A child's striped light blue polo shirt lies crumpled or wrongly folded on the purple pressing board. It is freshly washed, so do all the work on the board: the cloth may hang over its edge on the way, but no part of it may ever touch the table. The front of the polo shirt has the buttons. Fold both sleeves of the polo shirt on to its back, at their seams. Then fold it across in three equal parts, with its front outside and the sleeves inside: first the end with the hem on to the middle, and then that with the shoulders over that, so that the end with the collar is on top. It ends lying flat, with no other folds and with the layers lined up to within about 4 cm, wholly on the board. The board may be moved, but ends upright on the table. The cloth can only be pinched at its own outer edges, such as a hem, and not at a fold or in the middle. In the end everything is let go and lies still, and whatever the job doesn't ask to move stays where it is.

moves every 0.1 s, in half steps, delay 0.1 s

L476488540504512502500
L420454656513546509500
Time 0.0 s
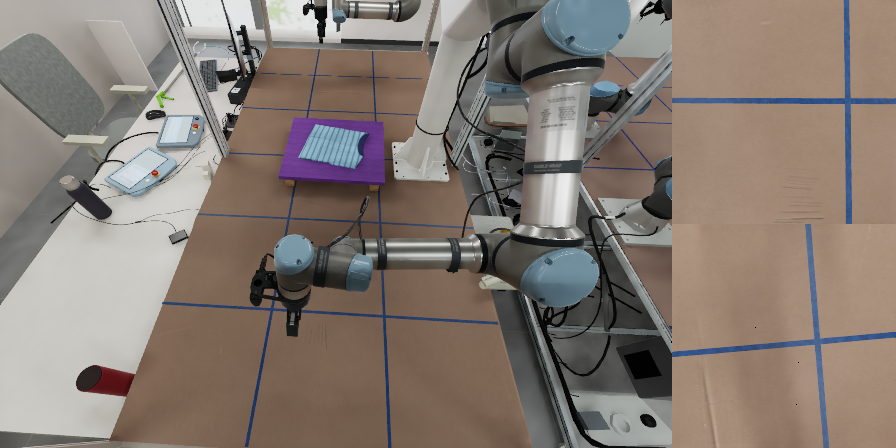C555 R479699722503600496513504599088 L474700311492599493503507600088

L362402826528594519500
L372406809526588520500
L403424752522572516500
L418388867530604521500
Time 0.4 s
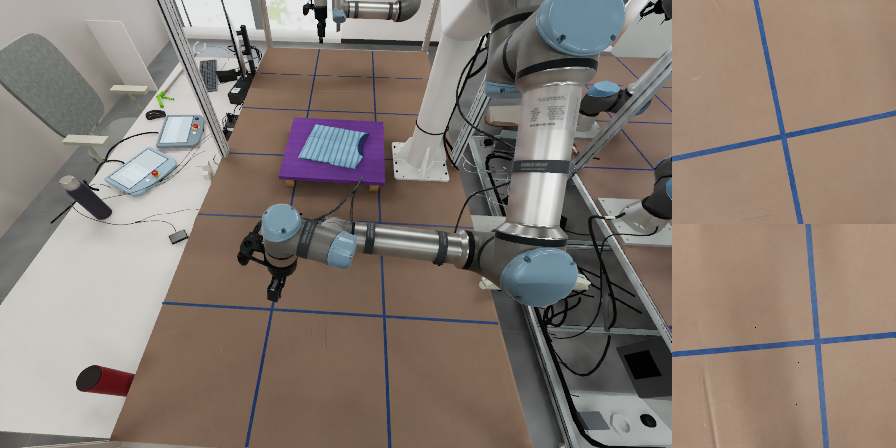C555 R479699722503600496513504599088 L462692337486599503529501596088

L445410792524582516500
L462426739519566512500
L492380866532604519500
L504402795526584516500
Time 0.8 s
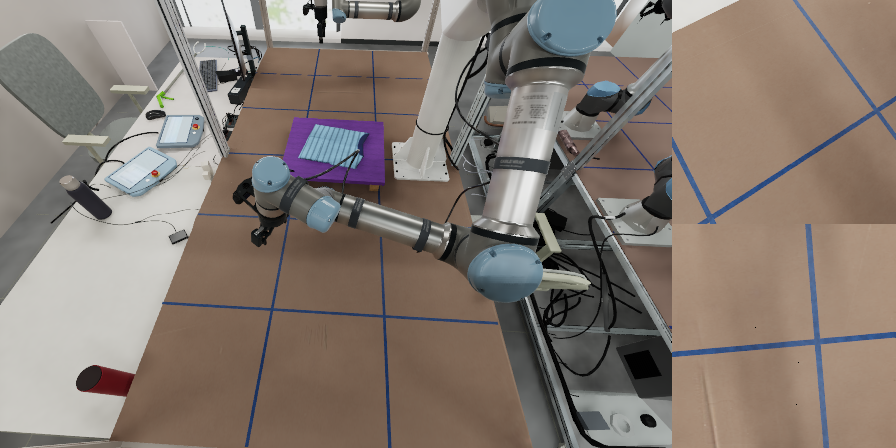C555 R479699722503600496513504599088 L454682371483597519559495581088

L508418740521570514500
L558374844532604521500
L558398772526584516500
L551416718521568514500
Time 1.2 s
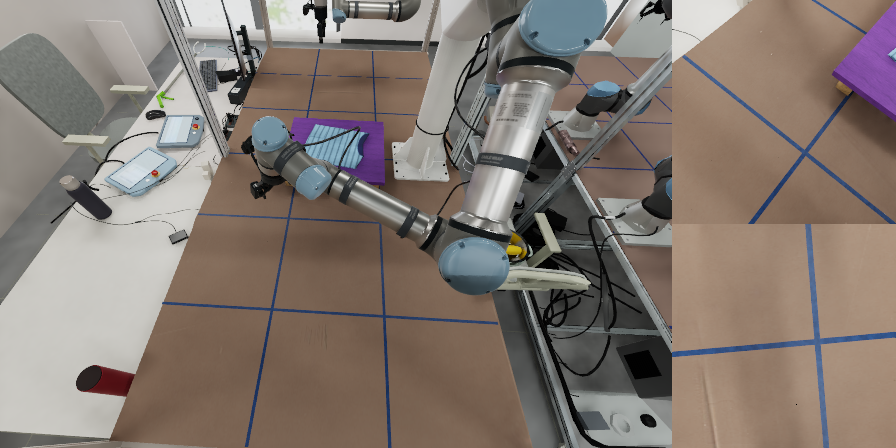C555 R479699722503600496513504599088 L455670406486593534584492554088

L605382783530594517500
L589408717523572514500
L633380763530592519500
L609408697523572514500
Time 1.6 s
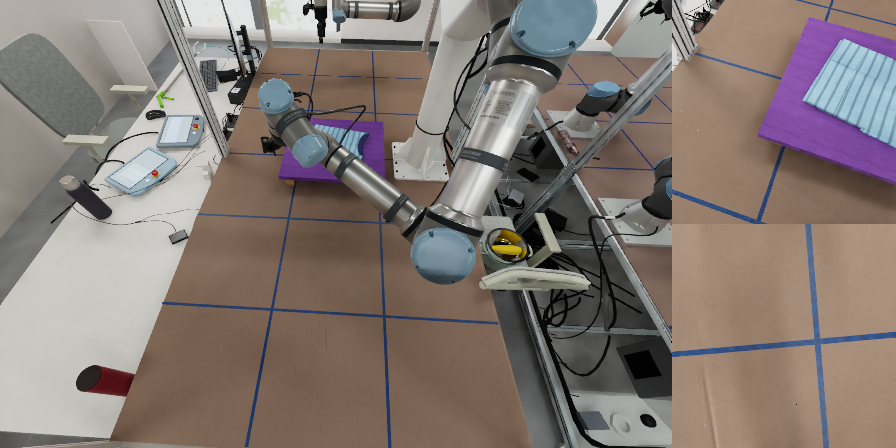C555 R479699722503600496513504599088 L464658437495588547597494522088

L608414671523564514500
L577442613515544509500
L551462572511528505500
L530478539506516503500
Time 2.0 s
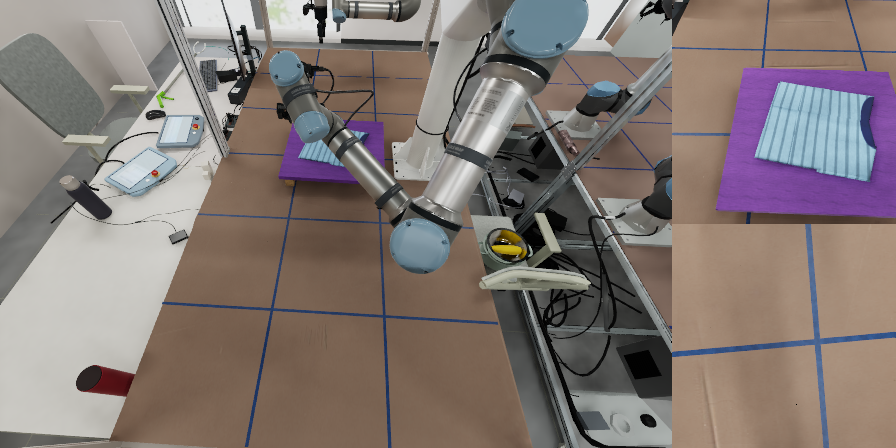C555 R479699722503600496513504599088 L476648458504583556600499495088

L516488521502508502500
L509494511
L505496508
L502498504
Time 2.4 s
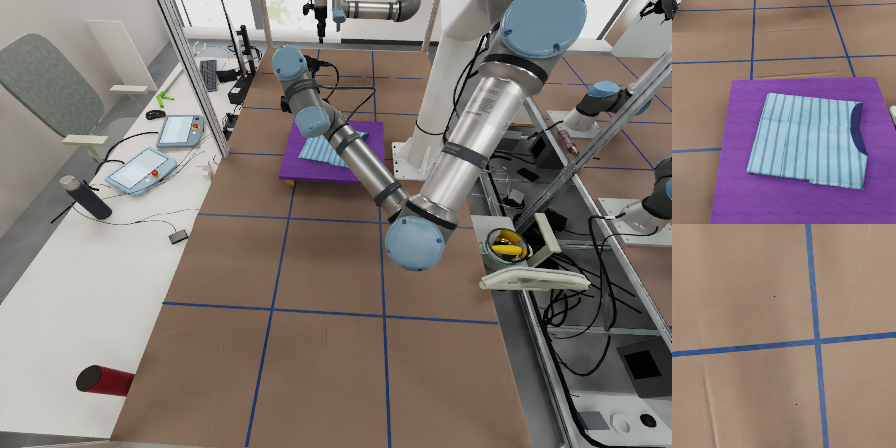C555 R479699722503600496513504599088 L479646462506582557599500490088

hold
hold
hold
hold
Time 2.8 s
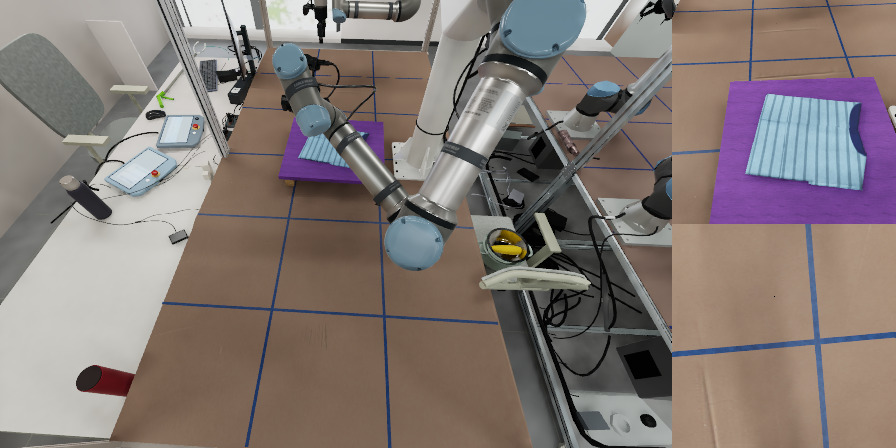C555 R479699722503600496513504599088 L479646462506582557599500490088

R483488465496488504500
R445454369490456517500
R412404225479410534500
R417408239479416532500
R438424289484432526500
R455388193475402536500
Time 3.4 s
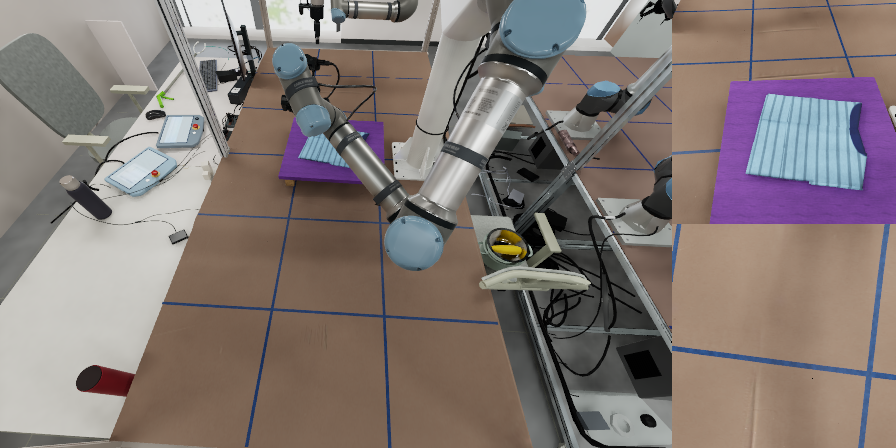C555 R471692700496599490487510599088 L479646462506582557599500490088

R473410257481422530500
R482426303484436524500
R516380195473402537500
R519402255479420530500
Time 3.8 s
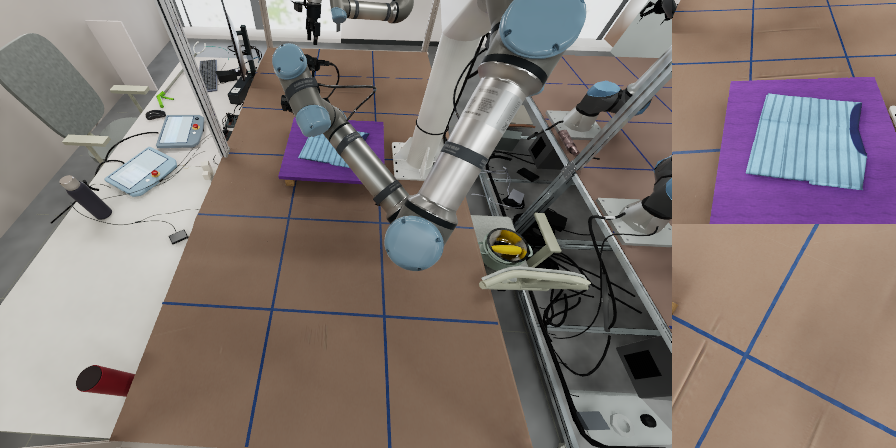C555 R466682672489597479456514589088 L479646462506582557599500490088

R521418299482434524500
R572374214473402537500
R565398273479422528500
R557416318482438524500
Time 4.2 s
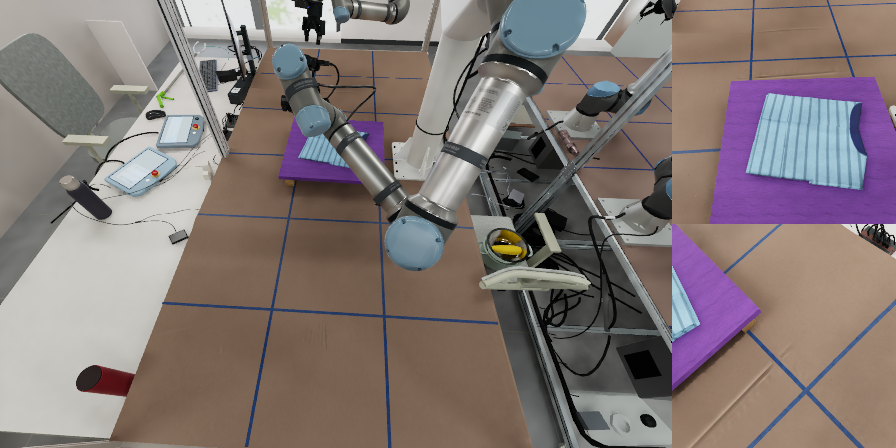C555 R469670643486593466428514567088 L479646462506582557599500490088

R605384265475414532500
R587408319480432526500
R628382281473414533500
R605408335480434526500
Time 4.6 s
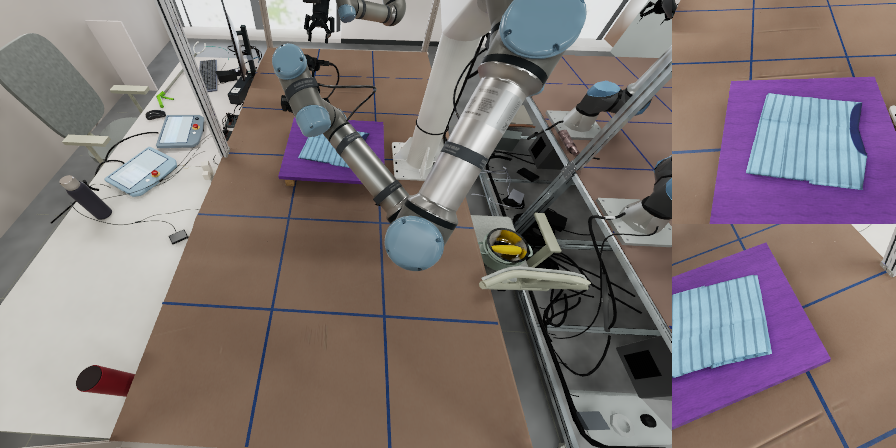C555 R481656614489587452407508537088 L479646462506582557599500490088

R603416358480440524500
R574442407488458517500
R549462441491474511500
R527478467495484507500
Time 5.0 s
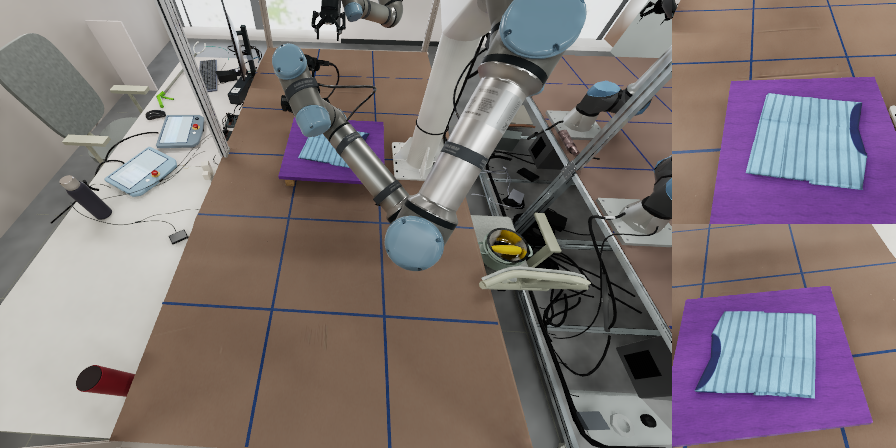C555 R491648599493583445401502516088 L479646462506582557599500490088

R514488483498492502500
R507494489
R503496494
R502498496
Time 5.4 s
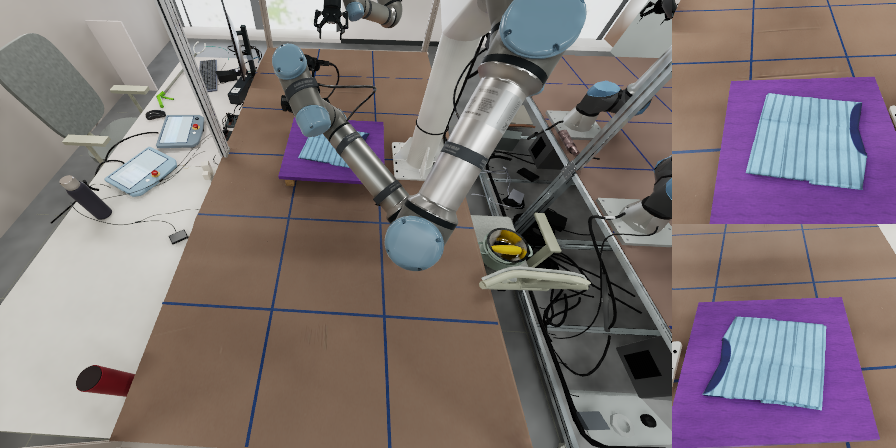C555 R493646597494582443401500511088 L479646462506582557599500490088

hold
hold
hold
hold
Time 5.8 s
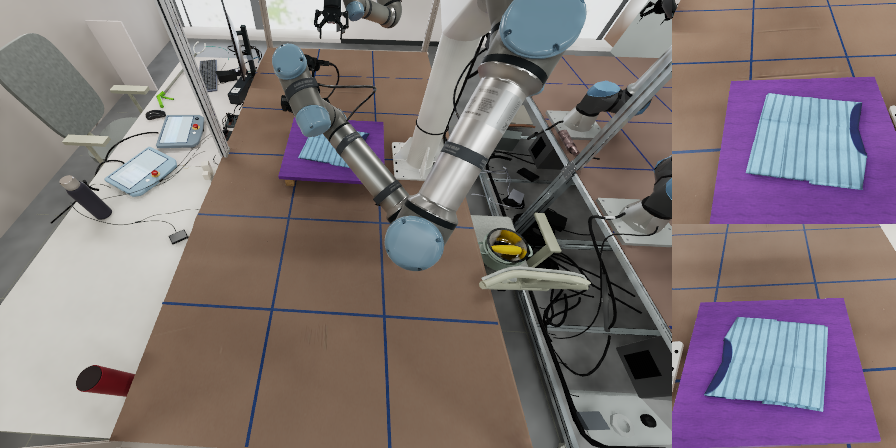C555 R493646596494582443401500510088 L479646462506582557599500490088

hold
L503508508
L504532526496502500500
L513570551488502501500
L524616580480504500500
L544658606470506501500
L570694626460508504500
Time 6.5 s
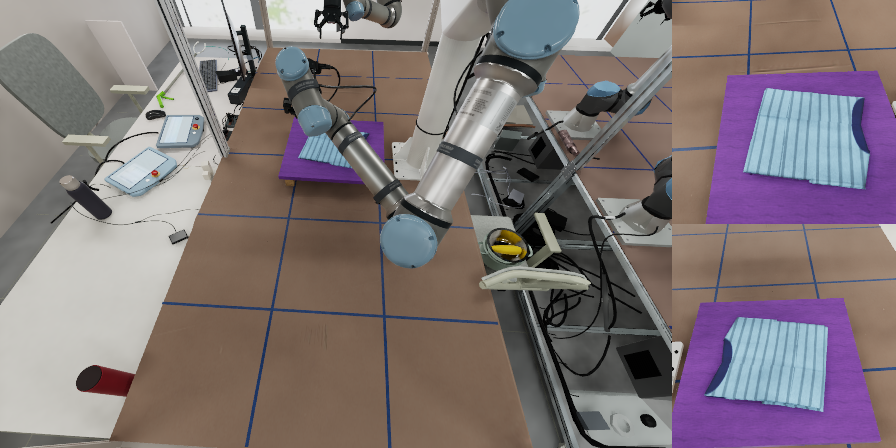C555 R493646596494582443401501511088 L480653467506584553599500489088

L599718635452514506500
L588674604462512506500
L612678602459518508500
L635676594457522508500
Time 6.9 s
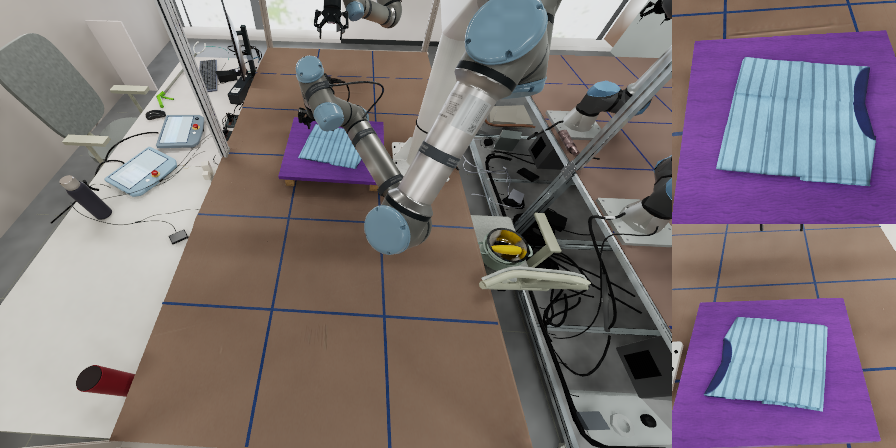C555 R493646596494582443401501511088 L490679483506593536599499485088

L663680591451528511500
L635640570461524510500
L646628561461528512500
L647610550463532512500
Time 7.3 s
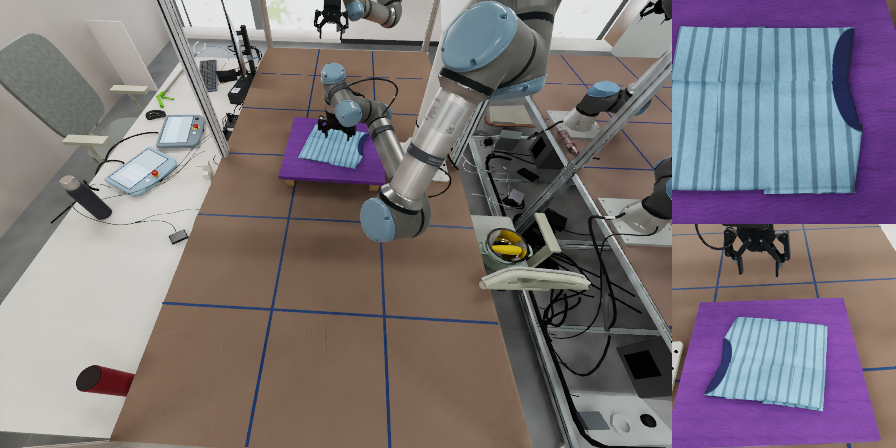C555 R493646596494582443401501511088 L507698493505598518597499475088

L649600544465534513500
L638582537469532513500
L609560526477526510500
L574538517485518507500
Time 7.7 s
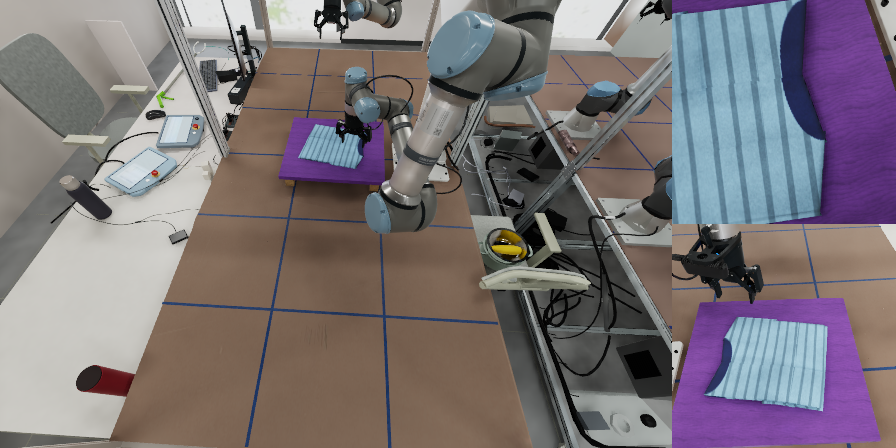C555 R493646596494582443401501511088 L522709498502600505593500464088

L545520510490510503500
L525510506494506503500
L512504503
L506502501
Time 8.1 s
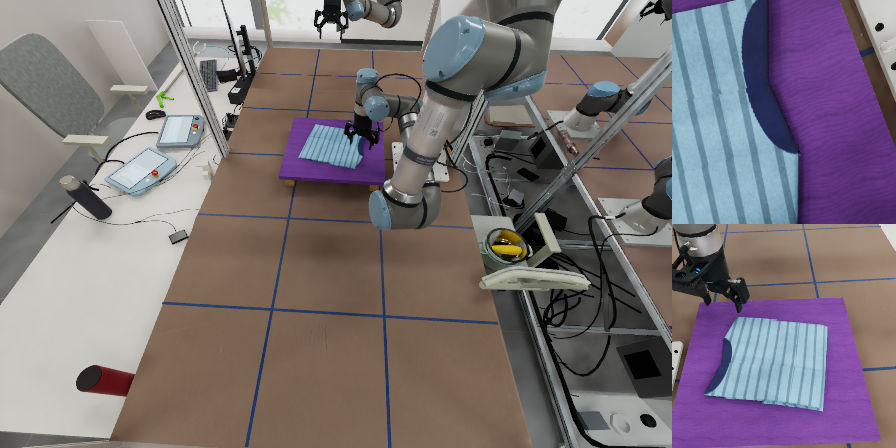C555 R493646596494582443401501511088 L528712499500600500591500459088

L504502502
hold
hold
hold
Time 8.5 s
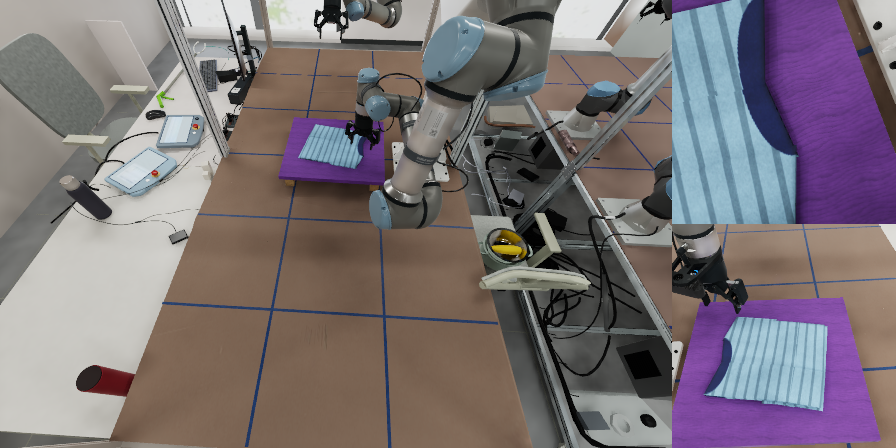C555 R493646596494582443401501511088 L529712499500600499591500458088

hold
hold
L500512500502500500460
L500524500502500500460
L500534500502500498460
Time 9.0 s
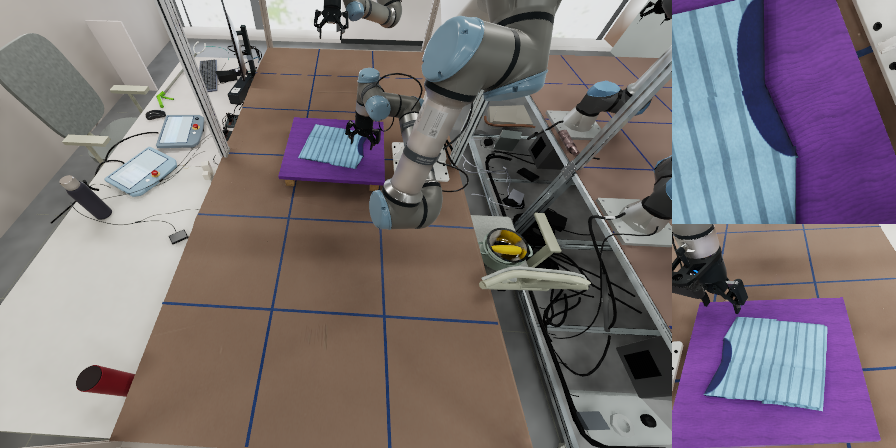C555 R493646596494582443401501511088 L529712500499600500591500458088

L500536498
L500536498500500498472
L500536498500500500487
L502536498
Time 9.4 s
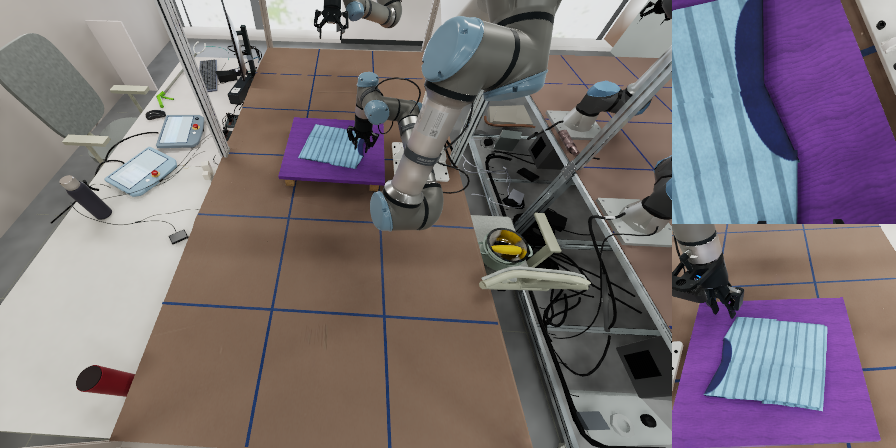C555 R493646596494582443401501511088 L529716500500600501591500458048

L502536498
L500530498
L500528498
L500526498
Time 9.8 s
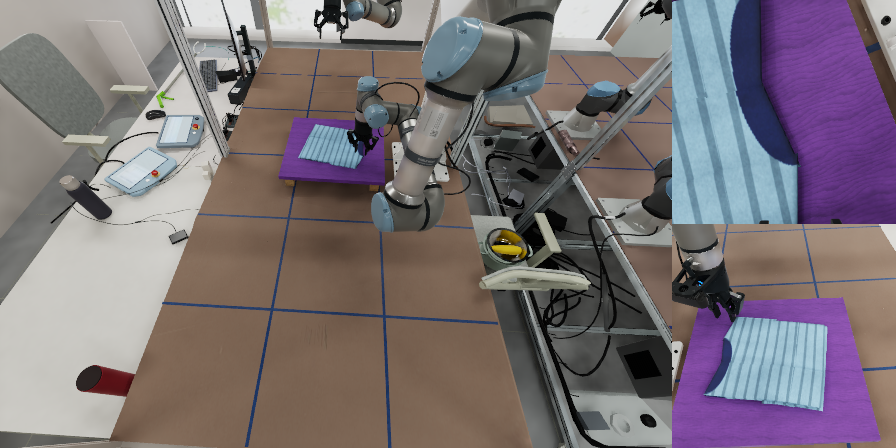C555 R493646596494582443401501511088 L529720500500600501591501458045

L500526498
L500526496
L500524496
L500522496
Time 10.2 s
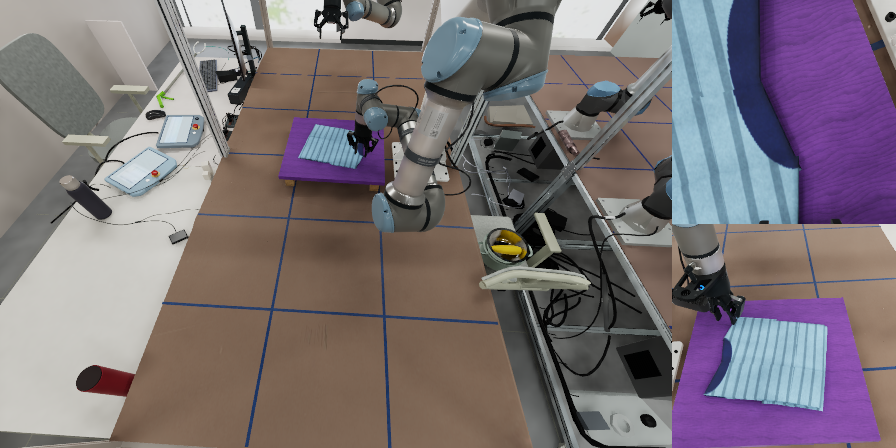C555 R493646596494582443401501511088 L529723500500600501591501458045

L500520496
L500518498
L500516498
L500516498
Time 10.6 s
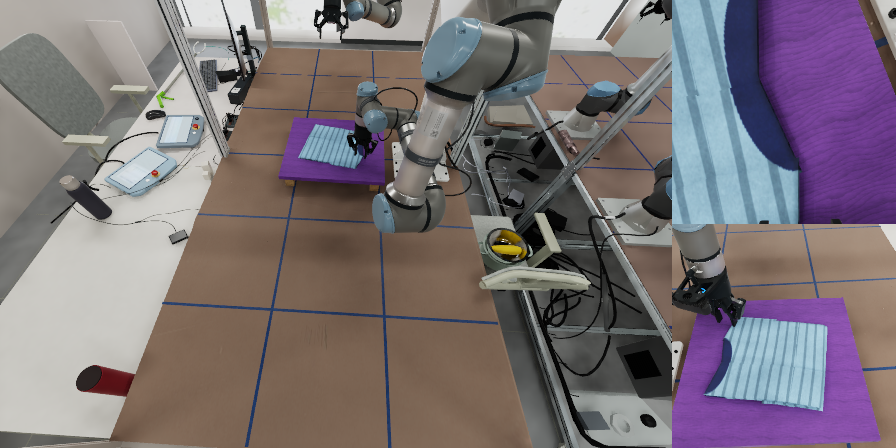C555 R493646596494582443401501511088 L529725500500600501591501458045

L500514496
L500514496
L500512496
L500512496
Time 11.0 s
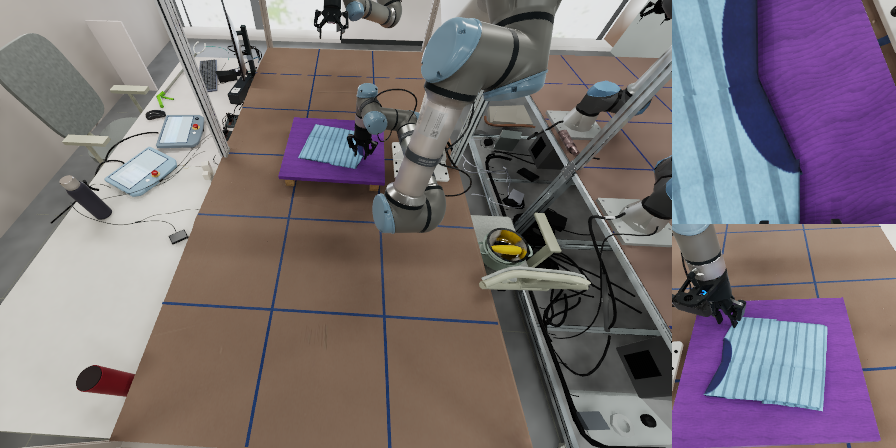C555 R493646596494582443401501511088 L529726500500600501591501458045

L500512498
L500512498
L500512498
L500512496
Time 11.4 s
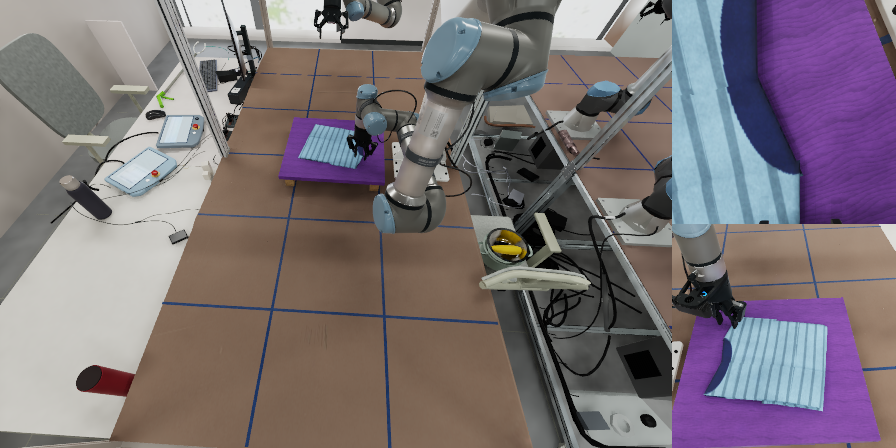C555 R493646596494582443401501511088 L529727500500600501591501458045

L500512496
L500512496
L500512496
L500510498
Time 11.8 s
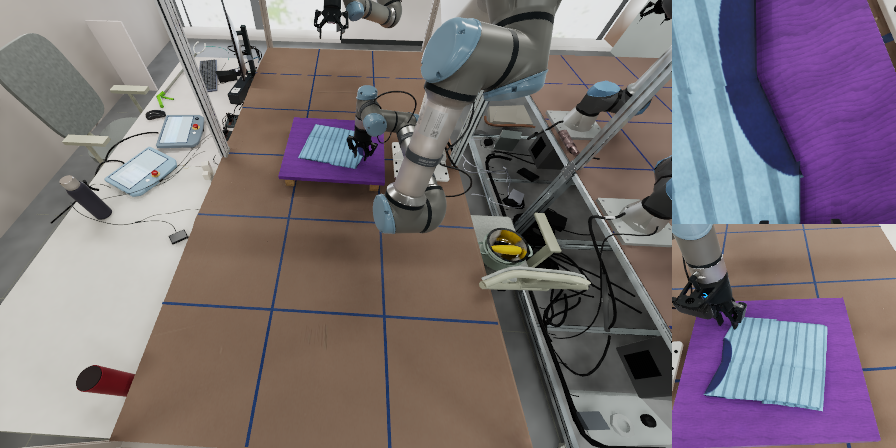C555 R493646596494582443401501511088 L529728500500600501591501458045

L500508498
L500506498
L500506496
L500504496
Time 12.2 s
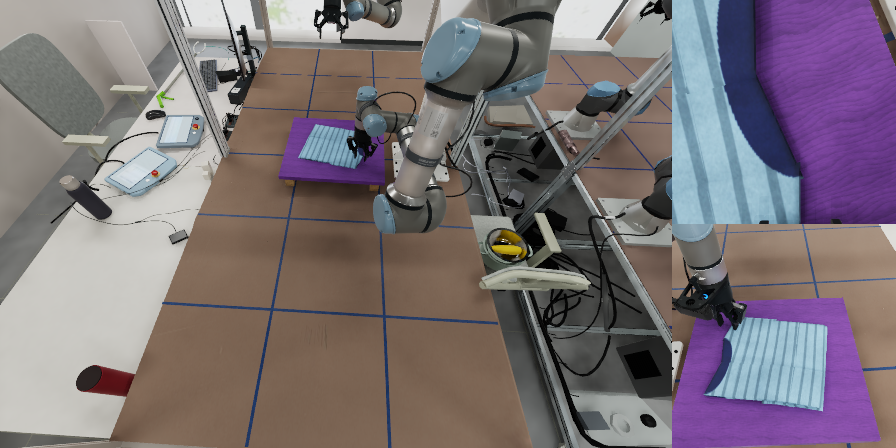C555 R493646596494582443401501511088 L529729500500600501591501458045

L500504496
hold
hold
hold
hold
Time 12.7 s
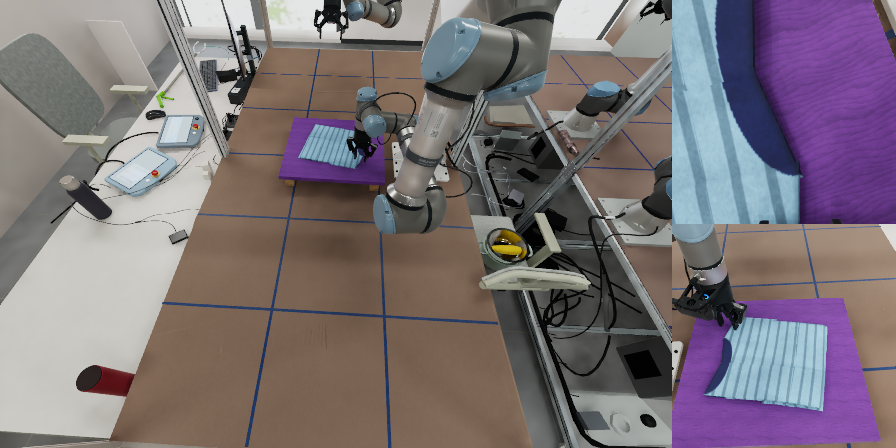C555 R493646596494582443401501511088 L529729500500600500591500458045

L500500502
L500502502
L500504502
L500506502
L500506502
L500508502
L500506500
L500508500
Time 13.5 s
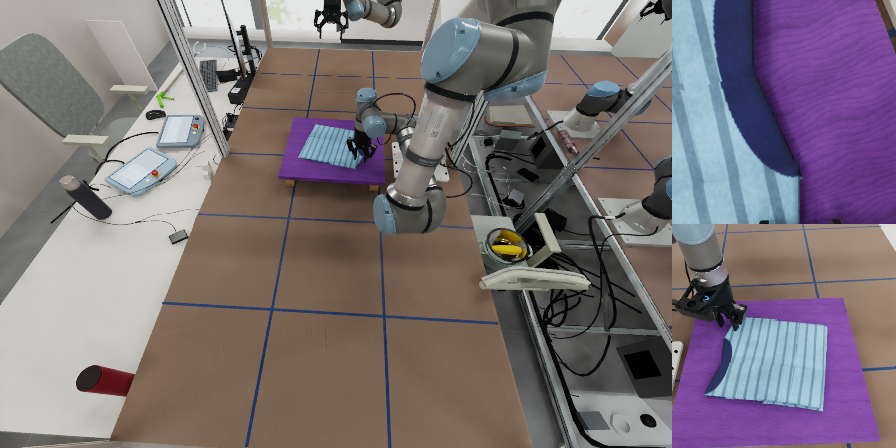C555 R493646596494582443401501511088 L529730500500600500591500458045

L500508500
L500508500
L498508500
L498508500
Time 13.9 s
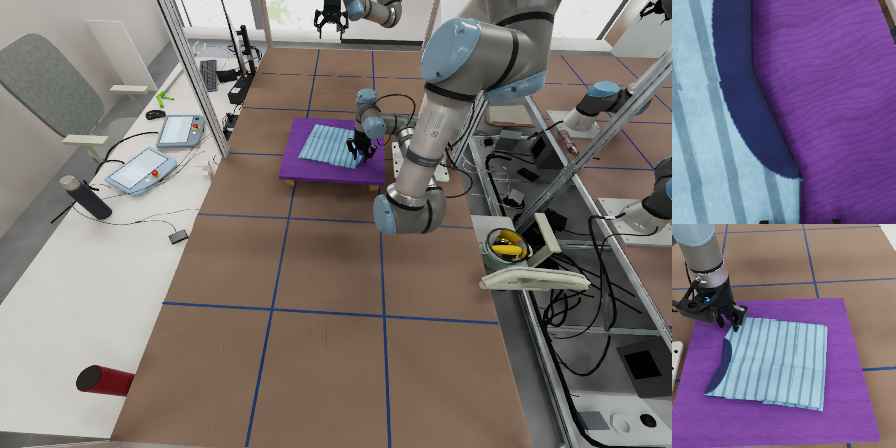C555 R493646596494582443401501511088 L529731500500600501591500458045

L498508500
L500500500
L500500500
L500496500
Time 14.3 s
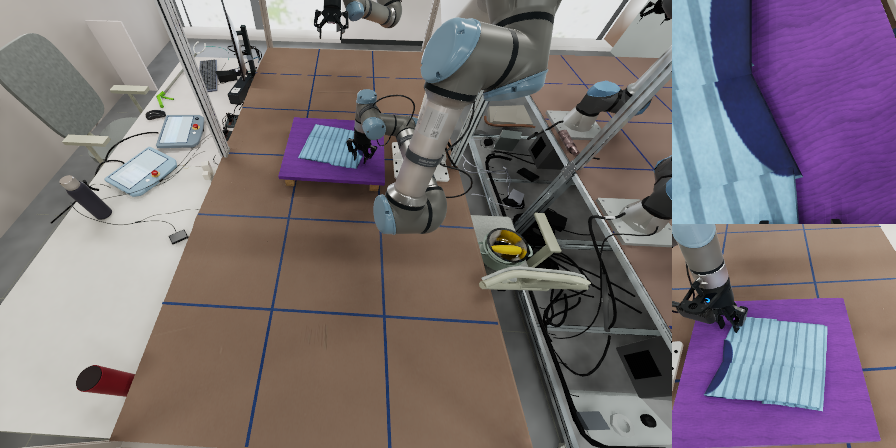C555 R493646596494582443401501511088 L529732500500600501591501458045

L500494500
L500492500
L502492502
L500492502
L500492502
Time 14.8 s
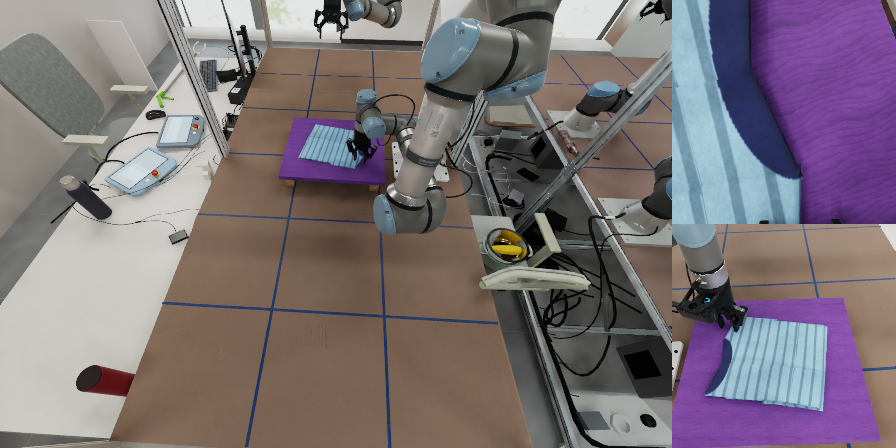C555 R493646596494582443401501511088 L529732500500600500591500458045

L500494502
L500494502
L500496502
hold
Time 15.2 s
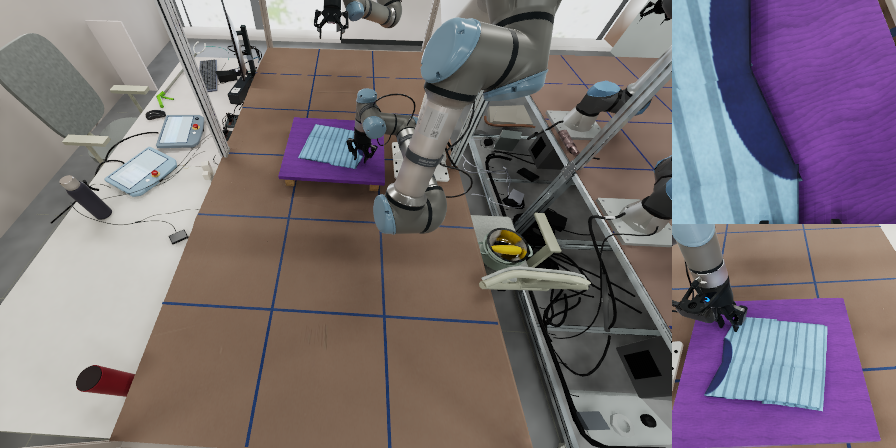C555 R493646596494582443401501511088 L529731500500600500591500458045

hold
hold
L500496500500500500460
L500494500500500500460
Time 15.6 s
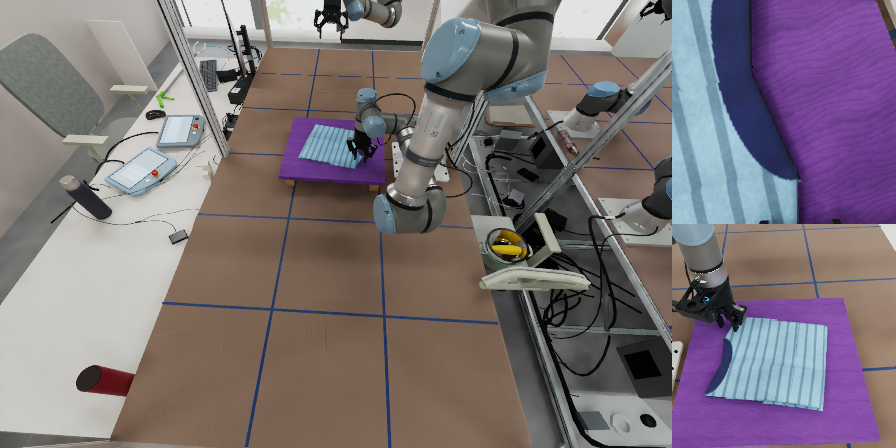C555 R493646596494582443401501511088 L529731500500600501591500458045

L500494500500500500460
L500494500
L498496498500500500471
L498498498500500500486
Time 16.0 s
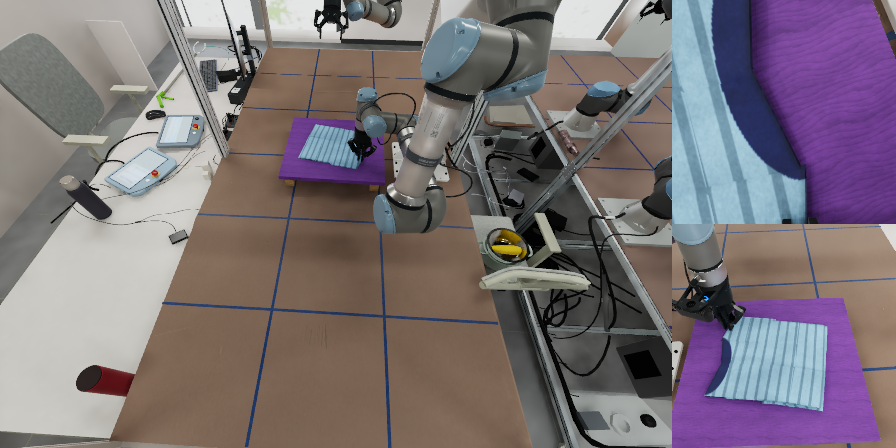C555 R493646596494582443401501511088 L530730500500600501591500458013

L498500498500500500489
L498500498500500500489
L498502498500500500489
L488468505
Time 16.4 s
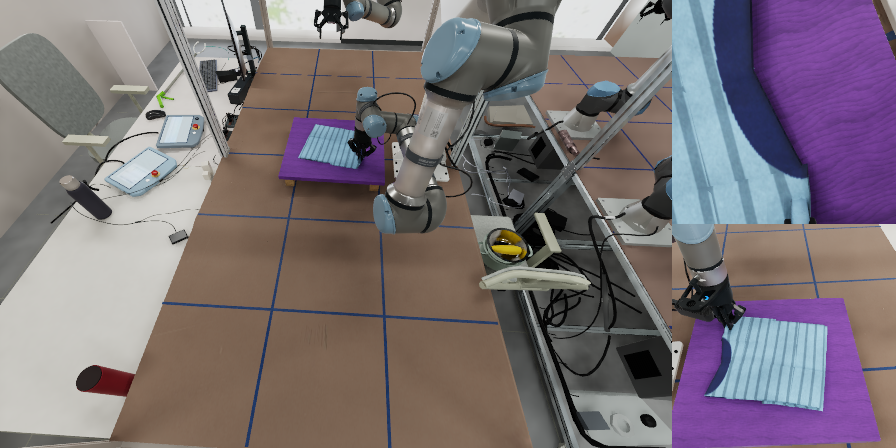C555 R493646596494582443401501511088 L529730500500600501591500458012

L479434512
L470400519
L464378525
L460366528
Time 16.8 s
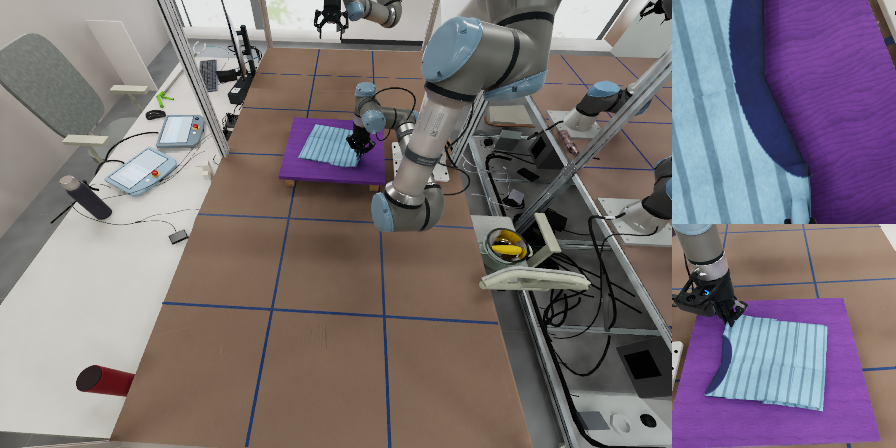C555 R493646596494582443401501511088 L527722502500600501591500458012

L457362530
L453362533
L449362535
L445364537
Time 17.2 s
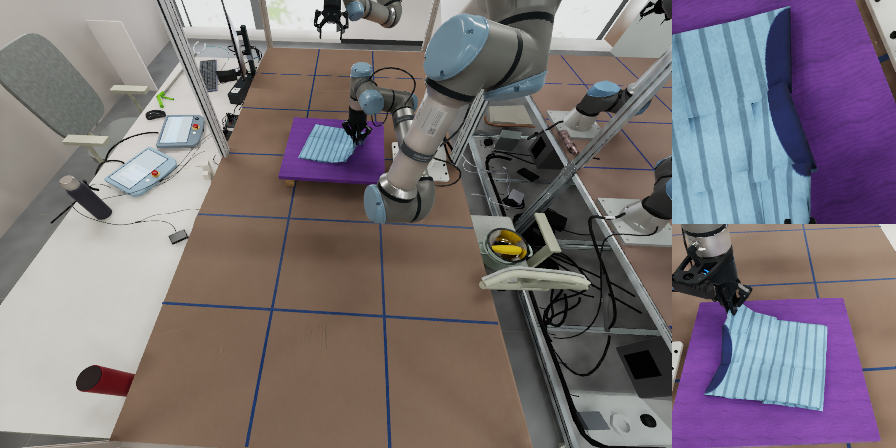C555 R493646596494582443401501511088 L522707505500600501591500458012

L441366540
L438368542
L436370544
L434372544
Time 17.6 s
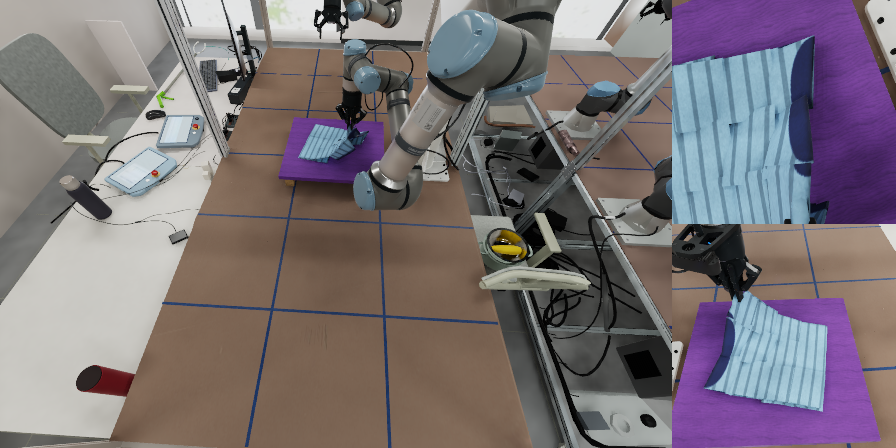C555 R493646596494582443401501511088 L515691509500600501591501458012

L432372545
L432372545
L432372545
L432372545
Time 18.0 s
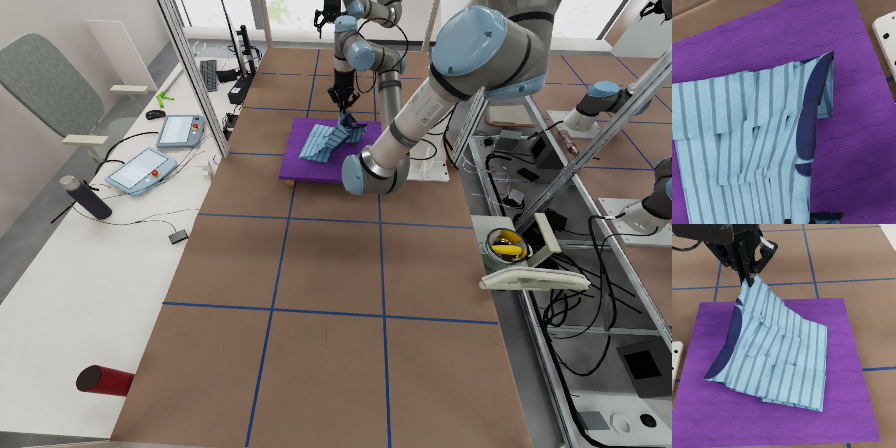C555 R493646596494582443401501511088 L507676515500600501591501458012

L434372542
L435370540498500500490
L439368538496498500490
L443364533492496501490
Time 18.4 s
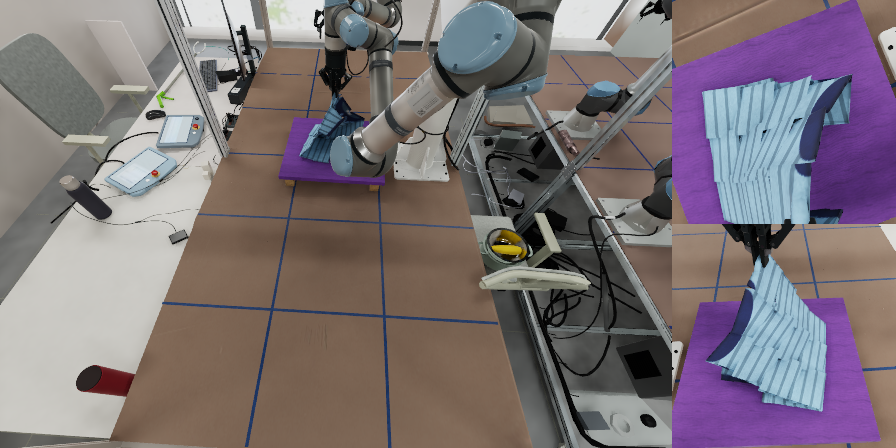C555 R493646596494582443401501511088 L499661520500600501591500458012

L446362529488494501490
L452358523486492501490
L456356520484492501490
L457354516484490501490
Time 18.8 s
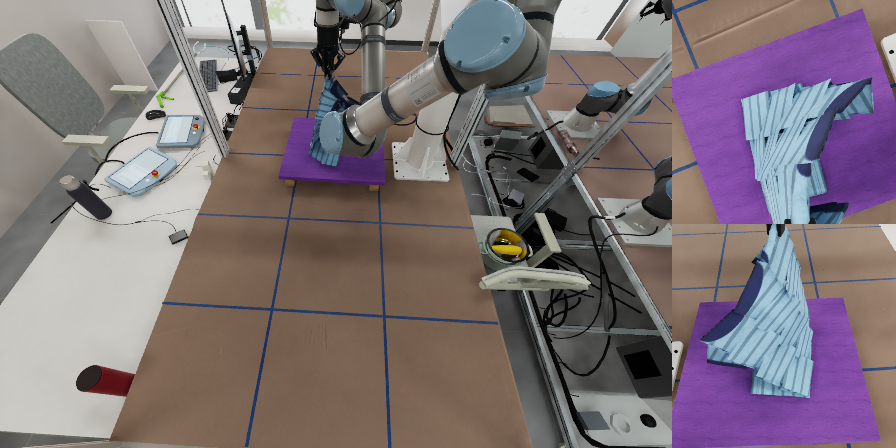C555 R493646596494582443401501511088 L492645523499600496592499460012

L459354516484490501490
L461354512484490501490
L461354510482490502490
L464356497480490502490
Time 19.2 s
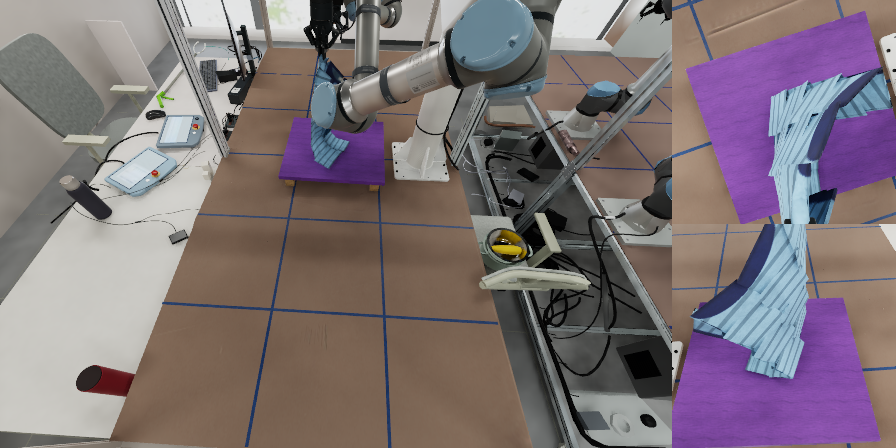C555 R493646596494582443401501511088 L487628525499599490593497464012

L464356485478488502490
L467360467476486504490
L469362453474486504490
L468366439471482507490
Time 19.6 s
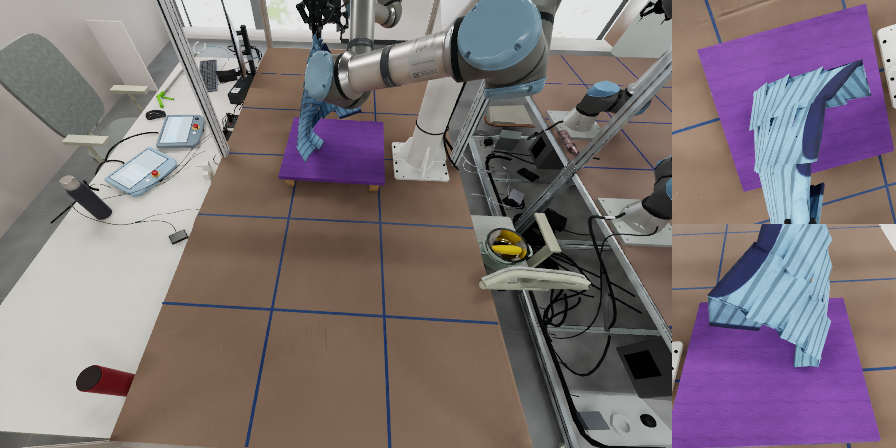C555 R493646596494582443401501511088 L482609523499598480595495469012

L467370429467480509490
L466378419463474512490
L464384411461472512490
L471410424467476511490
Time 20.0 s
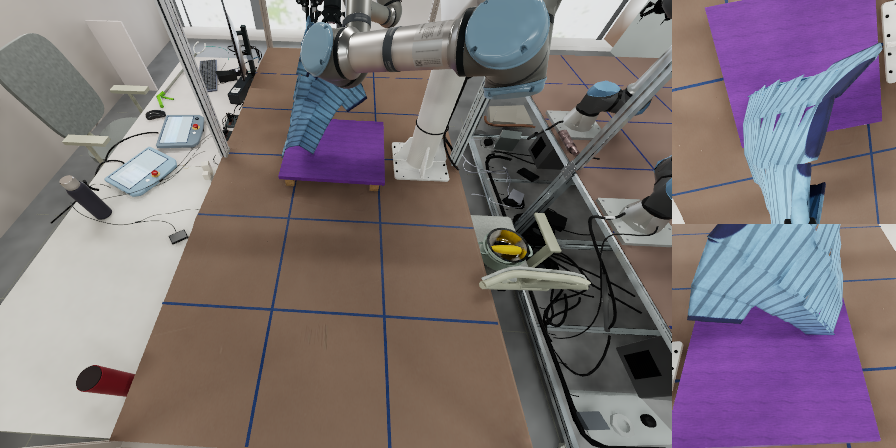C555 R493646596494582443401501511088 L478595516497595468597495477012

L476434440475480508490
L484456457483486508490
L489472469486490505490
L492480477490492505490
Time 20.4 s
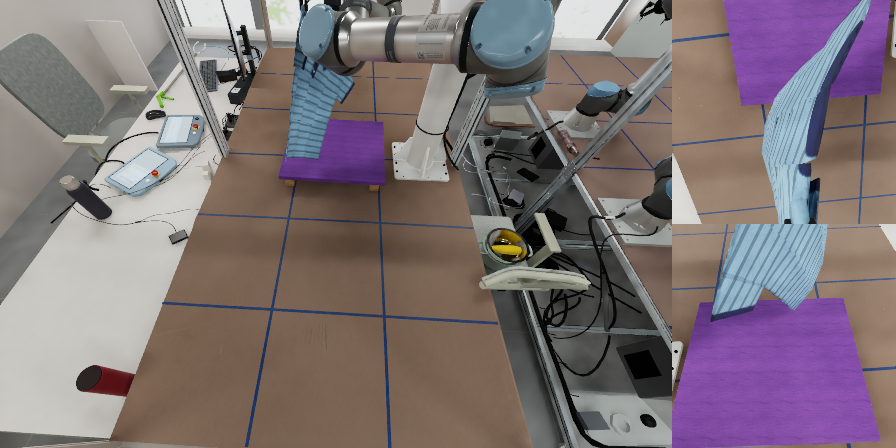C555 R493646596494582443401501511088 L475587508497590457599497486012

L494486480492494503490
L495488484492494503490
L495490486494496503490
L495490488494496503490
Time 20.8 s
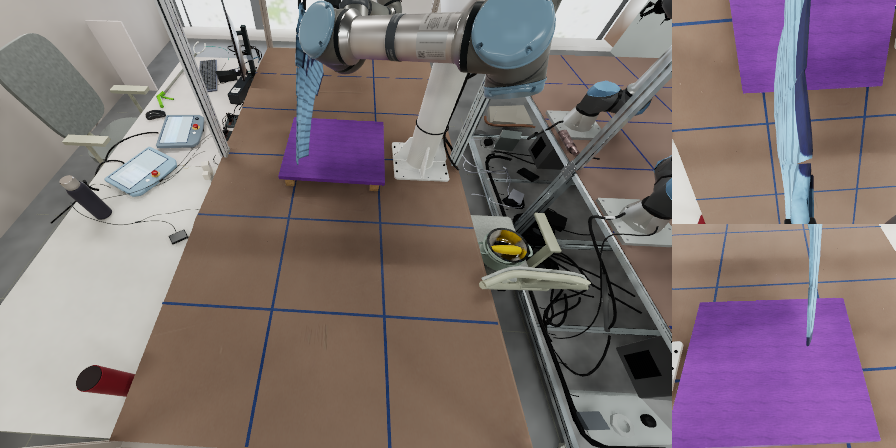C555 R493646596494582443401501511088 L474585505497589454599498489012

L495492490494496503490
L495492490496496502490
L497494492
L497494492496498502490
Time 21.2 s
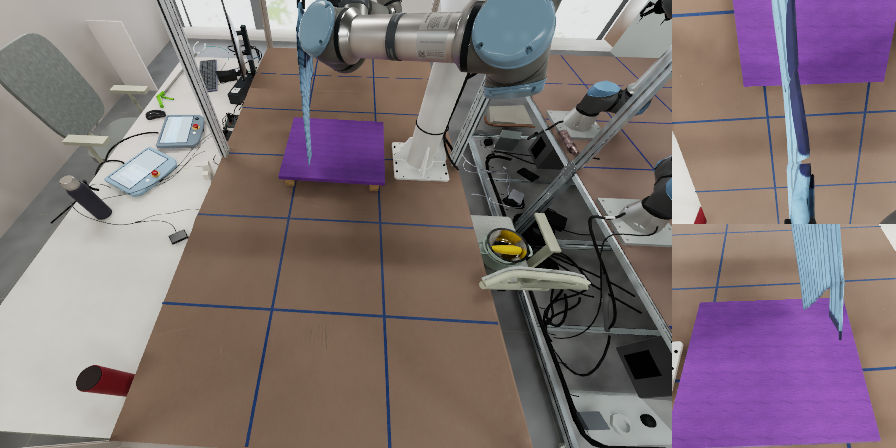C555 R493646596494582443401501511088 L474584504497588452600498491012

L497494492
L497494492496498502490
L497494492
L497494492496496502490
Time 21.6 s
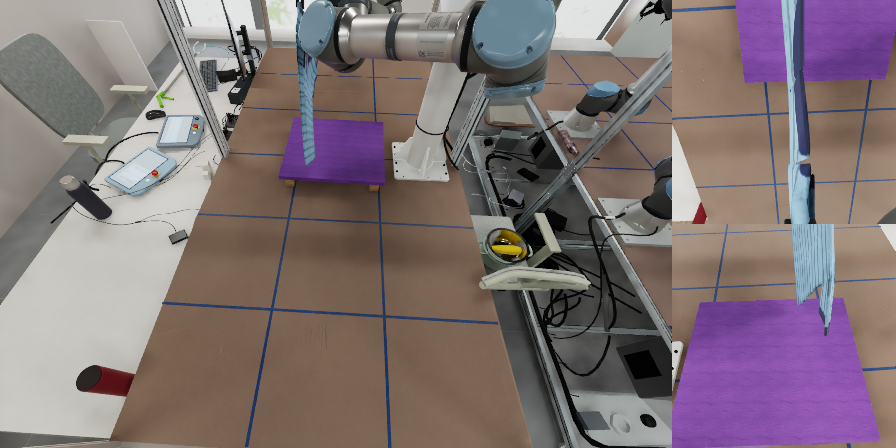C555 R493646596494582443401501511088 L473583503497587451600499491012

L497494494
L497494494
L497494494496498502490
L497494494
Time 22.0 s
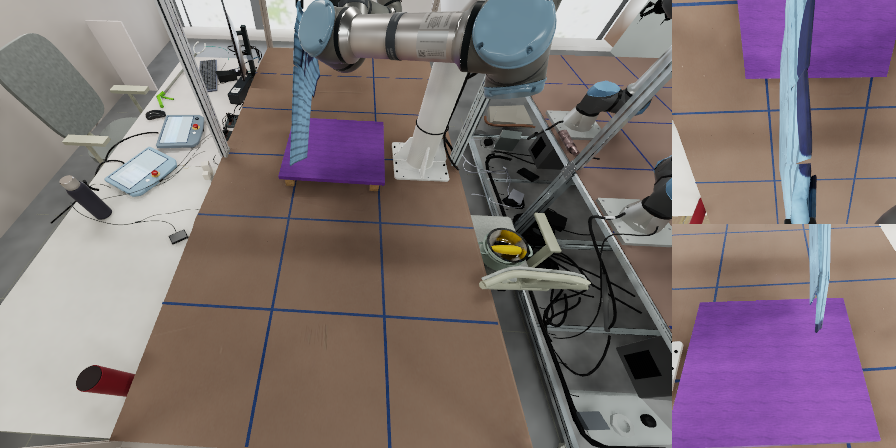C555 R493646596494582443401501511088 L473583502497587450600500492012

L497494494
L500496496
L500496498
hold
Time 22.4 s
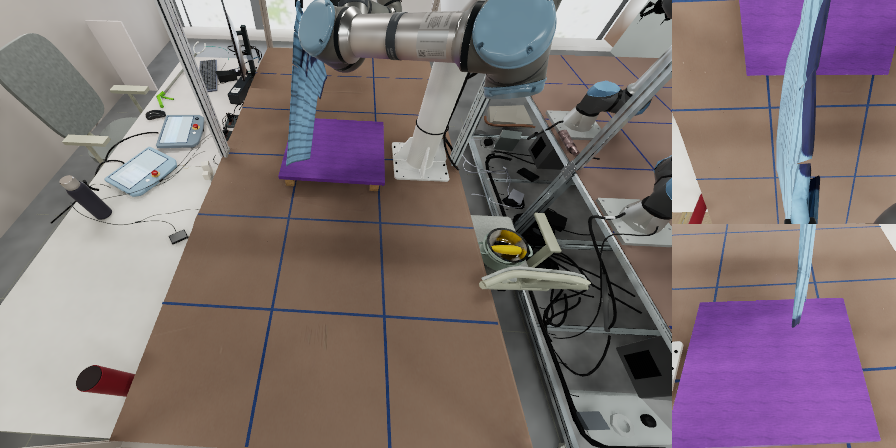C555 R493646596494582443401501511088 L473583502496586449600500493012

hold
hold
hold
hold
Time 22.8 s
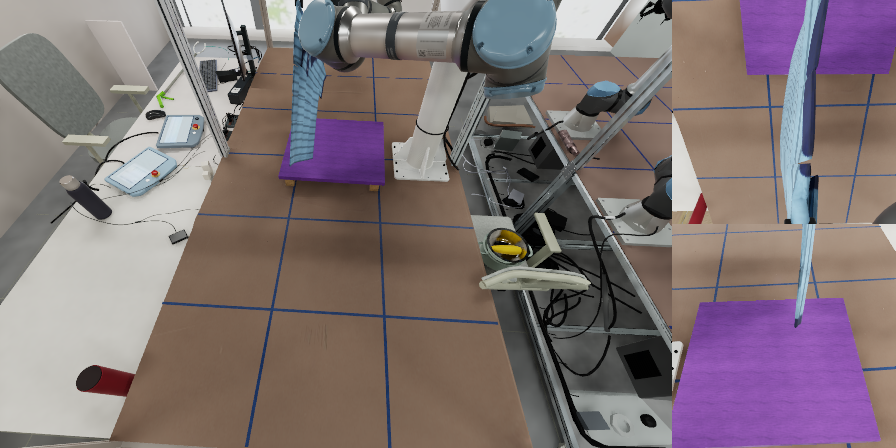C555 R493646596494582443401501511088 L473582502496586449600500493012

hold
hold
hold
hold
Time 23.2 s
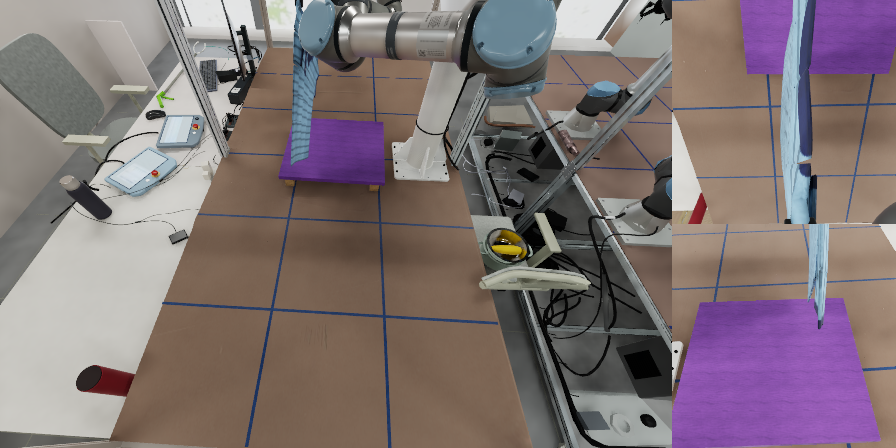C555 R493646596494582443401501511088 L473582502496586449600500493012

hold
hold
hold
hold
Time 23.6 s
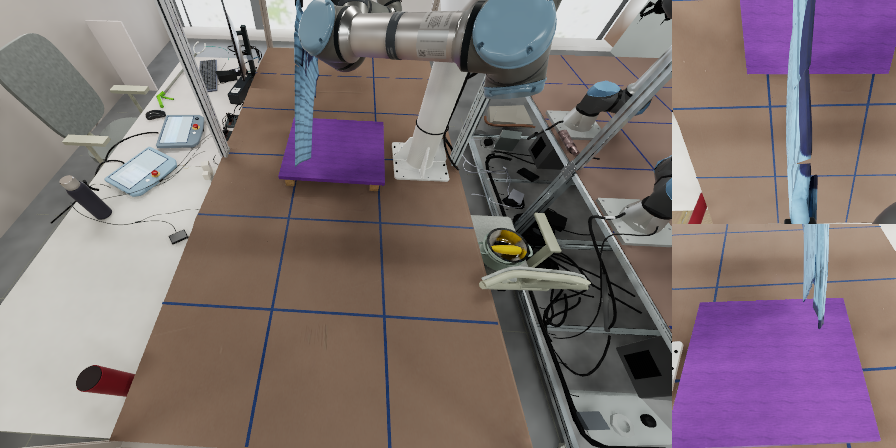C555 R493646596494582443401501511088 L473582502496586449600500493012

hold
hold
hold
hold
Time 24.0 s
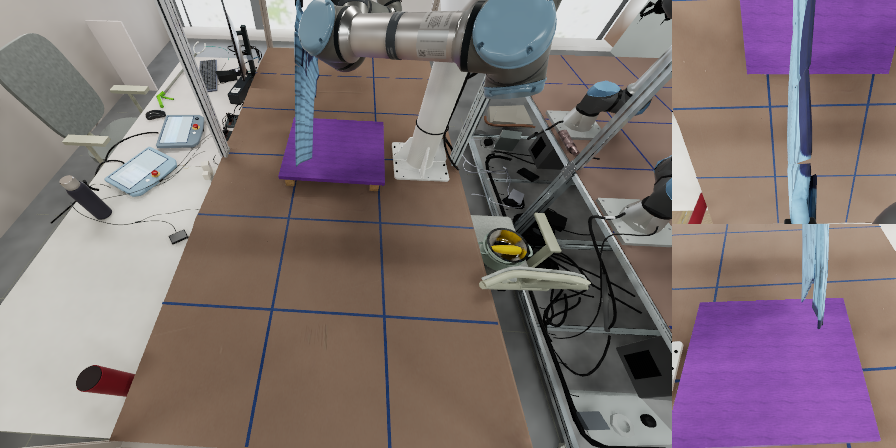C555 R493646596494582443401501511088 L473582502496586449600500493012

hold
hold
hold
hold
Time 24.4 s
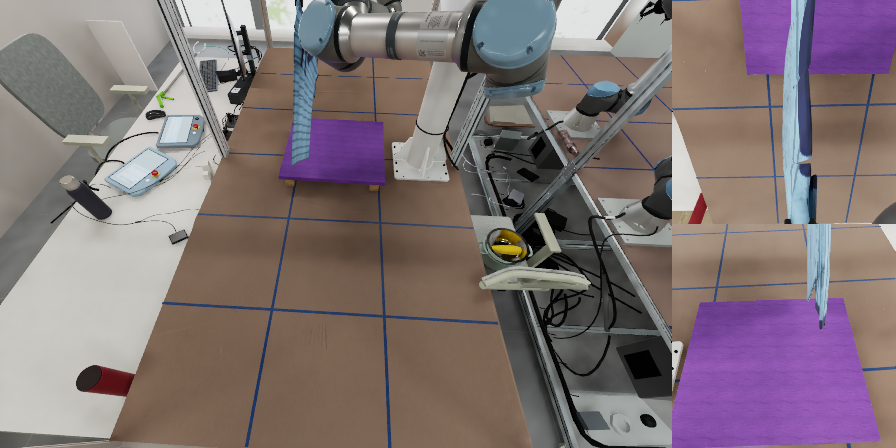C555 R493646596494582443401501511088 L473582502496586449600500493012

hold
hold
hold
hold
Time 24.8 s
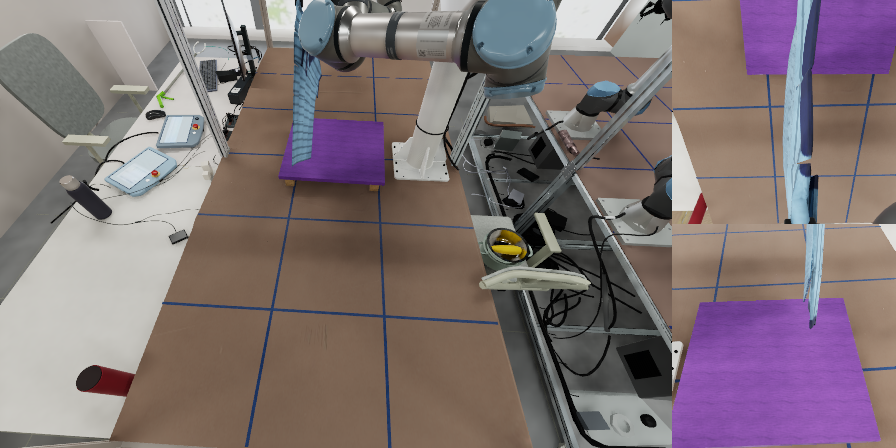C555 R493646596494582443401501511088 L473582502496586449600500493012

hold
hold
hold
hold
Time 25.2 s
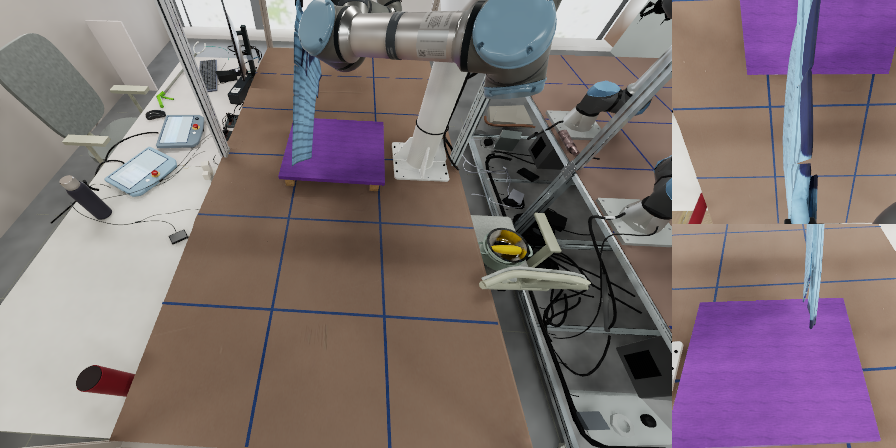C555 R493646596494582443401501511088 L473582502496586449600500493012

hold
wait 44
R497496490496500502469
R496492478492502503469
R493488467490502503469
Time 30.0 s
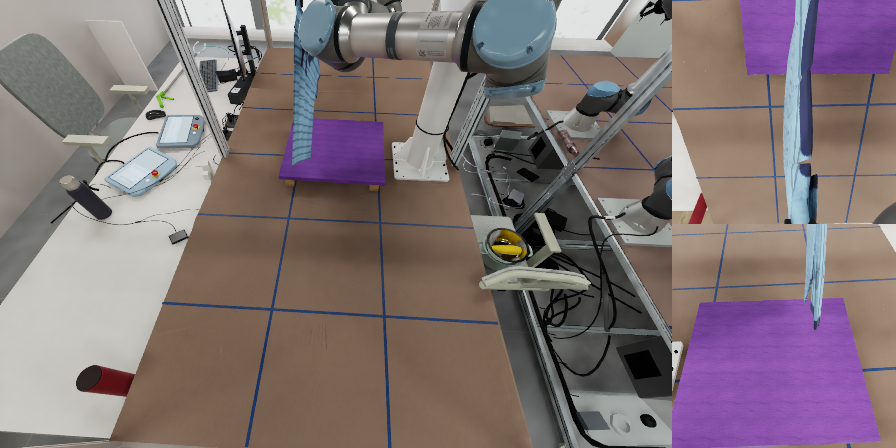C555 R493646596494582443401500511088 L473582502496586449600500493012

R492488459488502501490
R490486455488502501482
R490486453488502501500
R489486451486502501500
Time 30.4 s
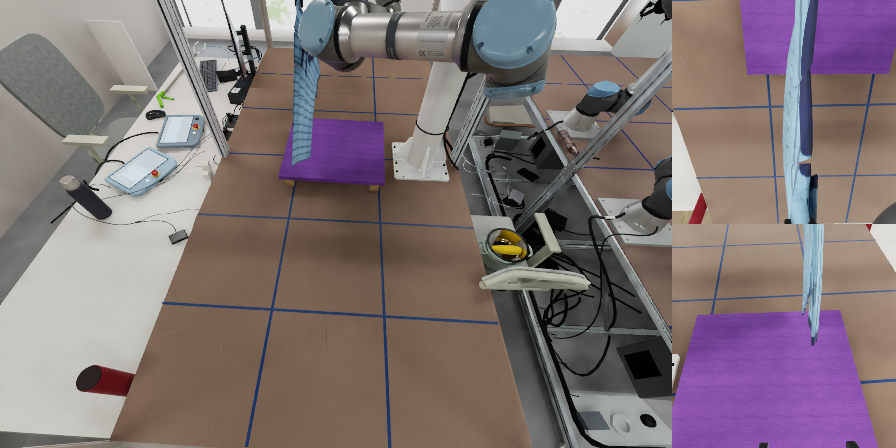C555 R492644592493579439401500512057 L473582502496586449600500493012

R492488461490502501500
R492488459488502501500
R492488459488502501500
R490488457488502501500
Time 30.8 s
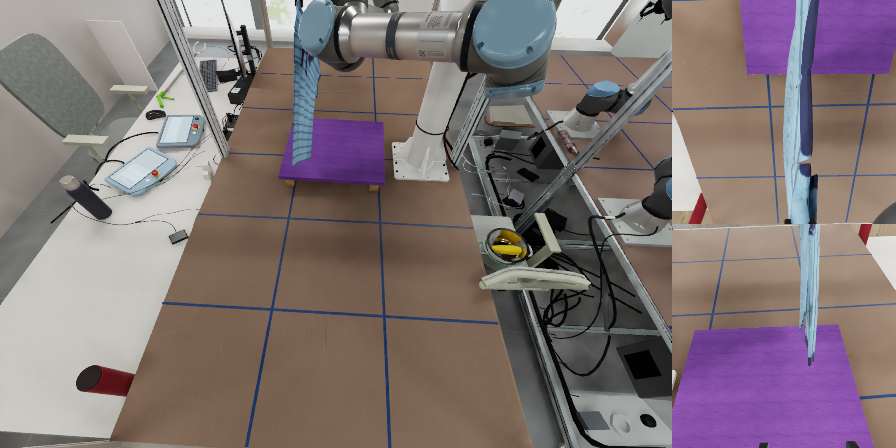C555 R491643587492576436401500513057 L473582502496586449600500493012

R490486455488502501500
R490486453488502503500
R489484451488502503500
R489484451486504503500
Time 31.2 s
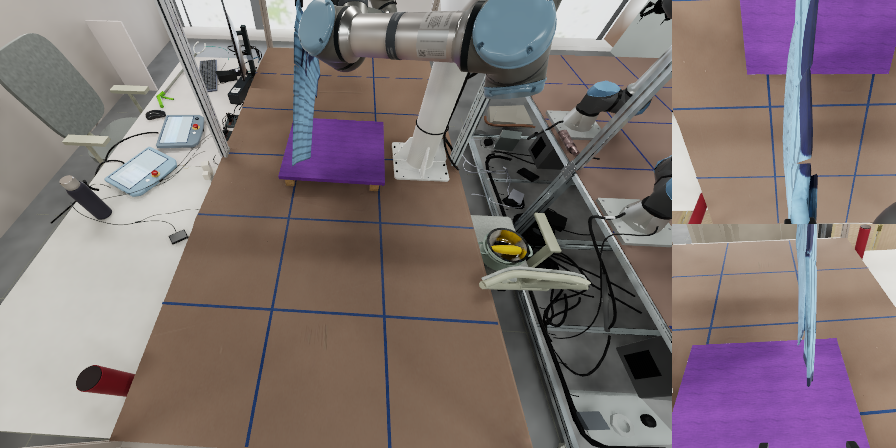C555 R490641581490573432401500514057 L473582502496586449600500493012

R492488461488502501500
R492488461488502501500
R492488459488502501500
R490488457488502501500
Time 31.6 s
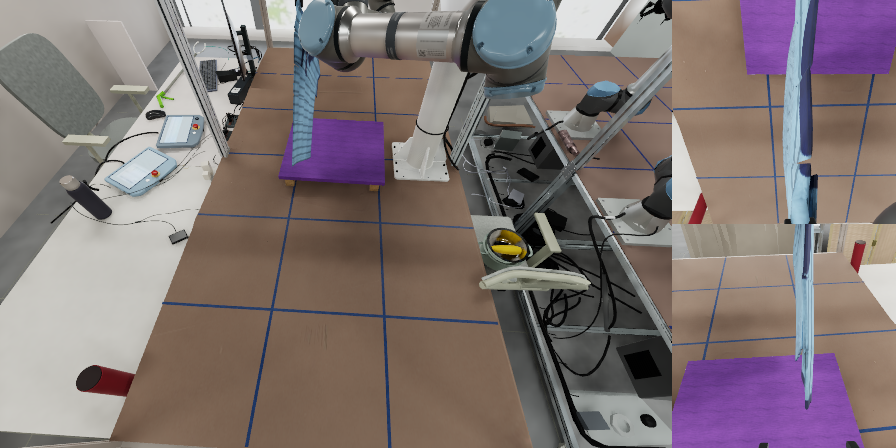C555 R489639576489569429401499515057 L473582502496586449600500493012

R490486453488502501500
R490486453488502501500
R489486451488502501500
R489484451486504501500
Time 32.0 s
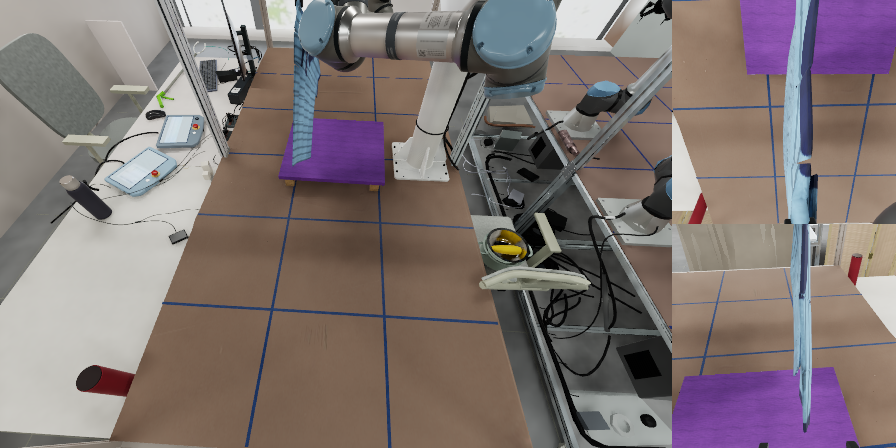C555 R487637571488565425401499516057 L473582502496586449600500493012

R492488461490502501500
R492488461488502501500
R492488459488502501500
R492488457488502503500
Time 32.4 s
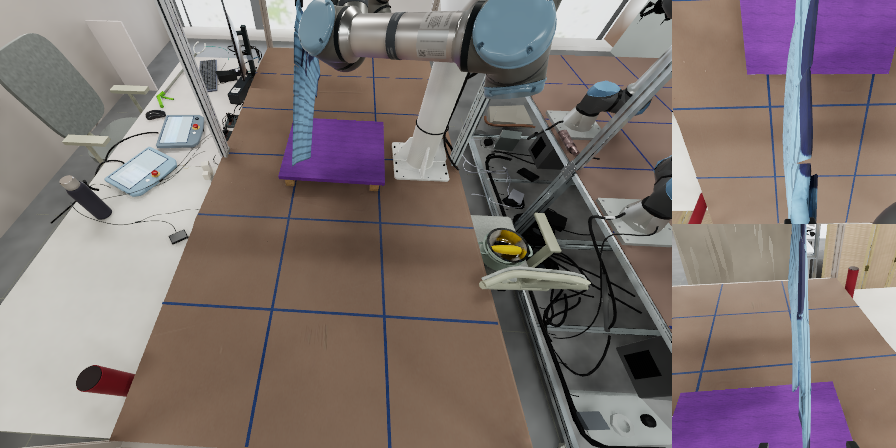C555 R486636566487562422401500517057 L473582502496586449600500493012

R490486453486504503500
R489486451486504503500
R489486451486504501500
R492488455486502501500
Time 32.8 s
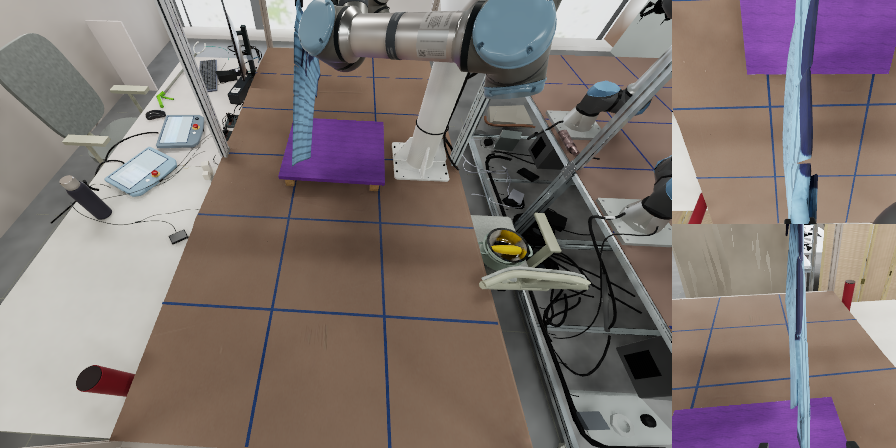C555 R485634561485557420402499518057 L473582502496586449600500493012

R492492455488502501500
R492496455490502501500
R492500453494500501500
R492502457494500501500
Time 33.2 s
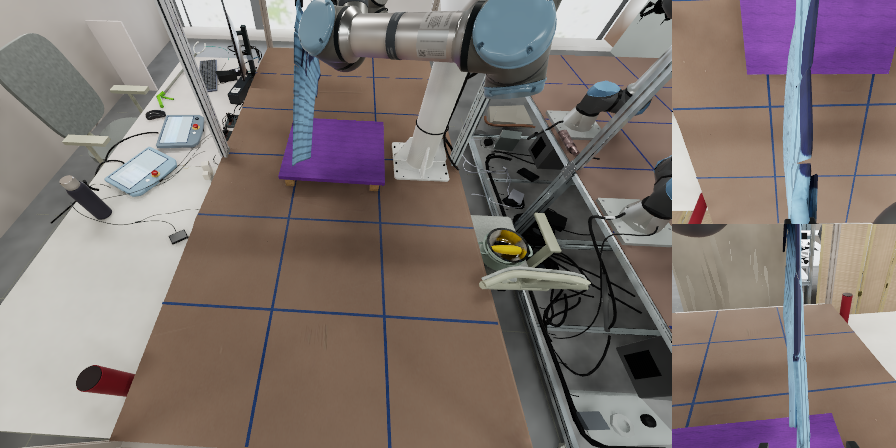C555 R484633556483553417402500519057 L473582502496586449600500493012

R492506461
R493510465
R495512468
R495514472
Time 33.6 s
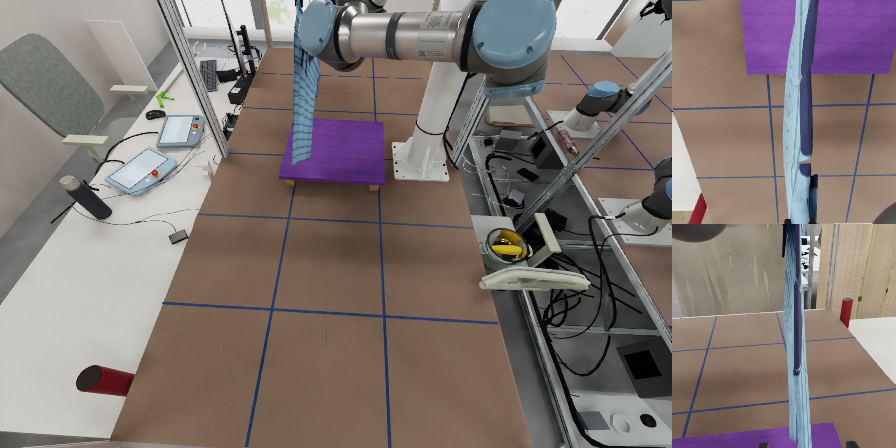C555 R483633551483552416402500519057 L473582502496586449600500493012

R496514474
R496514476
R496514478
R498512480
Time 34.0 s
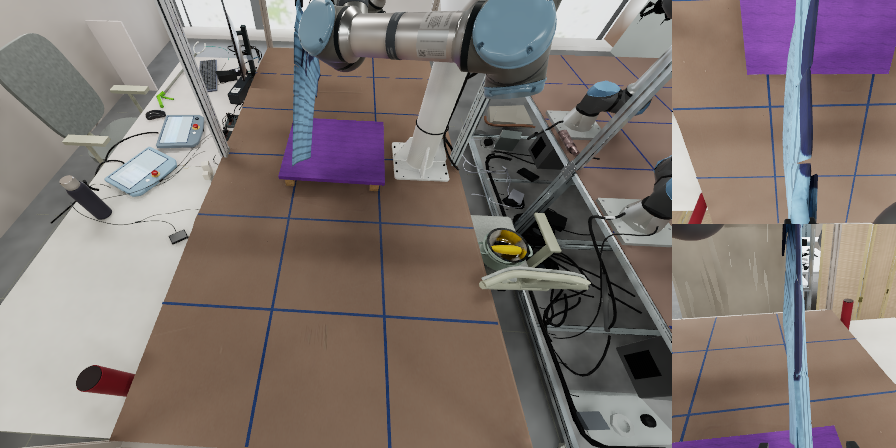C555 R482635548483551416402500519057 L473582502496586449600500493012

R498512482
R498510482
R499508486
R499508486
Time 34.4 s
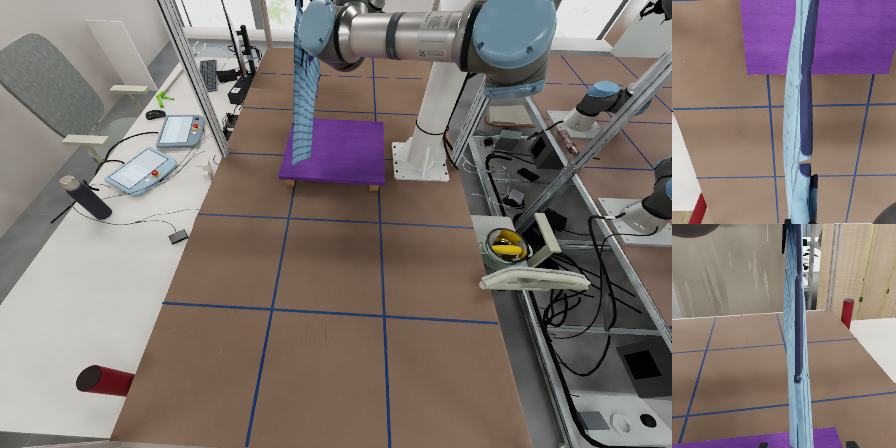C555 R482636546483551416402500519057 L473582502496586449600500493012

R499508488
R499508488
R499506490
R499506490
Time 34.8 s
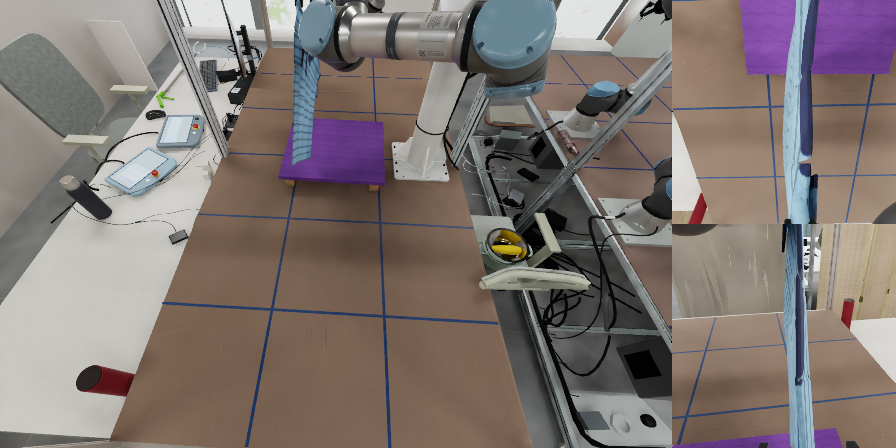C555 R481637545483551416402500519057 L473582502496586449600500493012

R499506490
R499506490
R499506490
R499506490
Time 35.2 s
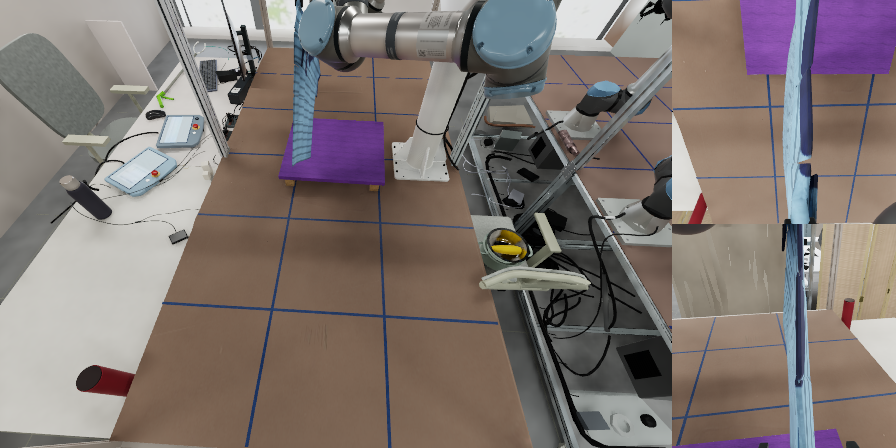C555 R481638544483551416402500519057 L473582502496586449600500493012

R499506492
R499506492
R499506492
R499506490
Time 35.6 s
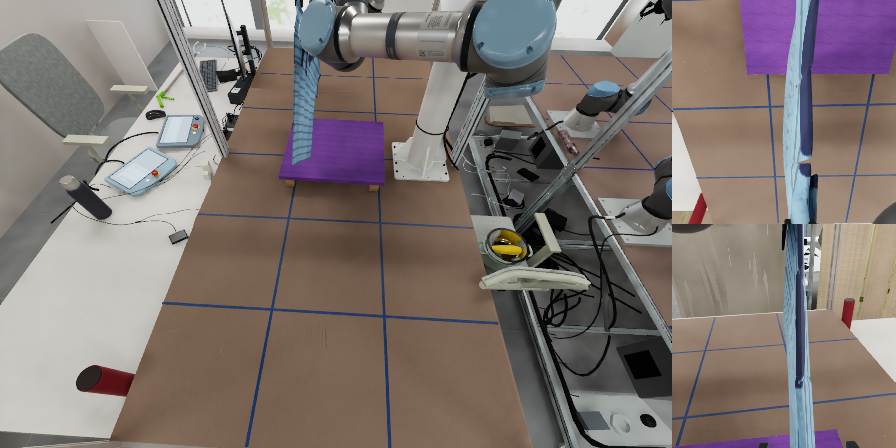C555 R481638543483551416402500519057 L473582502496586449600500493012

R499506492
R499504494
R500504496
R500502496
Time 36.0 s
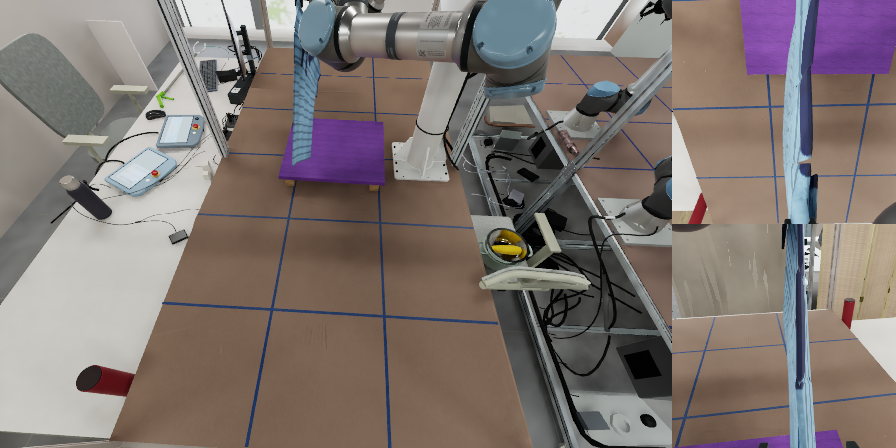C555 R481639542483551416402500519057 L473582502496586449600500493012

hold
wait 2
R500500500500500500460
R500500500500500500460
R500500500500500500460
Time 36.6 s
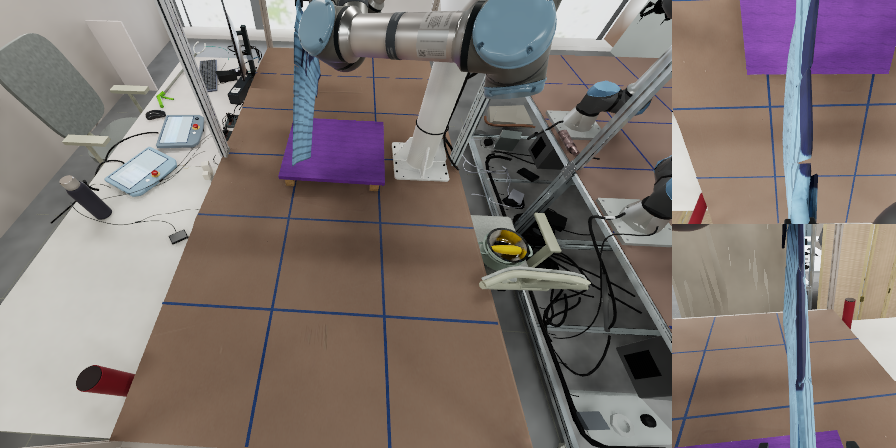C555 R481639542483551416402500519057 L473582502496586449600500493012

hold
R500500500500500500460
R500500500500500500470
R500500500500500500483
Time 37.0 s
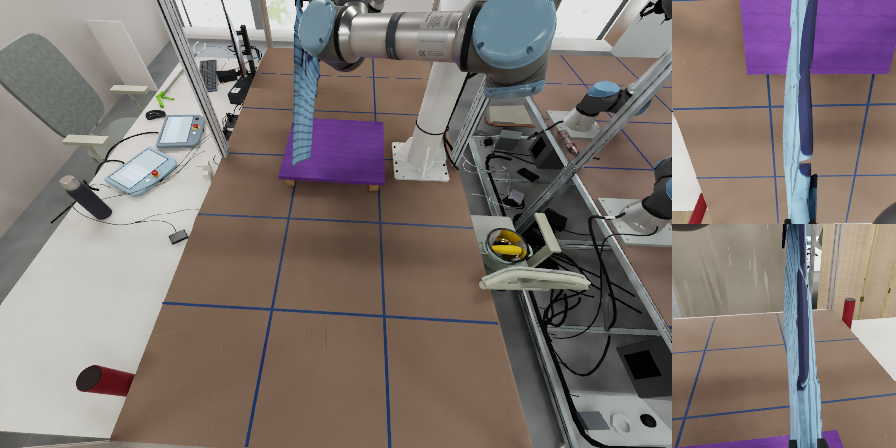C555 R481639542483551416402500519017 L473582502496586449600500493012

R500500500500500500483
R500500500500500500488
R500500500500500500488
R500500500500500500488
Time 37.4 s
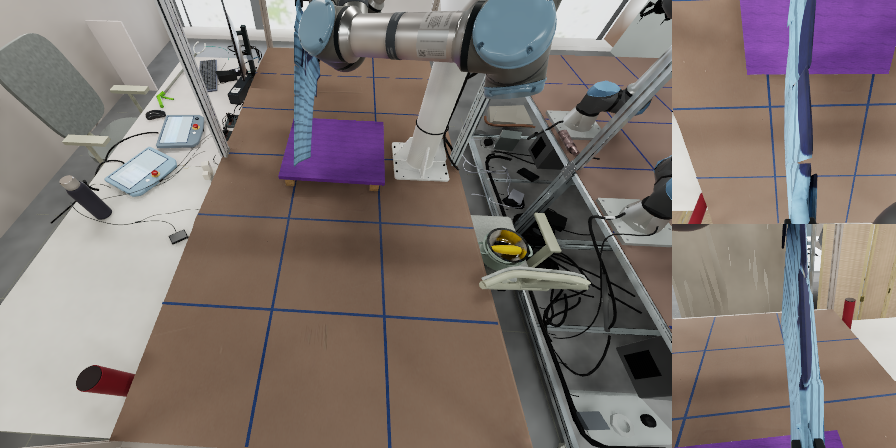C555 R481639542483551416402500519013 L473582502496586449600500493012

hold
hold
hold
hold
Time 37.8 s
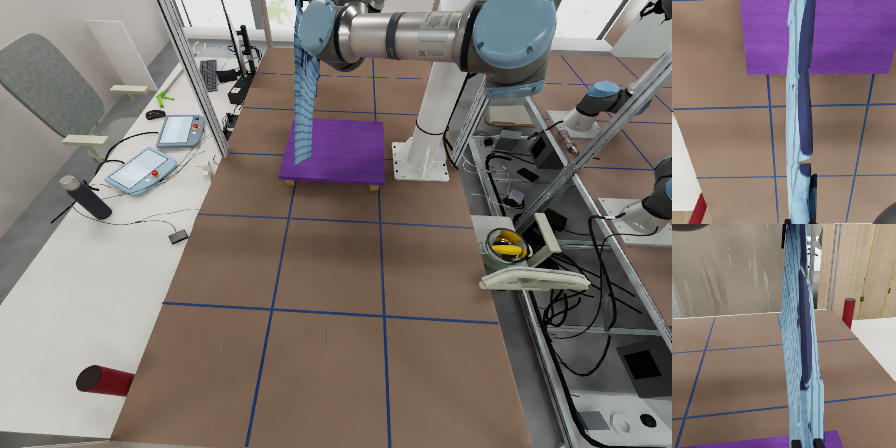C555 R481639542483551416402500519013 L473582502496586449600500493012

hold
hold
hold
hold
hold
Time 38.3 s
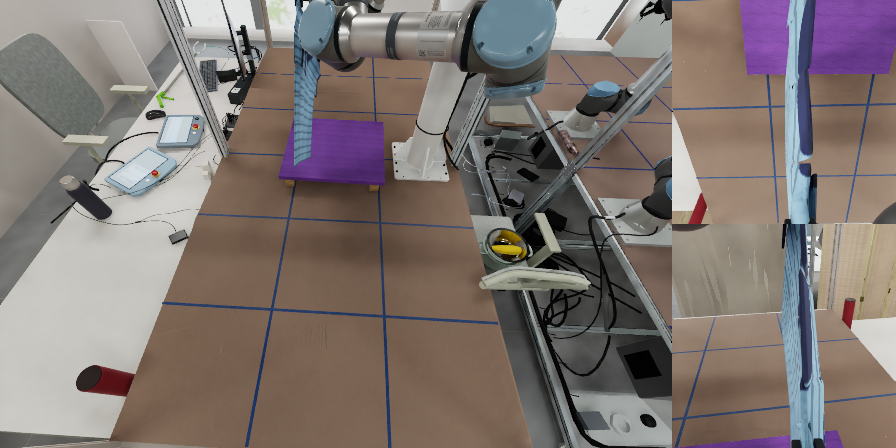C555 R481639542483551416402500519013 L473582502496586449600500493012

hold
R493496509506500499490 L492506497504498500490
R483492516512500499490 L483510494508498499490
R476486522518498498490 L475516488514498499490
R476484524518498498490 L475516488514498499490
R472482527520498498490 L473518486516500499490
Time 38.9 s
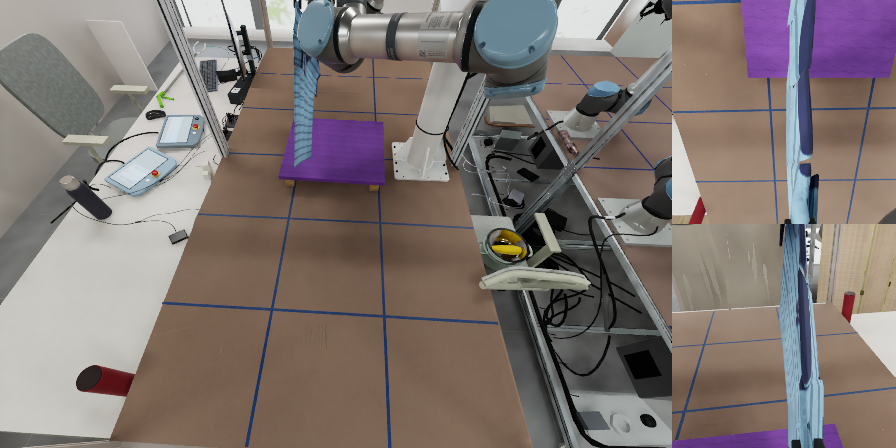C555 R479639543484555418402500519013 L471583501497587451600500493012

R473480529522498498490 L473518486516500499490
R469478529522496498490 L471520487518500498490
R472480527520498498490 L473516488516500499490
R472480527520496496490 L473518486516500499490
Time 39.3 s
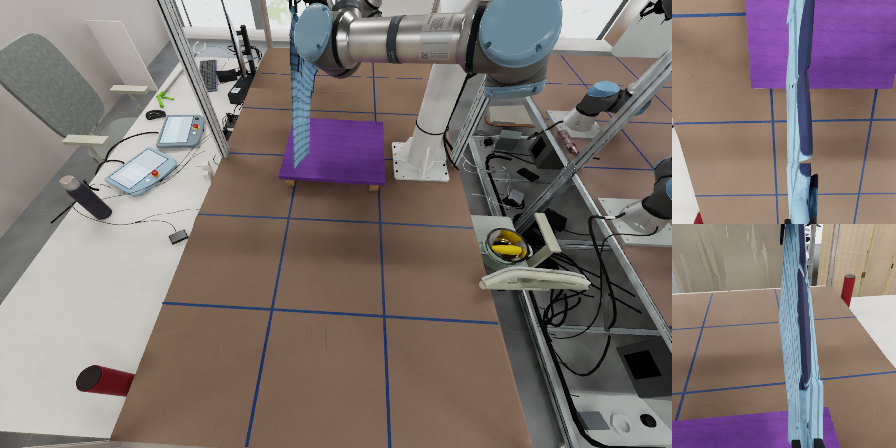C555 R476637546485562423402499518013 L468585500497590457600500494012

R470480527520498496490 L471520487516500499490
R469478529522496496490 L471522487518500500490
R470482527520498498490 L473520488516500500490
R470480527520498498490 L473522488516500500490
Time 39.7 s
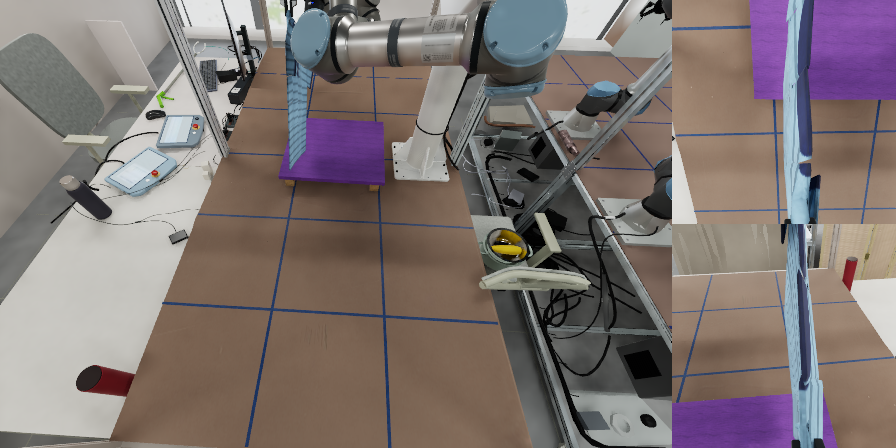C555 R473635549487568428401499516012 L465588498498593463600500494012

R470478527522498498490 L473524488516500499490
R468476527522498498490 L471526489518500498490
R472478525520498498490 L475524488516500499490
R472478525520496498490 L473524488516500499490
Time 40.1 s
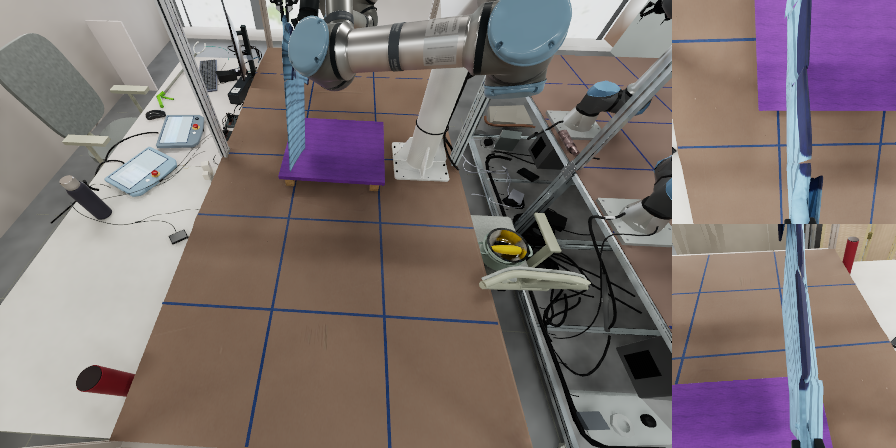C555 R469633552489575435401499515012 L462591497498595470600500494012

R470476525520496498490 L471526489518500498490
R468476527522496496490 L471528489518500498490
R472478523518498496490 L475526490516500500490
R470478523520498496490 L473528492516500500490
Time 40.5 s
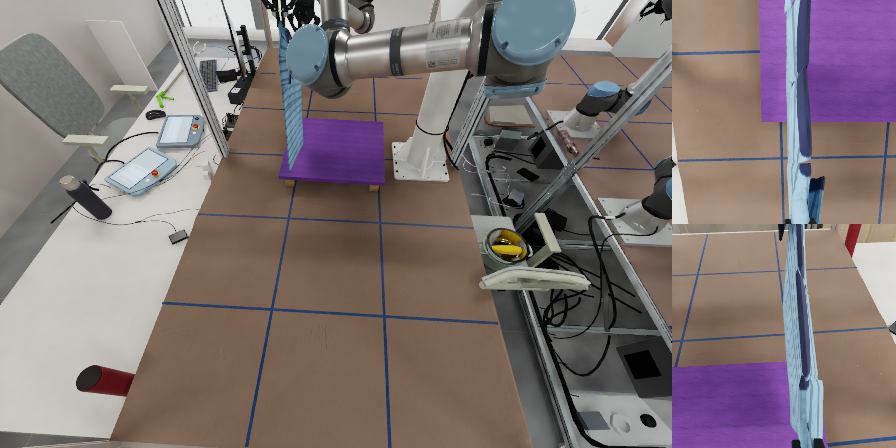C555 R466630555491580441401498514012 L458594496499597477600500494012

R470478523520498498490 L473530492516500500490
R468478523522498498490 L471532493518498498490
R472480521520498498490 L475528494516498499490
R470480521520498498490 L473530494516498499490
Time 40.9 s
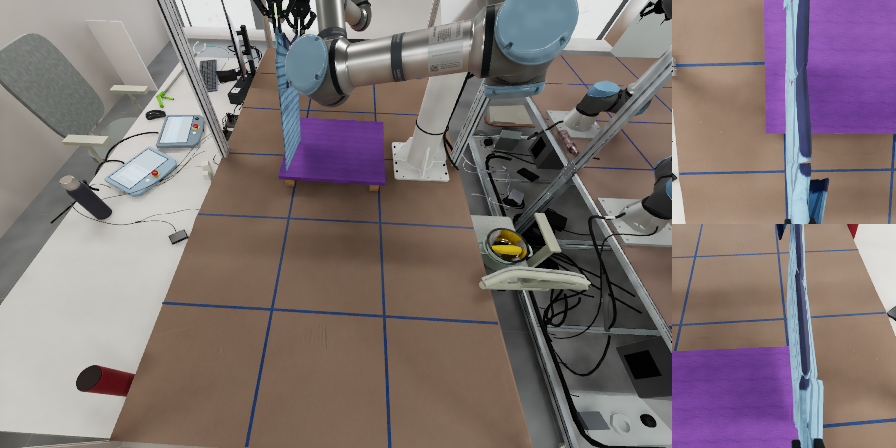C555 R462628557492585448401499513012 L455597495499599483600500494012

R470480521520498498490 L473532494516500499490
R468478523522496498490 L471534495518500498490
R472480519518498498490 L475530494516500500490
R470480519520498498490 L476530496516500500490
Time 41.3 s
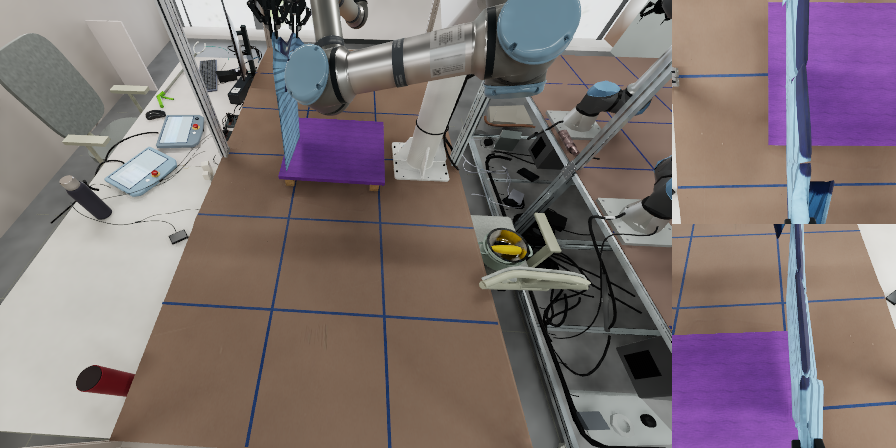C555 R458626560494590456401499511012 L452602495500600491600500494012

R470482519520498496490 L474532496516500500490
R468482519520498496490 L472534497516500499490
R471484517518498498490 L476530498514500499490
R469484517518498498490 L474530498514500499490
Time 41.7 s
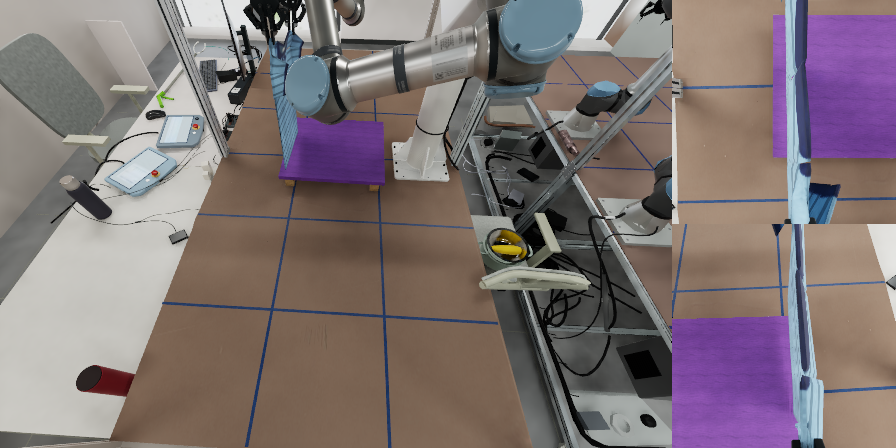C555 R455624561495593462401499510012 L449605495500600497600500494012

R467484517518498498490 L472532501514500499490
R465484517518498498490 L470534501514500499490
R469486515516498499490 L474530500514498499490
R467486515518498498490 L472530501514498499490
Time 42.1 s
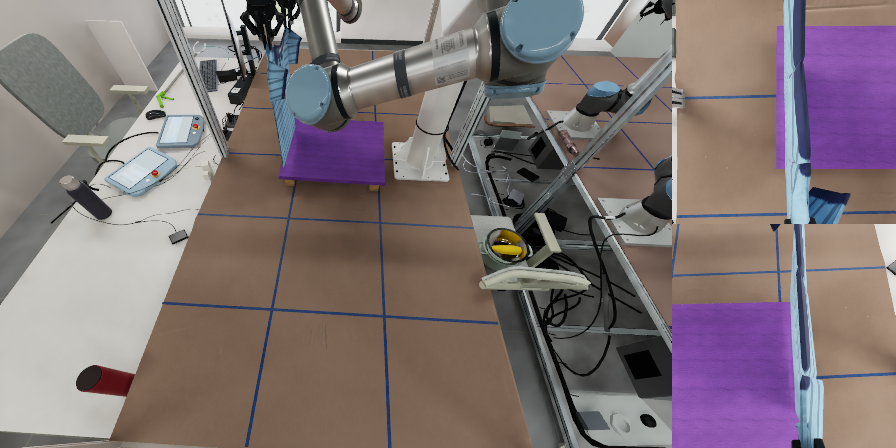C555 R451623563497595470400499509012 L446609495501600503600500494012

R467488513518498498490 L470530501514498499490
R463488515520498498490 L468530501514498499490
R469488513516498499490 L472526501512500499490
R465490513514498499490 L468524503510500499490
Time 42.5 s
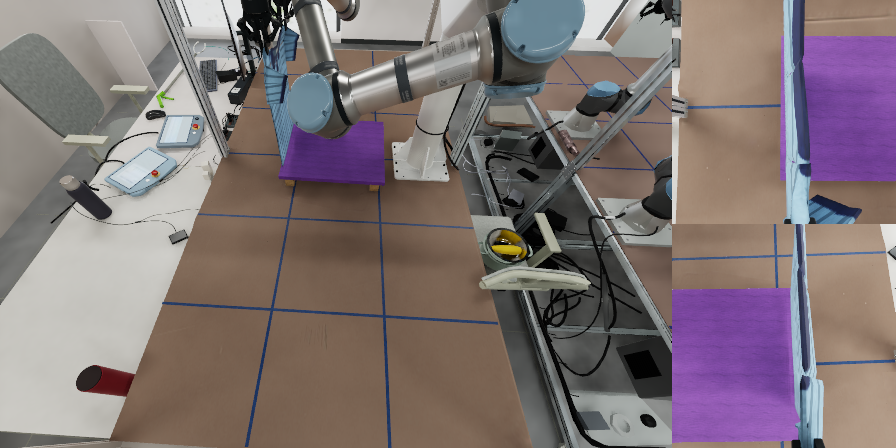C555 R448622564498597476400500508012 L443612495501600508600500494012

R463490514510498499490 L464522503508500499490
R457492514508498499490 L460520504508500499490
R463492512506500499490 L464516503506500499490
R461496512 L462516504
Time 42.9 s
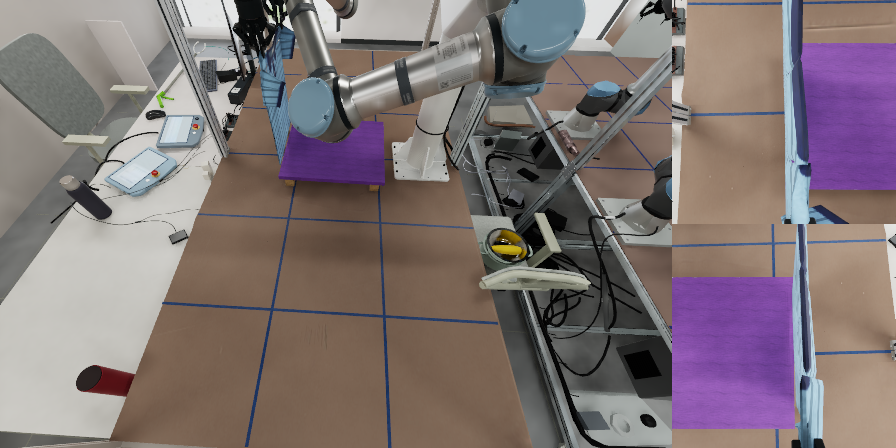C555 R444621566499598481400500507012 L439615496501599512600499494012

R461498512506500499490 L462516504504498500490
R461500510 L462516504
R461500510 L464516503504498500490
R465504507 L466516503
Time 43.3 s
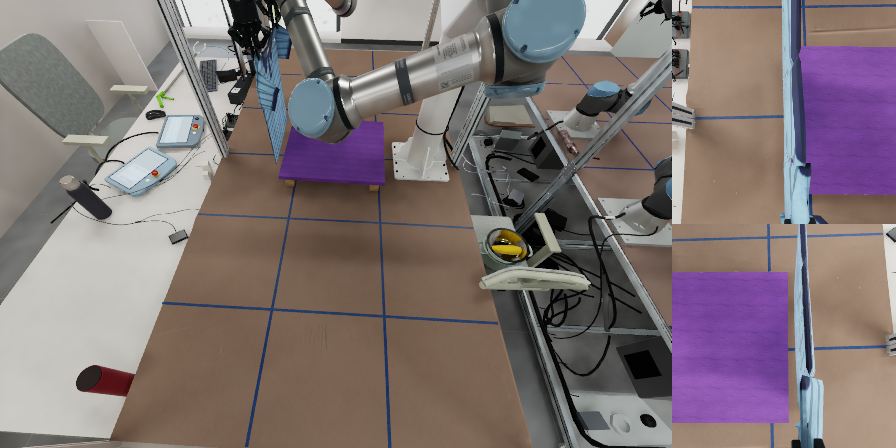C555 R440621567499599483400500507012 L435617496501599514600499494012

R467506507 L468514503
R471508507 L472514501
R472508507 L474514500
R474508504 L476512500
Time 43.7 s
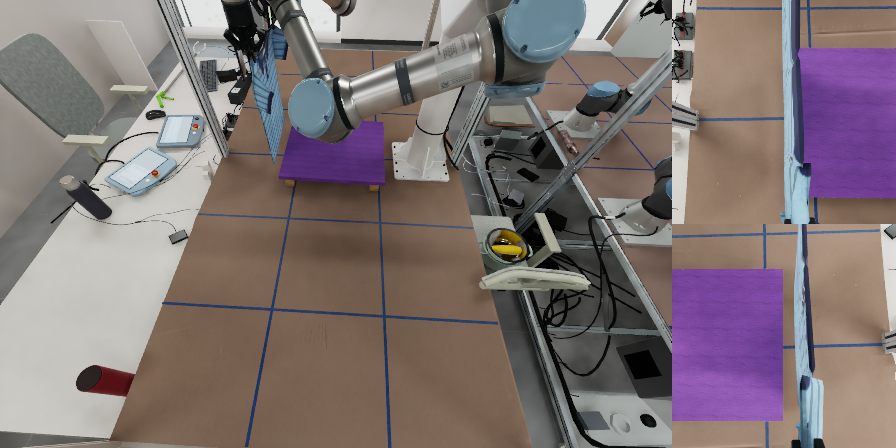C555 R436623567500599484400501507012 L431619497502599515600499494012

R476508504 L478512502
R480506504 L482510502
R482506504 L484508501
R484504503 L486508503
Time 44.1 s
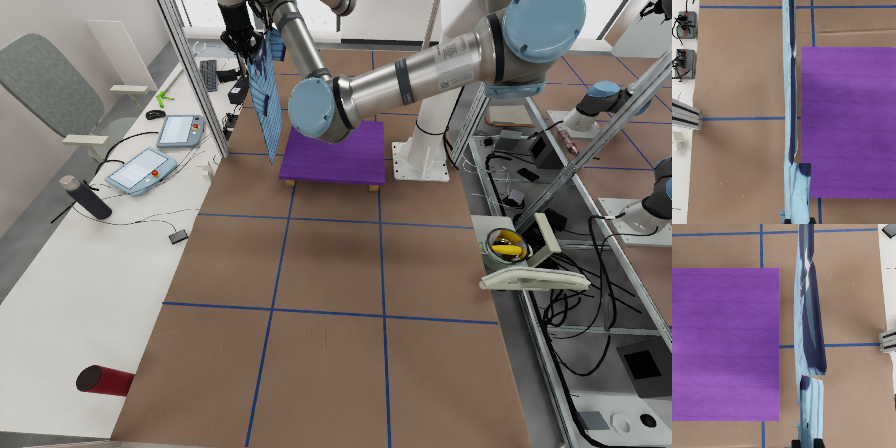C555 R433624567499599484400501507012 L428621497502599515600499495012

R484504503 L488508503
R486504503 L490506503
R486504503 L490506503
R488504503 L492506503
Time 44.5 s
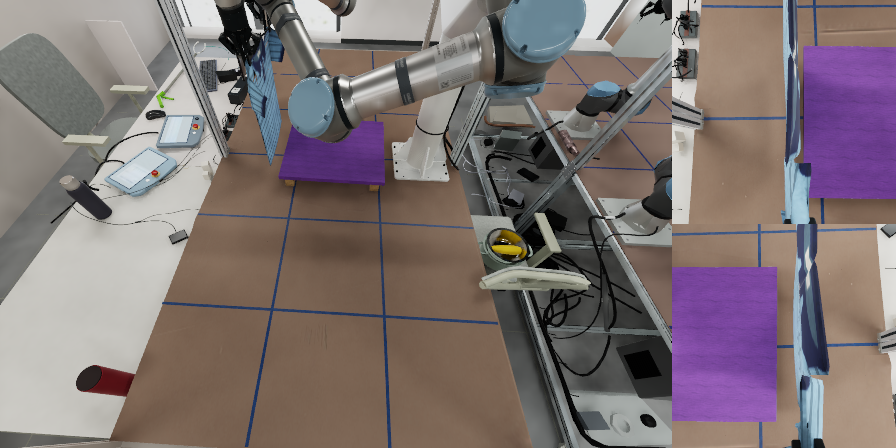C555 R432625568499599484400501507012 L427622497501599515600499495012

R490504503 L492506503
R490502503 L492506503
R490502503 L494506505
R490502503 L494506505
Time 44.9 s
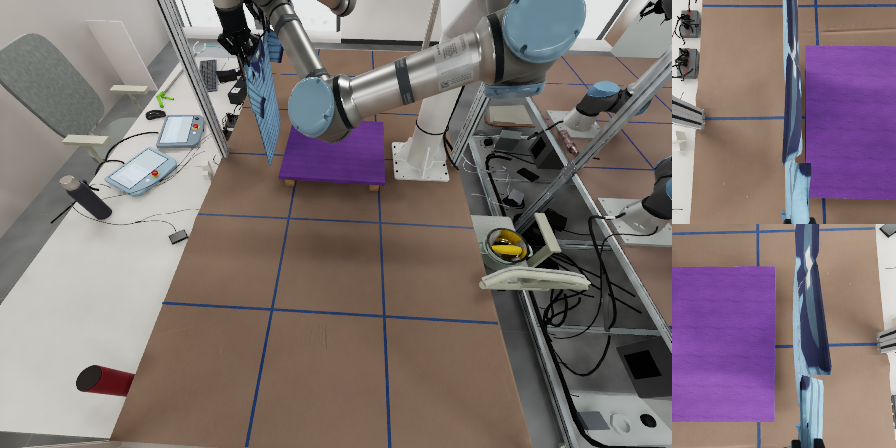C555 R431626568499599484400500507012 L425622497501599515600499495012

R490502503 L494506505
R492502503 L494506503
R492502503 L494506503
R492502501 L494506503
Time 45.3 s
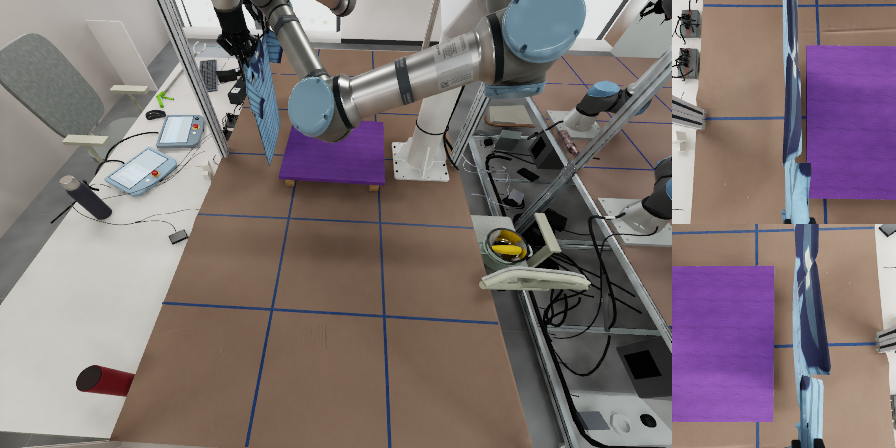C555 R430626568499599484400500507012 L425623497501599515600499495012

R492504501 L494506503
R492504501 L494506503
R492502501 L494504503
R494502501 L496504502
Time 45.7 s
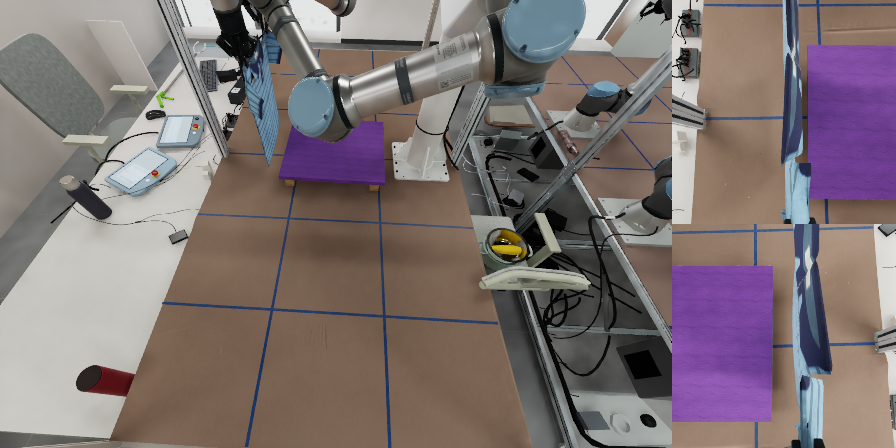C555 R429627568499599484400500507012 L424624497501599515600499495012

R496500500 L498502504
hold
hold
hold
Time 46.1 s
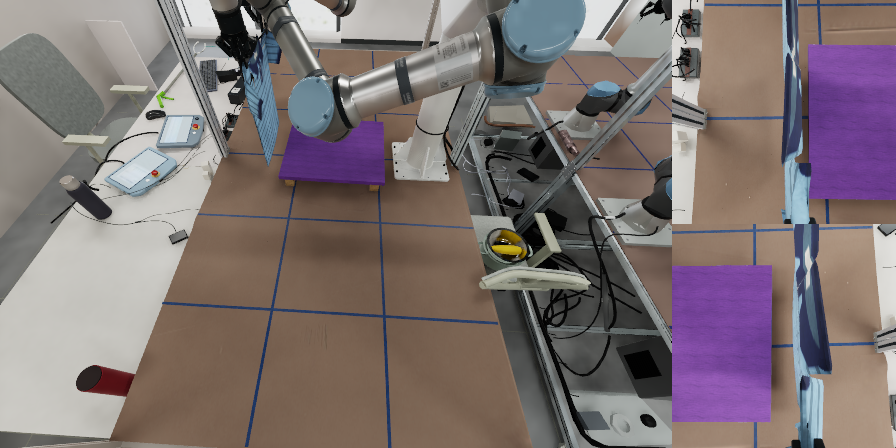C555 R428627568499599484400500507012 L423624497501599515600499495012

hold
hold
hold
hold
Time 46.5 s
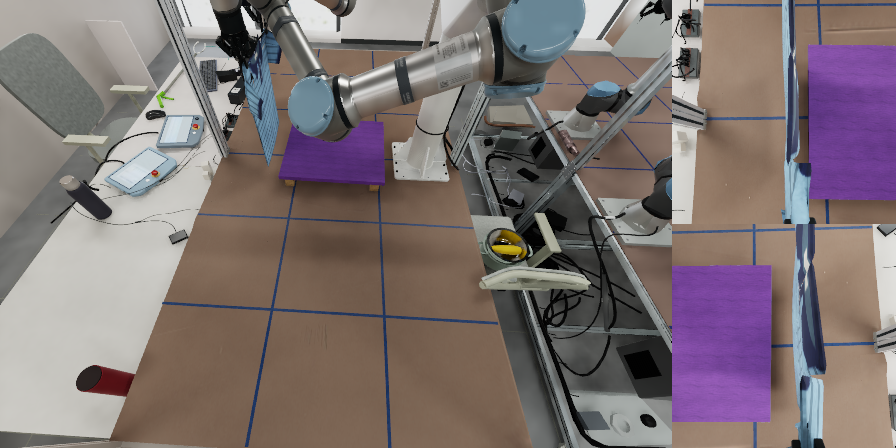C555 R428627568499599484400500507012 L424624497501599515600499495012

hold
hold
hold
hold
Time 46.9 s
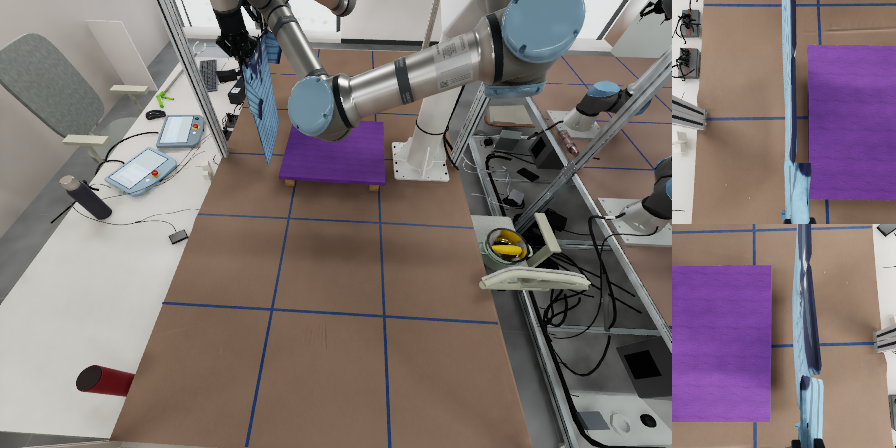C555 R428627568499599484400500507012 L424624497501599515600499495012

hold
R512502499 L512502499
R522504498 L524502500
R534506499 L534504499
R536510501 L536508499500502500490
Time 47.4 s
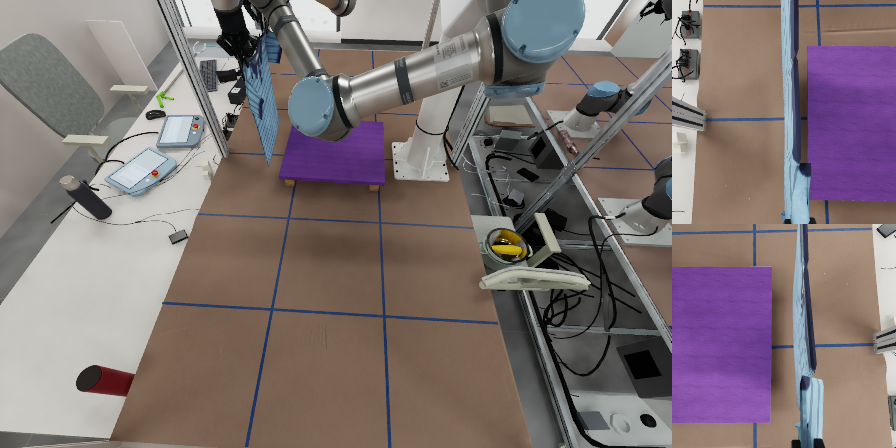C555 R429626568499599484400500507012 L425624498501599515600500494012

R542514498 L540508498
R544514498 L544508498
R548514496 L546510498
R544512496 L544508498
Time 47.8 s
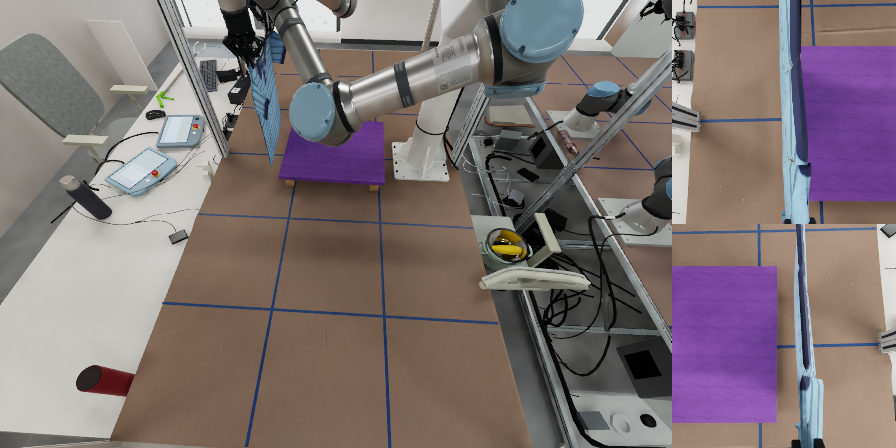C555 R434627568498599484400500507012 L429624498501599515600500494012

R544514496502500498490 L544510498
R546514498 L544510498
R548514498 L546510498
R544514498 L542510498
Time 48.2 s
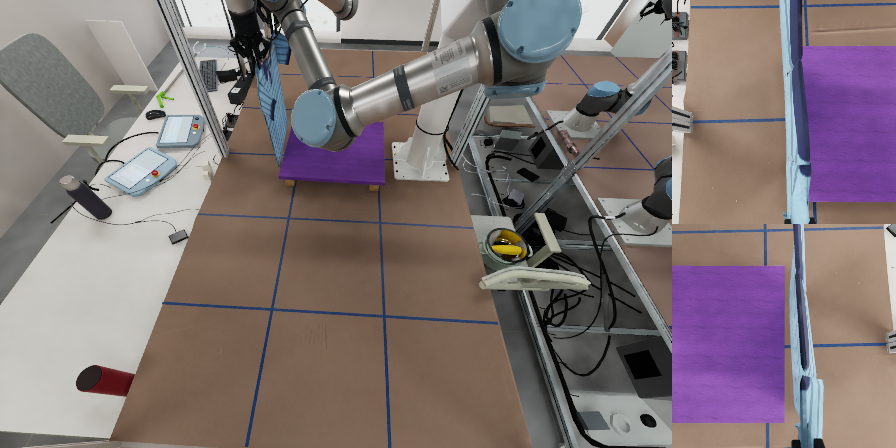C555 R439627567499599484400500507012 L435625498501599515600500493012

R544514498 L544510496
R546514496 L546510496
R548516496 L548510494
R544514496 L542510494
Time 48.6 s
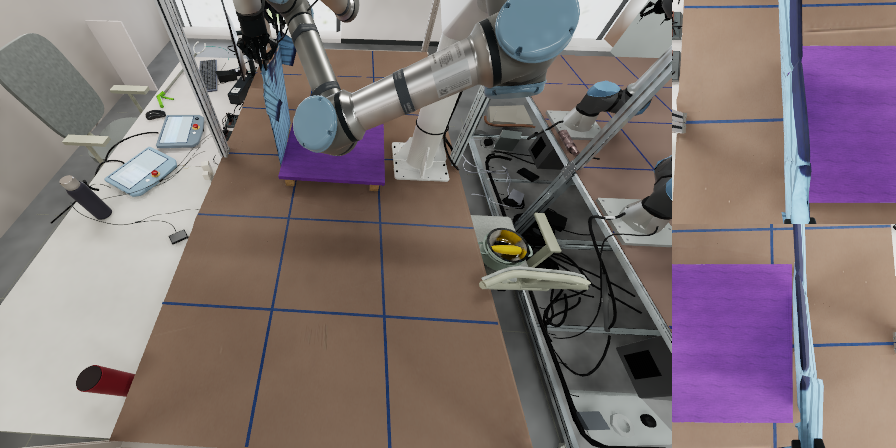C555 R444628566499599484400500507012 L440626498501599515600500493012

R544516496 L544510494
R546516496 L544510494
R548516496 L546512494
R544514498 L542510494
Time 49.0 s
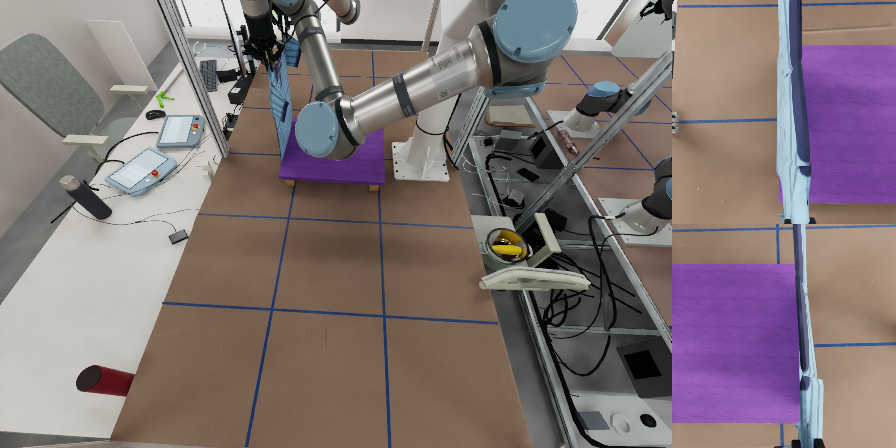C555 R449629566499599484400500507012 L445627497501599515600500493012

R544516498 L544512494500500502490
R544518498 L544514494
R546520498 L546516494
R542520496 L540516494
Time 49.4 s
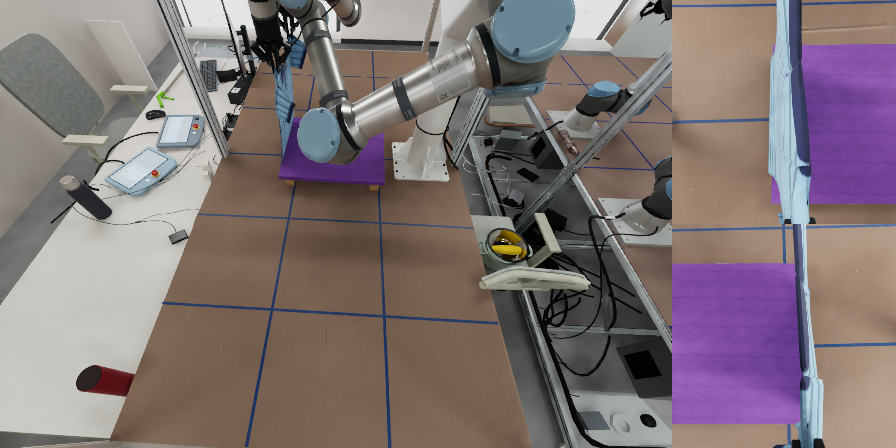C555 R454630565499599484400500507012 L450628497501599515600500493012

R540524498502500500490 L538520494
R540528498502500502490 L536526495
R538534498 L536530495500500502490
R534532499 L534528495
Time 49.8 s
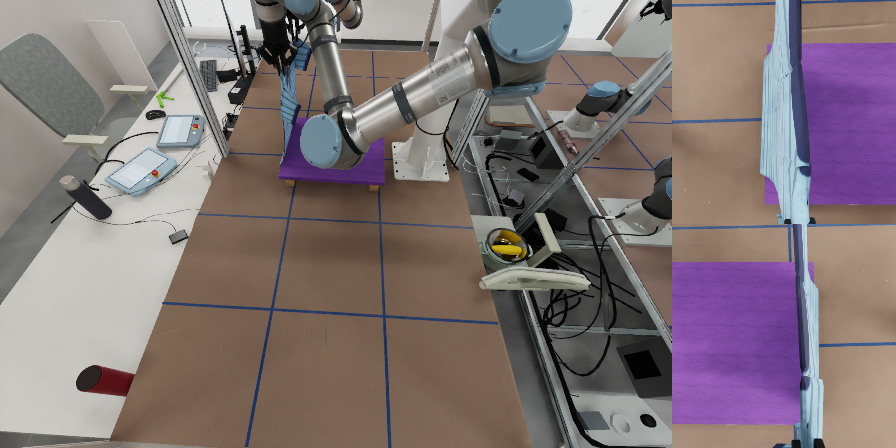C555 R459632565499599485400500507012 L455630496500599515600501493012

R534534499500500502490 L534530497
R534536499 L534532497500500504490
R536538499500500504490 L534534497
R534534499 L530532497
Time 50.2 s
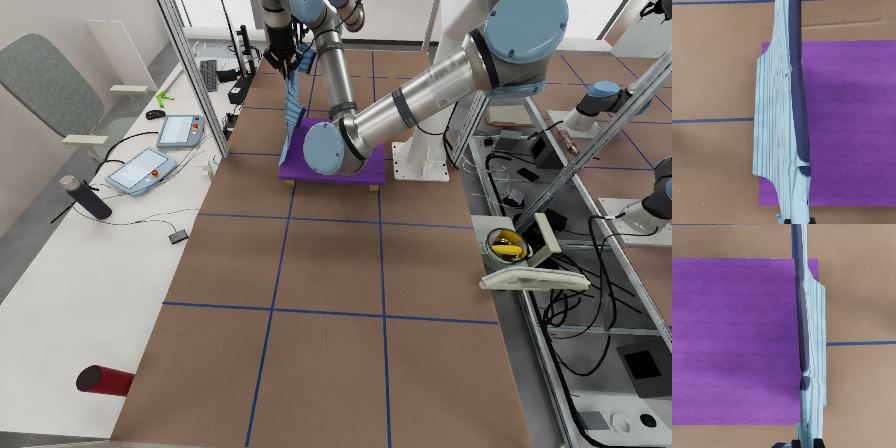C555 R463636565497599485400498507012 L459633496499599516600502493012

R534536499 L532532497
R534536499 L532532497500500504490
R536538499500500502490 L534534497
R532536499 L532530497
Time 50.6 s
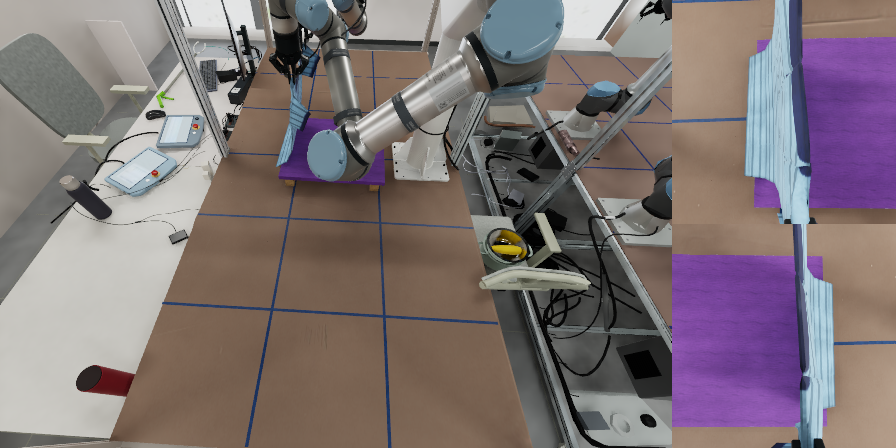C555 R467639564496599485400497507012 L463637496498599516600503493012

R534536499500500504490 L532532497
R534536499 L532532497500500504490
R536538499 L534534497
R532534499 L532532495
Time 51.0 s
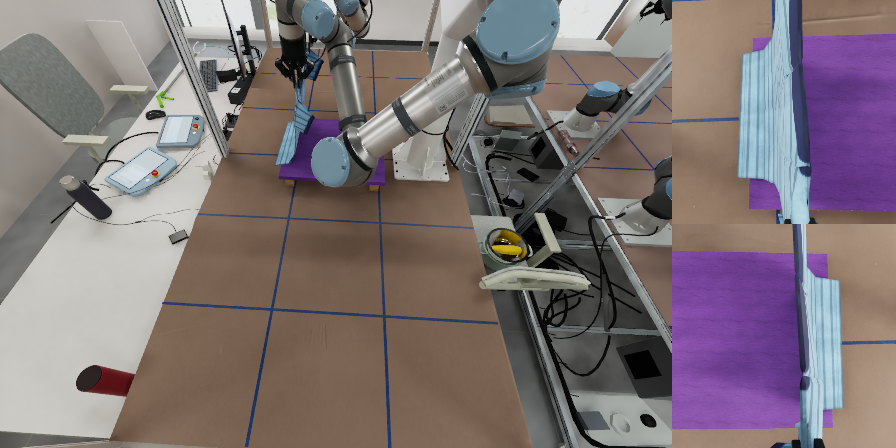C555 R471643564495599485400495507012 L466641496497599516600504493012

R534536499500500502490 L532532495
R534536499 L532532497500500504490
R536538499500500504490 L534534497
R534534499 L532532497
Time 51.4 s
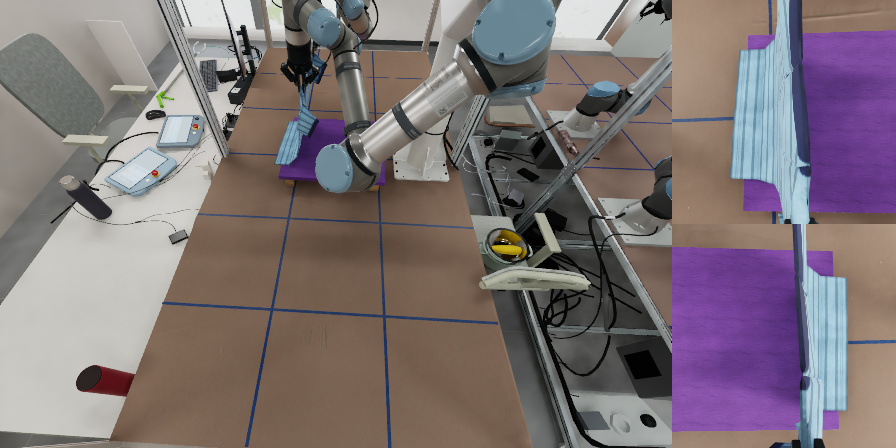C555 R474647564493599485400494507012 L470644496495599516600506493012

R534534499 L532532497500500504490
R534536499 L532532497
R536538499500500502490 L534534497
R532534499 L532530497500500504490
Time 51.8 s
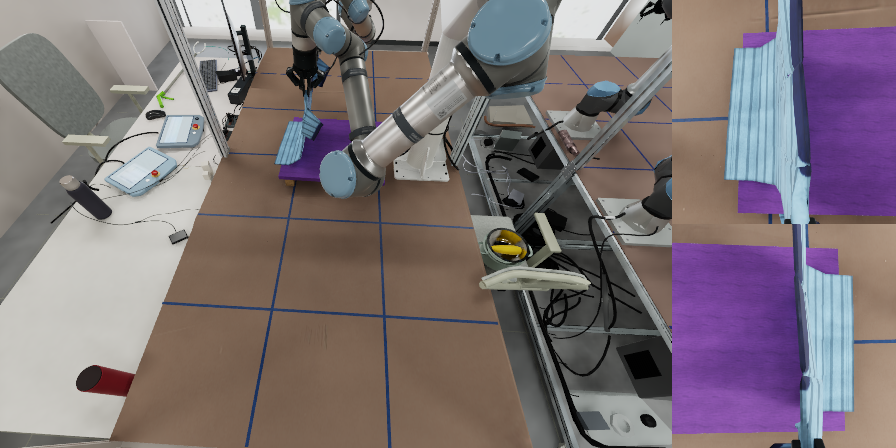C555 R478650564492599485400493507012 L474648496494599516599507493012

R534536499500500504490 L532532497
R534536499 L532532497
R536536499 L534534497500500504490
R534534499 L532530495
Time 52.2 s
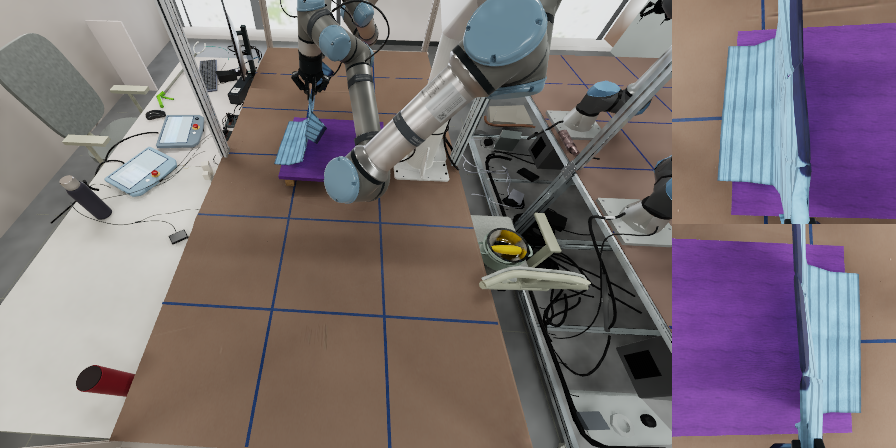C555 R482654564491598485401491507012 L478652495493598516599509493012

R534534499500500502490 L532532495
R534536499 L532532495500500504490
R536536499500500504490 L534534497
R534534499 L532530497
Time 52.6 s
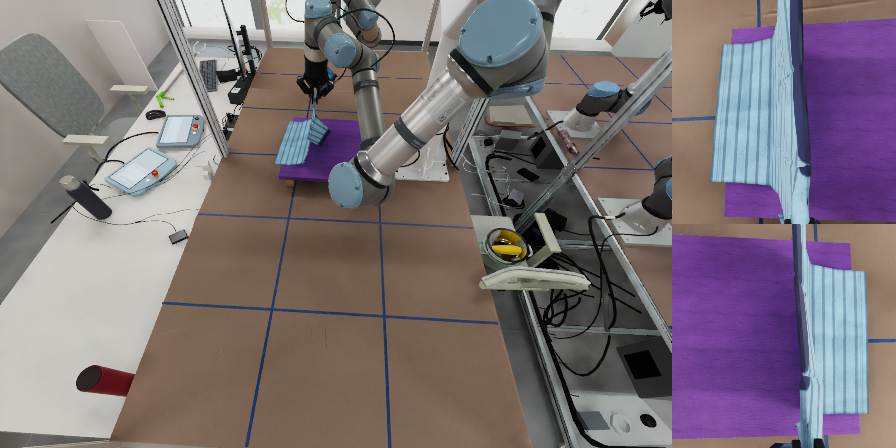C555 R486658563489598485401490507012 L482655495491598516599510493012

R534534499 L532530497500500504490
R534536499500500504490 L534532497
R536536499 L534534497
R534534499 L532530497500498504490
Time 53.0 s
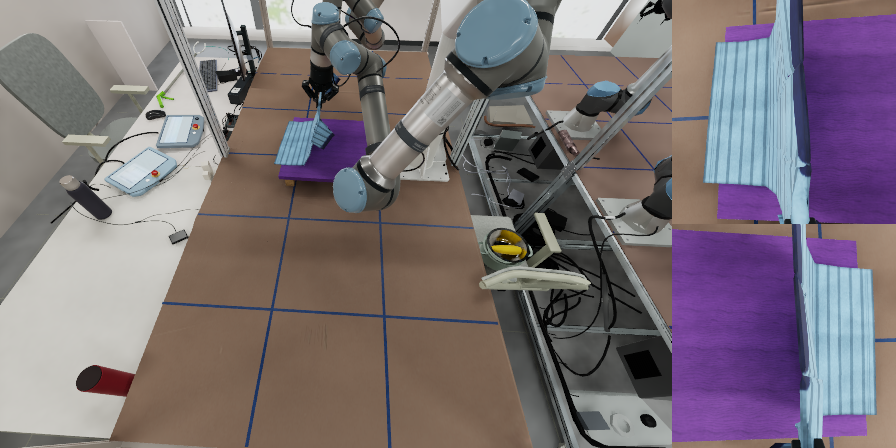C555 R490661563488598485401489507012 L485659495490598517599511493012

R534534499 L532532497
R534534499500500502490 L532532497
R534534499 L532532497500500504490
R534534499500500504490 L532530497
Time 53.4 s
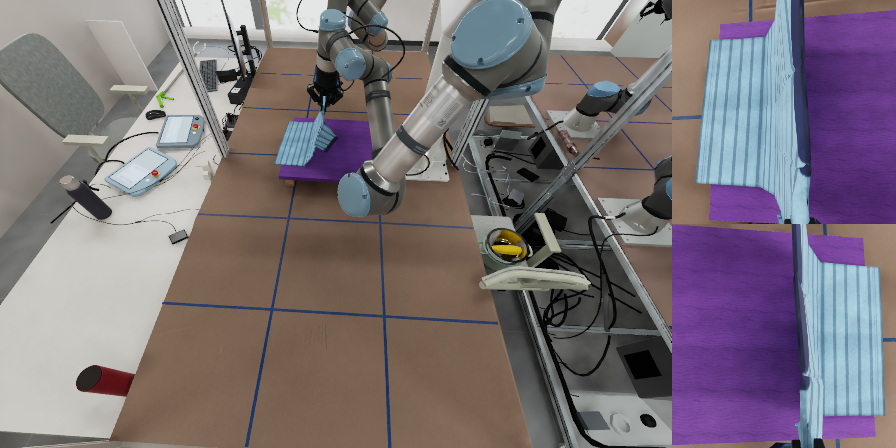C555 R493665563487598485401488507012 L489663495488598517599513493012

R532532499 L530528497
R530530499 L528526495
R528528499 L526524496500500502490
R526526500 L522522496
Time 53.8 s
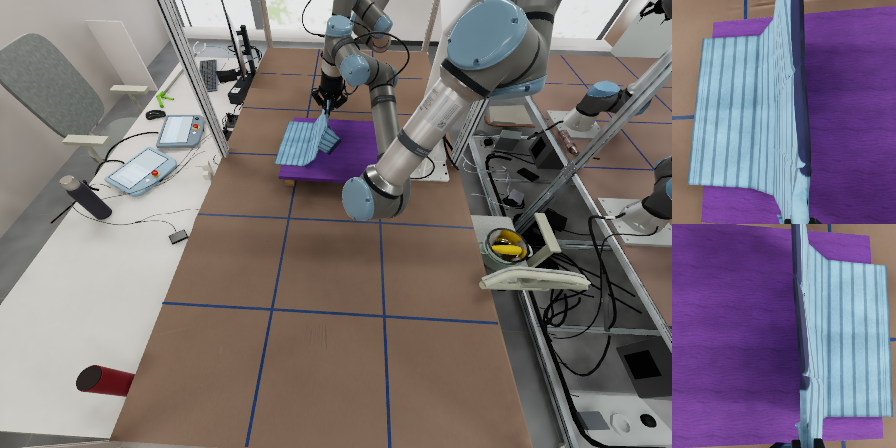C555 R497668563485598485401486507012 L493666495487598517599514493012

R524524500502498502490 L520520498
R522522500 L518518498498500502490
R518518500 L516516499
R516518500 L516514499
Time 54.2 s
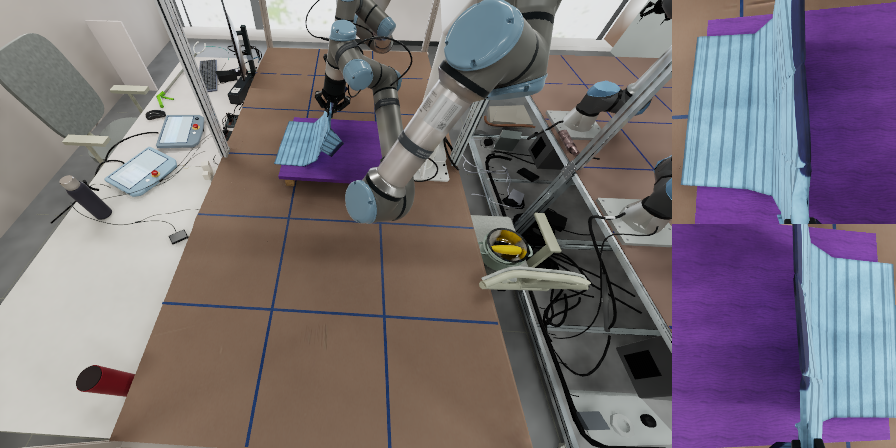C555 R499671563484598486401485506012 L495668495487598517599515493012

R514516501 L514512497
R514514499 L514512497500500502490
R514514499 L512510497
R514512499 L512510497
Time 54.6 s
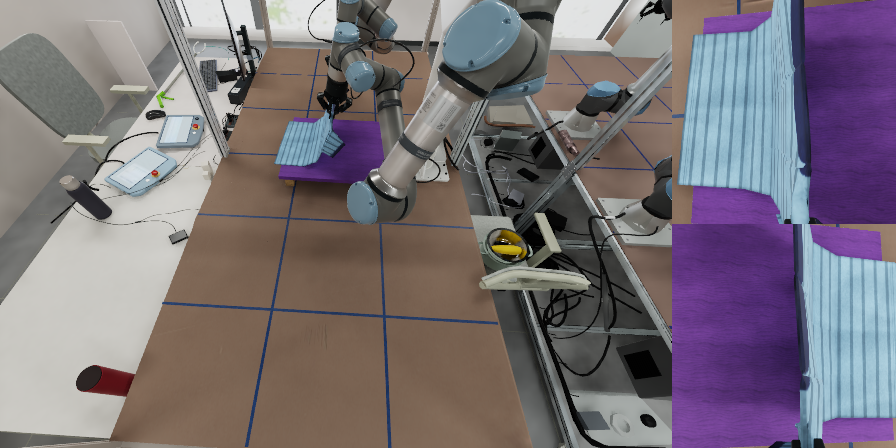C555 R501673562484598486401485506012 L497670494486598516599515493012

R512512501500500502490 L510510497
R512512501 L510508497
R510512501 L508508499
R510510501 L508506499
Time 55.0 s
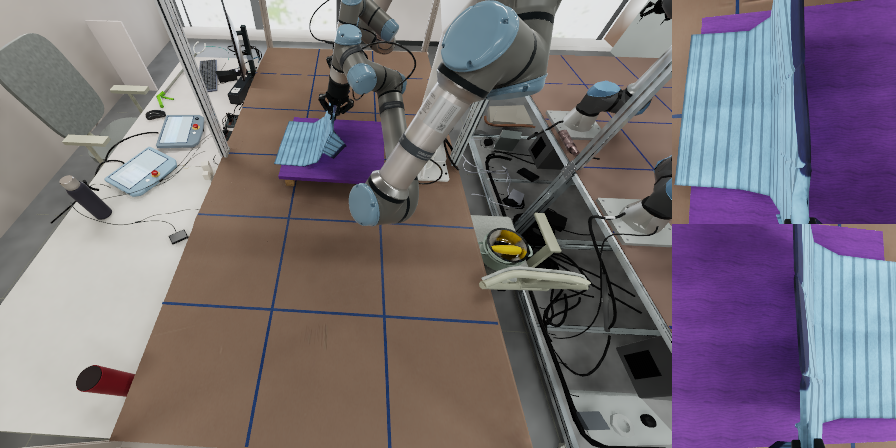C555 R502674562483598486401484506012 L498671494486598516599516493012

R510510501 L506506499
R510510501 L506506497
R510510501 L506506497
R510510501 L508506497
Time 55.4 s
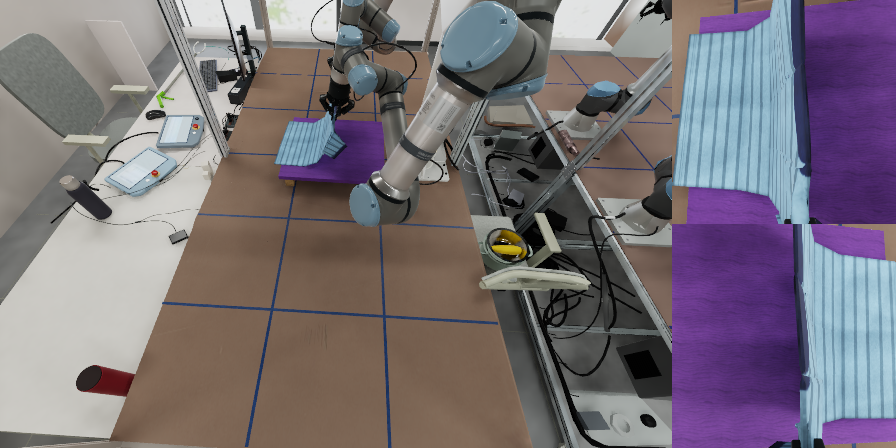C555 R503674562483598486402484506012 L499672494486598516599516493012

R508510501 L508506497
R508508501 L508506497500500502490
R508508499 L508506497
R510508499 L506506499
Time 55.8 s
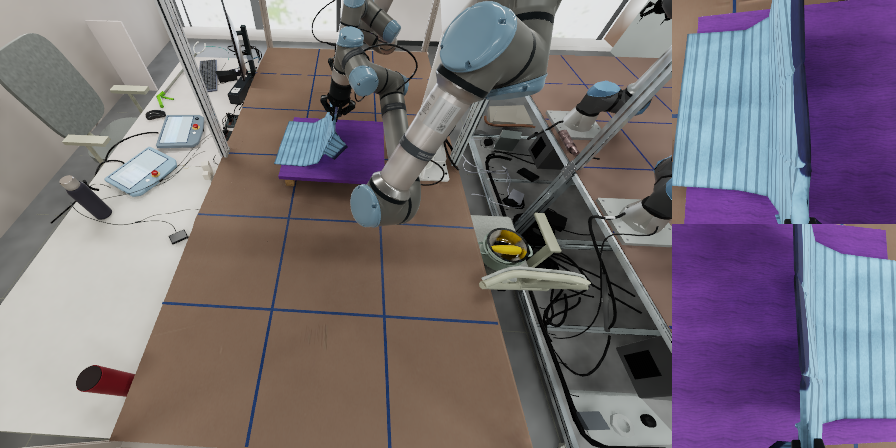C555 R504675562483598486402484506012 L499672494485598516598516493012

R508508499 L506506499
R506506501 L504504500
R506506501
R504504502
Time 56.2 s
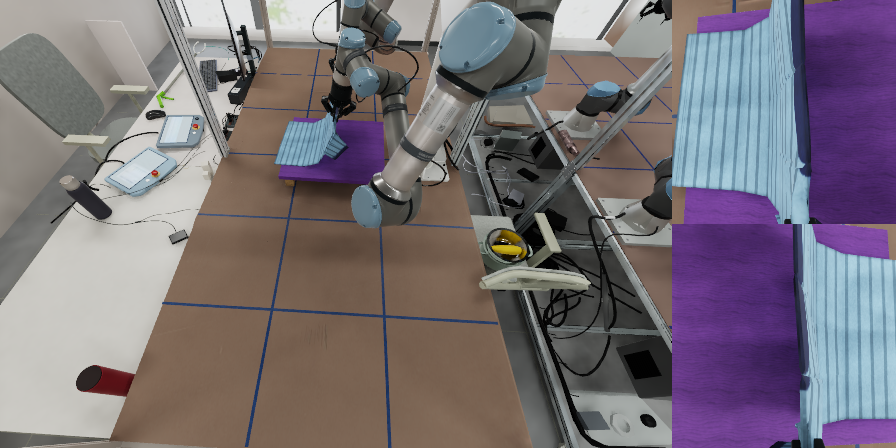C555 R504675562483598486402484506012 L500673494485597517598517493012

R504504502
R502504502
hold
hold
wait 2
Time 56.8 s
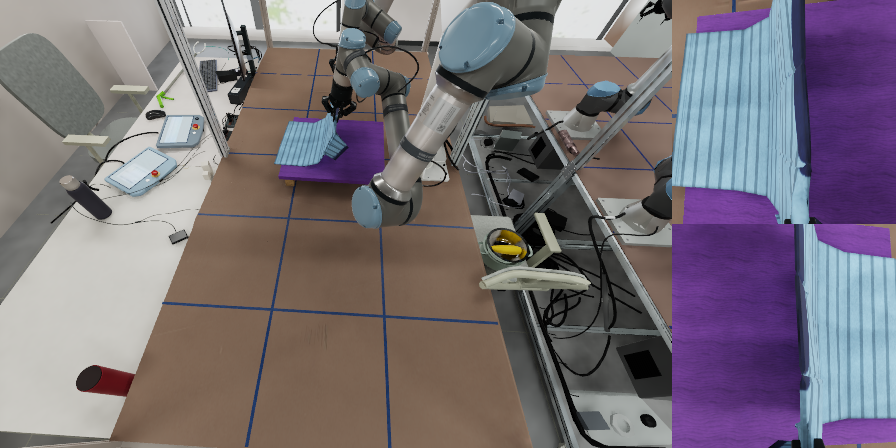C555 R505676562483598486401484506012 L500673494485597517598517493012

R510506497498500502490 L508506499
R520512496 L518512498500498502490
R530518495498502504490 L526516500
R532520495 L530518499
R536522497499502506490 L534520501500500504490
R538522498499500506490 L538520500501500506490
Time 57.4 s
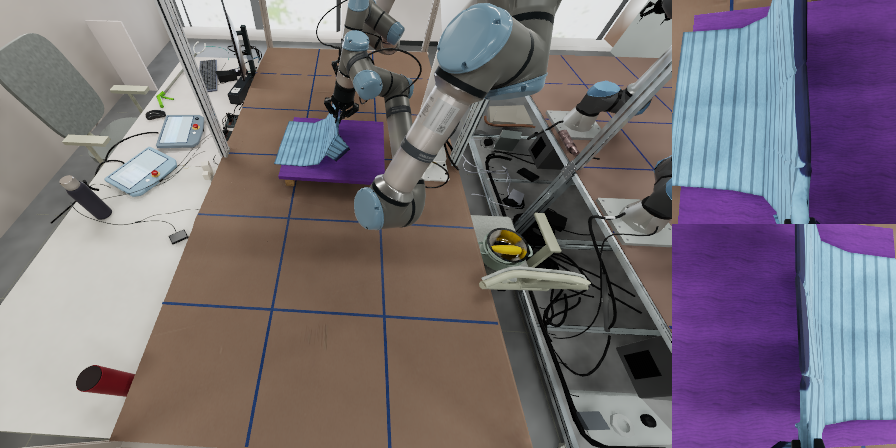C555 R508678562482597486402483507012 L503675494484597516598517494012

R540520500501500506490 L540520502501500506490
R536518501 L536518503
R538516502501500506490 L539518504501500506490
R538516502501500506490 L539518504
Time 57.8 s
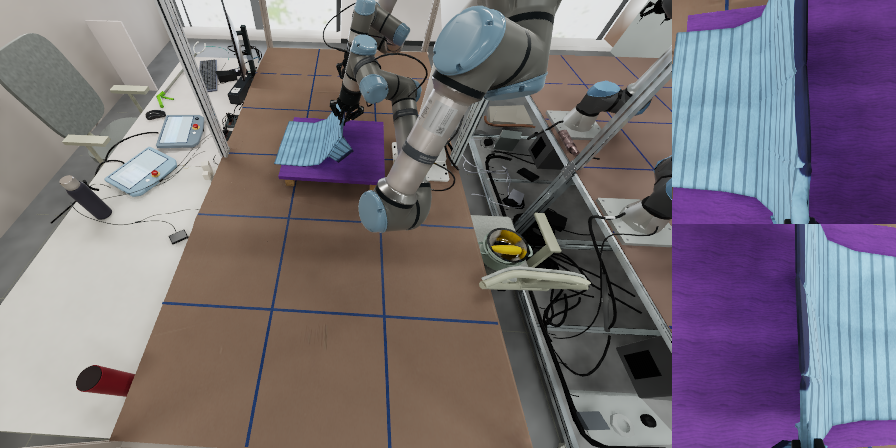C555 R512681562480597486402481507012 L507677494482597517598520494012

R540516502501500506490 L543518504501500506490
R538514502501500506490 L539516504
R538514502501500506490 L541516504501500506490
R540514502501500506490 L541516504501500506490
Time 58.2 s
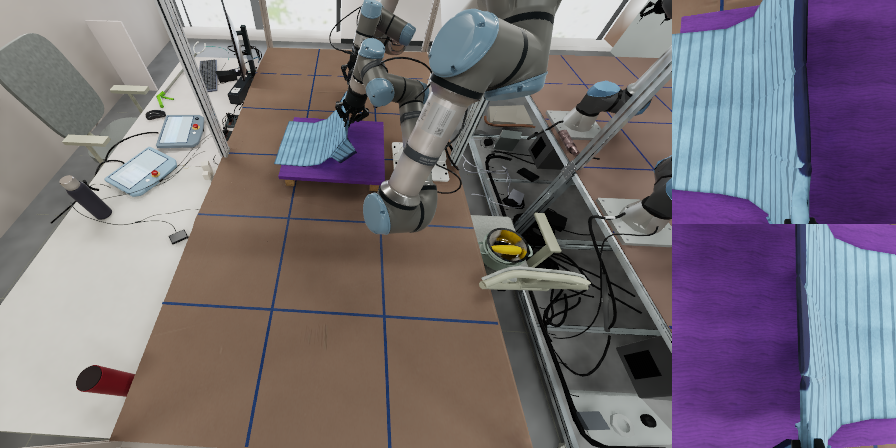C555 R517683562478596486403478506012 L512679495480596517597522494012

R542516502501500506490 L543516506501500506490
R538514502 L539514504
R538516502499500506490 L539514504501500506490
R540516502499500506490 L539514504501500506490
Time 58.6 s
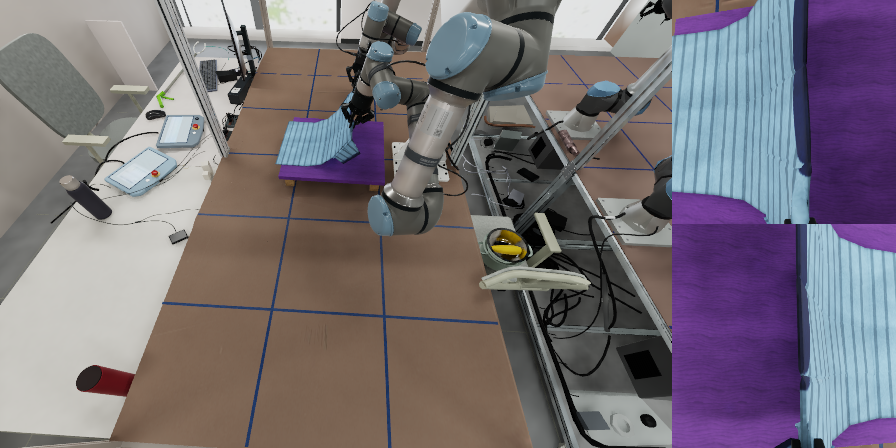C555 R522685563475596486403476506012 L517681495477596517597524494012

R540518500499500506490 L539514504501500506490
R536516501501500506490 L535514505501500506490
R536518497 L532512501
R536520495 L528512499
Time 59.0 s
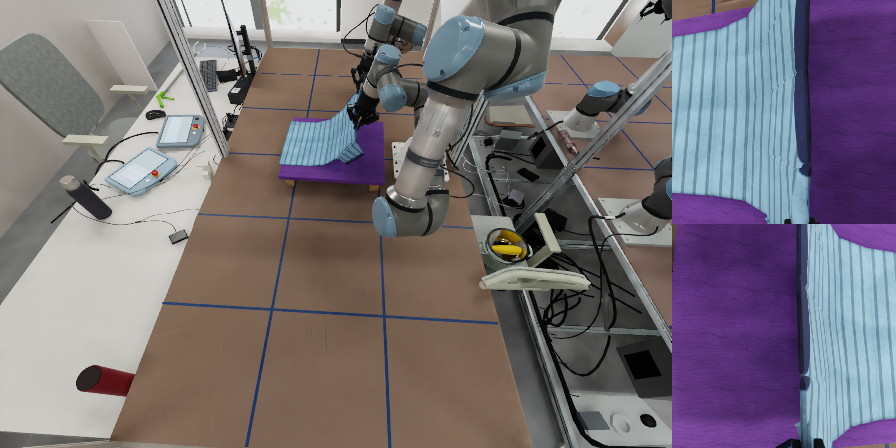C555 R526687563473595486404474506012 L522683496475595517596526494012

R535524493500500504490 L526510498500500504490
R531522491 L520508498
R529524489 L518508496
R529526487 L514506495
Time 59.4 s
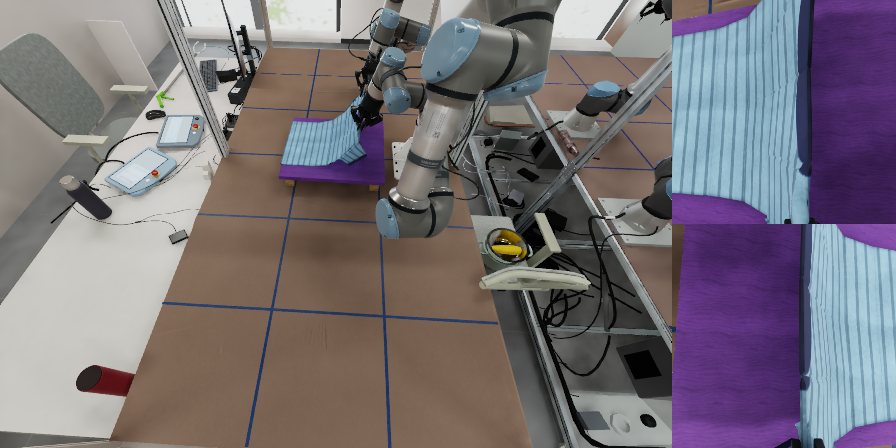C555 R531689562472595486404472506012 L525684495474595517596528494012

R529528485500500504490 L512506495500500502490
R527528485 L509506493
R527530483 L509506493
R527532483 L509506493500500504490
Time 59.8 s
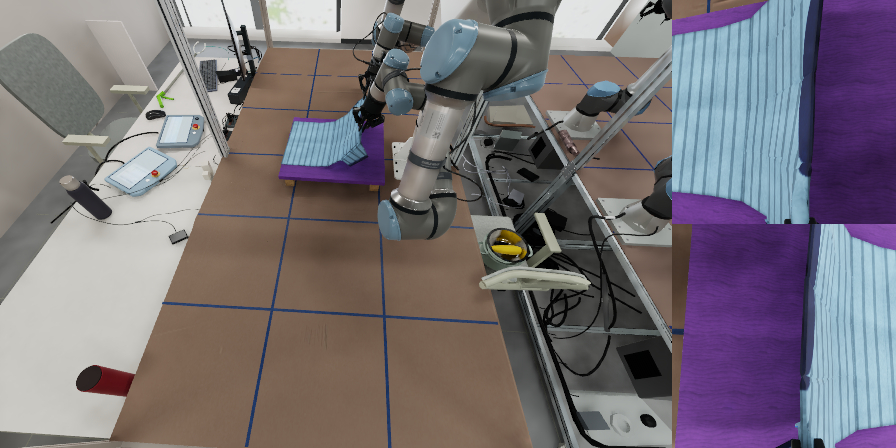C555 R534692560471595486404471506012 L526685495473595517596528494012

R527532483 L509506493
R525530484 L507504493
R527530483500500502490 L507506493
R527532483 L509506491
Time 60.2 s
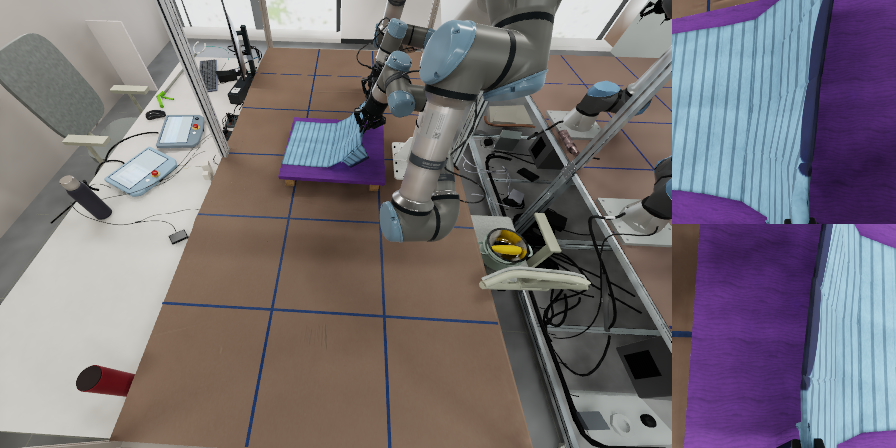C555 R537696558470594486405471506012 L527686494472594517595530494012

R527534483 L509506491
R525530484500500504490 L509506493
R523532484 L511508491500500502490
R522534482 L513510491
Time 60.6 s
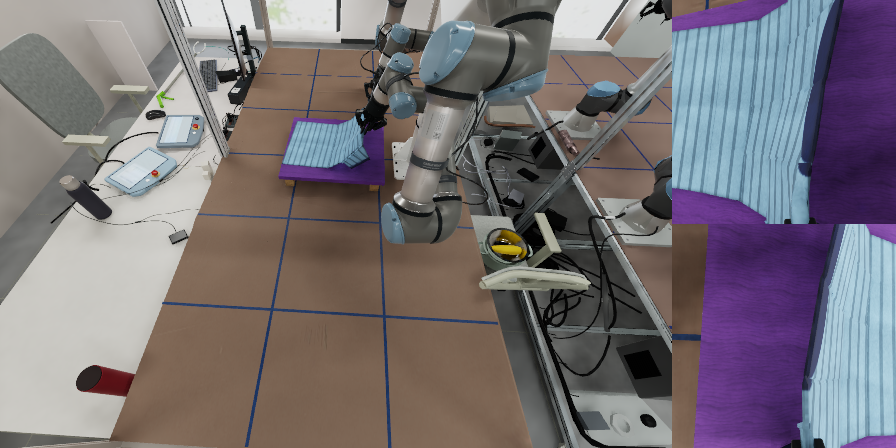C555 R541700556469594486405470506012 L528687493471594517595530494012

R522536482 L515514489
R519534484 L515512491
R516536482 L517516488500500502490
R514538483 L521518488
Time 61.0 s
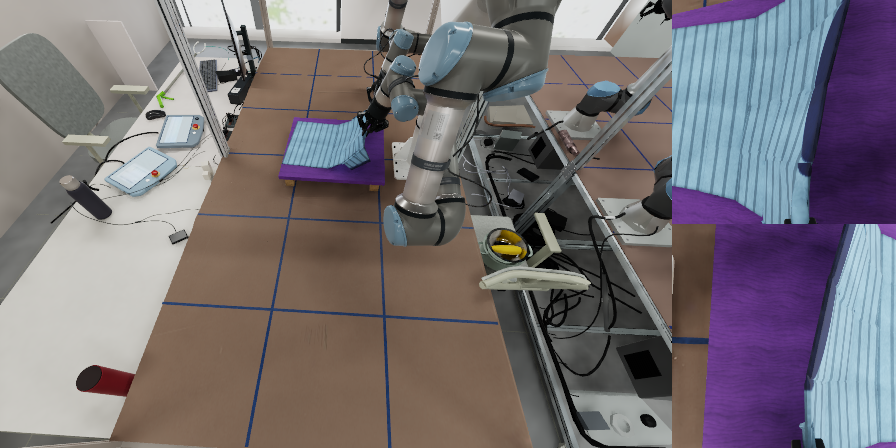C555 R543704554468594486405469506012 L530688492471594517595531494012

R514540481500502502490 L523520486
R512536483 L523520488
R512538483 L523522488500500502490
R512538481 L525524488
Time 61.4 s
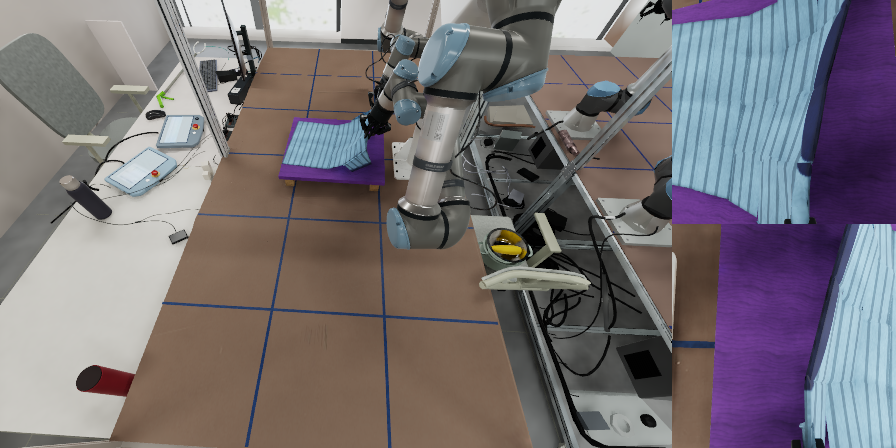C555 R545709552468594487405468506012 L533691490470594517595531494012

R512540481500500502490 L527526485
R510534483 L523522488
R509528489 L521526492
R506522495 L520530496500500502490
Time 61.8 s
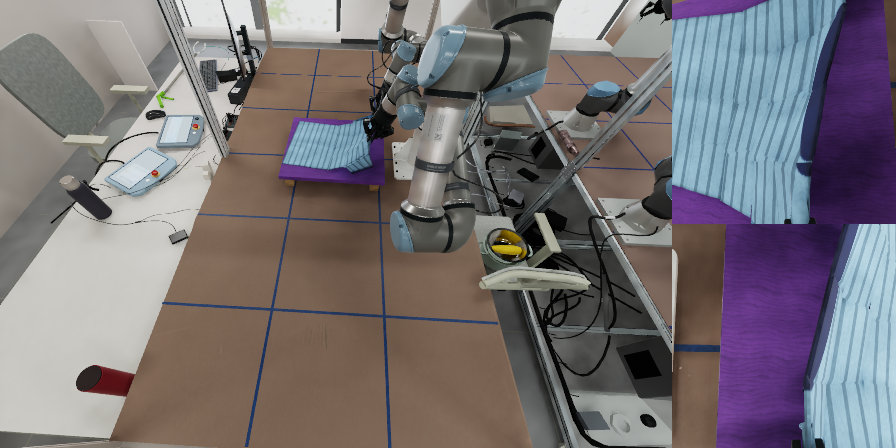C555 R547713551467594487406468506012 L536693489470594517595532494012

R506518501 L520536500
R505514506 L516534500
R503510512 L516538504
R501508516 L515540507
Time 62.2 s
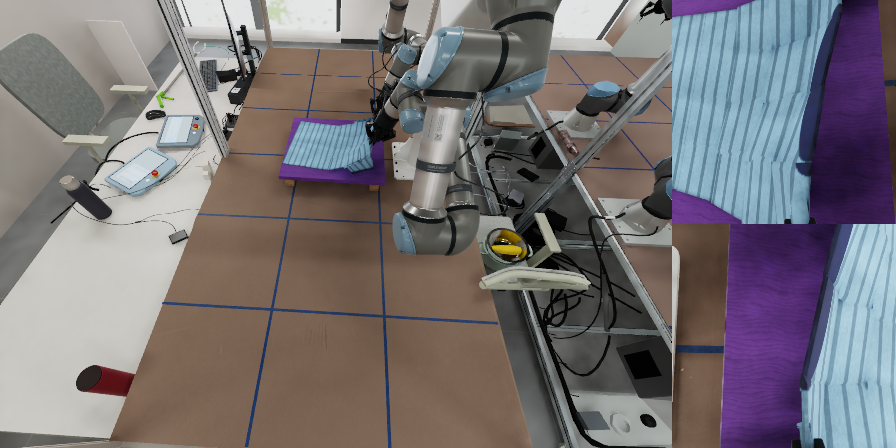C555 R547715550467593486406468506012 L538697488469593518594533494012

R500506520 L515542511
R500504518 L513540511
R500502520 L513540513
R500502522 L513540515
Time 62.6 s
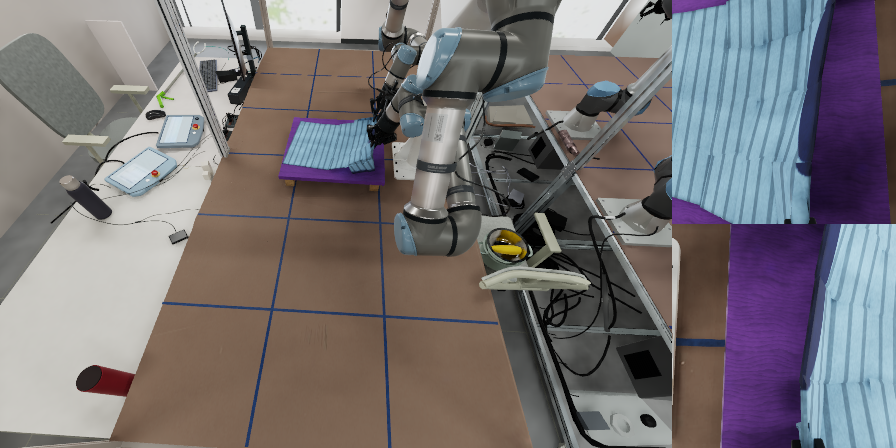C555 R548716552467593487406468506012 L540701489469593518594533494012

R500500524 L514540517
R500500524 L512540517
R500500524 L512536519
R500500522 L510534519
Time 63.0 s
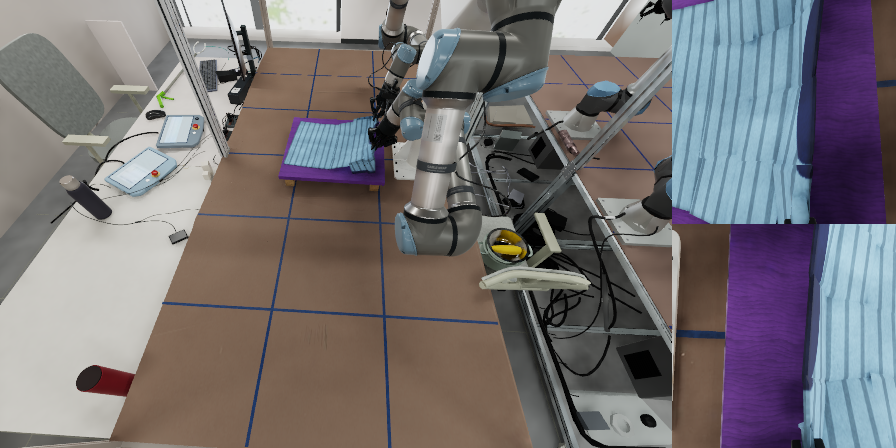C555 R548716555467593487406468506012 L541706491469593518594533494012

R502500522 L510530517
R502500520 L508528517
R502500518 L507524515
R500500516 L505522514
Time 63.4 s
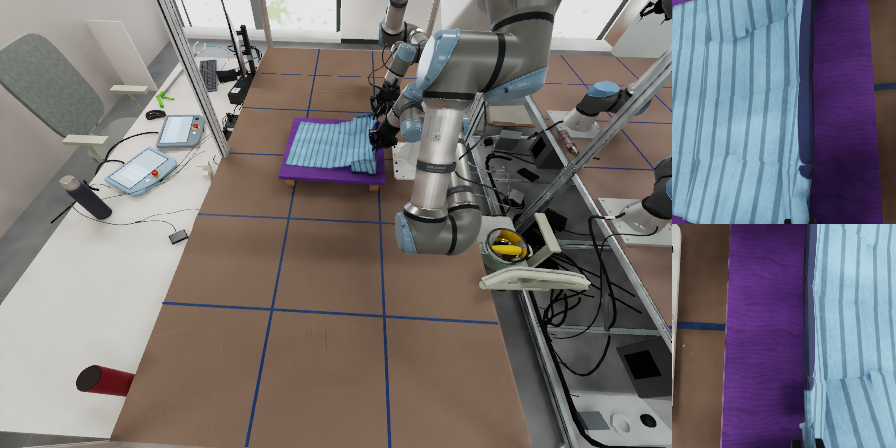C555 R548716558467593487406468506012 L542709493469593518594533494012

R499500514 L505520512
R499500510 L505518510
R499500508 L503518508
R499500506 L503516506
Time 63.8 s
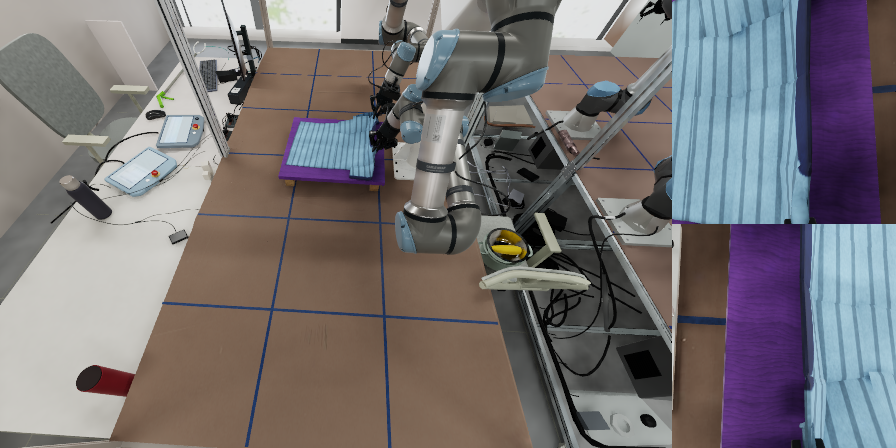C555 R548717560467593487406468506012 L543711494469593518594533494012

R498500504 L503516506
L500514504
R498500502 L500514504
R500500502 L500512504
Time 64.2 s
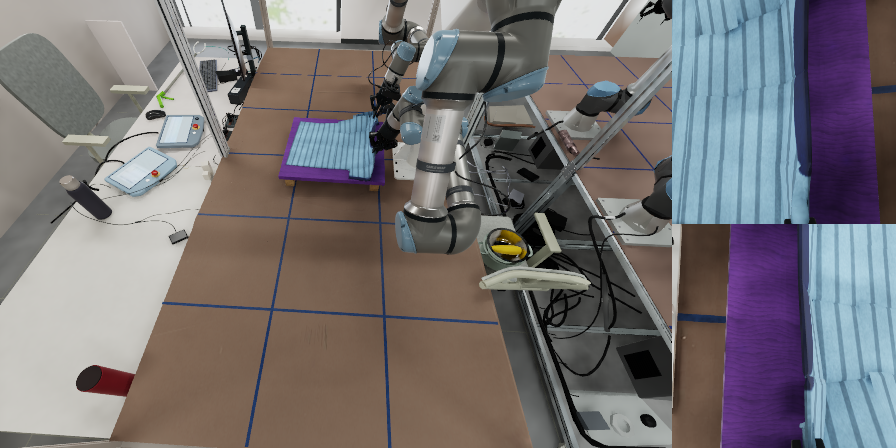C555 R548717560467593487406468506012 L543713495469593518594533494012

L500512502
R500500502 L500510502
R500500502 L500510502
R500500502 L500510502
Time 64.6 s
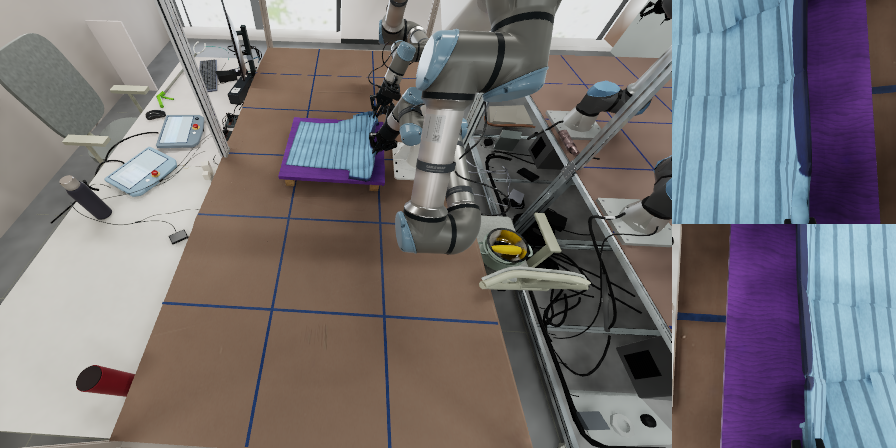C555 R548717561467593487406467506012 L543714495469593518594533494012

R500502502 L500510502
L500510502
L500510502
R500502502 L502510502
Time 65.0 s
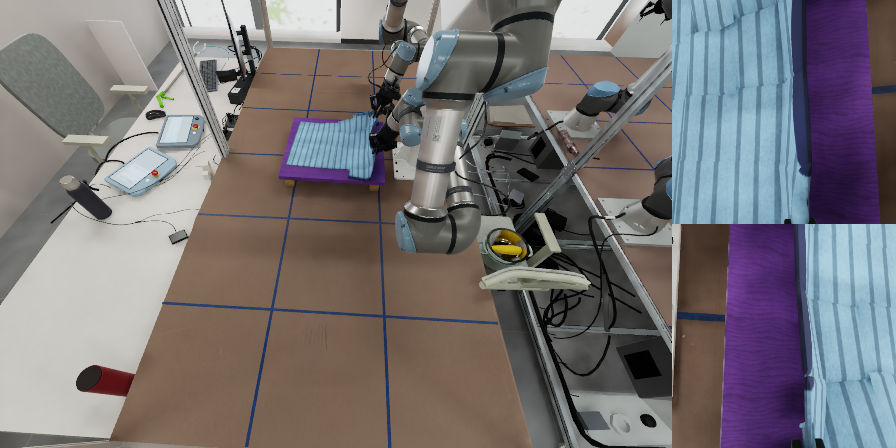C555 R548717561467593487406467506012 L543715495469593518594533494012

L502510502
L502510502
L500508502
L500506500
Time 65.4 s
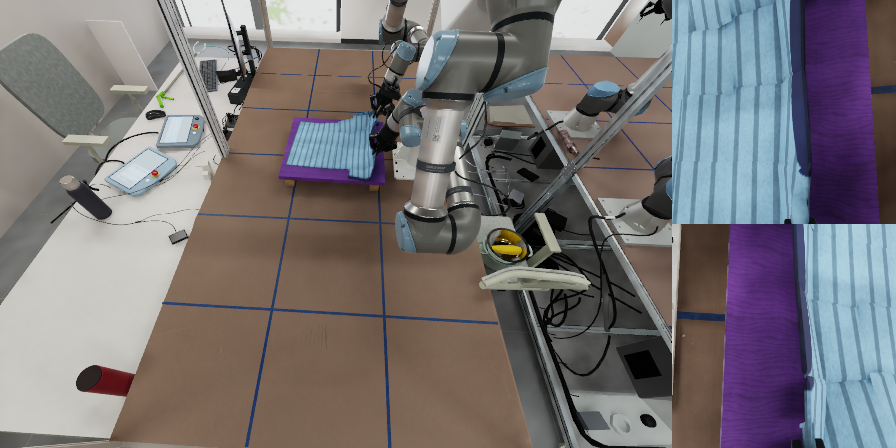C555 R548717561467593487406467507012 L544716496469593518594533494012

L500506500
L500504500
hold
hold
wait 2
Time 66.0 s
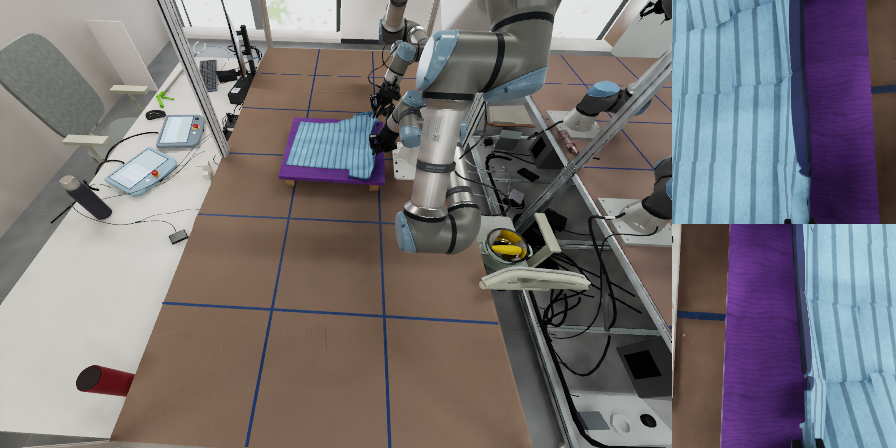C555 R548717561467593487406467506012 L544717496469593518594533494012

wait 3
R501500494 L501500494
R503500488 L503500488
R502502482 L504502482
R504502478 L506500477
R504502478 L506500477
R504502480 L506500479
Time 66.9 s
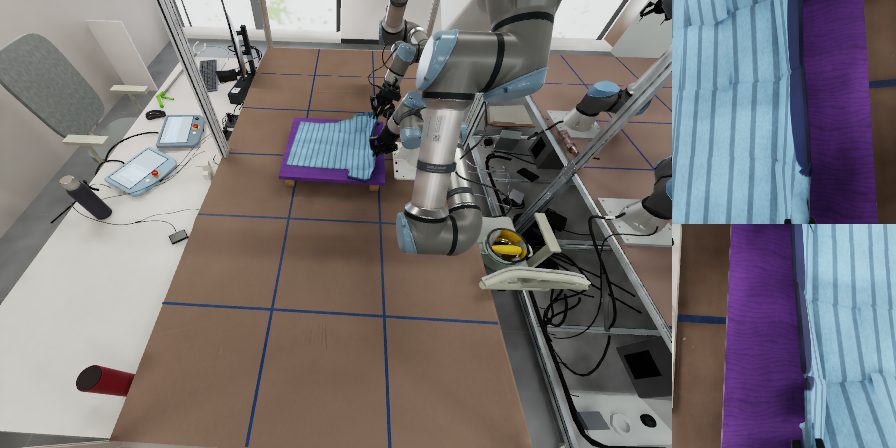C555 R548717559467593487406467506012 L544717494469593517594533494012

R504502482 L504500482
R504502484 L504500484
R504504484 L505498486
R505504486 L505498486
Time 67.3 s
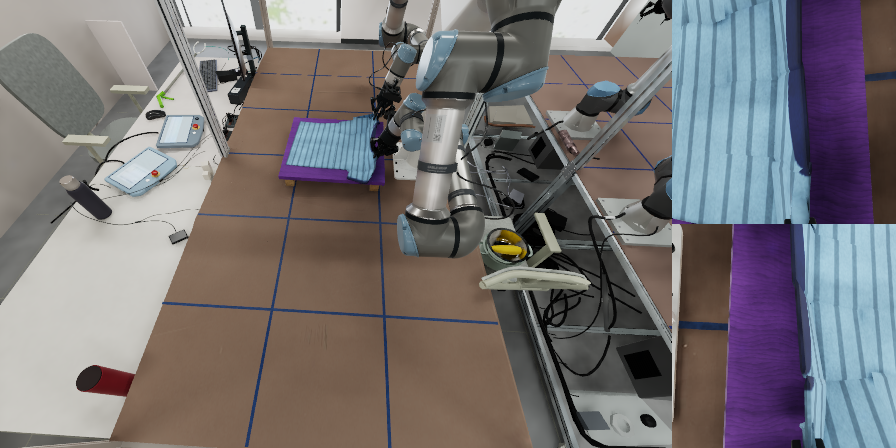C555 R549717557467593487406467506012 L545718491469593517594533494012

R505504486 L505498487
R505504487 L503498488
R503502488 L503498490
R503502490 L503500490
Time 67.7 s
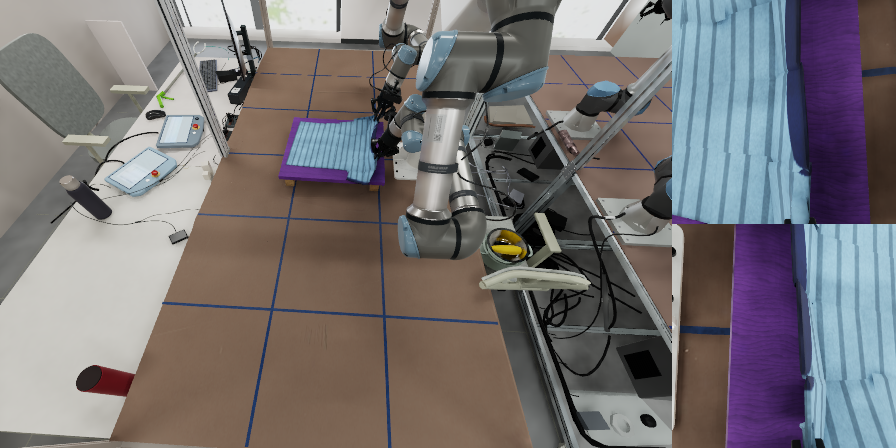C555 R549718556467593487406467506012 L545718490469593517594533494012

R503502490 L503500492
R503502490 L503500492
R503502490 L503498492
R503502490 L503498492
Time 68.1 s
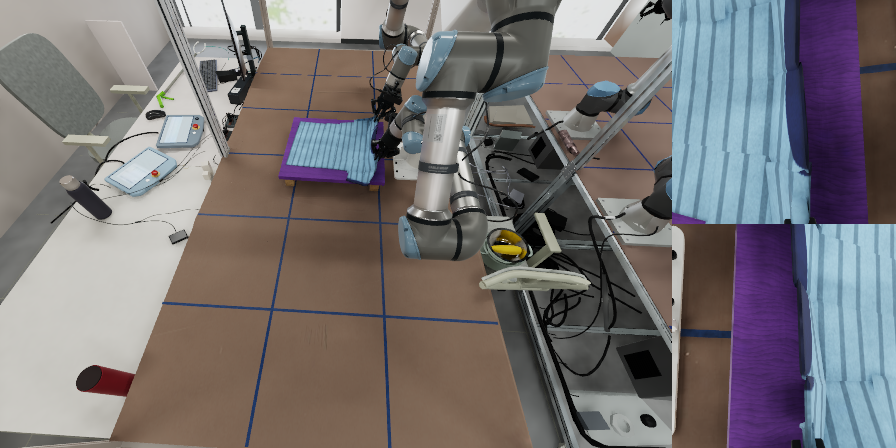C555 R549718555467593487406467506012 L546718489469593517594533494012

R503502490 L503498492
R503502492 L503498492
R503502492 L503498492
R503502492 L501498494
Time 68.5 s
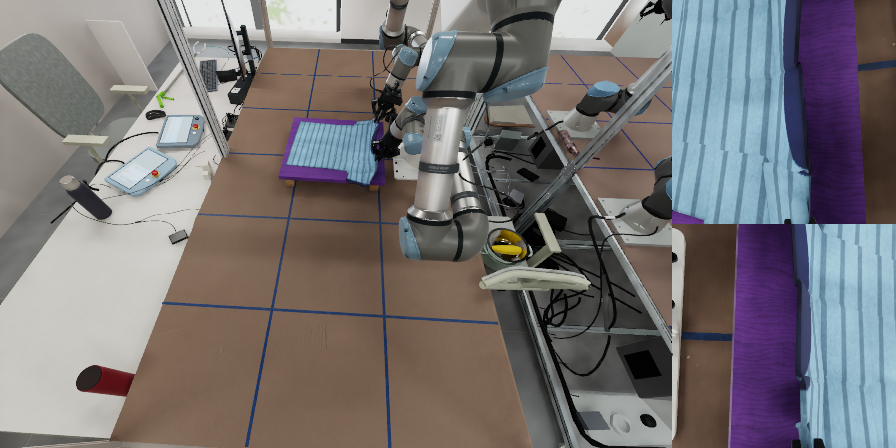C555 R549718554467593487406467506012 L546718488469593517594533494012

R503504490 L501498494
R503502492 L501498494
R501502494 L502498496
R502500496
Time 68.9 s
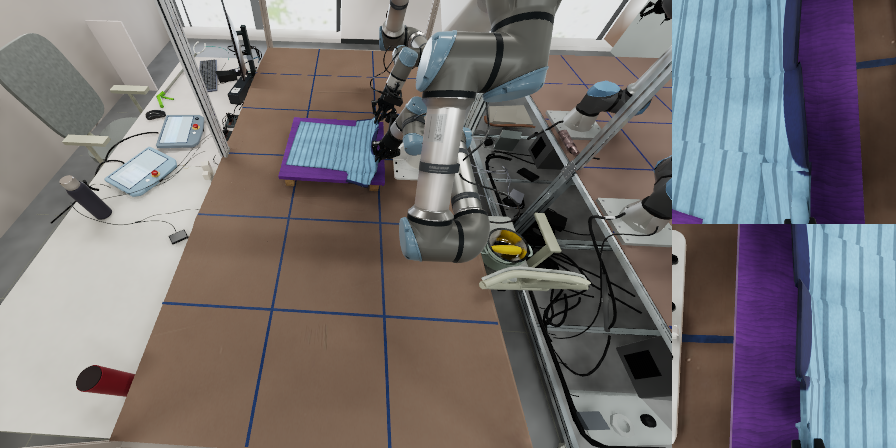C555 R550719553467593487406467506012 L546718487469593517594533494012

hold
hold
hold
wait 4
R500500500500500500532 L500500500500500500533
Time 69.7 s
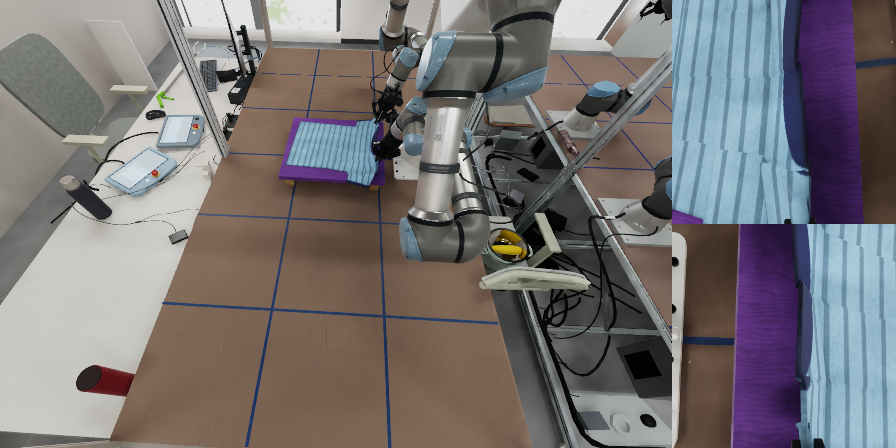C555 R550719552467593487406467506012 L546718487469593518594533494012

R500500500500500500532 L500500500500500500533
R500500500500500500532 L500500500500500500533
R500500500500500500532 L500500500500500500533
R500500500500500500523 L500500500500500500520
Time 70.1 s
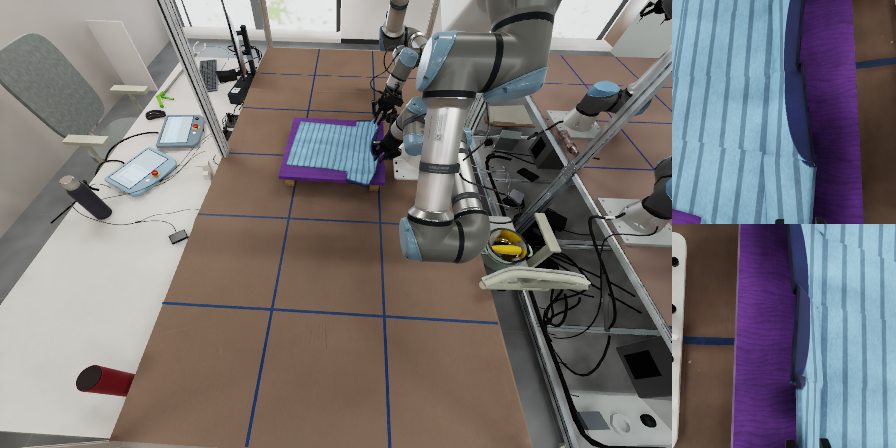C555 R550719552467593487406467506028 L546718487469593518594533494031

R500500500500500500509 L500500500500500500506
hold
hold
hold
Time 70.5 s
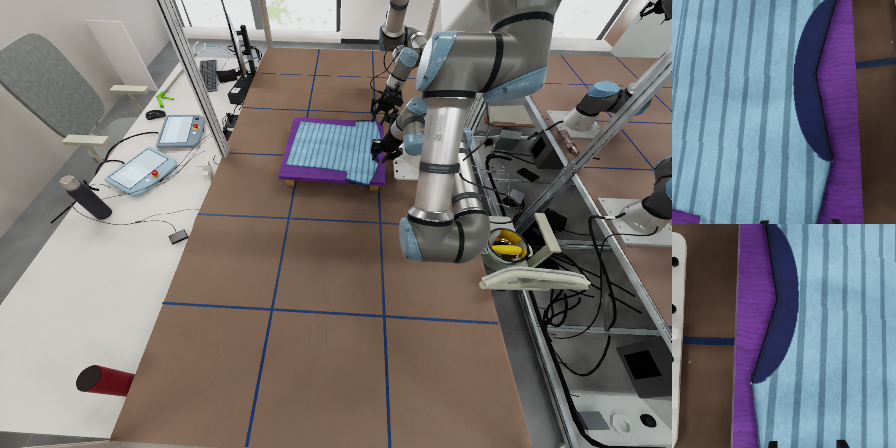C555 R550719552467593487406467506044 L546718487469593518594533494045

hold
hold
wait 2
R500478500503498492500 L500478500495500492500
R502456502506498483500 L502456500490502483500
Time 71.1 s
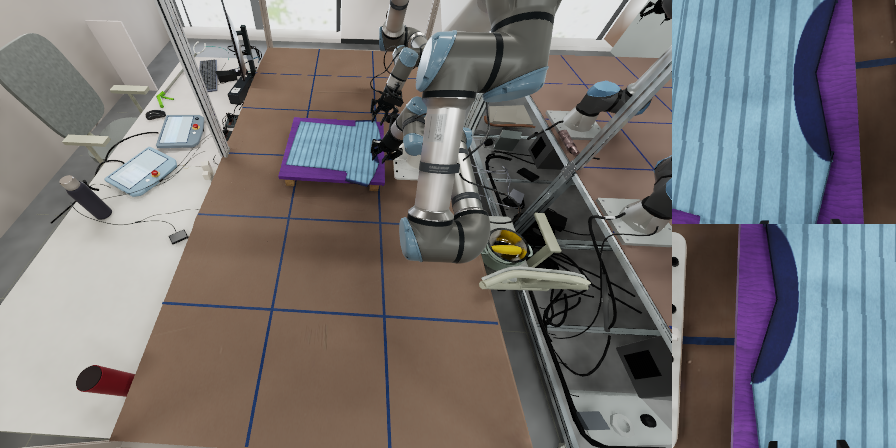C555 R550719552467593487406468506044 L546718487469593518594533494045

R502432502510498473500 L500434498486502475500
R500416504513496467500 L498418498481502470500
R497420512511510469500 L491420491485490469500
R492428521507524471500 L484428483487478473500
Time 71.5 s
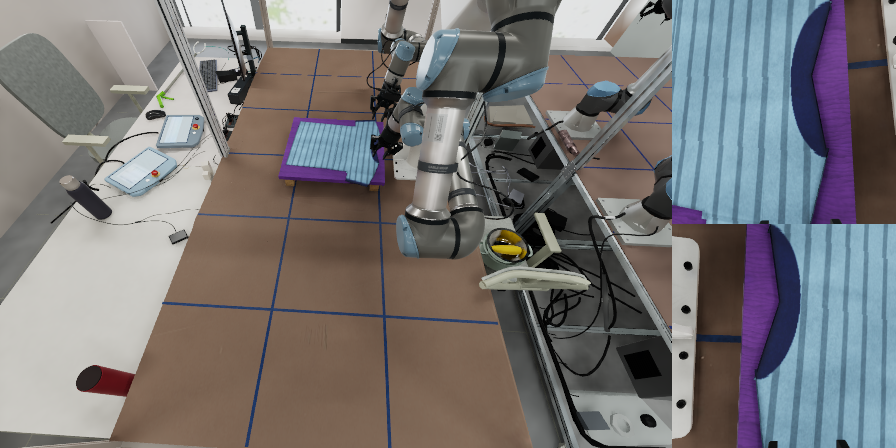C555 R550712552476597490403476505044 L547711486477597513597524492045

R488442527504536476500 L478442478492468477500
R487456531502542480500 L474454476494462480500
R487466529500542484500 L474464478497462484500
R486472527501540486500 L474470478497464486500
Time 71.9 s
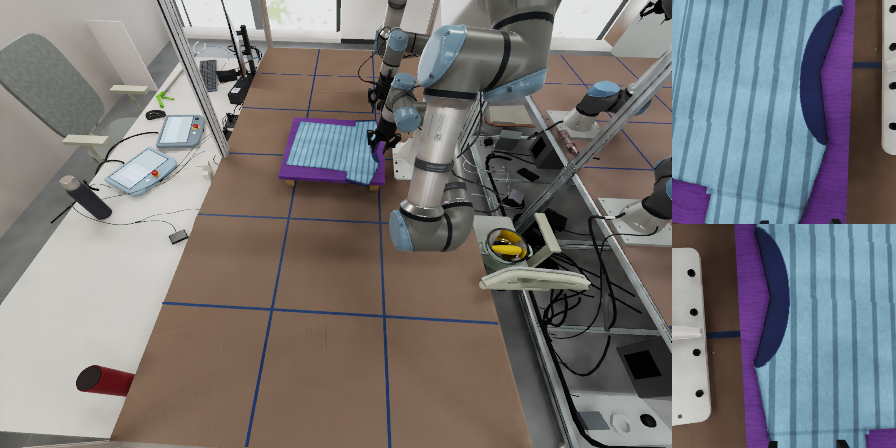C555 R549705555486599495402487516044 L544704484486599507599513502045

R488476525501536488500 L474476480497466488500
R488478523501534490500 L476478482497468490500
R490482521501530492500 L478480484497472492500
R490484521501528492500 L480482484497474492500
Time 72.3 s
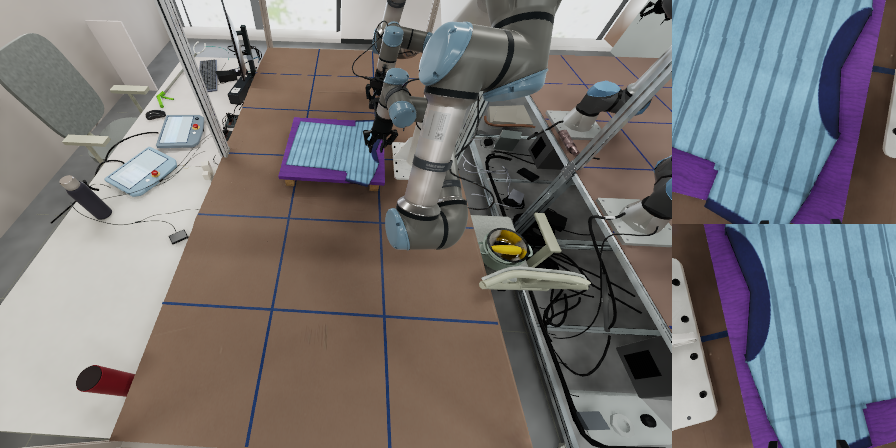C555 R548703558490599497405492531044 L542701482491600504598508516045

R490484519499526492500 L483484486497476494500
R492486517499524494500 L483486488499478494500
R491486515499522494500 L485486489499480494500
R493488515499520494500 L485488489499482494500
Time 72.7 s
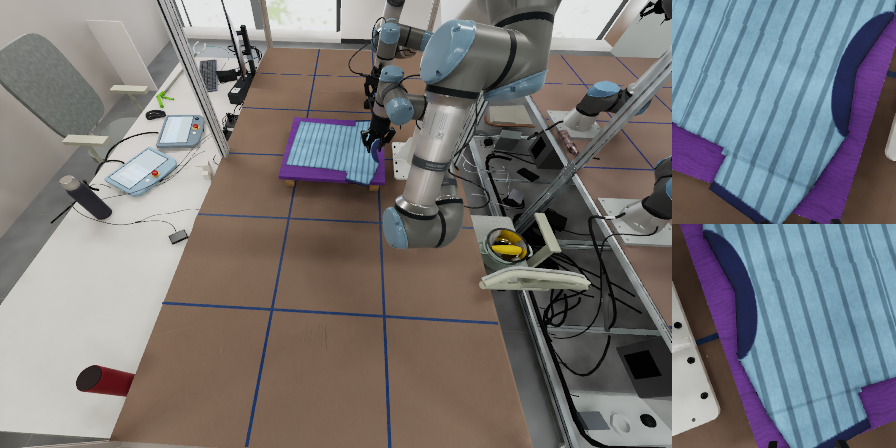C555 R547701561493600498409495541044 L540699480493600502596506526045

R493488513499518494500 L487490491499484494500
R495490511500516496500 L489492491500486496500
R495490509500514496500 L489492493498488496500
R495492509500512496500 L489494493498490496500
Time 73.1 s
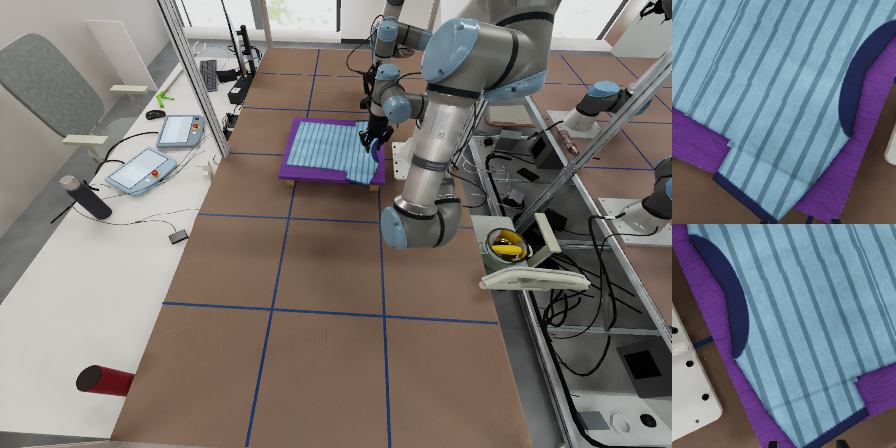C555 R546700562496600499412497548044 L538698479496600502595504532045

R495492509500512496500 L491494493498490496500
R495492509500510498500 L491494495498490496500
R495492507500510498500 L491496495500490498500
R495494507500510498500 L491496495500492498500
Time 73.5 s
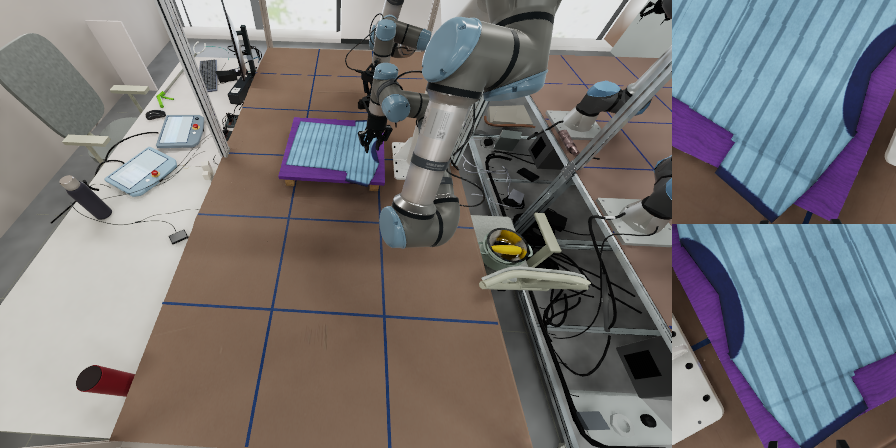C555 R546699563497600499415498552044 L537697478497600501593502536045

R497494506500508498500 L491496495500492498500
R497494506500508498500 L491496495500492498500
R497494506500508498500 L493496495500492498500
R497494506500508498500 L493496495498492498500
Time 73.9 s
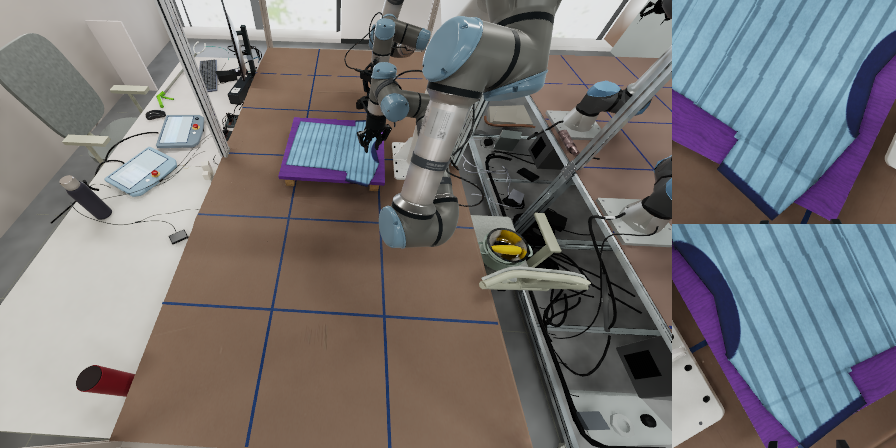C555 R546699564498600499416498555044 L537696478498600501592502539045

R497494506500508498500 L493496495498492498500
R497494506500508498500 L493496495498492498500
R497494506500508498500 L491496495500492498500
R497494506500508498500 L491496495500492498500
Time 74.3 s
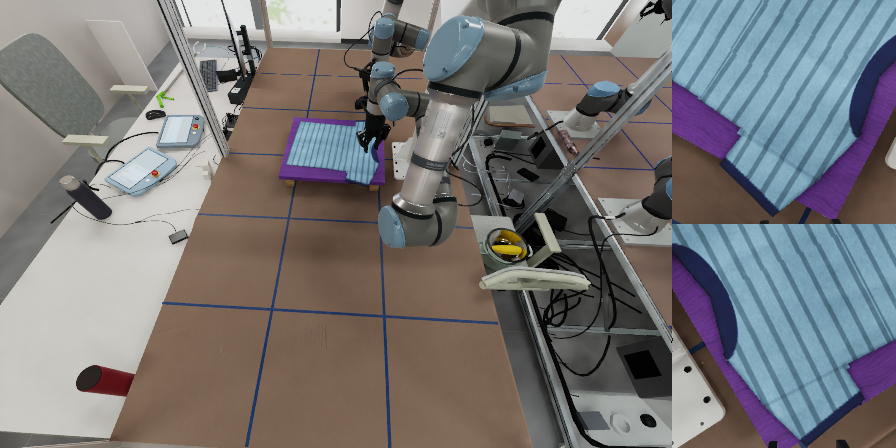C555 R545698565499600499418499558044 L536696477499600500591501542045

R496494504500506498500 L494498497500494498500
R496496504 L496500498
R498496502
hold
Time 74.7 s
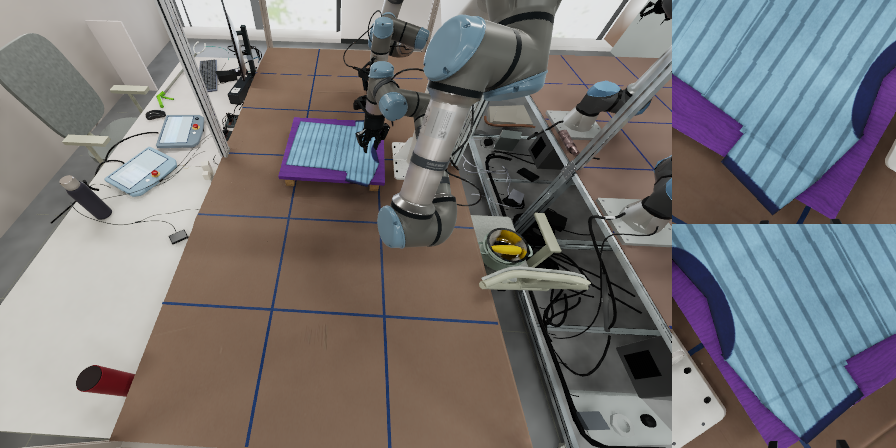C555 R545698565499600500420500560044 L536695477500600500590500544045

hold
hold
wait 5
R496510504500510500505 L496510496500492500500
R493520509500518500505 L489520493500486500500
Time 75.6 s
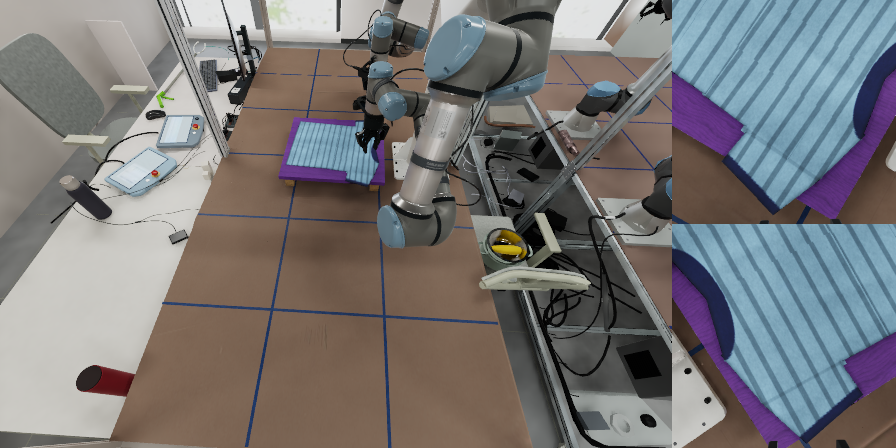C555 R545697565500600499420500560044 L535696477500600500589500545045

R489530513500526500505 L485530489500478500500
R489532515502526500505 L485530489500478500500
R489536515502528500500 L483534488500474500500
R490536517502530500500 L481536488500474500500
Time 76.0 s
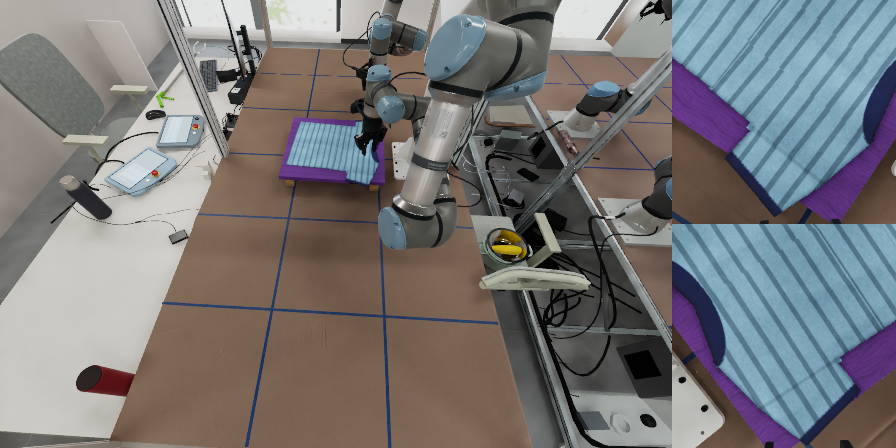C555 R544700566499600499426500567049 L534698476500600500586500551045

R488540517500532500500 L481538486500472500500
R490534517500528500500 L483534488500474500500
R488536517500528498500 L483536488500474500500
R488538517500530498500 L481538488500472500500
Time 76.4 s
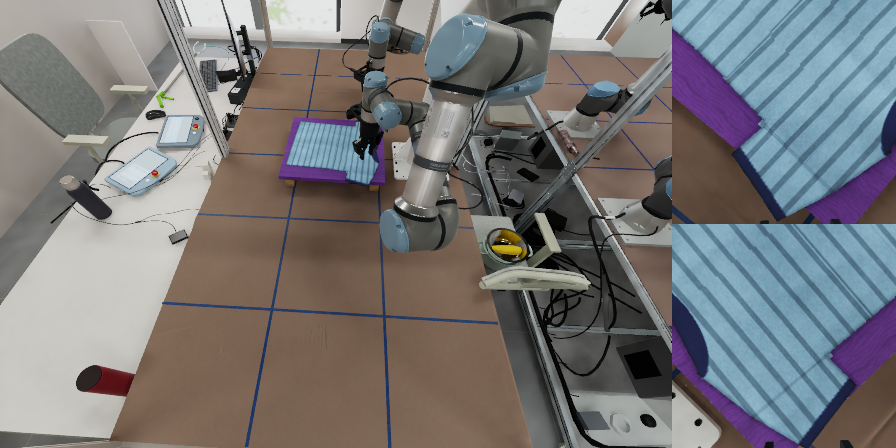C555 R542704568499600500435500576049 L531703474500600500579500561045

R488540519500532498500 L481540486500472500500
R490536517500528500500 L483536488500474500500
R490536517500530500500 L483536488500474500500
R488536517502530500500 L481536488500472500500
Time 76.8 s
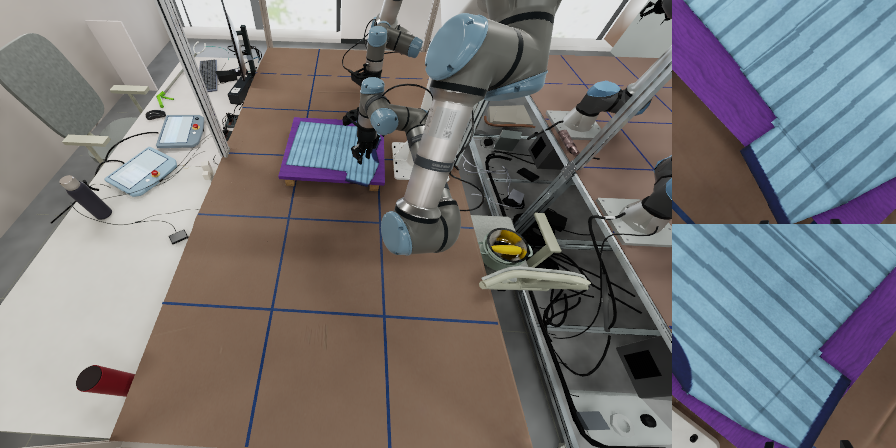C555 R541708570500600499444500583049 L529707473500600500573500569045

R488538517502532500500 L481540486500470500500
R490536517502528500500 L483534488500474500500
R490536517500530500500 L483536488500474500500
R488538517500530500500 L481538488500474500500
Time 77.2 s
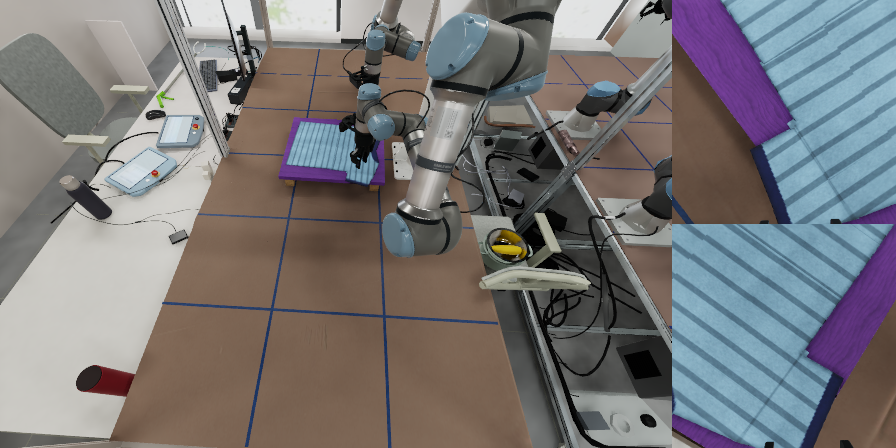C555 R540712572500600500455500589049 L527711472500600500564500577045

R488540519500532500500 L481540486500472500500
R490536517500528500500 L483536488500474500500
R490536517500530500500 L483536488500474500500
R490536517500530500500 L483536488500474500500
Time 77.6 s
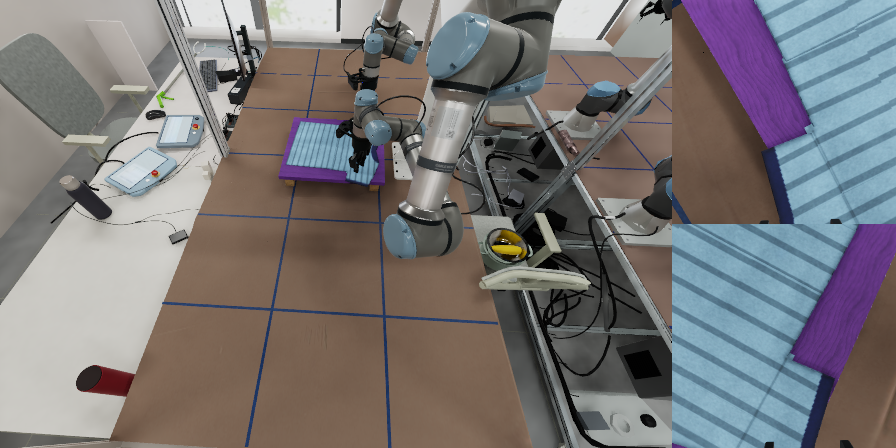C555 R538716573500600500466500594049 L525716470500600500555500583045

R488536517500530500500 L483536488500474500500
R490536517502530498500 L483534488500474498500
R491528513502522498500 L487526489500480498500
R493526513502520498500 L487524491500482500500
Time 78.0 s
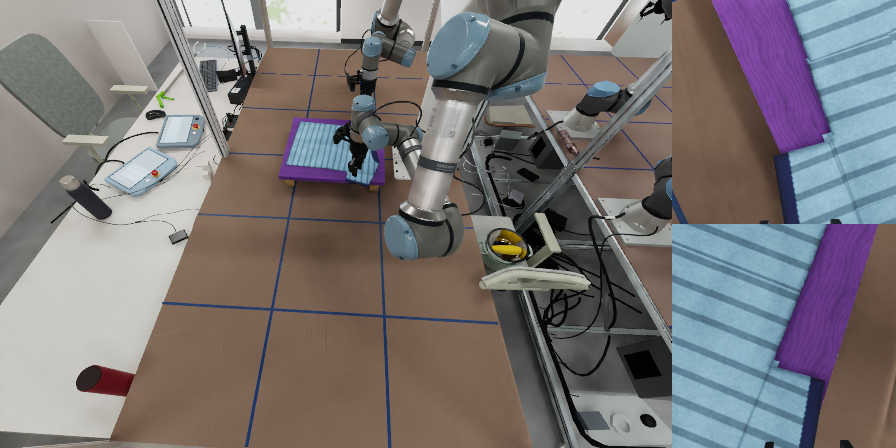C555 R537720575500600500479500598049 L523720469500600500545500589045

R493524511500518500500 L489524491500482500500
R493524511500518500500 L489524493500482500500
R495524511500518500500 L491524493500482500500
R495524511500518500500 L491524493500484500500
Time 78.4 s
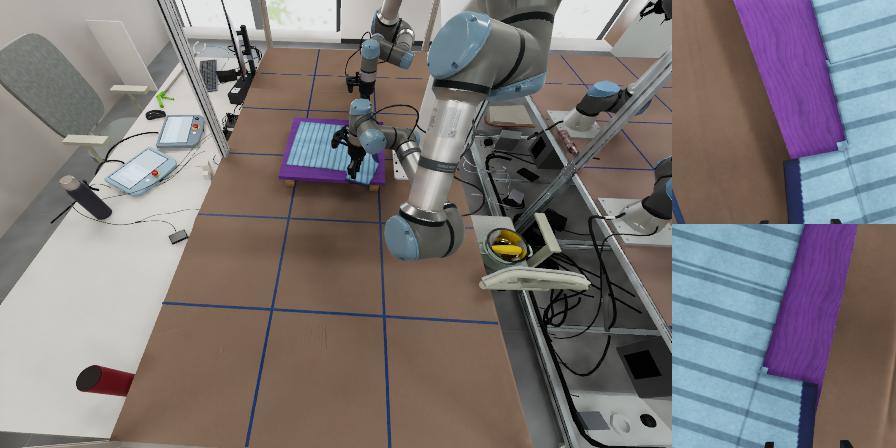C555 R536723576500600500487500599049 L521723468500600500538500592045

R495520509500516500500 L493520495500488500500
R497520508500512500500 L495518494500492500500
R497518506500508500500 L496516496
R499518506 L498516496
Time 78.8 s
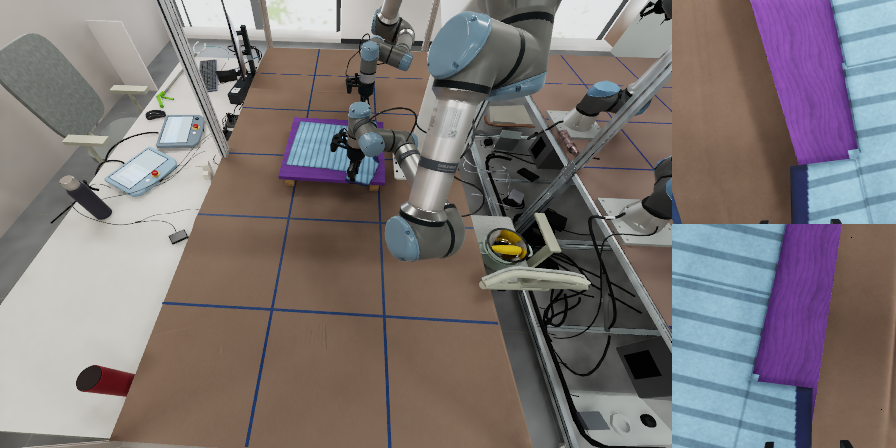C555 R536725577500600500492500600049 L521725467500600500534500594045

R498518504 L498516496
R498518504 L498514498
R498516504 L498514498
R500516504 L500512498
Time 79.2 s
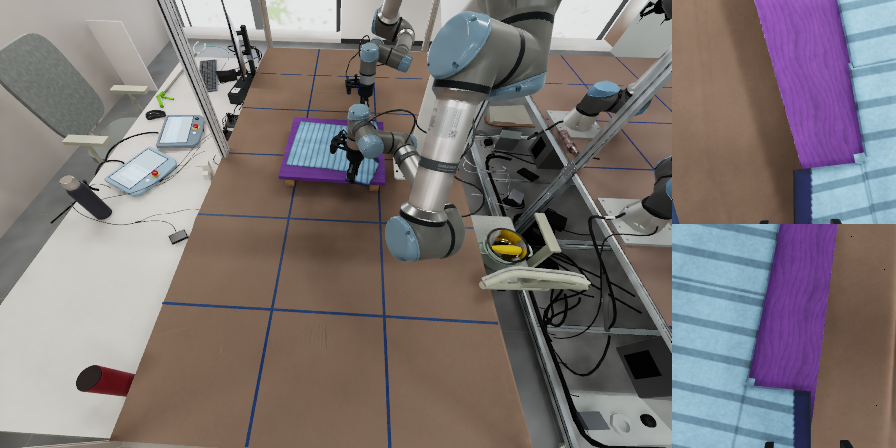C555 R535726577500600499494501600049 L520727467500600500534500594045

R500512504 L500510498
R500512504 L502510498
R502512502 L502510500
R502512502 L502510500
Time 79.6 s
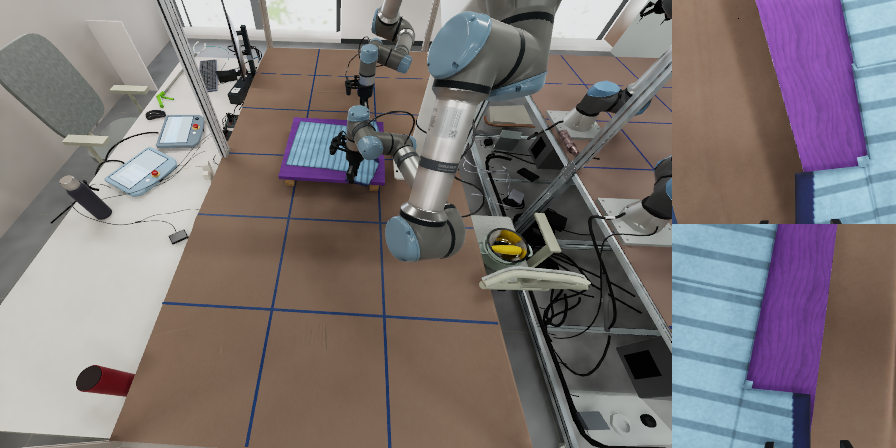C555 R535728577500600499494501600049 L520728467500600500533500594045

R502512502 L502510500
R502512502 L502510500
R502512502 L502510500
R502512502 L502510500
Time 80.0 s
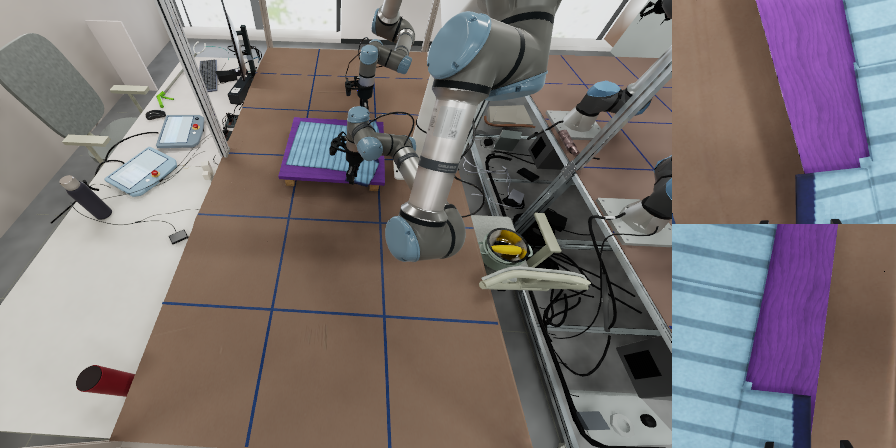C555 R535729577500600499494501600049 L520729467500600500533500594045

R502512502 L502510500
R502512502 L504510500
R502512502 L504510500
R502510502 L504508500
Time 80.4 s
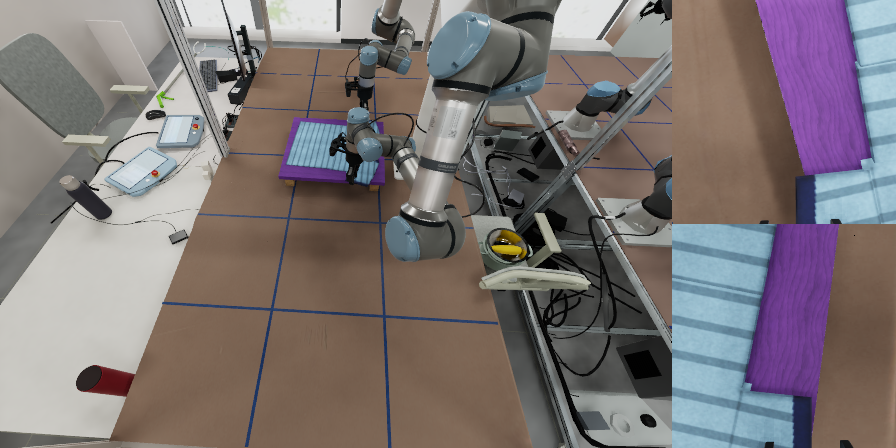C555 R535729577500600499494501600049 L520730467500600500533500594045

R502508502 L502506500
R502508502 L502504500
R502506504 L502504500
R502504502
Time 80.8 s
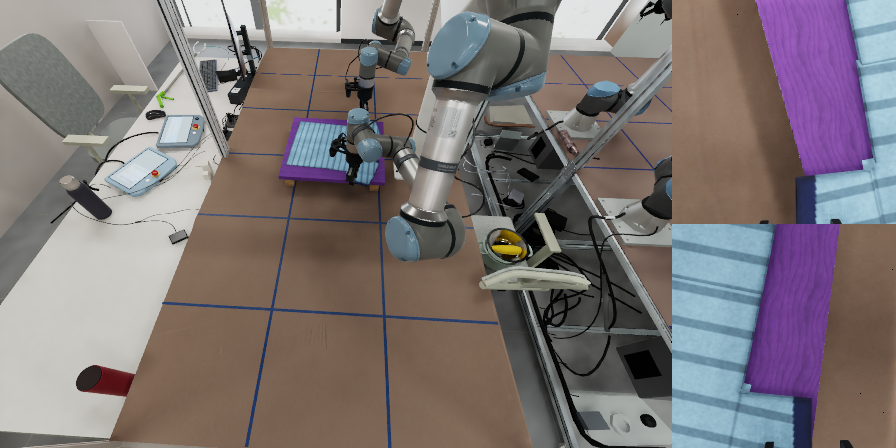C555 R535730577500600499494501600049 L520730467500600500533500594045

R502504502
hold
hold
hold
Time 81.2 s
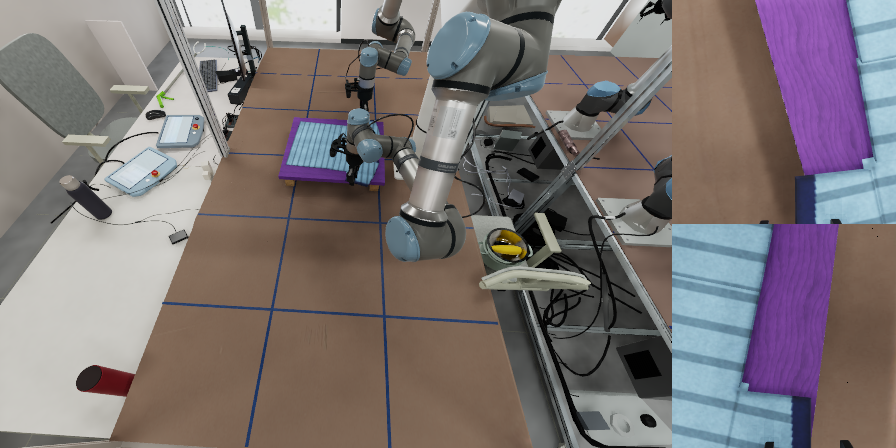C555 R535731578500600500494500600049 L520731467500600500534500594045

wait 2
L500500500
R500502500 L500502500
R500504500 L500504500
R500506500 L500506500
R500508500 L500508500
R500508500 L500510500
R500510500 L500510500
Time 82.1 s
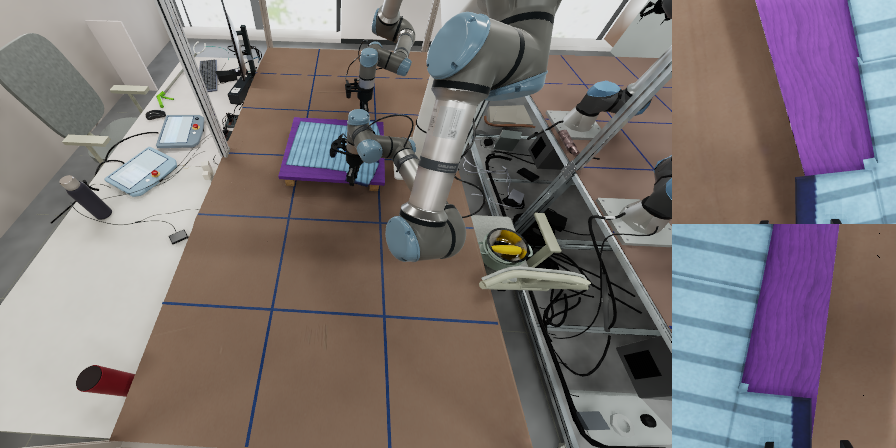C555 R535731578500600500494500600049 L520731467500600500534500594045

R500510500 L500510500
R500510500 L500508500
R500510500 L500508500
R500500500 L500500500
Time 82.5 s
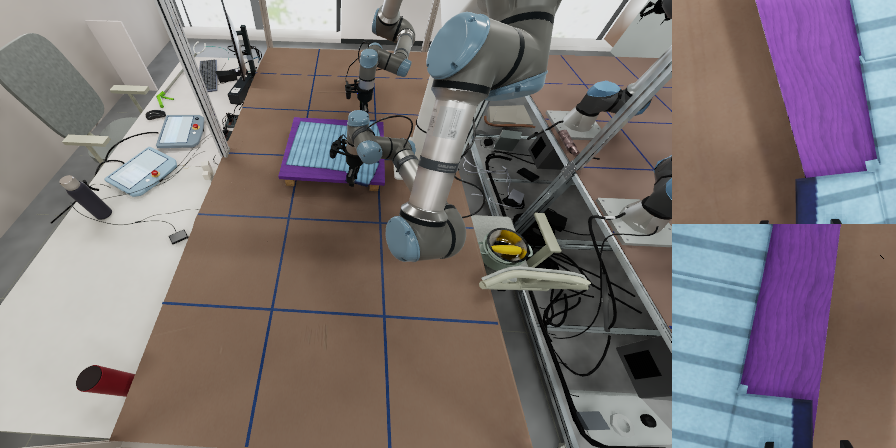C555 R535733578500600500494500600049 L520732467500600500534500594045

R500500500
R500498502
R500496502 L500496498
R500494502 L500494500
R500494502 L500492500
R500494500 L498490502
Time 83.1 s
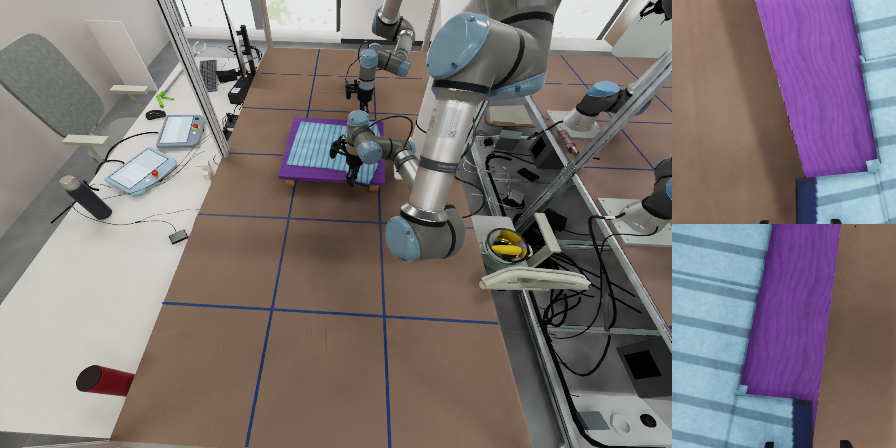C555 R535733578500600500494500600049 L520732467500600500533500594045

R500496500 L498492502
L498492502
R500500500 L498494502
R500502500 L498494502
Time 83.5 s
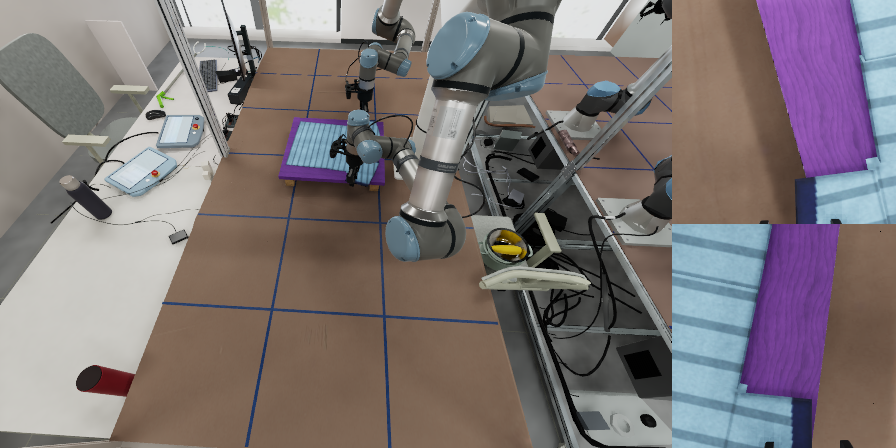C555 R535732578500600500494500600049 L520732467500600499533501594045

R500504500 L498496502
R500506500 L498496502
R500508500
R500508500
R500510500
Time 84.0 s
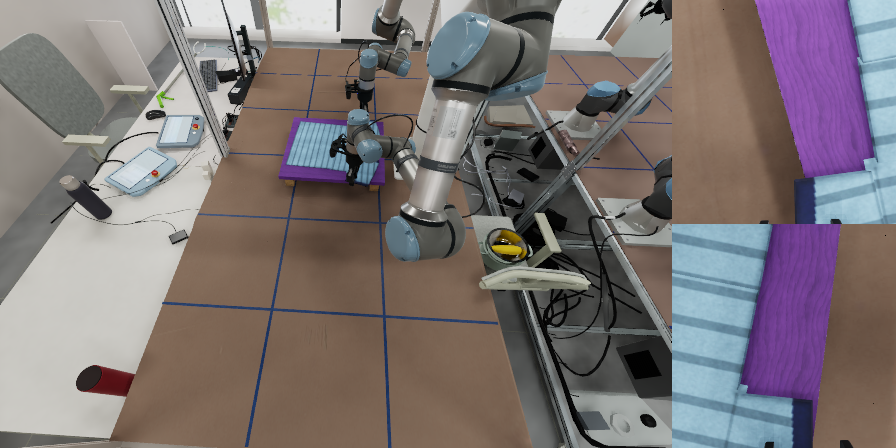C555 R535733578500600500494500600049 L520731467500600500534500594045

R500500500
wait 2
R500496502
R500494500
R500492498
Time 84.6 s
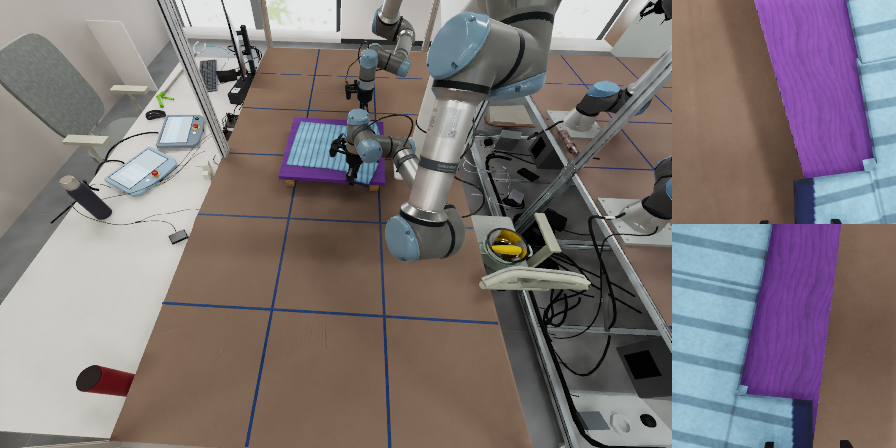C555 R535733578500600500494500600049 L520731467500600500534500594045

R500494498
R500494496
R498494498 L500500500
R498492498 L500498500
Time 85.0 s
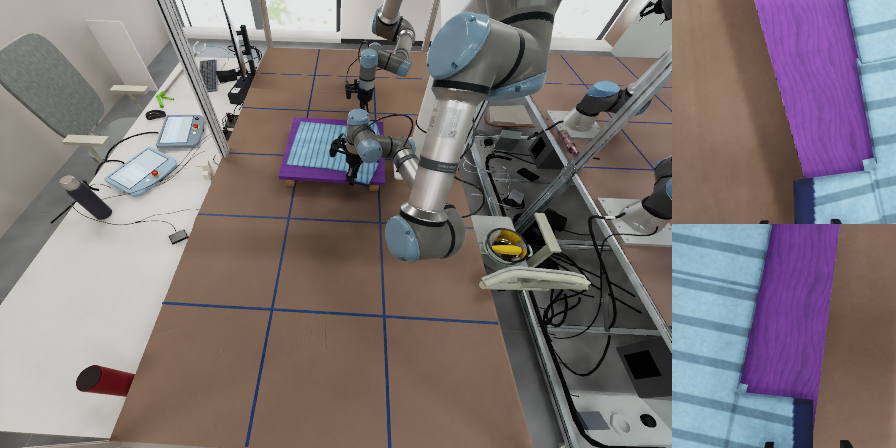C555 R536732578500600500494500600049 L520731467500600500534500594045

R498492498500500500460 L500498500500500500460
R498494498500500500460 L500498500500500500460
R498496498500500500460 L500498500500500500460
hold
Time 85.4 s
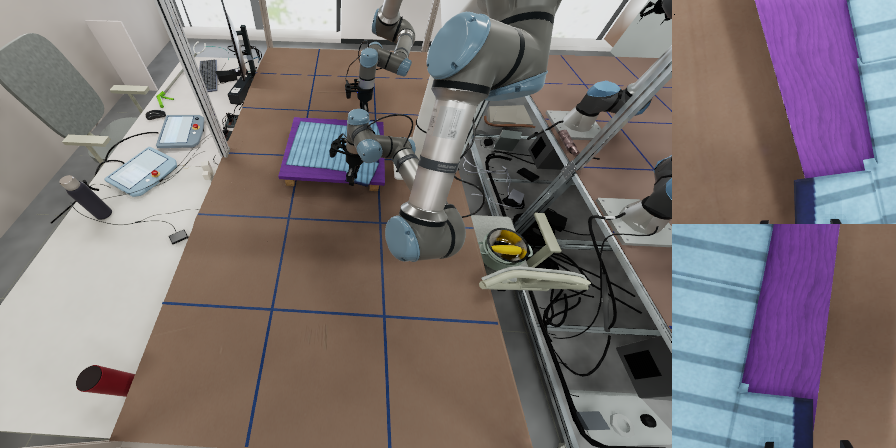C555 R535731578500600500494500600043 L520731467500600500533500594037

R500498500498500500464 L500498500500500500471
R500498500498500500478 L500498500500500500486
R500500500498500500489 L500498500500500500489
R500500500500500500489 L500498500500500500489
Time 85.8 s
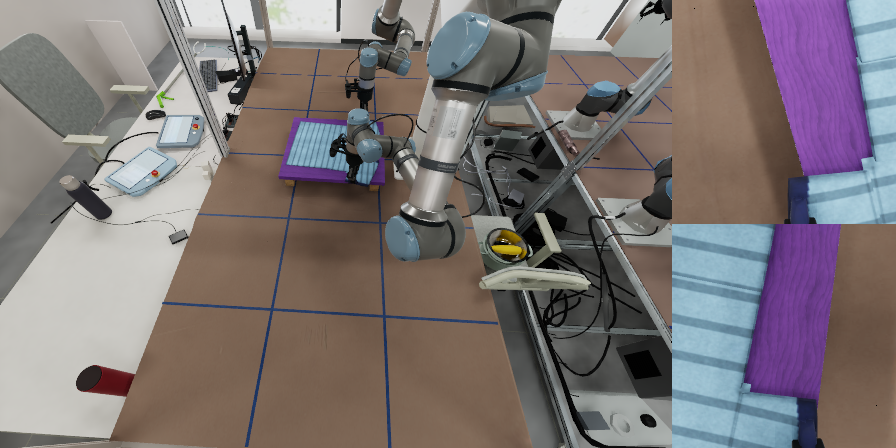C555 R535731577500600500494500600012 L520731467500600500534500594012

R500502502500500500489 L500500500500500500489
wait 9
R499474492 L501476506
R501448486 L503450512
R499426472 L504428526
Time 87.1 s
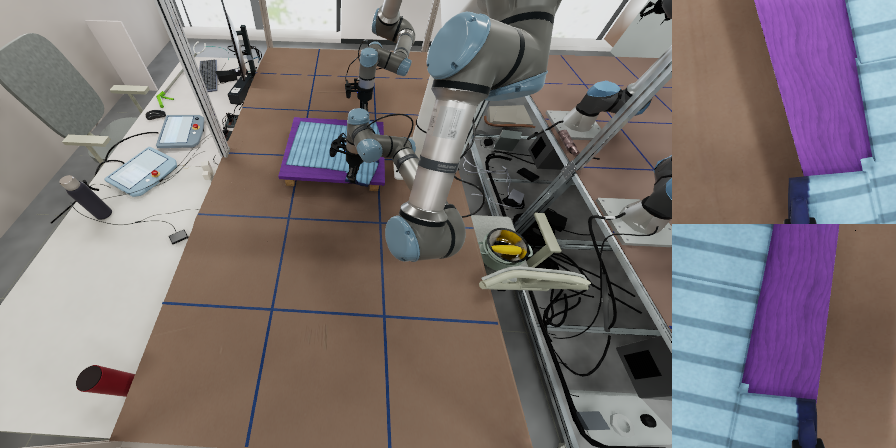C555 R535731578500600500494500600012 L520730467500600500534500594012

R498412460 L508412537
R497416448 L511414549
R498422438502500500490 L511420557498500500490
R498438438504500500490 L511438557
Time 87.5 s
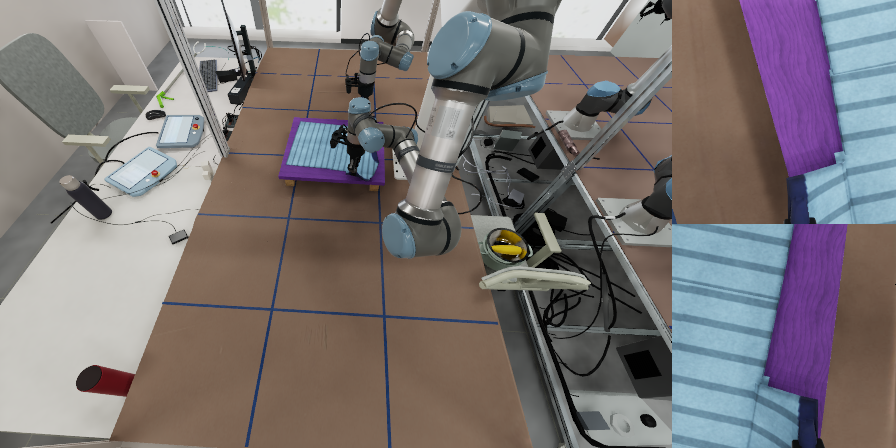C555 R535722573500600500494500600012 L521721471500600499533500594012

R499452442506500499490 L511454555494500503490
R499464446506500499490 L513466553494500503490
R500476458 L512478541494500503490
R500486460508500499490 L512484539492500501490
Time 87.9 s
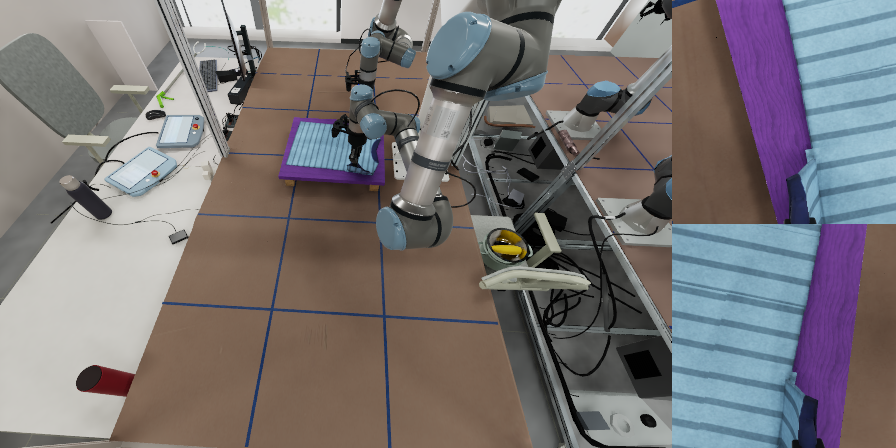C555 R535716567500600502494498600012 L522715478500600498533502594012

R500490462510500501490 L510488537492500501490
R500494460510500501490 L510492537490500501490
R500494462510500501490 L509496533490500501490
R501498464510500499490 L509498531488500503490
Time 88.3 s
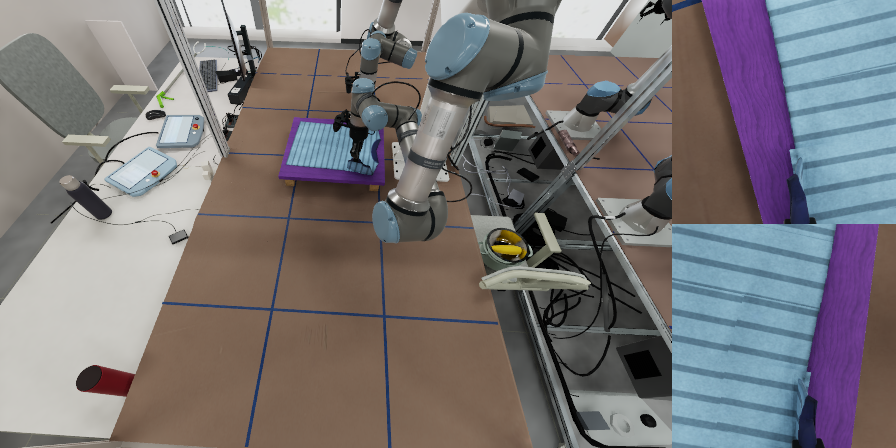C555 R535714562500600506494494600012 L523714482499600494533506594012

R501500468510500499490 L509500529488500503490
R499502470512500499490 L509502527488500503490
R499502472512500499490 L506504526488500503490
R500502474510500499490 L506504524490500501490
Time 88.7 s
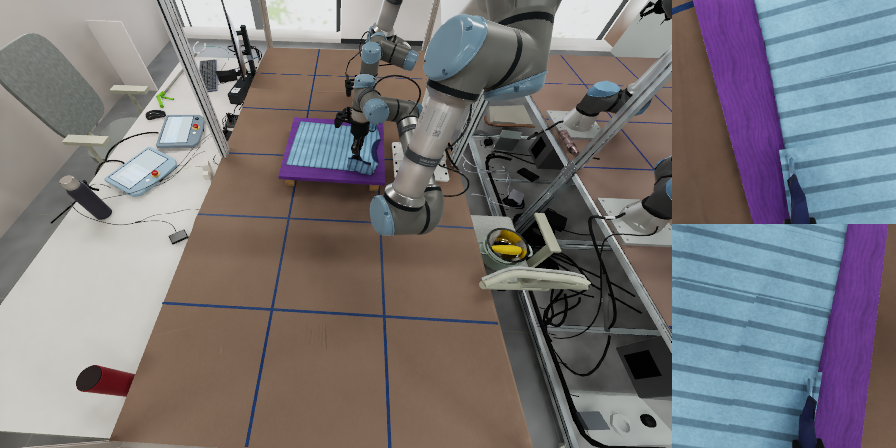C555 R535714558500599510494490599012 L524714486498599490533510594012

R502502476510500499490 L506504522490500501490
R502502480508498499490 L506502518492500501490
R502502482506498499490 L505504516494500501490
R500502484 L505504514494500501490
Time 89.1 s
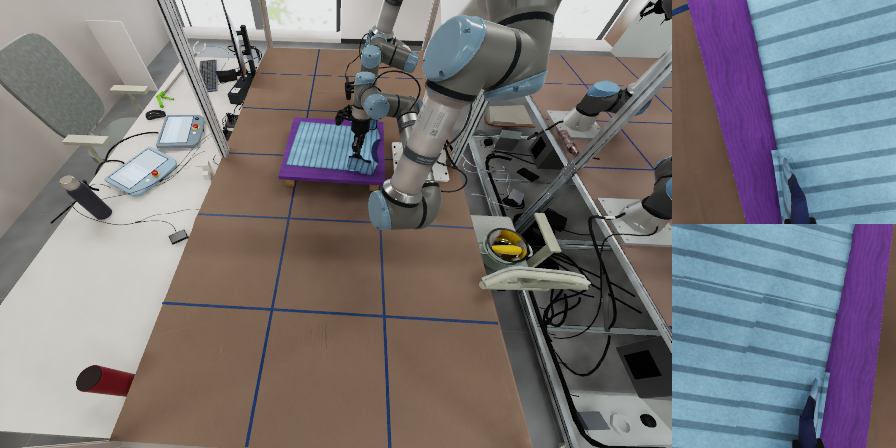C555 R534715556501599514494486599012 L524714488497599486533514593012

R500504484504500500490 L505504514
R501504486 L505504514
R501504486 L505504512496500500490
R501504488504500500490 L503504510
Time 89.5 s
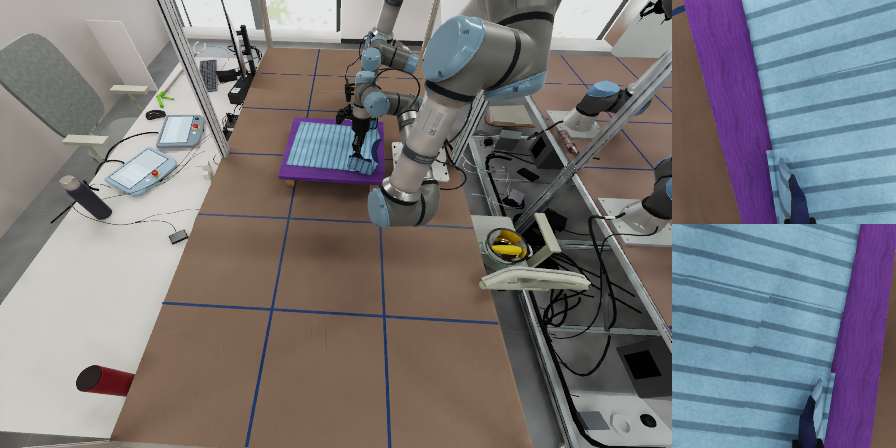C555 R534715554501599516494484599012 L525715490497599484533516593012

R501502488 L503504510
R501502490 L503504508496500502490
R501502490 L503504508
R501502490 L503504508
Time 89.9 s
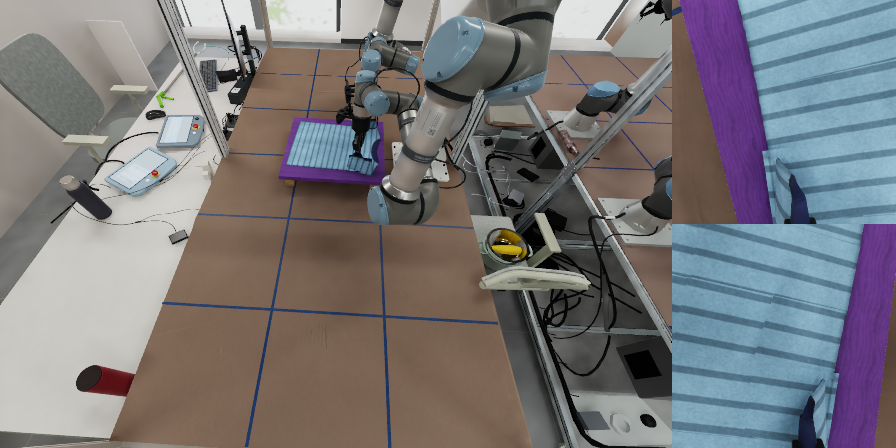C555 R534716553501598517494483598012 L525715491497598483533517593012

R501502490502500500490 L505504508
R501502490 L505504508498500500490
R501502490 L505504508
R501502490504500500490 L503504508496500500490
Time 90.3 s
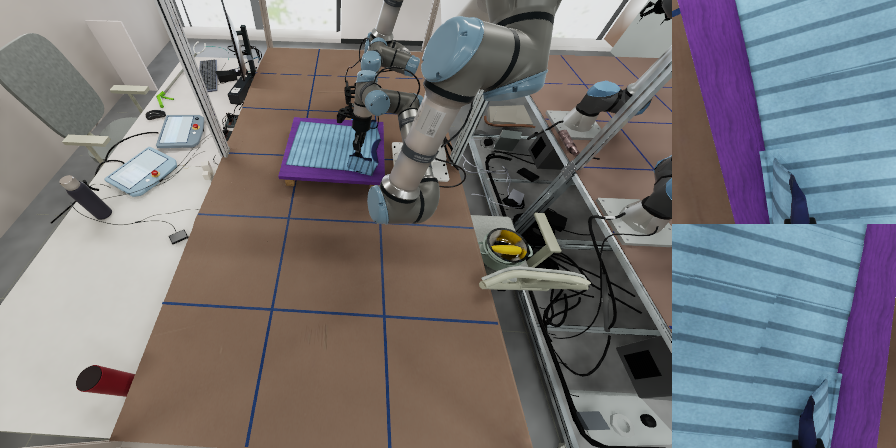C555 R534716552501598518494482598012 L525715492496598482533519593012

R501502490 L503502508
R503502490 L503502508
R503502492 L503502506
R501500494 L503502506
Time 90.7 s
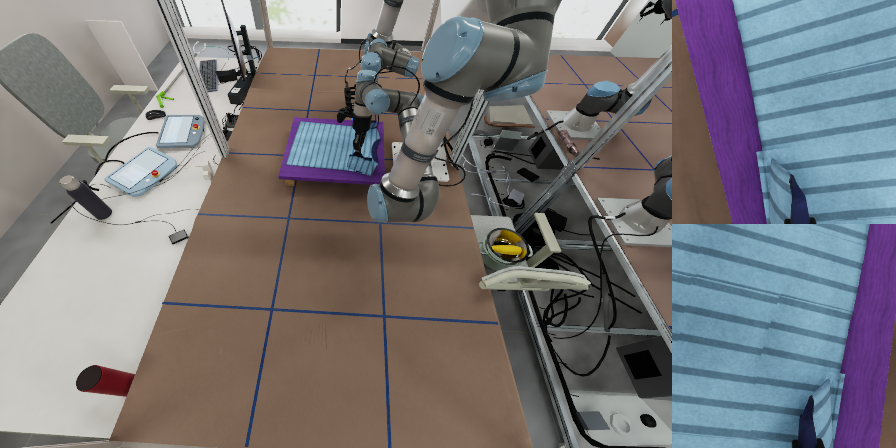C555 R534717551501598520494480598012 L525716493496598480533520592012

R501500494 L502502504
R502498496
hold
hold
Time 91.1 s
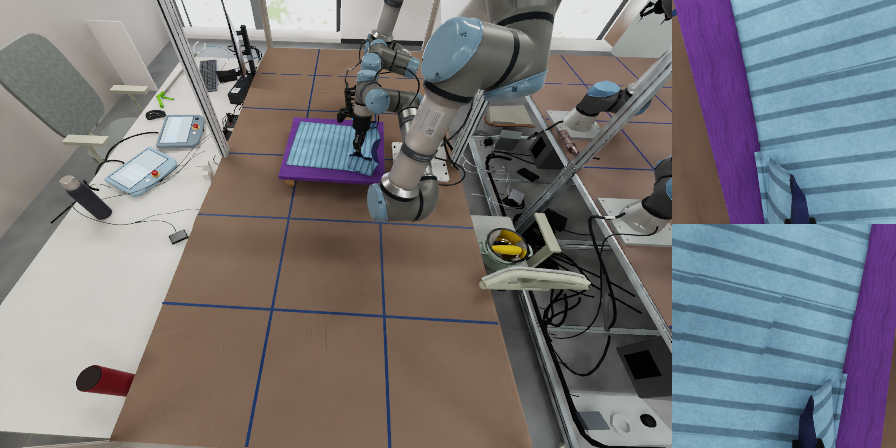C555 R534717551501598520494480598012 L525716493496598480533520592012

hold
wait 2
R500500500500500500522 L500498500500500500522
R500500500500500500522 L500498500500500500522
R500500500500500500522 L500498500500500500522
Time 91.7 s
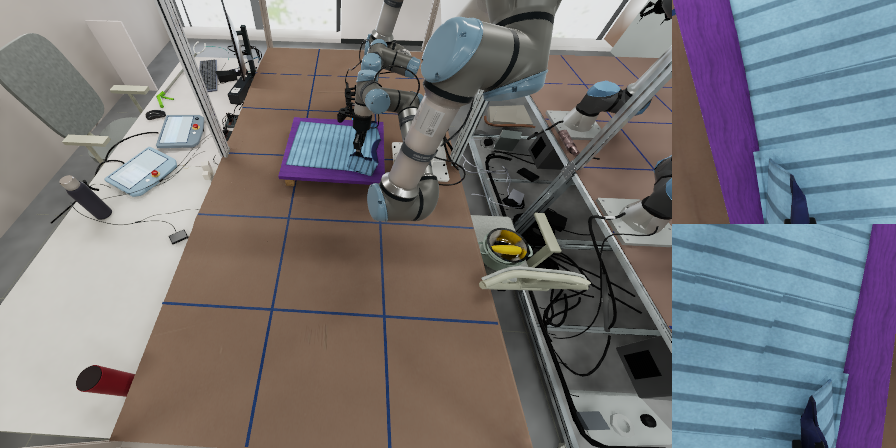C555 R534717551501598520494480598012 L526716493496598480533520592012

R500500500500500500522 L500500500500500500522
R500500500500500500514 L500500500500502500511
hold
hold
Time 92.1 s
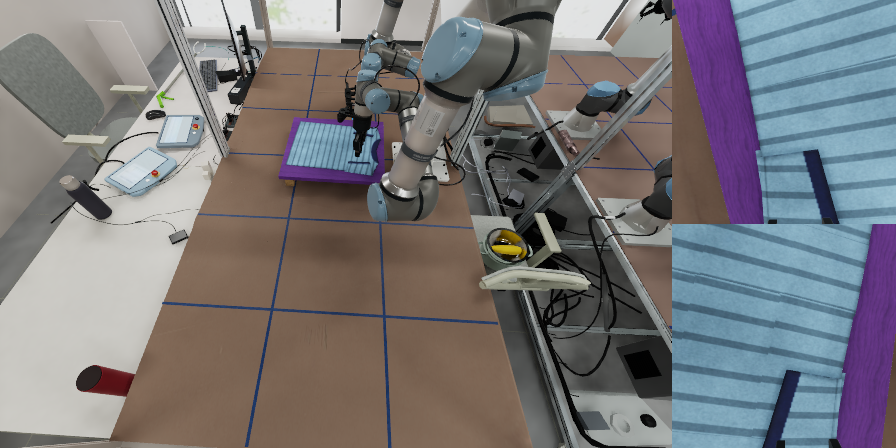C555 R534717551501598520494480598034 L526716493496598480533520592034

hold
hold
hold
hold
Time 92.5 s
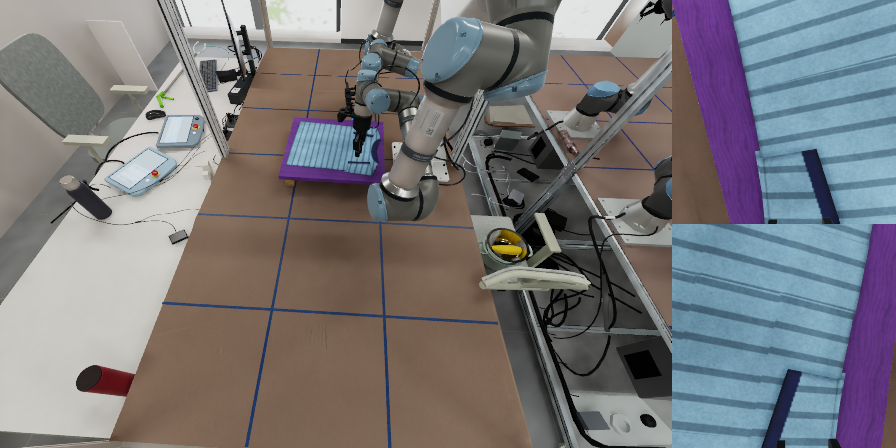C555 R534717551501598520494480598033 L526716493496598480533520592034

hold
R500476500492500501500 L500476500508498497500
R500454500484500501500 L500452500516498497500
R478430504480508502515 L478430502518490496515
R457414510480516504515 L456412504520482496515
R419404516484532503515 L420404507516468499515
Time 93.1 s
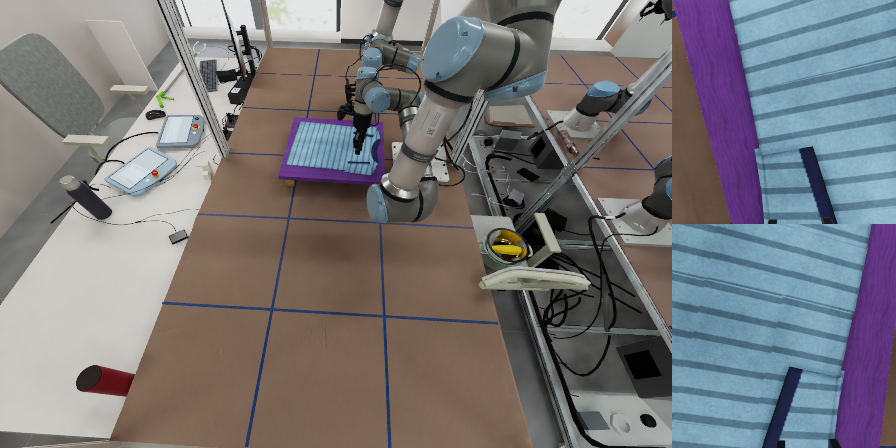C555 R534712550501599515495485599033 L525712494497599485533515593034

R390398522490542505515 L390400510512456501515
R368396526492552505500 L369396514508446501500
R354394528494558505500 L355398514504442504500
R384420523496546502500 L385422511502454502500
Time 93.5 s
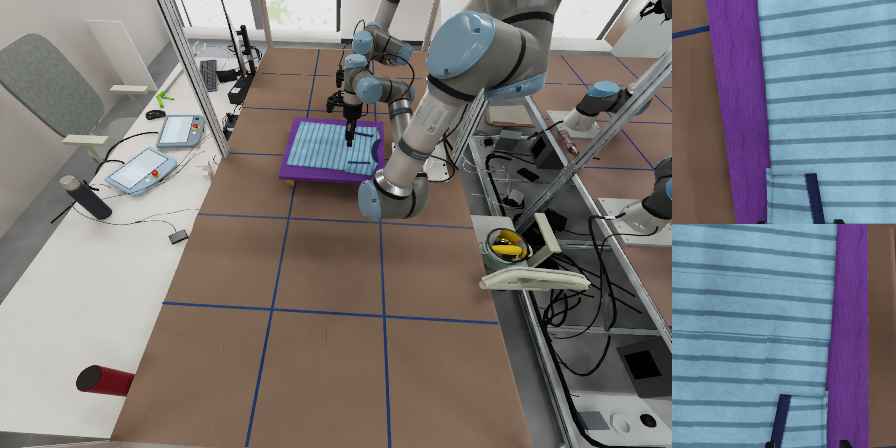C555 R521699553501600509513491599048 L512699495499600490515510598049

R380418523498546502500 L381420511502452502500
R378416526498548502500 L377420512502450502500
R392428522498542502500 L392430510502456502500
R407440519498536502500 L408442507502462502500
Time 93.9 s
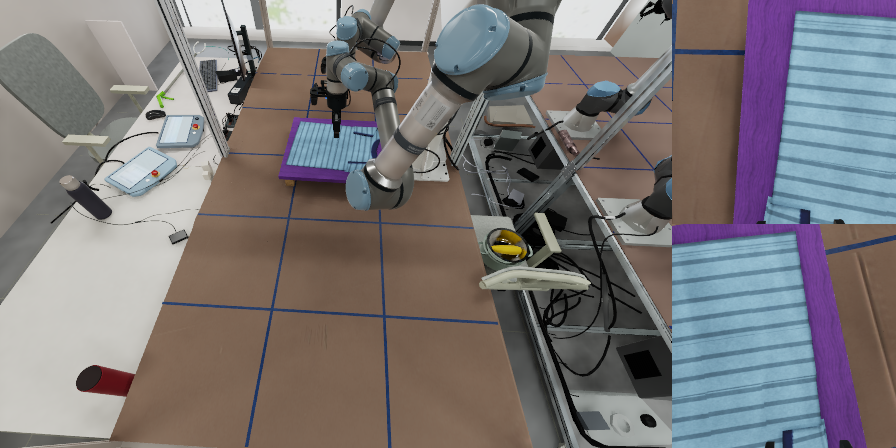C555 R508690555502600508530492595048 L500691497500600491497509600049

R427454515498530502500 L428454505502470502500
R441464512500524502500 L442464503500476502500
R449468511500522500500 L448468503500478502500
R453470510500520500500 L452472504500480500500
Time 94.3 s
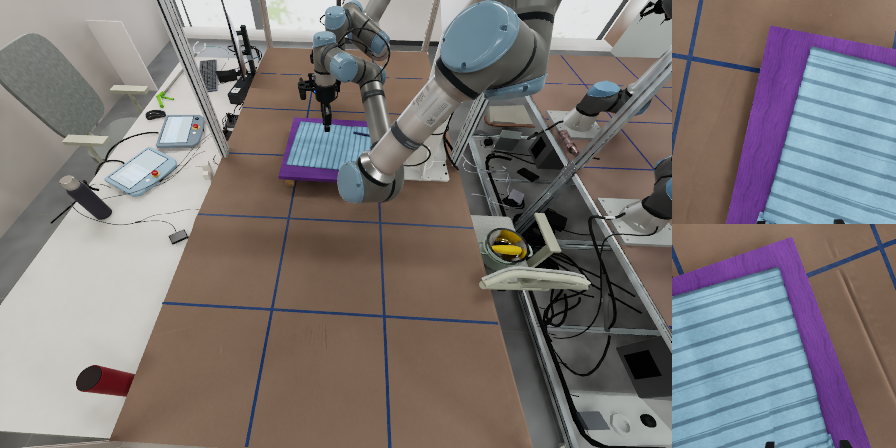C555 R499684557502600507542493590048 L490685497501600492484508598049

R455472510500518500500 L454472504500480500500
R465478507500514500500 L464480503500484500500
R463488508498516502500 L464488503500482500500
R461498508498520502500 L462498504500480502500
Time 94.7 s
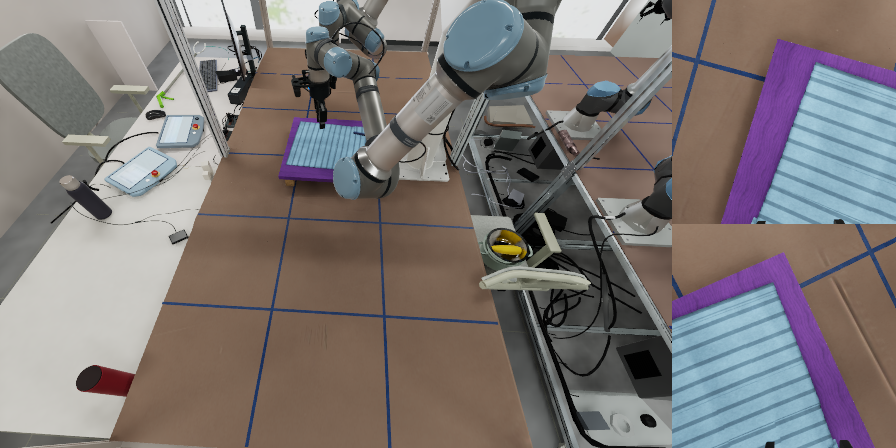C555 R494681558502600507549492587048 L485682498501600492476508597049

R457504508498524502500 L458504502502476502500
R461506508498522502500 L460506504502478502500
R463516508498524502500 L462514504502476502500
R467522507498524502500 L466520503502474502500
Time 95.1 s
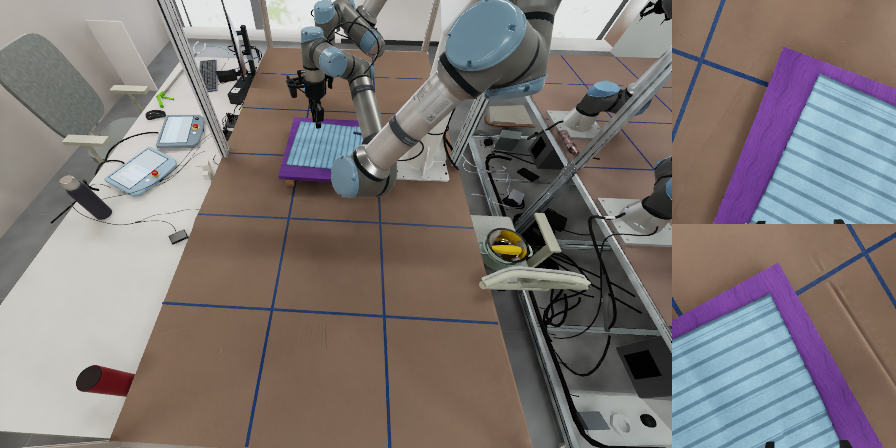C555 R489681559502600506556493583048 L481682498501600493468507594049

R467530509500526502500 L466528503500474500500
R471530509500524500500 L470526503500476500500
R471534509500524500500 L470530501500476500500
R471536509500524500500 L470532501500474502500
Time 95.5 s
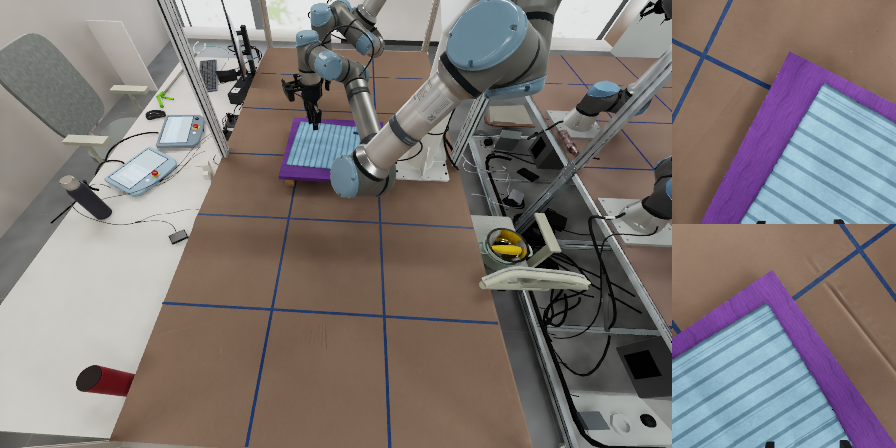C555 R486684559502600506564494577048 L478685499502600493459507591049

R469538509498526500500 L470534501502474502500
R473534511500522502500 L472530501502476502500
R471534511498524502500 L472532499502476500500
R471534511500524502500 L472534499500474500500
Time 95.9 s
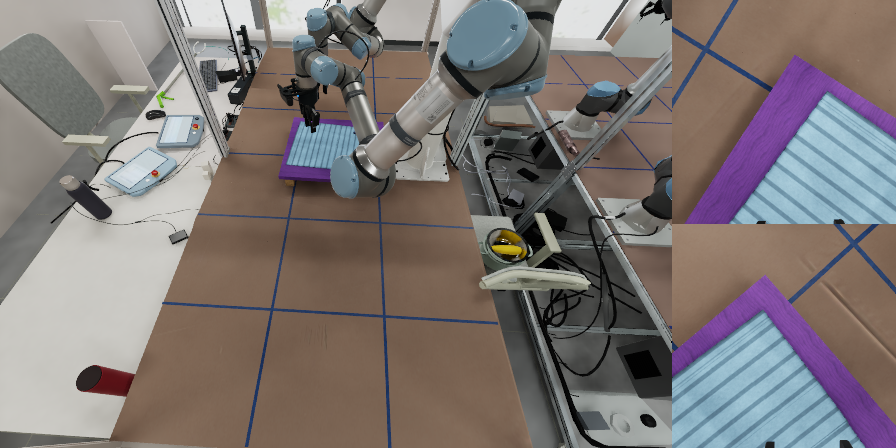C555 R482688560502600505572495569048 L474689500502600494449506586049

R469536511500526502500 L470536499500474500500
R473534509500522500500 L472532499500476500500
R471534509498524500500 L472534499500476502500
R471536509498524500500 L470534499500476502500
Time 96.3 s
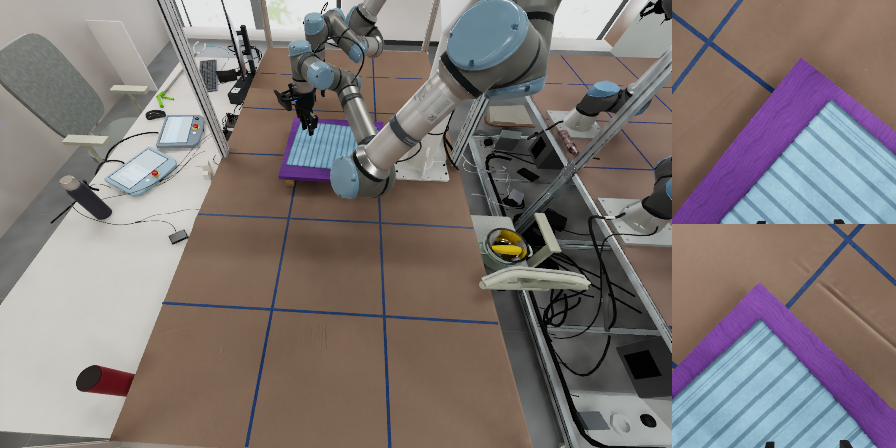C555 R479692560502600505578495562048 L471693500502600495441505580049

R469538511498526502500 L470536499500474502500
R473534511500522502500 L472532499500476502500
R471534511500524502500 L472534499500476500500
R471536511500524500500 L470534499502474500500
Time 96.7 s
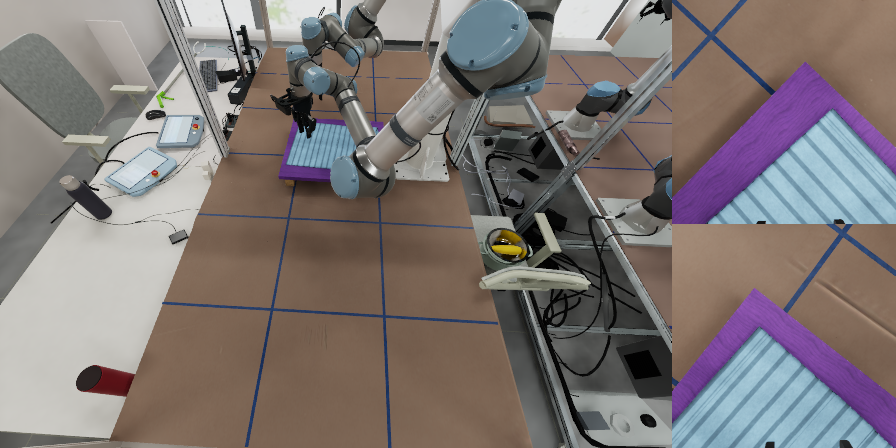C555 R476696561502600504584496554048 L468697500502600495433505574049

R469538511500526500500 L470536499502474500500
R473534509500522500500 L472532499502476500500
R471534509498524502500 L472532499500476502500
R471534511498524502500 L470534499500474502500
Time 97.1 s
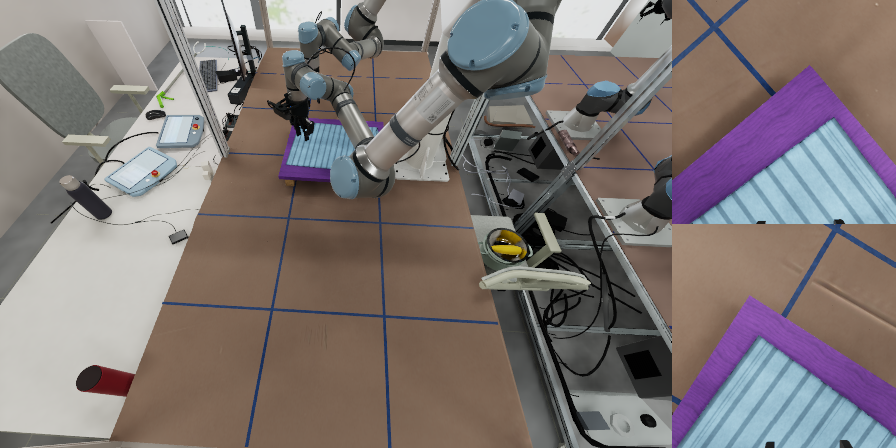C555 R473700561502600503588496547048 L465701501502600496427504568049

R469536511498526502500 L470536499500474502500
R473534511500522502500 L472532499500476502500
R471534511500524500500 L472532501500476502500
R471536511500524500500 L470532501500476502500
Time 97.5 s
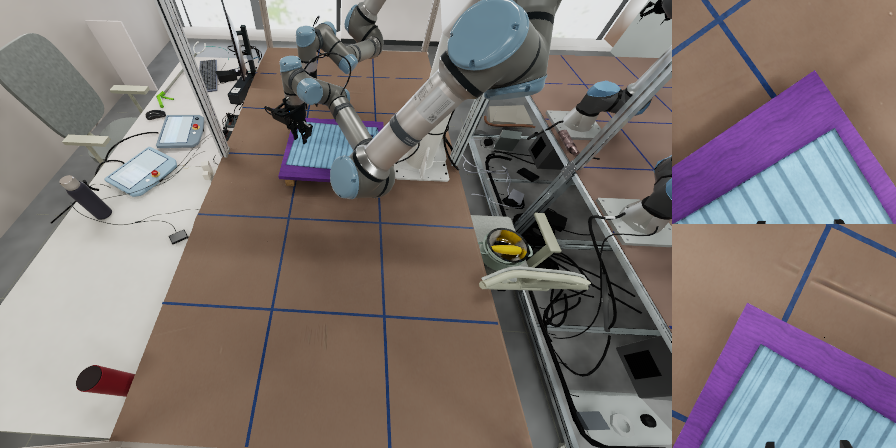C555 R470704562502600503592497538048 L462705500502600497420504560049

R469538511500526500500 L468532501502474502500
R473532509498522502500 L472530501502476500500
R471534509498524502500 L470530501502476500500
R471534509498524502500 L470530503502474500500
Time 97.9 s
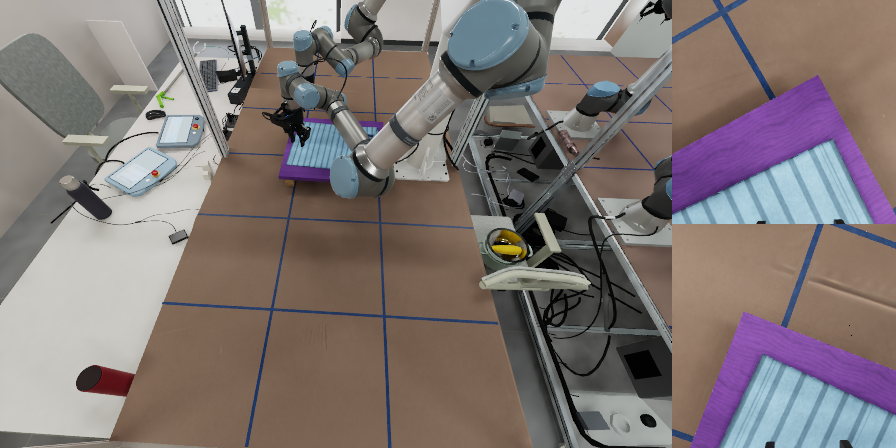C555 R467708563502600502596498529048 L459709501502600497415503552049

R469538511498526502500 L468532503500474502500
R473534511500522500500 L472528503500476502500
R471534511500524500500 L470530501500476502500
R471534511500524500500 L470532501500476502500
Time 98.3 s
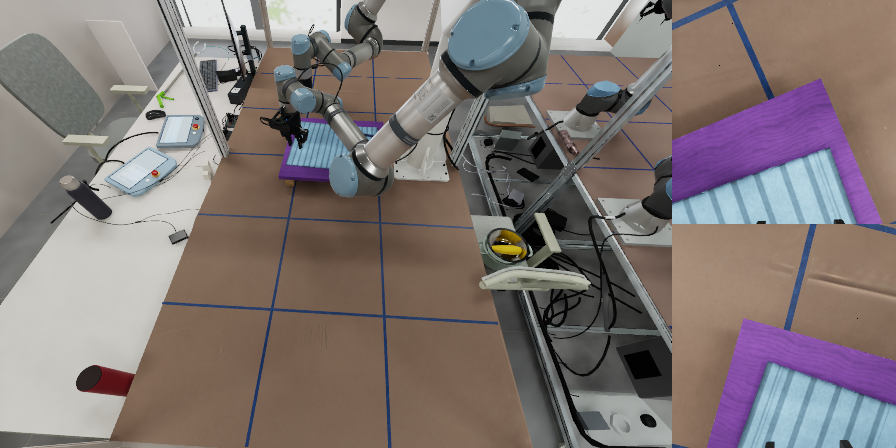C555 R464712563501600501598499519048 L456713501502600498410502543049

R469536509500526502500 L470534501502474502500
R471530507498522502500 L472530503502476500500
R471530507498524502500 L472530503502476500500
R471530507498522502500 L472530503502476500500
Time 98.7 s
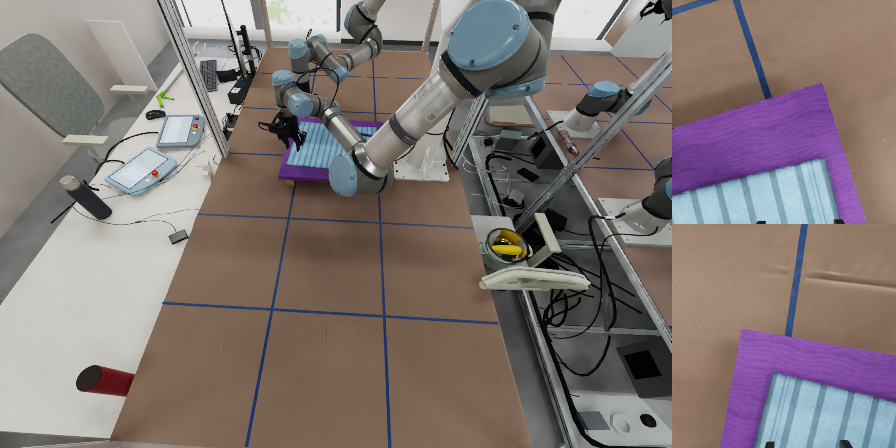C555 R461717564501600501600499510048 L453717501501600498406502534049

R471530507498524502500 L470530501500476502500
R471530507498522502500 L472528501500476502500
R476522504500518500500 L476520500500482502500
R478520504500516500500 L480520500500484502500
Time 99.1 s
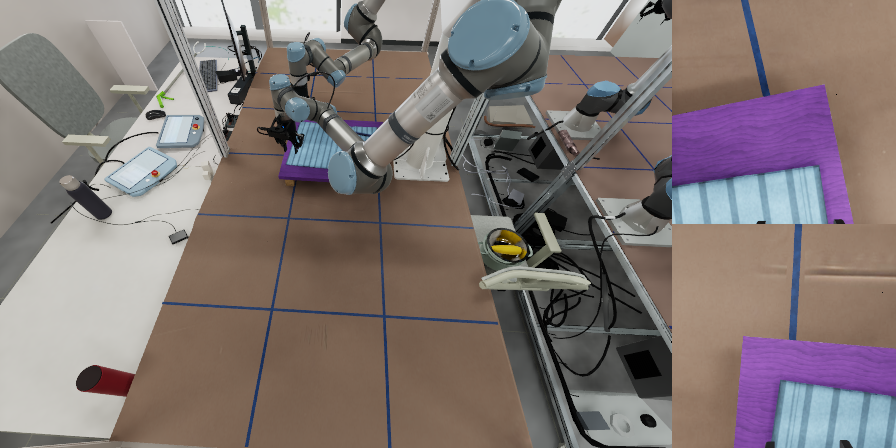C555 R458720565500600501600500500048 L450721502501600499403501525049

R482520504500516500500 L482520502500484500500
R482520504498516502500 L482520502500484500500
R482520506498516502500 L482520502500484500500
R484520503498514502500 L484518501502484500500
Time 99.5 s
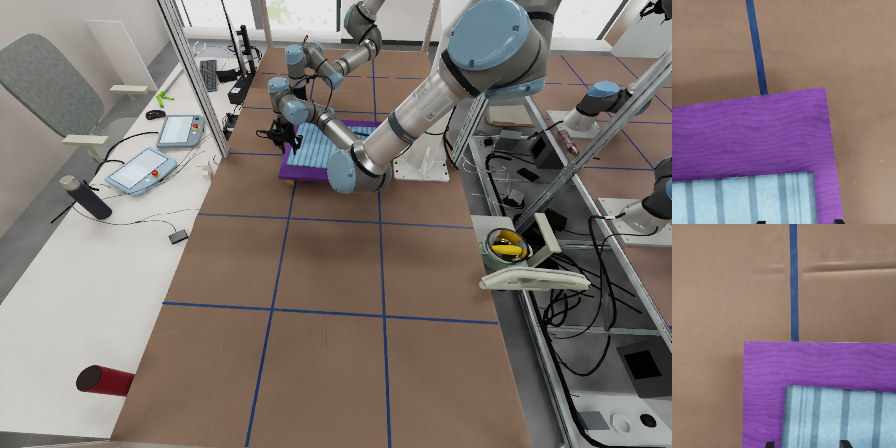C555 R456723565500600501600500494048 L448723502501600499402501519049

R486516505500512502500 L488514501502488500500
R488516505500508500500 L490514501500490500500
R490516505 L492514501
R492514503 L492514501
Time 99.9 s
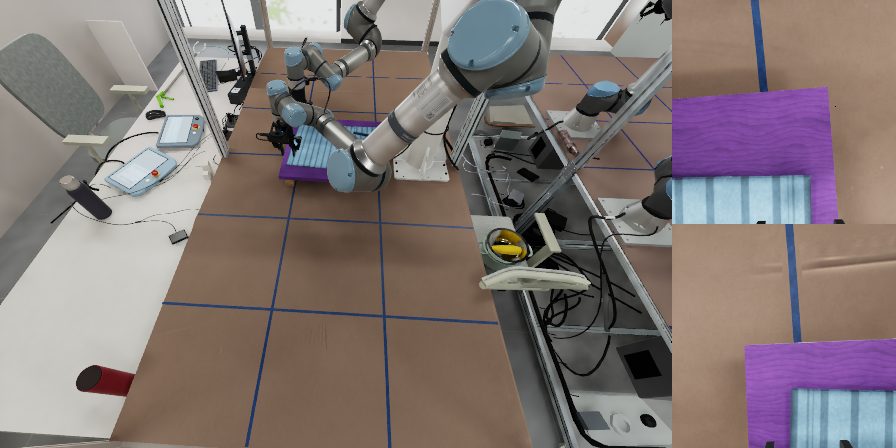C555 R454725565500600500599500489048 L447725502501600500401501514049

R494514501 L494514501
R494512501 L496514500
R496512500 L496512502
R496512500 L496512502
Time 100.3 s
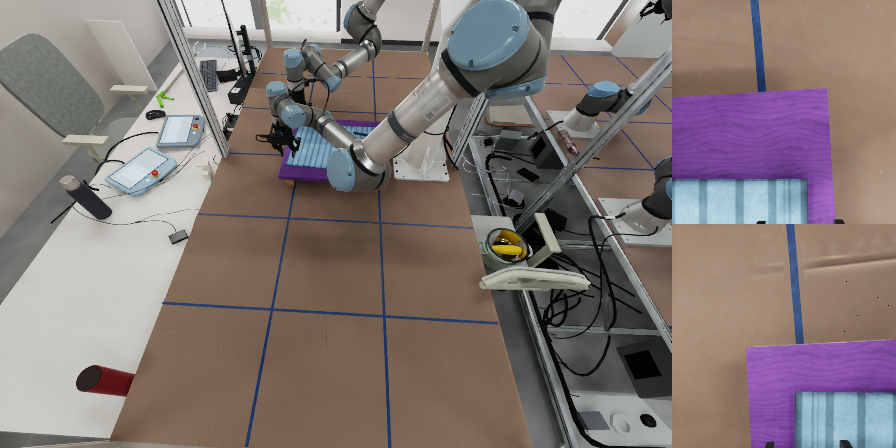C555 R454727566500600500599500488048 L446727502501600499401501513049

R498510500 L498508502
R498508500 L498508502
R500508498 L498508502
R500508498 L500508500
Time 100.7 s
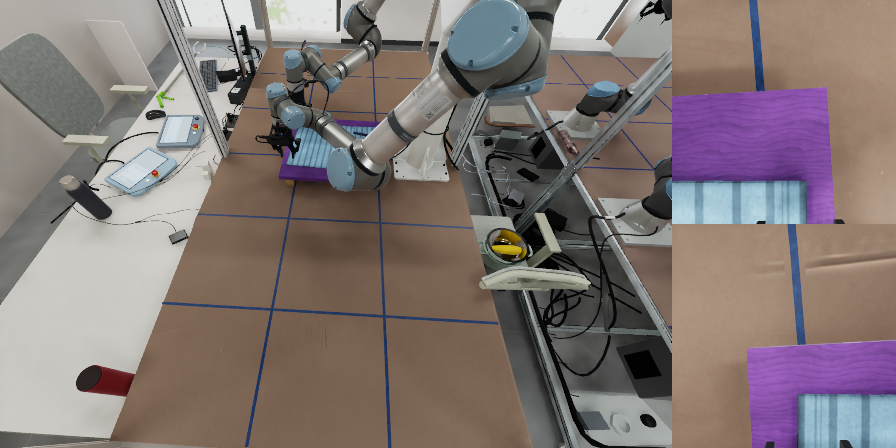C555 R453728566500600500599500488048 L446728502501600499401501513049

R500508498 L500508500
R500510498 L500508500
R500510500 L500508500
R500510500 L500510500
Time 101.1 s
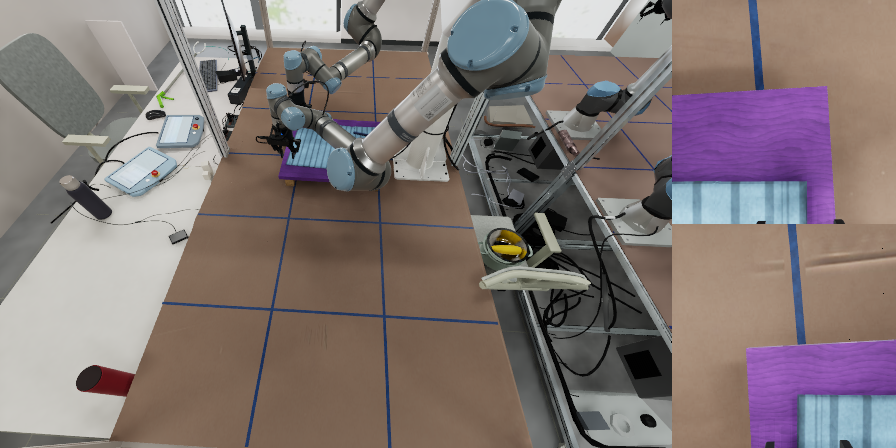C555 R453729566500600500599500488048 L446729502501600499401501513049

R500510500 L500510500
R500510500 L500510500
R500510500 L500510500
R500508500 L500508500
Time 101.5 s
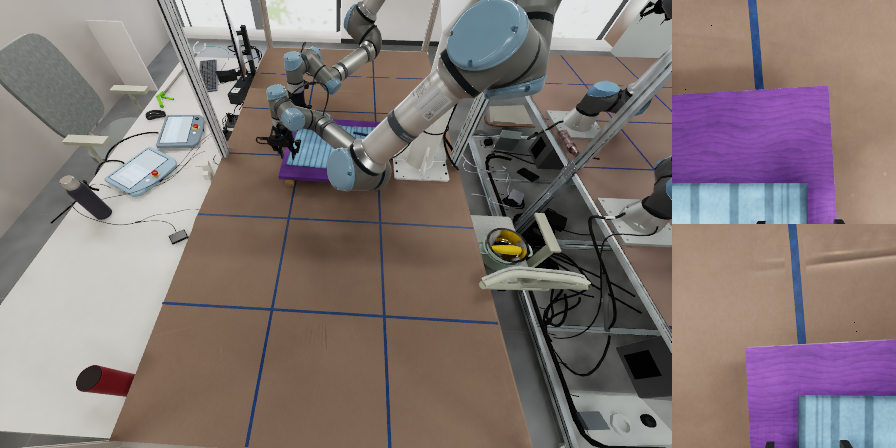C555 R453730566500600500599500488048 L446730502501600499401501513049

R500506500 L500506500
R500504500
hold
hold
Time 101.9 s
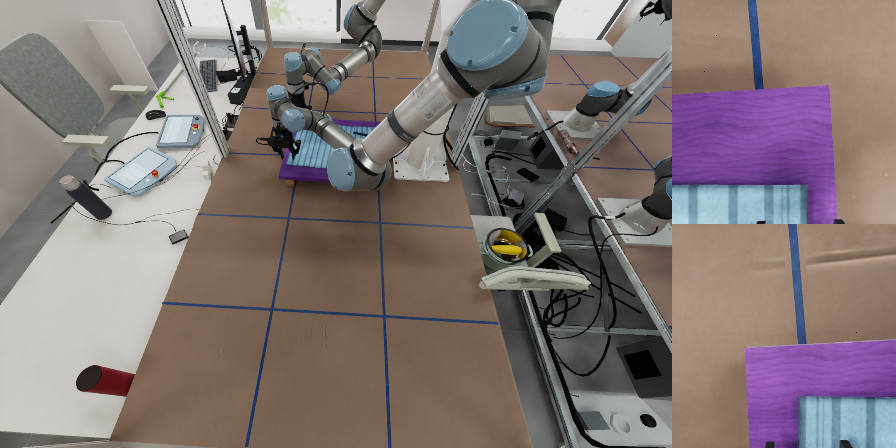C555 R453730566500600500599500488048 L446731502501600499401501513049

hold
hold
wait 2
R500500500500500500460 L500498500500502500460
R500500500500500500460 L500500500500502500460
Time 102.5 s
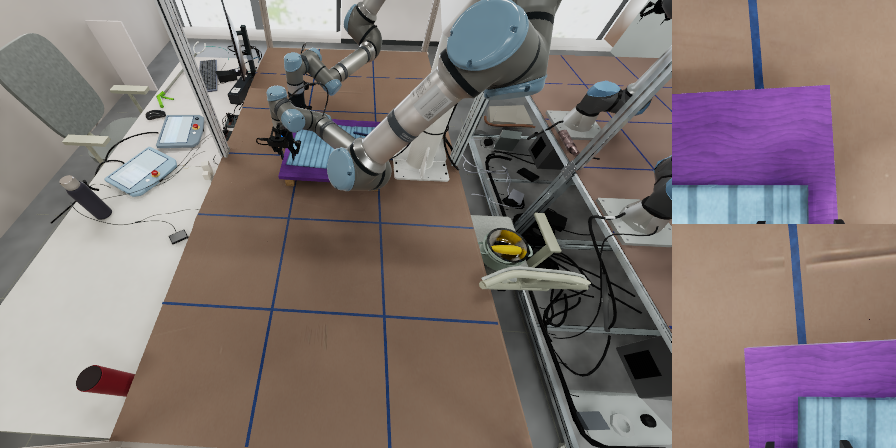C555 R453731566500600500599500488048 L446731502501600499401501512049

R500500500500500500460 L500500500500500500460
hold
R500500500500500500464 L500500500500500500467
R500500500500500500478 L500500500500500500482
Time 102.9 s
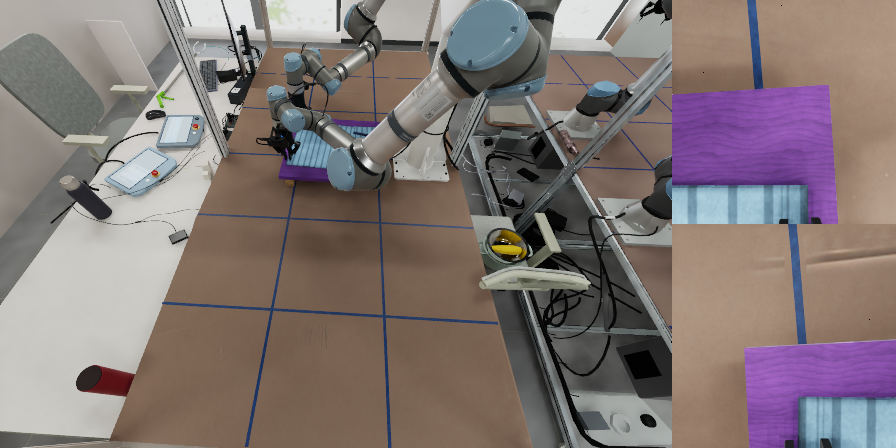C555 R453731566500600500599500488017 L446731502501600499401501513015

R500500500500500500489 L500500500500500500489
R500500500500500500489 L500500500500500500489
R500500500500500500489 L500500500500500500489
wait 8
R508472499 L508470499
R516442499 L516442499
R526414498 L524414498
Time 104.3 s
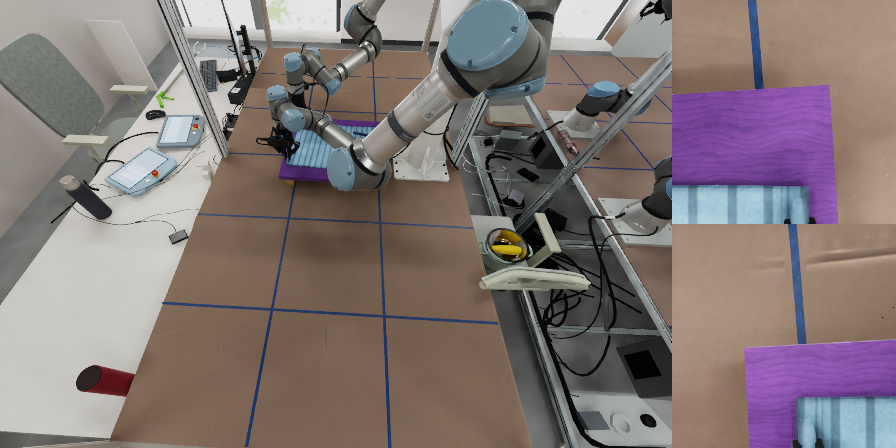C555 R454730565500600500599500488012 L446730502501600499401501513012

R530398501 L529398491
R538392502500500504490 L537392488500500504490
R546392502501500508490 L545390488501500508490
R558394499501500514490 L557396485503500514490
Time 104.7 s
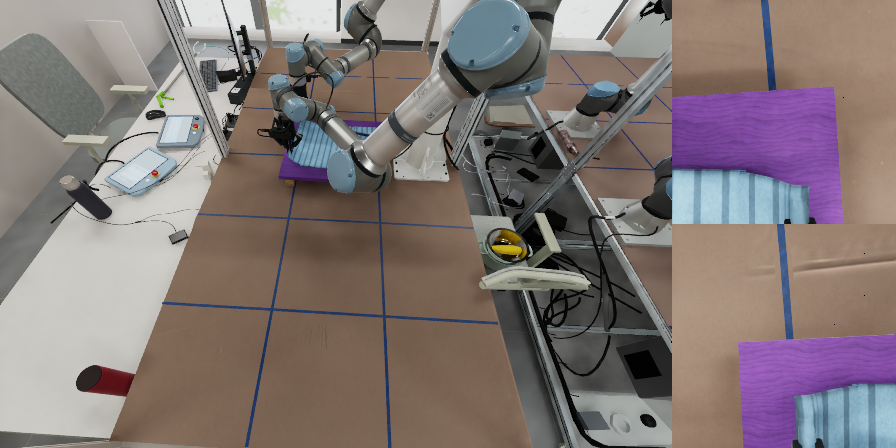C555 R457719564500600500599500488012 L450719502501600499401501513012

R566398500504500520490 L565400484504500520490
R574408497504502522490 L573408483504498522490
R580418495504500524490 L581416484502498524490
R574436495504500522490 L573434487502498522490
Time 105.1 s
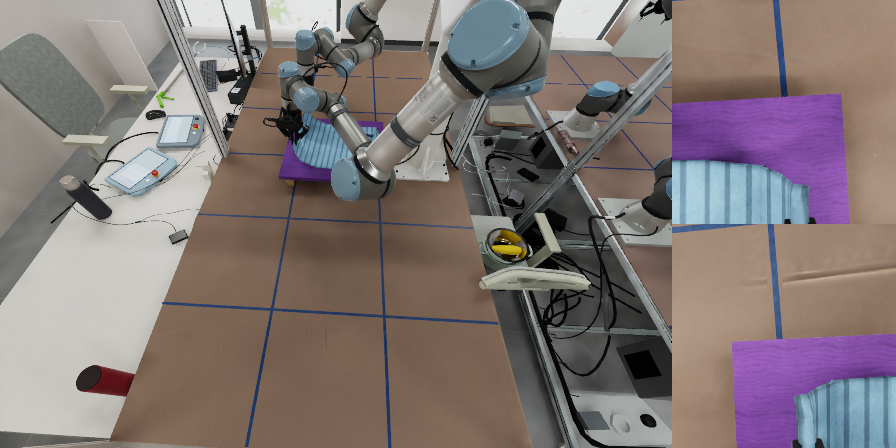C555 R464707564493600501599507488012 L457707501493600501401493513012

R566452498502500520490 L565450488502500520490
R558464499502500518490 L557464489502500518490
R548474500501500516490 L549476489501500516490
R546480498501502516490 L545482490501500516490
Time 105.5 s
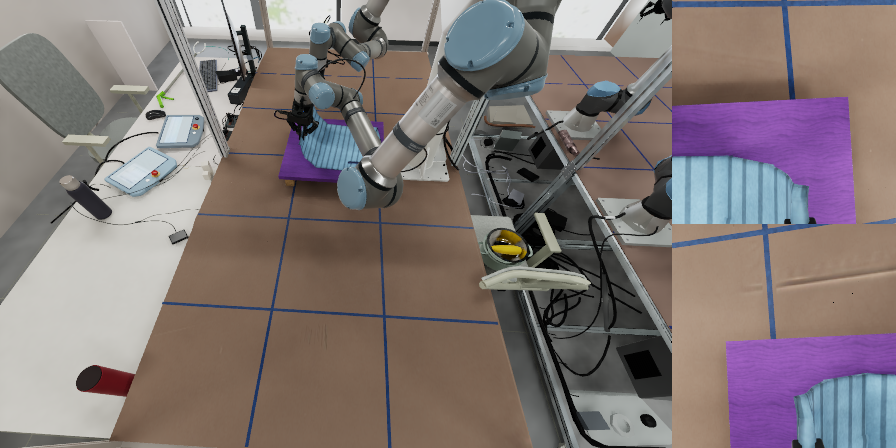C555 R473700563484599502598516489012 L465700500485599502402485513012

R544484498501502514490 L545486492501500516490
R546486498501502516490 L545488492501500516490
R542490498503500514490 L541490492501500514490
R542492498503500514490 L543490492501500514490
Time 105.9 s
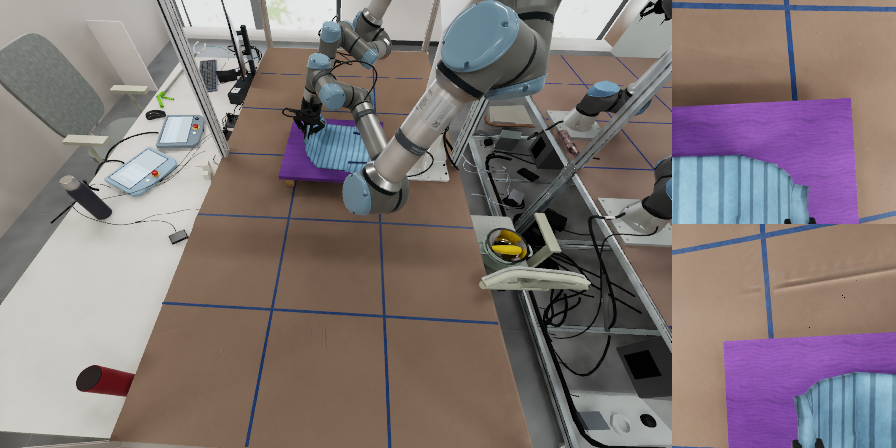C555 R478698562478597503597523488012 L470698499478598502403478513012

R544492498503500514490 L543492492501500514490
R546492498501500514490 L545492492501500514490
R542494500501500514490 L541494492501500514490
R542496500501500514490 L541496492501500514490
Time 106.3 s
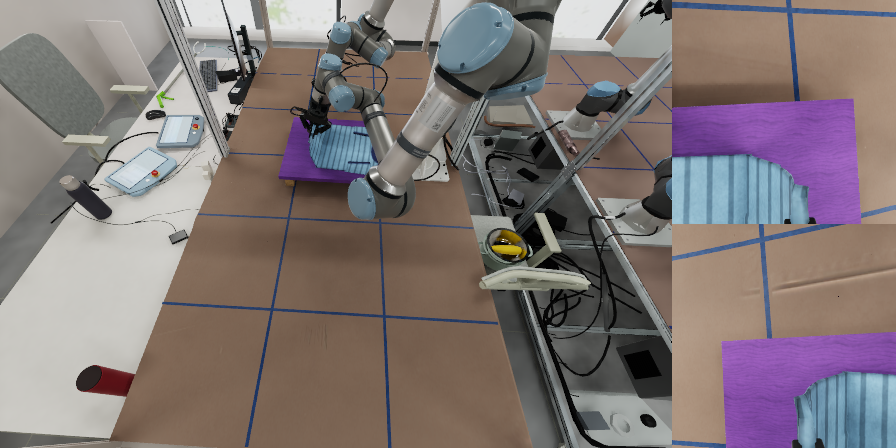C555 R483697562472596504595528489012 L476697498473596503405472513012

R542498500501500514490 L543498492503498514490
R544500498503500516490 L545500492503498516490
R540500498503500514490 L539500492503500514490
R542504498503500514490 L541504492501500514490
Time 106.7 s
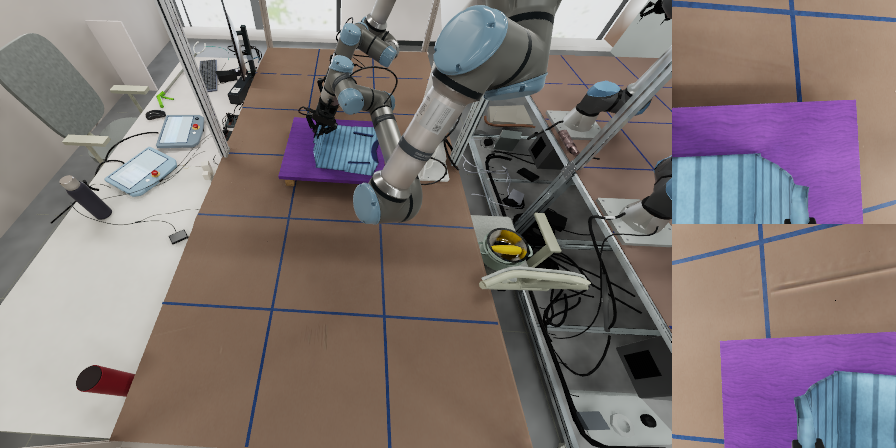C555 R488696561466594504593534489012 L481696498467594504406467512012

R542506498501500514490 L541506492501500514490
R544508498501500514490 L543508492501500514490
R540510498501500514490 L539508492501500514490
R540510498501500514490 L540510494501500514490
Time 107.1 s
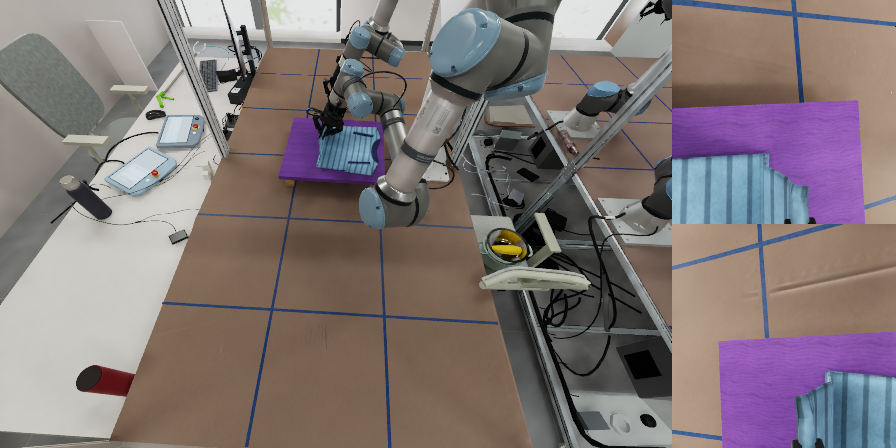C555 R493697561461592505591540489012 L486697497462592504409461512012

R542512498501500514490 L542512494501500514490
R542514498501500516490 L542514494501500516490
R540512498501500514490 L540512494503500514490
R540514498501500514490 L539514492503500514490
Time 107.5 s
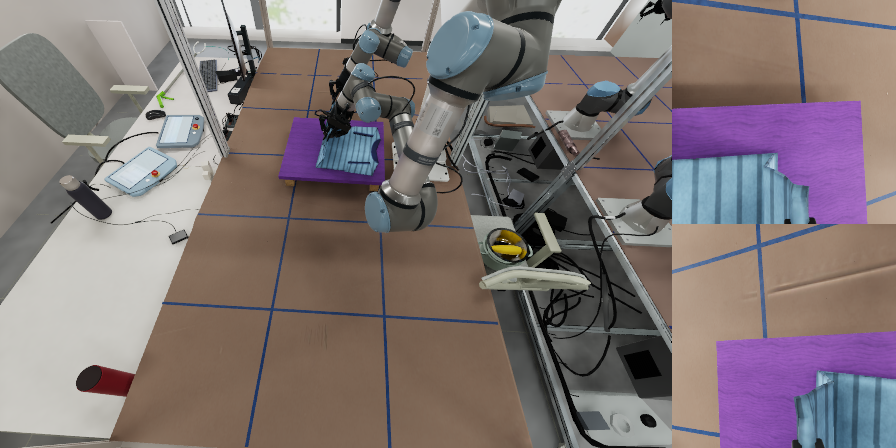C555 R498698560455589505589545490012 L490698497456590505411456512012

R540516496501500514490 L539516492503500514490
R542518496501500516490 L541518492501500516490
R536518497501500514490 L537518492501500514490
R536520499503500514490 L538520494501500514490
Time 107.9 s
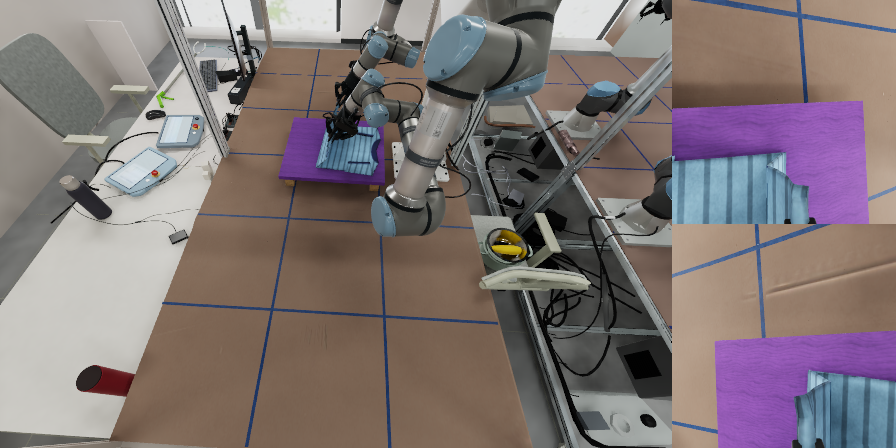C555 R503700559450586506586550490012 L495700496451587506414451511012

R536522499503500514490 L536522495501500514490
R538524498503500514490 L538524494501500516490
R534522499501500514490 L534522495501500514490
R534524499501500514490 L534524495503500514490
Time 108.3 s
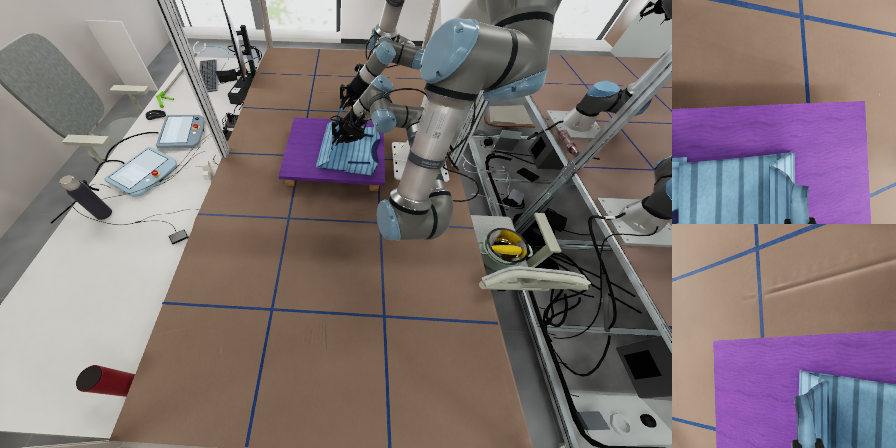C555 R507703559445583507583555491012 L500703495446584506417445511012

R532526497501500514490 L532526495503500514490
R532528497501500514490 L534528495503500514490
R530528497501500514490 L529528493501500514490
R530532499501500514490 L529530493501500514490
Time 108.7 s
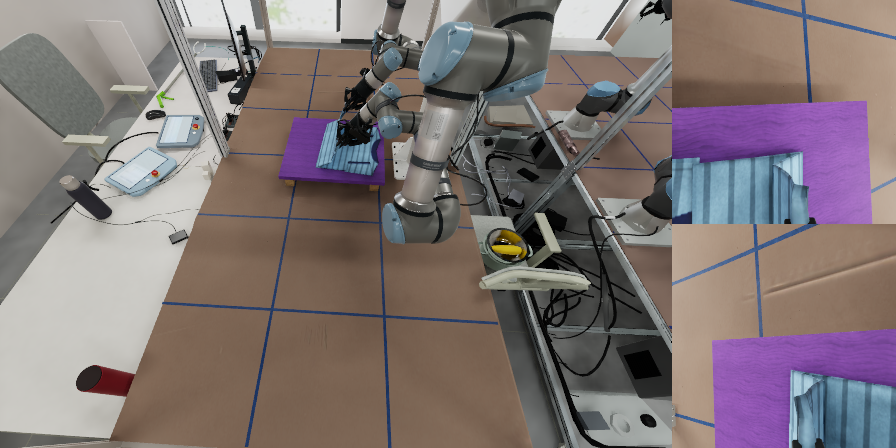C555 R511705558440580507579560491012 L504706495441580507420441510012

R530532499501500514490 L529532493501498514490
R528534499501500514490 L528534493501498514490
R526532500503502514490 L528534493501500514490
R524532500503502512490 L524532494501500512490
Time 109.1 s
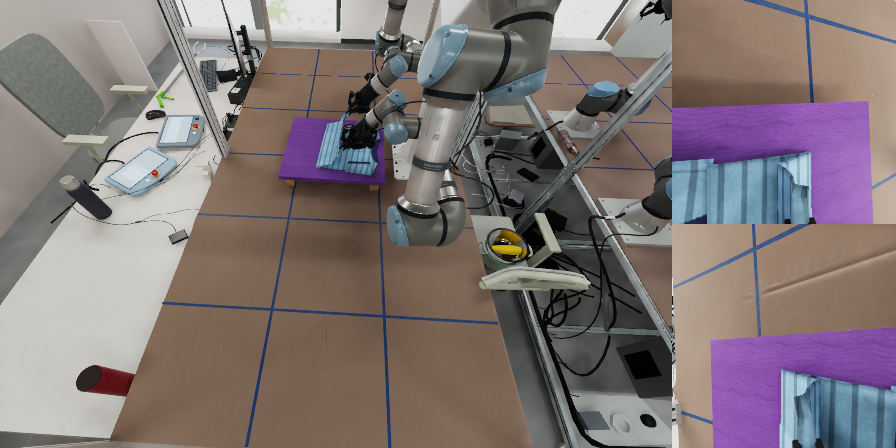C555 R515709558436576507576564491012 L507709495436577508424436510012

R520530500503500510490 L522532494501500510490
R518530502503500510490 L518530496501500508490
R516528502501500508490 L516528497501500508490
R514526501501500508490 L514526497501500506490
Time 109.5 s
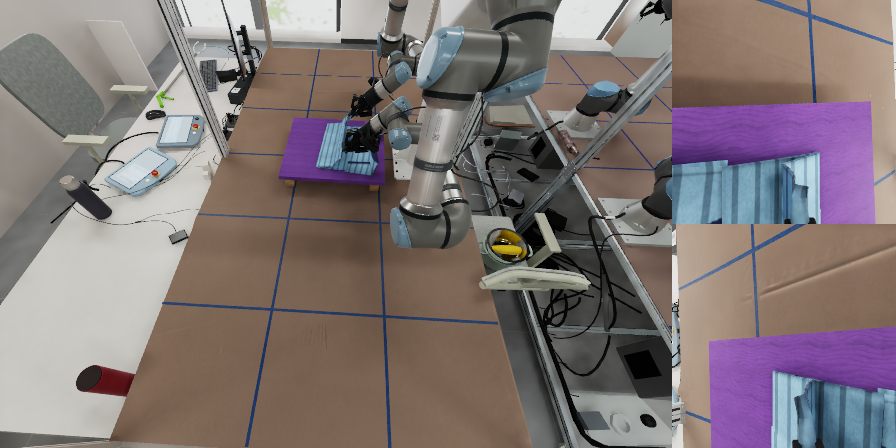C555 R517713558432573509573568491012 L510713494433574508427432509012

R512524501501500506490 L512524495501500506490
R510520501 L510520495
R508518501 L508518495
R506516501500500504490 L508518495500500504490
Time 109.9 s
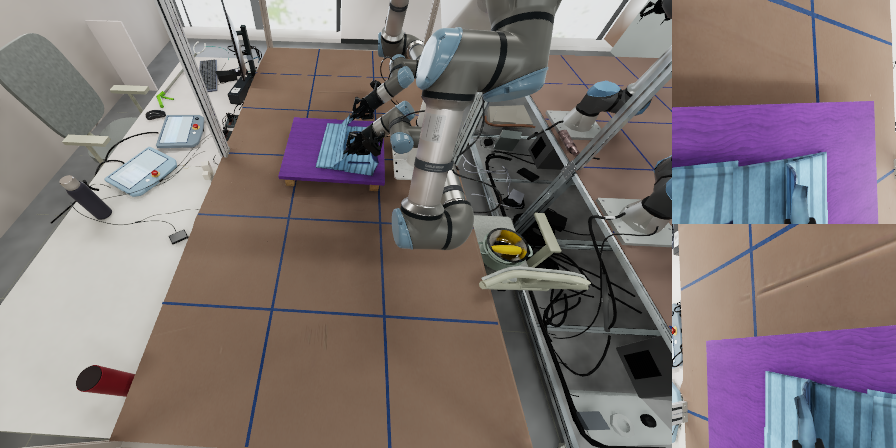C555 R519715557431572508571570491012 L511716494431572508428431509012

R506516501 L506516497
R506514501 L506516497
R504514504500500504490 L506514497500500504490
R504512504 L506514497
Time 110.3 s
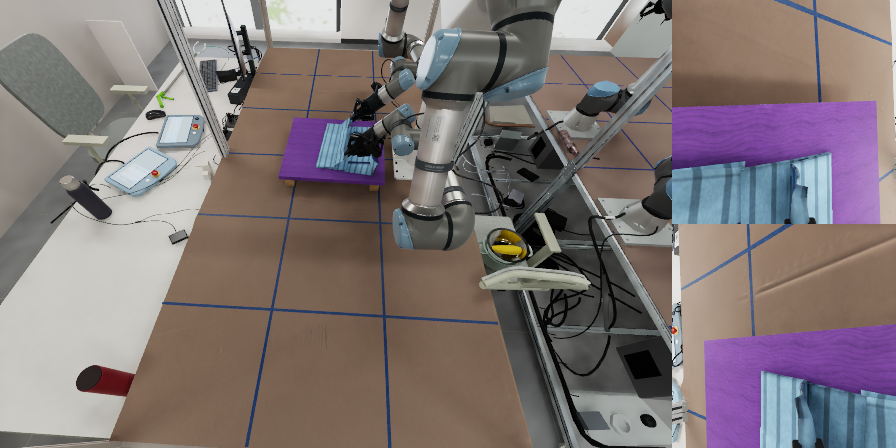C555 R520717557430571508570571491012 L512717494430571509429430509012

R504512504 L504512496
R504510502 L504512496
R504510502502500502490 L504512496500500502490
R502510502 L504510496
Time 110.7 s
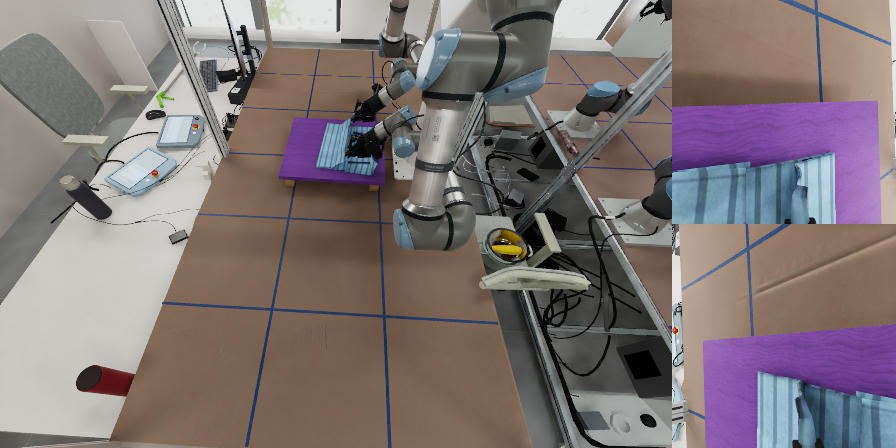C555 R520718557429570508569572491012 L513719494430570509430429509012

R502510502 L504510498500500504490
R502508502500500504490 L504510498
R502508502 L502510498
R502508502 L502510498
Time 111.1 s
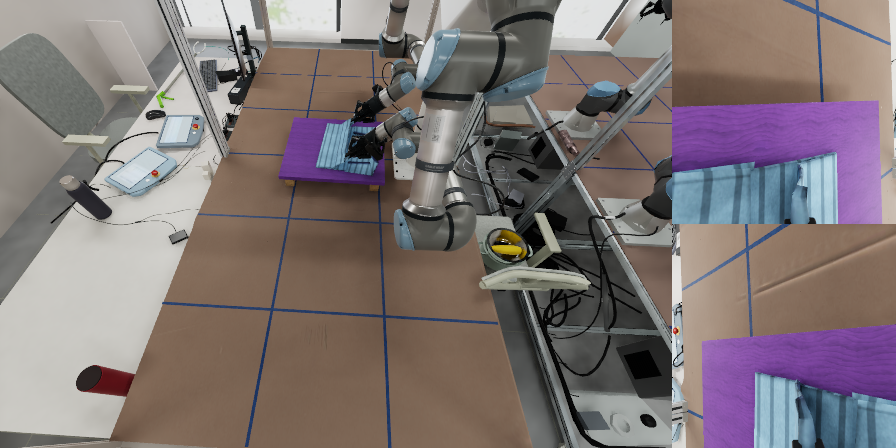C555 R521719557428569509569572492012 L513719494429570509431428509012

R502508502 L502510496
R502508502 L504510496
R504508502 L504510496498498502490
R502508502 L502508496
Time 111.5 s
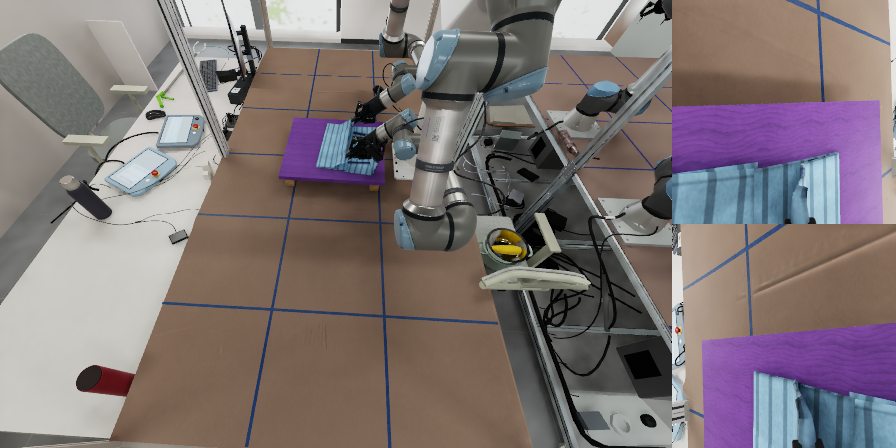C555 R521720557428569508568573492012 L514720494428569509431428509012

R502506504 L502506496
R500504504 L500504498
R500504504
hold
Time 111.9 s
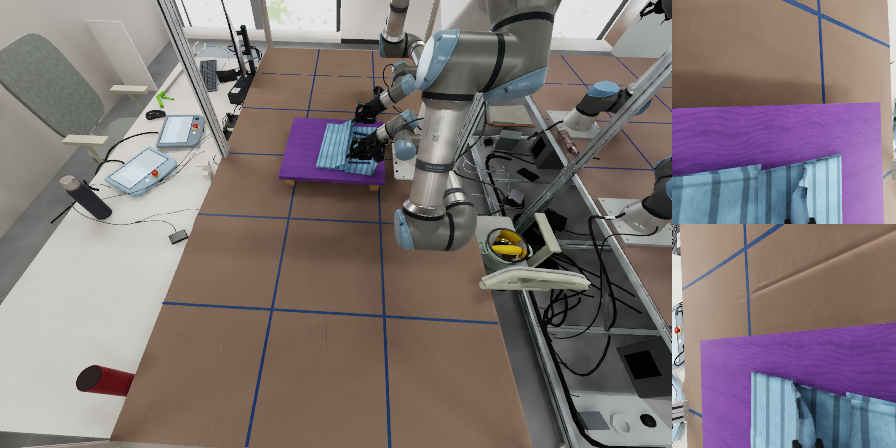C555 R521721557428568508568573492012 L514721494428569508432427509012

hold
hold
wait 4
R500498500500500502518 L500500500500502500518
R500498498500500502518 L500500500500502500518
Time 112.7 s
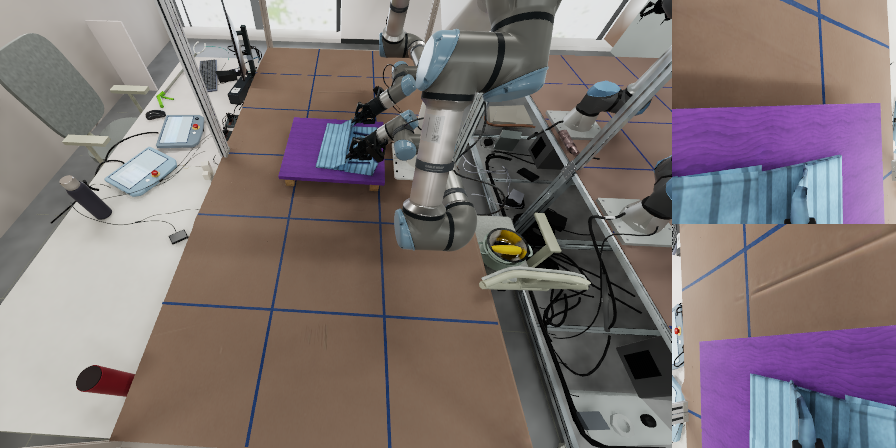C555 R521721558428568509568573492012 L514721493428569508432427509012

R500498498500500502518 L500500500500500500518
R500500500502500500518 L500500498500500500518
R500500500502500500510 L500500498500500500508
hold
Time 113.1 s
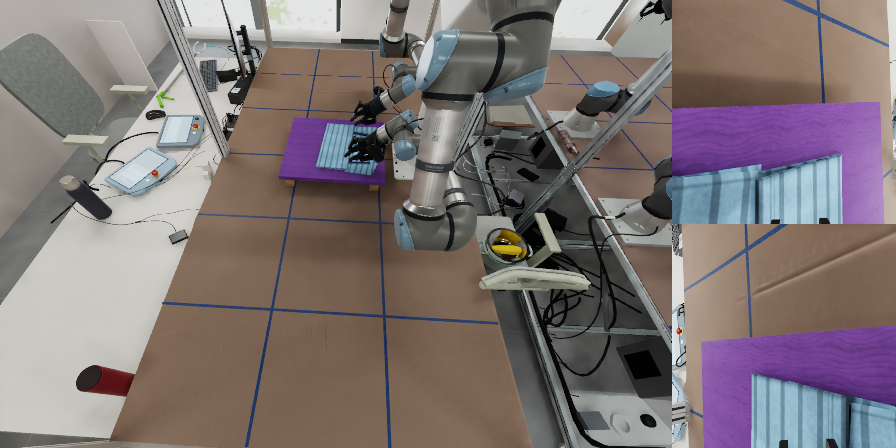C555 R521721558427568509567573492029 L514721494428569508432427509030

hold
hold
hold
hold
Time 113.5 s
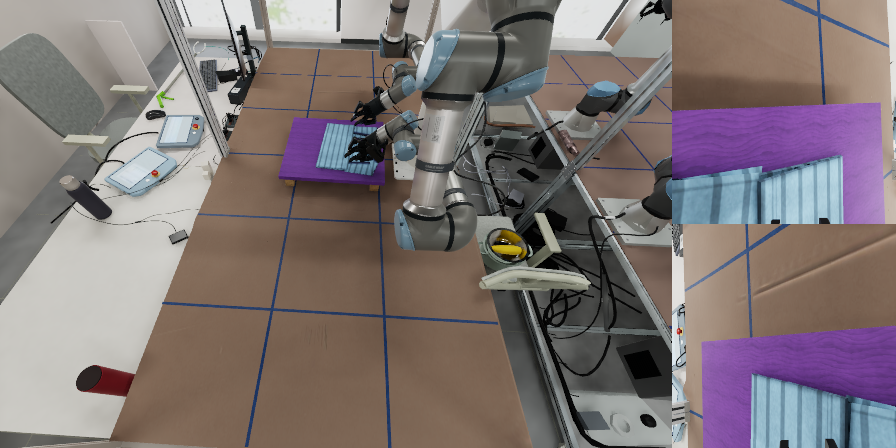C555 R521721558427568509567573492029 L514721493428569508432427509030

hold
hold
R500488500497500484500 L502488502499500484500
R502474500495500470500 L502476502497500470500
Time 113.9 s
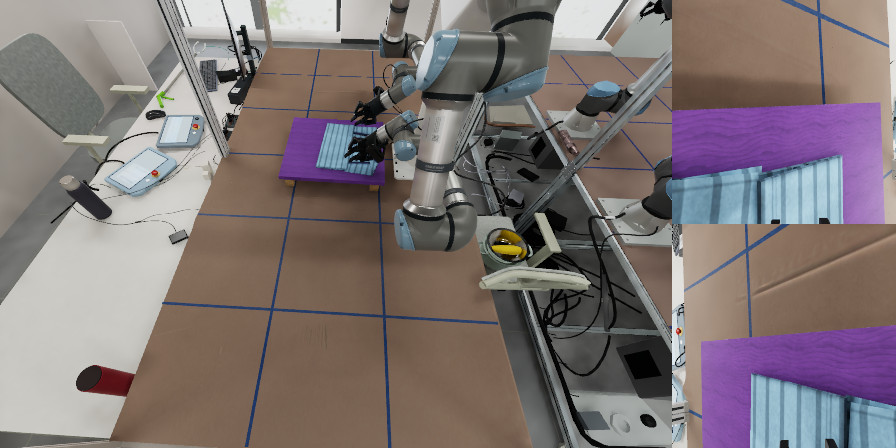C555 R521721558427568509568573492029 L514721493428569508432427509030

R502462498494500454500 L502464500496500454500
R504452498493500444500 L504454500495500444500
R508446497492500440520 L508448499494500440520
R514442497492500436520 L512442497494500436520
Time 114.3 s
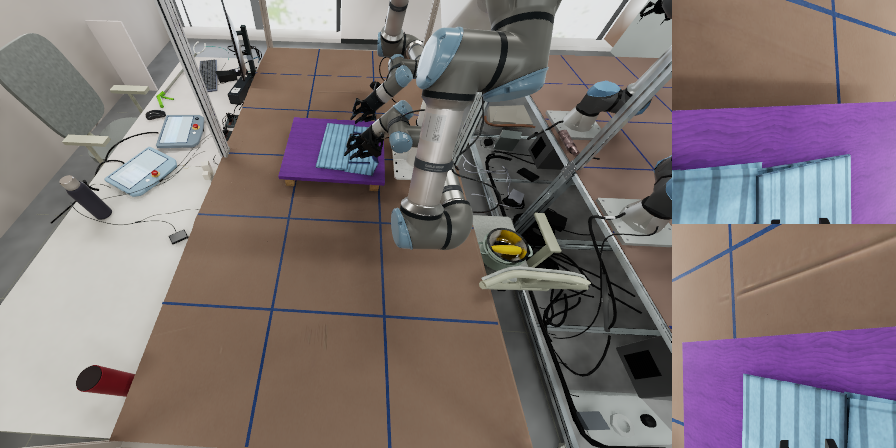C555 R522717558442581508581559491029 L514717493442581507419442510030

R550430493493500442520 L547430488493500442520
R583418490493500448520 L580418476493500446519
R589428490494500460508 L586428476496500458505
R584444492495500468500 L582442476497500468500
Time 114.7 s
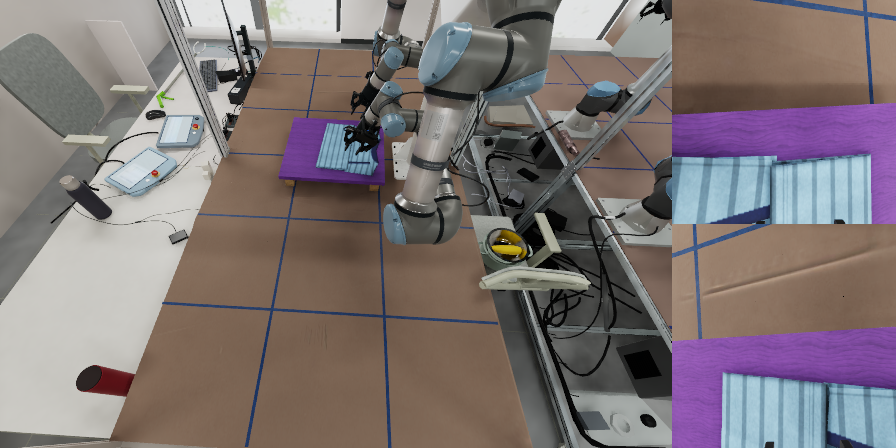C555 R528709557462593505592538489049 L520709492463593504408463512049

R570460495496500476500 L568460480498500478500
R560472494496500480500 L559472482498500482500
R554478495499502484500 L553478485499500484500
R542484496499502488500 L541486488499500488500
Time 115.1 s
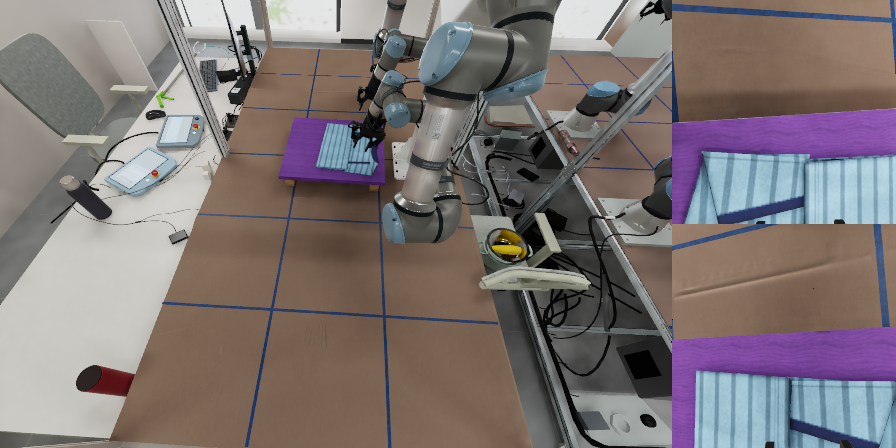C555 R535705556471596504595529489049 L527704490471596504405471512049

R536500497499502488500 L535502489497500488500
R532514497499500488500 L531516489497500488500
R532526497499500488500 L529528491497500488500
R526528498499500490500 L525528492499500488500
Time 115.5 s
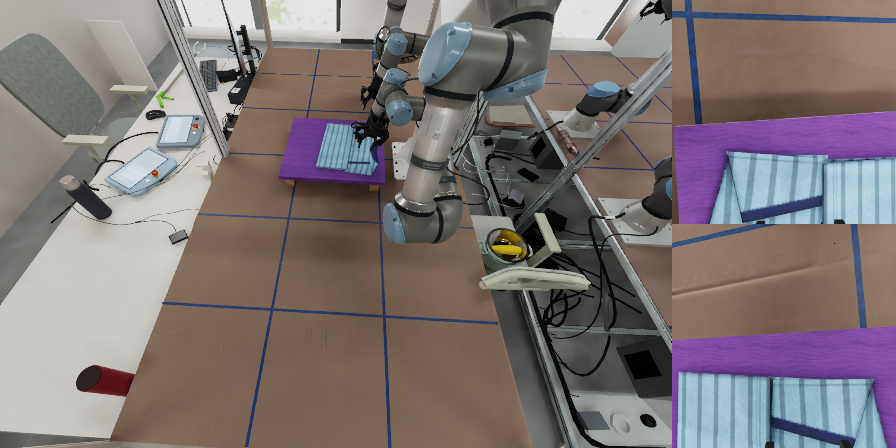C555 R539704556476597504596524488049 L532704488476597503404476512049

R526534498499500488500 L525534492499500488500
R524538498499500488500 L523538492499500488500
R526540498499500488500 L523542492499500488500
R522538500499500488500 L522538494497500488500
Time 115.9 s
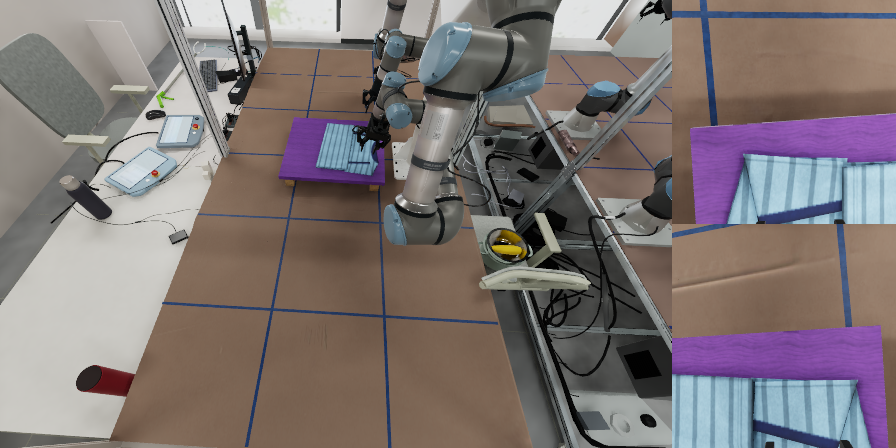C555 R543708555481598503597520488049 L535707487481598503403481513049

R522538500499500488500 L521540492497500488500
R522540500499500488500 L521540492497500488500
R522542500499500488500 L521542492497500488500
R520538500499500488500 L519540492499498488500
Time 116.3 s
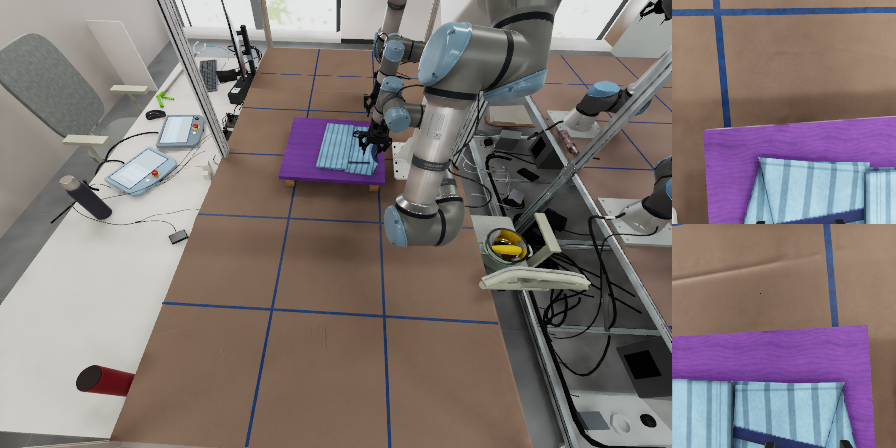C555 R546712555486599503598515488049 L538712487486599502402486513049

R520540500499500488500 L519540492499498488500
R520540500499500488500 L521540492499500488500
R520540500499500488500 L521540492497500488500
R520538500499500488500 L519540492497500488500
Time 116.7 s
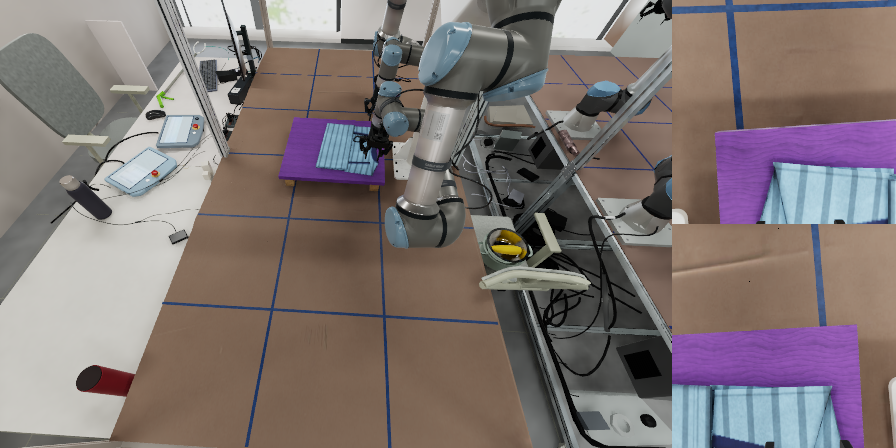C555 R548717555491600502599510488049 L540716486491600502401491513049

R518536500499502490500 L517538492497500488500
R516534500499502490500 L516536495497500490500
R514532501499502490500 L514532495499500490500
R514530501499500492500 L512530495499500492500
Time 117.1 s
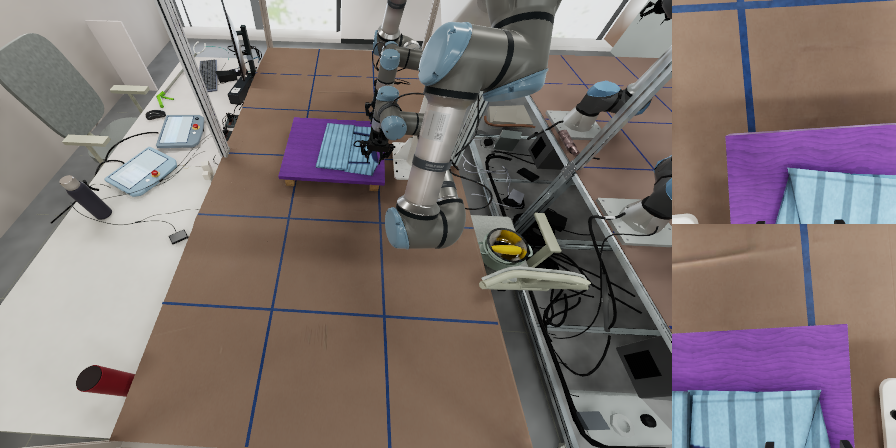C555 R550721554495600502599505488049 L543721485496600501401496513049

R512526501499500492500 L512528495499500492500
R510522501499500494500 L510522495499500494500
R506520503 L506522495
R504518504 L504520496
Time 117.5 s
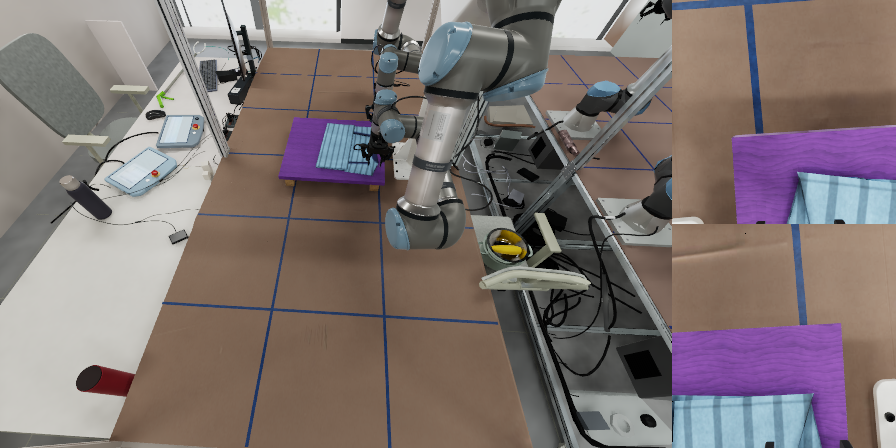C555 R552724554499600501599502488049 L544724485499600501401499513049

R504518502 L502520496
R502516502 L502518498
R502516502 L502518498
R504516502 L504516498
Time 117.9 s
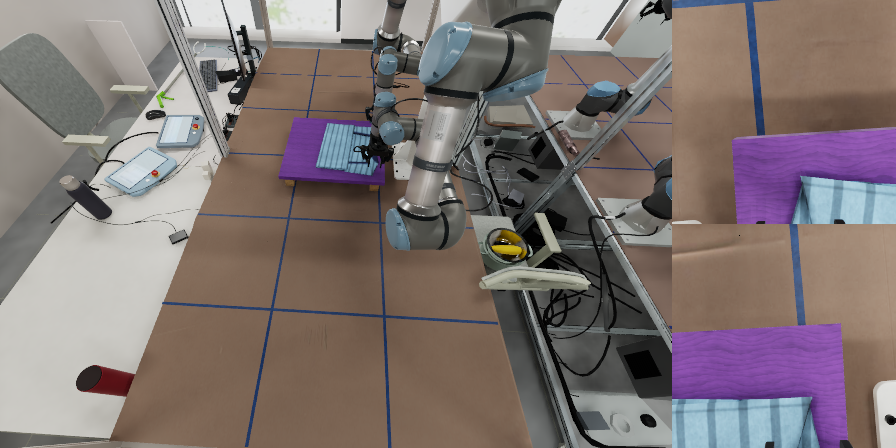C555 R552726554499600501599501488049 L544725485500600501401500513049

R504514502 L504516498
R504512502 L504514498
R502510502 L502512498
R502510502 L502512498
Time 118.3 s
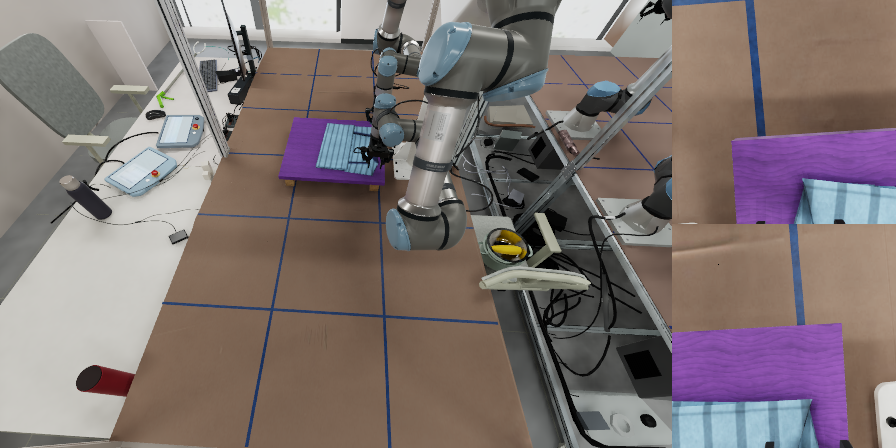C555 R552728554499600501599501488049 L545727485500600501401500513049

R502510502 L502512498
R502510502 L502512498
R502510502 L502512498
R502510502 L500512498
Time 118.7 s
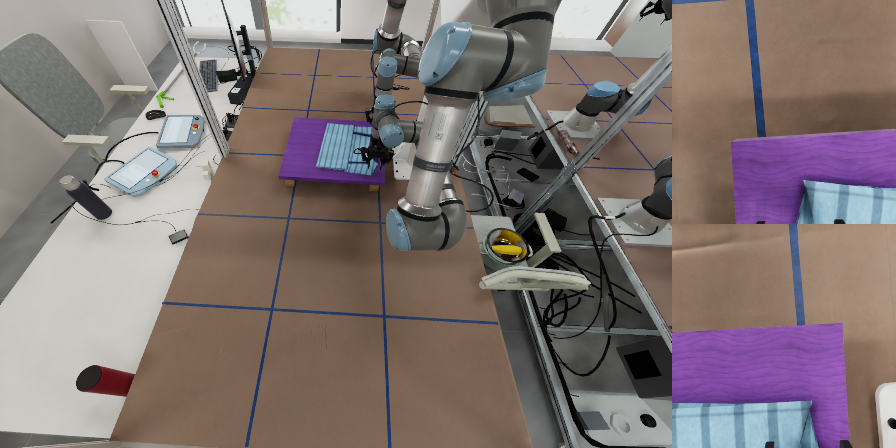C555 R553729554499600501599501488049 L545728485500600501401500513049

R502510502 L500512500
R502510502 L500512500
R500510502 L500512500
R500510502 L502512500
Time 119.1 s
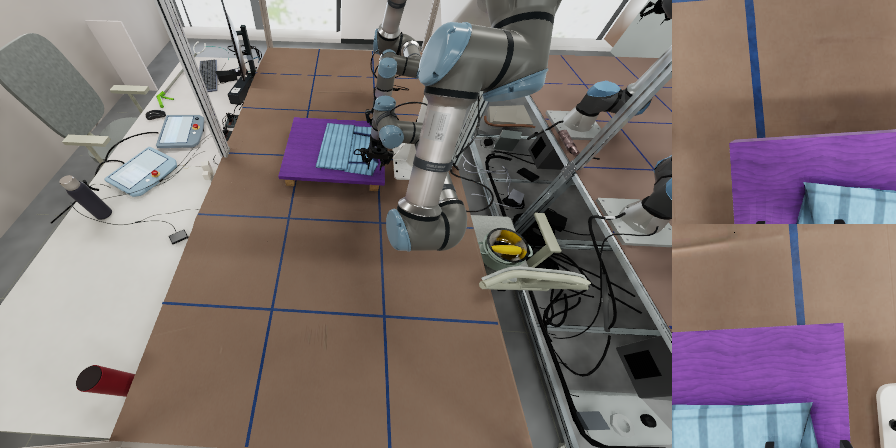C555 R553730554499600501599501488049 L545729485500600501401500513049

R500510502 L502510500
R500508502 L502508498
R502506502 L502506498
R502504502 L500506498
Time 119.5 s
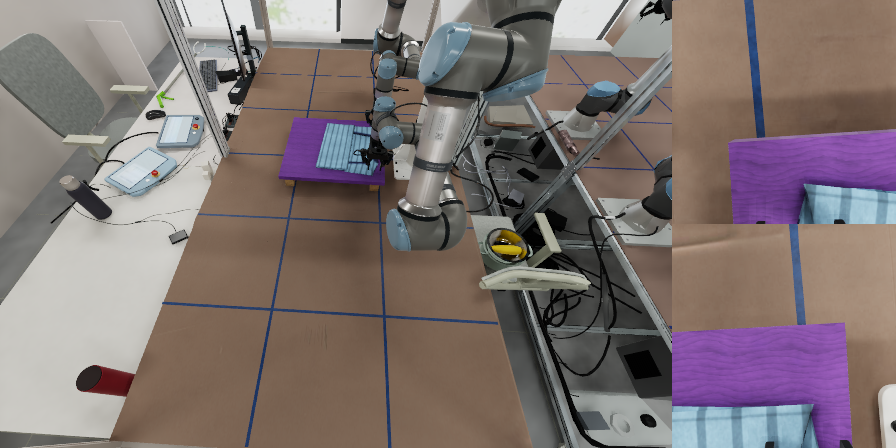C555 R553730554499600501599501488049 L545730485500600501401500513049

L500504498
hold
hold
hold
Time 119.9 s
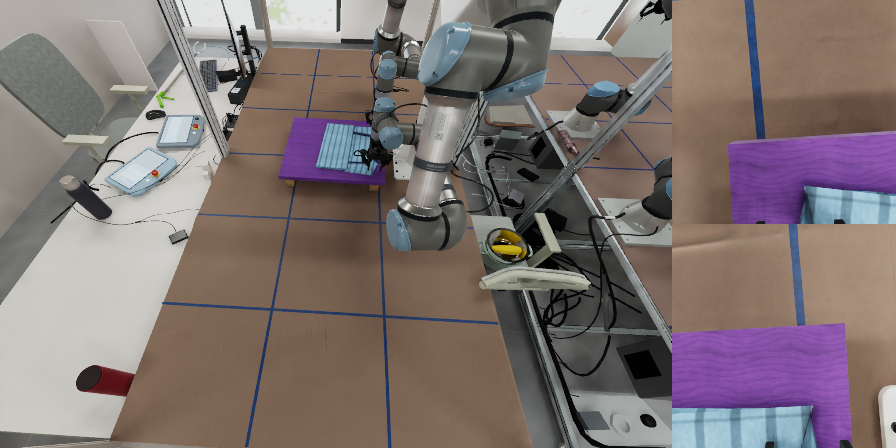C555 R553731555499600501599501488049 L545730484500600501401500513049

hold
hold
hold
hold
R498500498500500500460 L500500500500500500460
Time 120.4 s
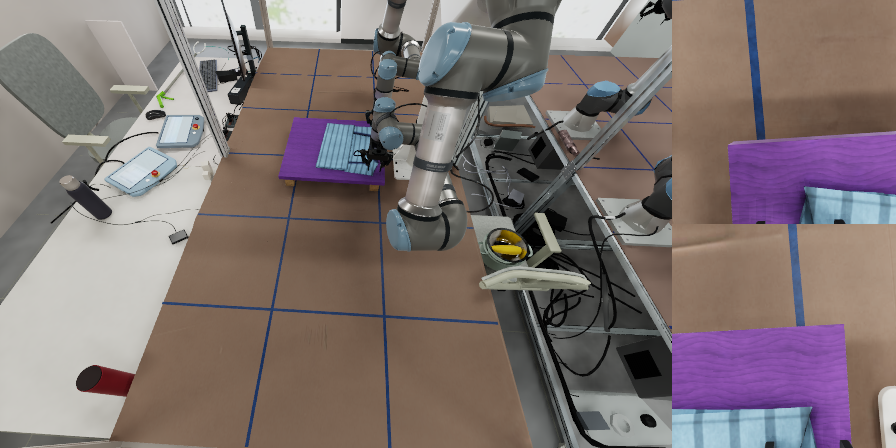C555 R553731555499600501599501488049 L545730484500600501401500513049

R498500498500500500460 L500500500500500500460
R498500498500500500460 L500500500500500500460
hold
R500498498498500500464 L500500500500500500467
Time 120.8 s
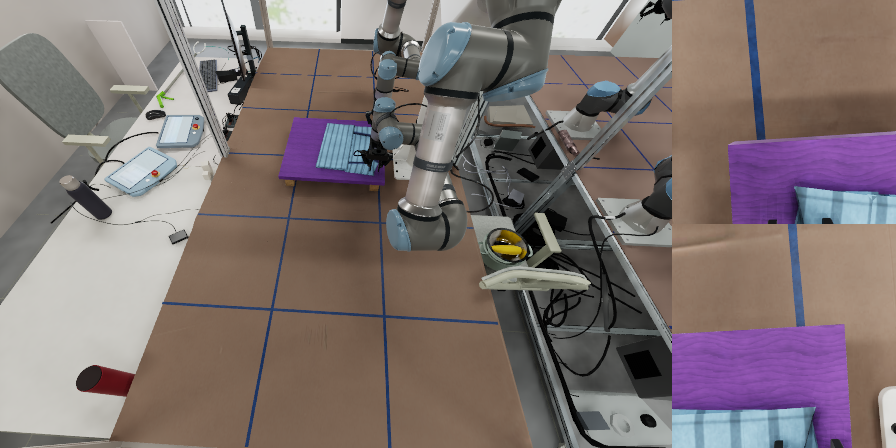C555 R553731555499600501599501488022 L545730484500600501401500513019

R498498500500500500478 L500500500500500500482
R498500500500500500487 L500500500500500500488
R498500502500500500488 L500500500500500500488
R500500502500500500488 L500500500500500500488
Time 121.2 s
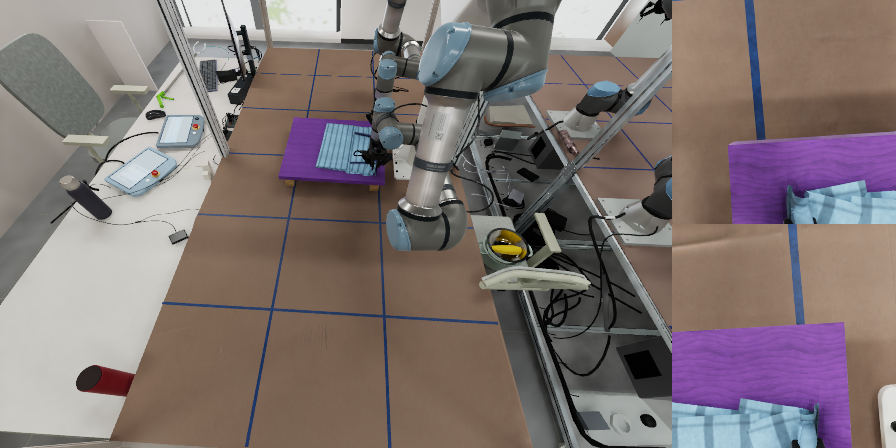C555 R553731554499600501599501488012 L545730484500600501401500513012

hold
hold
hold
hold
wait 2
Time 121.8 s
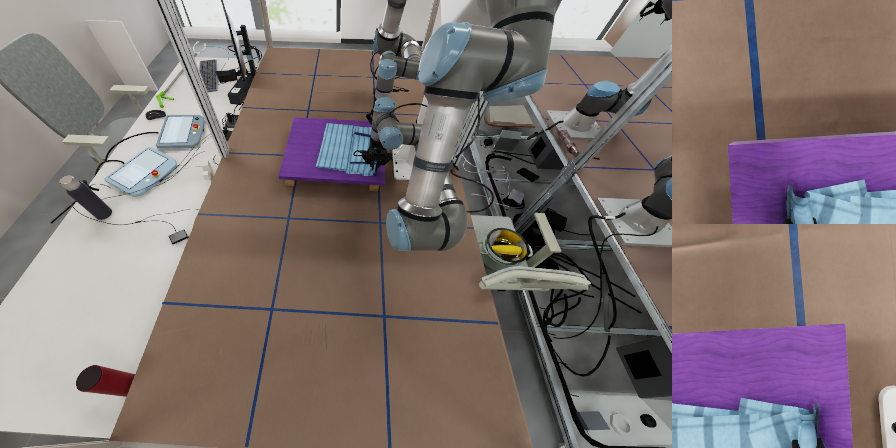C555 R553731555499600501599501488012 L545730484500600501401500513012

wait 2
R492472499 L492470503
R484442501 L484442503
R474416502 L474414504
R464398503 L466398505
R454394504499500494490 L454392506499500494490
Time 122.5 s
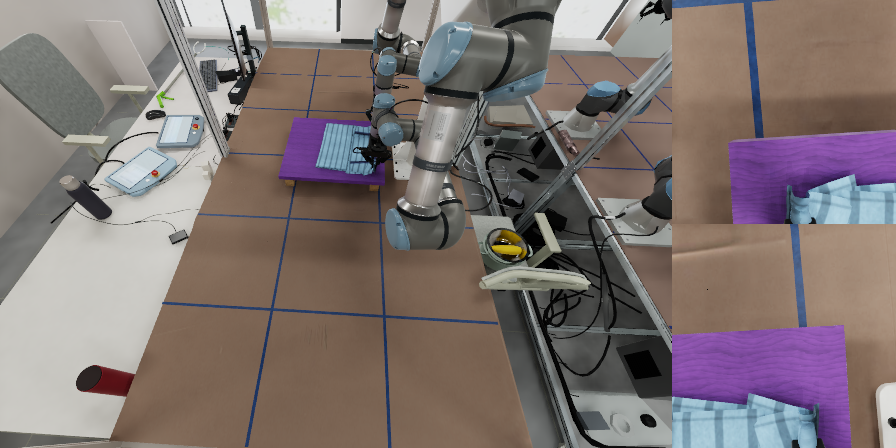C555 R551726555500600501599501488012 L543725485500600500401500513012

R446394507499500488490 L446392507499500486490
R434400508498500480490 L436398508498500480490
R427406509496500476490 L427404511498500474490
R430424509496500476490 L431422511498500476490
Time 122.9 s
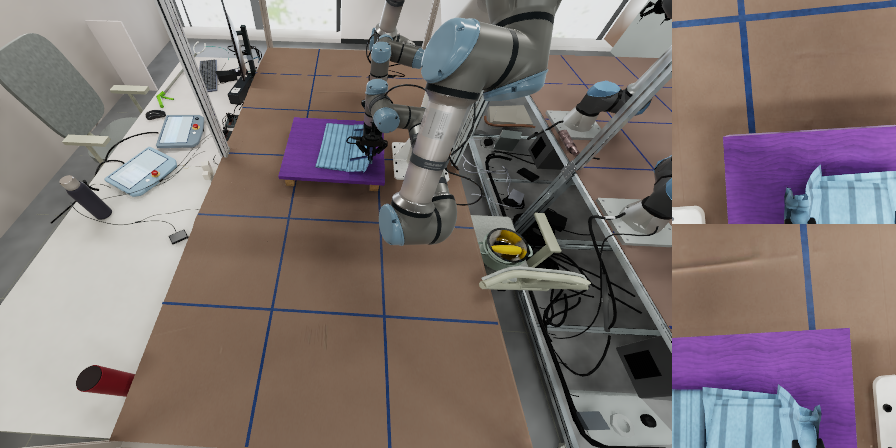C555 R545714556504600501599496488012 L537713485505600500401505513012

R438440506496500478490 L436442508498498478490
R444456507496500480490 L444456507498498480490
R450466505498500482490 L450466507498498482490
R452474504498500482490 L452472506499500484490
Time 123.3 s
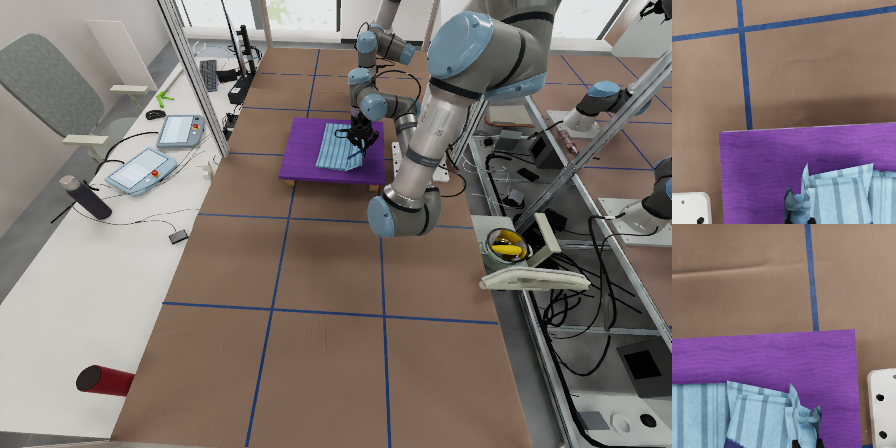C555 R538706557513599499598487488012 L530705486514599499402514513011

R452478504498500482490 L452478506499500484490
R452482506498500482490 L452482506499500484490
R456484506499500484490 L456486506499500484490
R454488506499500484490 L456488506499500484490
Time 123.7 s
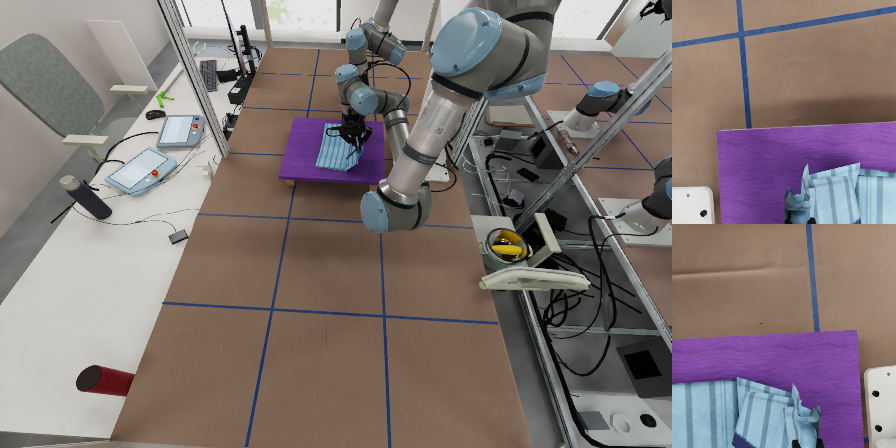C555 R533703557521598498597479488012 L525702487521598498403521512012

R454488504499500484490 L454488506499500484490
R452490504499500484490 L452490506498500482490
R456492504499500486490 L456490506499500484490
R454494504497500484490 L456494506499500484490
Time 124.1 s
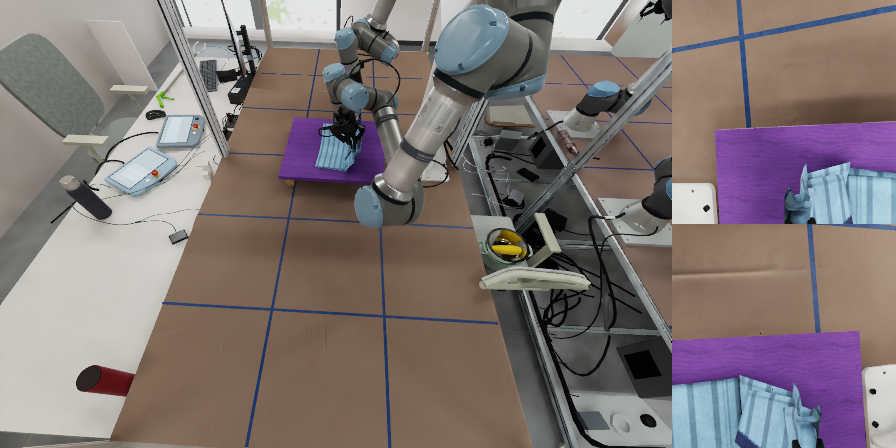C555 R528702558527596498596473488012 L519701488528596497405528512012

R454496504497500484490 L456496506499500484490
R452496506497500484490 L454496506499500484490
R456498506499500484490 L458498506499500486490
R456500506499502484490 L456500506499500484490
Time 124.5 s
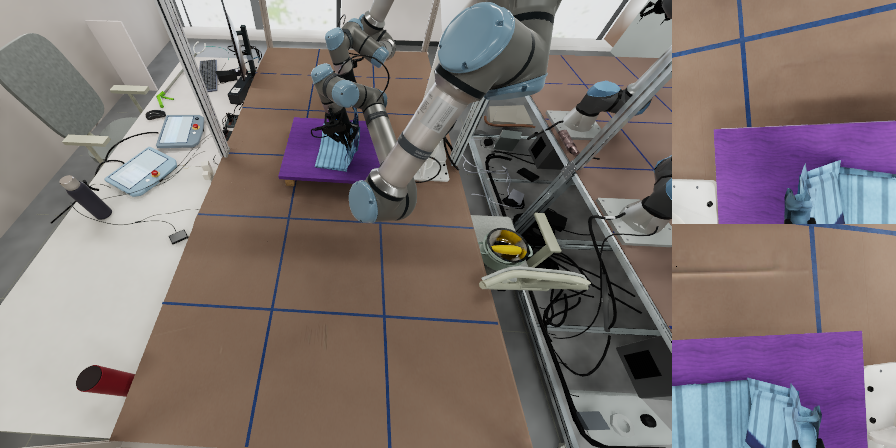C555 R523701558533594497594467489012 L515701488534594496407534512012

R454502504499502484490 L456502506499498484490
R452504504499502484490 L452504506499498484490
R456506504499500486490 L456506504499498486490
R456508504499500484490 L456508504499500484490
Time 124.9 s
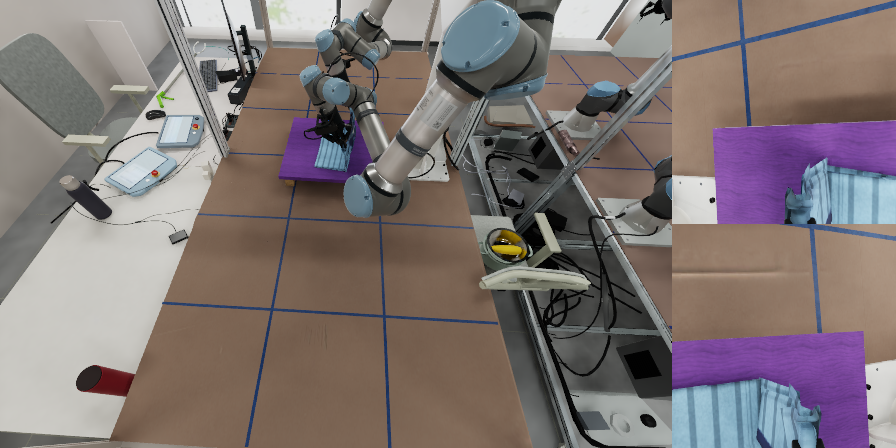C555 R518702559539592496591460488012 L510701489540591496409540512012

R456508504497500484490 L456508504499500484490
R454510504496500482490 L454510506499500484490
R458510504497500484490 L458510506499500484490
R456512504499500484490 L458512506499500484490
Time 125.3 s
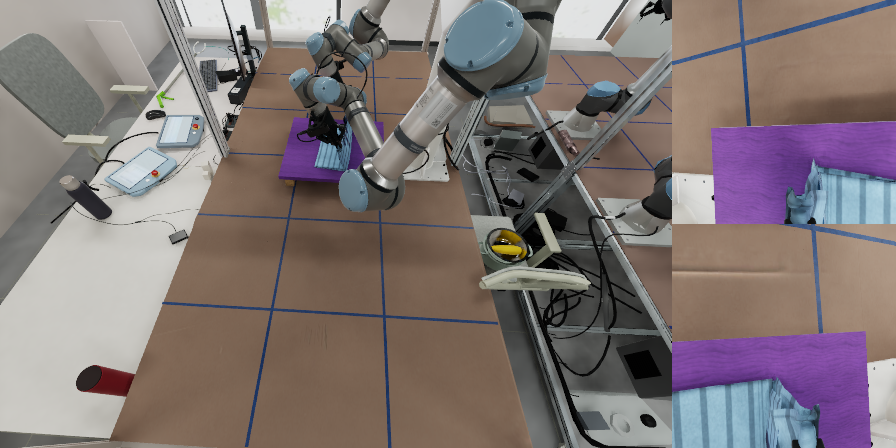C555 R512703560546588495588453489012 L504703489547588495413547511012

R456514504499500484490 L458514506499500484490
R456516506499500484490 L456516506499500484490
R460514506499500484490 L460514506499500484490
R460516506499500484490 L460518506499500484490
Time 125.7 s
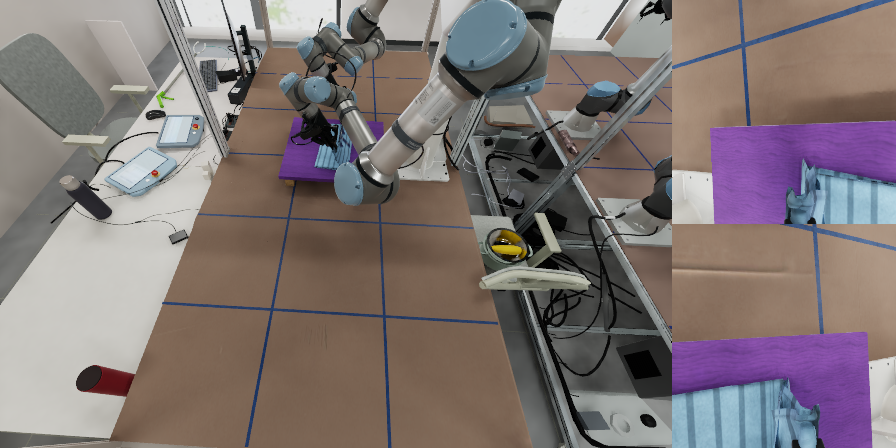C555 R508705560551586495585448490012 L500705490552585494416552511012

R460520504499500484490 L462520506497500484490
R460522504497502484490 L460522506497500484490
R464522503497502484490 L464520503499500484490
R464524503497502484490 L464524503499500484490
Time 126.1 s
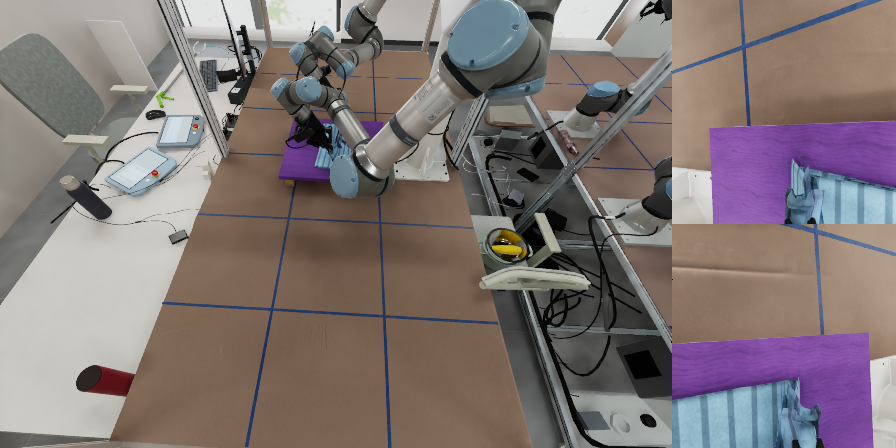C555 R504708561557582494581443490012 L496707490558581493419558510012

R464524503499500484490 L466524503499498484490
R464526503499500484490 L466526505499498484490
R466524503499500484490 L468526505499498484490
R470524503499500486490 L470526505499500486490
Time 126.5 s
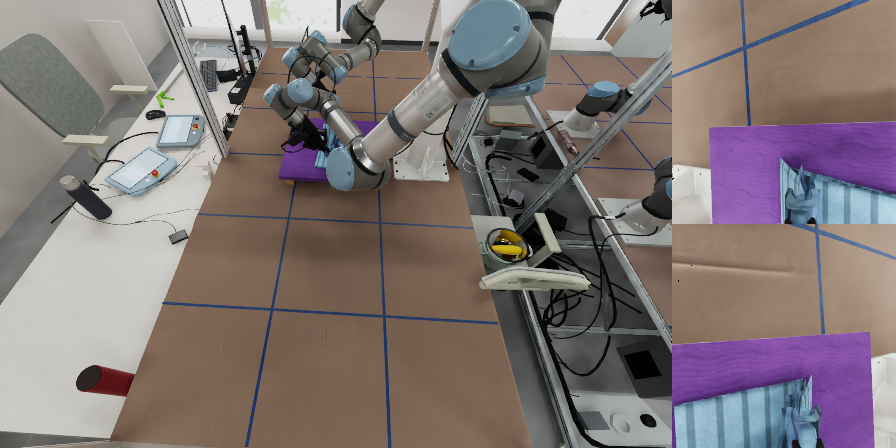C555 R500711561562578493577437490012 L492710491563577492423564510012

R474524502499500488490 L474524502499500488490
R476522502499500490490 L476524502499500490490
R478522502497500492490 L480522502499500492490
R480520502497500492490 L480520502499500494490
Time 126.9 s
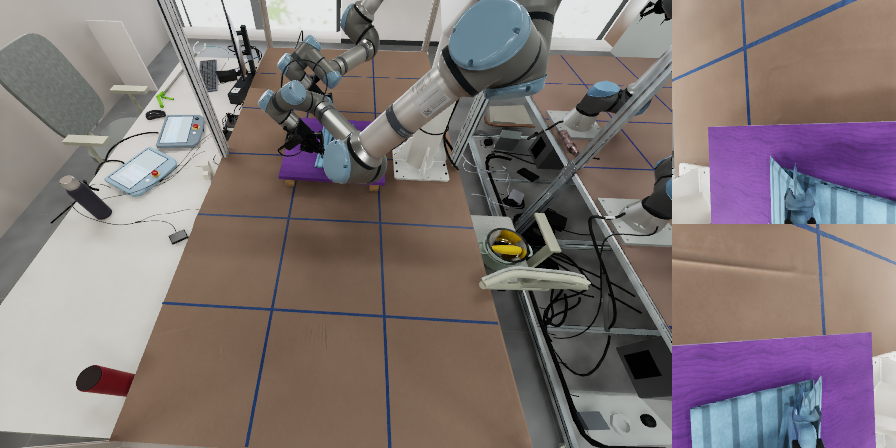C555 R497715562567574493573433491012 L489714491568573492427568509011

R482518502497500494490 L482518502
R484514501 L484514503500500496490
R486512501500502496490 L486512503
R488512501 L488512503500500496490
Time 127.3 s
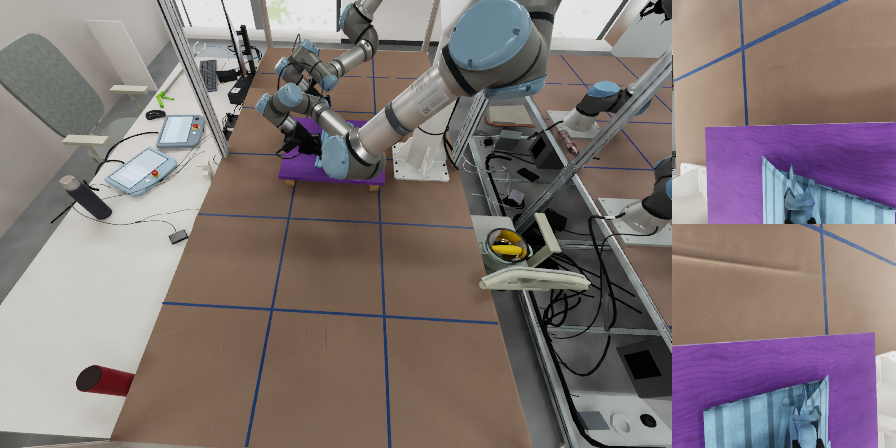C555 R495717562569572493572431491012 L487716491569572492429569509011

R488510501500502496490 L488512501
R488510501 L490510501500500496490
R490508499 L490510501
R490508499500500496490 L492508501
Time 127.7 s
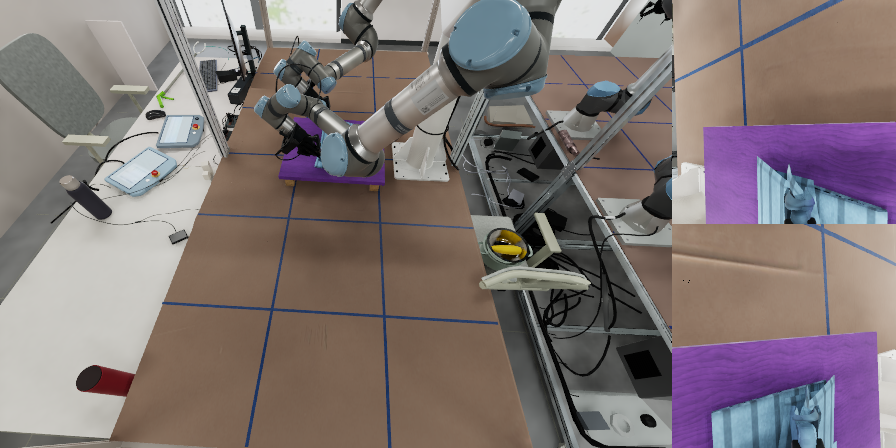C555 R494718562570571492571430491012 L486718491570571492430571509012

R490506499 L492508501500500496490
R490506499 L492508503
R492506501 L492506503
R492504501 L494506503
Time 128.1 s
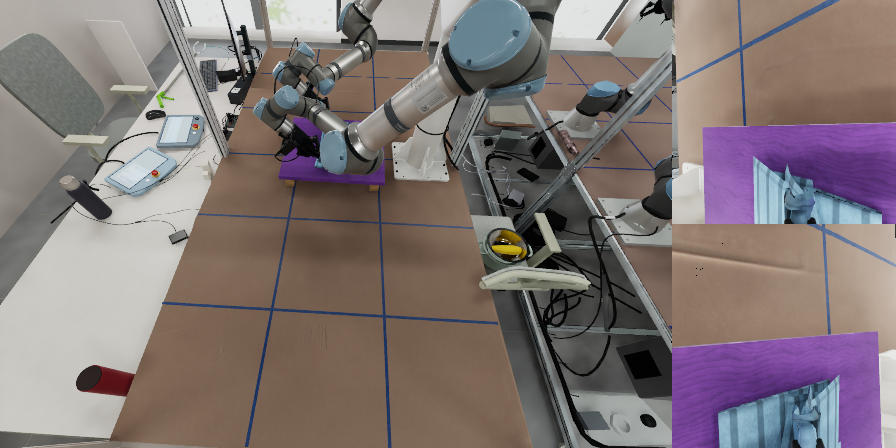C555 R494720562571570492570429491012 L485719491571570491431572508012

R492504501 L494506503
R492504501500500498490 L494506503
R492504499 L494506503502500498490
R492504499 L494506503
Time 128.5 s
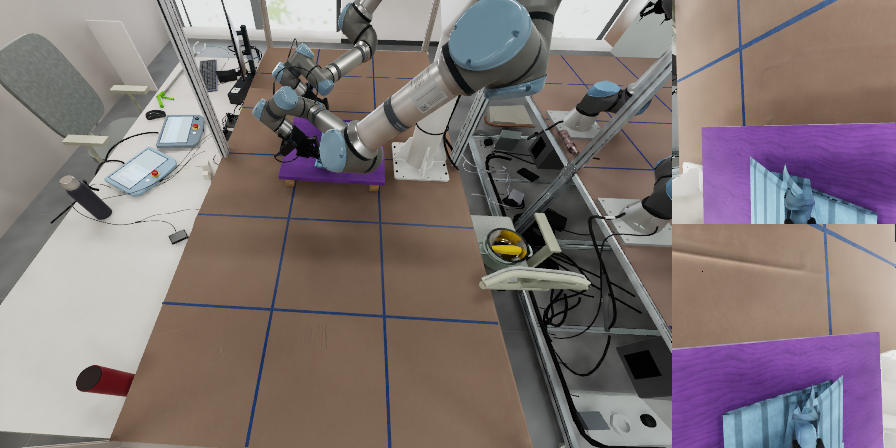C555 R493721562571570492569428491012 L485720491572569491431572508012

R492504499 L494506503
R492504501500500498490 L494506503
R492504501 L494506503500500498490
R494504501 L494504501
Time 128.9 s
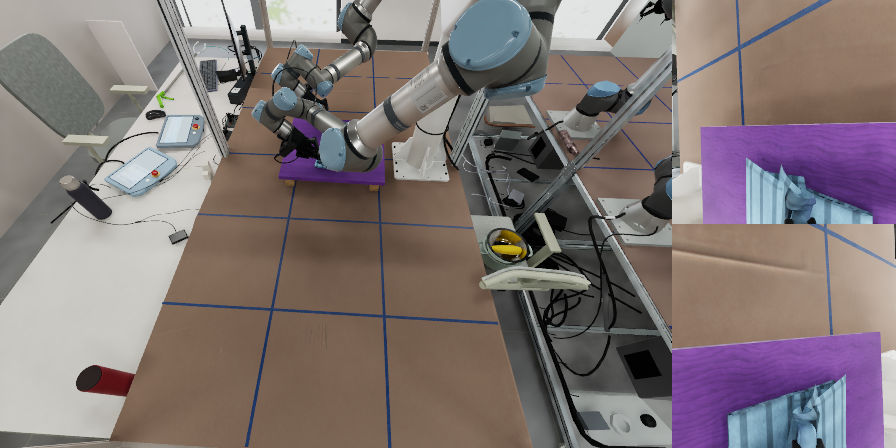C555 R493721562572569492569428491012 L484721492572569492432573509011

R494502501 L496502500
R496500498
R496498498
R496498498
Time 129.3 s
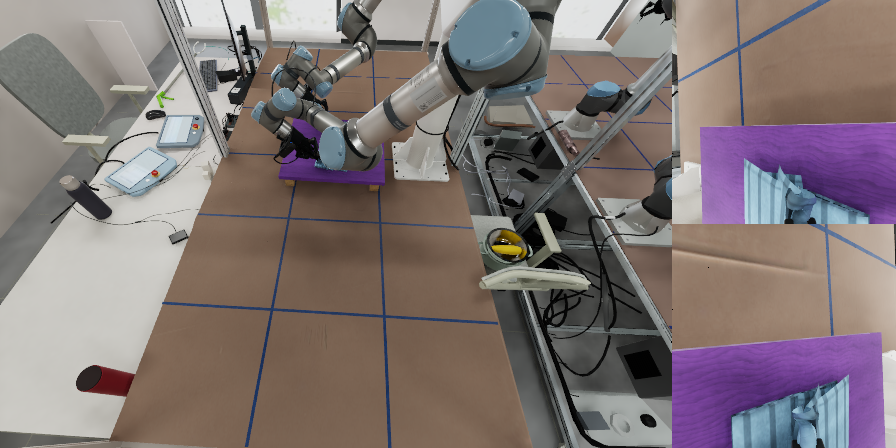C555 R492722562572569492568428491012 L484721492573568492432573508011

R496496498
R496496498
R496498498
R498498500
hold
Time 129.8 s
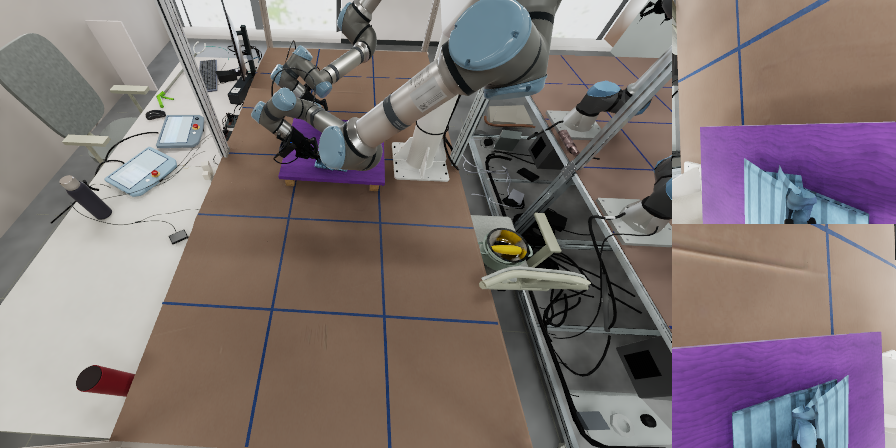C555 R492722562572569492568428491012 L484721492573568491432573509011

hold
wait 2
R502500500500500498517 L500500500500500500518
R500500500500500498517 L500500502500500500518
R500500500500500498517 L500500502500500500518
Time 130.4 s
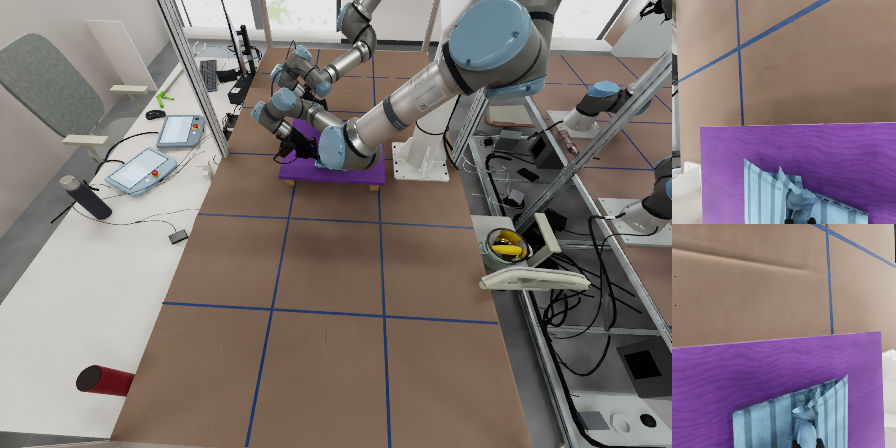C555 R492722562572569492568427491012 L484721492573568491432573508011

R500500500500500500517 L500500502500500500518
R500500500500500500511 L500500502500500500508
hold
hold
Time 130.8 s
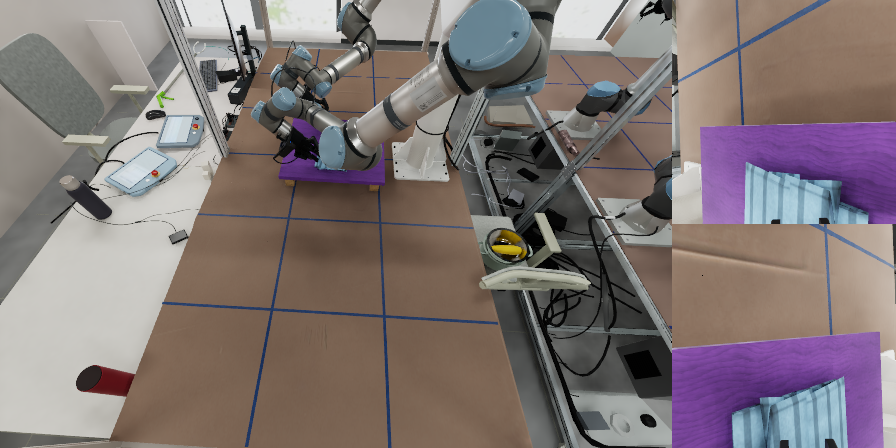C555 R492722562572568492568427491029 L484721492573568492432573508029

hold
hold
hold
hold
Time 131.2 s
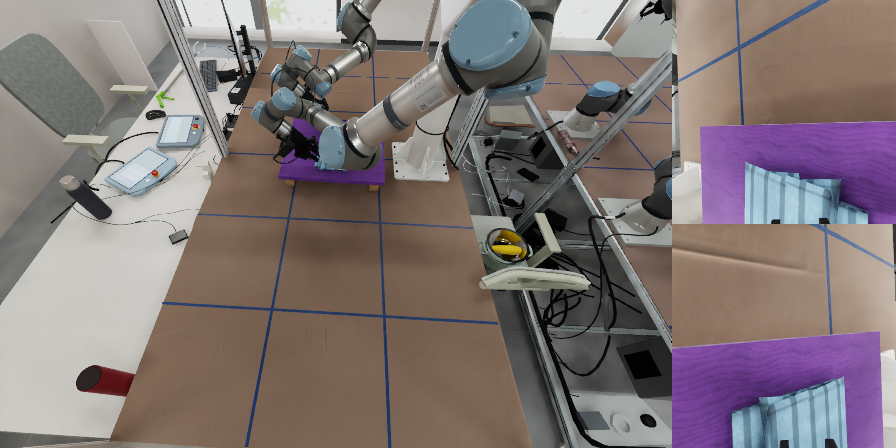C555 R492721562572569492568427491029 L484721492573568492432573508029

hold
R482484504 L484484501
R467468507 L466466503
R459450512497500508533 L458450498505498508533
R455436512494502517533 L453436492507496515533
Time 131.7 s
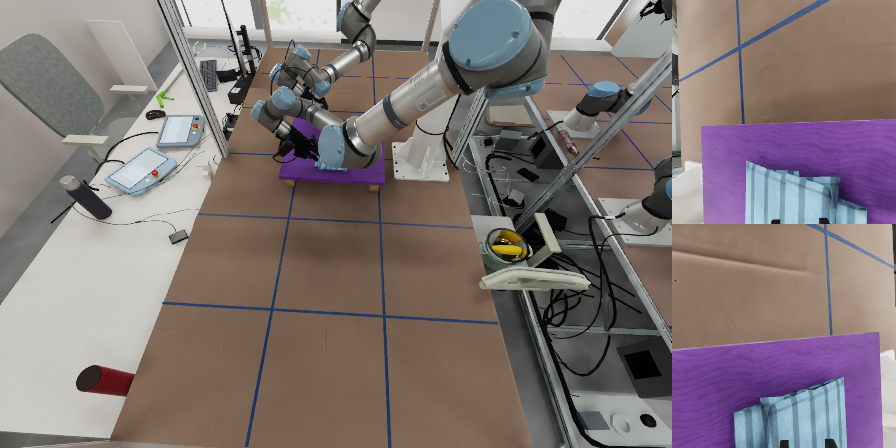C555 R490720563572569492568427491029 L483720492573568492432573509029

R466430519489502531533 L462430485515492529533
R476426524486504542533 L474426478520488540532
R487426531485506550521 L483426469525486548518
R493424533483506556507 L489422467527484554500
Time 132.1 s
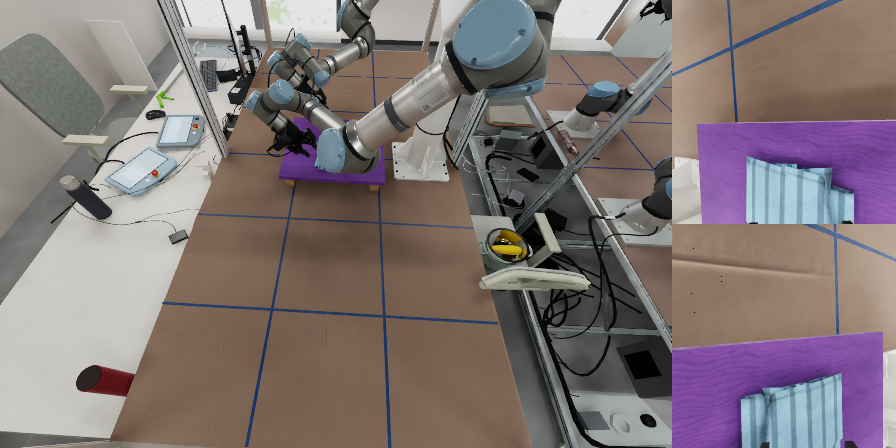C555 R485711565562577488577437494062 L477711491564577498423563511062

R497422532481506558500 L495420464527484556500
R499420532479506558500 L497418464529484556500
R499418532480506560500 L497416464529484556500
R499418532480506560500 L497416464529484556500
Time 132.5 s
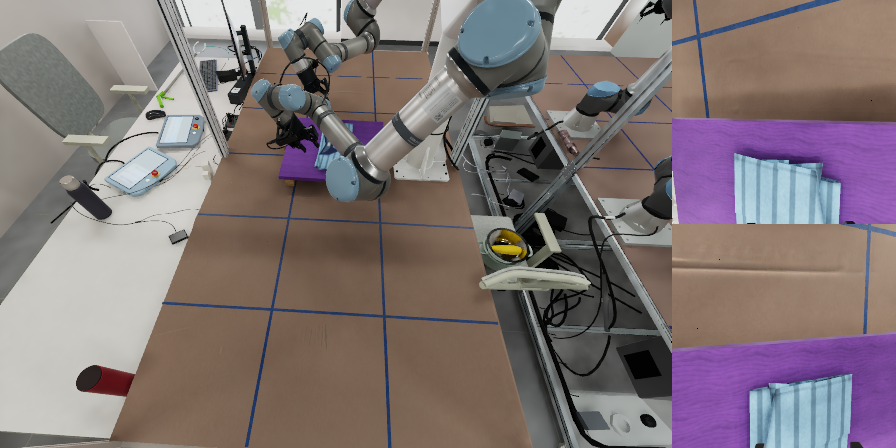C555 R485704568545588482589454496062 L476703488547588510412546511062

R499418532480506560500 L497416464529484556500
R499418532480506560500 L497416466529484557500
R497418532480506560500 L495416466529484557500
R497418532479506558500 L495416466529484557500
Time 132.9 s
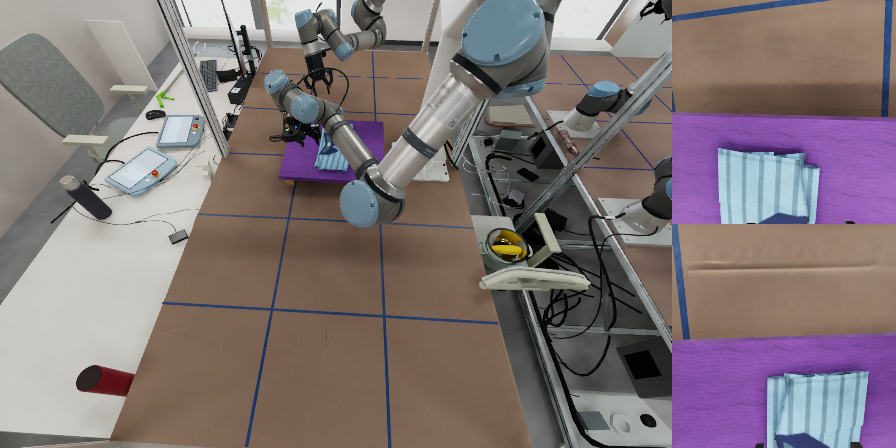C555 R484694572521594473597477497062 L476694484524594523403523510062

R498436524484506546500 L496434474522488544500
R500456516489504531500 L498452480517490529500
R501474510494502517500 L499470488510494517500
R500488504497500508500 L499484492505496508500
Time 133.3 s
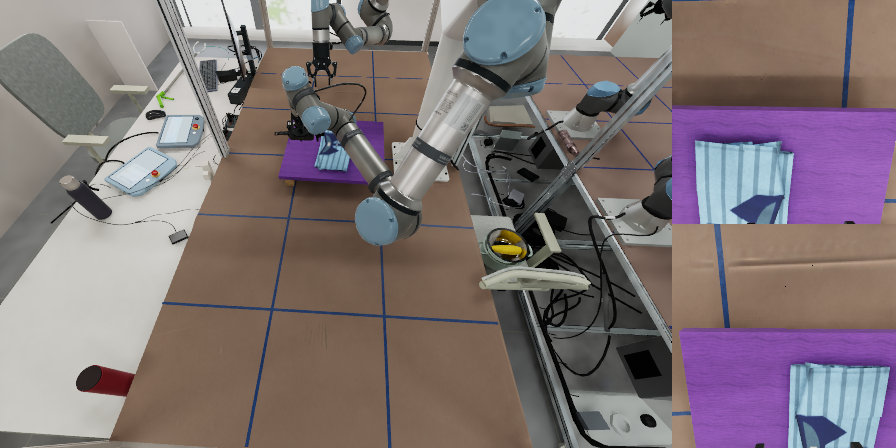C555 R484686576500594466600498495062 L475686480504594533400502505062

R500496502 L499492494
L500496496
hold
hold
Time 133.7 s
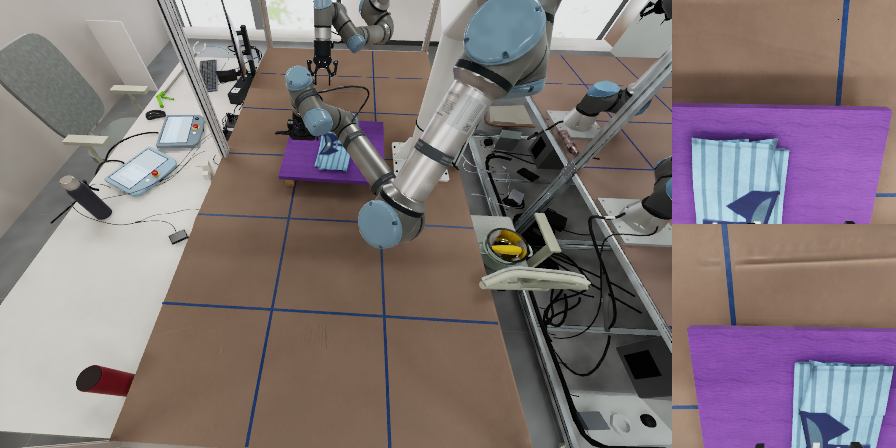C555 R484685576499594465600499495062 L475685480502594534400500505062

hold
hold
hold
hold
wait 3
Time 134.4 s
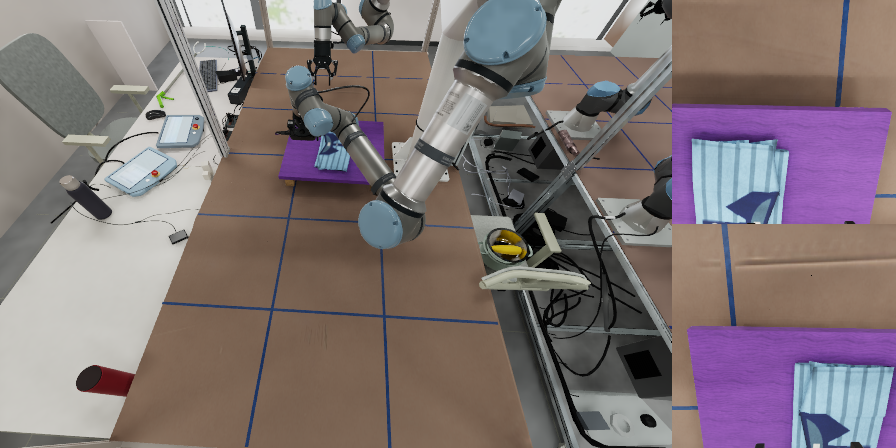C555 R484685576499594466600499495062 L475684480502594534400500504062

hold
hold
hold
hold
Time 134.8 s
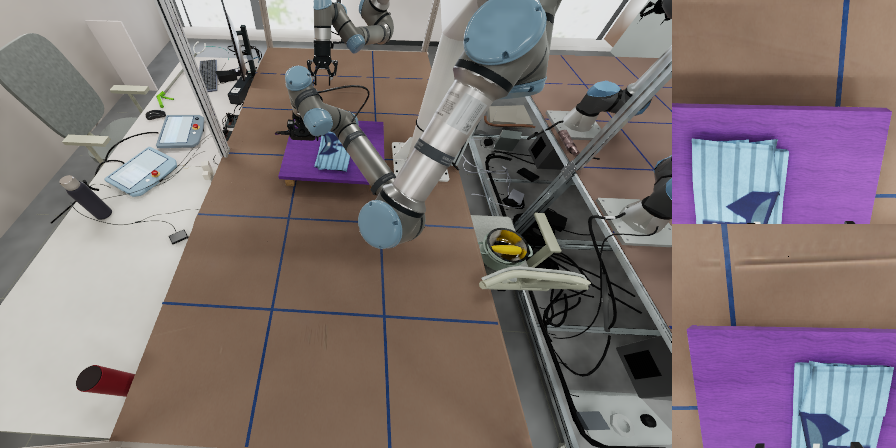C555 R484685576499594466600499495062 L475685480502594534400500504062

hold
hold
hold
hold
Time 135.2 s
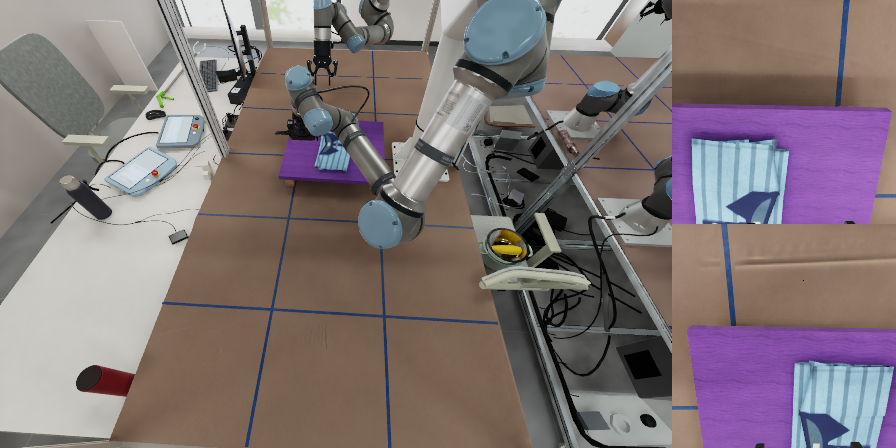C555 R484685576499594466600499495062 L475685480502594534400500504062

done
